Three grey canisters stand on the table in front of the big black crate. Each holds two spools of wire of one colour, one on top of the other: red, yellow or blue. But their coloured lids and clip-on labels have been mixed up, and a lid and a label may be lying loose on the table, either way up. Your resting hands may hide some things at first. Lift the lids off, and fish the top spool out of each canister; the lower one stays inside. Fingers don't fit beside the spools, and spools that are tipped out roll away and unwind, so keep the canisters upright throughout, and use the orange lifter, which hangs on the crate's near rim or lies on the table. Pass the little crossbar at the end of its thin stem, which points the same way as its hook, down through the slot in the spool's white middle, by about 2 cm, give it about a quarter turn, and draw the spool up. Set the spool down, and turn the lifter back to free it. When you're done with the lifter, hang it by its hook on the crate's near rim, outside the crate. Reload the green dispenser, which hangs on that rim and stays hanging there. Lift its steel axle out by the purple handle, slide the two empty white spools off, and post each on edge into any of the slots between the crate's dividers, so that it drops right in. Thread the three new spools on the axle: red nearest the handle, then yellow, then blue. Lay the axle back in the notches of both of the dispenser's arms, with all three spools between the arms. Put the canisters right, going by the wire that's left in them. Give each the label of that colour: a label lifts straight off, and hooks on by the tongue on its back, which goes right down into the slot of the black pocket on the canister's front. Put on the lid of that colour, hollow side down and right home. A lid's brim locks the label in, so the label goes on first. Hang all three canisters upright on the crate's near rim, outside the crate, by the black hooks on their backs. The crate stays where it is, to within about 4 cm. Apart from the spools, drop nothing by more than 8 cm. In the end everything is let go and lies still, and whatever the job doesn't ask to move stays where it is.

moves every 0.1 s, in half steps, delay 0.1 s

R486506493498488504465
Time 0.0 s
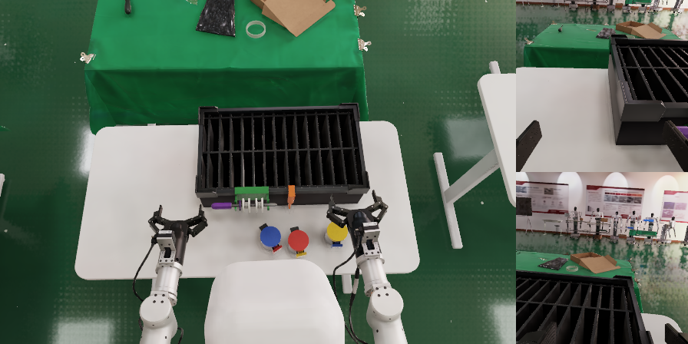C567 R566795362491526596599495510119e576750211 L437807360502535594400503501119e433750209

R472512489498478510465
R465518480497468516469e499504516
R453522478497460520485
R453524478493456516500
R451524478491456512500
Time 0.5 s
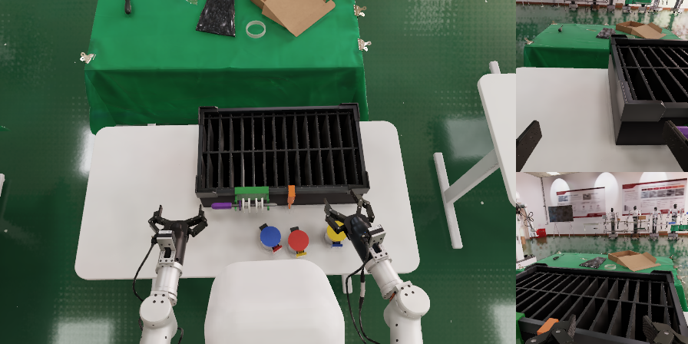C567 R555799357462526589592508537084e578750216 L437807360502535594400503501119e433750209

R443524475486456507500
R437528473480454503500
R429530471472456493500
R425532471469460485500
R413532464467468473500
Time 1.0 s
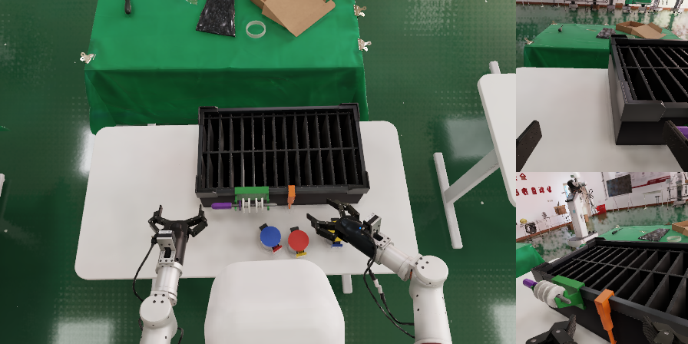C567 R538808349431540561572523566084e593745233 L437807360502535594400503501119e433750209

R445518482479484477500
R437512477483484475500
R459518480483490481500
R449512482489494477500
R463518486489506473500
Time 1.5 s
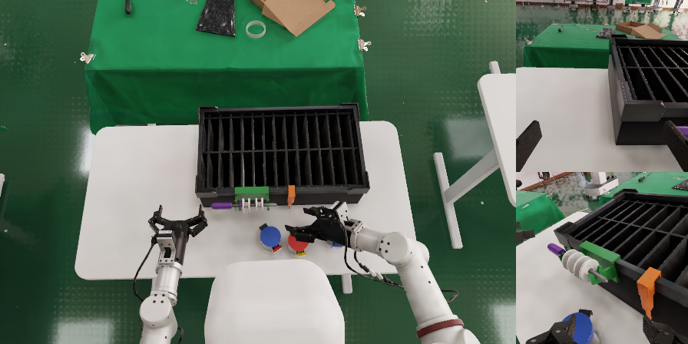C567 R524813342433562541566525571084e599739244 L437807360502535594400503501119e433750209

R431516471489502470500
R443508483493504474500
R435514481497510472500
R460512490501512480500
R431518475501514476500
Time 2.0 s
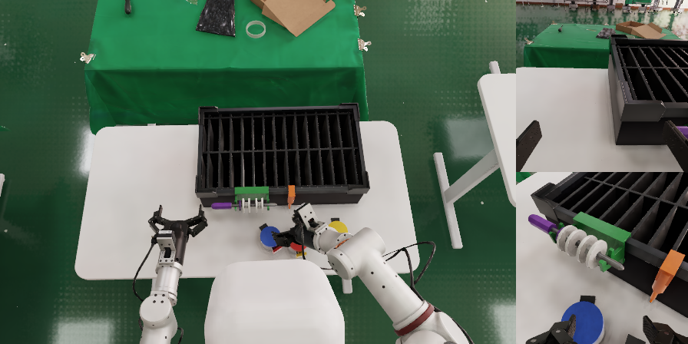C567 R514820337458582540579511560084e590743251 L437807360502535594400503501119e433750209

R461538482499516478500
R443538477500506490500
R486530489498504494500
R493514488
hold
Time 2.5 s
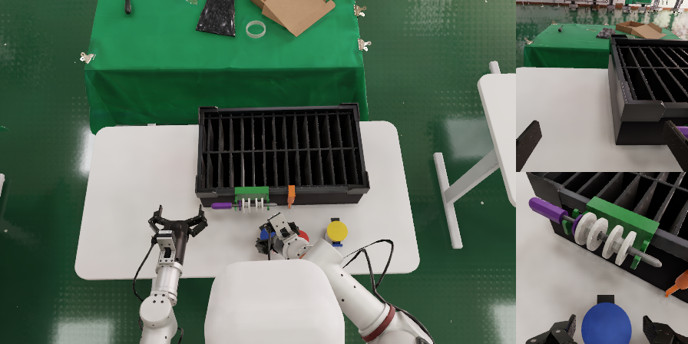C567 R506826334472586543584501554084e575750252 L437807360502535594400503501119e433750209

hold
hold
R500508498
R498514496502498500500
R496518494
R500522492
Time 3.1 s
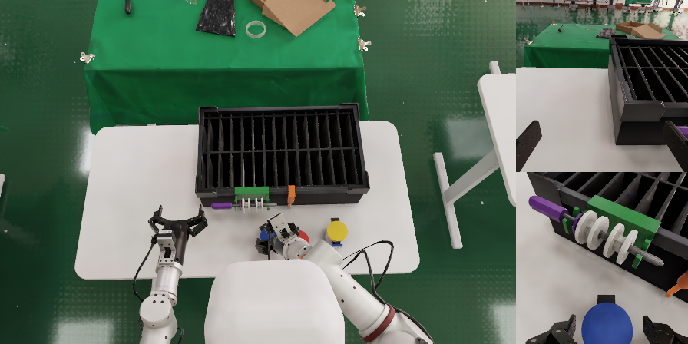C567 R506828334472586543584501554084e575751251 L437807360502535594400503501119e433750209

R502518496
R500516496
R498510498498500500470
R498506496498500500470
R498500500500500500477
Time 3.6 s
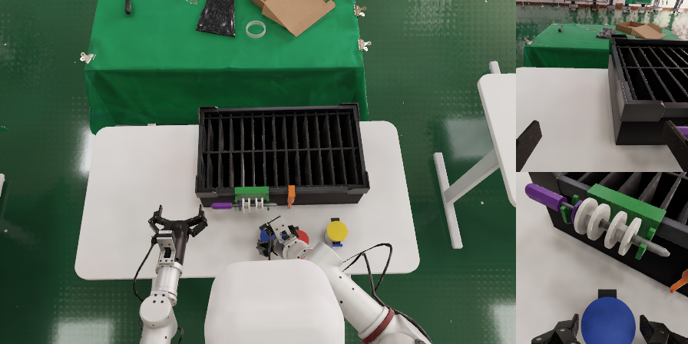C567 R506831333472586542584501554072e575751250 L437807360502535594400503501119e433750209

R498500500500500500487
R498480500500500500487
R498462500500500500487
R490434500
R486420495
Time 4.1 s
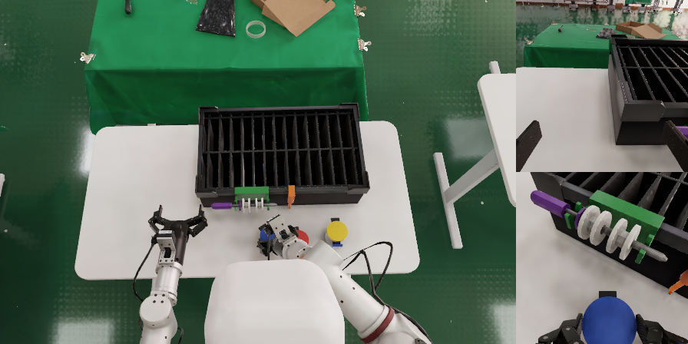C567 R506828333472586542584501554068e575751251 L437807360502535594400503501119e433750209

R453434478
R426458461
R414500446
R420528448
R444580457
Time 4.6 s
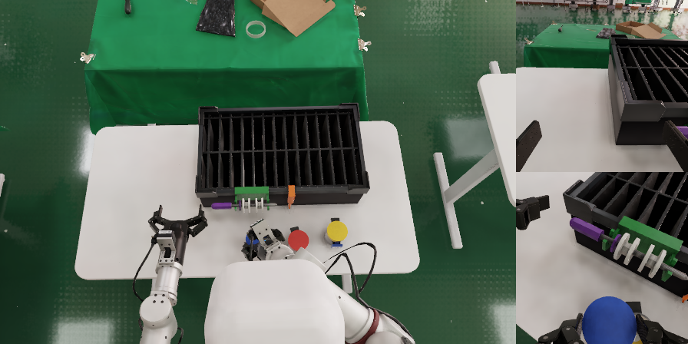C567 R493817326473586543584500554068e566753251 L437807360502535594400503501119e433750209

R457614468
R483632473e493506478
R487626477e492502490
R498592490
R500562492
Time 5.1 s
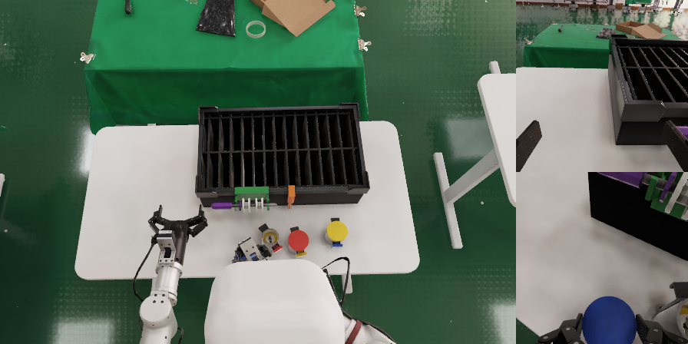C567 R486844321472586543584501554068e561755245 L437807360502535594400503501119e433750209

R496528496
R498512494
R496502498500500502514
R498502498500500502511e509496512
R500502498500502500509e509496512
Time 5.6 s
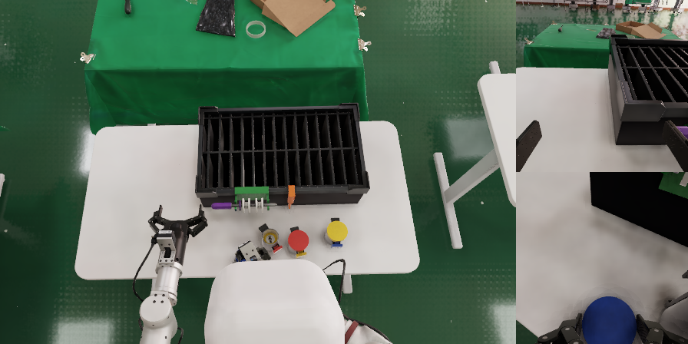C567 R485849320472586542584501554072e559755244 L437807360502535594400503501119e433750209

hold
hold
hold
hold
hold
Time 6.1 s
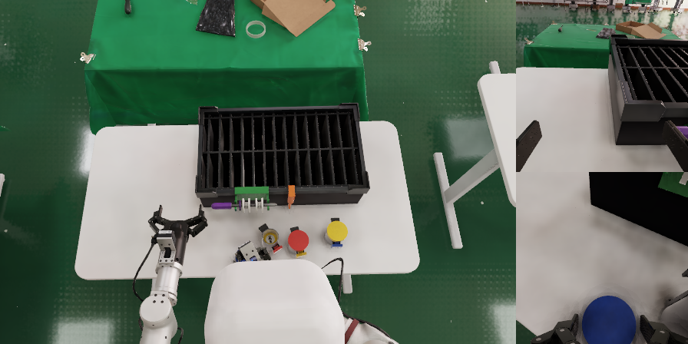C567 R485850320472586543584501554077e560755246 L437807360502535594400503501119e433750209

hold
hold
hold
R502472500
R502442500
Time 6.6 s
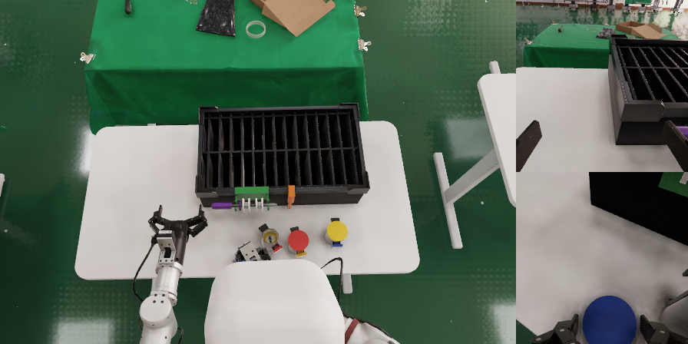C567 R485849320472586543585501553077e562755245 L437807360502535594400503501119e433750209

R523426487
R549426468
R587448444
R605462431
R627480440
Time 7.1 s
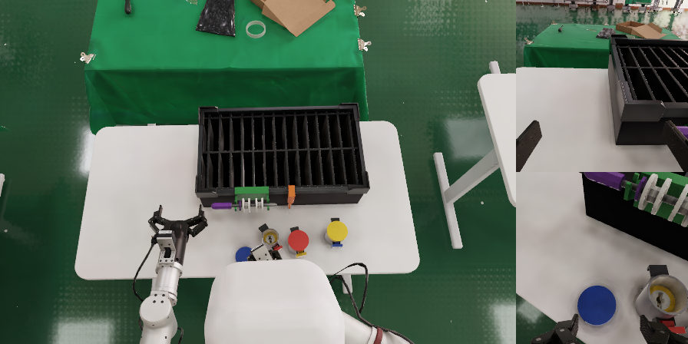C567 R497833313472586543585501553077e575752240 L437807360502535594400503501119e433750209

R634488454
R637498482e608434451
R634506496e596428462
R595520520
R558534537
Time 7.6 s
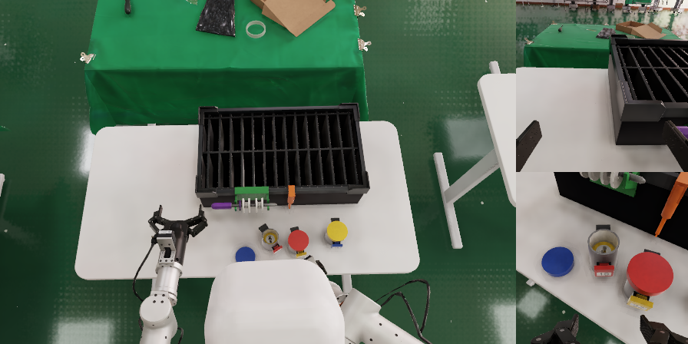C567 R527832306471586543584502554077e600740230 L437807360502535594400503501119e433750209

R511544561
R489554574
R491534558
R514514535
R519504515
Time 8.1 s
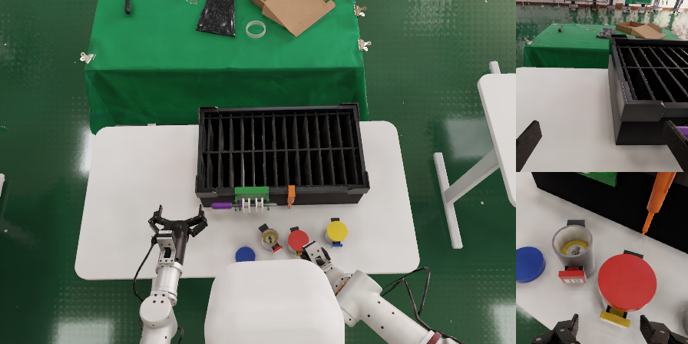C567 R531842319472586543585501553077e599741237 L437807360502535594400503501119e433750209

R508502504
hold
hold
R507476482498500500506
R514452465496500498506
R536426458492500496505
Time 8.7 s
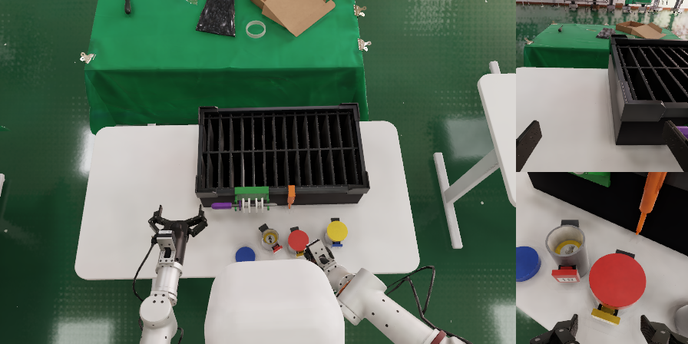C567 R534839318472586542585501553080e601738238 L437807360502535594400503501119e433750209

R550412458490500494500
R574426497486500489500
R583446530485500487500
R593458580487504485500e501480568
R590470602487504487500e482494583
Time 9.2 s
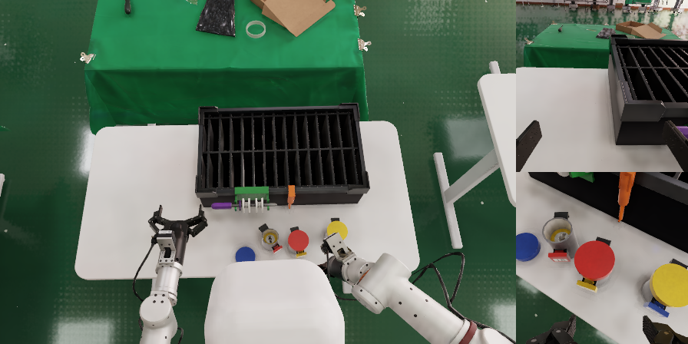C567 R549824313480593529585502553083e610728244 L437807360502535594400503501119e433750209

R559484617490504494500
R537498618494502496500
R513518579
R502528540
R500524510
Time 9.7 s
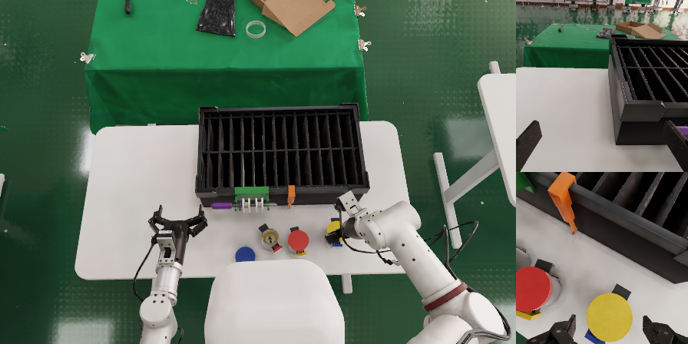C567 R561824336485596523585501552083e603728261 L437807360502535594400503501119e433750209

R498508502
hold
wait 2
R496518502
R498538502
R500536496
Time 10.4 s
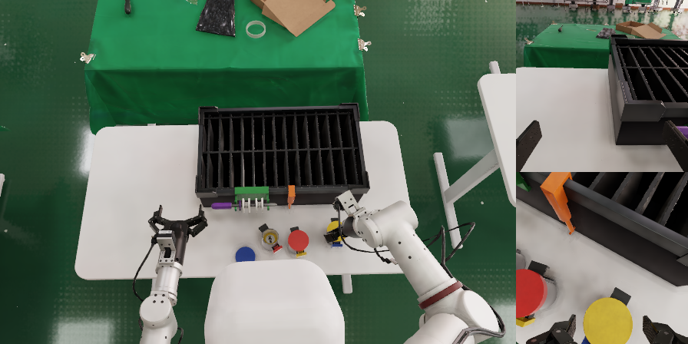C567 R561827338485596523586501552083e602729262 L437807360502535594400503501119e433750209

R500522492
R498510496500502500470
R500506496500502500470
R498502498500500500477
R498502498498500500487
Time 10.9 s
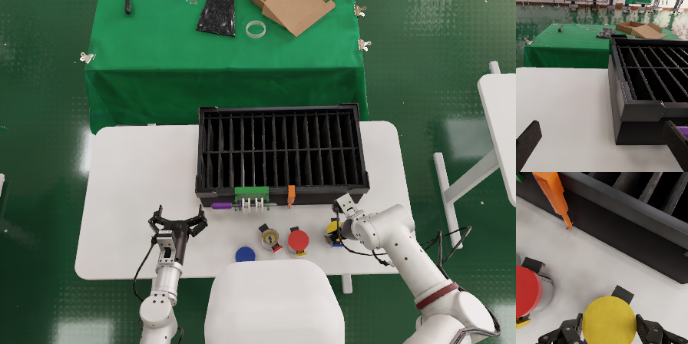C567 R561831337485596523586501551068e601731261 L437807360502535594400503501119e433750209

R500484498498500500487
R500466498500500500487
R508450506
R516446509500504500490
R547464520500514500490
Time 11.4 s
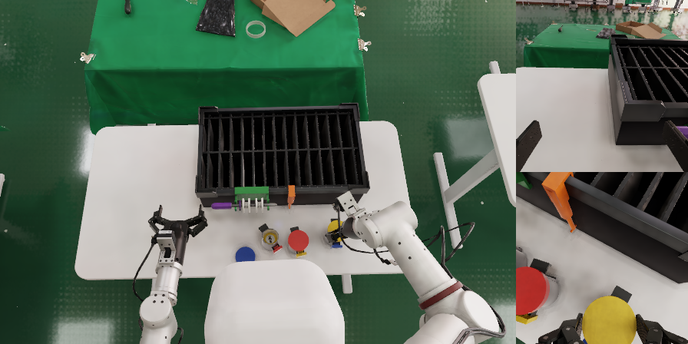C567 R561827336485596522586501551068e602729261 L437807360502535594400503501119e433750209

R571484527502520500490
R597506528500526498490
R601516530500528500490
R581552526500522500490
R557582519500516500490
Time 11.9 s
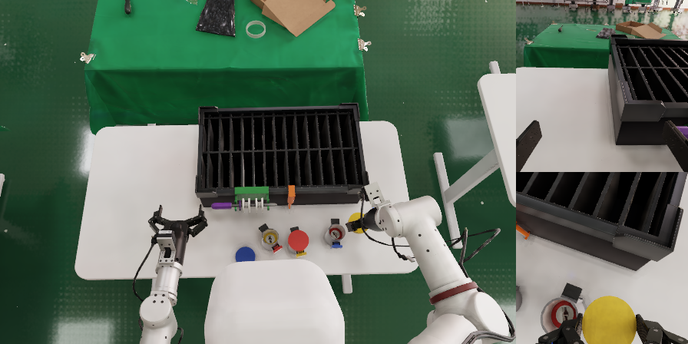C567 R580825343490596525594501534068e604727261 L437807360502535594400503501119e433750209

R528606503498510500490
R518612497498506500490
R506588494
R502558494
R498528498
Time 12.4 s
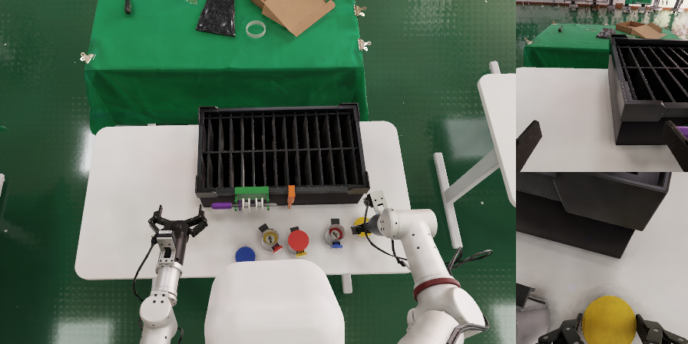C567 R587848345492596526596501528068e597733264 L437807360502535594400503501119e433750209

R498510500
R498500502500502500514
R498500502500502500511
R498500500500500500509
hold
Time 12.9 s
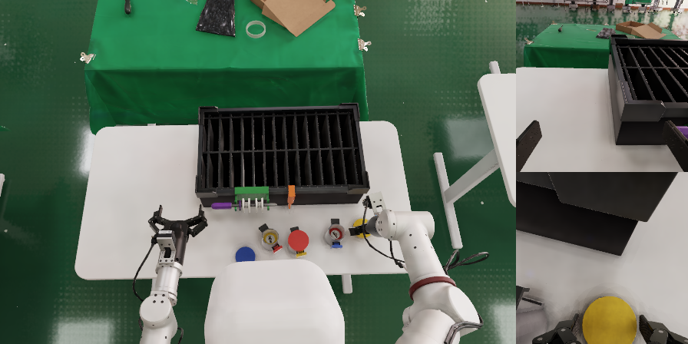C567 R587850345492596526596501527076e595734265 L437807360502535594400503501119e433750209

hold
hold
R498468500
R498436500
R490400498500502500506
R480376495498506500506
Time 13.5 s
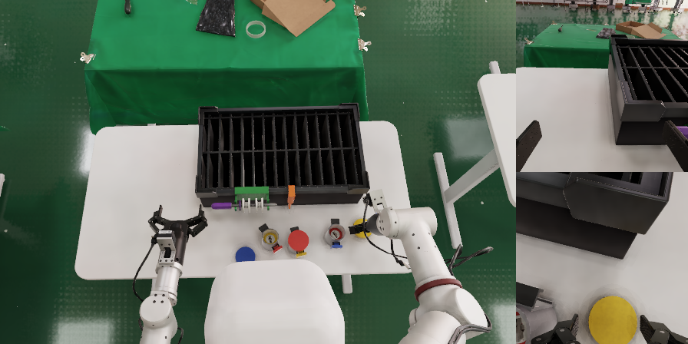C567 R585842344491597525596502526078e598731264 L437807360502535594400503501119e433750209

R458376496496510500505
R444388496494514500500
R411420484490522502500
R385446479488528501500
R363474470486530501500
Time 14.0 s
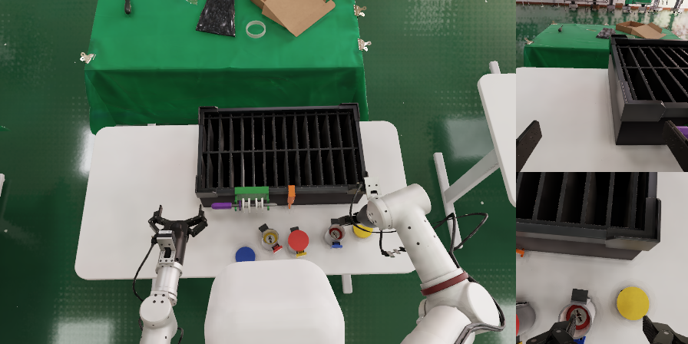C567 R570817339495598518600504508083e599726268 L437807360502535594400503501119e433750209

R361488472486530501500
R361502468484530501500e417502562
R367508468484530499500e413494562
R397524477488524497500
R415542482492518498500
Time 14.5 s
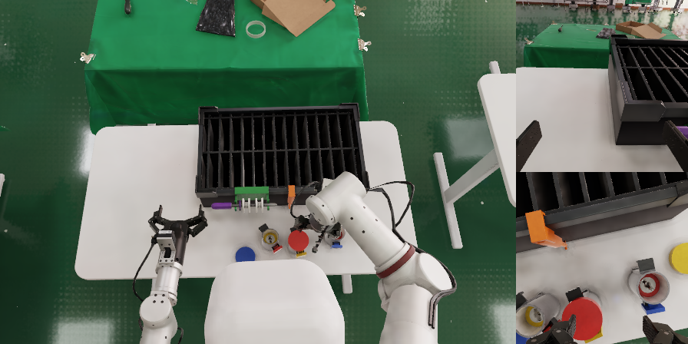C567 R537816331498600505598503478083e581729281 L437807360502535594400503501119e433750209

R451552486494512498500
R472552489496504500500e482496509
R496532494e502490508
R508508502
R504500504
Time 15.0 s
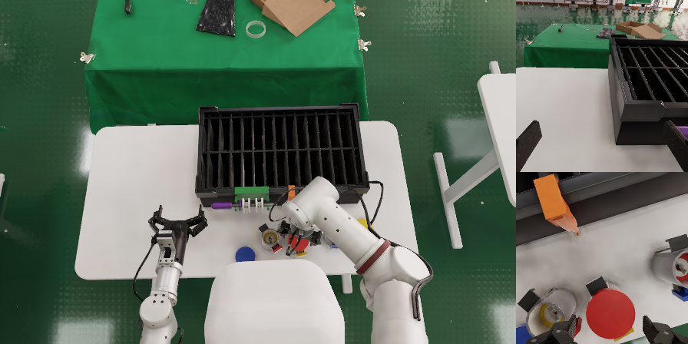C567 R527826328499600501596502472083e572730284 L437807360502535594400503501119e433750209

R502500502
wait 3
R504518502
R504536502
R502534494
R498522492
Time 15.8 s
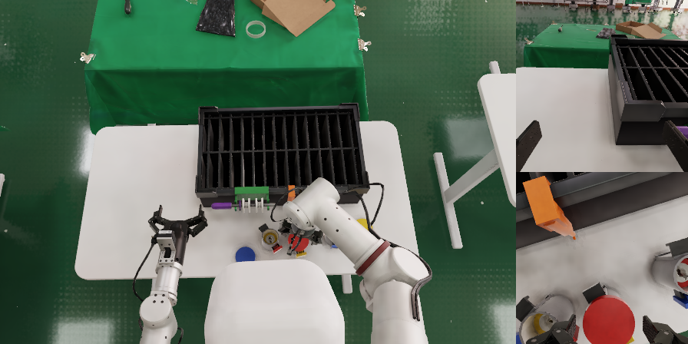C567 R528830329499600502596502471083e571731284 L437807360502535594400503501119e433750209

R496510496498500500470e502490508
R496504496498500500470e504486510
R502498504500498498477
R502500504502500500487
R500480500500500500487
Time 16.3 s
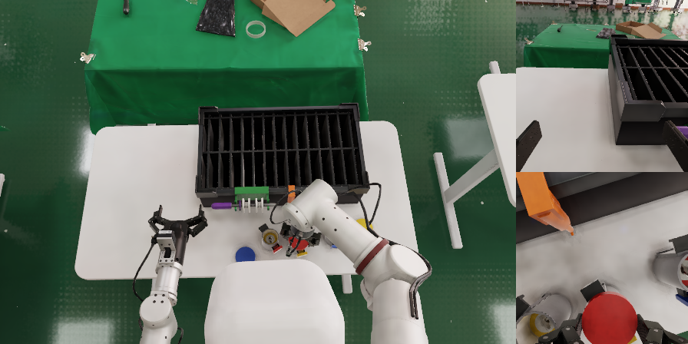C567 R528832328499600501596501471068e572730285 L437807360502535594400503501119e433750209

R500460498500500500487
R509446478502496500490
R520446455502492502490e562478491
R549472426500484500490e589482470
R578494417500478498490
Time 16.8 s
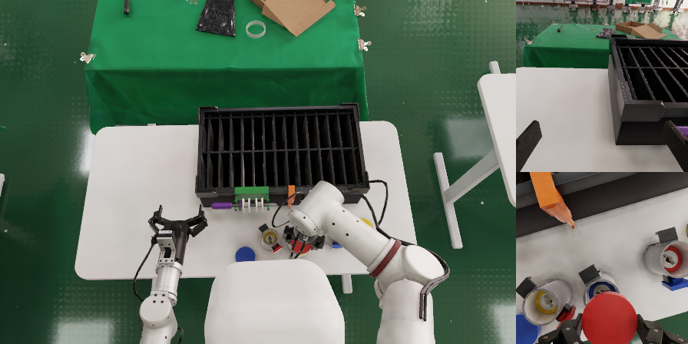C567 R531822322498600502597502475068e581727283 L437807360502535594400503501119e433750209

R608512423498472498490
R625518437498466500490
R640526460498464498490
R641532472498464498490
R620550501500472500490
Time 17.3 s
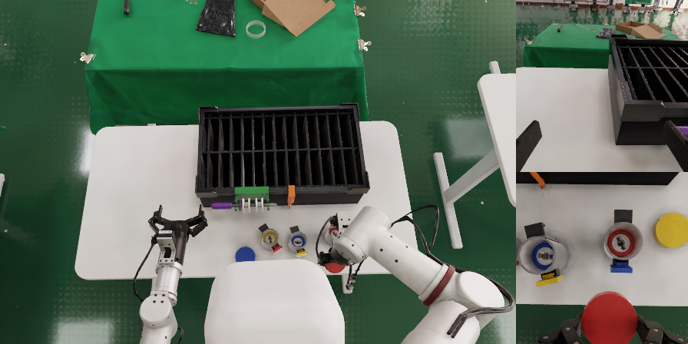C567 R559825308498600502600502506068e603722269 L437807360502535594400503501119e433750209

R601566520500480498490
R568586539498486498490e476534503
R546600550498492500490e449552522
R513584533
R504562508
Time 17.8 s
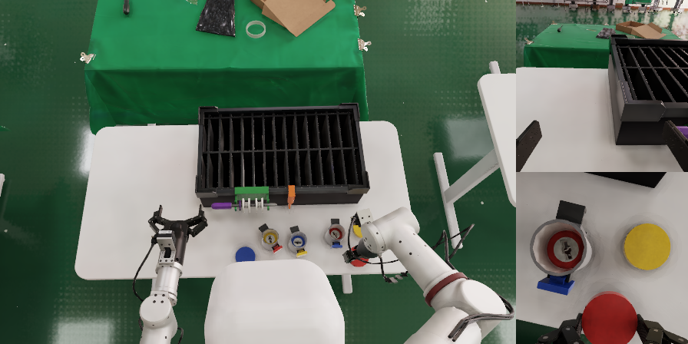C567 R579844317499600502597501523068e604724265 L437807360502535594400503501119e433750209

R496534500
R496514496
R496504498498498500514
R496502498498498500511
R496500500500498500509
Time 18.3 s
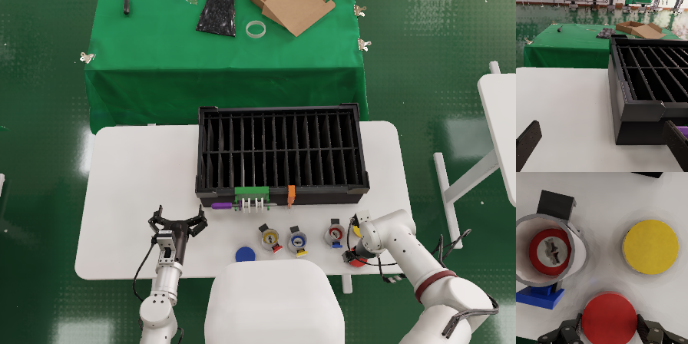C567 R580850318499600501597501522072e600727267 L437807360502535594400503501119e433750209

hold
hold
hold
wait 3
R500472500
R498444500
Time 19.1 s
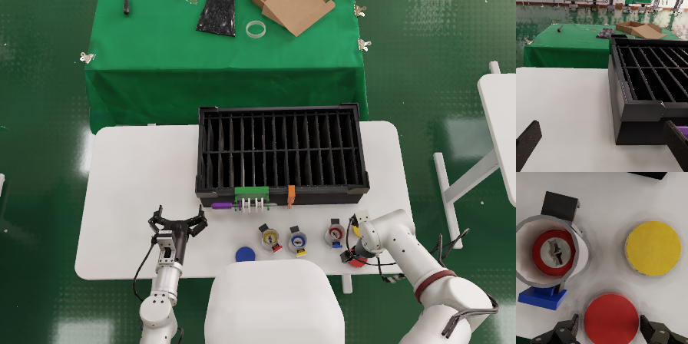C567 R579849317499600501597501523077e600727267 L437807360502535594400503501119e433750209

R494404510502502500470
R487380513504504500470
R475390523506508502477
R463410524506512502493
R439446529508518502500
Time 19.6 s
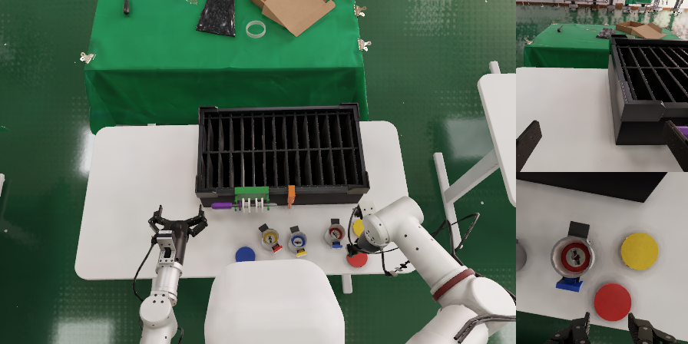C567 R576827318499600501598501518049e606720267 L437807360502535594400503501119e433750209

R422474537510524502500
R427494527508518502500
R445502520506512502500
R470518511504506500500
R484534503
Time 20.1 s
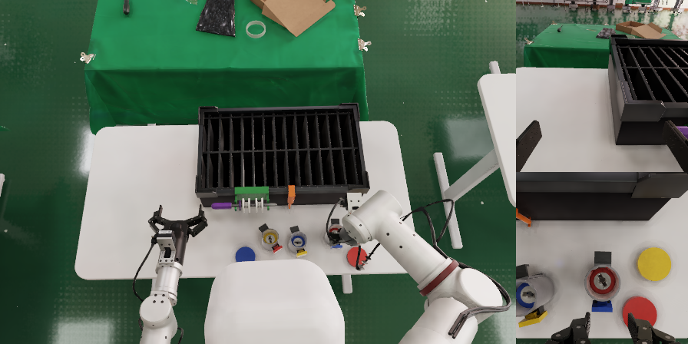C567 R562823324499600508600501501048e602721271 L437807360502535594400503501119e433750209

R492526498
R496510498
R496500502
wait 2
R496522502
R496542502502500502500
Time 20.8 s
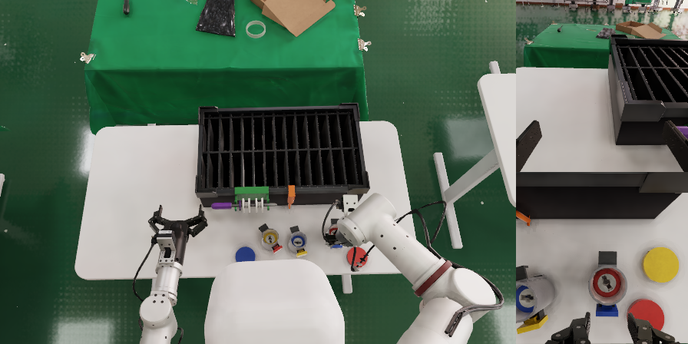C567 R561827325499600509600501501048e600724271 L437807360502535594400503501119e433750209

R498550496
R500546494
R498532496
R498520496
R500508500500500500471
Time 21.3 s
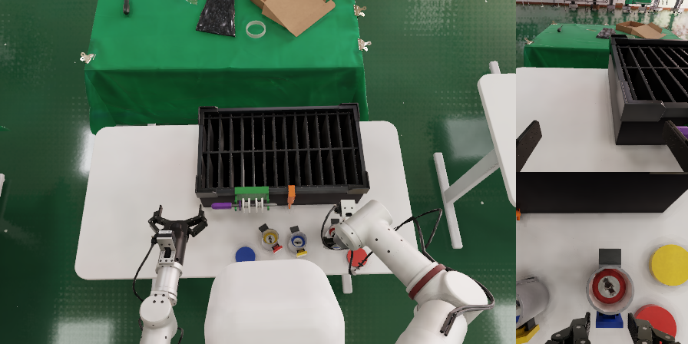C567 R560837325498600509600502501048e598727270 L437807360502535594400503501119e433750209

R500504500500500500471
R498502500500500500479
R498502500500500500487
R498500500500500500487
R500500498500500500487
R500496500494500500490
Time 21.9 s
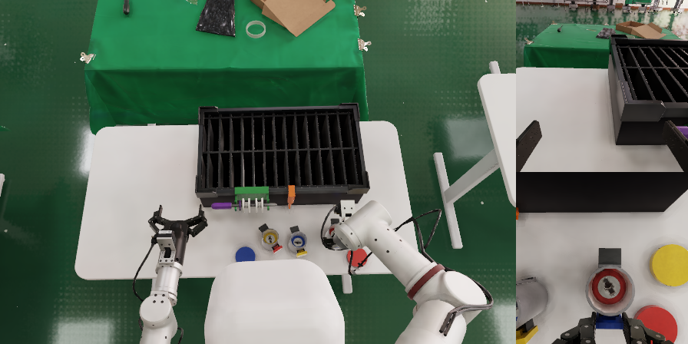C567 R560838325498600509600502501033e597727271 L437807360502535594400503501119e433750209

R500490502488500499490
R500478506492500500490
R498472508
R498470506
R500468506
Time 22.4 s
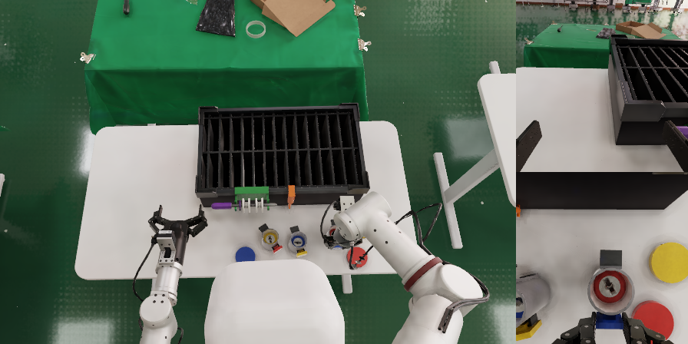C567 R560834324499600503600501501033e595726274 L437807360502535594400503501119e433750209

R500478506
R502490506
R502496502
R502496502
R500496502
R500496502
R500496502
hold
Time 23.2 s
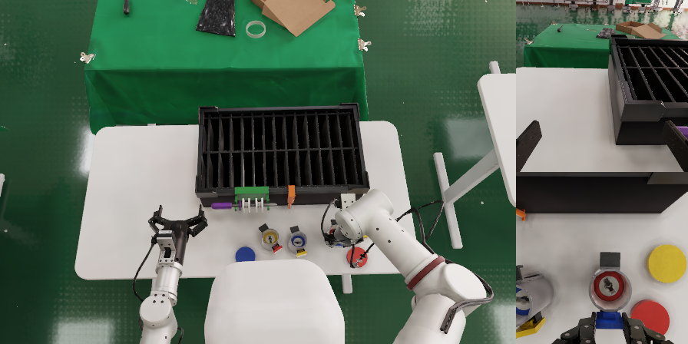C567 R560831325499600504600501501033e596725274 L437807360502535594400503501119e433750209

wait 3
R494492494
R489486487
R469512469498500500490
R454542454
R447568440494500500490
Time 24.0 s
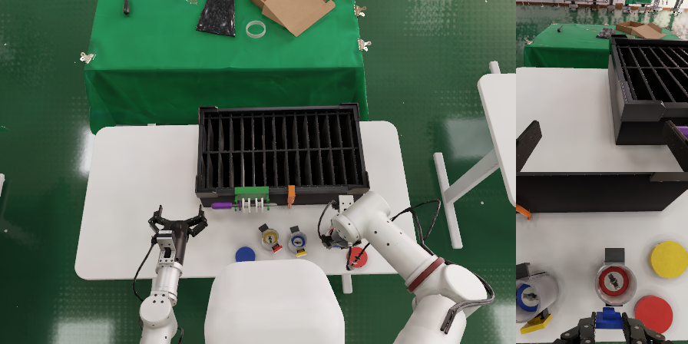C567 R557831322499600504600501500033e596725273 L437807360502535594400503501119e433750209

R450576444
R470564463
R485550477
R498528490
R498512492e490516490
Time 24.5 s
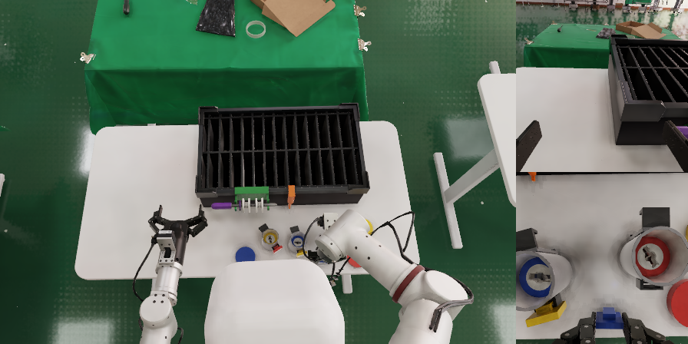C567 R549845314499600502600501499034e591732271 L437807360502535594400503501119e433750209

R498504496498500500514e492514490
R496504494498500502511
R498504494498500502508
R498504494
hold
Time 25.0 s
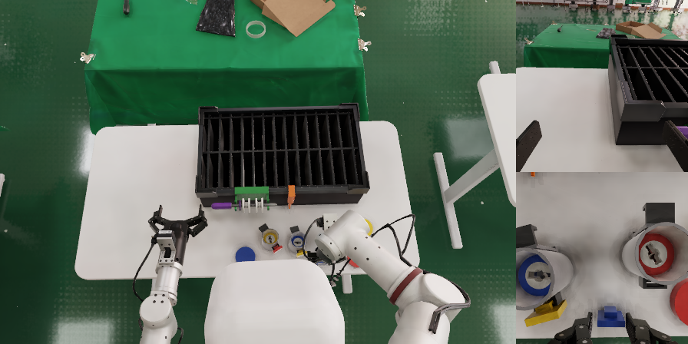C567 R549846313498600501600502499043e590734270 L437807360502535594400503501119e433750209

hold
hold
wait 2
R500472500
R500446502
R491414512504496500505
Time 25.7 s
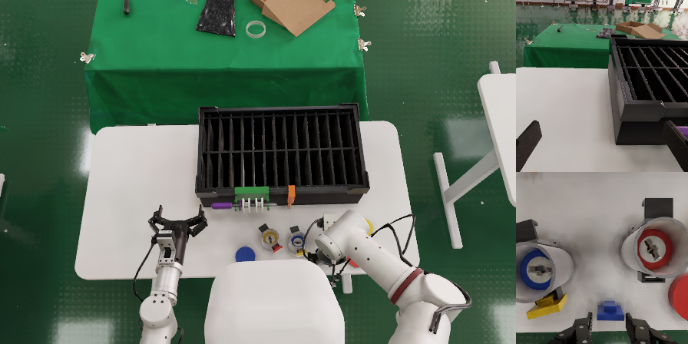C567 R549843312498600500600502499043e590733270 L437807360502535594400503501119e433750209

R483396513504492500505
R461410520504482502500
R447430526504476502500
R411456528506462502500e458478554
R386474533508450502500e435482561
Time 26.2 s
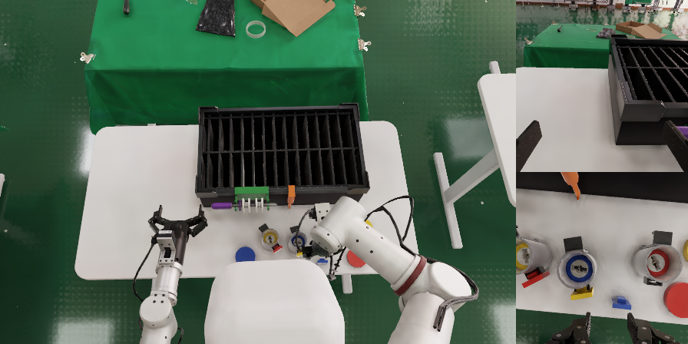C567 R540823315498600502599502514047e589728276 L437807360502535594400503501119e433750209

R382488535508448502500
R388494533506452502500
R415502524504466500500
R435508519504476500500
R468524511504486500500
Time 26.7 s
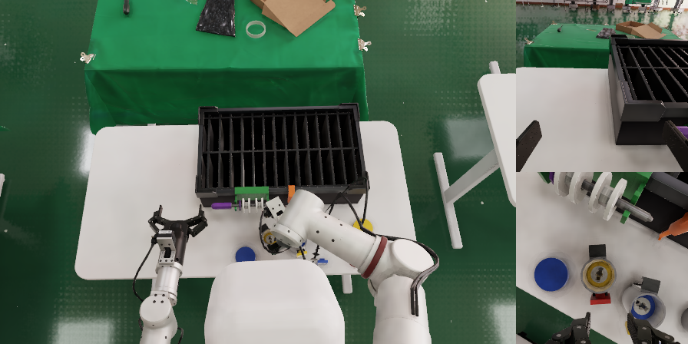C567 R516822322495600505586502551047e573726287 L437807360502535594400503501119e433750209

R484534505502494500500e477524487
R498526498e485522487
R494510494
hold
hold
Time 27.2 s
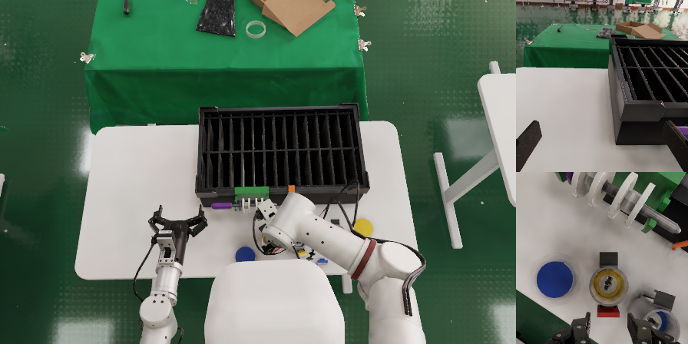C567 R513827323495600506584501555047e568729286 L437807360502535594400503501119e433750209

hold
R500520500
R500542500502498502500
R502550496
R504548494e489532475
R504532496e485528477
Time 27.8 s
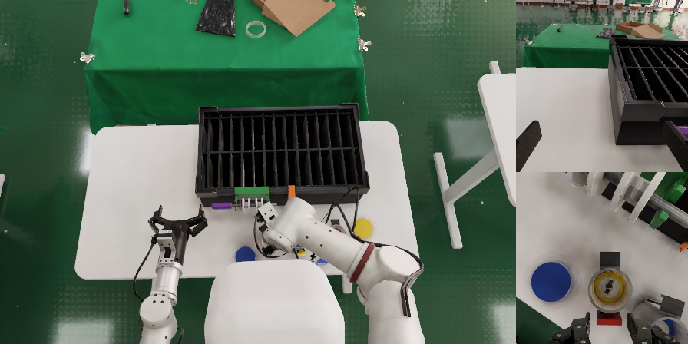C567 R513834324494600507583501556047e568732284 L437807360502535594400503501119e433750209

R496520490
R498510496500500500472
R498504500500500500472
R498502500500500500479
R500500500500500500487
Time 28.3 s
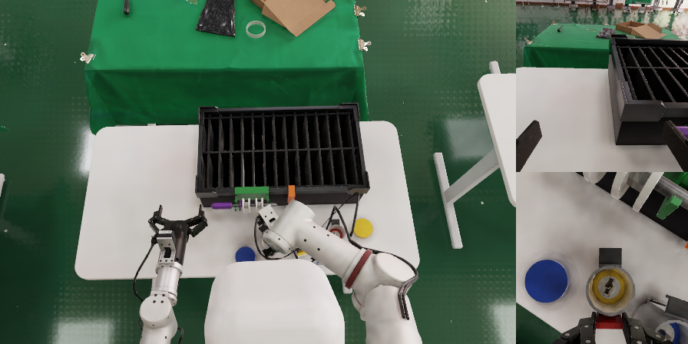C567 R513838323494600507583501556033e566735282 L437807360502535594400503501119e433750209

R500500500500500500487
R500500500500500500487
R500494500496500498490
R500488502490500494490
R500480504492500496490
R496472508
R500470504
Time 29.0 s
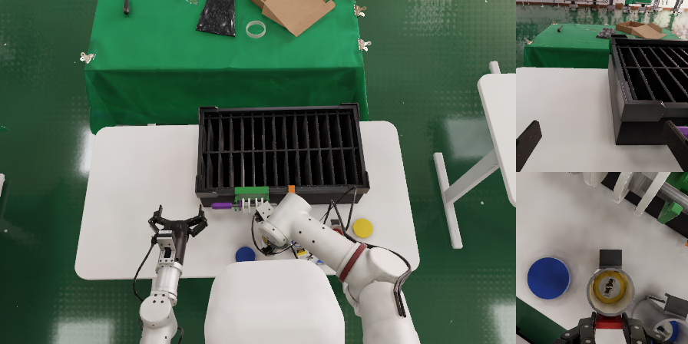C567 R513835323497600502583502556033e563733284 L437807360502535594400503501119e433750209

R500468504
R502480506
R502492506
R502498502
hold
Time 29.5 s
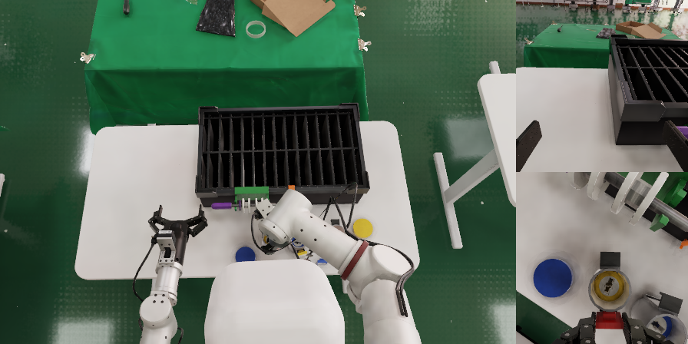C567 R512831323496600502583502556034e564732285 L437807360502535594400503501119e433750209

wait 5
R504472490
R509446478500504500490
R526442455500508500490
R541450434500512500490
R581470437498524500490e597484476
R608482455498534500490e613470469
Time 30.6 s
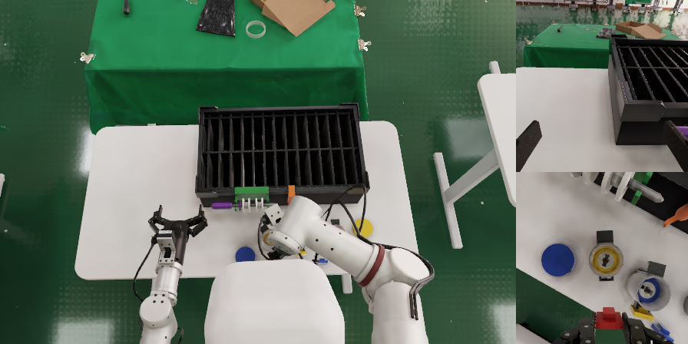C567 R519819313496600502588503547033e575731282 L437807360502535594400503501119e433750209

R641494486500540496490
R640500500498540498490
R633512522498540498490
R620520539498538498490e559462477
R587540560498528498490e520472503
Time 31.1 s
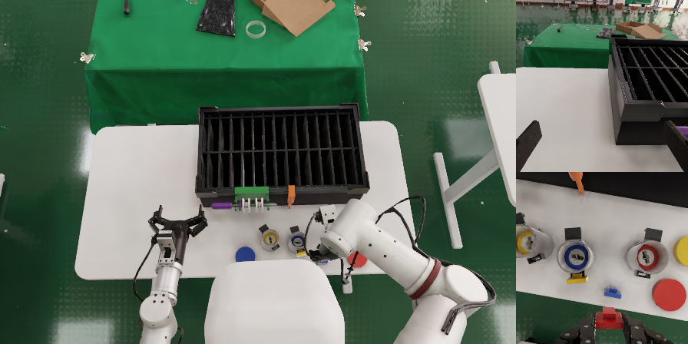C567 R549819312497600501599502515033e597724274 L437807360502535594400503501119e433750209

R569550581500520498490
R530554555500510500490
R511552525
R500534504
R500514496
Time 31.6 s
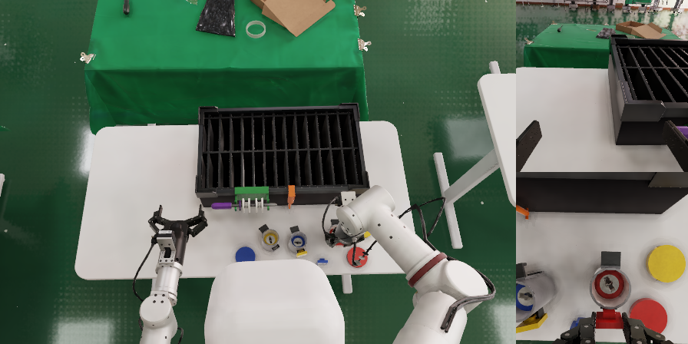C567 R561830324498600502600502503033e596723275 L437807360502535594400503501119e433750209

R498504498
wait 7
R500500500498502500490
R500500502498504500490
R500500502
R500502502
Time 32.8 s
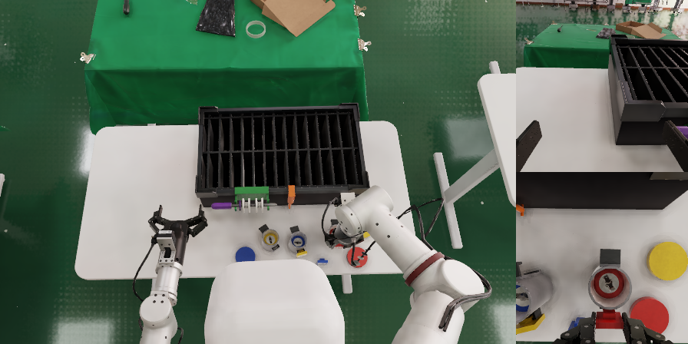C567 R561831324499600500600501502033e595724276 L437807360502535594400503501119e433750209

R500506502
R500508500
R500508498
R502508498
R502512498
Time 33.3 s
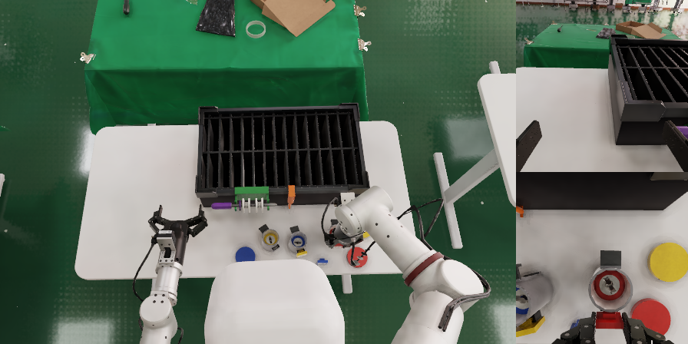C567 R560832324498600501600502502034e595724276 L437807360502535594400503501119e433750209

R500516498
R500516498
R500516498
R502516498
R500514498
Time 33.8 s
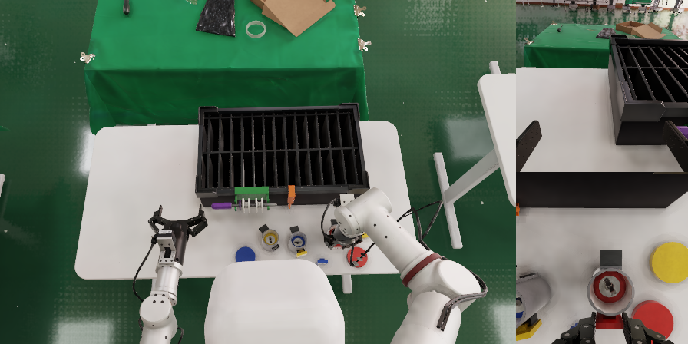C567 R560835325498600501600502502034e594725276 L437807360502535594400503501119e433750209

R500514498
R500514498
R502510498
R502506498e492512496
R500500500
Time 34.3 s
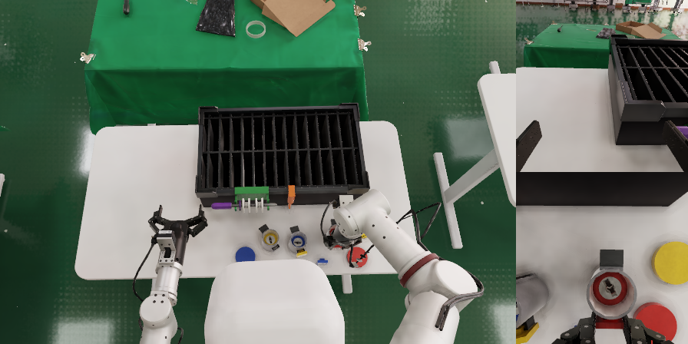C567 R560837325498600501600502502034e593726276 L437807360502535594400503501119e433750209

R500500500500500500490
hold
hold
hold
hold
R502500500500500500514
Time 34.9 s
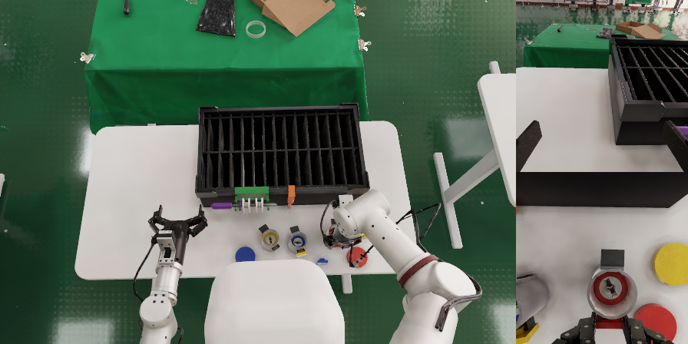C567 R560837325498600501600502503034e593727275 L437807360502535594400503501119e433750209

R502500500500500500511
R502500500500500500509
hold
R500478500
R500454500
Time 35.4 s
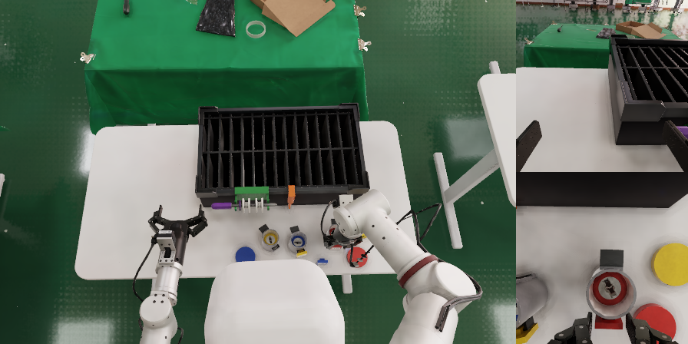C567 R561837325498600501600502503043e593727275 L437807360502535594400503501119e433750209

R498436504
R498430506
R472440503516494503500
R448452500530488507500
R415476480544478510500
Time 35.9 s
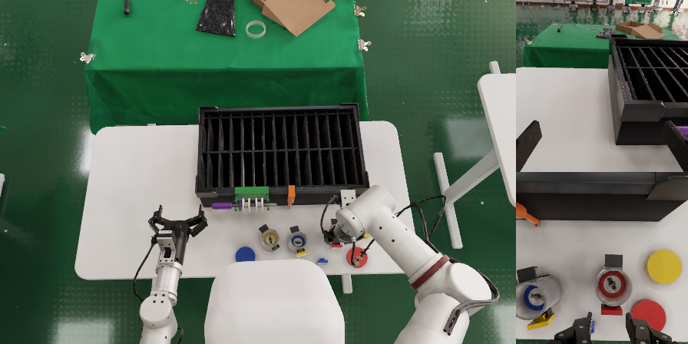C567 R557823325497600508600503504043e598724272 L437807360502535594400503501119e433750209

R397494473556474508500
R388514455550472508500
R396528449542474506500
R432538463526484503500
R454546462510492504500e477548437
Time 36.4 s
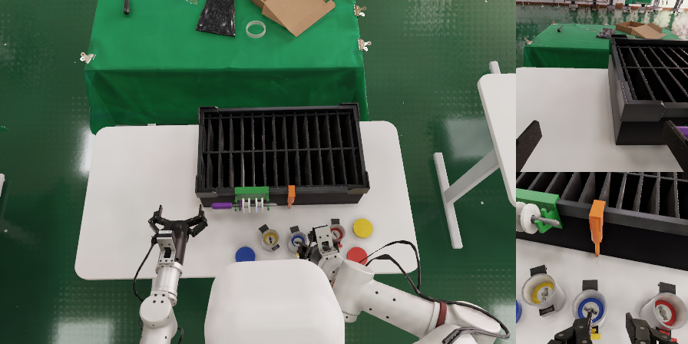C567 R536823323487586549597501524043e604731254 L437807360502535594400503501119e433750209

R487528485e484530459
R495514486
hold
hold
hold
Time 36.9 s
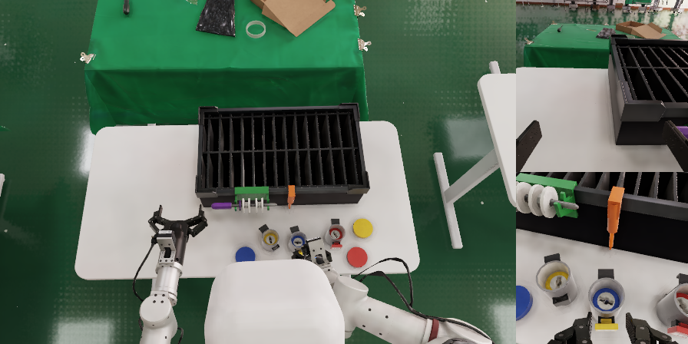C567 R532828320485584552596501526043e601737247 L437807360502535594400503501119e433750209

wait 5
R498522500500498498500
R498542500502496498500
R498552494
R502550490e483520475
R500534494e485518477
R502522494
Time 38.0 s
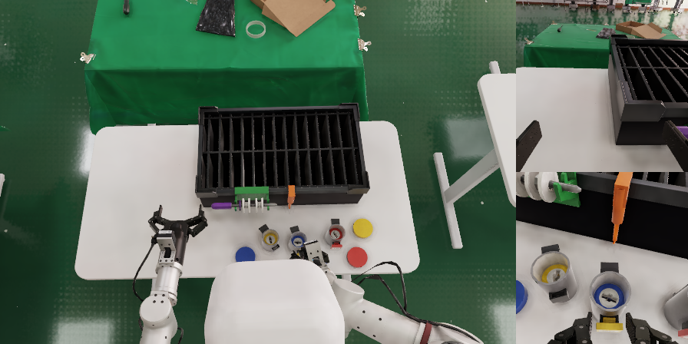C567 R531836321484584552596500528043e599740245 L437807360502535594400503501119e433750209

R500512496498500500476
R502506498500500500476
R500502500500500500482
R502502498500500500487
R502502498500500500487
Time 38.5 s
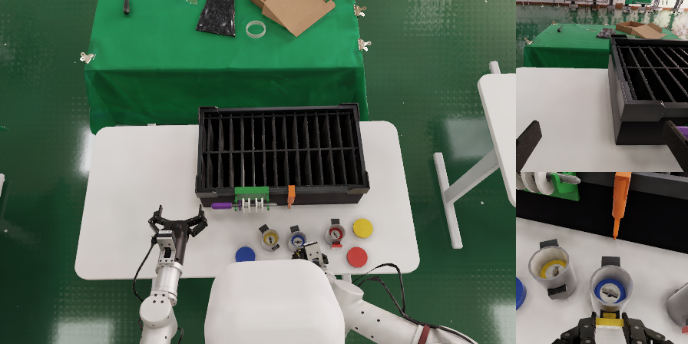C567 R531838320484584552596501528033e598741243 L437807360502535594400503501119e433750209

R502502500500500500487
hold
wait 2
R500496500494500498490
R500490502488500495490
R498478506492500498490
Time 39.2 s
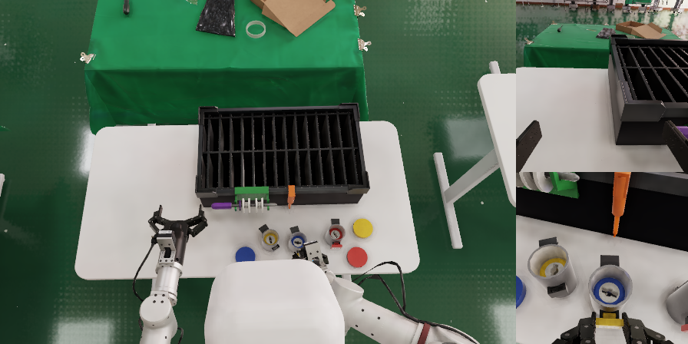C567 R532838320485586549596501528033e598740245 L437807360502535594400503501119e433750209

R494470510
R496468506
R498468506
R498478504e500502494
R498490504e498504492
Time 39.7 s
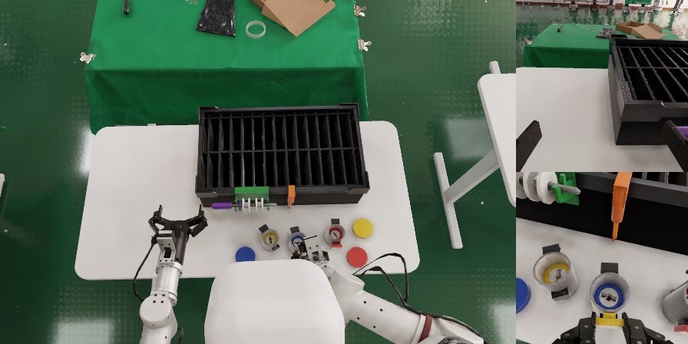C567 R532832320486587547596501528033e598739248 L437807360502535594400503501119e433750209

hold
R496498500
R496498500
R496498500
hold
hold
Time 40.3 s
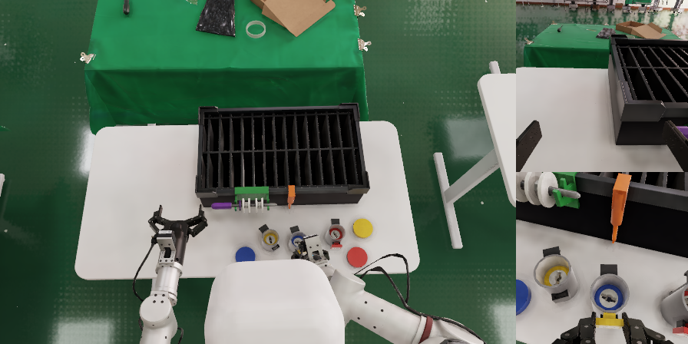C567 R532831320485587547596501528033e598739247 L437807360502535594400503501119e433750209

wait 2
R499482488
R497464476500498500490
R486470447500492500490
R477486423500488500490
R449498434498476500490
R428500463500466502490
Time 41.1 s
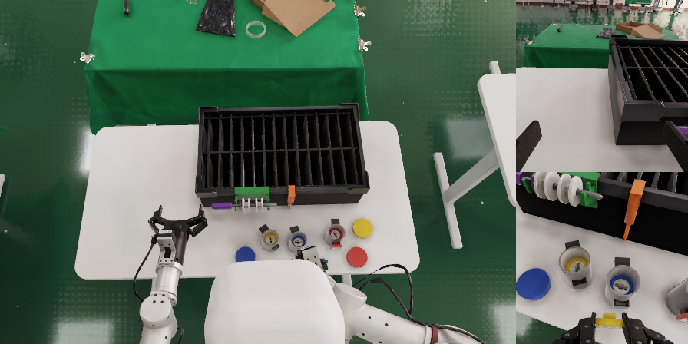C567 R527826310482587547594500535033e600739244 L437807360502535594400503501119e433750209

R425494519504468502490e477514523
R436496551502472502490e470514539
R456502582502484502490
R478510595504492502490
R493524566
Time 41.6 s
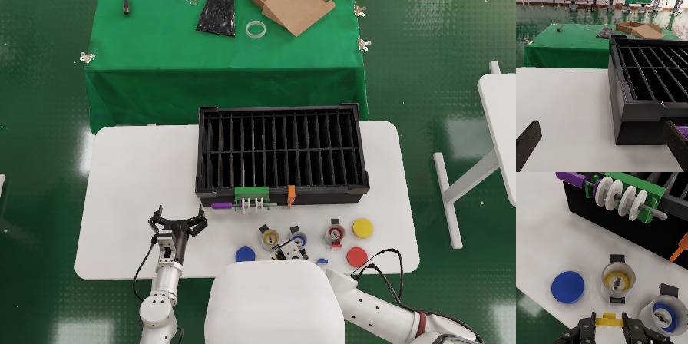C567 R513826315471586541583501556033e595741250 L437807360502535594400503501119e433750209

R501534532
R502526506
R500512498
hold
hold
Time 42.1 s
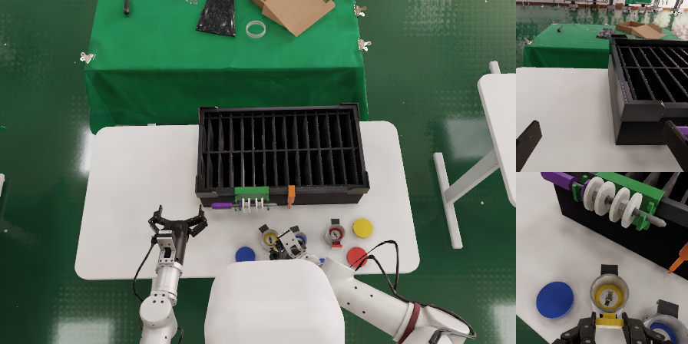C567 R512831323470585542582501557033e593741254 L437807360502535594400503501119e433750209

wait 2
R500502498
R500504498
R500506498
R500506498
R500506500
R500508500
R500508500
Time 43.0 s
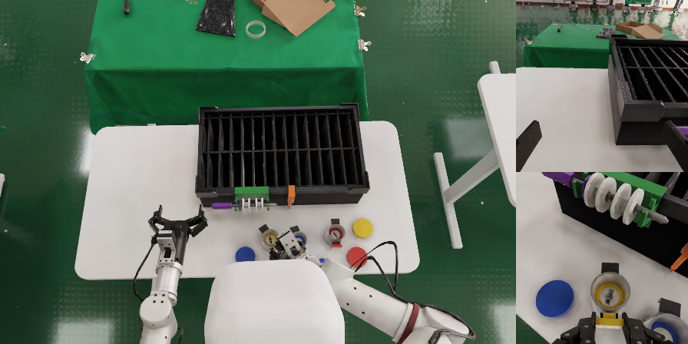C567 R512833323470585542582501557033e592741254 L437807360502535594400503501119e433750209

R500510498
R500512500
R500514498
R500514500e495508488
R500516498e493510486
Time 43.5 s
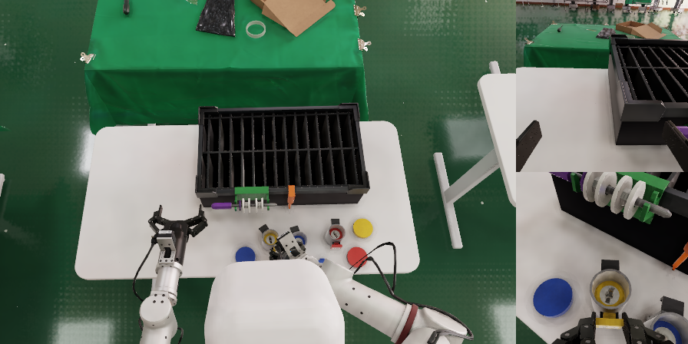C567 R512836323470585542582501557033e592742253 L437807360502535594400503501119e433750209

R500512500
R502512500
R502510500
R502508500
R500506498
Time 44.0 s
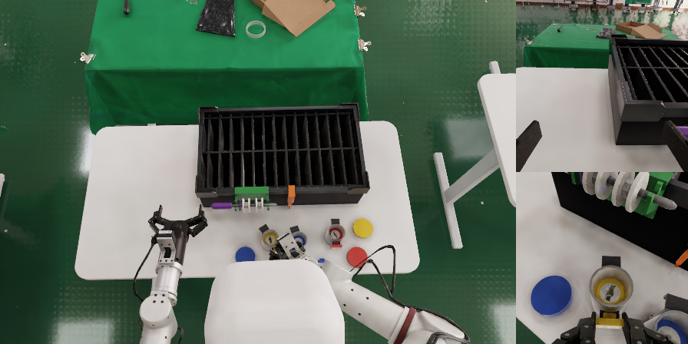C567 R512838323469585542582501557033e591743251 L437807360502535594400503501119e433750209

R500500500
R500500500
hold
hold
hold
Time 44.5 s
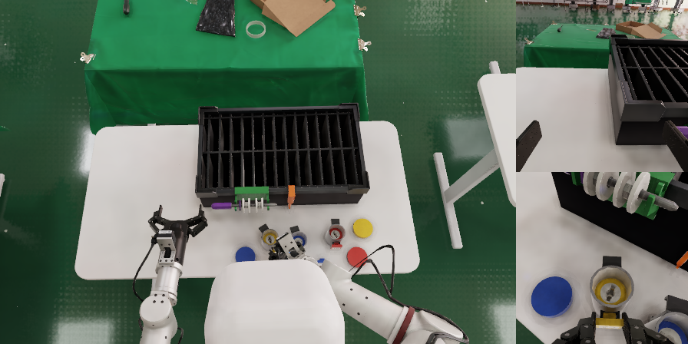C567 R511838324469585542582501557033e590744252 L437807360502535594400503501119e433750209

R502500500500500500514
R502500500500500500511
R502500500500500500508
hold
R502478502
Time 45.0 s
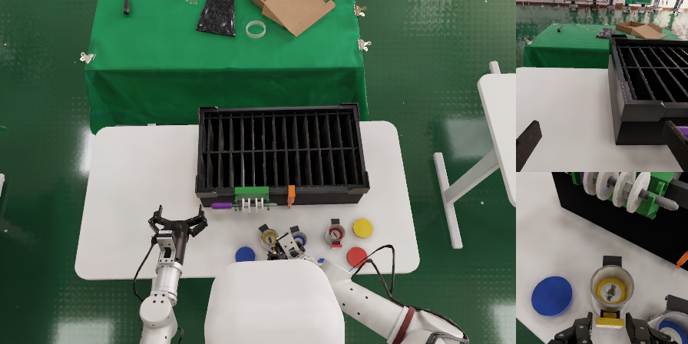C567 R511838323469585542582501557043e590743252 L437807360502535594400503501119e433750209

R500454500
R498432506
R500424506
R516436503496506500505
R528454499488512499505
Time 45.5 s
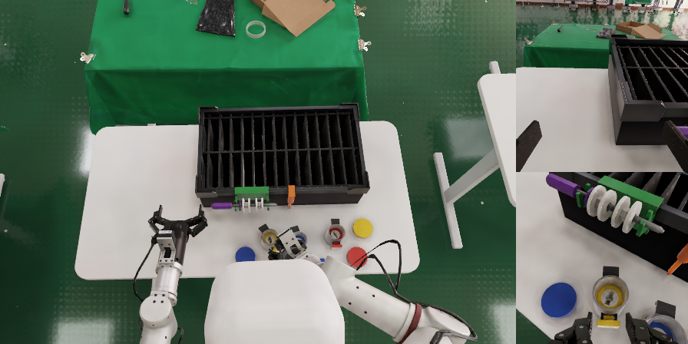C567 R512826322470586541582502557043e593741254 L437807360502535594400503501119e433750209

R562476495476524497500
R589488490466536495500e501488526
R613496489460546488500e492488536
R615498483457552486500
R601512488465544484500
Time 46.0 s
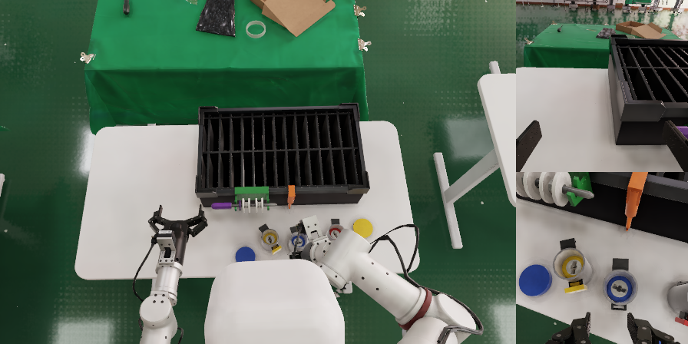C567 R529823317482596523594509533047e594737260 L437807360502535594400503501119e433750209

R584526494473538485500
R556554490480526489500e491488528
R538572496486518491500e491494520
R524566497492508494500
R510550500
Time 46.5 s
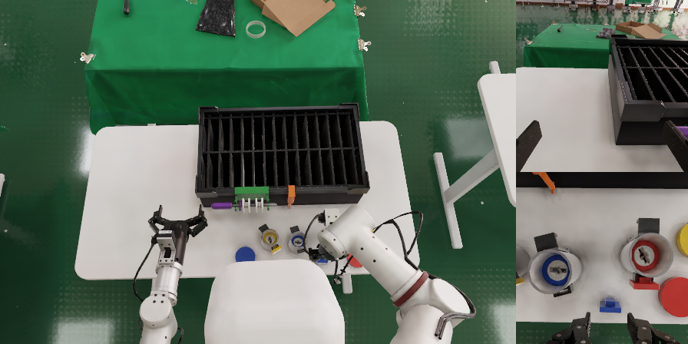C567 R549834314498600502600502502047e591735268 L437807360502535594400503501119e433750209

R500526498
R500510494
hold
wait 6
R498514502500504500500
R496528502498506500500
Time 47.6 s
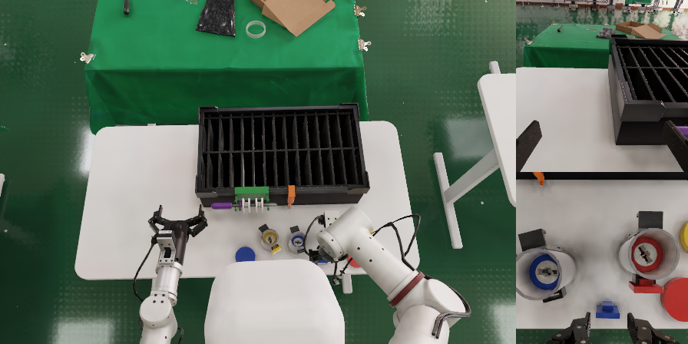C567 R549839314499600502600501501047e589736267 L437807360502535594400503501119e433750209

R498532496
R500530498
R502524498
R502516498
R502508498500500500472
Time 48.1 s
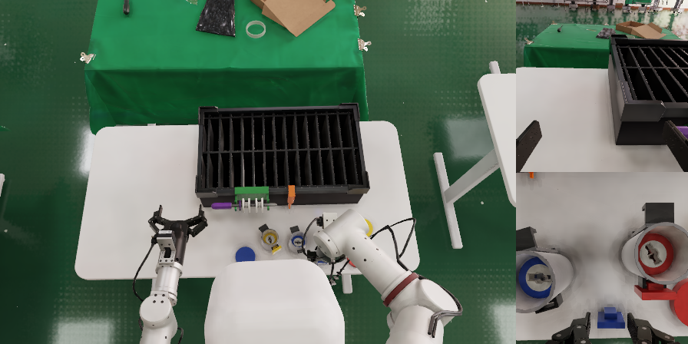C567 R549846314499600501600501499047e587738267 L437807360502535594400503501119e433750209

R502504498500500500472
R502502498500500500479
R502500500500500500487
R502500500500500500487
R502500500500500500487
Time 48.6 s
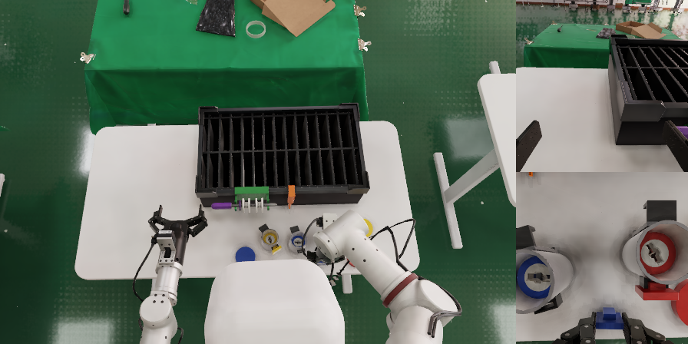C567 R548846314499600501600501499033e586738268 L437807360502535594400503501119e433750209

R500478500
R498456500
R475430513502488500490
R453418522502476500490
R431424529502468502490
R425436531502464502490e467464565
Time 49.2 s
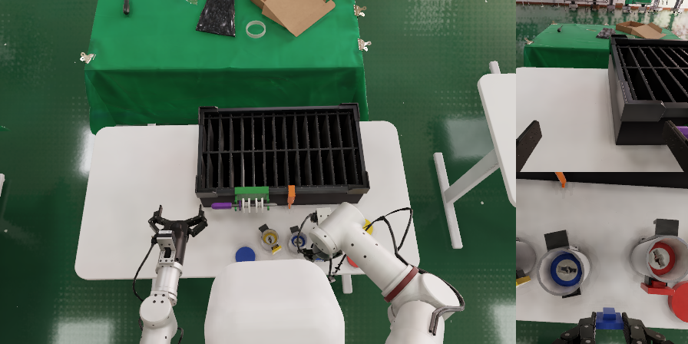C567 R543833315499600500600501510033e586735272 L437807360502535594400503501119e433750209

R439466525502472500490e472466555
R463488524502480498490
R481514511500490498490
R492528506
R500522500
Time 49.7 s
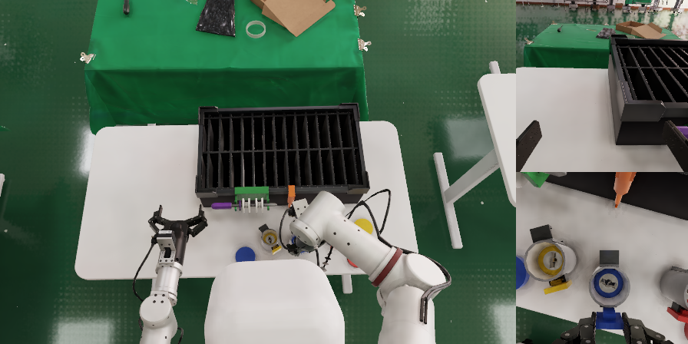C567 R532828319498600501596501528033e580731280 L437807360502535594400503501119e433750209

R500508496
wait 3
R500502502
R500502502498498500490
R500504502
R498504502
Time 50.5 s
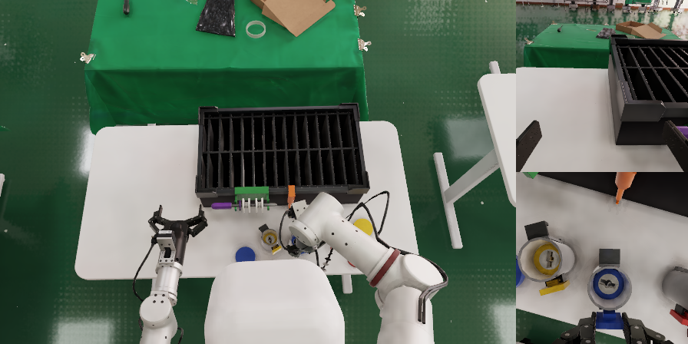C567 R533832319499600500596501528033e579732280 L437807360502535594400503501119e433750209

R500504502
R500506500
R500510500
R500514498
R500514500
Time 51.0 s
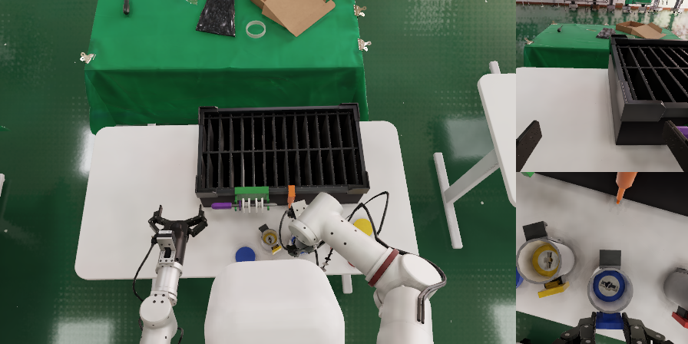C567 R532833319499600500596501528033e578732280 L437807360502535594400503501119e433750209

R500514498
R500514500
R500514498
R500512498
R500512498
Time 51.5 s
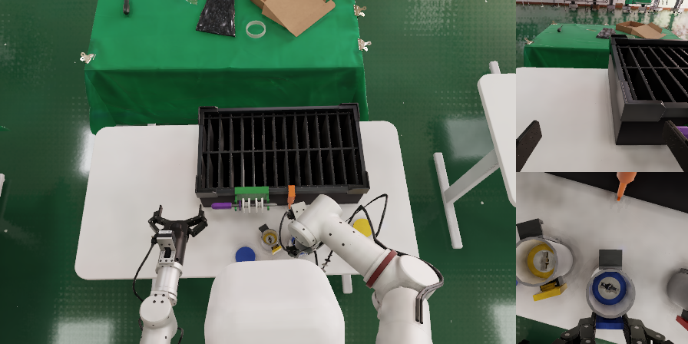C567 R532837319499600500596501528033e577733280 L437807360502535594400503501119e433750209

R500508500
R500506500
R500500500
hold
R500498500
hold
R500498500500500500514
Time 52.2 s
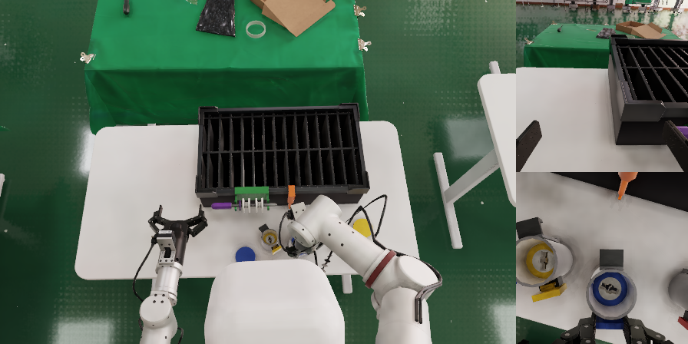C567 R532838319499600500596501529033e577733280 L437807360502535594400503501119e433750209

R502500500500500500511
R502500500500500500509
hold
R500474500
R500448500
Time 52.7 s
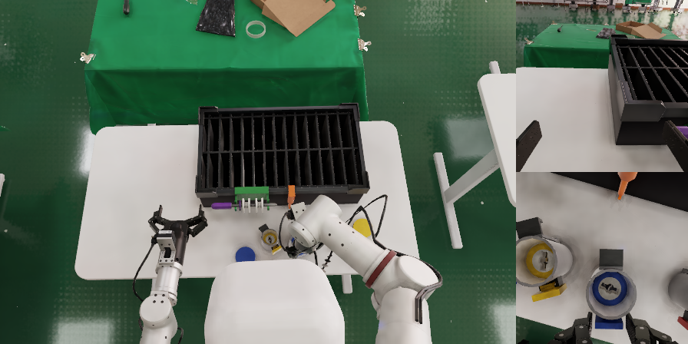C567 R532837319499600499596501529043e577733280 L437807360502535594400503501119e433750209

R500428508
R500424510
R490420548510508500492
R482418583520516501492e500452538
R473424613526520503494e492450542
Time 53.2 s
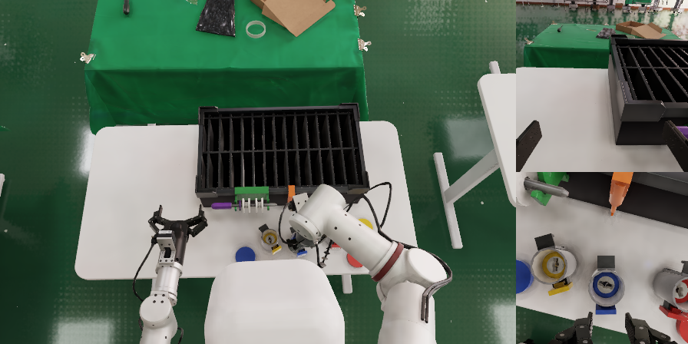C567 R531820323499600503597500524040e579727284 L437807360502535594400503501119e433750209

R474434629530522503500
R472450631530524505500
R468462625528522505500
R478488591518516505500
R483508557510508504500
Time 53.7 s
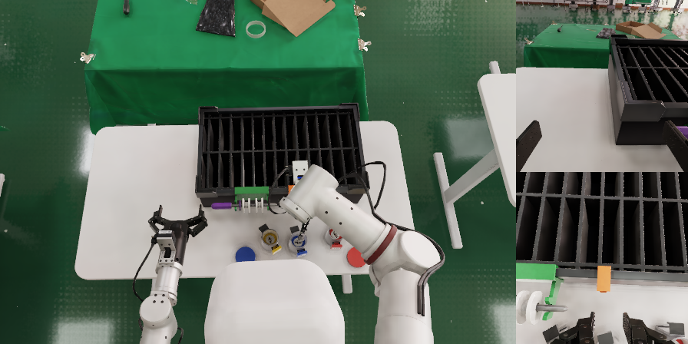C567 R525808353498596526600500505036e574720291 L437807360502535594400503501119e433750209

R497512526
R498506506
hold
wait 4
R498516506
R497532512
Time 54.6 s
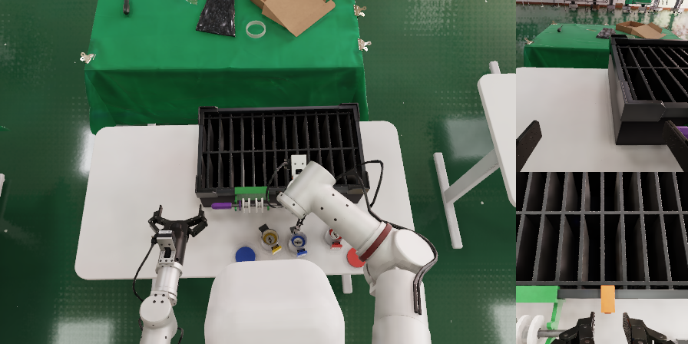C567 R524809358498596529600502502036e572721291 L437807360502535594400503501119e433750209

R500538510
R502536508
R500526504
R500518502
R500508502500498498472
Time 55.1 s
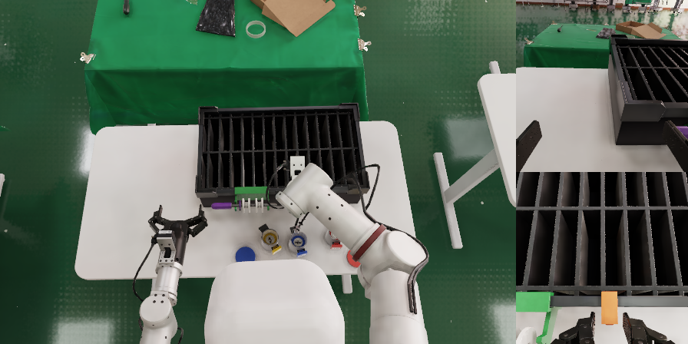C567 R523817361498596530600502502036e568723291 L437807360502535594400503501119e433750209

R502504500500498498472
R500500500500500500479e496510494
R500500500500500500488e498510494
R498500500500500500488
R498500500500500500488
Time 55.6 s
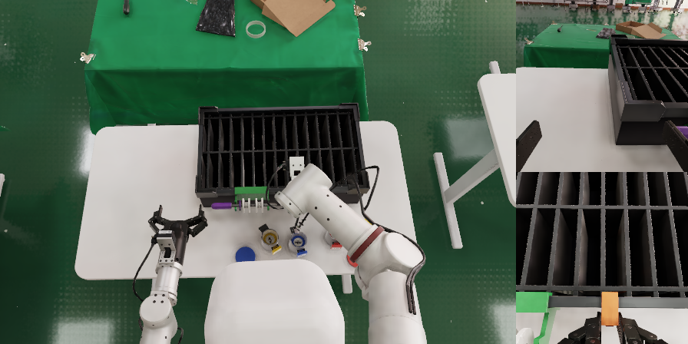C567 R523818361498596530600501503020e567724290 L437807360502535594400503501119e433750209

hold
hold
R498482500
R498466500
R510446496500496500490
R522436491500494500490
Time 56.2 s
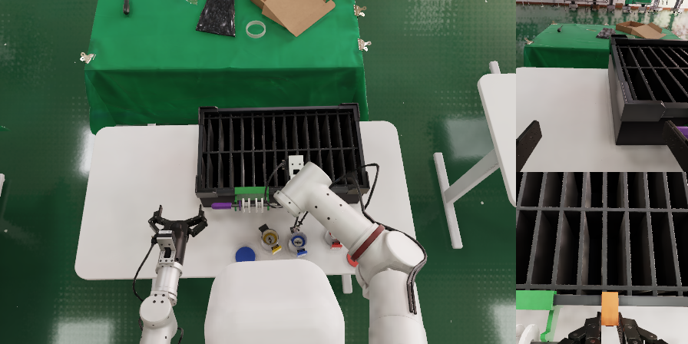C567 R523815360498596529600501503020e568723291 L437807360502535594400503501119e433750209

R557432470500482500490
R584434450500470500490
R611446439500468498490
R611454435500466498490e629456438
R613462433500466498490e621450425
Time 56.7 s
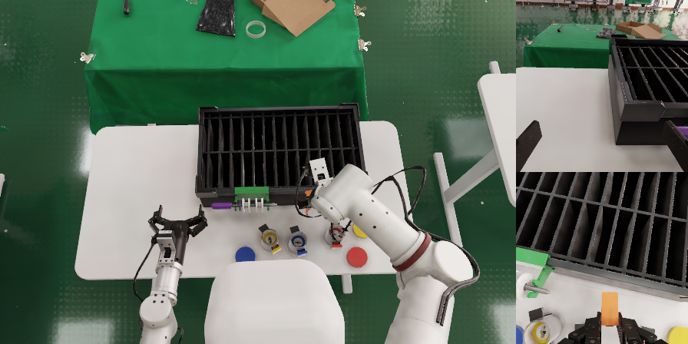C567 R539800348491596526596501527020e591717283 L437807360502535594400503501119e433750209

R617464439502466498490
R592486452502474500490
R572506463500482500490
R537526480500492500490
R518534495
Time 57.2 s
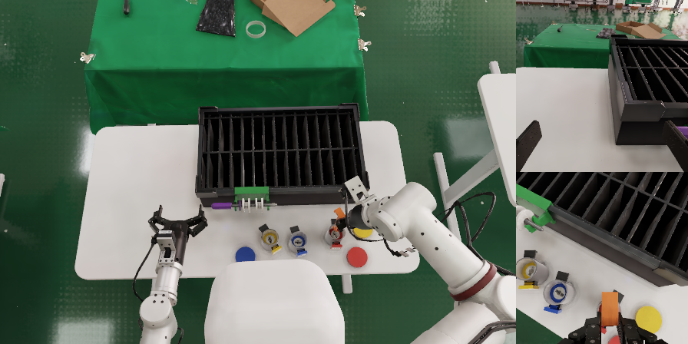C567 R561797335485596523586501550020e612709267 L437807360502535594400503501119e433750209

R504524498
R504508498
R504498504
R504498504
R502498504
R502498504
R502498504
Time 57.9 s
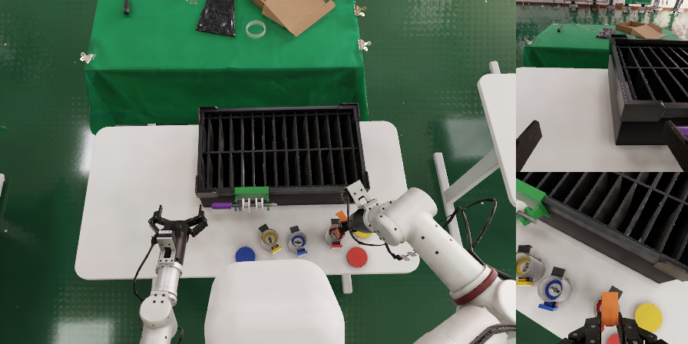C567 R562801334485596523587501550020e613710265 L437807360502535594400503501119e433750209

hold
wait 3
R500506498
R500512496500498500490
R500514496
R502516498
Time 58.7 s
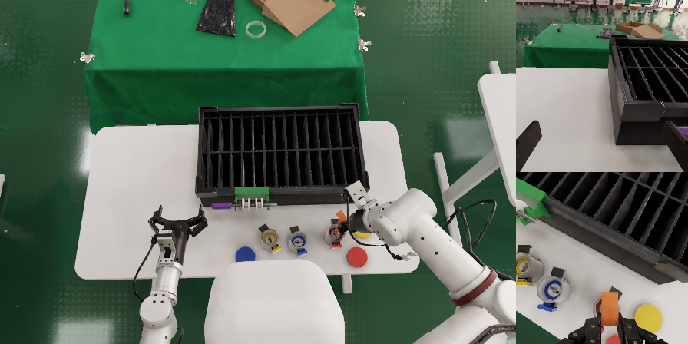C567 R562802334485596523586501551020e613710265 L437807360502535594400503501119e433750209

R502516498
R500514498
R500514498
R500516498
R500514498
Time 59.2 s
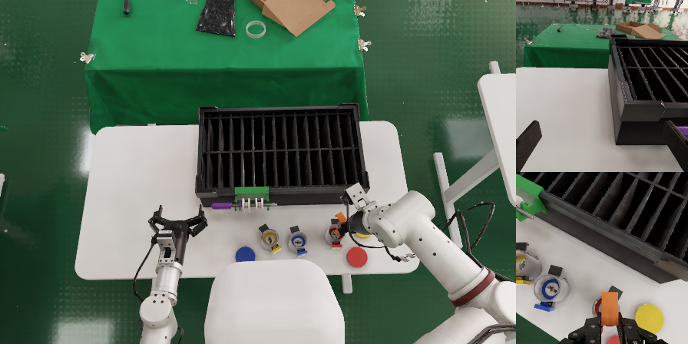C567 R562805334485596524586501551020e612711264 L437807360502535594400503501119e433750209

R498514498
R498516500
R498516498
R500512498
R500508498
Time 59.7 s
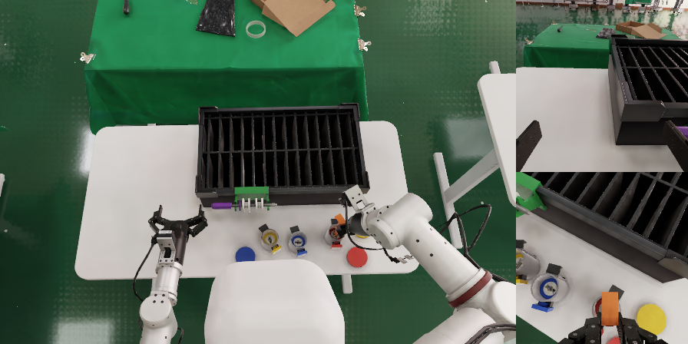C567 R562808334485596523586501551020e612713264 L437807360502535594400503501119e433750209

R500508500
R500510500
R500510498
R500508498
R498512500
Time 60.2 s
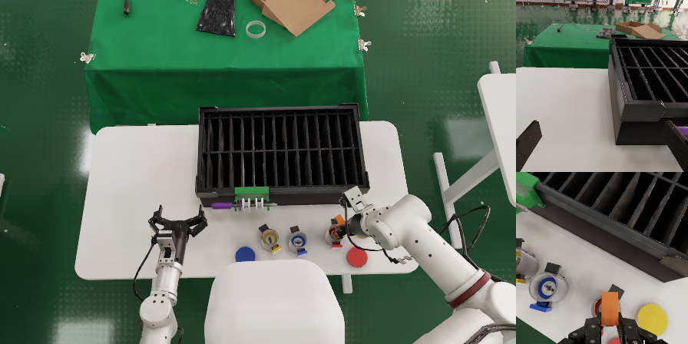C567 R562810334485596523586501551020e612713264 L437807360502535594400503501119e433750209

R498514500
R498514498
R500514498
R500516498
R500516498
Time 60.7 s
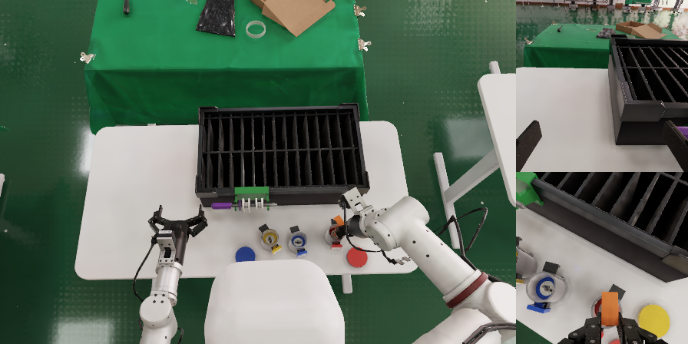C567 R562813334485596523586501551020e611714264 L437807360502535594400503501119e433750209

R500512498
R500510498
R500506498
hold
hold
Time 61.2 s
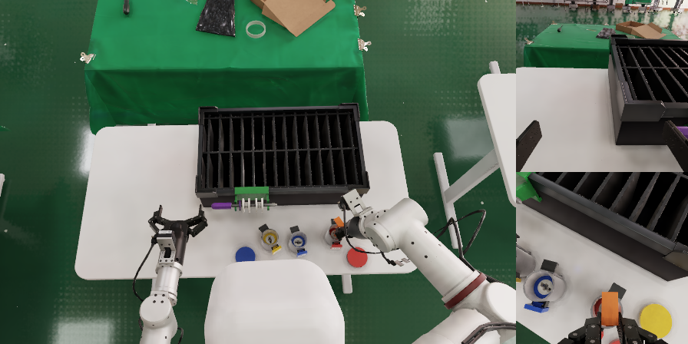C567 R562815334485596523586501551020e611715263 L437807360502535594400503501119e433750209

hold
R500500500500476500490
R500500502500456500490
R508498506500440500490
R508498508500458500490
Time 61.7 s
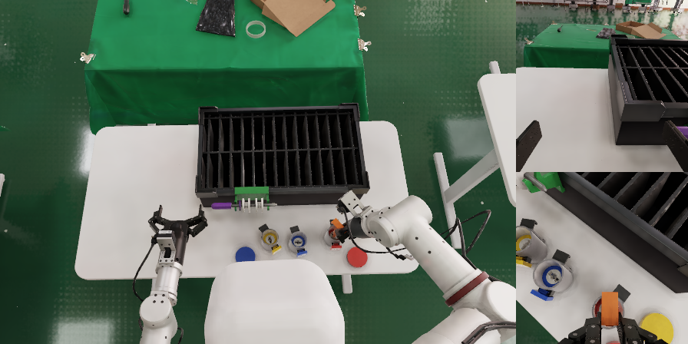C567 R562816334480596519571501570020e611714264 L437807360502535594400503501119e433750209

R508496508500450500490
R502498504500428500490
R504496508500450500490
R504496510500446500490
R502498506500424500490
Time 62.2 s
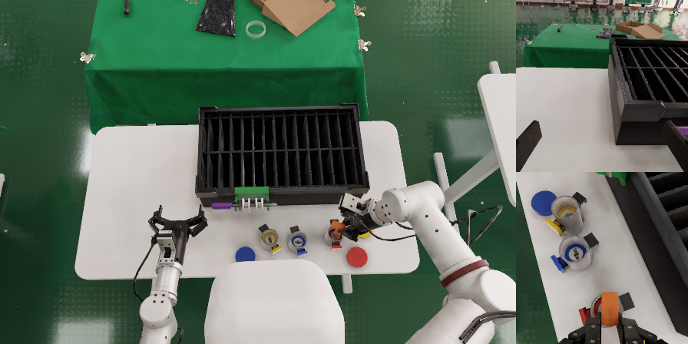C567 R564816336473596507527501596020e607713271 L437807360502535594400503501119e433750209

R502498510500420500490
R500496510500442500490
R500496508498464500490
R500478510498482500490
R499456516
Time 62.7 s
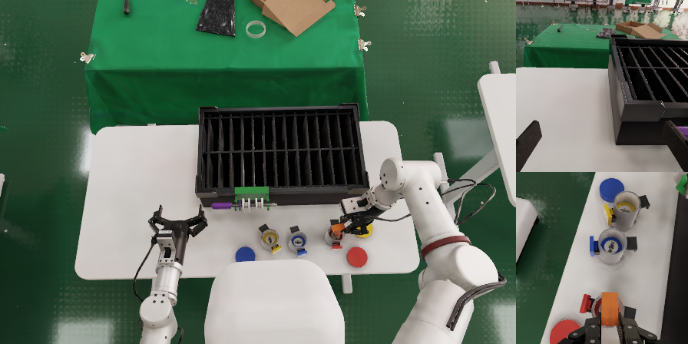C567 R564815337474596492474501596020e597712282 L437807360502535594400503501119e433750209

R499442516
R499440512
R500438508
R500438508
R508434500502504500490
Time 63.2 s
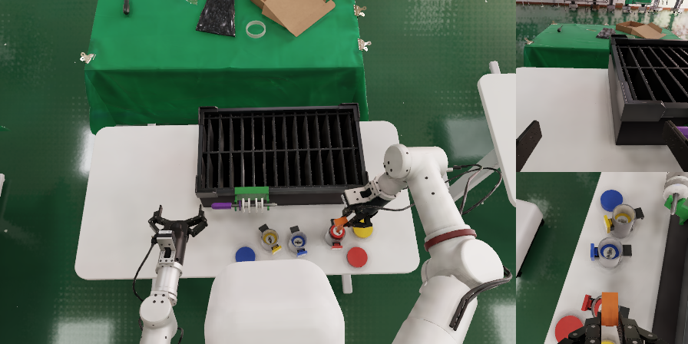C567 R564803339474596490473502596020e598706284 L437807360502535594400503501119e433750209

R516432493502506500490
R549458482502516500490
R573482477502524502490e561476443
R608500465500534500490e569476425
R626502463500540498490
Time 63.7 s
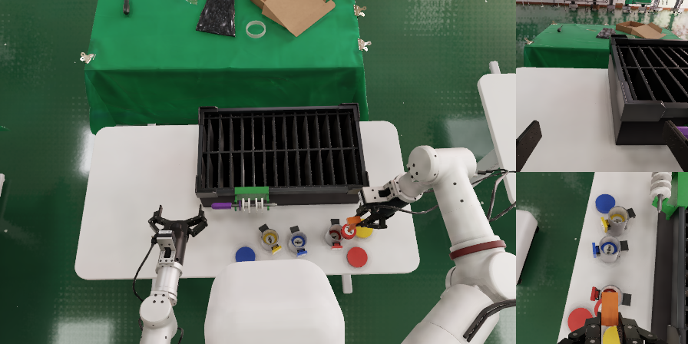C567 R574793335472596495486501599020e608701276 L437807360502535594400503501119e433750209

R618526465500538498490
R601548468500534500490
R569584475498524500490
R549610482498516500490
R521608485498508502490
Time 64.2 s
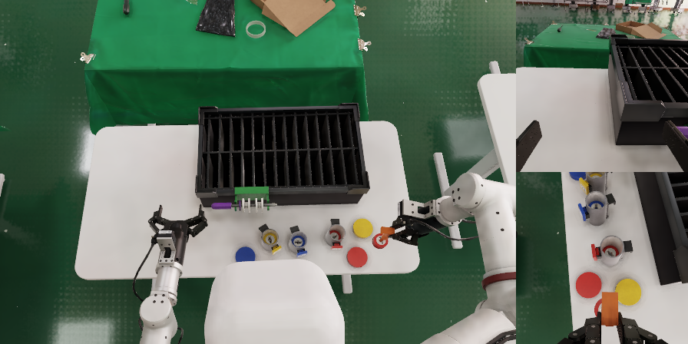C567 R598805329473596504513500599020e617702262 L437807360502535594400503501119e433750209

R513594485498506500490
R504564492
R500540494
R498516500500524502490
R496506498500546502490
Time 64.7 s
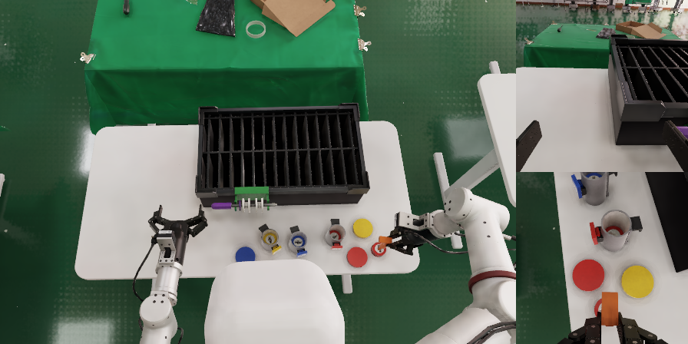C567 R601822327473596505519501598020e615708262 L437807360502535594400503501119e433750209

R500500492500568500490
R500500490500584500490
R499500486500588500490
R497500486500590500490
R492500490500590500490e512494464
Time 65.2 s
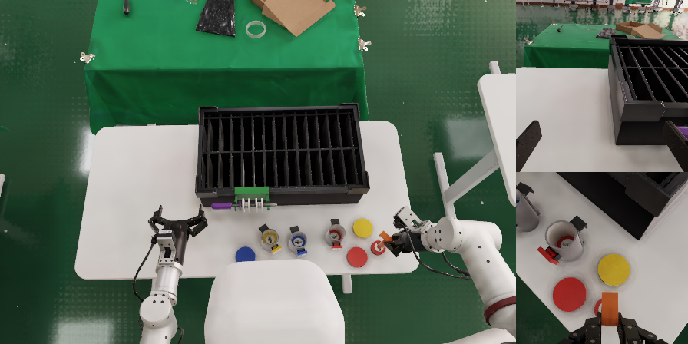C567 R600822325481596521576501565020e620704251 L437807360502535594400503501119e433750209

R490498494500594500490e505506476
R488498497502578500490
R490496500502562500490
R490496500502532502490
R490498500
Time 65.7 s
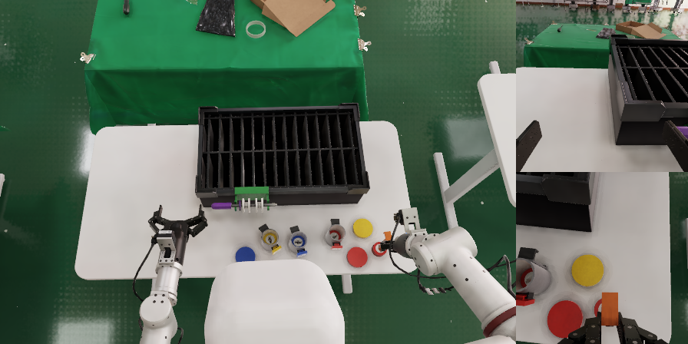C567 R598823324496596527599501511020e621704247 L437807360502535594400503501119e433750209

hold
hold
hold
R502480506
R500462510
R499448514
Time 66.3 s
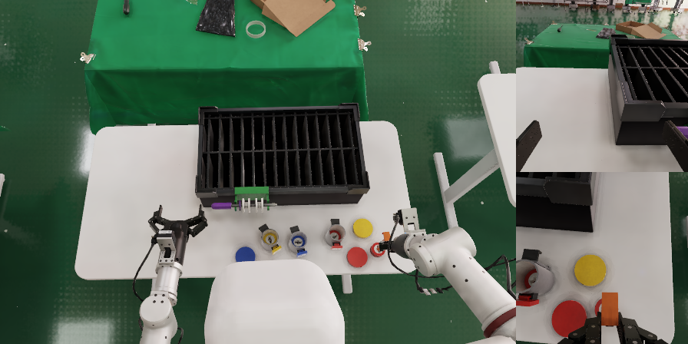C567 R597821323496596527599501510020e622704247 L437807360502535594400503501119e433750209

R500442510
R486418509500490498490
R471394511498480498490
R445396514498466498490
R432410507498458496490
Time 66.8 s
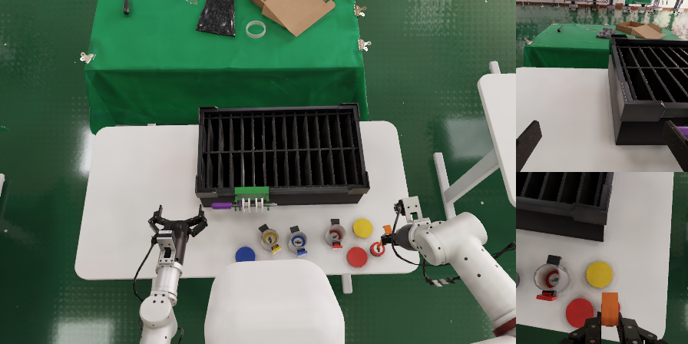C567 R594805324495597525598501517020e623699247 L437807360502535594400503501119e433750209

R397442510496442498490
R377462517496428500490
R363482520496422502490
R367492518498422502490
R365496516500422504490
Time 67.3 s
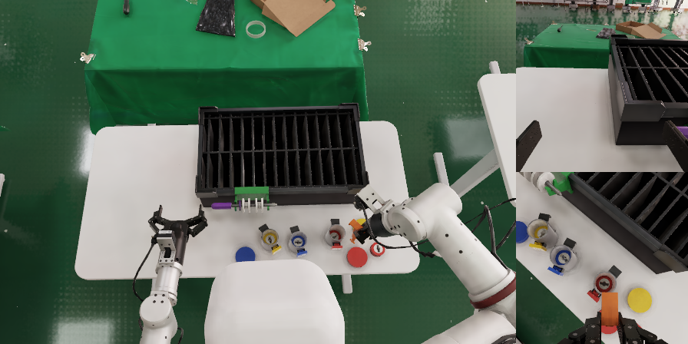C567 R567792326484598514569501572020e616702263 L437807360502535594400503501119e433750209

R365496514500424506490
R375498513502430508490
R383498513502434508490
R418514508502452506490
R440528507502470504490e465508528
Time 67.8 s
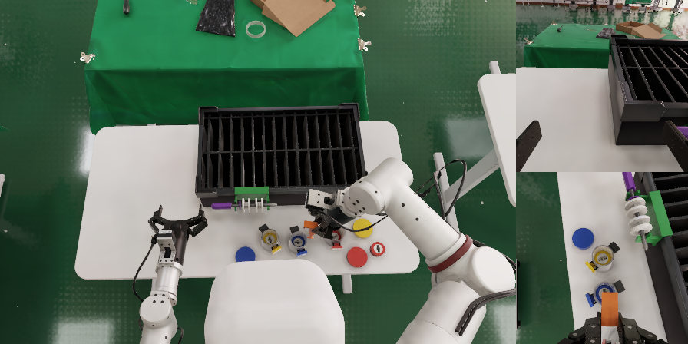C567 R538792331474597501511502599020e601707281 L437807360502535594400503501119e433750209

R474544501500486502490
R490546498
R502530498
R500512496
hold
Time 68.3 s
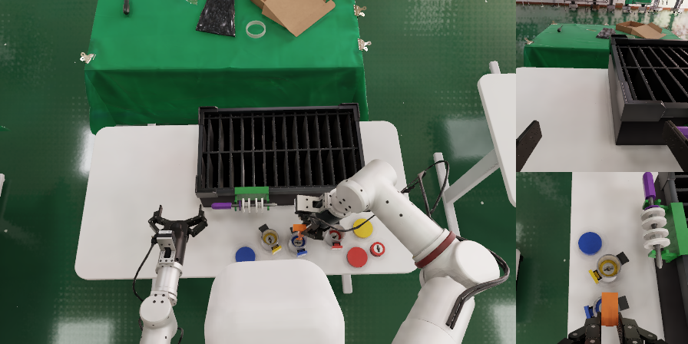C567 R532800331472596499502502600020e597710284 L437807360502535594400503501119e433750209

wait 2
R500506498
R500512496
R500514494
R500514496
R500514498
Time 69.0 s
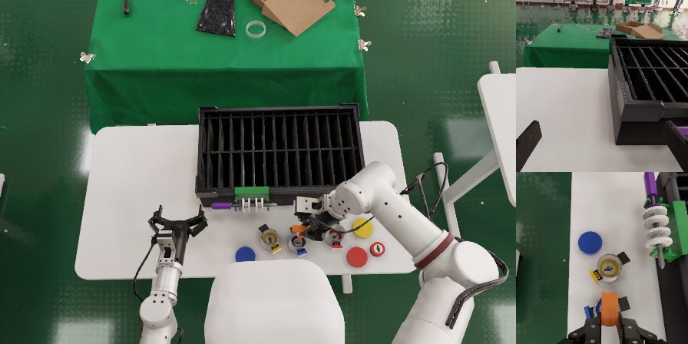C567 R532802331472596499502501600020e597710283 L437807360502535594400503501119e433750209

R502514500
R500514498
R500516498
R500514498e494518496
R502514500e492518496
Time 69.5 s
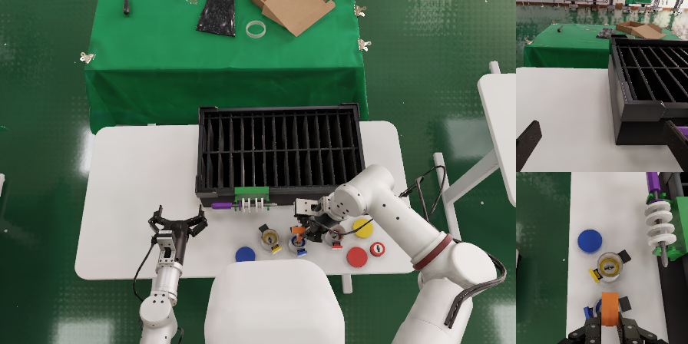C567 R532805331473596499501501600020e597712283 L437807360502535594400503501119e433750209

R498514498
R498514498
R498510500
R500508500
R502508500
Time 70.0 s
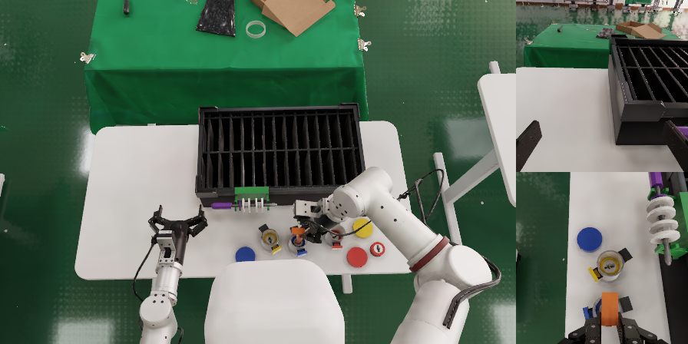C567 R532808331472596499502501600020e596715282 L437807360502535594400503501119e433750209

R500508498
R500508498
R500510498
R500512500
R500514498
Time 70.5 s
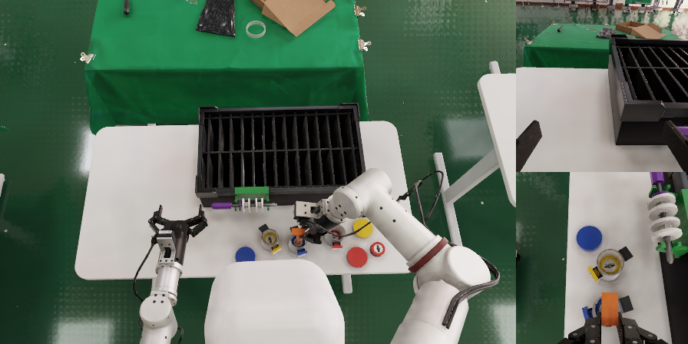C567 R532810331472596499502501600020e595715282 L437807360502535594400503501119e433750209

R500514498
R500514498
R500516500
R500514500e492516496
R502512498e492516494
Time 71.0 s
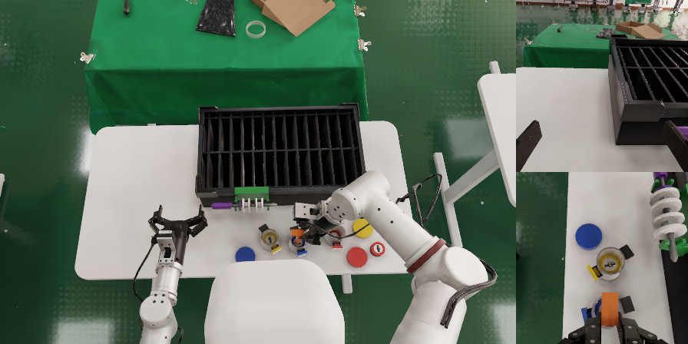C567 R532814331473596499501501600020e595717281 L437807360502535594400503501119e433750209

R498508496
R500506498
hold
hold
hold
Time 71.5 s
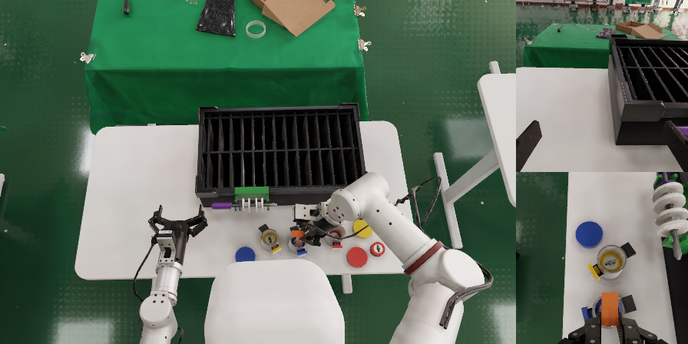C567 R532815331473596499502502600020e594719280 L437807360502535594400503501119e433750209

hold
R498500500500522498490
R498500498500544498490
R498500492502566500490
R500500492502584500490
R499500488500588502490
R494500490500590502490
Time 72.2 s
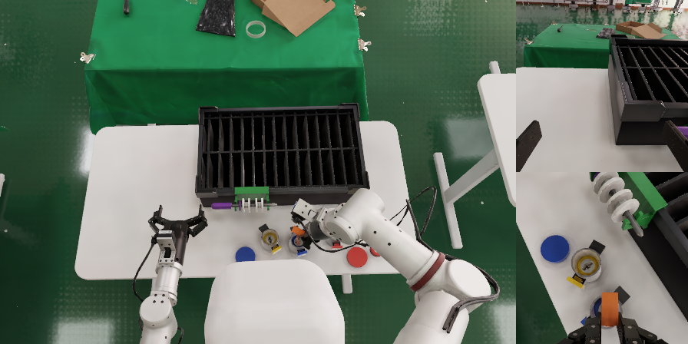C567 R532815330477596514555501584020e597722275 L437807360502535594400503501119e433750209

R494502490500586500490
R488500489500582500490e456544498
R488500491500558500490
R488502491500538502490
R494478504500518500490
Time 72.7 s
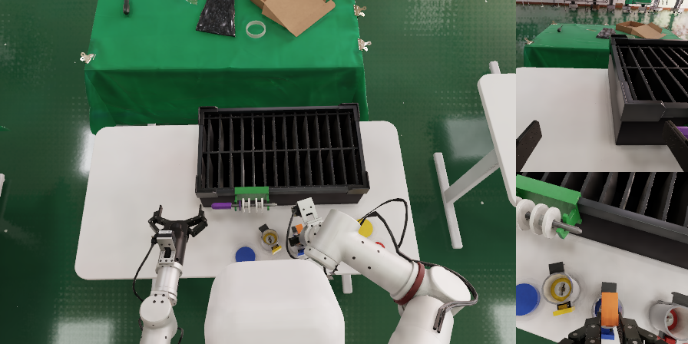C567 R531815328491596526596501529020e591730274 L437807360502535594400503501119e433750209

R496456510e503468532
R495438516e512452537
R503434514
R506434510
R504432506
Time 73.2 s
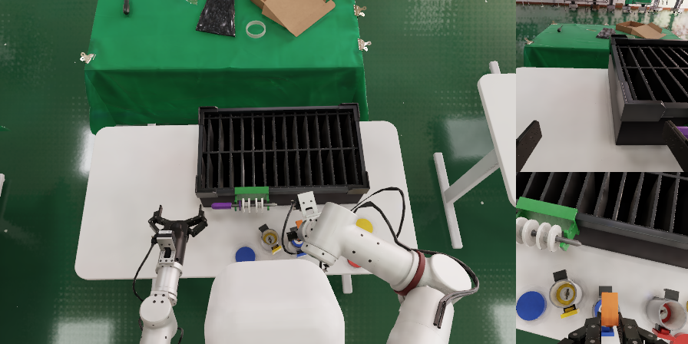C567 R529806328492596525597501525020e590725279 L437807360502535594400503501119e433750209

R534426501502494500490e548432510
R564420499502488500490e578414491
R607436489504472498490
R615454471504456500490
R608484455502442498490
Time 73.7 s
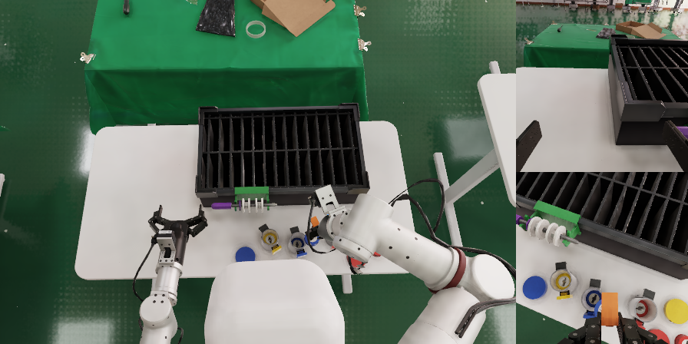C567 R542788325487596524590502543020e605710275 L437807360502535594400503501119e433750209

R586502452500430498490e575444399
R542542458498442500490e539472438
R517570473500460500490
R477606473498472500490
R461626478496484500490
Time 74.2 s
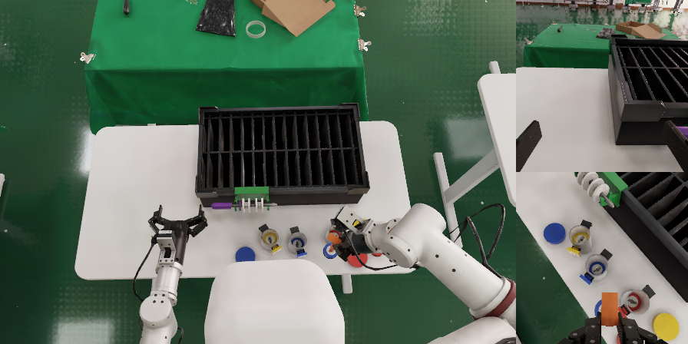C567 R555796317477596516558500581020e618704258 L437807360502535594400503501119e433750209

R455620478496488502490
R467606481496492500490
R483572487e476552497
R490544490e484540489
R498520496500478502490
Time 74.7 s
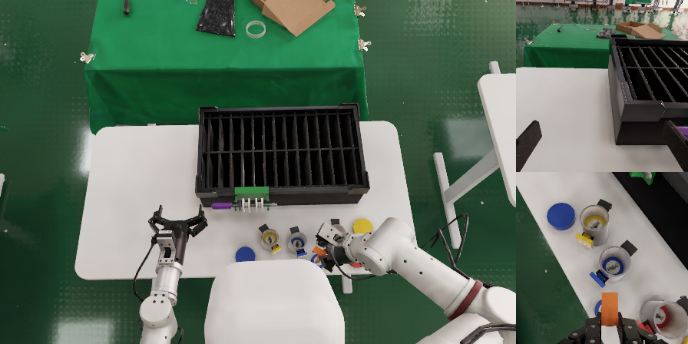C567 R548820315476596513551501586020e612715261 L437807360502535594400503501119e433750209

R500508498500456500490
R504500506500434500490
R502498510500416500490
R503496514500410500490
R499496514500410500490e449514560
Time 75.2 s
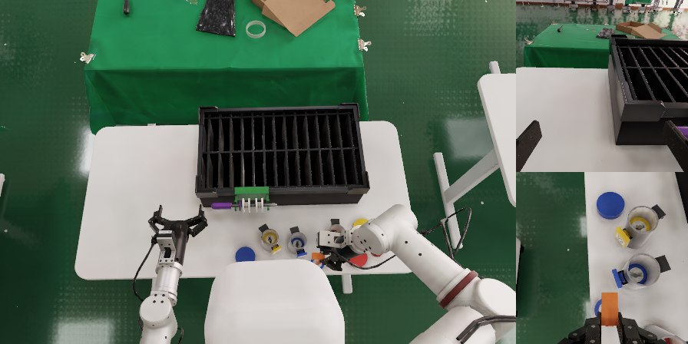C567 R548822315473596498497501600020e608717266 L437807360502535594400503501119e433750209

R497496514500416500490e443516558
R492496510500420500490
R494496510500442500490
R496496508500460500490
R500498504500482500490
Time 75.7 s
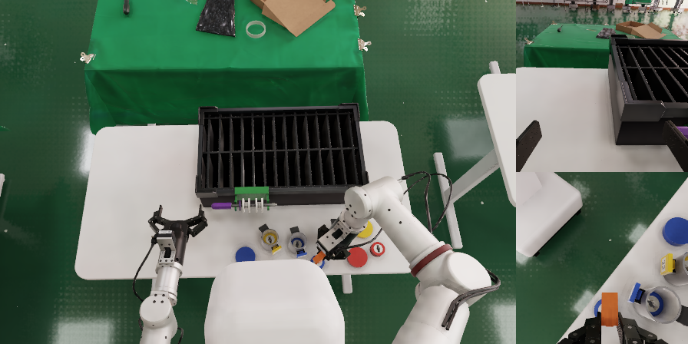C567 R547822318480596482434501575020e597718279 L437807360502535594400503501119e433750209

hold
hold
hold
R500478506
R499460512
R499444514
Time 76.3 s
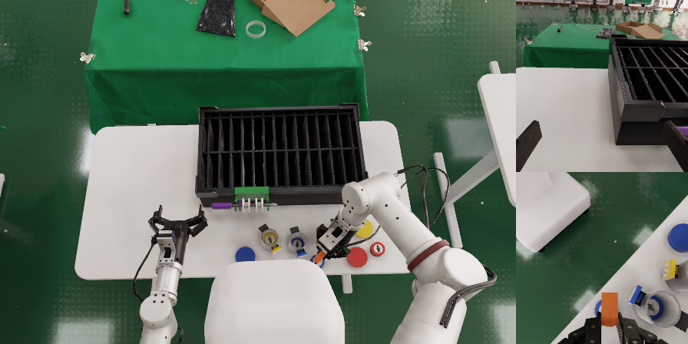C567 R547820319481596480430501572020e595717281 L437807360502535594400503501119e433750209

R500438510
R487412511502518496490
R475392515502538492490
R457404516505558488490
R449428514507572486490e501460516
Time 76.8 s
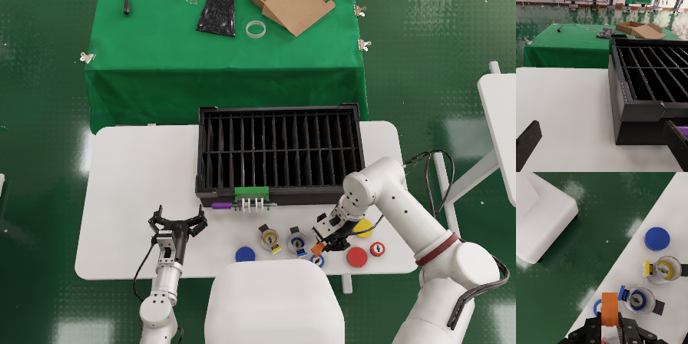C567 R544800320482597484448504585020e597710283 L437807360502535594400503501119e433750209

R439460515507584488490e491470520
R435478523507592488490
R431492525506598492490
R421496525508600494490
R419498524510604498490
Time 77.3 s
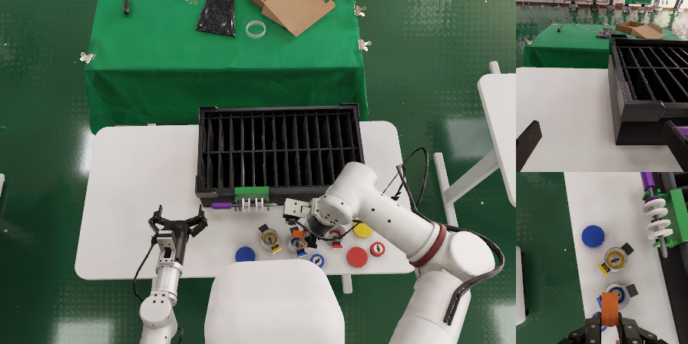C567 R530792324486599501524502597020e592707288 L437807360502535594400503501119e433750209

R417500522512606503490
R417500522514610509490
R415500522513610513490e423518527
R423512517511594515490e429518519
R437520515511576513490e435524511
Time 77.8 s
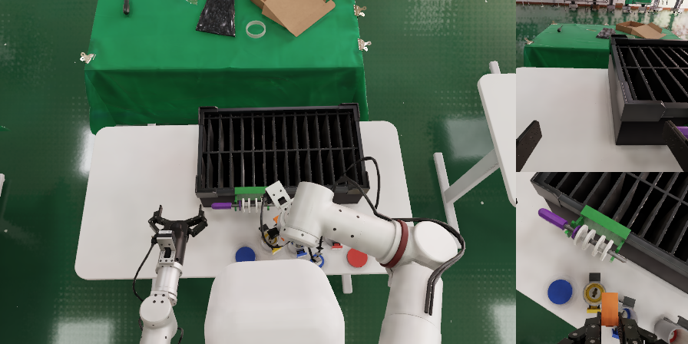C567 R515792328491598519585498553020e580711293 L437807360502535594400503501119e433750209

R462536502506538506490
R486550495500508502490
R500534496
R502512496
hold
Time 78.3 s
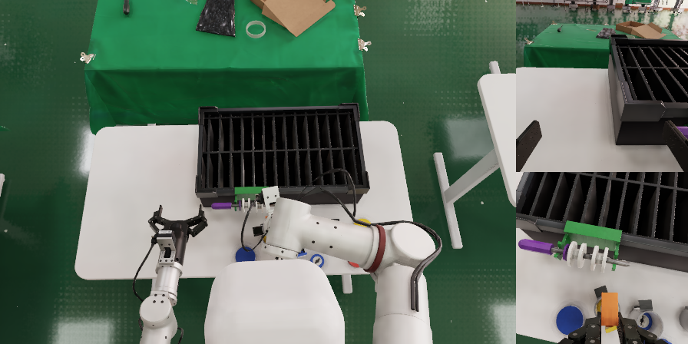C567 R506800330492596526598502521020e572716294 L437807360502535594400503501119e433750209

hold
R502506500
R504512498502500498490
R504514498
R500514496
R498514498
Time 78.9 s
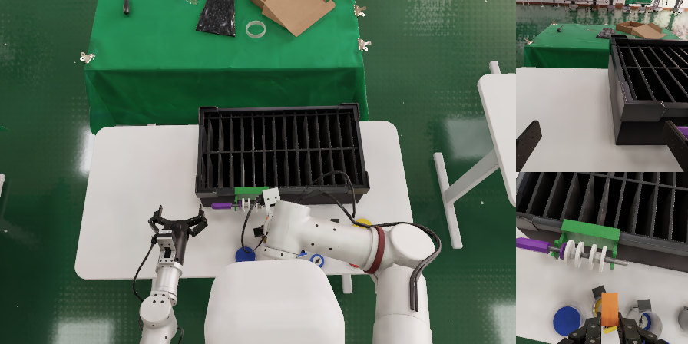C567 R507802330493596527598501521020e572717293 L437807360502535594400503501119e433750209

R500516498e494522490
R500516498e495524488
R498516494
R498514498
R498514500
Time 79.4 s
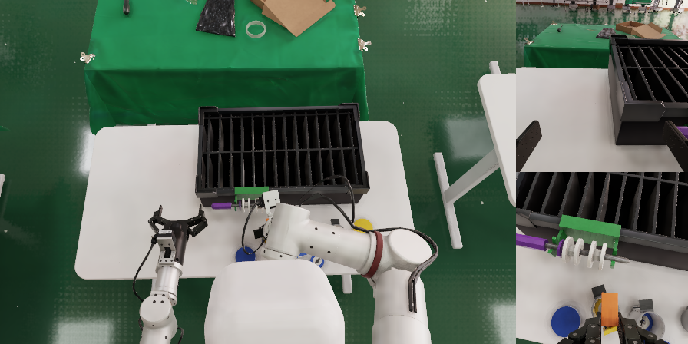C567 R507805330493596527598501521020e572721291 L437807360502535594400503501119e433750209

R500516498
R500514498
R500512498e494520490
R500510500e492520490
R496510494
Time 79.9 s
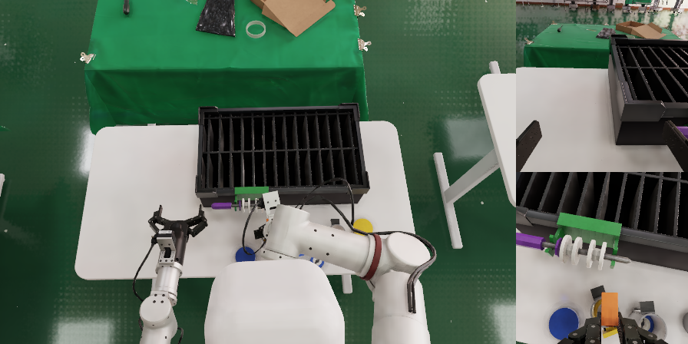C567 R507808330493596527598501521020e571723290 L437807360502535594400503501119e433750209

R498508498
R498508500
R500508500
R500512498
R500516498
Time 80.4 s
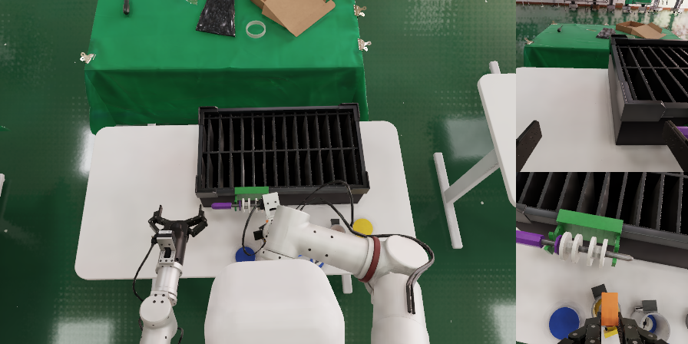C567 R506810330493596527598501521020e571725289 L437807360502535594400503501119e433750209

R500516498e493518488
R500514498e493520488
R498516496
R498514498
R498510498
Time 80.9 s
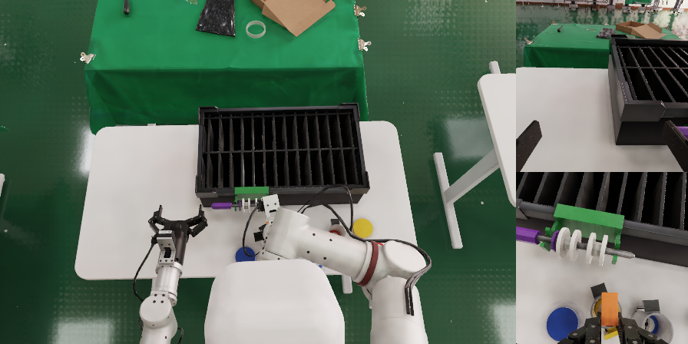C567 R507813330493596527598501521020e570728287 L437807360502535594400503501119e433750209

R498510498
R500508498
Re494510494
Re494508494
hold
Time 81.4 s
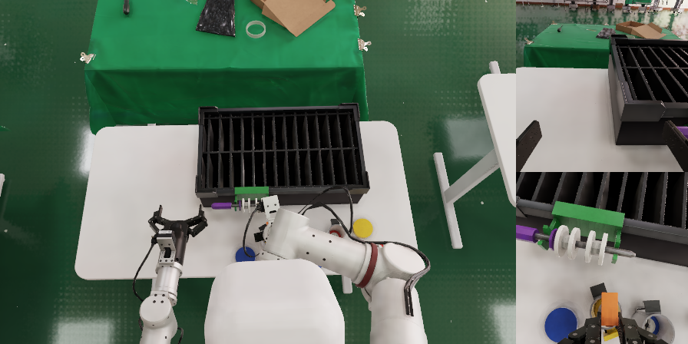C567 R507815330493596527598501521020e570729286 L437807360502535594400503501119e433750209

hold
hold
R500500500500478500490
R502500502500456500490
R510498506500434500490
R512498509500416500490
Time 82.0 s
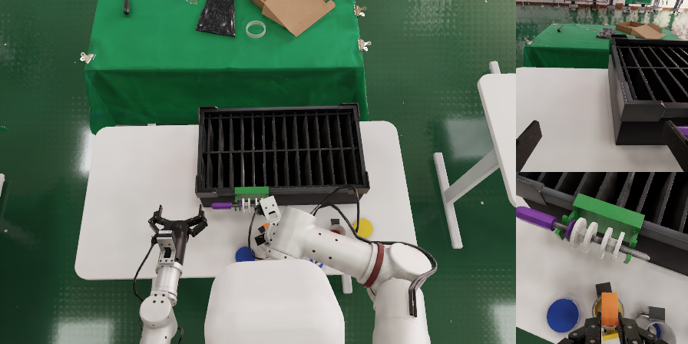C567 R506815329487596524590501544020e574728286 L437807360502535594400503501119e433750209

R513498513502414500490e536488492
R515498515502414498490e518496495
R508500506498416500490
R506500508498416500490
R507496514502438500490
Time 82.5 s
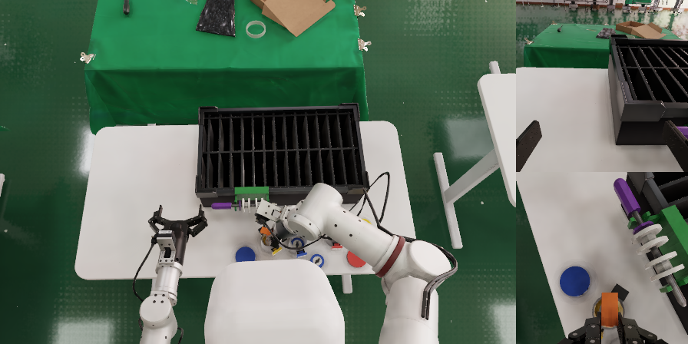C567 R508815331474596507529501596020e581723286 L437807360502535594400503501119e433750209

R503496512502460500490e482500507
R502478510500482500490e488500505
R497458512
R499442514
R497436512
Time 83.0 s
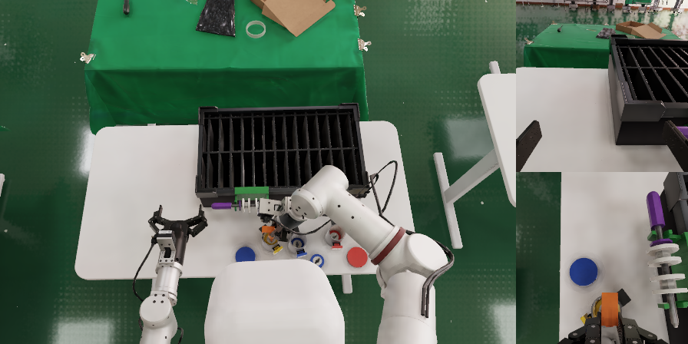C567 R509810333473596500505501600020e578720289 L437807360502535594400503501119e433750209

R500438510
R502438508
R516436505502504500490
R528434503502506500490e538452504
R572456503502516500490e571456483
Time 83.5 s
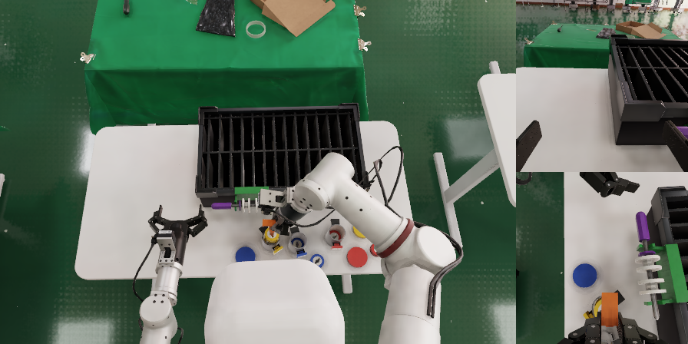C567 R510795333473596500506502600020e582714291 L437807360502535594400503501119e433750209

R614478509502524500490
R640496510500528498490
R638500510500530500490
R638500512500530500490
R642502510500530500490e573472435
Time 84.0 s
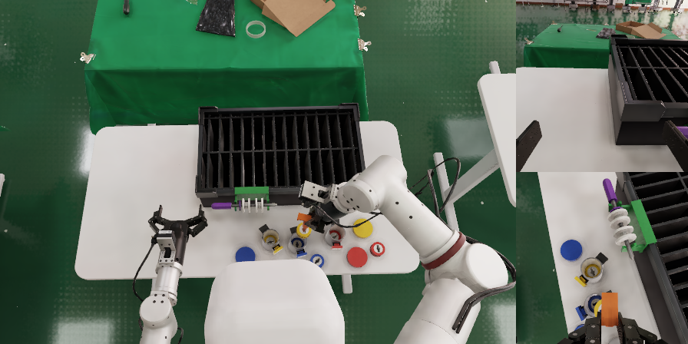C567 R538791335473596507527501596020e601707281 L437807360502535594400503501119e433750209

R642500512500532500490e565468437
R646500512500532498490
R642498512500532498490
R640500510500532500490
R640512510500530500490
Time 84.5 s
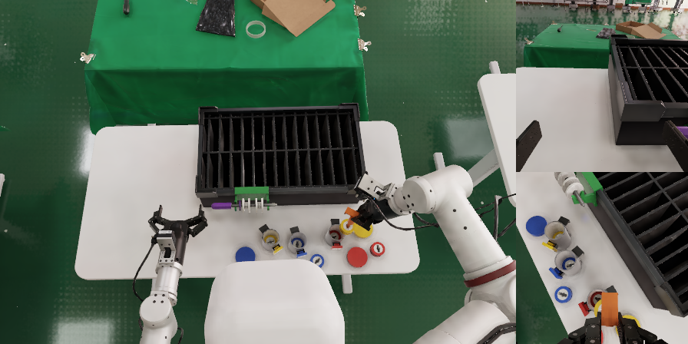C567 R573791337476596513551501586020e614702267 L437807360502535594400503501119e433750209

R640522510500530500490
R626550508500528500490
R614574507500526500490
R590598500498522500490
R572608499498518500490
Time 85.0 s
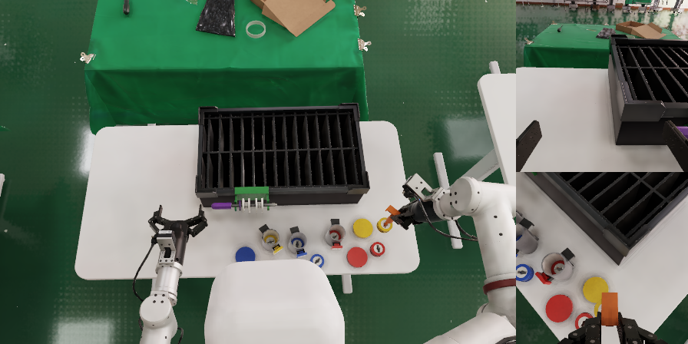C567 R604802340480596519569500572020e617702260 L437807360502535594400503501119e433750209

R538592496498510500490
R520572495498506500490
R504548498
R500534496
R498516500500522500490
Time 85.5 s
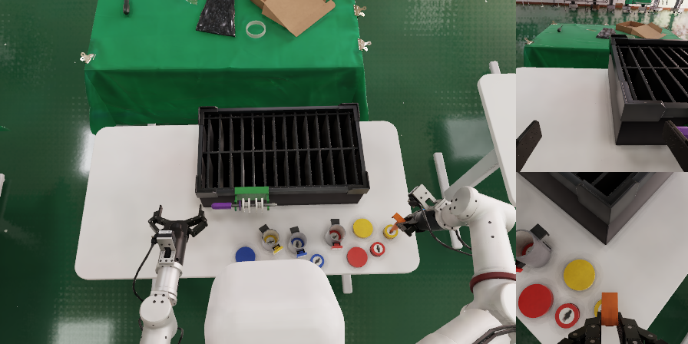C567 R611820340481596520574500567020e614709262 L437807360502535594400503501119e433750209

R498506500500544500490
R500502494500558500490
R500502492500544500490
R498502492500544498490
R500500496500540498490
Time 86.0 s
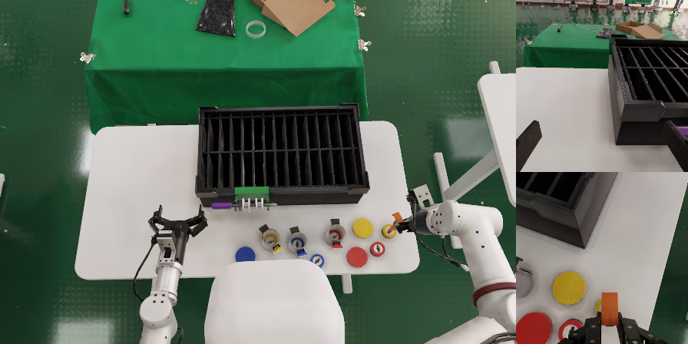C567 R610821340489596526593501537020e616709258 L437807360502535594400503501119e433750209

R494500496500546500490
R500500498500540500490e498510496
R496502498500546498490e494516502
R496502498500542500490
R488500499500548502490
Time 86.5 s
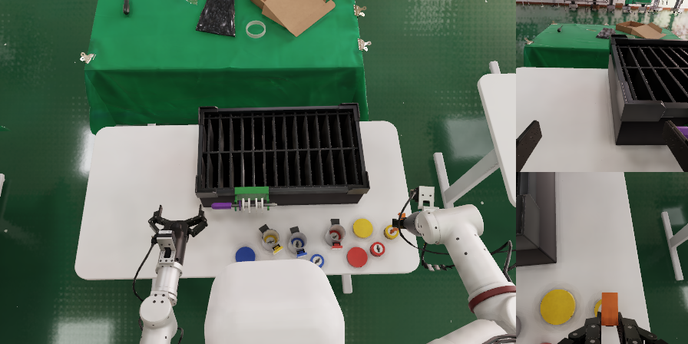C567 R610822339503596528599501489020e616710257 L437807360502535594400503501119e433750209

R496500500498572500490
R490498506500558500490
R486498509502536500490
R498498504500518500490
R496498504
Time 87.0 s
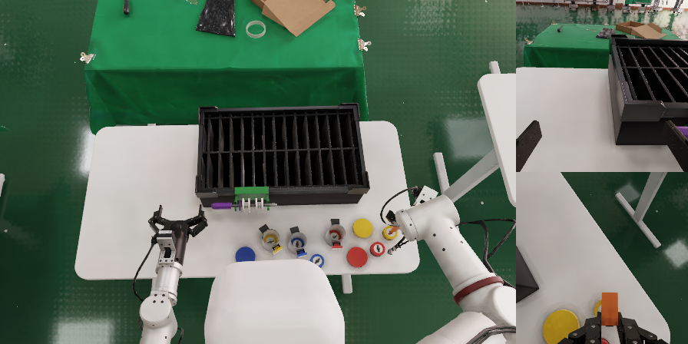C567 R608822339514596523585501447020e613713261 L437807360502535594400503501119e433750209

R502496502
hold
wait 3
R500480506
R500460510
R499444514
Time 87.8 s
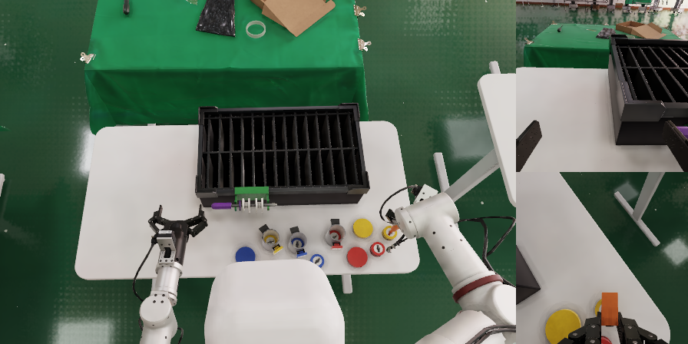C567 R607821339514596522584501445020e613713262 L437807360502535594400503501119e433750209

R500440510
R473430511500494500490
R449422512500488500490
R409440518502478500490
R383464517502474502490
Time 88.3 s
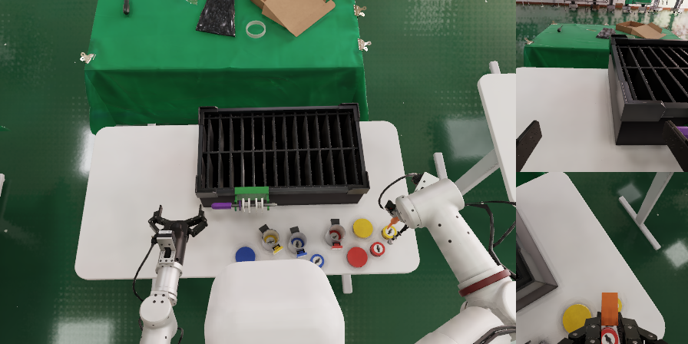C567 R600803341513596523587500450020e613708265 L437807360502535594400503501119e433750209

R365484518500470502490
R365492522500470500490
R359498526500468500490
R359500526500468500490
R363502526502470500490
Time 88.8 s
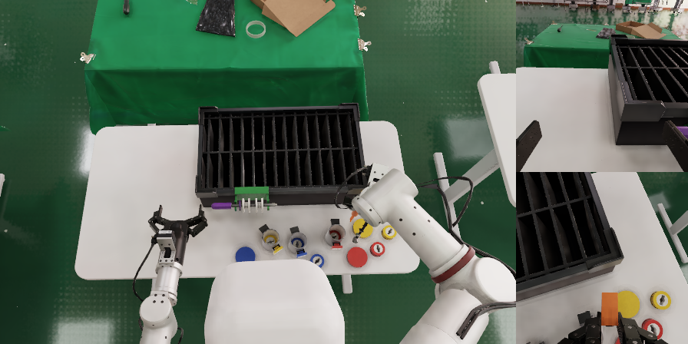C567 R568800346506597525596501474020e603711277 L437807360502535594400503501119e433750209

R365504526502470500490
R371518522500470500490
R377528523502472500490
R411546532502480500490
R436558541500486500490
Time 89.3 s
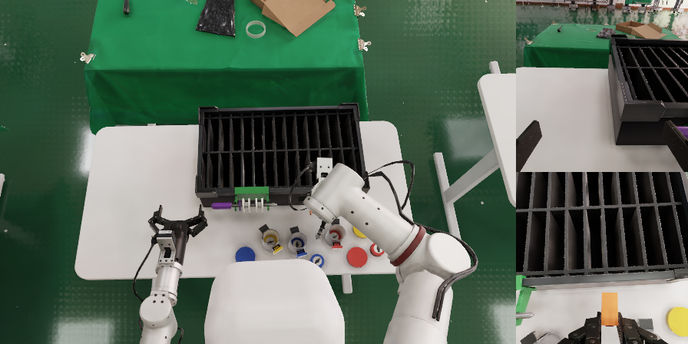C567 R537804353499596528600501498020e586715289 L437807360502535594400503501119e433750209

R474554539
R488540536
R499522520e474518499
R498508504e486516495
R494504496
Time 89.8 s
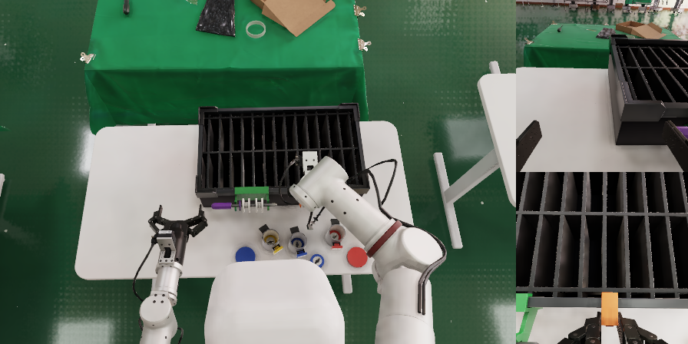C567 R532813361499596528600501503020e575718292 L437807360502535594400503501119e433750209

R498504498
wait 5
R500500502
R502498504
R502502504
R500506502
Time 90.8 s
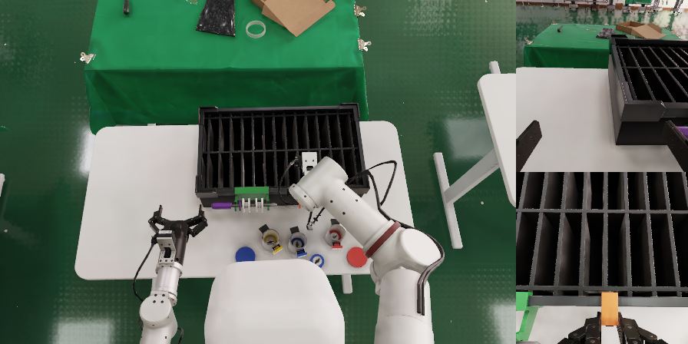C567 R532813361499596527600501503020e574719291 L437807360502535594400503501119e433750209

R498508500
R500510500
R502514500
R502516500e490516494
R500514500e490518492
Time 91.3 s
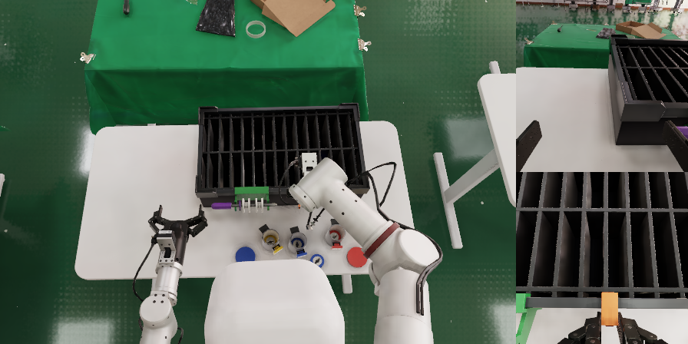C567 R532815361498596527600501503020e574720291 L437807360502535594400503501119e433750209

R498510498
R498506498
R500504500
hold
hold
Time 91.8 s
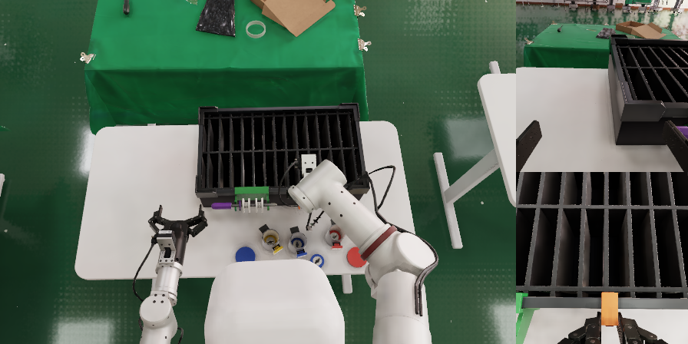C567 R532817361498596528600501503020e573722290 L437807360502535594400503501119e433750209

R500500500
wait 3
R500500500500500500514 L506500498496512502460
R500500500500500500510 L512500497490522504460
R500500500500500500508 L510496496489540512460
L512492495491552514460e392440543
R500478494 L514496493493556516460
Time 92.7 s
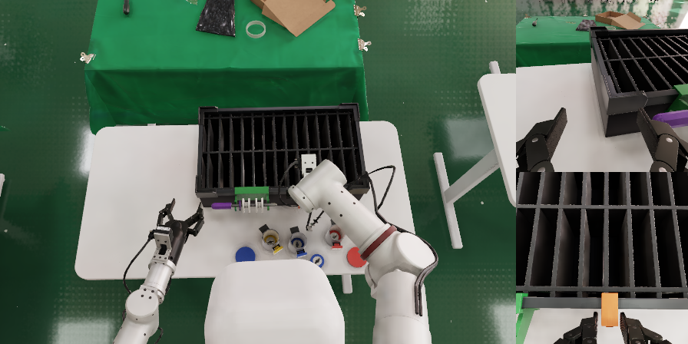C567 R532817361498596528600501503029e573722290 L443808358520541589402502521077e411742215

R501456488 L516494495497558518465
R503442488 L518494495501560528479e471484559
R505438486 L522492497506560536491e475484565
R523458469504488500500 L528492497512560541500
R542478454506478500500 L530492495514560541500
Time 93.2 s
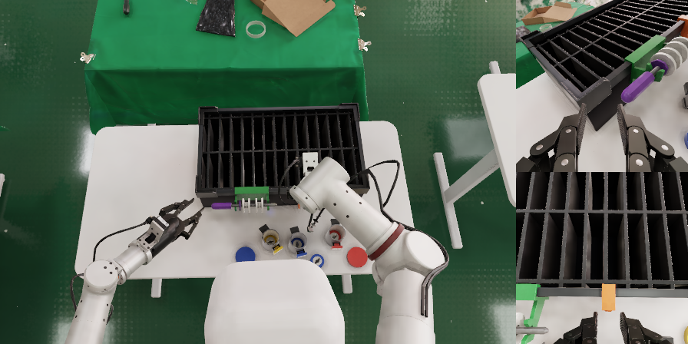C567 R532807357498596528600501505029e579720289 L451808354553551568430482569037e401735229

R573516427504470498500 L532492495516562539500
R584536418506464500500 L532490497520566535500
R594550410506464498500 L536494504521560525500
R594554408508464496500 L544498510519554517500
R586550410508468498500 L543506514514536511500
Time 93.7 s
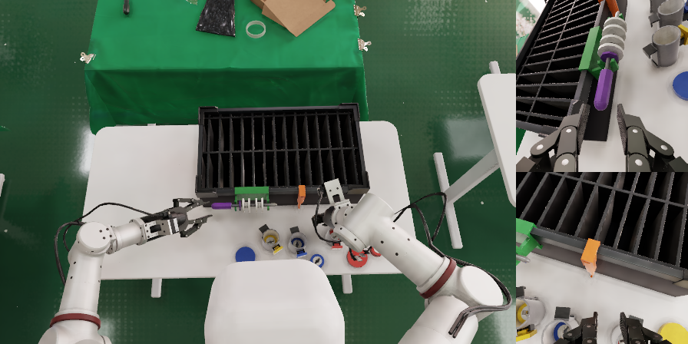C567 R549811341488594533594500535029e603719270 L460809350567561542486454588037e400732248

R584546412504474498500 L539508520508518504500
R565530431502484498500 L524508509504508500500
R548518448500494498500 L510502502
R521508473 L502498502
R511506488
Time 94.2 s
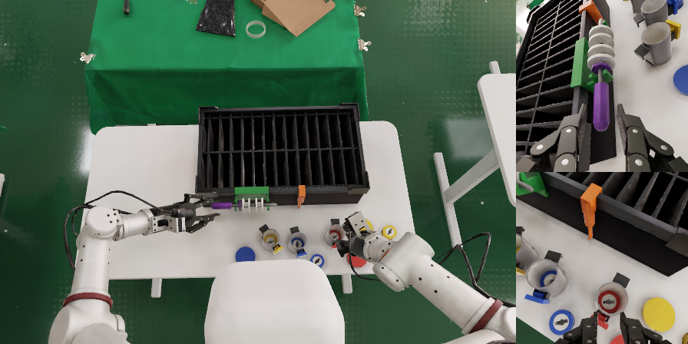C567 R564819326483592535586497550029e618712251 L466811352570561536499449586037e405733257

hold
hold
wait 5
L512512505
L524522511
L530526511
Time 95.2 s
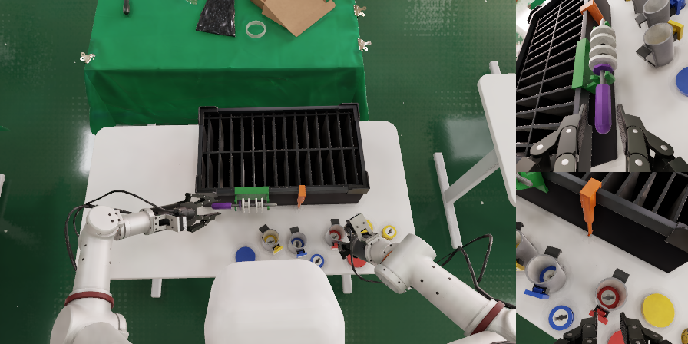C567 R565819325483592534586497550029e618711250 L467812353571561537499449586037e406733258

L528522511
L520516509
L512510507
L506506504498500500472
L502504500498500502472
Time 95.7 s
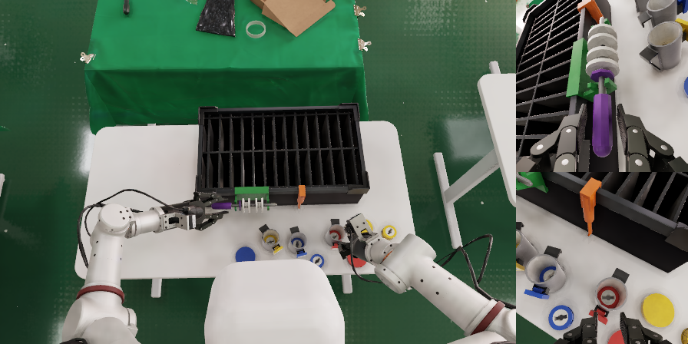C567 R565819325483592534586497550029e618711250 L472816355571561536499449586033e410735261

L500502500500500502480
L500502498502500500488
L496502498500500500488
L496502498500500500488
hold
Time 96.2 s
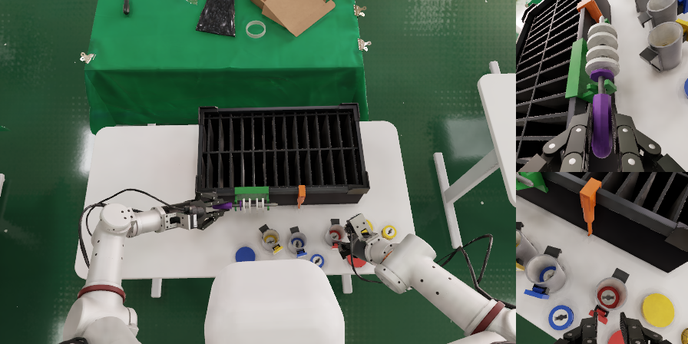C567 R565819325483592534586497550029e618711250 L473816355571561536499450586022e410735261

hold
hold
R488488507506486494530 L500478500
R475478515512474491530 L500456500
R447458532525452481522 L508428500496500500490
R426444543535436474507 L514414499492498500490
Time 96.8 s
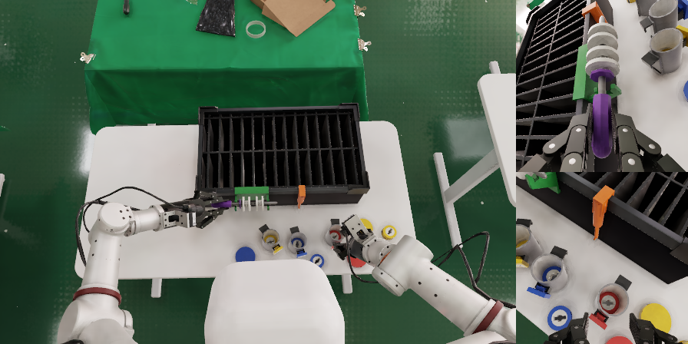C567 R562816327484591538578488562055e618712251 L473811355570561536498451587022e408734260

R408432548539428468500 L542426498480492497490
R410432550540428464500 L564450495466486495490
R408430552540430460500e465548528 L595478488452482492490
R412432552542434458500e459554526 L614492493444478492490
R416450546534448463500 L600516494460484494490
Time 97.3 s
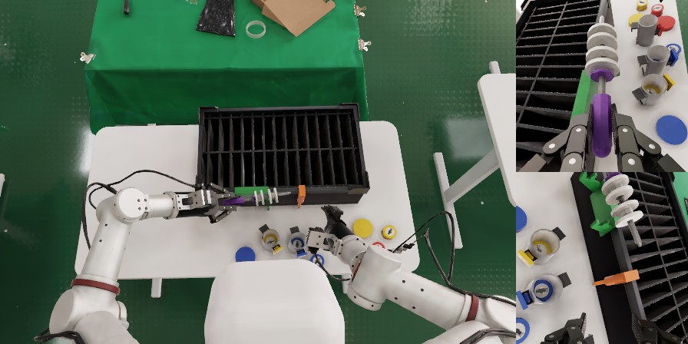C567 R543799342483579558516444581059e612718257 L486801352568569525482483597022e407729265

R430468541527458467500 L576530499476492495490
R450484542519472479500e463536516 L558524495486496497490
R470504535511486488500e470536501 L560502495494498498490
R487508517 L540490500
R494502504 L518494499
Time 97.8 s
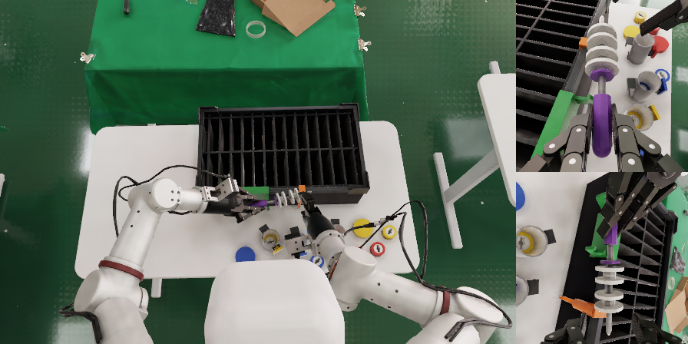C567 R531794351482572567481430569059e604727262 L500805351568571518475500597022e417730274

R498498502 L506498498
L506498498
L506496500
R500496502 L506496500
R500498502 L504498500
hold
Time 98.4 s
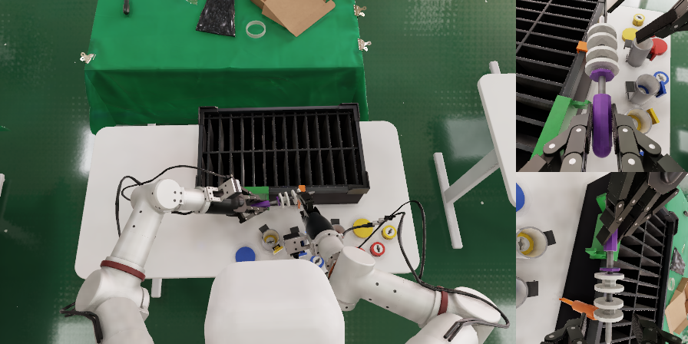C567 R530795352482572567481430569059e603728262 L503805351569571518475500597022e417730274

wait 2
R495514516500500502500
R491528530500498504500
R493532532
R495530530e478524499
R493520520e480524497
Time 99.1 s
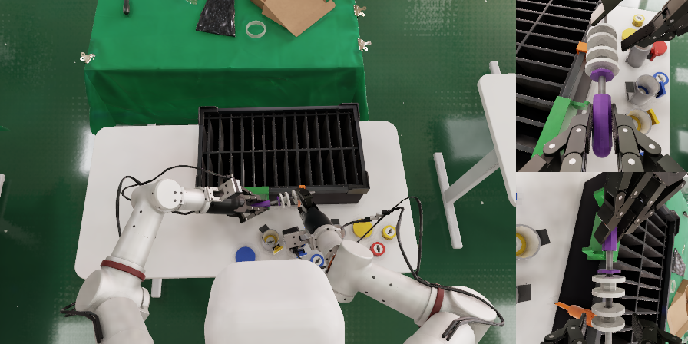C567 R529799357480571567481430569059e602729263 L503805351569570518475500597022e417730274

R496516508
R498508502498500500473
R500504502500500500473
R500500502500500500480
R500502500500500500487
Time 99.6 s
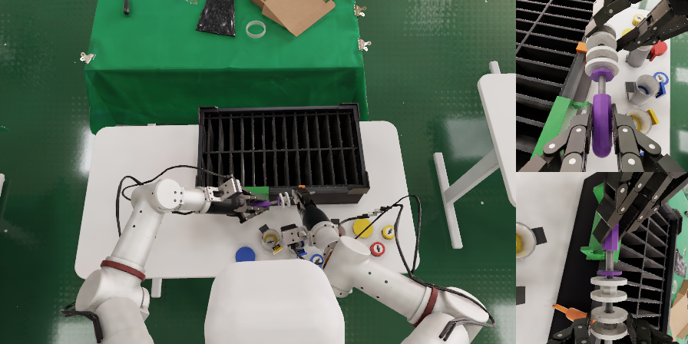C567 R528802359480571567482430569045e600731262 L503805351569570518475500597022e417730274

R524500507500500500487
R550500512500500500487
R575502519e537476478
R581500524e537472476
R581502522
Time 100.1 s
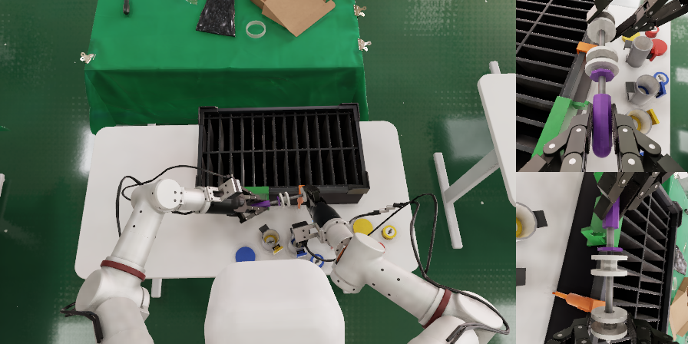C567 R537802362479571567482430569045e604727260 L503805351569570518475500597022e417730274

R583502522
R576504551490510498490
R567506579482516495490
R537496618478524495490
R520500633472530495490
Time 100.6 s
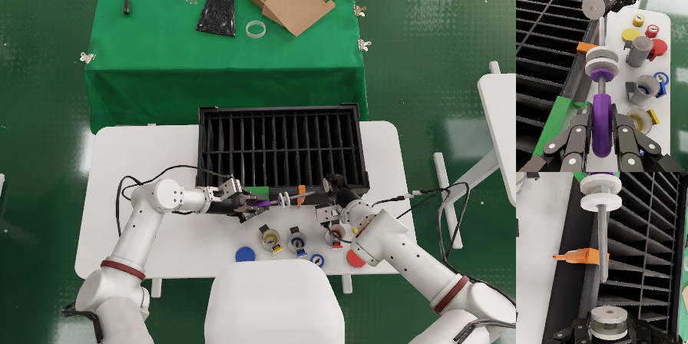C567 R555806373486579560486438578045e605721266 L503805351569570518475500597022e417730274

R499510614478524497490
R496520590486520495490e382492587
R502542540492512496490e422508541
R491540516
R502528500
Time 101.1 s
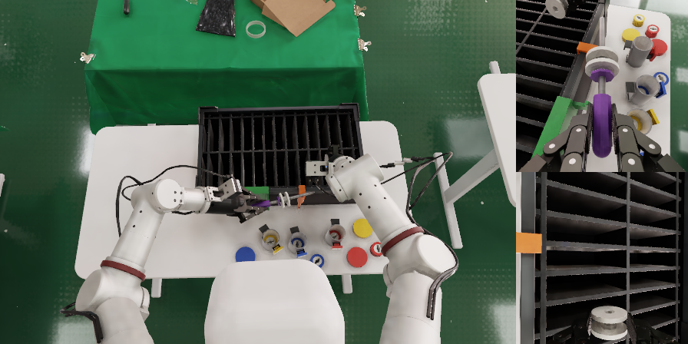C567 R557812393498587550498450587045e582719288 L503805351569570518475500597022e417730274

R500512498
hold
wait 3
R500512498500498502490
R500524498
R502520496498500502515
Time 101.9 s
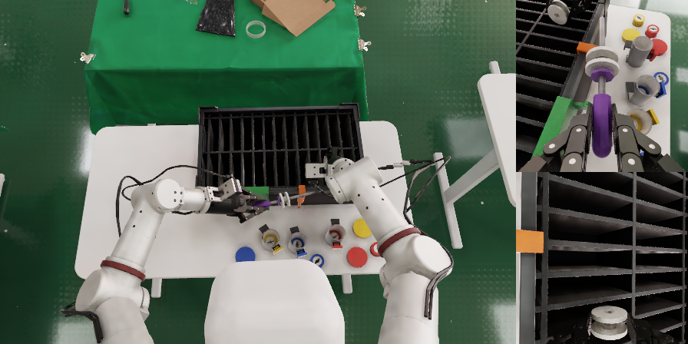C567 R557815393498587550498450587045e580721288 L503805351569570518475500597022e417730274

R500508496498500500515
R500500500500502500513
R500498502500500500505
R498500500
hold
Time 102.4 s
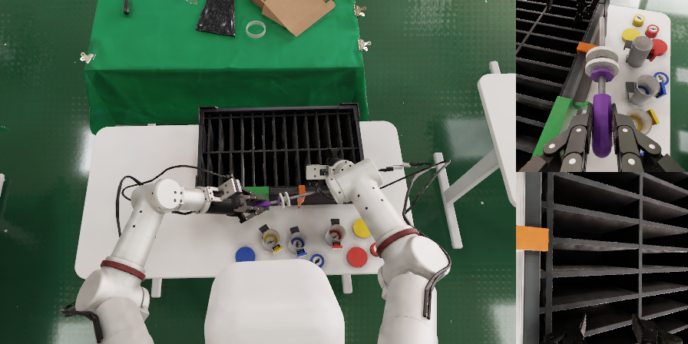C567 R557818393498587549498451587059e579721288 L503805351569570518475500597022e417730274

hold
hold
hold
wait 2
R501470484
R501442466
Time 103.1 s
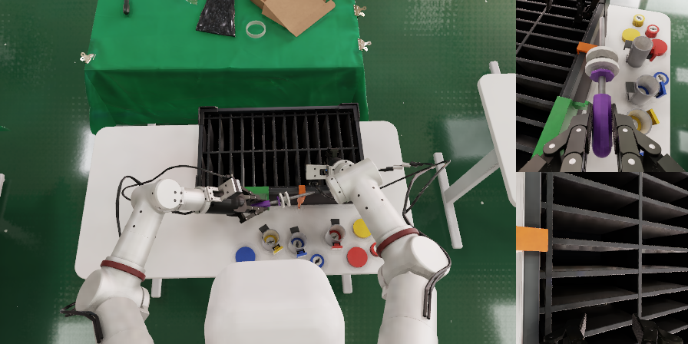C567 R556817392497587549498451587059e581721288 L503805351569570518475500597022e417730274

R500404458504498500500
R492380456508496500500
R478372459514492503500
R470380459516492503500
R451412436522488503500
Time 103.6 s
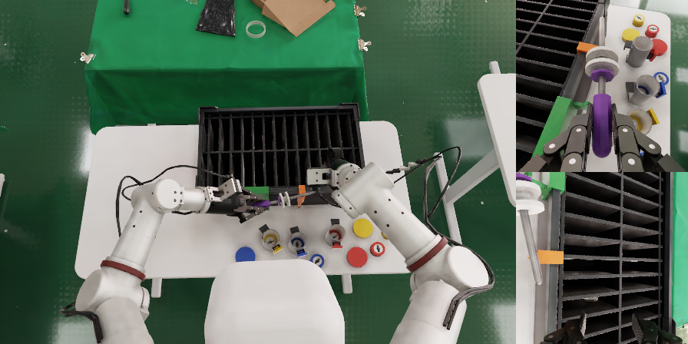C567 R553791381495584553496446584059e596717280 L503805351569570518475500597022e417730274

R432436417530484505500
R419482388532482505500e540552412
R413506382532482505500e522570403
R409536376528482505500
R415550380528484505500
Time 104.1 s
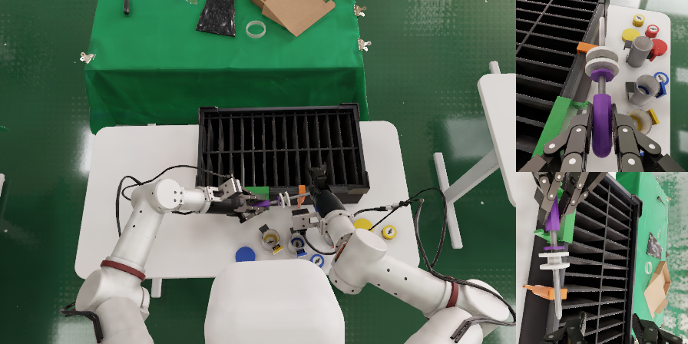C567 R537778364485566573491425566059e605723266 L503805351569570518475500597022e417730274

R430584401518488505500
R445604428510490502500e466568398
R467594469e465552434
R482570499498500500500
R493528512
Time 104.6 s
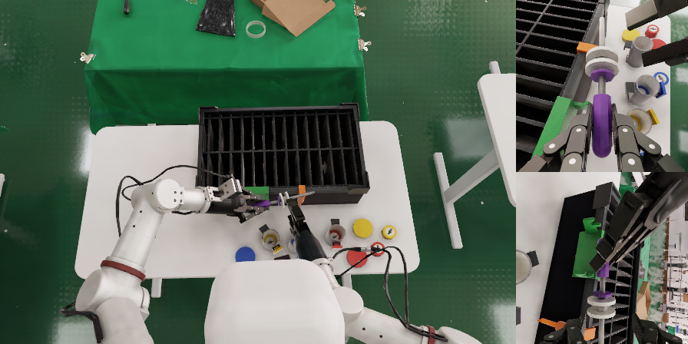C567 R521794348476551582487414550059e599740243 L503805351569570518475500597022e417730274

R498512502
hold
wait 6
R495512516
R491522532500500502500
R490520538
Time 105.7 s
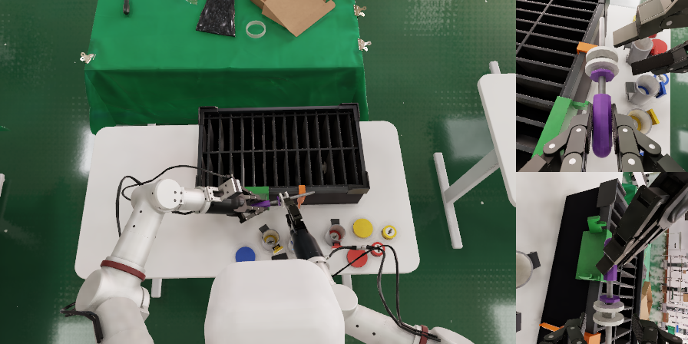C567 R520798350476551582487414550059e596742243 L503805351569570518475500597022e417730274

R492518538
R495510526
R497504518
R498500510500500500472
R500500506500500500472
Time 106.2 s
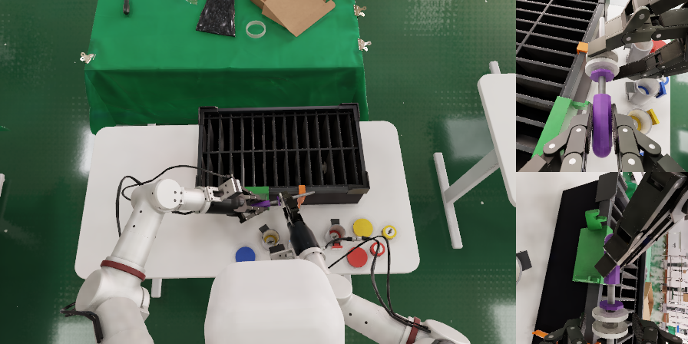C567 R518802356476551582488414550056e593743247 L503805351569570518475500597022e417730274

R500498502500500500479e496504494
R500500500500500500487e496504492
R524502507500500502487
R549502514500500500487
R579502521
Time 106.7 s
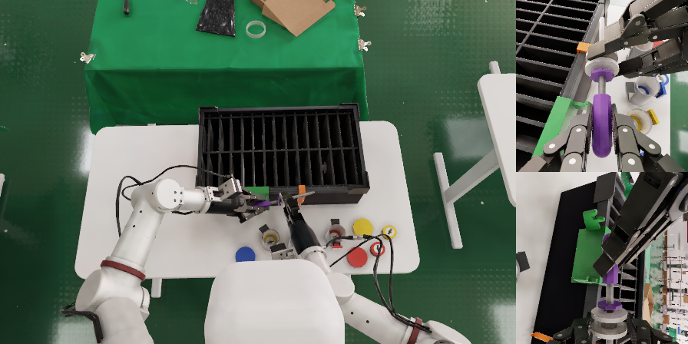C567 R520802357475551582489414550045e595742246 L503805351569570518475500597022e417730274

R583500522
R583500524
R583500524
R583500524
R585500524e529474481
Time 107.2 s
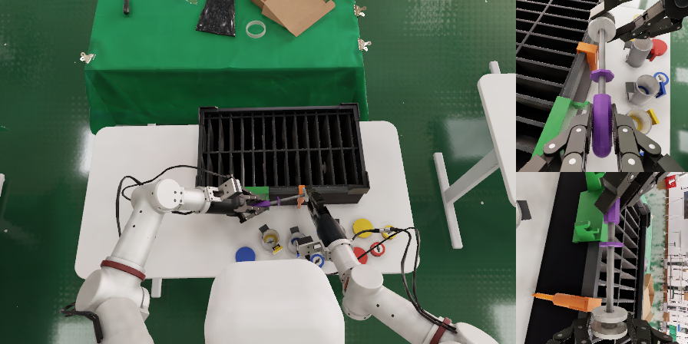C567 R539803362475551582488414550045e605734245 L503805351569570518475500597022e417730274

R579498527503492482490e528466501
R573502527503484468490
R551496534505468442490
R532494539506454420490
R520484547506446414490
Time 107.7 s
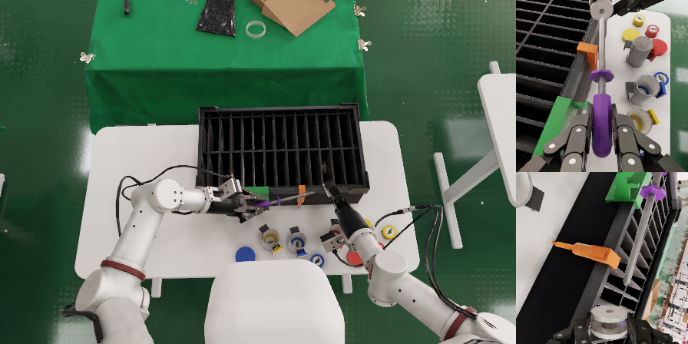C567 R554804367477556579462420546045e612724249 L503805351569570518475500597022e417730274

R520480551506444416490e497444574
R518478551506442420490e490466554
R512488545504436418490
R514492545500428412490e480478551
R516492547498420408490e474482555
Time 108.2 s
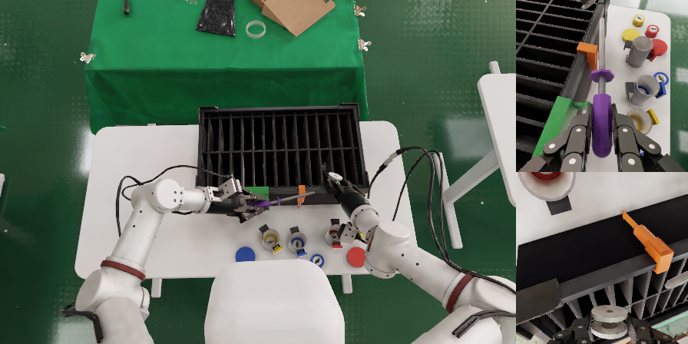C567 R557803376485568572406467511045e611712265 L503805351569570518475500597022e417730274

R514490551496410404490e467482559
R514490553494402398490e459484562
R514490557493392396490e451482570
R512490557489386393490e443480574
R512496557487376393490e432480579
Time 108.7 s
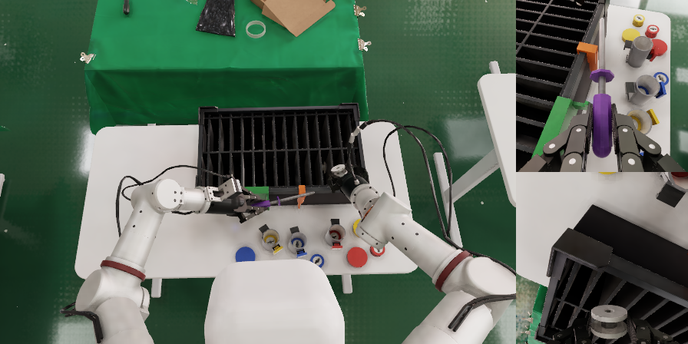C567 R560804383493577564413526458045e605710275 L503805351569570518475500597022e417730274

R509500558483370393490e420482583
R510518554482374403490e412492578
R506534552482380411490e403504574
R500550540485406433490e410522554
R495562528488434455490e420536537
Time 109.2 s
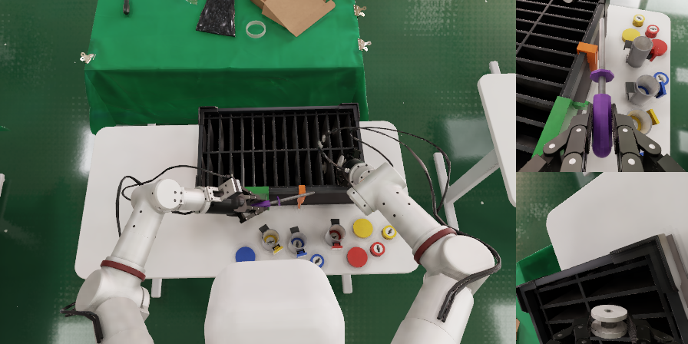C567 R563808390500584555475553419045e595709285 L503805351569570518475500597022e417730274

R491548514493464476490e445530520
R490528498496490494490
R494506498
hold
R496502500
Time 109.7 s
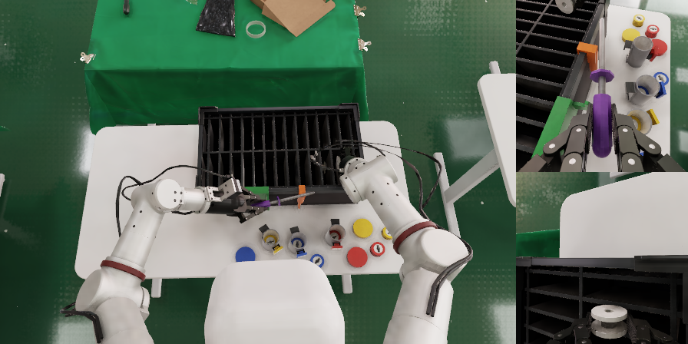C567 R563815393501586551502551414045e586713289 L503805351569570518475500597022e417730274

R496502500
R496502500
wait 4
R498512498
R498522498
R500518496498502500515
R502506498498502498515e490522494
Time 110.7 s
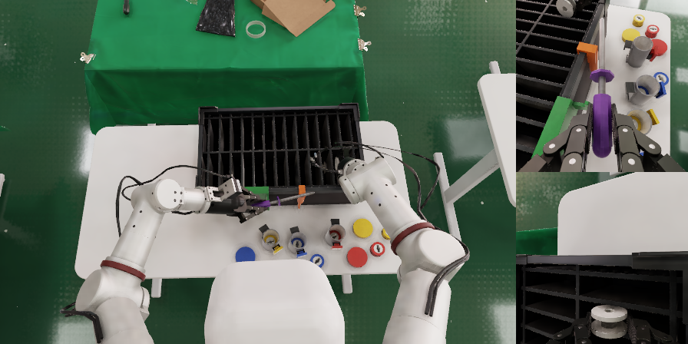C567 R562817393501586551502551414046e585714289 L503805351569570518475500597022e417730274

R500500500500500498513e492526490
R496504498500500502505
R498504496
hold
R504496504
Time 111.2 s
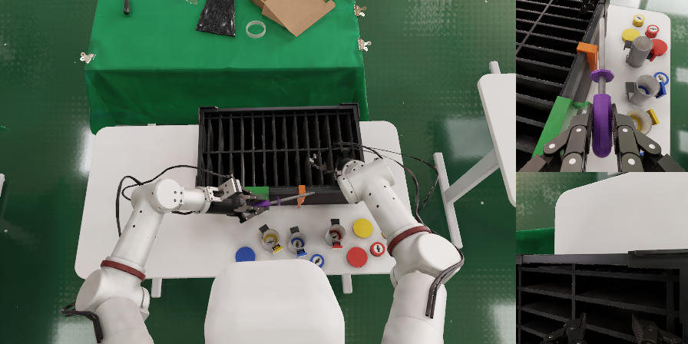C567 R562818392501586551502551414059e584717288 L503805351569570518475500597022e417730274

R504498502
hold
hold
hold
hold
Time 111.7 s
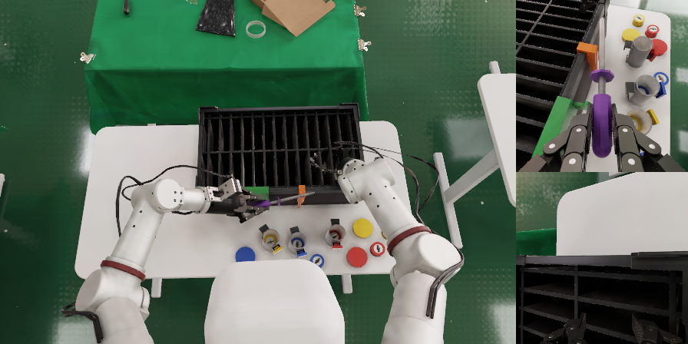C567 R562818393501586551502551414059e585717288 L503805351569570518475500597022e417731273

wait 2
R499472484 L519498487502500490490
R497442470 L535498474505500480490
R484412457504514504500 L548512456505500470490
R466396448506526510500e543496472 L554520450507500466490
R457410442507536516500e527512473 L544546456501498474490
R465432440509548522500 L536566466499498484490
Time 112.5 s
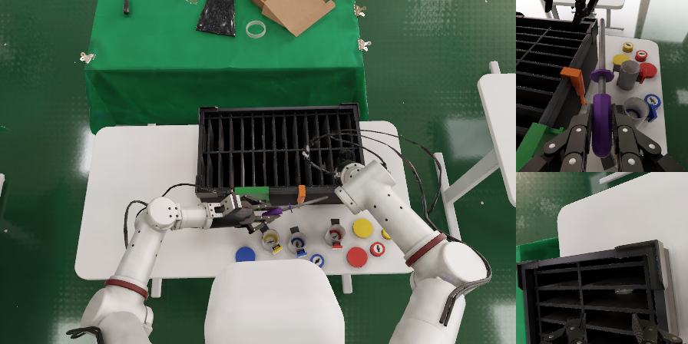C567 R558800383505585552486552416059e594715283 L514805344582553521477498597022e419739264

R496462420511562529500 L531556475498498492490
R522476407514576535500 L531538475498498494490
R545498394516578537500 L519516487
R549504394520576539500 L506508492
R557512390522576541500
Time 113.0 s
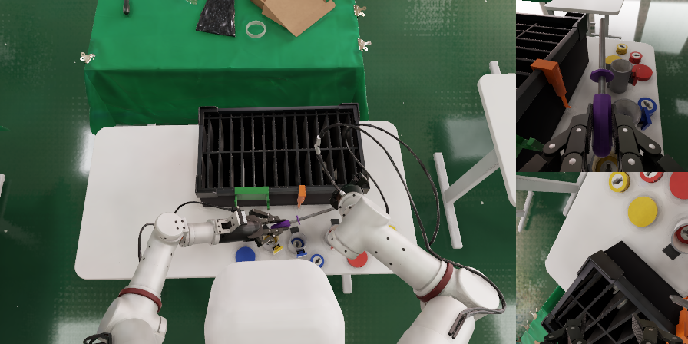C567 R561790366514581557430549448059e600722272 L520815339585548522476499597022e425744261

R555512388524576541500
R559542394522568539500
R562568403520560537500e529514389
R566602419513546527500e524502399
R563618437509530518500
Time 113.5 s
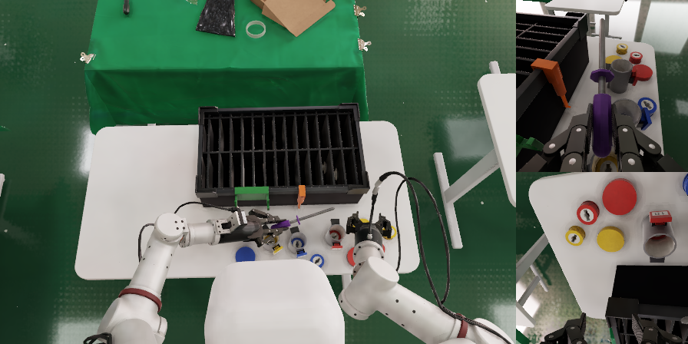C567 R580797341526573563404517520059e608730245 L519815339585548522476499597022e425744260

R562632449505522512500
R562636455504518510500
R552630464504516510500
R548628466504514508500
R531598475502510504500
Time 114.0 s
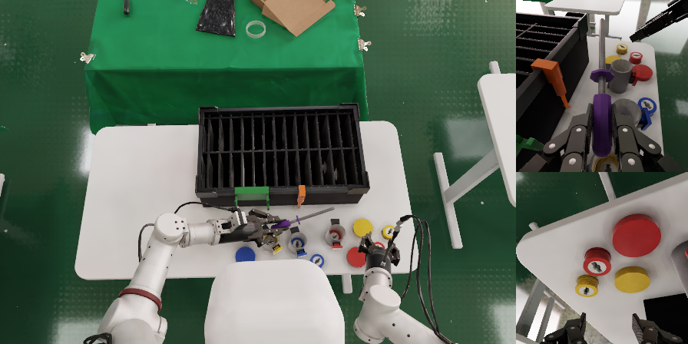C567 R595827333529571564408503539059e608732231 L520815339585548522476499597022e425744260

R517572481498506502500
R502534496
R500512498
R496502502
hold
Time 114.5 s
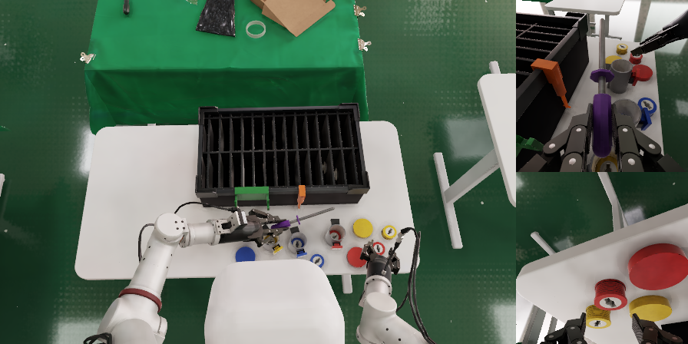C567 R598839330531572563409501542059e603737228 L520815339585548522476499597022e425744260

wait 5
R500524502
R500550502
R500544498
R498524498
R500508500500500500472
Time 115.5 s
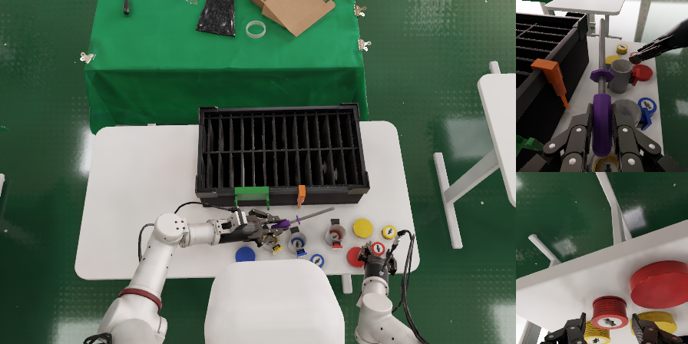C567 R598845330530572563410501543059e600740229 L520815339585548522476499597022e425744260

R500504500500500500472
R500502500500498500479
R498502498500500500487
R498474498500500502487
R498448500498500504487
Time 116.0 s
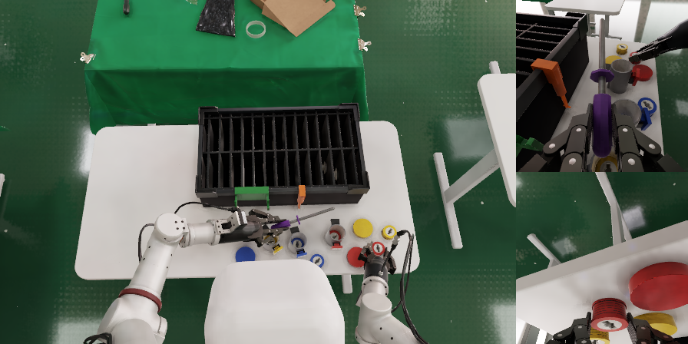C567 R598845330530572563409501542045e601739230 L520815339585548522476499597022e425744260

R481420517493504526490
R467408533488508546490
R480422541497504530490
R484436541495504528490
R479470517491504524490
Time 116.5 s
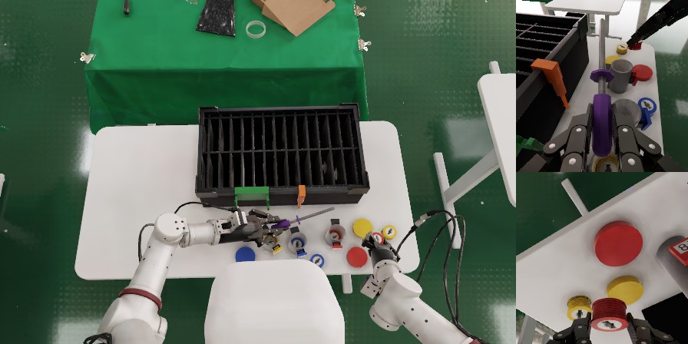C567 R592831333513582556414482547046e613725234 L520815339585548522476499597022e425744260

R484446541495506528490
R481466521493504524490
R490454536493506526490
R485470521491506524490
R488454538491508528490
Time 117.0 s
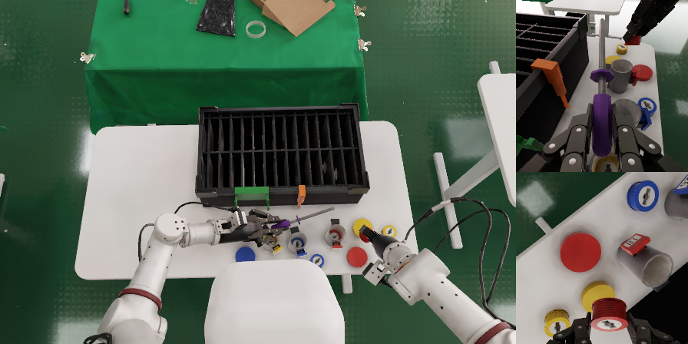C567 R586824337496588547421468552046e618715240 L520815339585548522476499597022e425744260

R485466525491506524490
R484452539487510531490
R483464525489506526490
R472446545486512535490
R448436544472514553490
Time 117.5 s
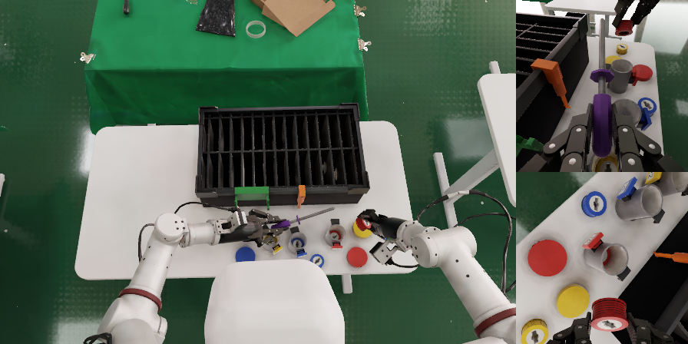C567 R581815344477589540434456561046e619711246 L520815339585548522476499597022e425744260

R437416565465518563490
R435428557472514551490
R430444543476510541490
R439474519487506521490
R448494508498504508490
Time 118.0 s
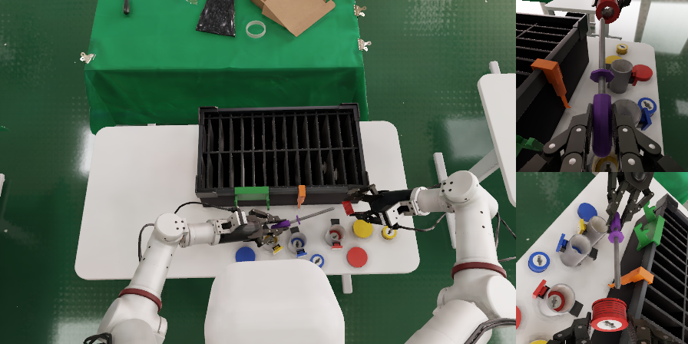C567 R566802352442579520463453580045e607715269 L520815339585548522476499597022e425744260

R472504495
R496506492
hold
hold
hold
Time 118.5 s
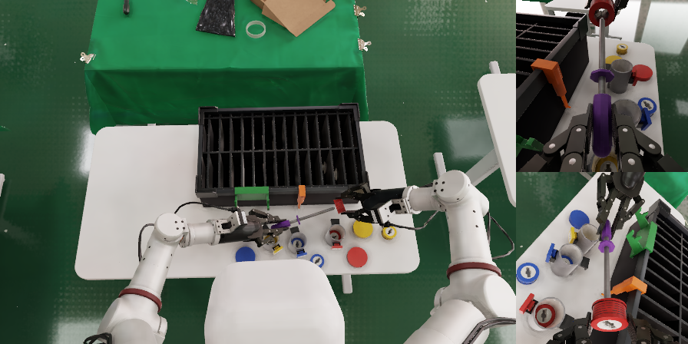C567 R561802352440578520465452581045e606716269 L520815339585548522476499597022e425744260

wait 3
R498500500
R498502498
R494504498
R492504498
R490502496
R490502496
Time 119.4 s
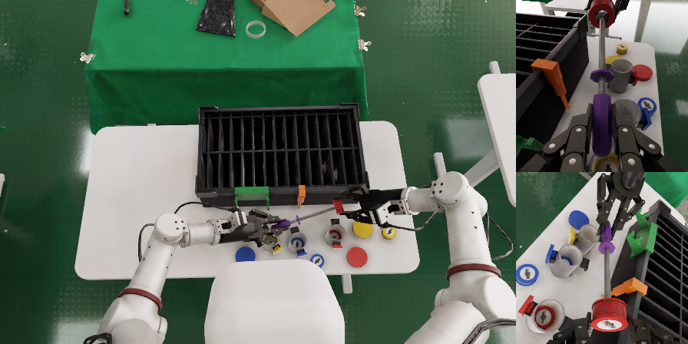C567 R559803352440578520465452580045e607717269 L520815339585548522476499597022e425744260

R490504496
R488506495
R490506496
R488506495
R488504495
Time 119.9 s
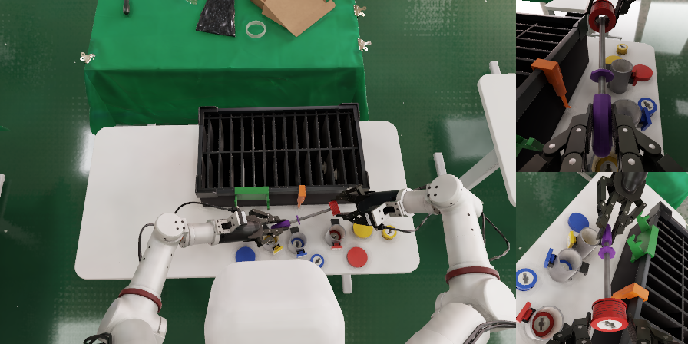C567 R557803351440578520465452580045e607718267 L520815339585548522476499597022e425744260

R488504495
R486504495
R482504495
R484504495
R486504495
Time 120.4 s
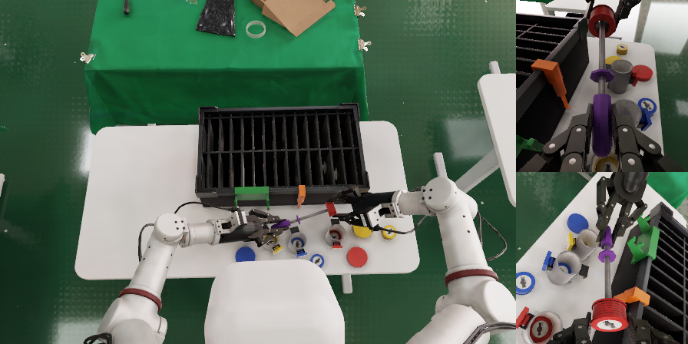C567 R554804350441578520465452581045e607718266 L520815339585548522475499597022e425744260

R486504495
R486504495
R488504495
R492502496
R496502498
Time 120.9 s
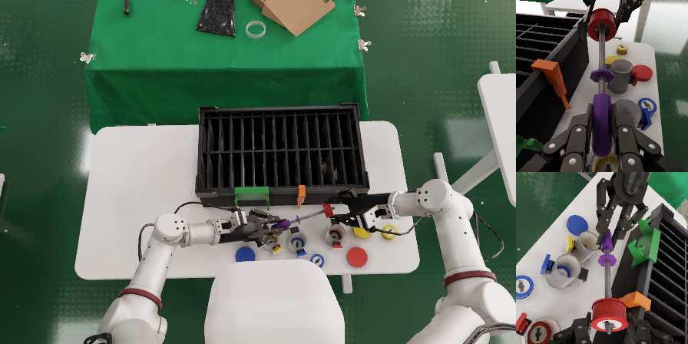C567 R552805350441578520465452581045e607719266 L520815339585548522475499597022e425744260

hold
hold
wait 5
R500498500500500500514
R500498500500500500511
R500500500500500500508
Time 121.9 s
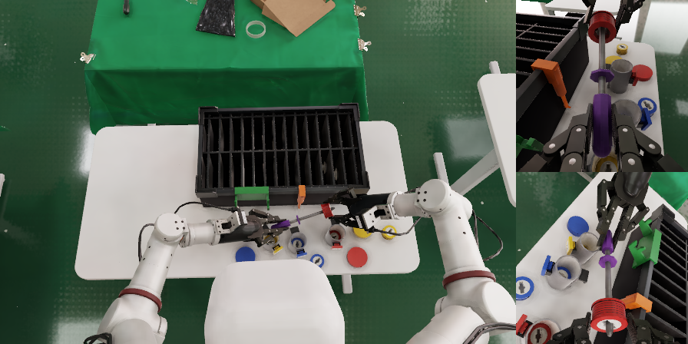C567 R551805349440578520465452581046e607719266 L520815339585548522476499597022e425744260

hold
R516480495
R532460489
R546448490
R547448488500504500500
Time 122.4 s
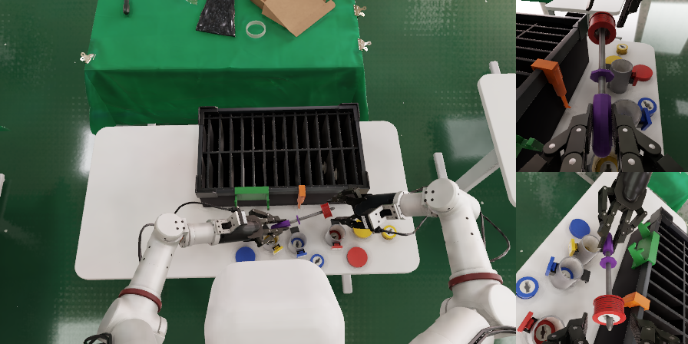C567 R555800348440578519464453581055e610717264 L520815339585548522476499597022e425744260

R560474491492526500505
R574502491486546499505
R585544488480568501500
R591570488476582503500
R589586482478586509500
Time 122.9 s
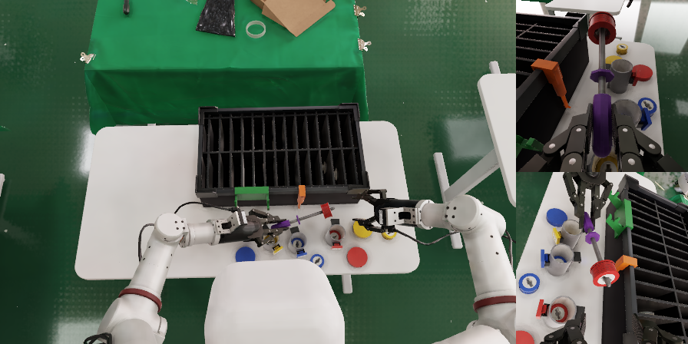C567 R572800347449580533502462593059e617712252 L520815339585548522476499597022e425744260

R587588484483588511500
R585590480487586517500
R583588480491584522500
R587590480495586528500
R583590482501584530500
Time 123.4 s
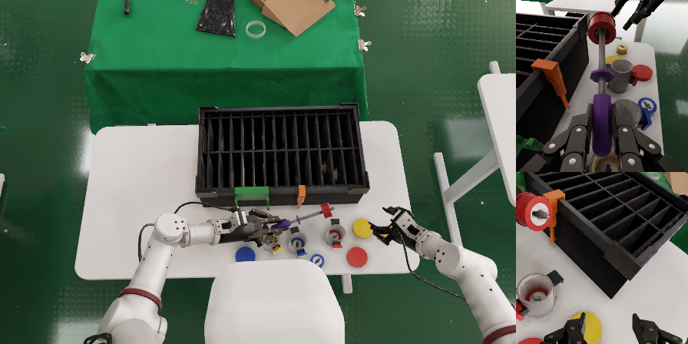C567 R594819345473577557575480563059e620713238 L520815339585548522476499597022e425744260

R573594479505574532500
R561590483507562530500
R543578482503544522500e441588465
R523562487501524512500
R508530496502510506500
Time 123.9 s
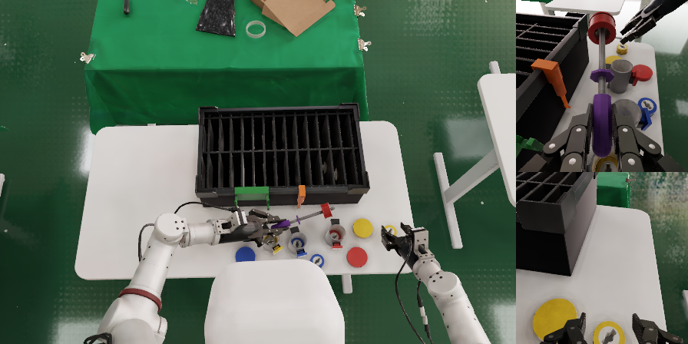C567 R608839343490570570599498516059e610729229 L520815339585548522476499597022e425744260

R502512496
hold
R500502496
R502502496
hold
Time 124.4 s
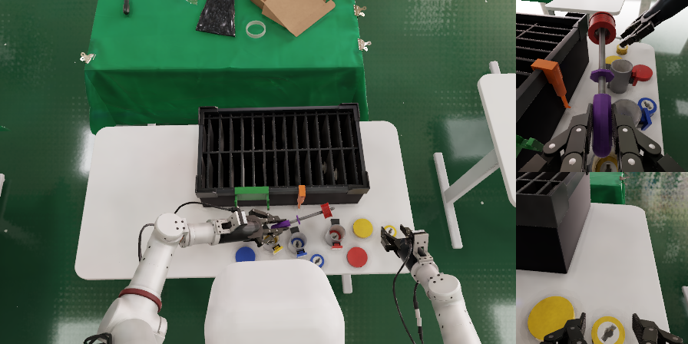C567 R609841342491570571599500513059e606734229 L520815339585548522476499597022e425744260

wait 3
R498526500
R498552500
R494542504
R498518508
R502502508500502500472
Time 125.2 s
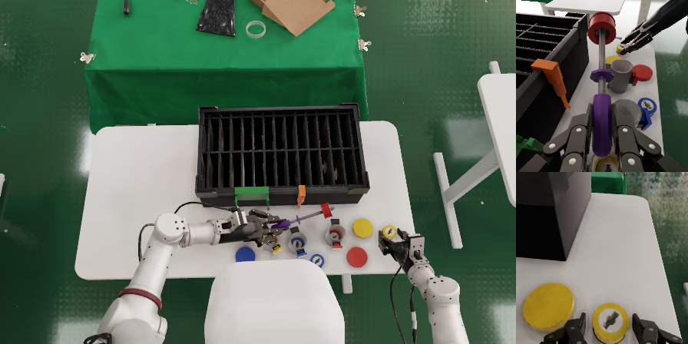C567 R608849341490570571599500513059e600740230 L520815339585548522476499597022e425744260

R500500504500500500472
R500498504500498500479
R502498504500500500487
R498472506500502502487
R496448504500502504487
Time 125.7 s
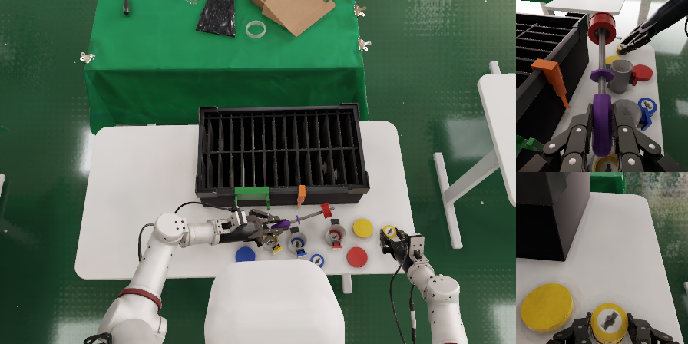C567 R608849342491570571599502512045e601739231 L520815339585548522476499597022e425744260

R474428507493504522490
R472450501489506522490
R463432512487508529490
R433420515474518555490
R419402528467524567490
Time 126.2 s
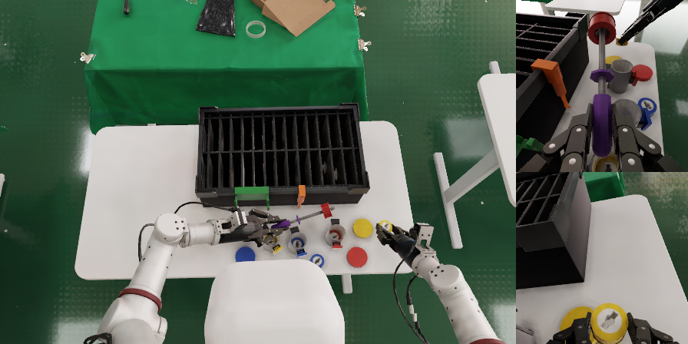C567 R598834342478574564596528500045e614724235 L520815339585548522476499597022e425744260

R416398536463528566490
R414400536459528568490
R414402536455528564490
R408404536451528562490
R411422530462522550490
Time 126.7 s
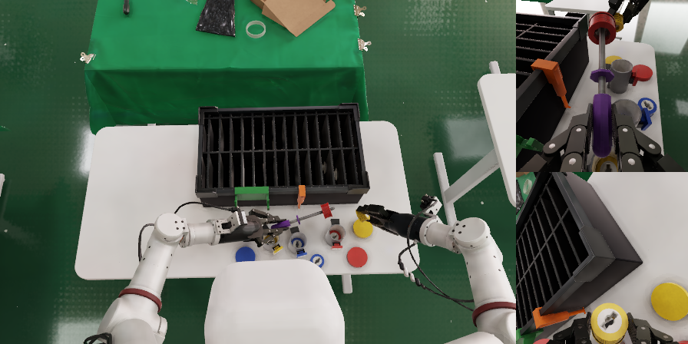C567 R575811347447572544557569455045e616715251 L520815339585548522476499597022e425744260

R417438526468516539490
R434474505481508521490
R450492504496502508490
R476504493
R494504494
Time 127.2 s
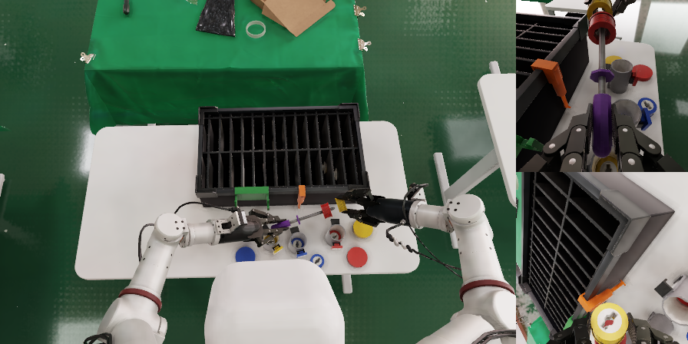C567 R558801350434566536535570437045e612716260 L520815339585548522476499597022e425744260

hold
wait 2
R500498498
R498498494498500500490
R494500494
R492502496
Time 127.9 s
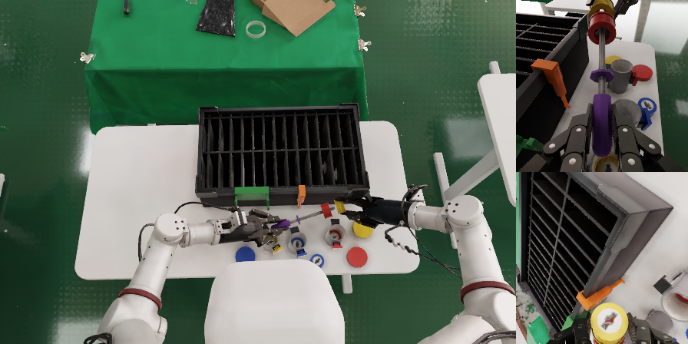C567 R557801349434566536535569437045e612716260 L520815339585548522476499597022e425744260

R490502498
R492504496
R490504496
R488506495
R488504495
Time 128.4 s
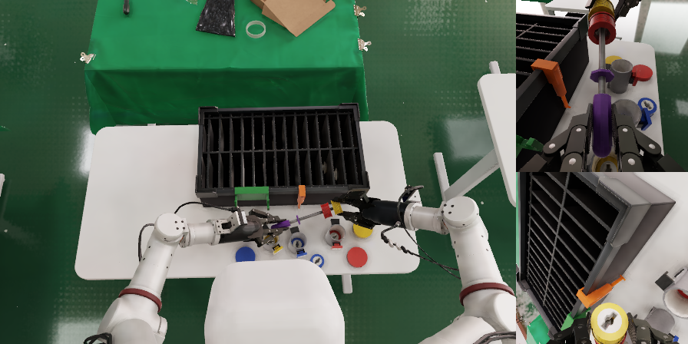C567 R555801349434566536535569437045e613716259 L520815339585548522476499597022e425744260

R488504493
R488506493
R488506493
R486504495
R486504495
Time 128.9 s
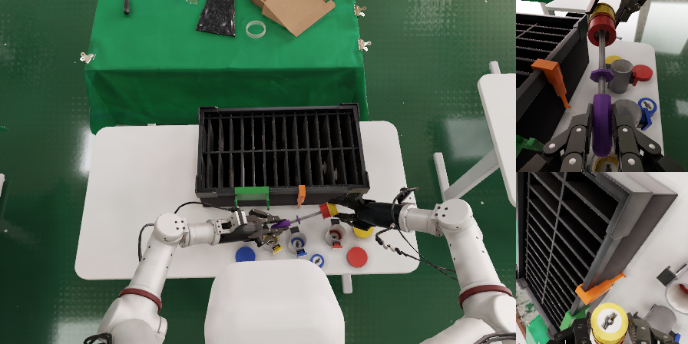C567 R552802348434566536535569437045e613717258 L520815339585548522475499597022e425744260

R488504495
R490504496
R490504496
R490504496
R492502498
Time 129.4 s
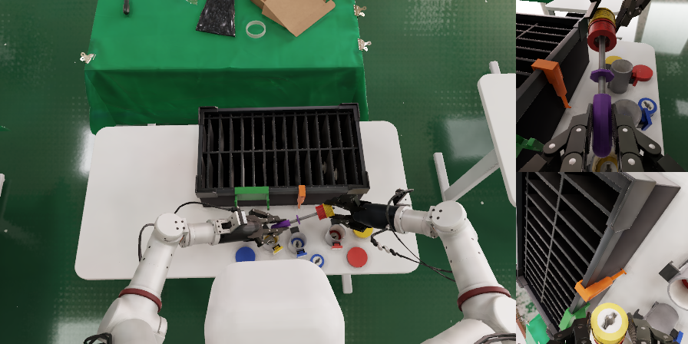C567 R549803347434566536535569437045e613717257 L520815339585548522475499597022e425744260

R496502498
hold
hold
hold
hold
R500500500500500500514
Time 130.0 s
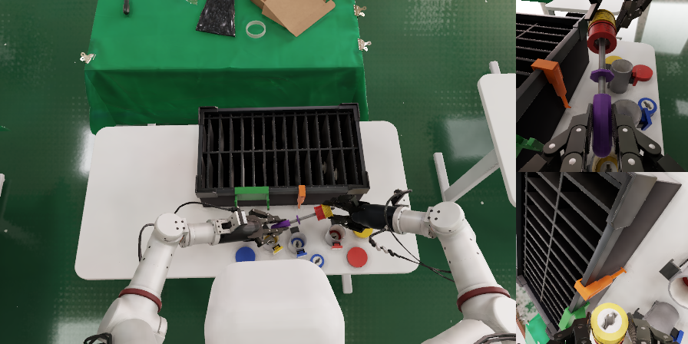C567 R548803347434566536535569437045e613717257 L520815339585548522475499597022e425744260

R500500500500500500511
R500500500500500500509
hold
R516484491
R533468483
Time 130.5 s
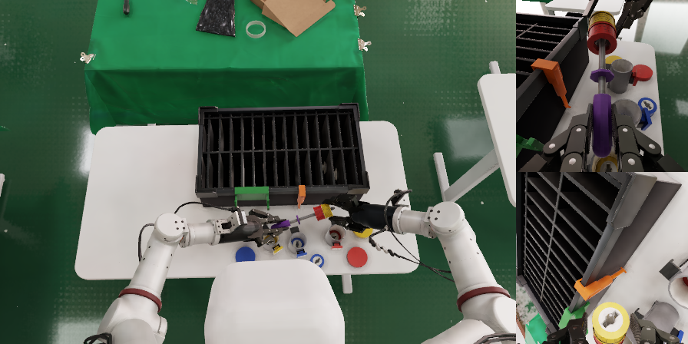C567 R548803346434566536535569437055e614716256 L520815339585548522475499597022e425744260

R547454476
R549448470
R526466465502498498500
R500484462506496496500
R465508432523482485500
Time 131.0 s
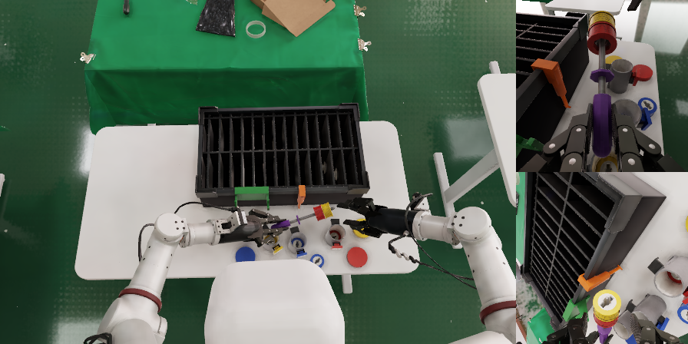C567 R556793339434566536536570438055e619709248 L520815339585548522475499597022e425744260

R448522410537470474500
R442550401548456464500
R452570414556448456500
R467592438558446451500
R478602459560444449500
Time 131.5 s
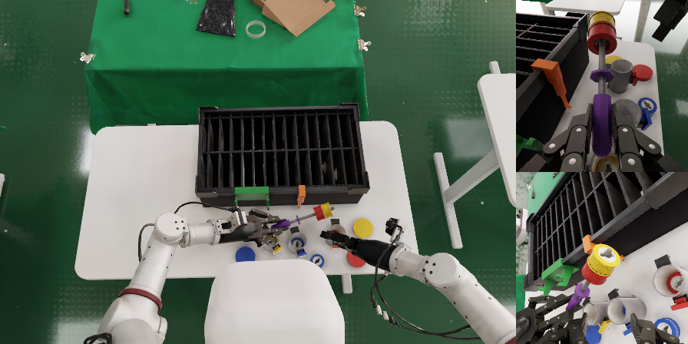C567 R547805322442569544573568490055e623705235 L520815339585548522475499597022e425744260

R481606473560442447500
R487612479556442444500
R487608481548450448500
R489604485540458456500
R489580487525472473500e450576464
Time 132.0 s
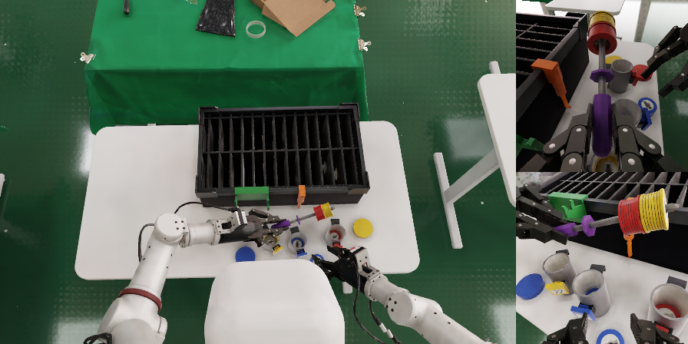C567 R546832318452570553582513556055e616720231 L520815339585548522475499597022e425744260

R492560494511488488500e442574445
R500532496e465540466
R500512494
hold
hold
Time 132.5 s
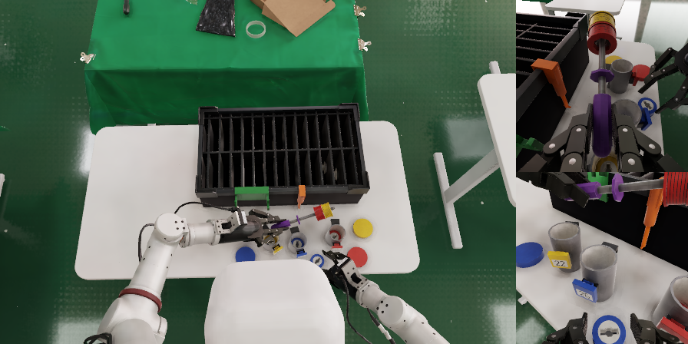C567 R545842317454570554576501564055e607732224 L520815339585548522475499597022e425744260

R500526502
R500552502
R498544498
R498522500
R500506502500502500476
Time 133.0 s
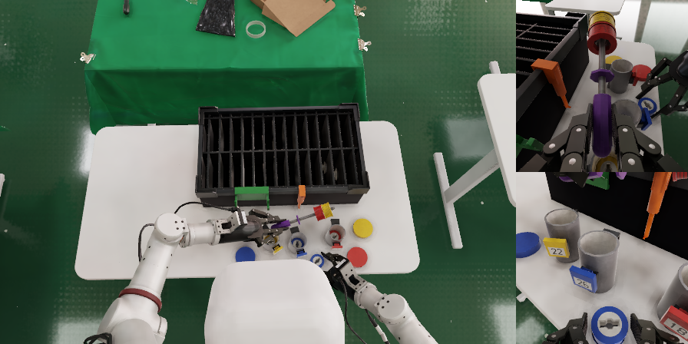C567 R545849317454570554576500565055e601738221 L520815339585548522475499597022e425744260

R498502500500500500476
R498502500500498500482
R498502500500500502487
R502474502498504504487
R504446500496506506487
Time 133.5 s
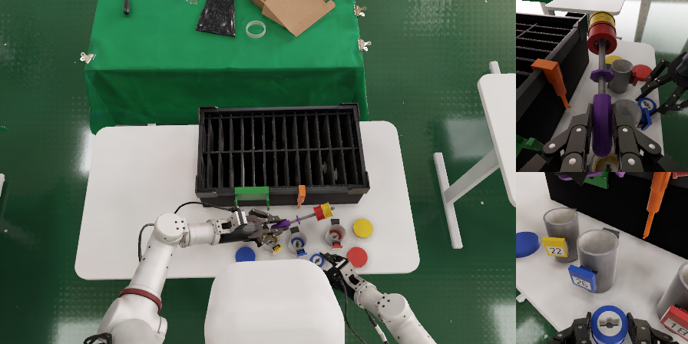C567 R545848317454570554577502564045e602737222 L520815339585548522475499597022e425744260

R520410505481518521490
R534388511466534539490
R551380520456546546490
R553384518448552554490
R559386525444554554490
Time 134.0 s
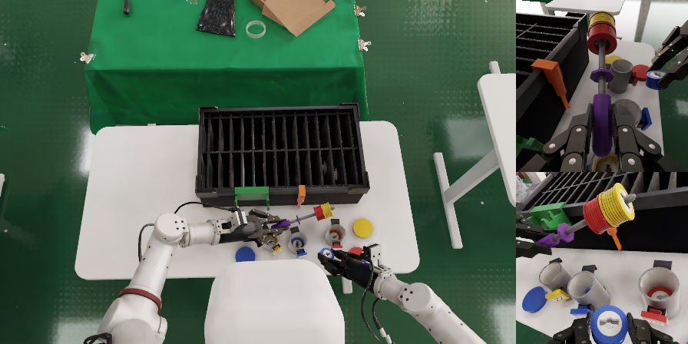C567 R550825317447569548585544530045e617719228 L520815339585548522475499597022e425744260

R563390531440556551490
R570408555442552545490
R577424577444548544490
R573450609456542536490
R564468629465534528490
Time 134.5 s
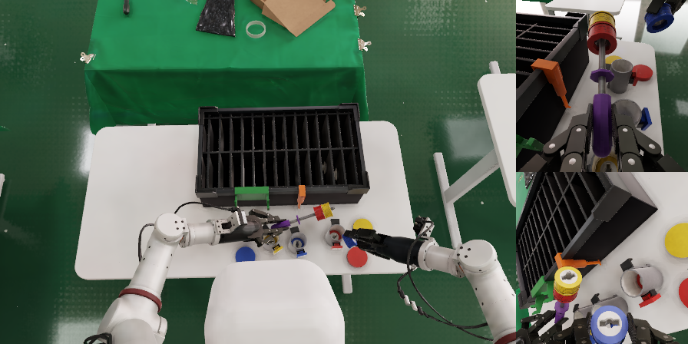C567 R566803327438568538554573458045e621708238 L520815339585548522475499597022e425744260

R529480615475524521490
R499476604485518517490
R455484570494508510490
R424492549
R421500517
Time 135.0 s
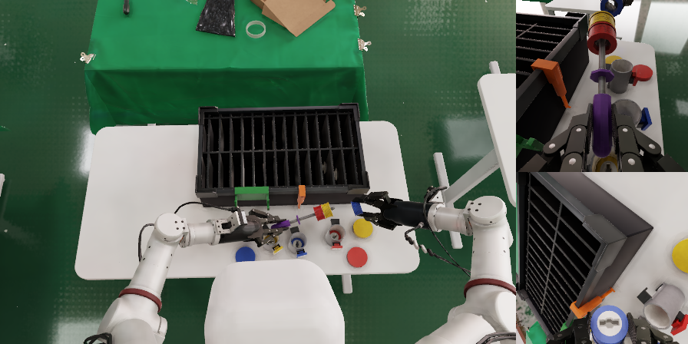C567 R568800349435567537534568436045e611717261 L520815339585548522475499597022e425744260

R436506497
R466506491
R488502493
hold
hold
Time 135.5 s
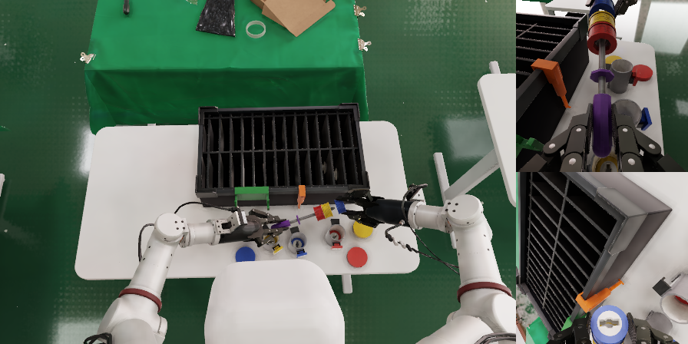C567 R558801350434566536535569437045e611718260 L520815339585548522475499597022e425744260

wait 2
R498498500
R496496500500500498490
R494498500
R492502498
R490504496
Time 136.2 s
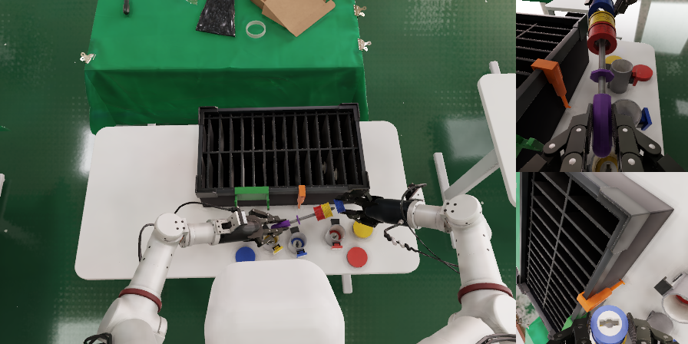C567 R557801350435567536535569437045e612718259 L520815339585548522475499597022e425744260

R490504496
R488504495
R486506493
R488506493
R488506493
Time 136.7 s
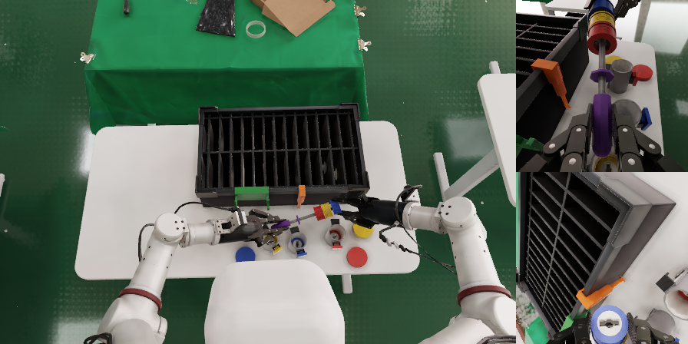C567 R554802349435567536535569437045e612718258 L520815339585548522475499597022e425744260

R486506495
R486504495
R486504495
R484504495
R486504495
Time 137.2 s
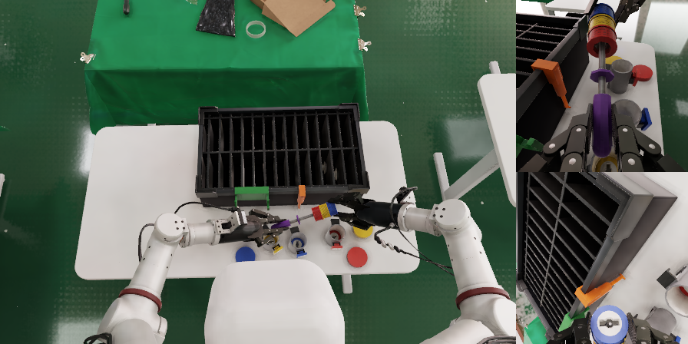C567 R552803348435567536536569437045e612719257 L520815339585548522475499597022e425744260

R486504495
R484504493
R484504493
R484504495
R484504495
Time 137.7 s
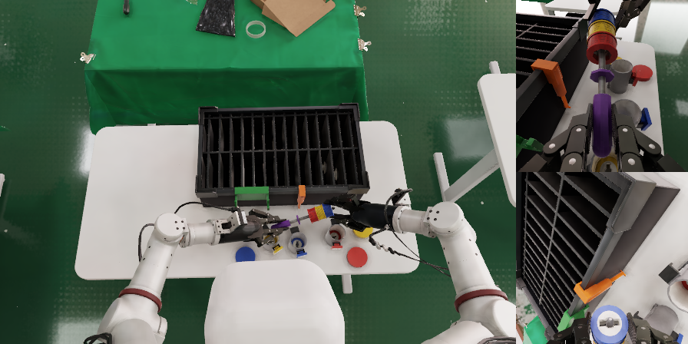C567 R549804347435567536536569437045e612719256 L520815339585548522475499597022e425744260

R486504495
R484504495
R482504495
R482504495
R484504495
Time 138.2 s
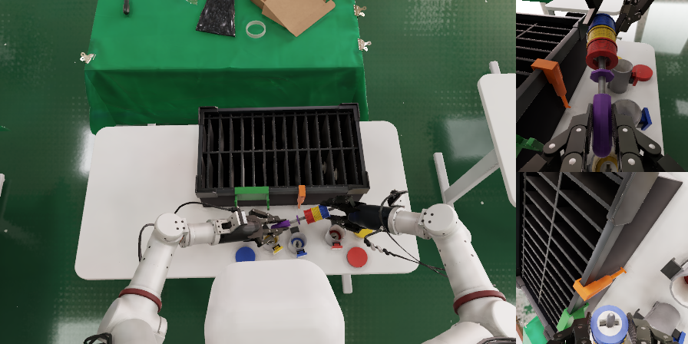C567 R546804347435567536536569437045e612720256 L520815339585548522475499597022e425744260

R482504495
R482504495
R484504493
R486504495
R488502495
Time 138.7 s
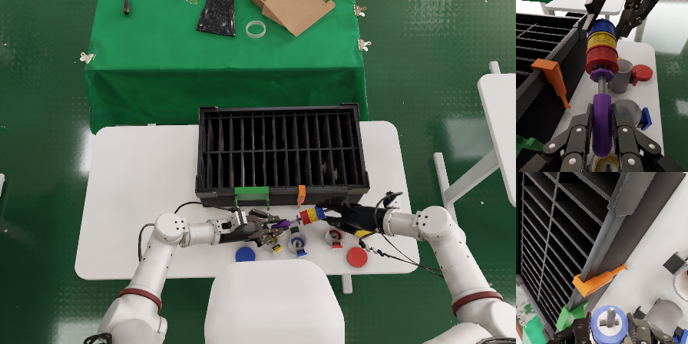C567 R543805346435567536536569437045e612720255 L520815339585548522475499597022e425744260

R488502497
R492502498
R494500498
R496500498
hold
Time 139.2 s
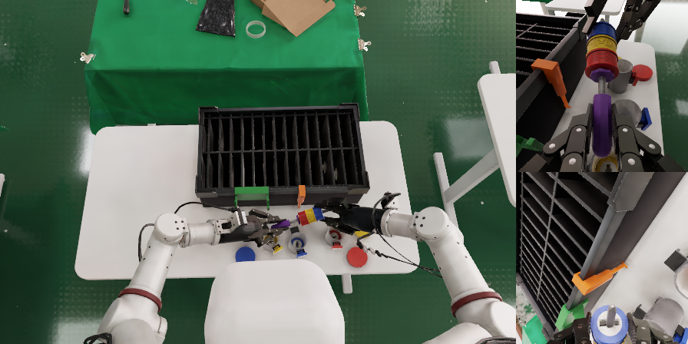C567 R542806345435567536536569437045e612720255 L520815339585548522475499597022e425744260

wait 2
R498500500500500500514
R500498500500500500511
R500500500500500500509
hold
R518484493
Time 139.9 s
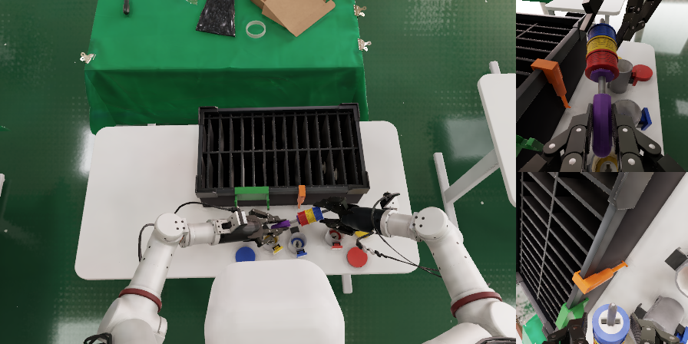C567 R541805345435567536536569437055e612720255 L520815339585548522476499597022e425744260

R535466484
R539466486
R529474487
R516484491 L496478494
R510490494 L493458488502500502490
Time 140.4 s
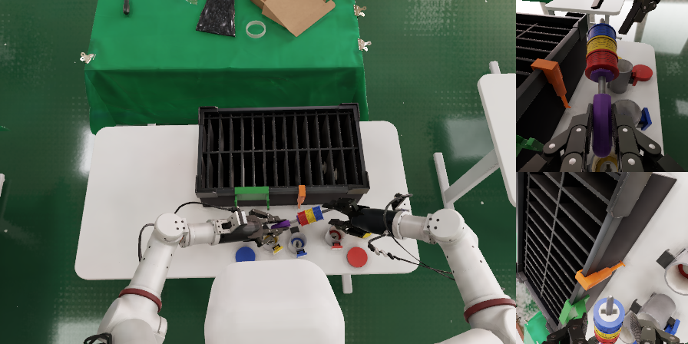C567 R547799342435567536536569437055e616716251 L520814338585548522475500597022e424744259

R504496498 L475462467508502504490
L462478446512504507490
L430492453517506513490
L409494474523506517490
L386492507529508521490
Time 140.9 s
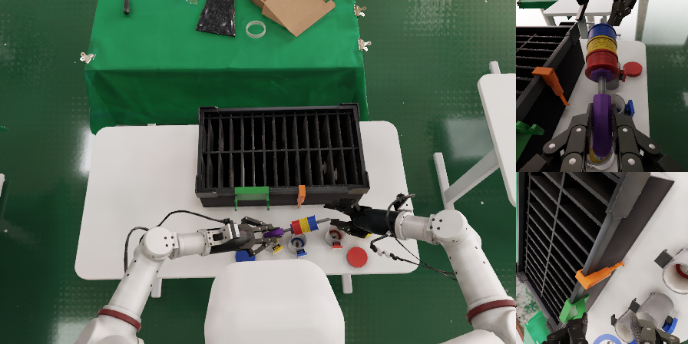C567 R548799342435567536536569437055e616715251 L511807330583550524479488597022e413742249

L377488523533510523490
L374484547533508523490
L379484555529508523490
L399488574523508519490
L416488590521506515490
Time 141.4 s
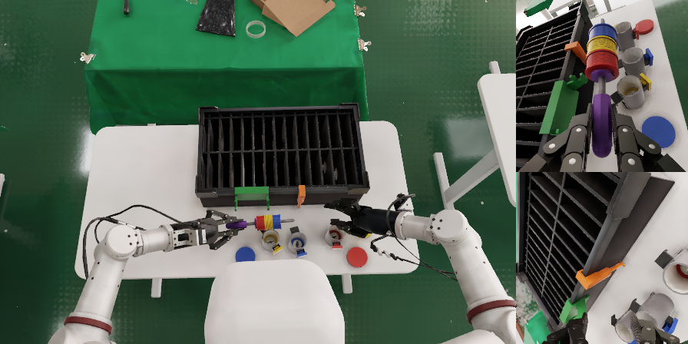C567 R548799342435567536536569437055e616715251 L485805336576557531492461592022e402735246

L446502592516502509490
L466518581510502506490
L488532548
L501532524
L506520504
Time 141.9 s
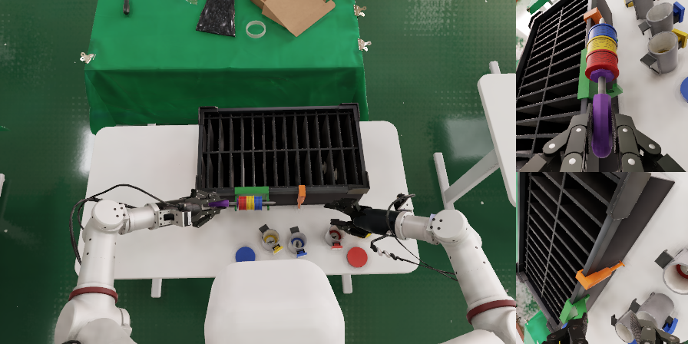C567 R548799342435567536536569437055e616715251 L471809355571560535500450586022e407733260

L504504502
L502496504
L502496502
hold
hold
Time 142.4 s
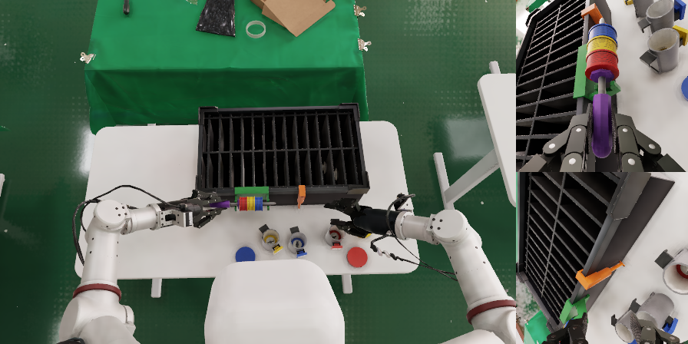C567 R548799342435567536536569437055e616715251 L471811355572560535500450587022e409734262

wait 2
L500502502
L500504502500500496490
L500506500
L502508500
L502508502
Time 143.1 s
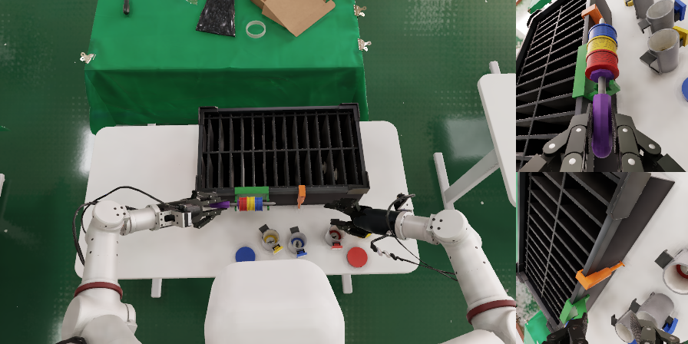C567 R548799342435567536536569437055e616715251 L471812355573559535499450587021e410734263

L502508502
L502510502
L502512500
L502512500
L502510502
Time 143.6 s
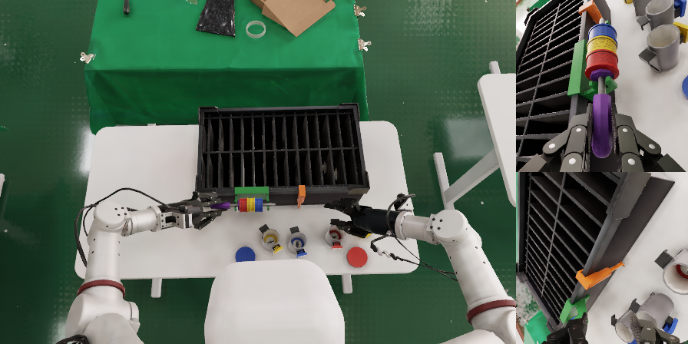C567 R548799342435567536536569437055e616715251 L471815355573559535499450587022e412734264

L502510502
L502506500
L500500500
hold
hold
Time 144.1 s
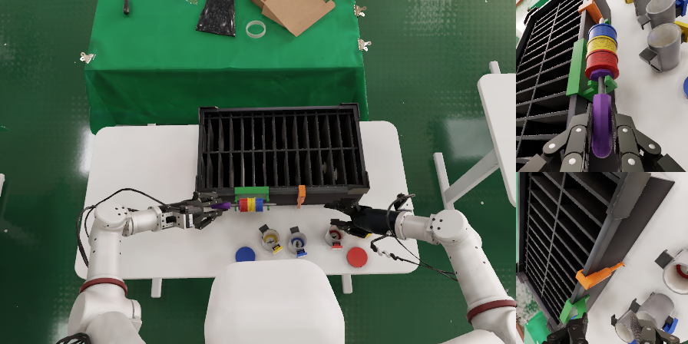C567 R548799342435567536536569437055e616715251 L472816355573559535499450587022e413734265

hold
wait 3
R506510492509492484516 L500500500500500500514
R511522484517484469516 L500500500500500500510
R517538469527470443512 L498500500500500500507
R522550461529462429500 L498502500
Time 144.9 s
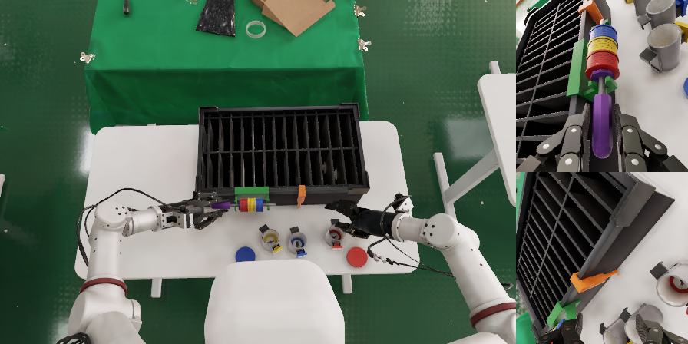C567 R551803340445575538552566446069e618713249 L472816356573559535499450586029e412734265

R503522476522470453500
R501522474516466457500 L484488491
R511520482512474462500 L486488491
R503530474512468452500 L472484489
R507524484512474460500 L482490489
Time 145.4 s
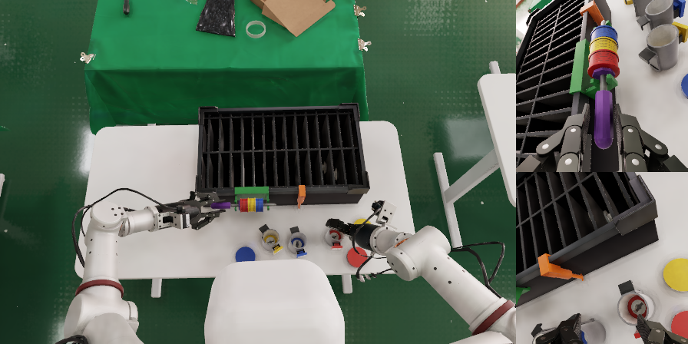C567 R557812333473588540589539474071e619710250 L470814355573558535499450586030e410734263

R495532480508468458500 L471482487
R513550481506464444500 L463474480
R493550486502470462500 L471480475
R484544495499484482500 L489494470
R500526502500494492500e480536495 L506508464
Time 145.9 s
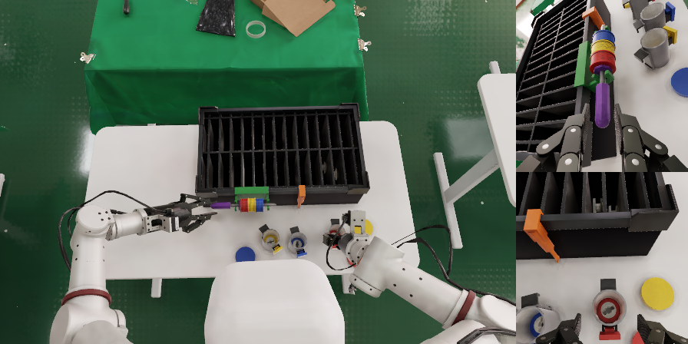C567 R561822330497591542600503500071e612719257 L464809350573558535498450586030e405732258

R492510496e489526485 L508516464
R496504494 L499512466
R496502496 L490502466
R496500500 L487500481
R496500500 L492502492
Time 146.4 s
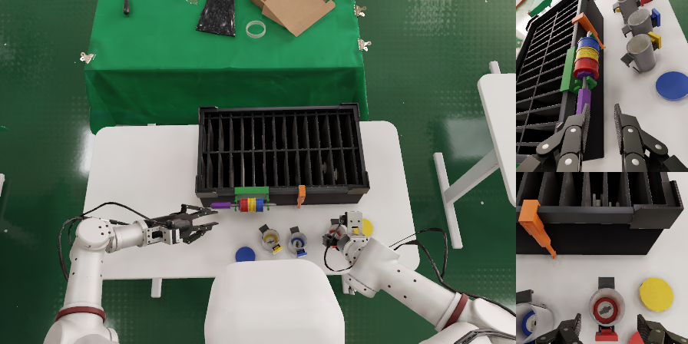C567 R561824330498591541600501502071e610723256 L465810343573558535499450586030e402733250

R496500500
hold
hold
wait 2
R499524512
R499550524
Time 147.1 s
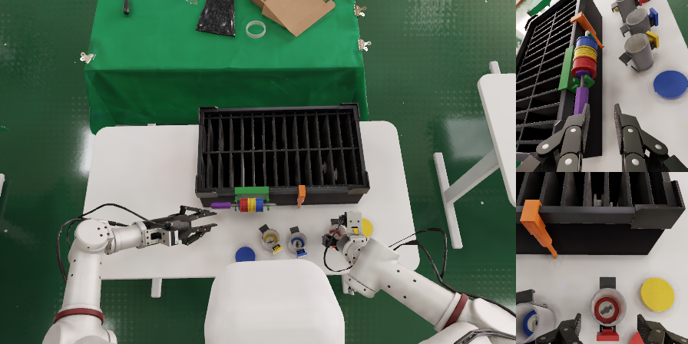C567 R560825331498591542600501502071e609724256 L464810342573559535499450587030e402733249

R503560522
R501554518
R502536510
R502520504e488518495
R502510500500500498470e492512492
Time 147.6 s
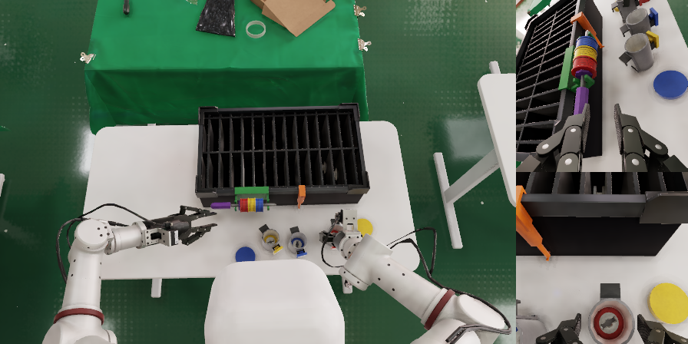C567 R560835336498591542600501502071e605728258 L464810342573559535499450587030e402733249

R502504498500500500470
R502504498498500500478
R504502498498500500487
R504472500500500500487
R504444502500500500487
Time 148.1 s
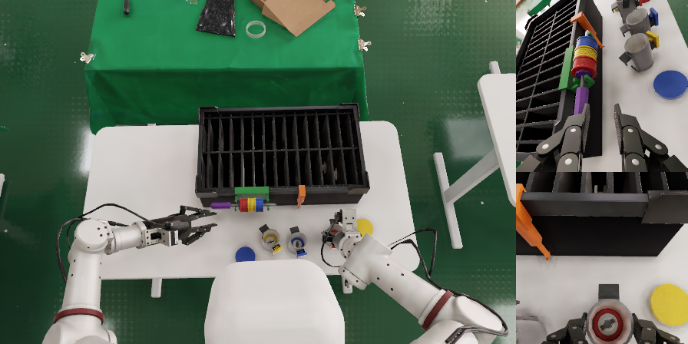C567 R560836336498591541600501503056e604729258 L464810342573559535499450587030e402733249

R507404532
R510382556
R513382577e498472538
R512392583e490478544
R505440574
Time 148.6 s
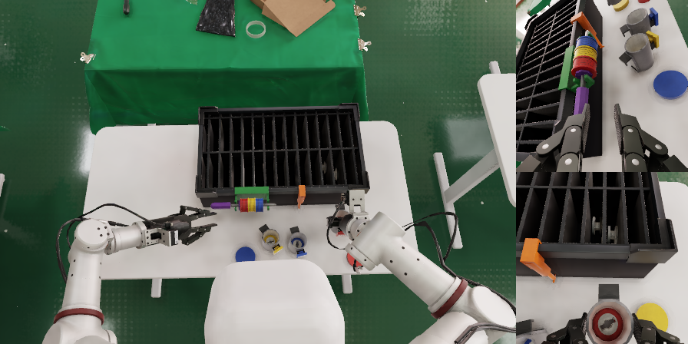C567 R562814344498591540600501503056e606723263 L464810342573559535499450587030e402733249

R503476570
R500510552
R498518546
R497514524
R500500510
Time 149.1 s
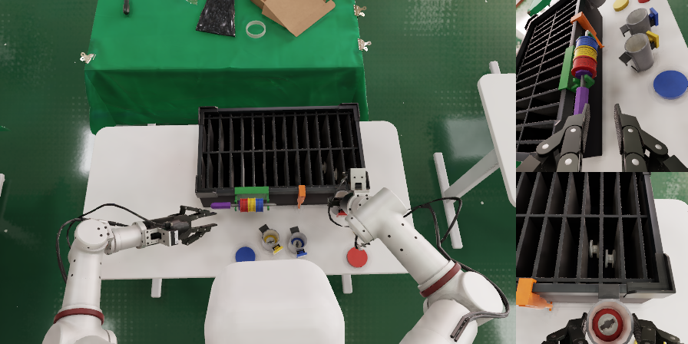C567 R563812357498591541600501503056e602722270 L464810342573559535499450587030e402733249

R500496504
R500496504
R500496504
R500496504
R500496504
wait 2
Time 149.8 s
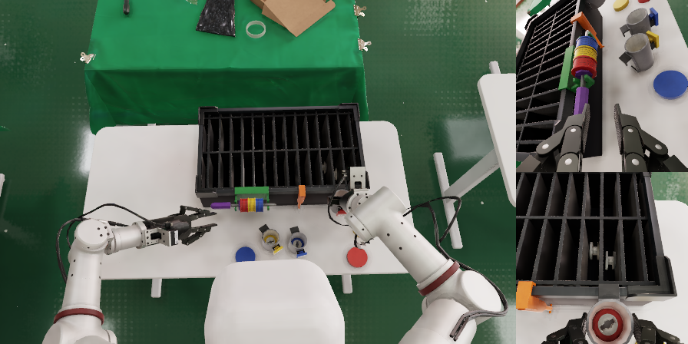C567 R563811358498591542600501503056e601722271 L464810342573559535499450587030e402733249

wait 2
R500502504498502500490
R500502508
R498504506
R498508502
R498512500
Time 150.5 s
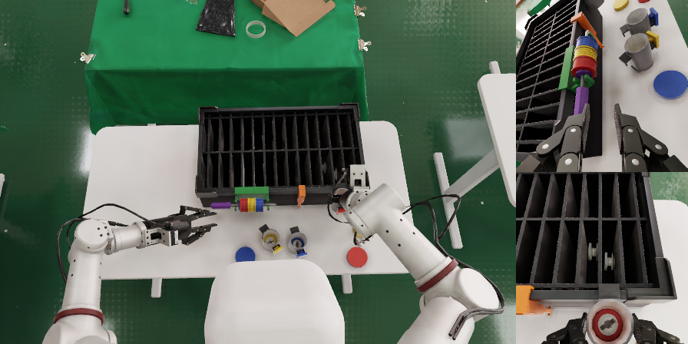C567 R563812359498591541600501502056e600722272 L464810342573559535499450587030e402733249

R498514498
R500516496
R500516496
R500516496
R498512496
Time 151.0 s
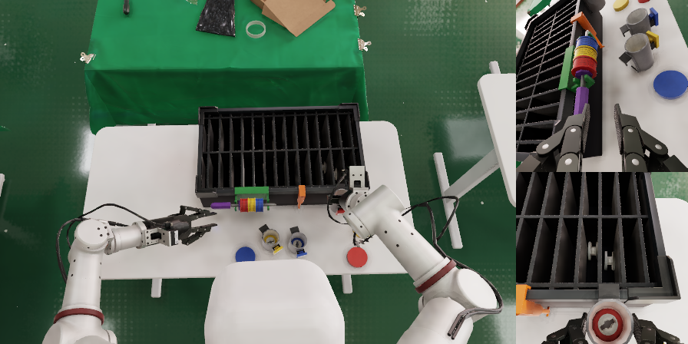C567 R563815359498591541600501502056e600723272 L464810342573559535499450587030e402733249

R498508496
R498506498
R498504498
hold
R498502498
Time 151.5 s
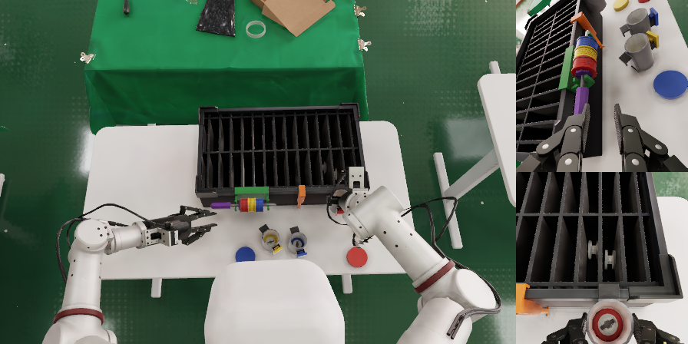C567 R563816359498591541600501502056e600724271 L464810342573559535499450587030e402733249

R500502498
R500502498
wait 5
R500500498500500500514
R500500500500500500511
R500498502500500500508
hold
R498474492
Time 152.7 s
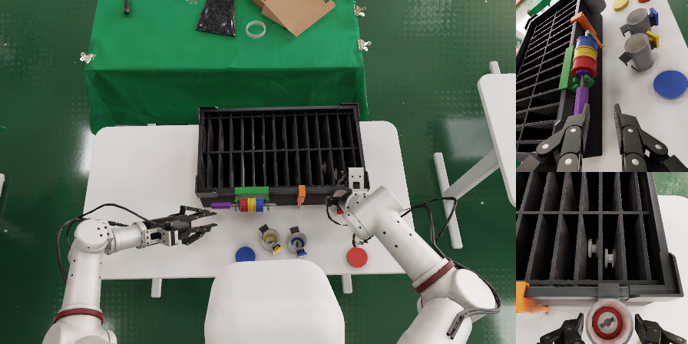C567 R563816359498591541600501502065e600723271 L464810342573559535499450587030e402733249

R499450482
R501432478
R503426476
R493438470500500500506
R485450467498500500506
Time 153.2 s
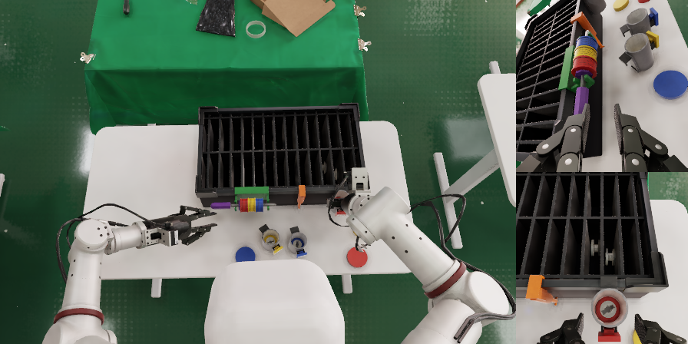C567 R562805353498592540600501502065e604720270 L464810342573559535499450587030e402733249

R446490448492498500505
R417522432488498499500
R393552421484494499500
R393566423482494499500
R397576427482496499500
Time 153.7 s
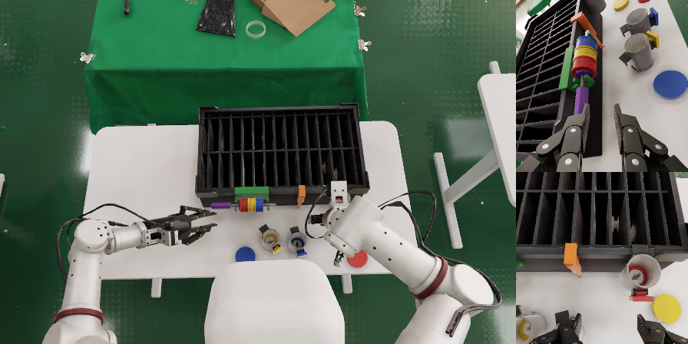C567 R546806337499595531600501502071e597723274 L464810342573559535499450587030e402733249

R405580434484496499500e435532523
R434570455490496500500e455522514
R463554480494498500500
R488530493
R496510496
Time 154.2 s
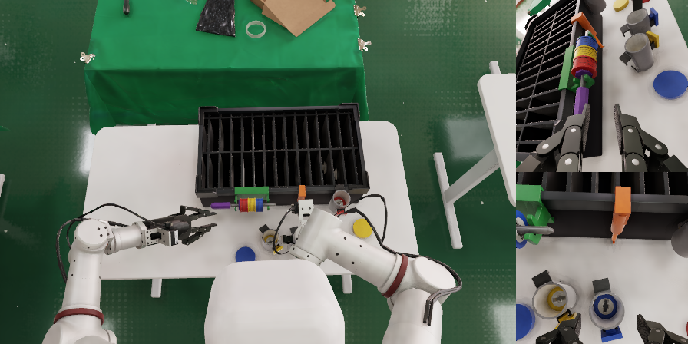C567 R529822326498598522600501504071e585730278 L464810342573559535499450587030e402733249

hold
hold
R500528506
R499556512500498500500
R502564506
R502558506
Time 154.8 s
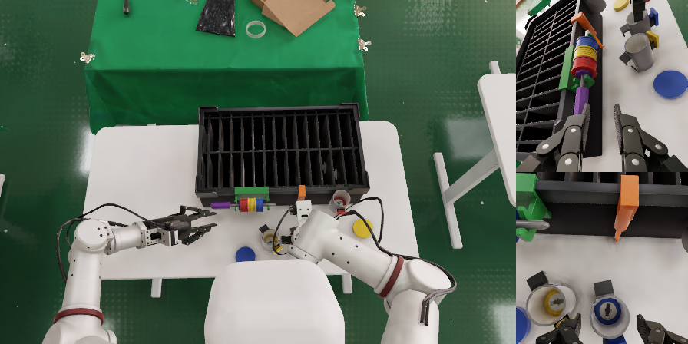C567 R529829328498598522600501505071e583732277 L464810342573559535499450587030e402733249

R500538504e483528479
R500520500e487526479
R496510494500502502470
R500504498500500500470
R500502500500500500478
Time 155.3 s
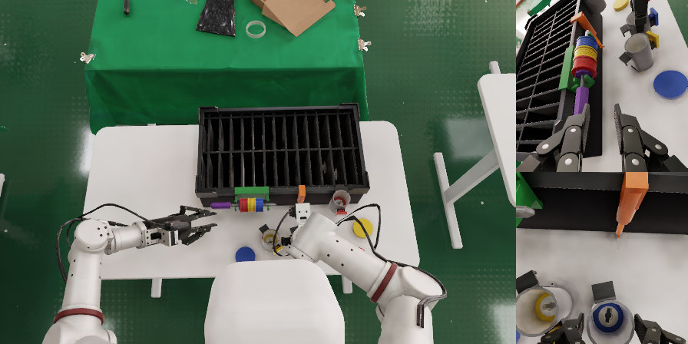C567 R529836329498598522600501505060e580736274 L464810342573559535499450587030e402733249

R502502500500500500487
R500468504500502500487
R498436510500504500487
R482402545502512502490
R471386571502522502490
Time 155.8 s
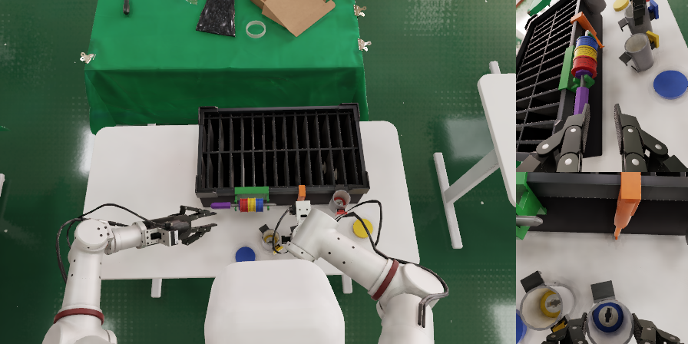C567 R528829329499598520600500502056e579734277 L464810342573559535499450587030e402733249

R458388592504526502490
R458398598504526500490
R468440589502520500490
R476474581502512500490e454444546
R491508558e473456531
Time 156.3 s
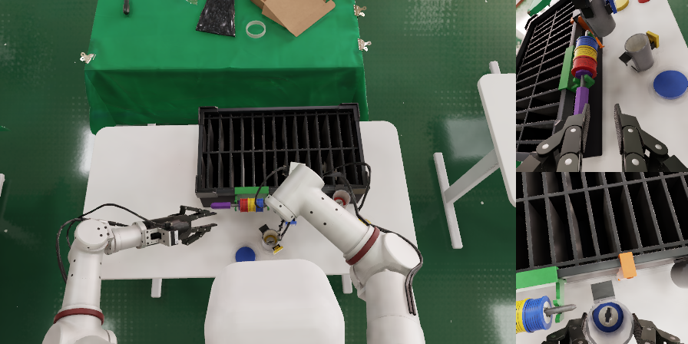C567 R520809349503598521598501483056e565724291 L464810342573559535499450587030e402733249

R502516554
R503514528
R500502508
R498496502
R498496502
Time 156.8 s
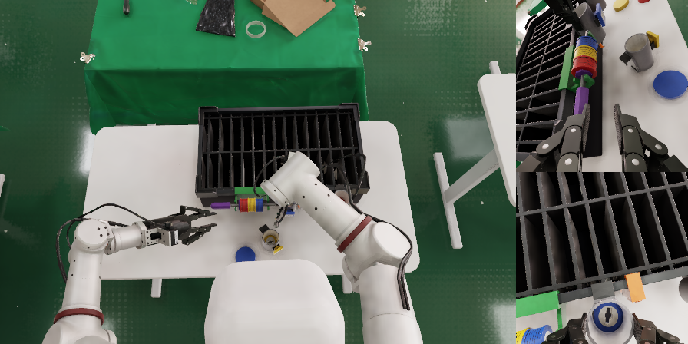C567 R520812356504598521598500481056e560719295 L464810342573559535499450587030e402733249

R498496502
R500498502
R500498502
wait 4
R500502502
R500504504
R500506504
R498508502
R498510500
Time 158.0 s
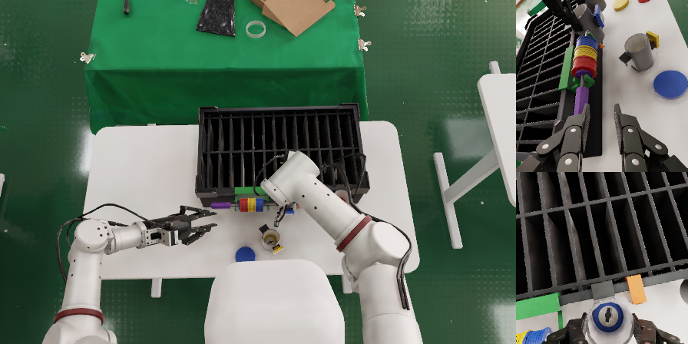C567 R520812357504598521598501481056e560719295 L464810342573559535499450587030e402733249

R500512498
R500516498
R500518498e498498502
R500516498e496498502
R504508502
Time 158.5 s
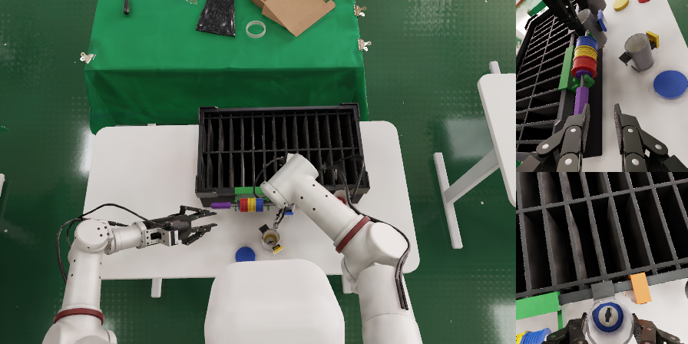C567 R519815357503598521598501481056e559719295 L464810342573559535499450587030e402733249

R504506502
R502506500
R500504498
hold
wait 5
R500502500500500500514
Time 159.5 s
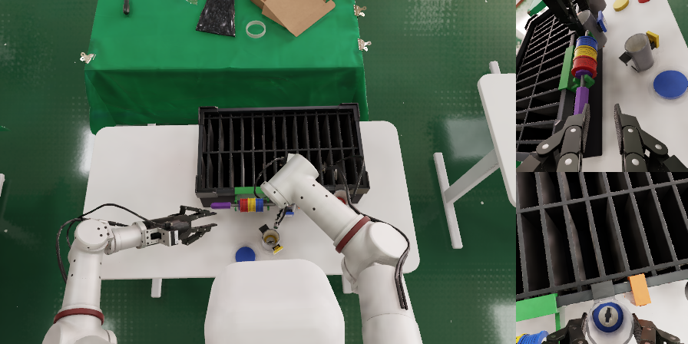C567 R520816357504598521598501481056e559719295 L464810342573559535499450587030e402733249

R500500500500500500511
R500500500500500500508
hold
R498476494
R497452488
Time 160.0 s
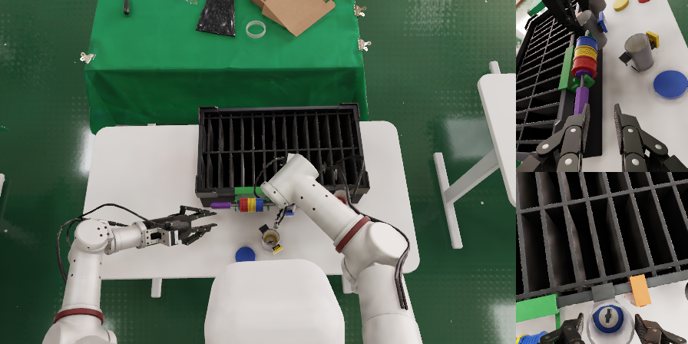C567 R520815357504598521598500481065e560719295 L464810342573559535499450587030e402733249

R496432490
R498428490
R497440486502492502506
R495452480502484502506
R490494454504456504505e571500485
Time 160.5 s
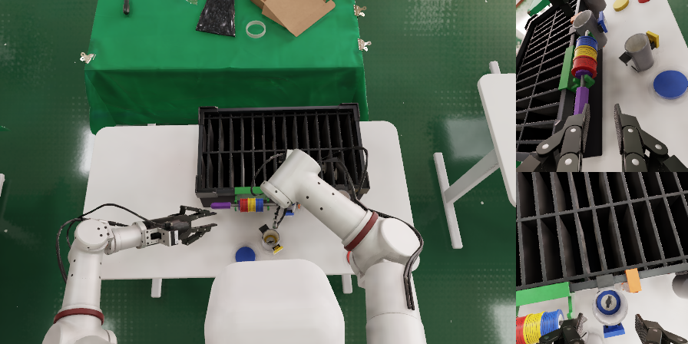C567 R518801353502598522599501485068e565716295 L464810342573559535499450587030e402733249

R481526433508432508500e598520464
R490566409514418507500
R484584401518410509500
R486592405518420505500
R487586423518436503500e554562408
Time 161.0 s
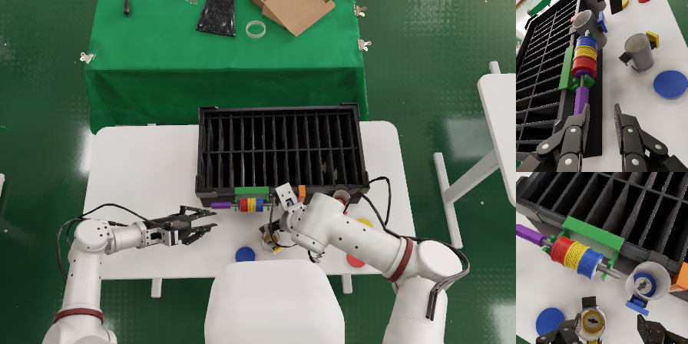C567 R513811336478593528586505551071e586722284 L464810342573559535499450587030e402733249

R488570449510460502500e519562427
R489558468502484504500
R496530492
R500512494
hold
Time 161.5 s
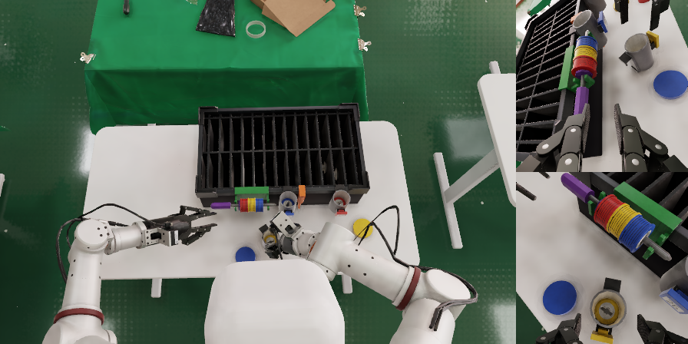C567 R511824328469591528570501572071e592731272 L464810342573559535499450587030e402733249

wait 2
R494526506
R485552515500498500500
R483560513
R483554513e457540484
R490536508e465536480
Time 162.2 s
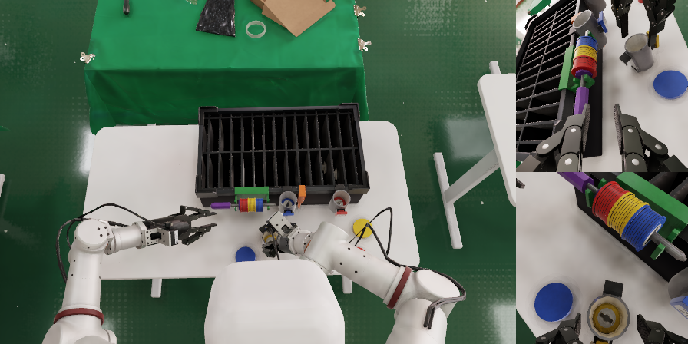C567 R508833332469591529569501573071e587734272 L464810342573559535499450587030e402733249

R492522498
R498508500498500500470
R498502504500500500470
R500498504500500500478
R500500502500500500487
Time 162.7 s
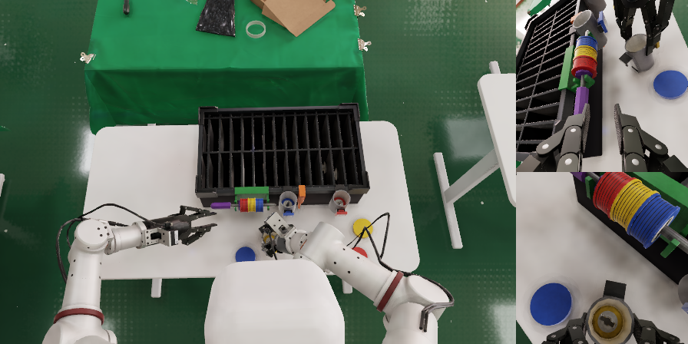C567 R507837332469591528569501573056e584738269 L464810342573559535499450587030e402733249

R502470500500502500487e502504494
R502442498500502500487e508498496
R507412478502506502490
R520398459502510500490
R536408462502514500490
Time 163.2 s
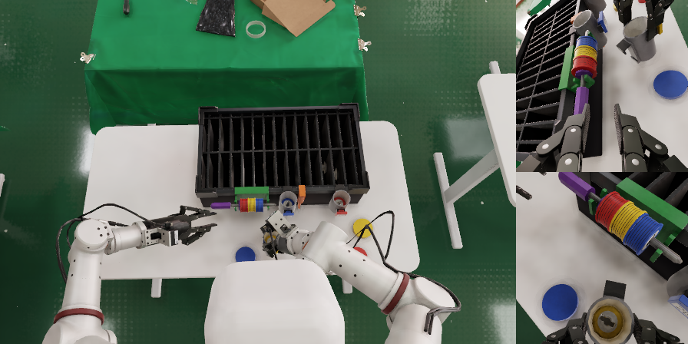C567 R508827329470591528571502570056e586738268 L464810342573559535499450587030e402733249

R545426472502518500490
R578446501502530498490
R597456526502540500490
R610468553502544500490
R607476565502544500490
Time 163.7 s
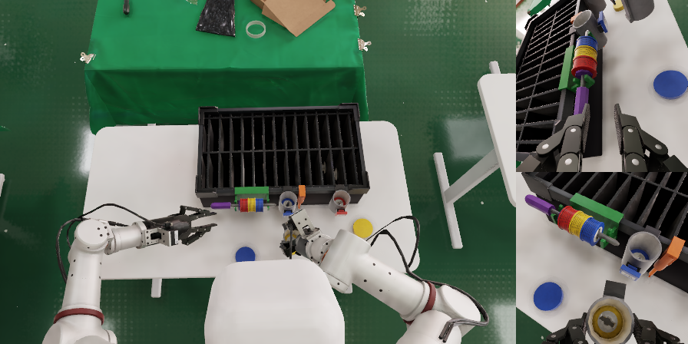C567 R525809327479591535587502549056e596733264 L464810342573559535499450587030e402733249

R588484584500536498490
R570488599500528498490
R541500610502520500490
R525514609502512502490
R508520580502506502490
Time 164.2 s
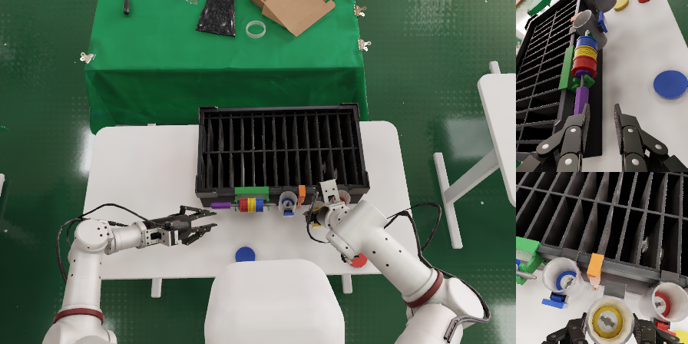C567 R542808346489591539597500526056e596730268 L464810342573559535499450587030e402733249

R504520554
R497512524
R500502510
R500496504
R500496504
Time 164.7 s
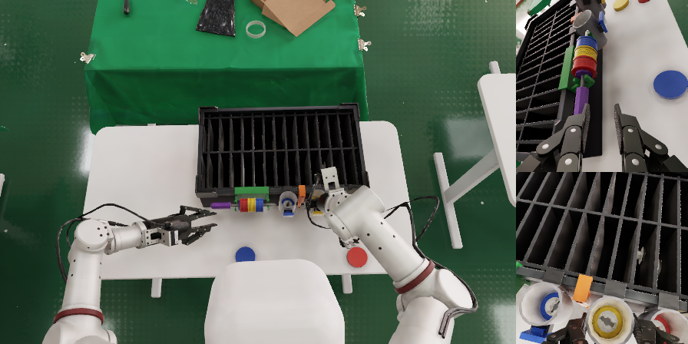C567 R544812357489591540597501523056e591730273 L464810342573559535499450587030e402733249

R500496504
R500496504
R500498504
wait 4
R500502502498502500490
R500506502
R498510500
R498512498
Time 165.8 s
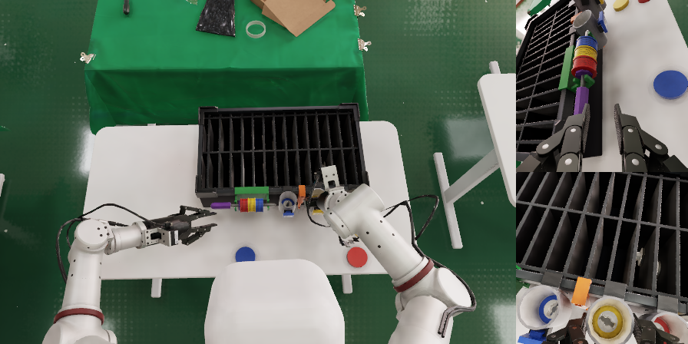C567 R544812358490591540597501522056e591730273 L464810342573559535499450587030e402733249

R500514496
R500516496
R500518496
R498516496
R500514498
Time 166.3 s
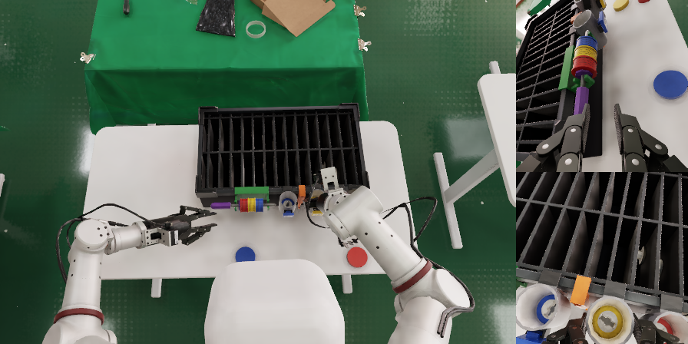C567 R544815358490591540597501522056e590731273 L464810342573559535499450587030e402733249

R500512498
R500508496
R498504496
R500502498
R500502498
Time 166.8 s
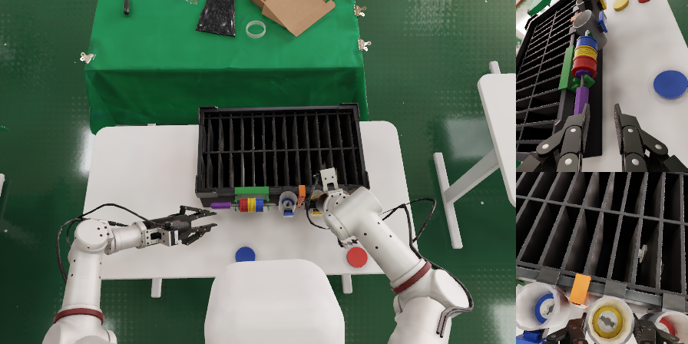C567 R544816358490591540597501522056e590732273 L464810342573559535499450587030e402733249

R500502498
R500502498
hold
R500502498500500500514
R500500500500500500511
R500498502500500500509
R500500500
R502478490
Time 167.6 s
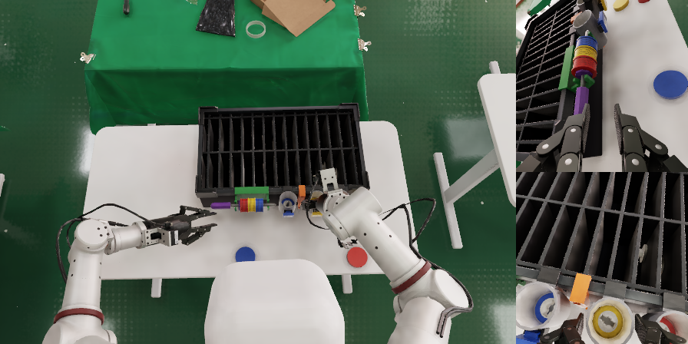C567 R543816358490591540597501522065e590731273 L464810342573559535499450587030e402733249

R505456482
R507438478
R509432478
R521422477500500500518
R535414478500500498518
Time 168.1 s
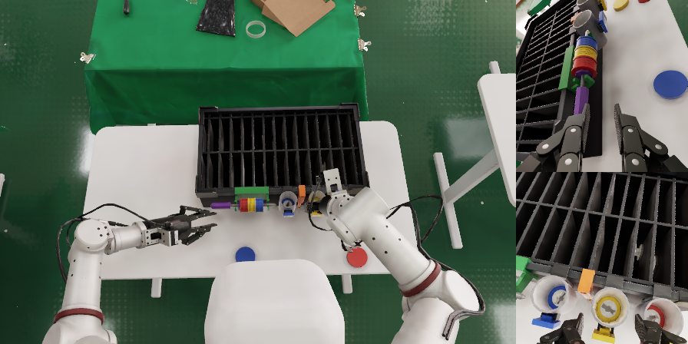C567 R544806353490591539597502522065e594729272 L464810342573559535499450587030e402733249

R567432487496498498513
R590456492494496498500
R622482491490500496500e561444473
R633496486488500495500e559444469
R627532490490500496500
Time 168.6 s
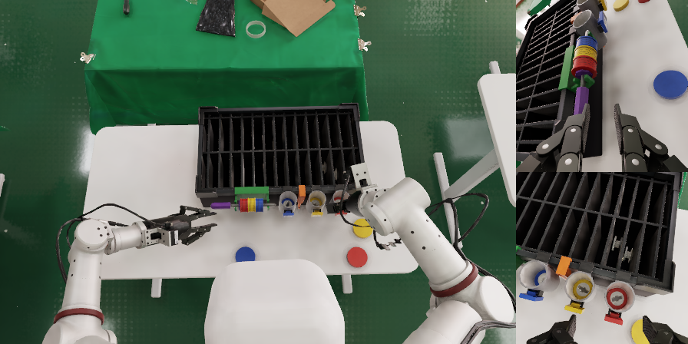C567 R563793347489594532596502527083e605719269 L464810342573559535499450587030e402733249

R607562491492500496500
R571602485492502498500
R549622488494502498500
R529638483494500500500
R519638485
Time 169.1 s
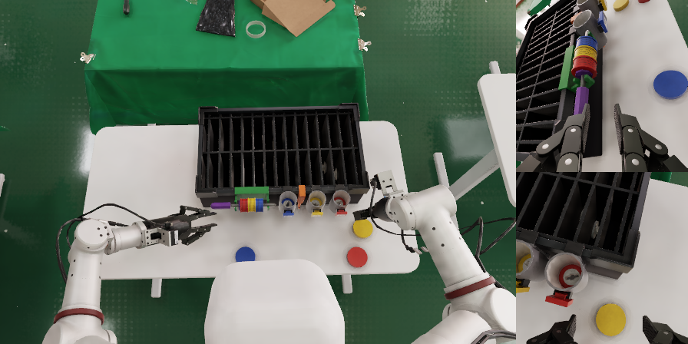C567 R583813346492596528596501527083e609719263 L464810342573559535499450587030e402733249

R515634487
R513628489496500500500
R509598488
R502568490
R500532496
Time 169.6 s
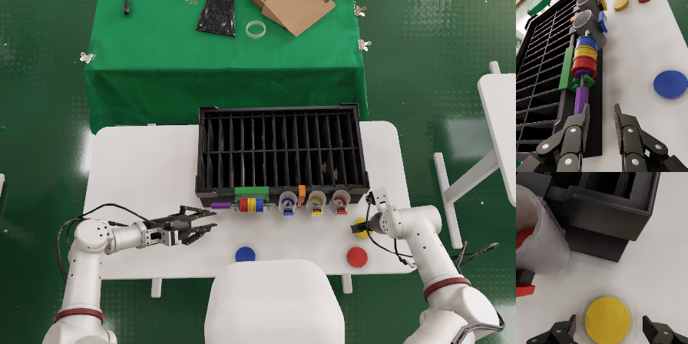C567 R587842345491596526596501528083e601728263 L464810342573559535499450587030e402733249

R500512496
hold
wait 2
R498520500
R498540500
R498536496
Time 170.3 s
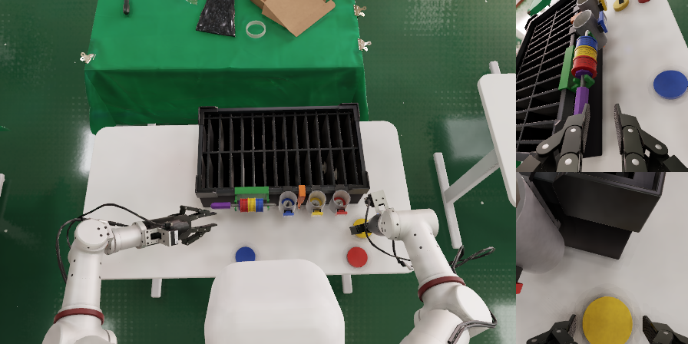C567 R587847345491596526596501528083e599730264 L464810342573559535499450587030e402733249

R500522496
R500508498498500500471
R500502500500500500471
R500498502500500500478
R500500500500500500487
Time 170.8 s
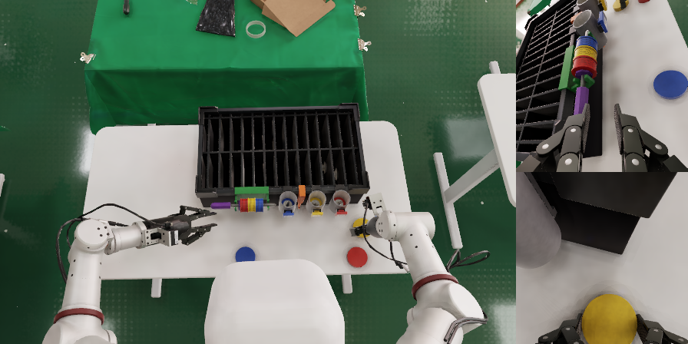C567 R587851344491596526596501528068e597731265 L464810342573559535499450587030e402733249

R500470500500500500487
R498440502500500500487
R498404506500498498490
R494380508502496498490
R489366514504492498490
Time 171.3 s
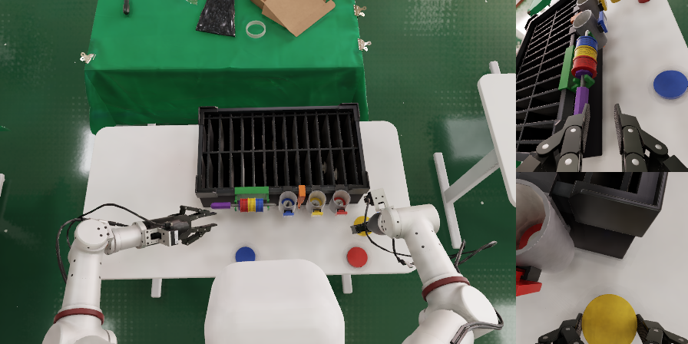C567 R585838344491597524596502528068e602727264 L464810342573559535499450587030e402733249

R491366512502492498490
R481368517502492500490
R475370521502490500490
R449386528504482500490
R428402533504476498490
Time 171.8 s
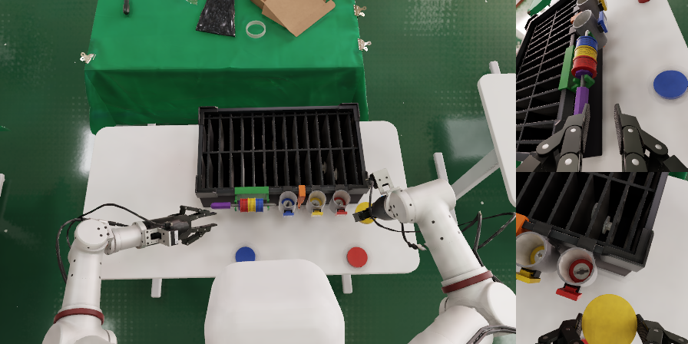C567 R580806345490597523593501536068e607717267 L464810342573559535499450587030e402733249

R398442538504468500490
R380470543504462500490
R382498537502462500490
R388508535504464500490
R419532526502474500490
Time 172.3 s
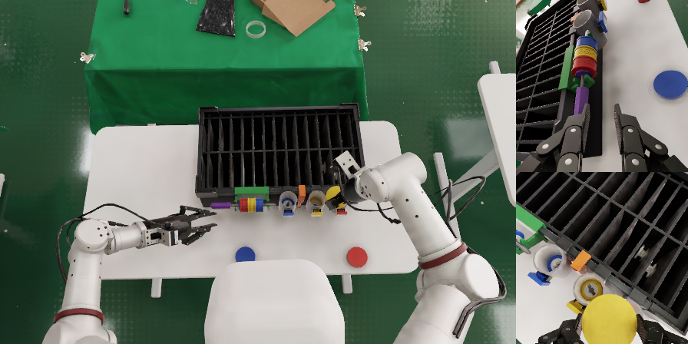C567 R554797354483596522578500562068e597715280 L464810342573559535499450587030e402733249

R439548519502482500490e463508524
R471554511500492500490e480508509
R488550503
R500530500
R500512496
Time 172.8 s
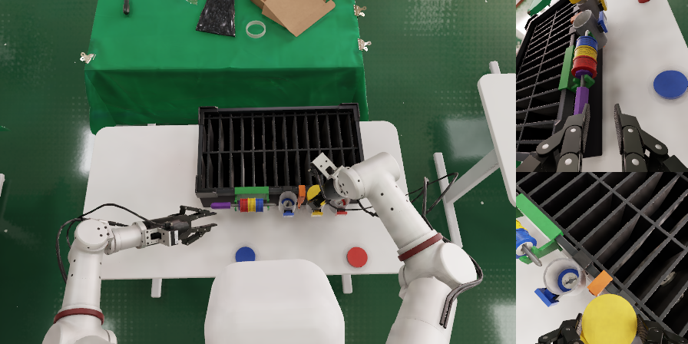C567 R544808358480596521571499571068e590718285 L464810342573559535499450587030e402733249

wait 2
R502502498
R502502496
R502506496
R504508498
R504508500
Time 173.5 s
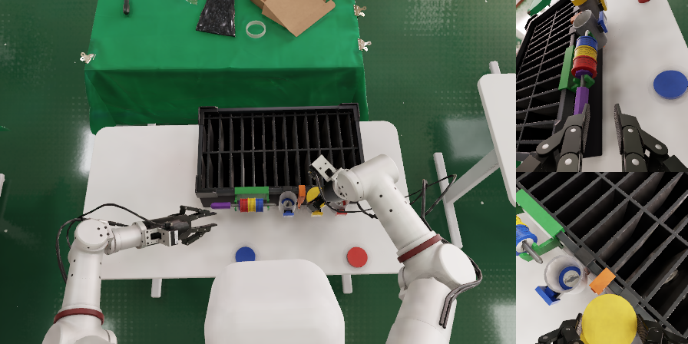C567 R544809358480596521571499571068e590718284 L464810342573559535499450587030e402733249

R504508500
R502510500
R500510498
R500512498
R500512498
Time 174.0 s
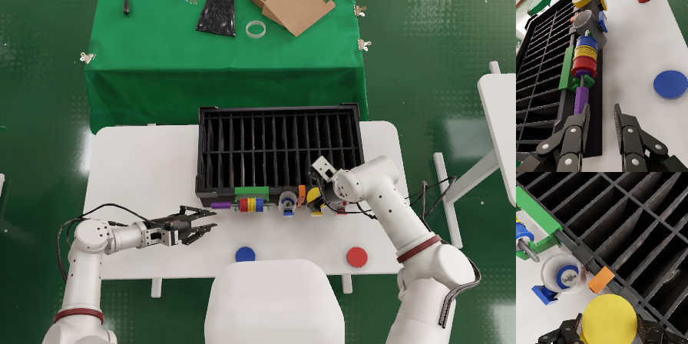C567 R544811358480596521571499571068e590719284 L464810342573559535499450587030e402733249

R500510498
R502508498
R502504498
hold
hold
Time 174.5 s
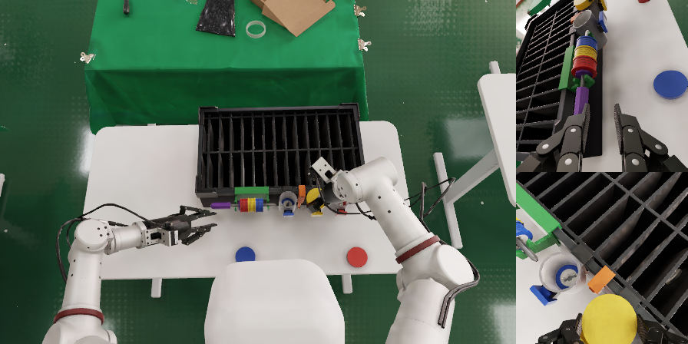C567 R544812358480596521571499571068e589720284 L464810342573559535499450587030e402733249

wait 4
R500502500500500500514
R500500500500500500511
R500500500500500500508
hold
R500472502
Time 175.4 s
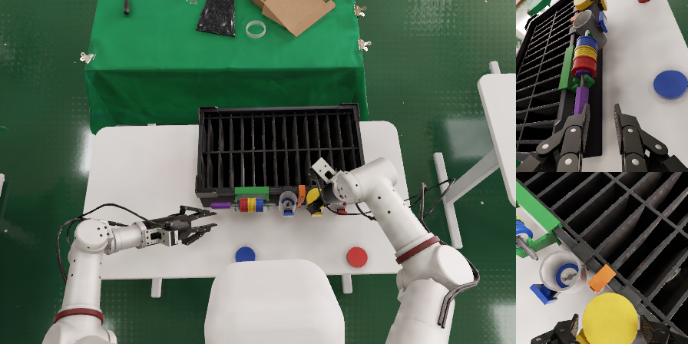C567 R544813358480596520571499571077e590719284 L464810342573559535499450587030e402733249

R500448502
R508436498502508500506
R519440487500516500506
R544464460498536498505
R563484439496552498500
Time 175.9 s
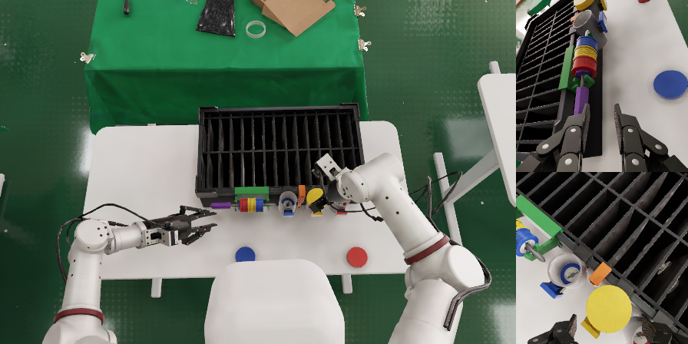C567 R547802354483596521578500562082e594716282 L464810342573559535499450587030e402733249

R582500414494562498500
R590502406496568500500
R590514406500568498500e570486421
R588528408500566498500e562482421
R572564421500552498500
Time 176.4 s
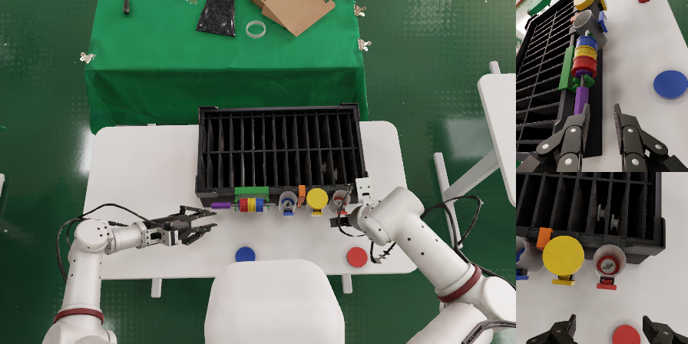C567 R567802333497597525600501506083e608716266 L464810342573559535499450587030e402733249

R559592437502542500500
R534618447500528500500
R526630459498518500500
R511632466498512502500
R511628470498512500500
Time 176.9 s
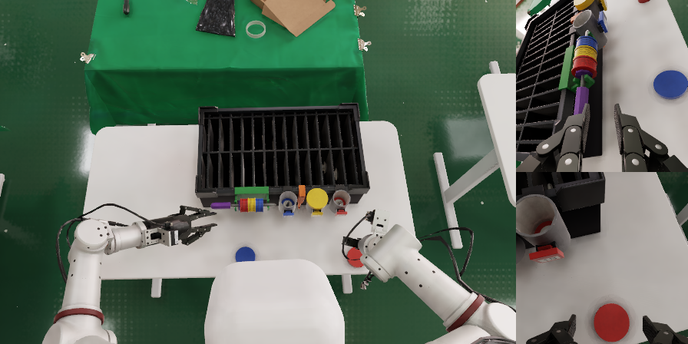C567 R578827322506596527597501476083e612721253 L464810342573559535499450587030e402733249

R505596478498508500500
R499566486
R498532498
R496512496e492512494
Re494508494
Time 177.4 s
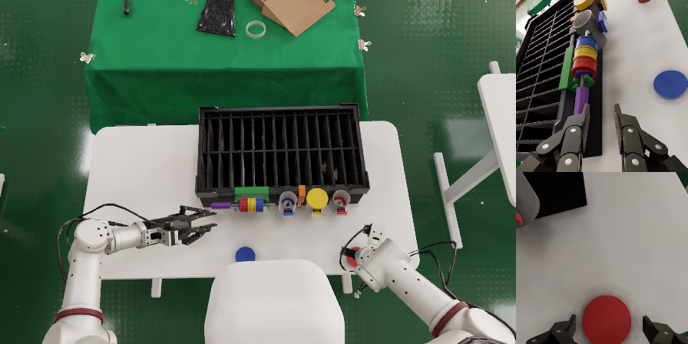C567 R579845319507596526596501471083e608728251 L464810342573559535499450587030e402733249

hold
R496498502
R496498504
hold
hold
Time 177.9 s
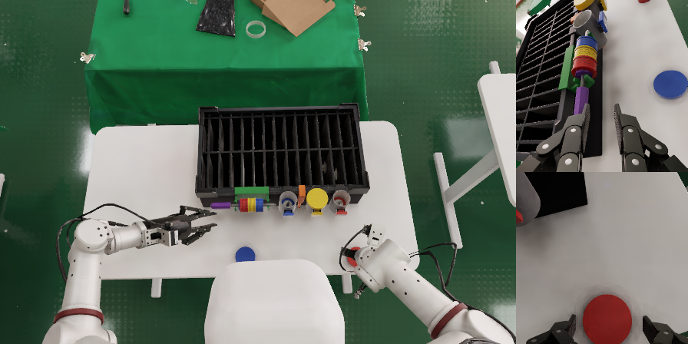C567 R579845319507596526596501471083e607729250 L464810342573559535499450587030e402733249

hold
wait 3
R500518500
R500538500
R500534496
R500522492
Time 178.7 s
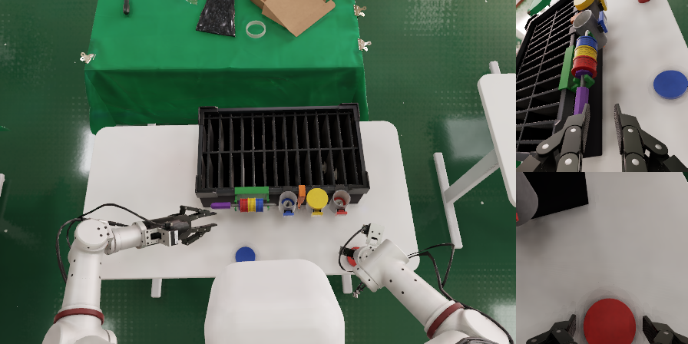C567 R579848320507596527596501471083e606731251 L464810342573559535499450587030e402733249

R500510496500500500470
R500506494498500500470
R500504496498500500478
R500504496500500500487
R498472496500500500487
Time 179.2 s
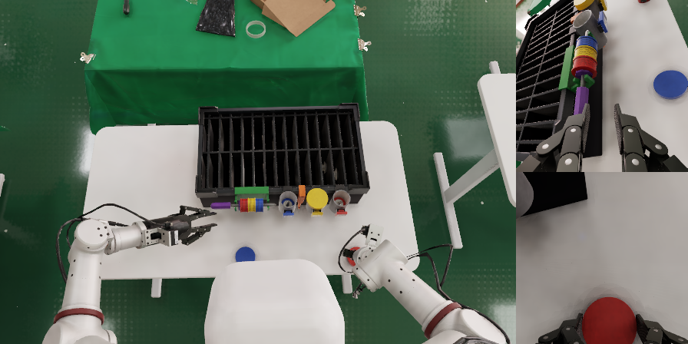C567 R579850320507596526596501471067e605731251 L464810342573559535499450587030e402733249

R498440496498502500487
R499398514
R497374524502504500490
R495362532504506500490e517468513
R495362532504508500490e511472521
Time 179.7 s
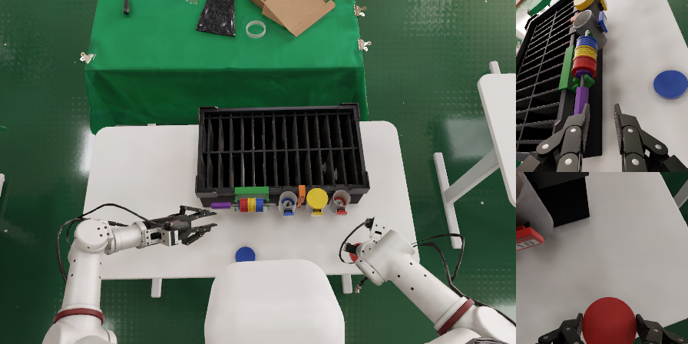C567 R578830320507597524595500469067e609725254 L464810342573559535499450587030e402733249

R484374547504514500490
R479382565504518500490
R458414594506526502490
R455446614506536502490
R445476620504538502490e407490612
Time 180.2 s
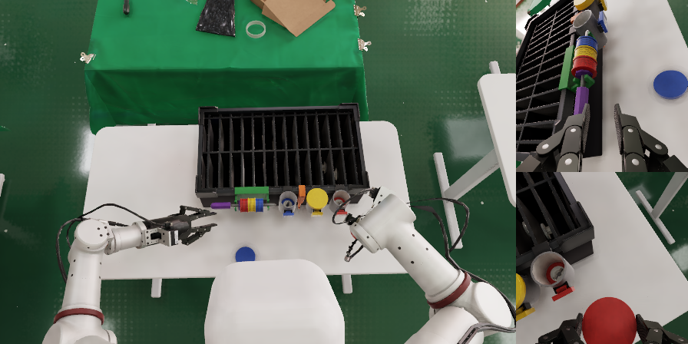C567 R574805331511596524589501455068e605722266 L464810342573559535499450587030e402733249

R445488620504538500490e399480604
R458498596504528498490
R465506569504520500490
R484526535502512500490
R491538518
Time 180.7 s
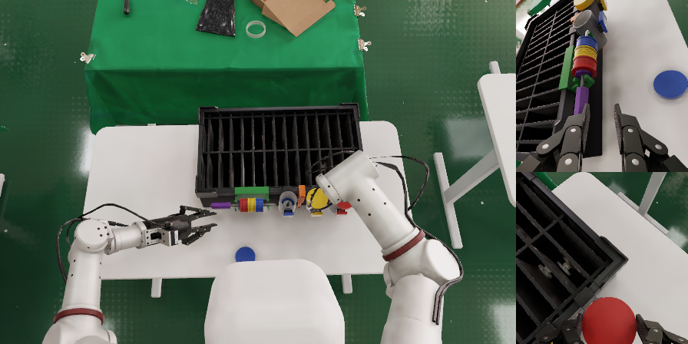C567 R562804357518596523572503431068e583720287 L464810342573559535499450587030e402733249

R500528504
R500512498
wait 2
R502502502
R502502504
R502506502
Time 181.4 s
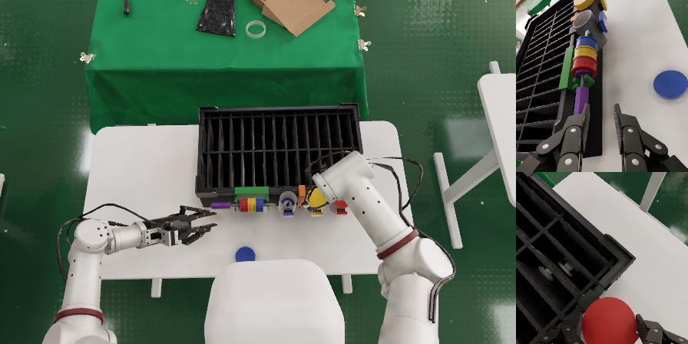C567 R562808358518596522571503430068e580721288 L464810342573559535499450587030e402733249

R500506502
R500508500
R500510498
R500512498
R500512500e494516492
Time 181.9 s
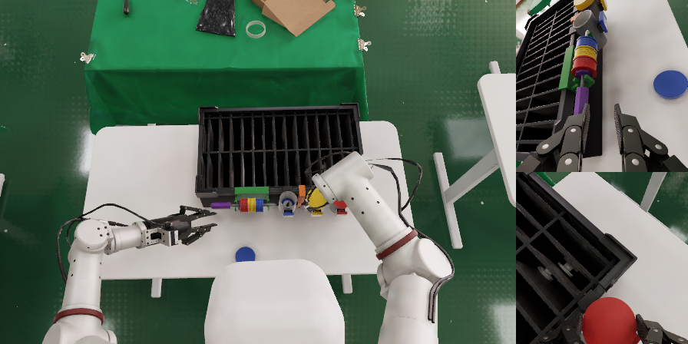C567 R562810359518596523571503430068e580722287 L464810342573559535499450587030e402733249

R500512500e492516492
R498512498
R500508498
R500506498
R500500500
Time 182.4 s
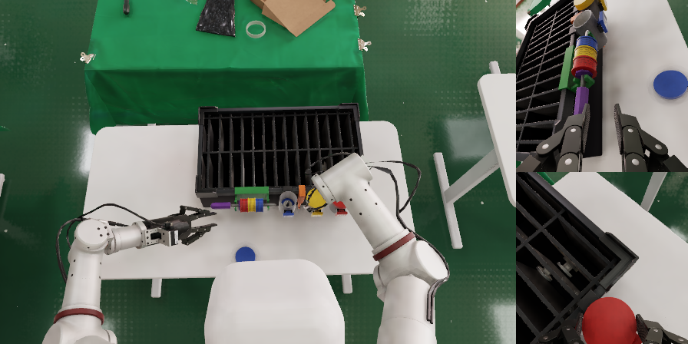C567 R562811359518596523571503430068e579724287 L464810342573559535499450587030e402733249

hold
R500498500
hold
R500498498500500500514
R500498500500500500511
R500500500500500500509
hold
R500474500
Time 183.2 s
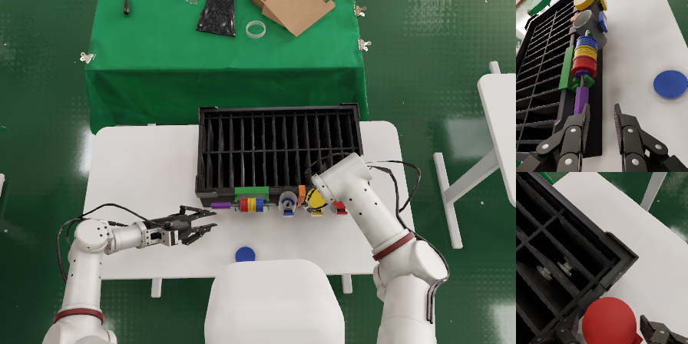C567 R562811359518596523571503430077e578724287 L464810342573559535499450587030e402733249

R500450500
R482438497500486502506
R466444489496474504506
R431468469494448508505
R402486458492428510500
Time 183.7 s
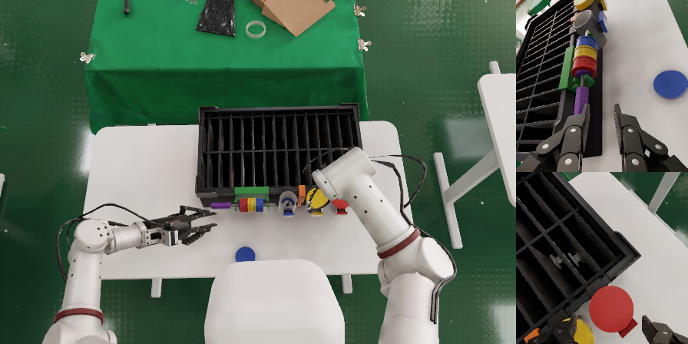C567 R556801356513597522581503442082e581720288 L464810342573559535499450587030e402733249

R388500443494416510500
R384500441498412510500e526486493
R385502437501412512500e530482493
R390498443506414510500
R386498443511414513500
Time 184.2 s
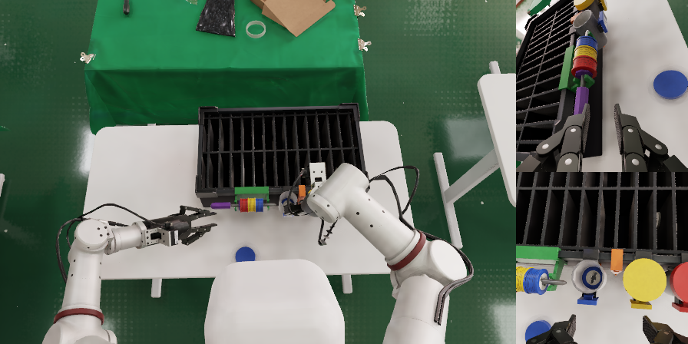C567 R528800341486597519598511516083e586719286 L464810342573559535499450587030e402733249

R381502439515414515500
R385518437517418513500e507514486
R389530439519422513500e499522486
R408566446520434511500
R422596453518448511500
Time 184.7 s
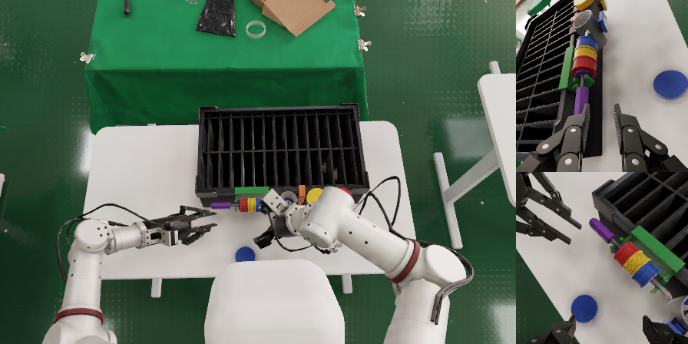C567 R500803329462591516558510581083e586724282 L464810342573559535499450587030e402733249

R446622458512462507500
R455630466508472506500e466570450
R467630471508478504500e458570448
R467628469506482506500
R479596477502488504500
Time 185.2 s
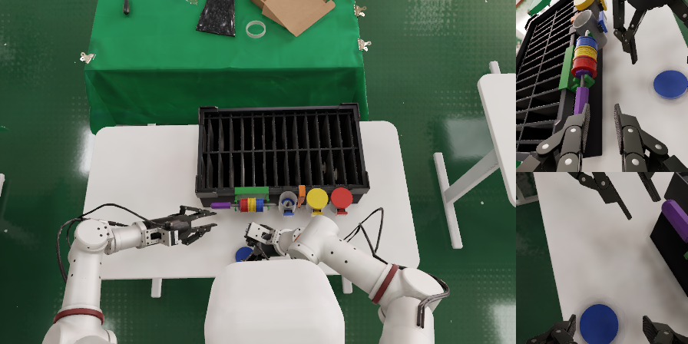C567 R487833323452586514529501596083e580737273 L464810342573559535499450587030e402733249

R493570486
R494532496e479518485
R496512494e489514485
R496500498
hold
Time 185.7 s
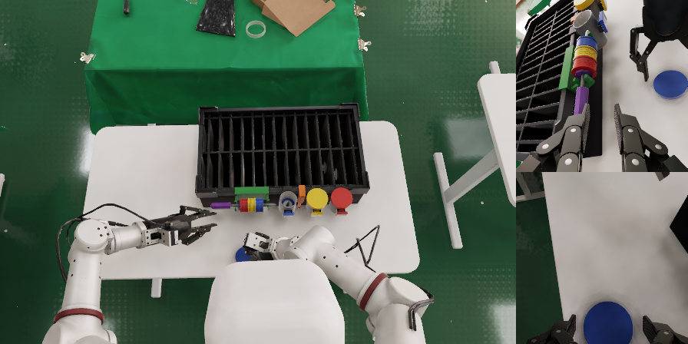C567 R485844321450586512526501597083e575742269 L464810342573559535499450587030e402733249

hold
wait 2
R500520498502498500500
R502540498
R502536494
R500520496
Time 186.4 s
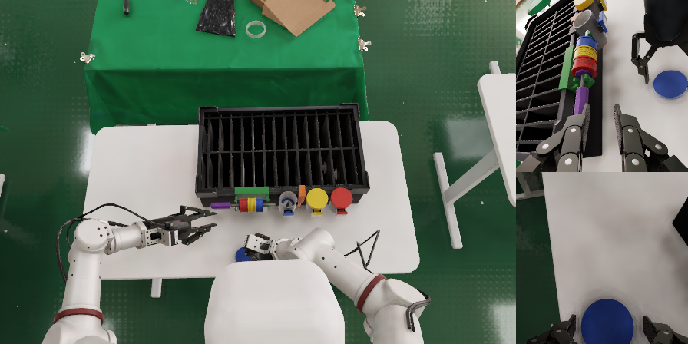C567 R485848321450586513525500597083e573743269 L464810342573559535499450587030e402733249

R498506500500500500470
R498502498500500498470
R498500498500500500477e492508492
R498500498500500500487e494508490
R502468500500502500487
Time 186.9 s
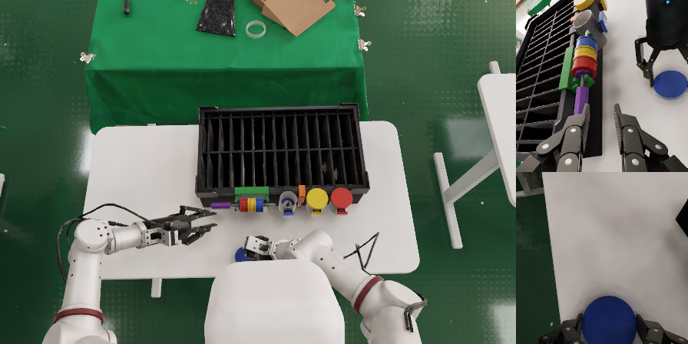C567 R485850321451586513525500597068e573744268 L464810342573559535499450587030e402733249

R502432502500500500487
R509390516
R515368527
R520358535
R522358535
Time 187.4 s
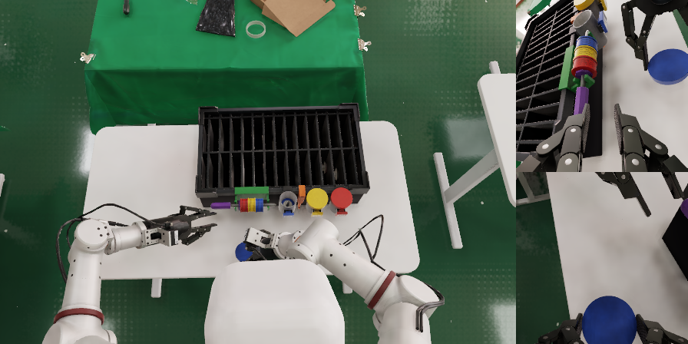C567 R487828321451586511525502597068e580739271 L464810342573559535499450587030e402733249

R540372554
R557384573506500500490
R582424598506502500490e527460523
R591456610506502500490e519466519
R601484611
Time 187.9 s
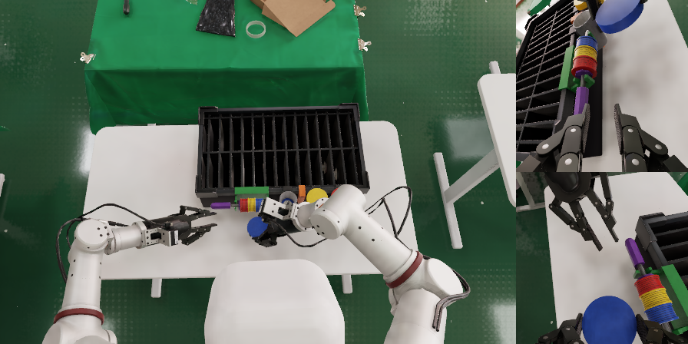C567 R499803335450586512523500597068e587728278 L464810342573559535499450587030e402733249

R601490611
R584500592502504500490
R563504571
R532522539
R515538523
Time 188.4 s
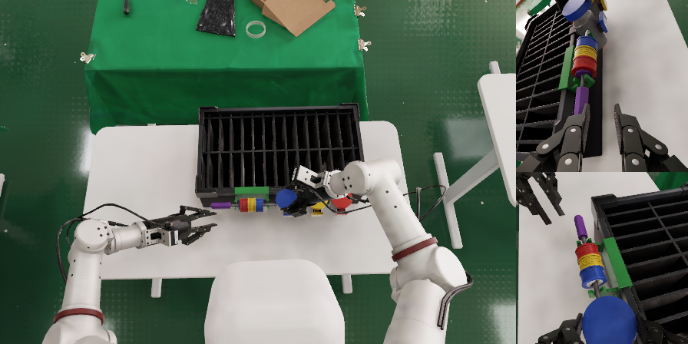C567 R520804356451586514525498597068e587722284 L464810342573559535499450587030e402733249

R502528506
R498510498
hold
hold
hold
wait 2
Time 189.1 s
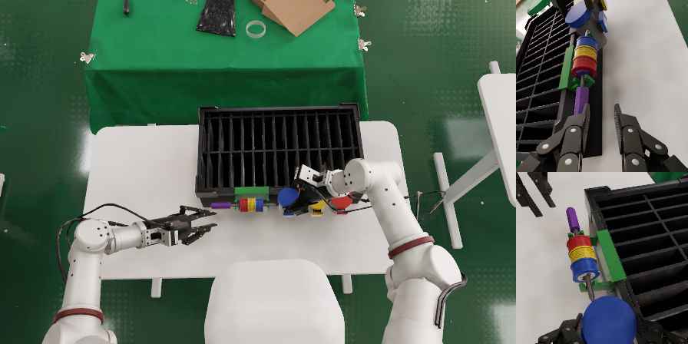C567 R520808358450586514525499597068e585723284 L464810342573559535499450587030e402733249

hold
hold
R502504498502500500490
R502508498
R506510500
R506508502
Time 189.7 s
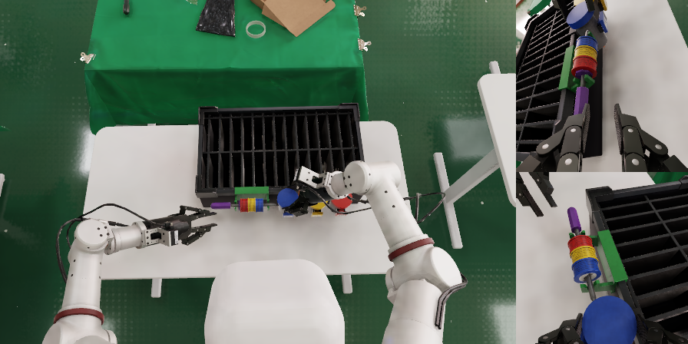C567 R520809358450585515525498597068e585723284 L464810342573559535499450587030e402733249

R502508502
R500508500
R500510500
R502512500
R502512500
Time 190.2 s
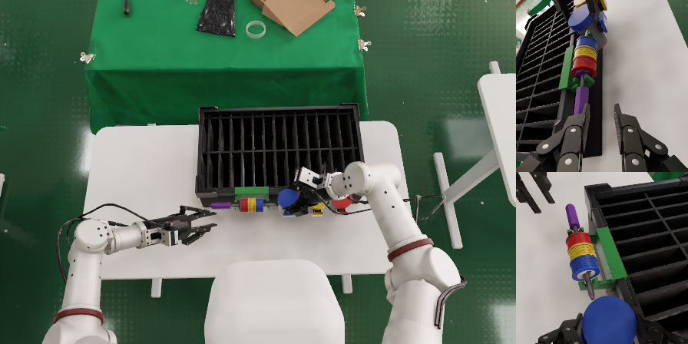C567 R520810358450585515525498597068e585724284 L464810342573559535499450587030e402733249

R502510500
R500506498
R500504498
R502504498
R502504498
R502504498
R502504498
R500500500
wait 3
R500500500500500500514 L476502499
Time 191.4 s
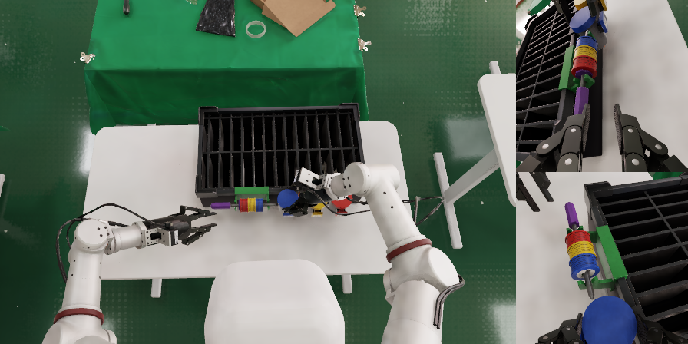C567 R520812358450585515525498597068e584724284 L464810342573559535499450587030e402733249

R500500500500500500511 L450502500
R500500500500500500508 L444500504
L452496508
R500476500 L474496505
R500452500 L490496506
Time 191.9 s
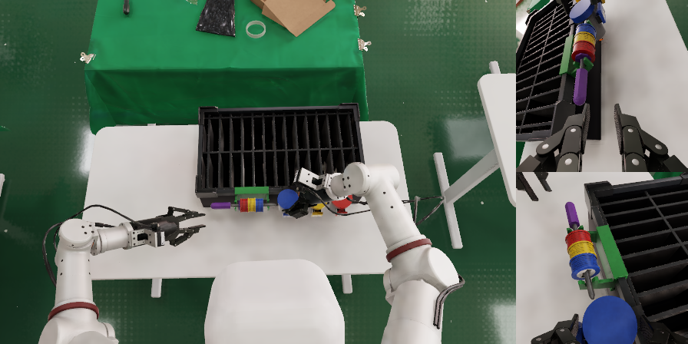C567 R520811358450585515525498597077e585724283 L454810342573559535499450587030e401731252

R512442497504502498500
R523446489504506496500
R556474454508514492500
R579496427511522488500
R598524404511524486500
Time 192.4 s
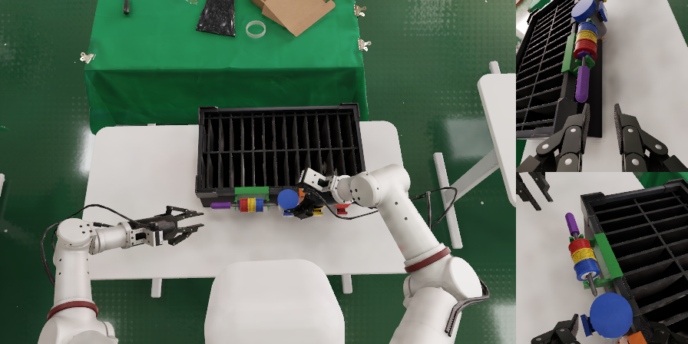C567 R527801352455586522534494594077e596722275 L454810342573559535499450587030e401731252

R592530404513524489500
R592534400510522490500
R586530402510520492500
R567518425506512494500
R545512440500504496500
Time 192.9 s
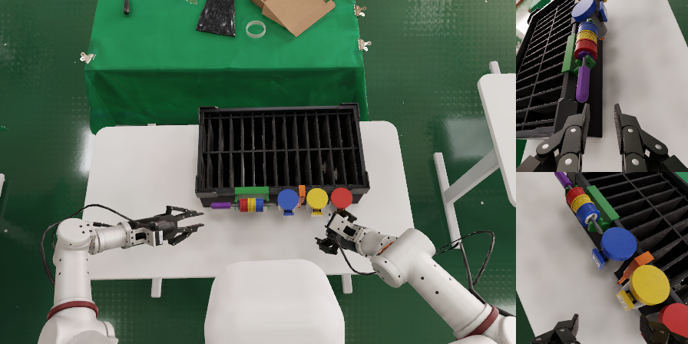C567 R549806331468586540552481583077e616718247 L454810342573559535499450587030e401731252

R525502475
R510502490
hold
hold
hold
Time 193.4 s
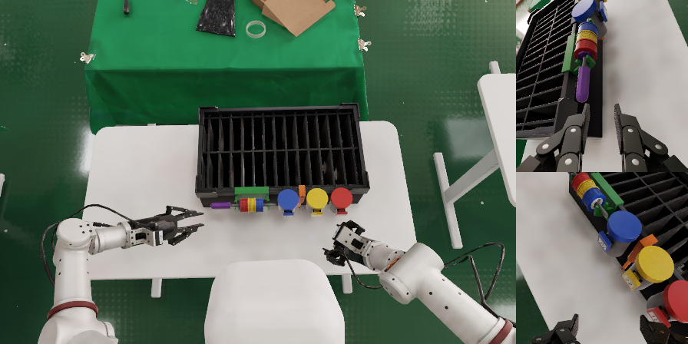C567 R553807326470587540553480583077e619713241 L454810342573559535499450587030e401731252

hold
hold
hold
hold
hold
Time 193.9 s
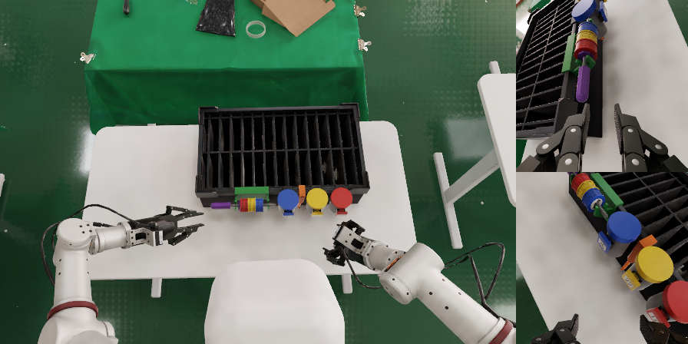C567 R553807326470586540553480583077e619713241 L454810342573559535499450587030e401731252

hold
hold
hold
hold
hold
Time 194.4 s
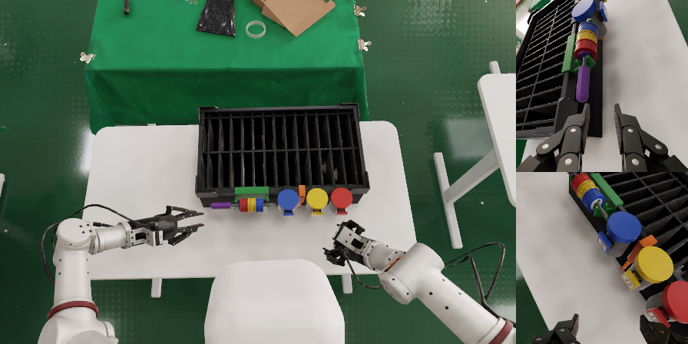C567 R553807326470586540553480583077e619713241 L454810342573559535499450587030e401731252

done
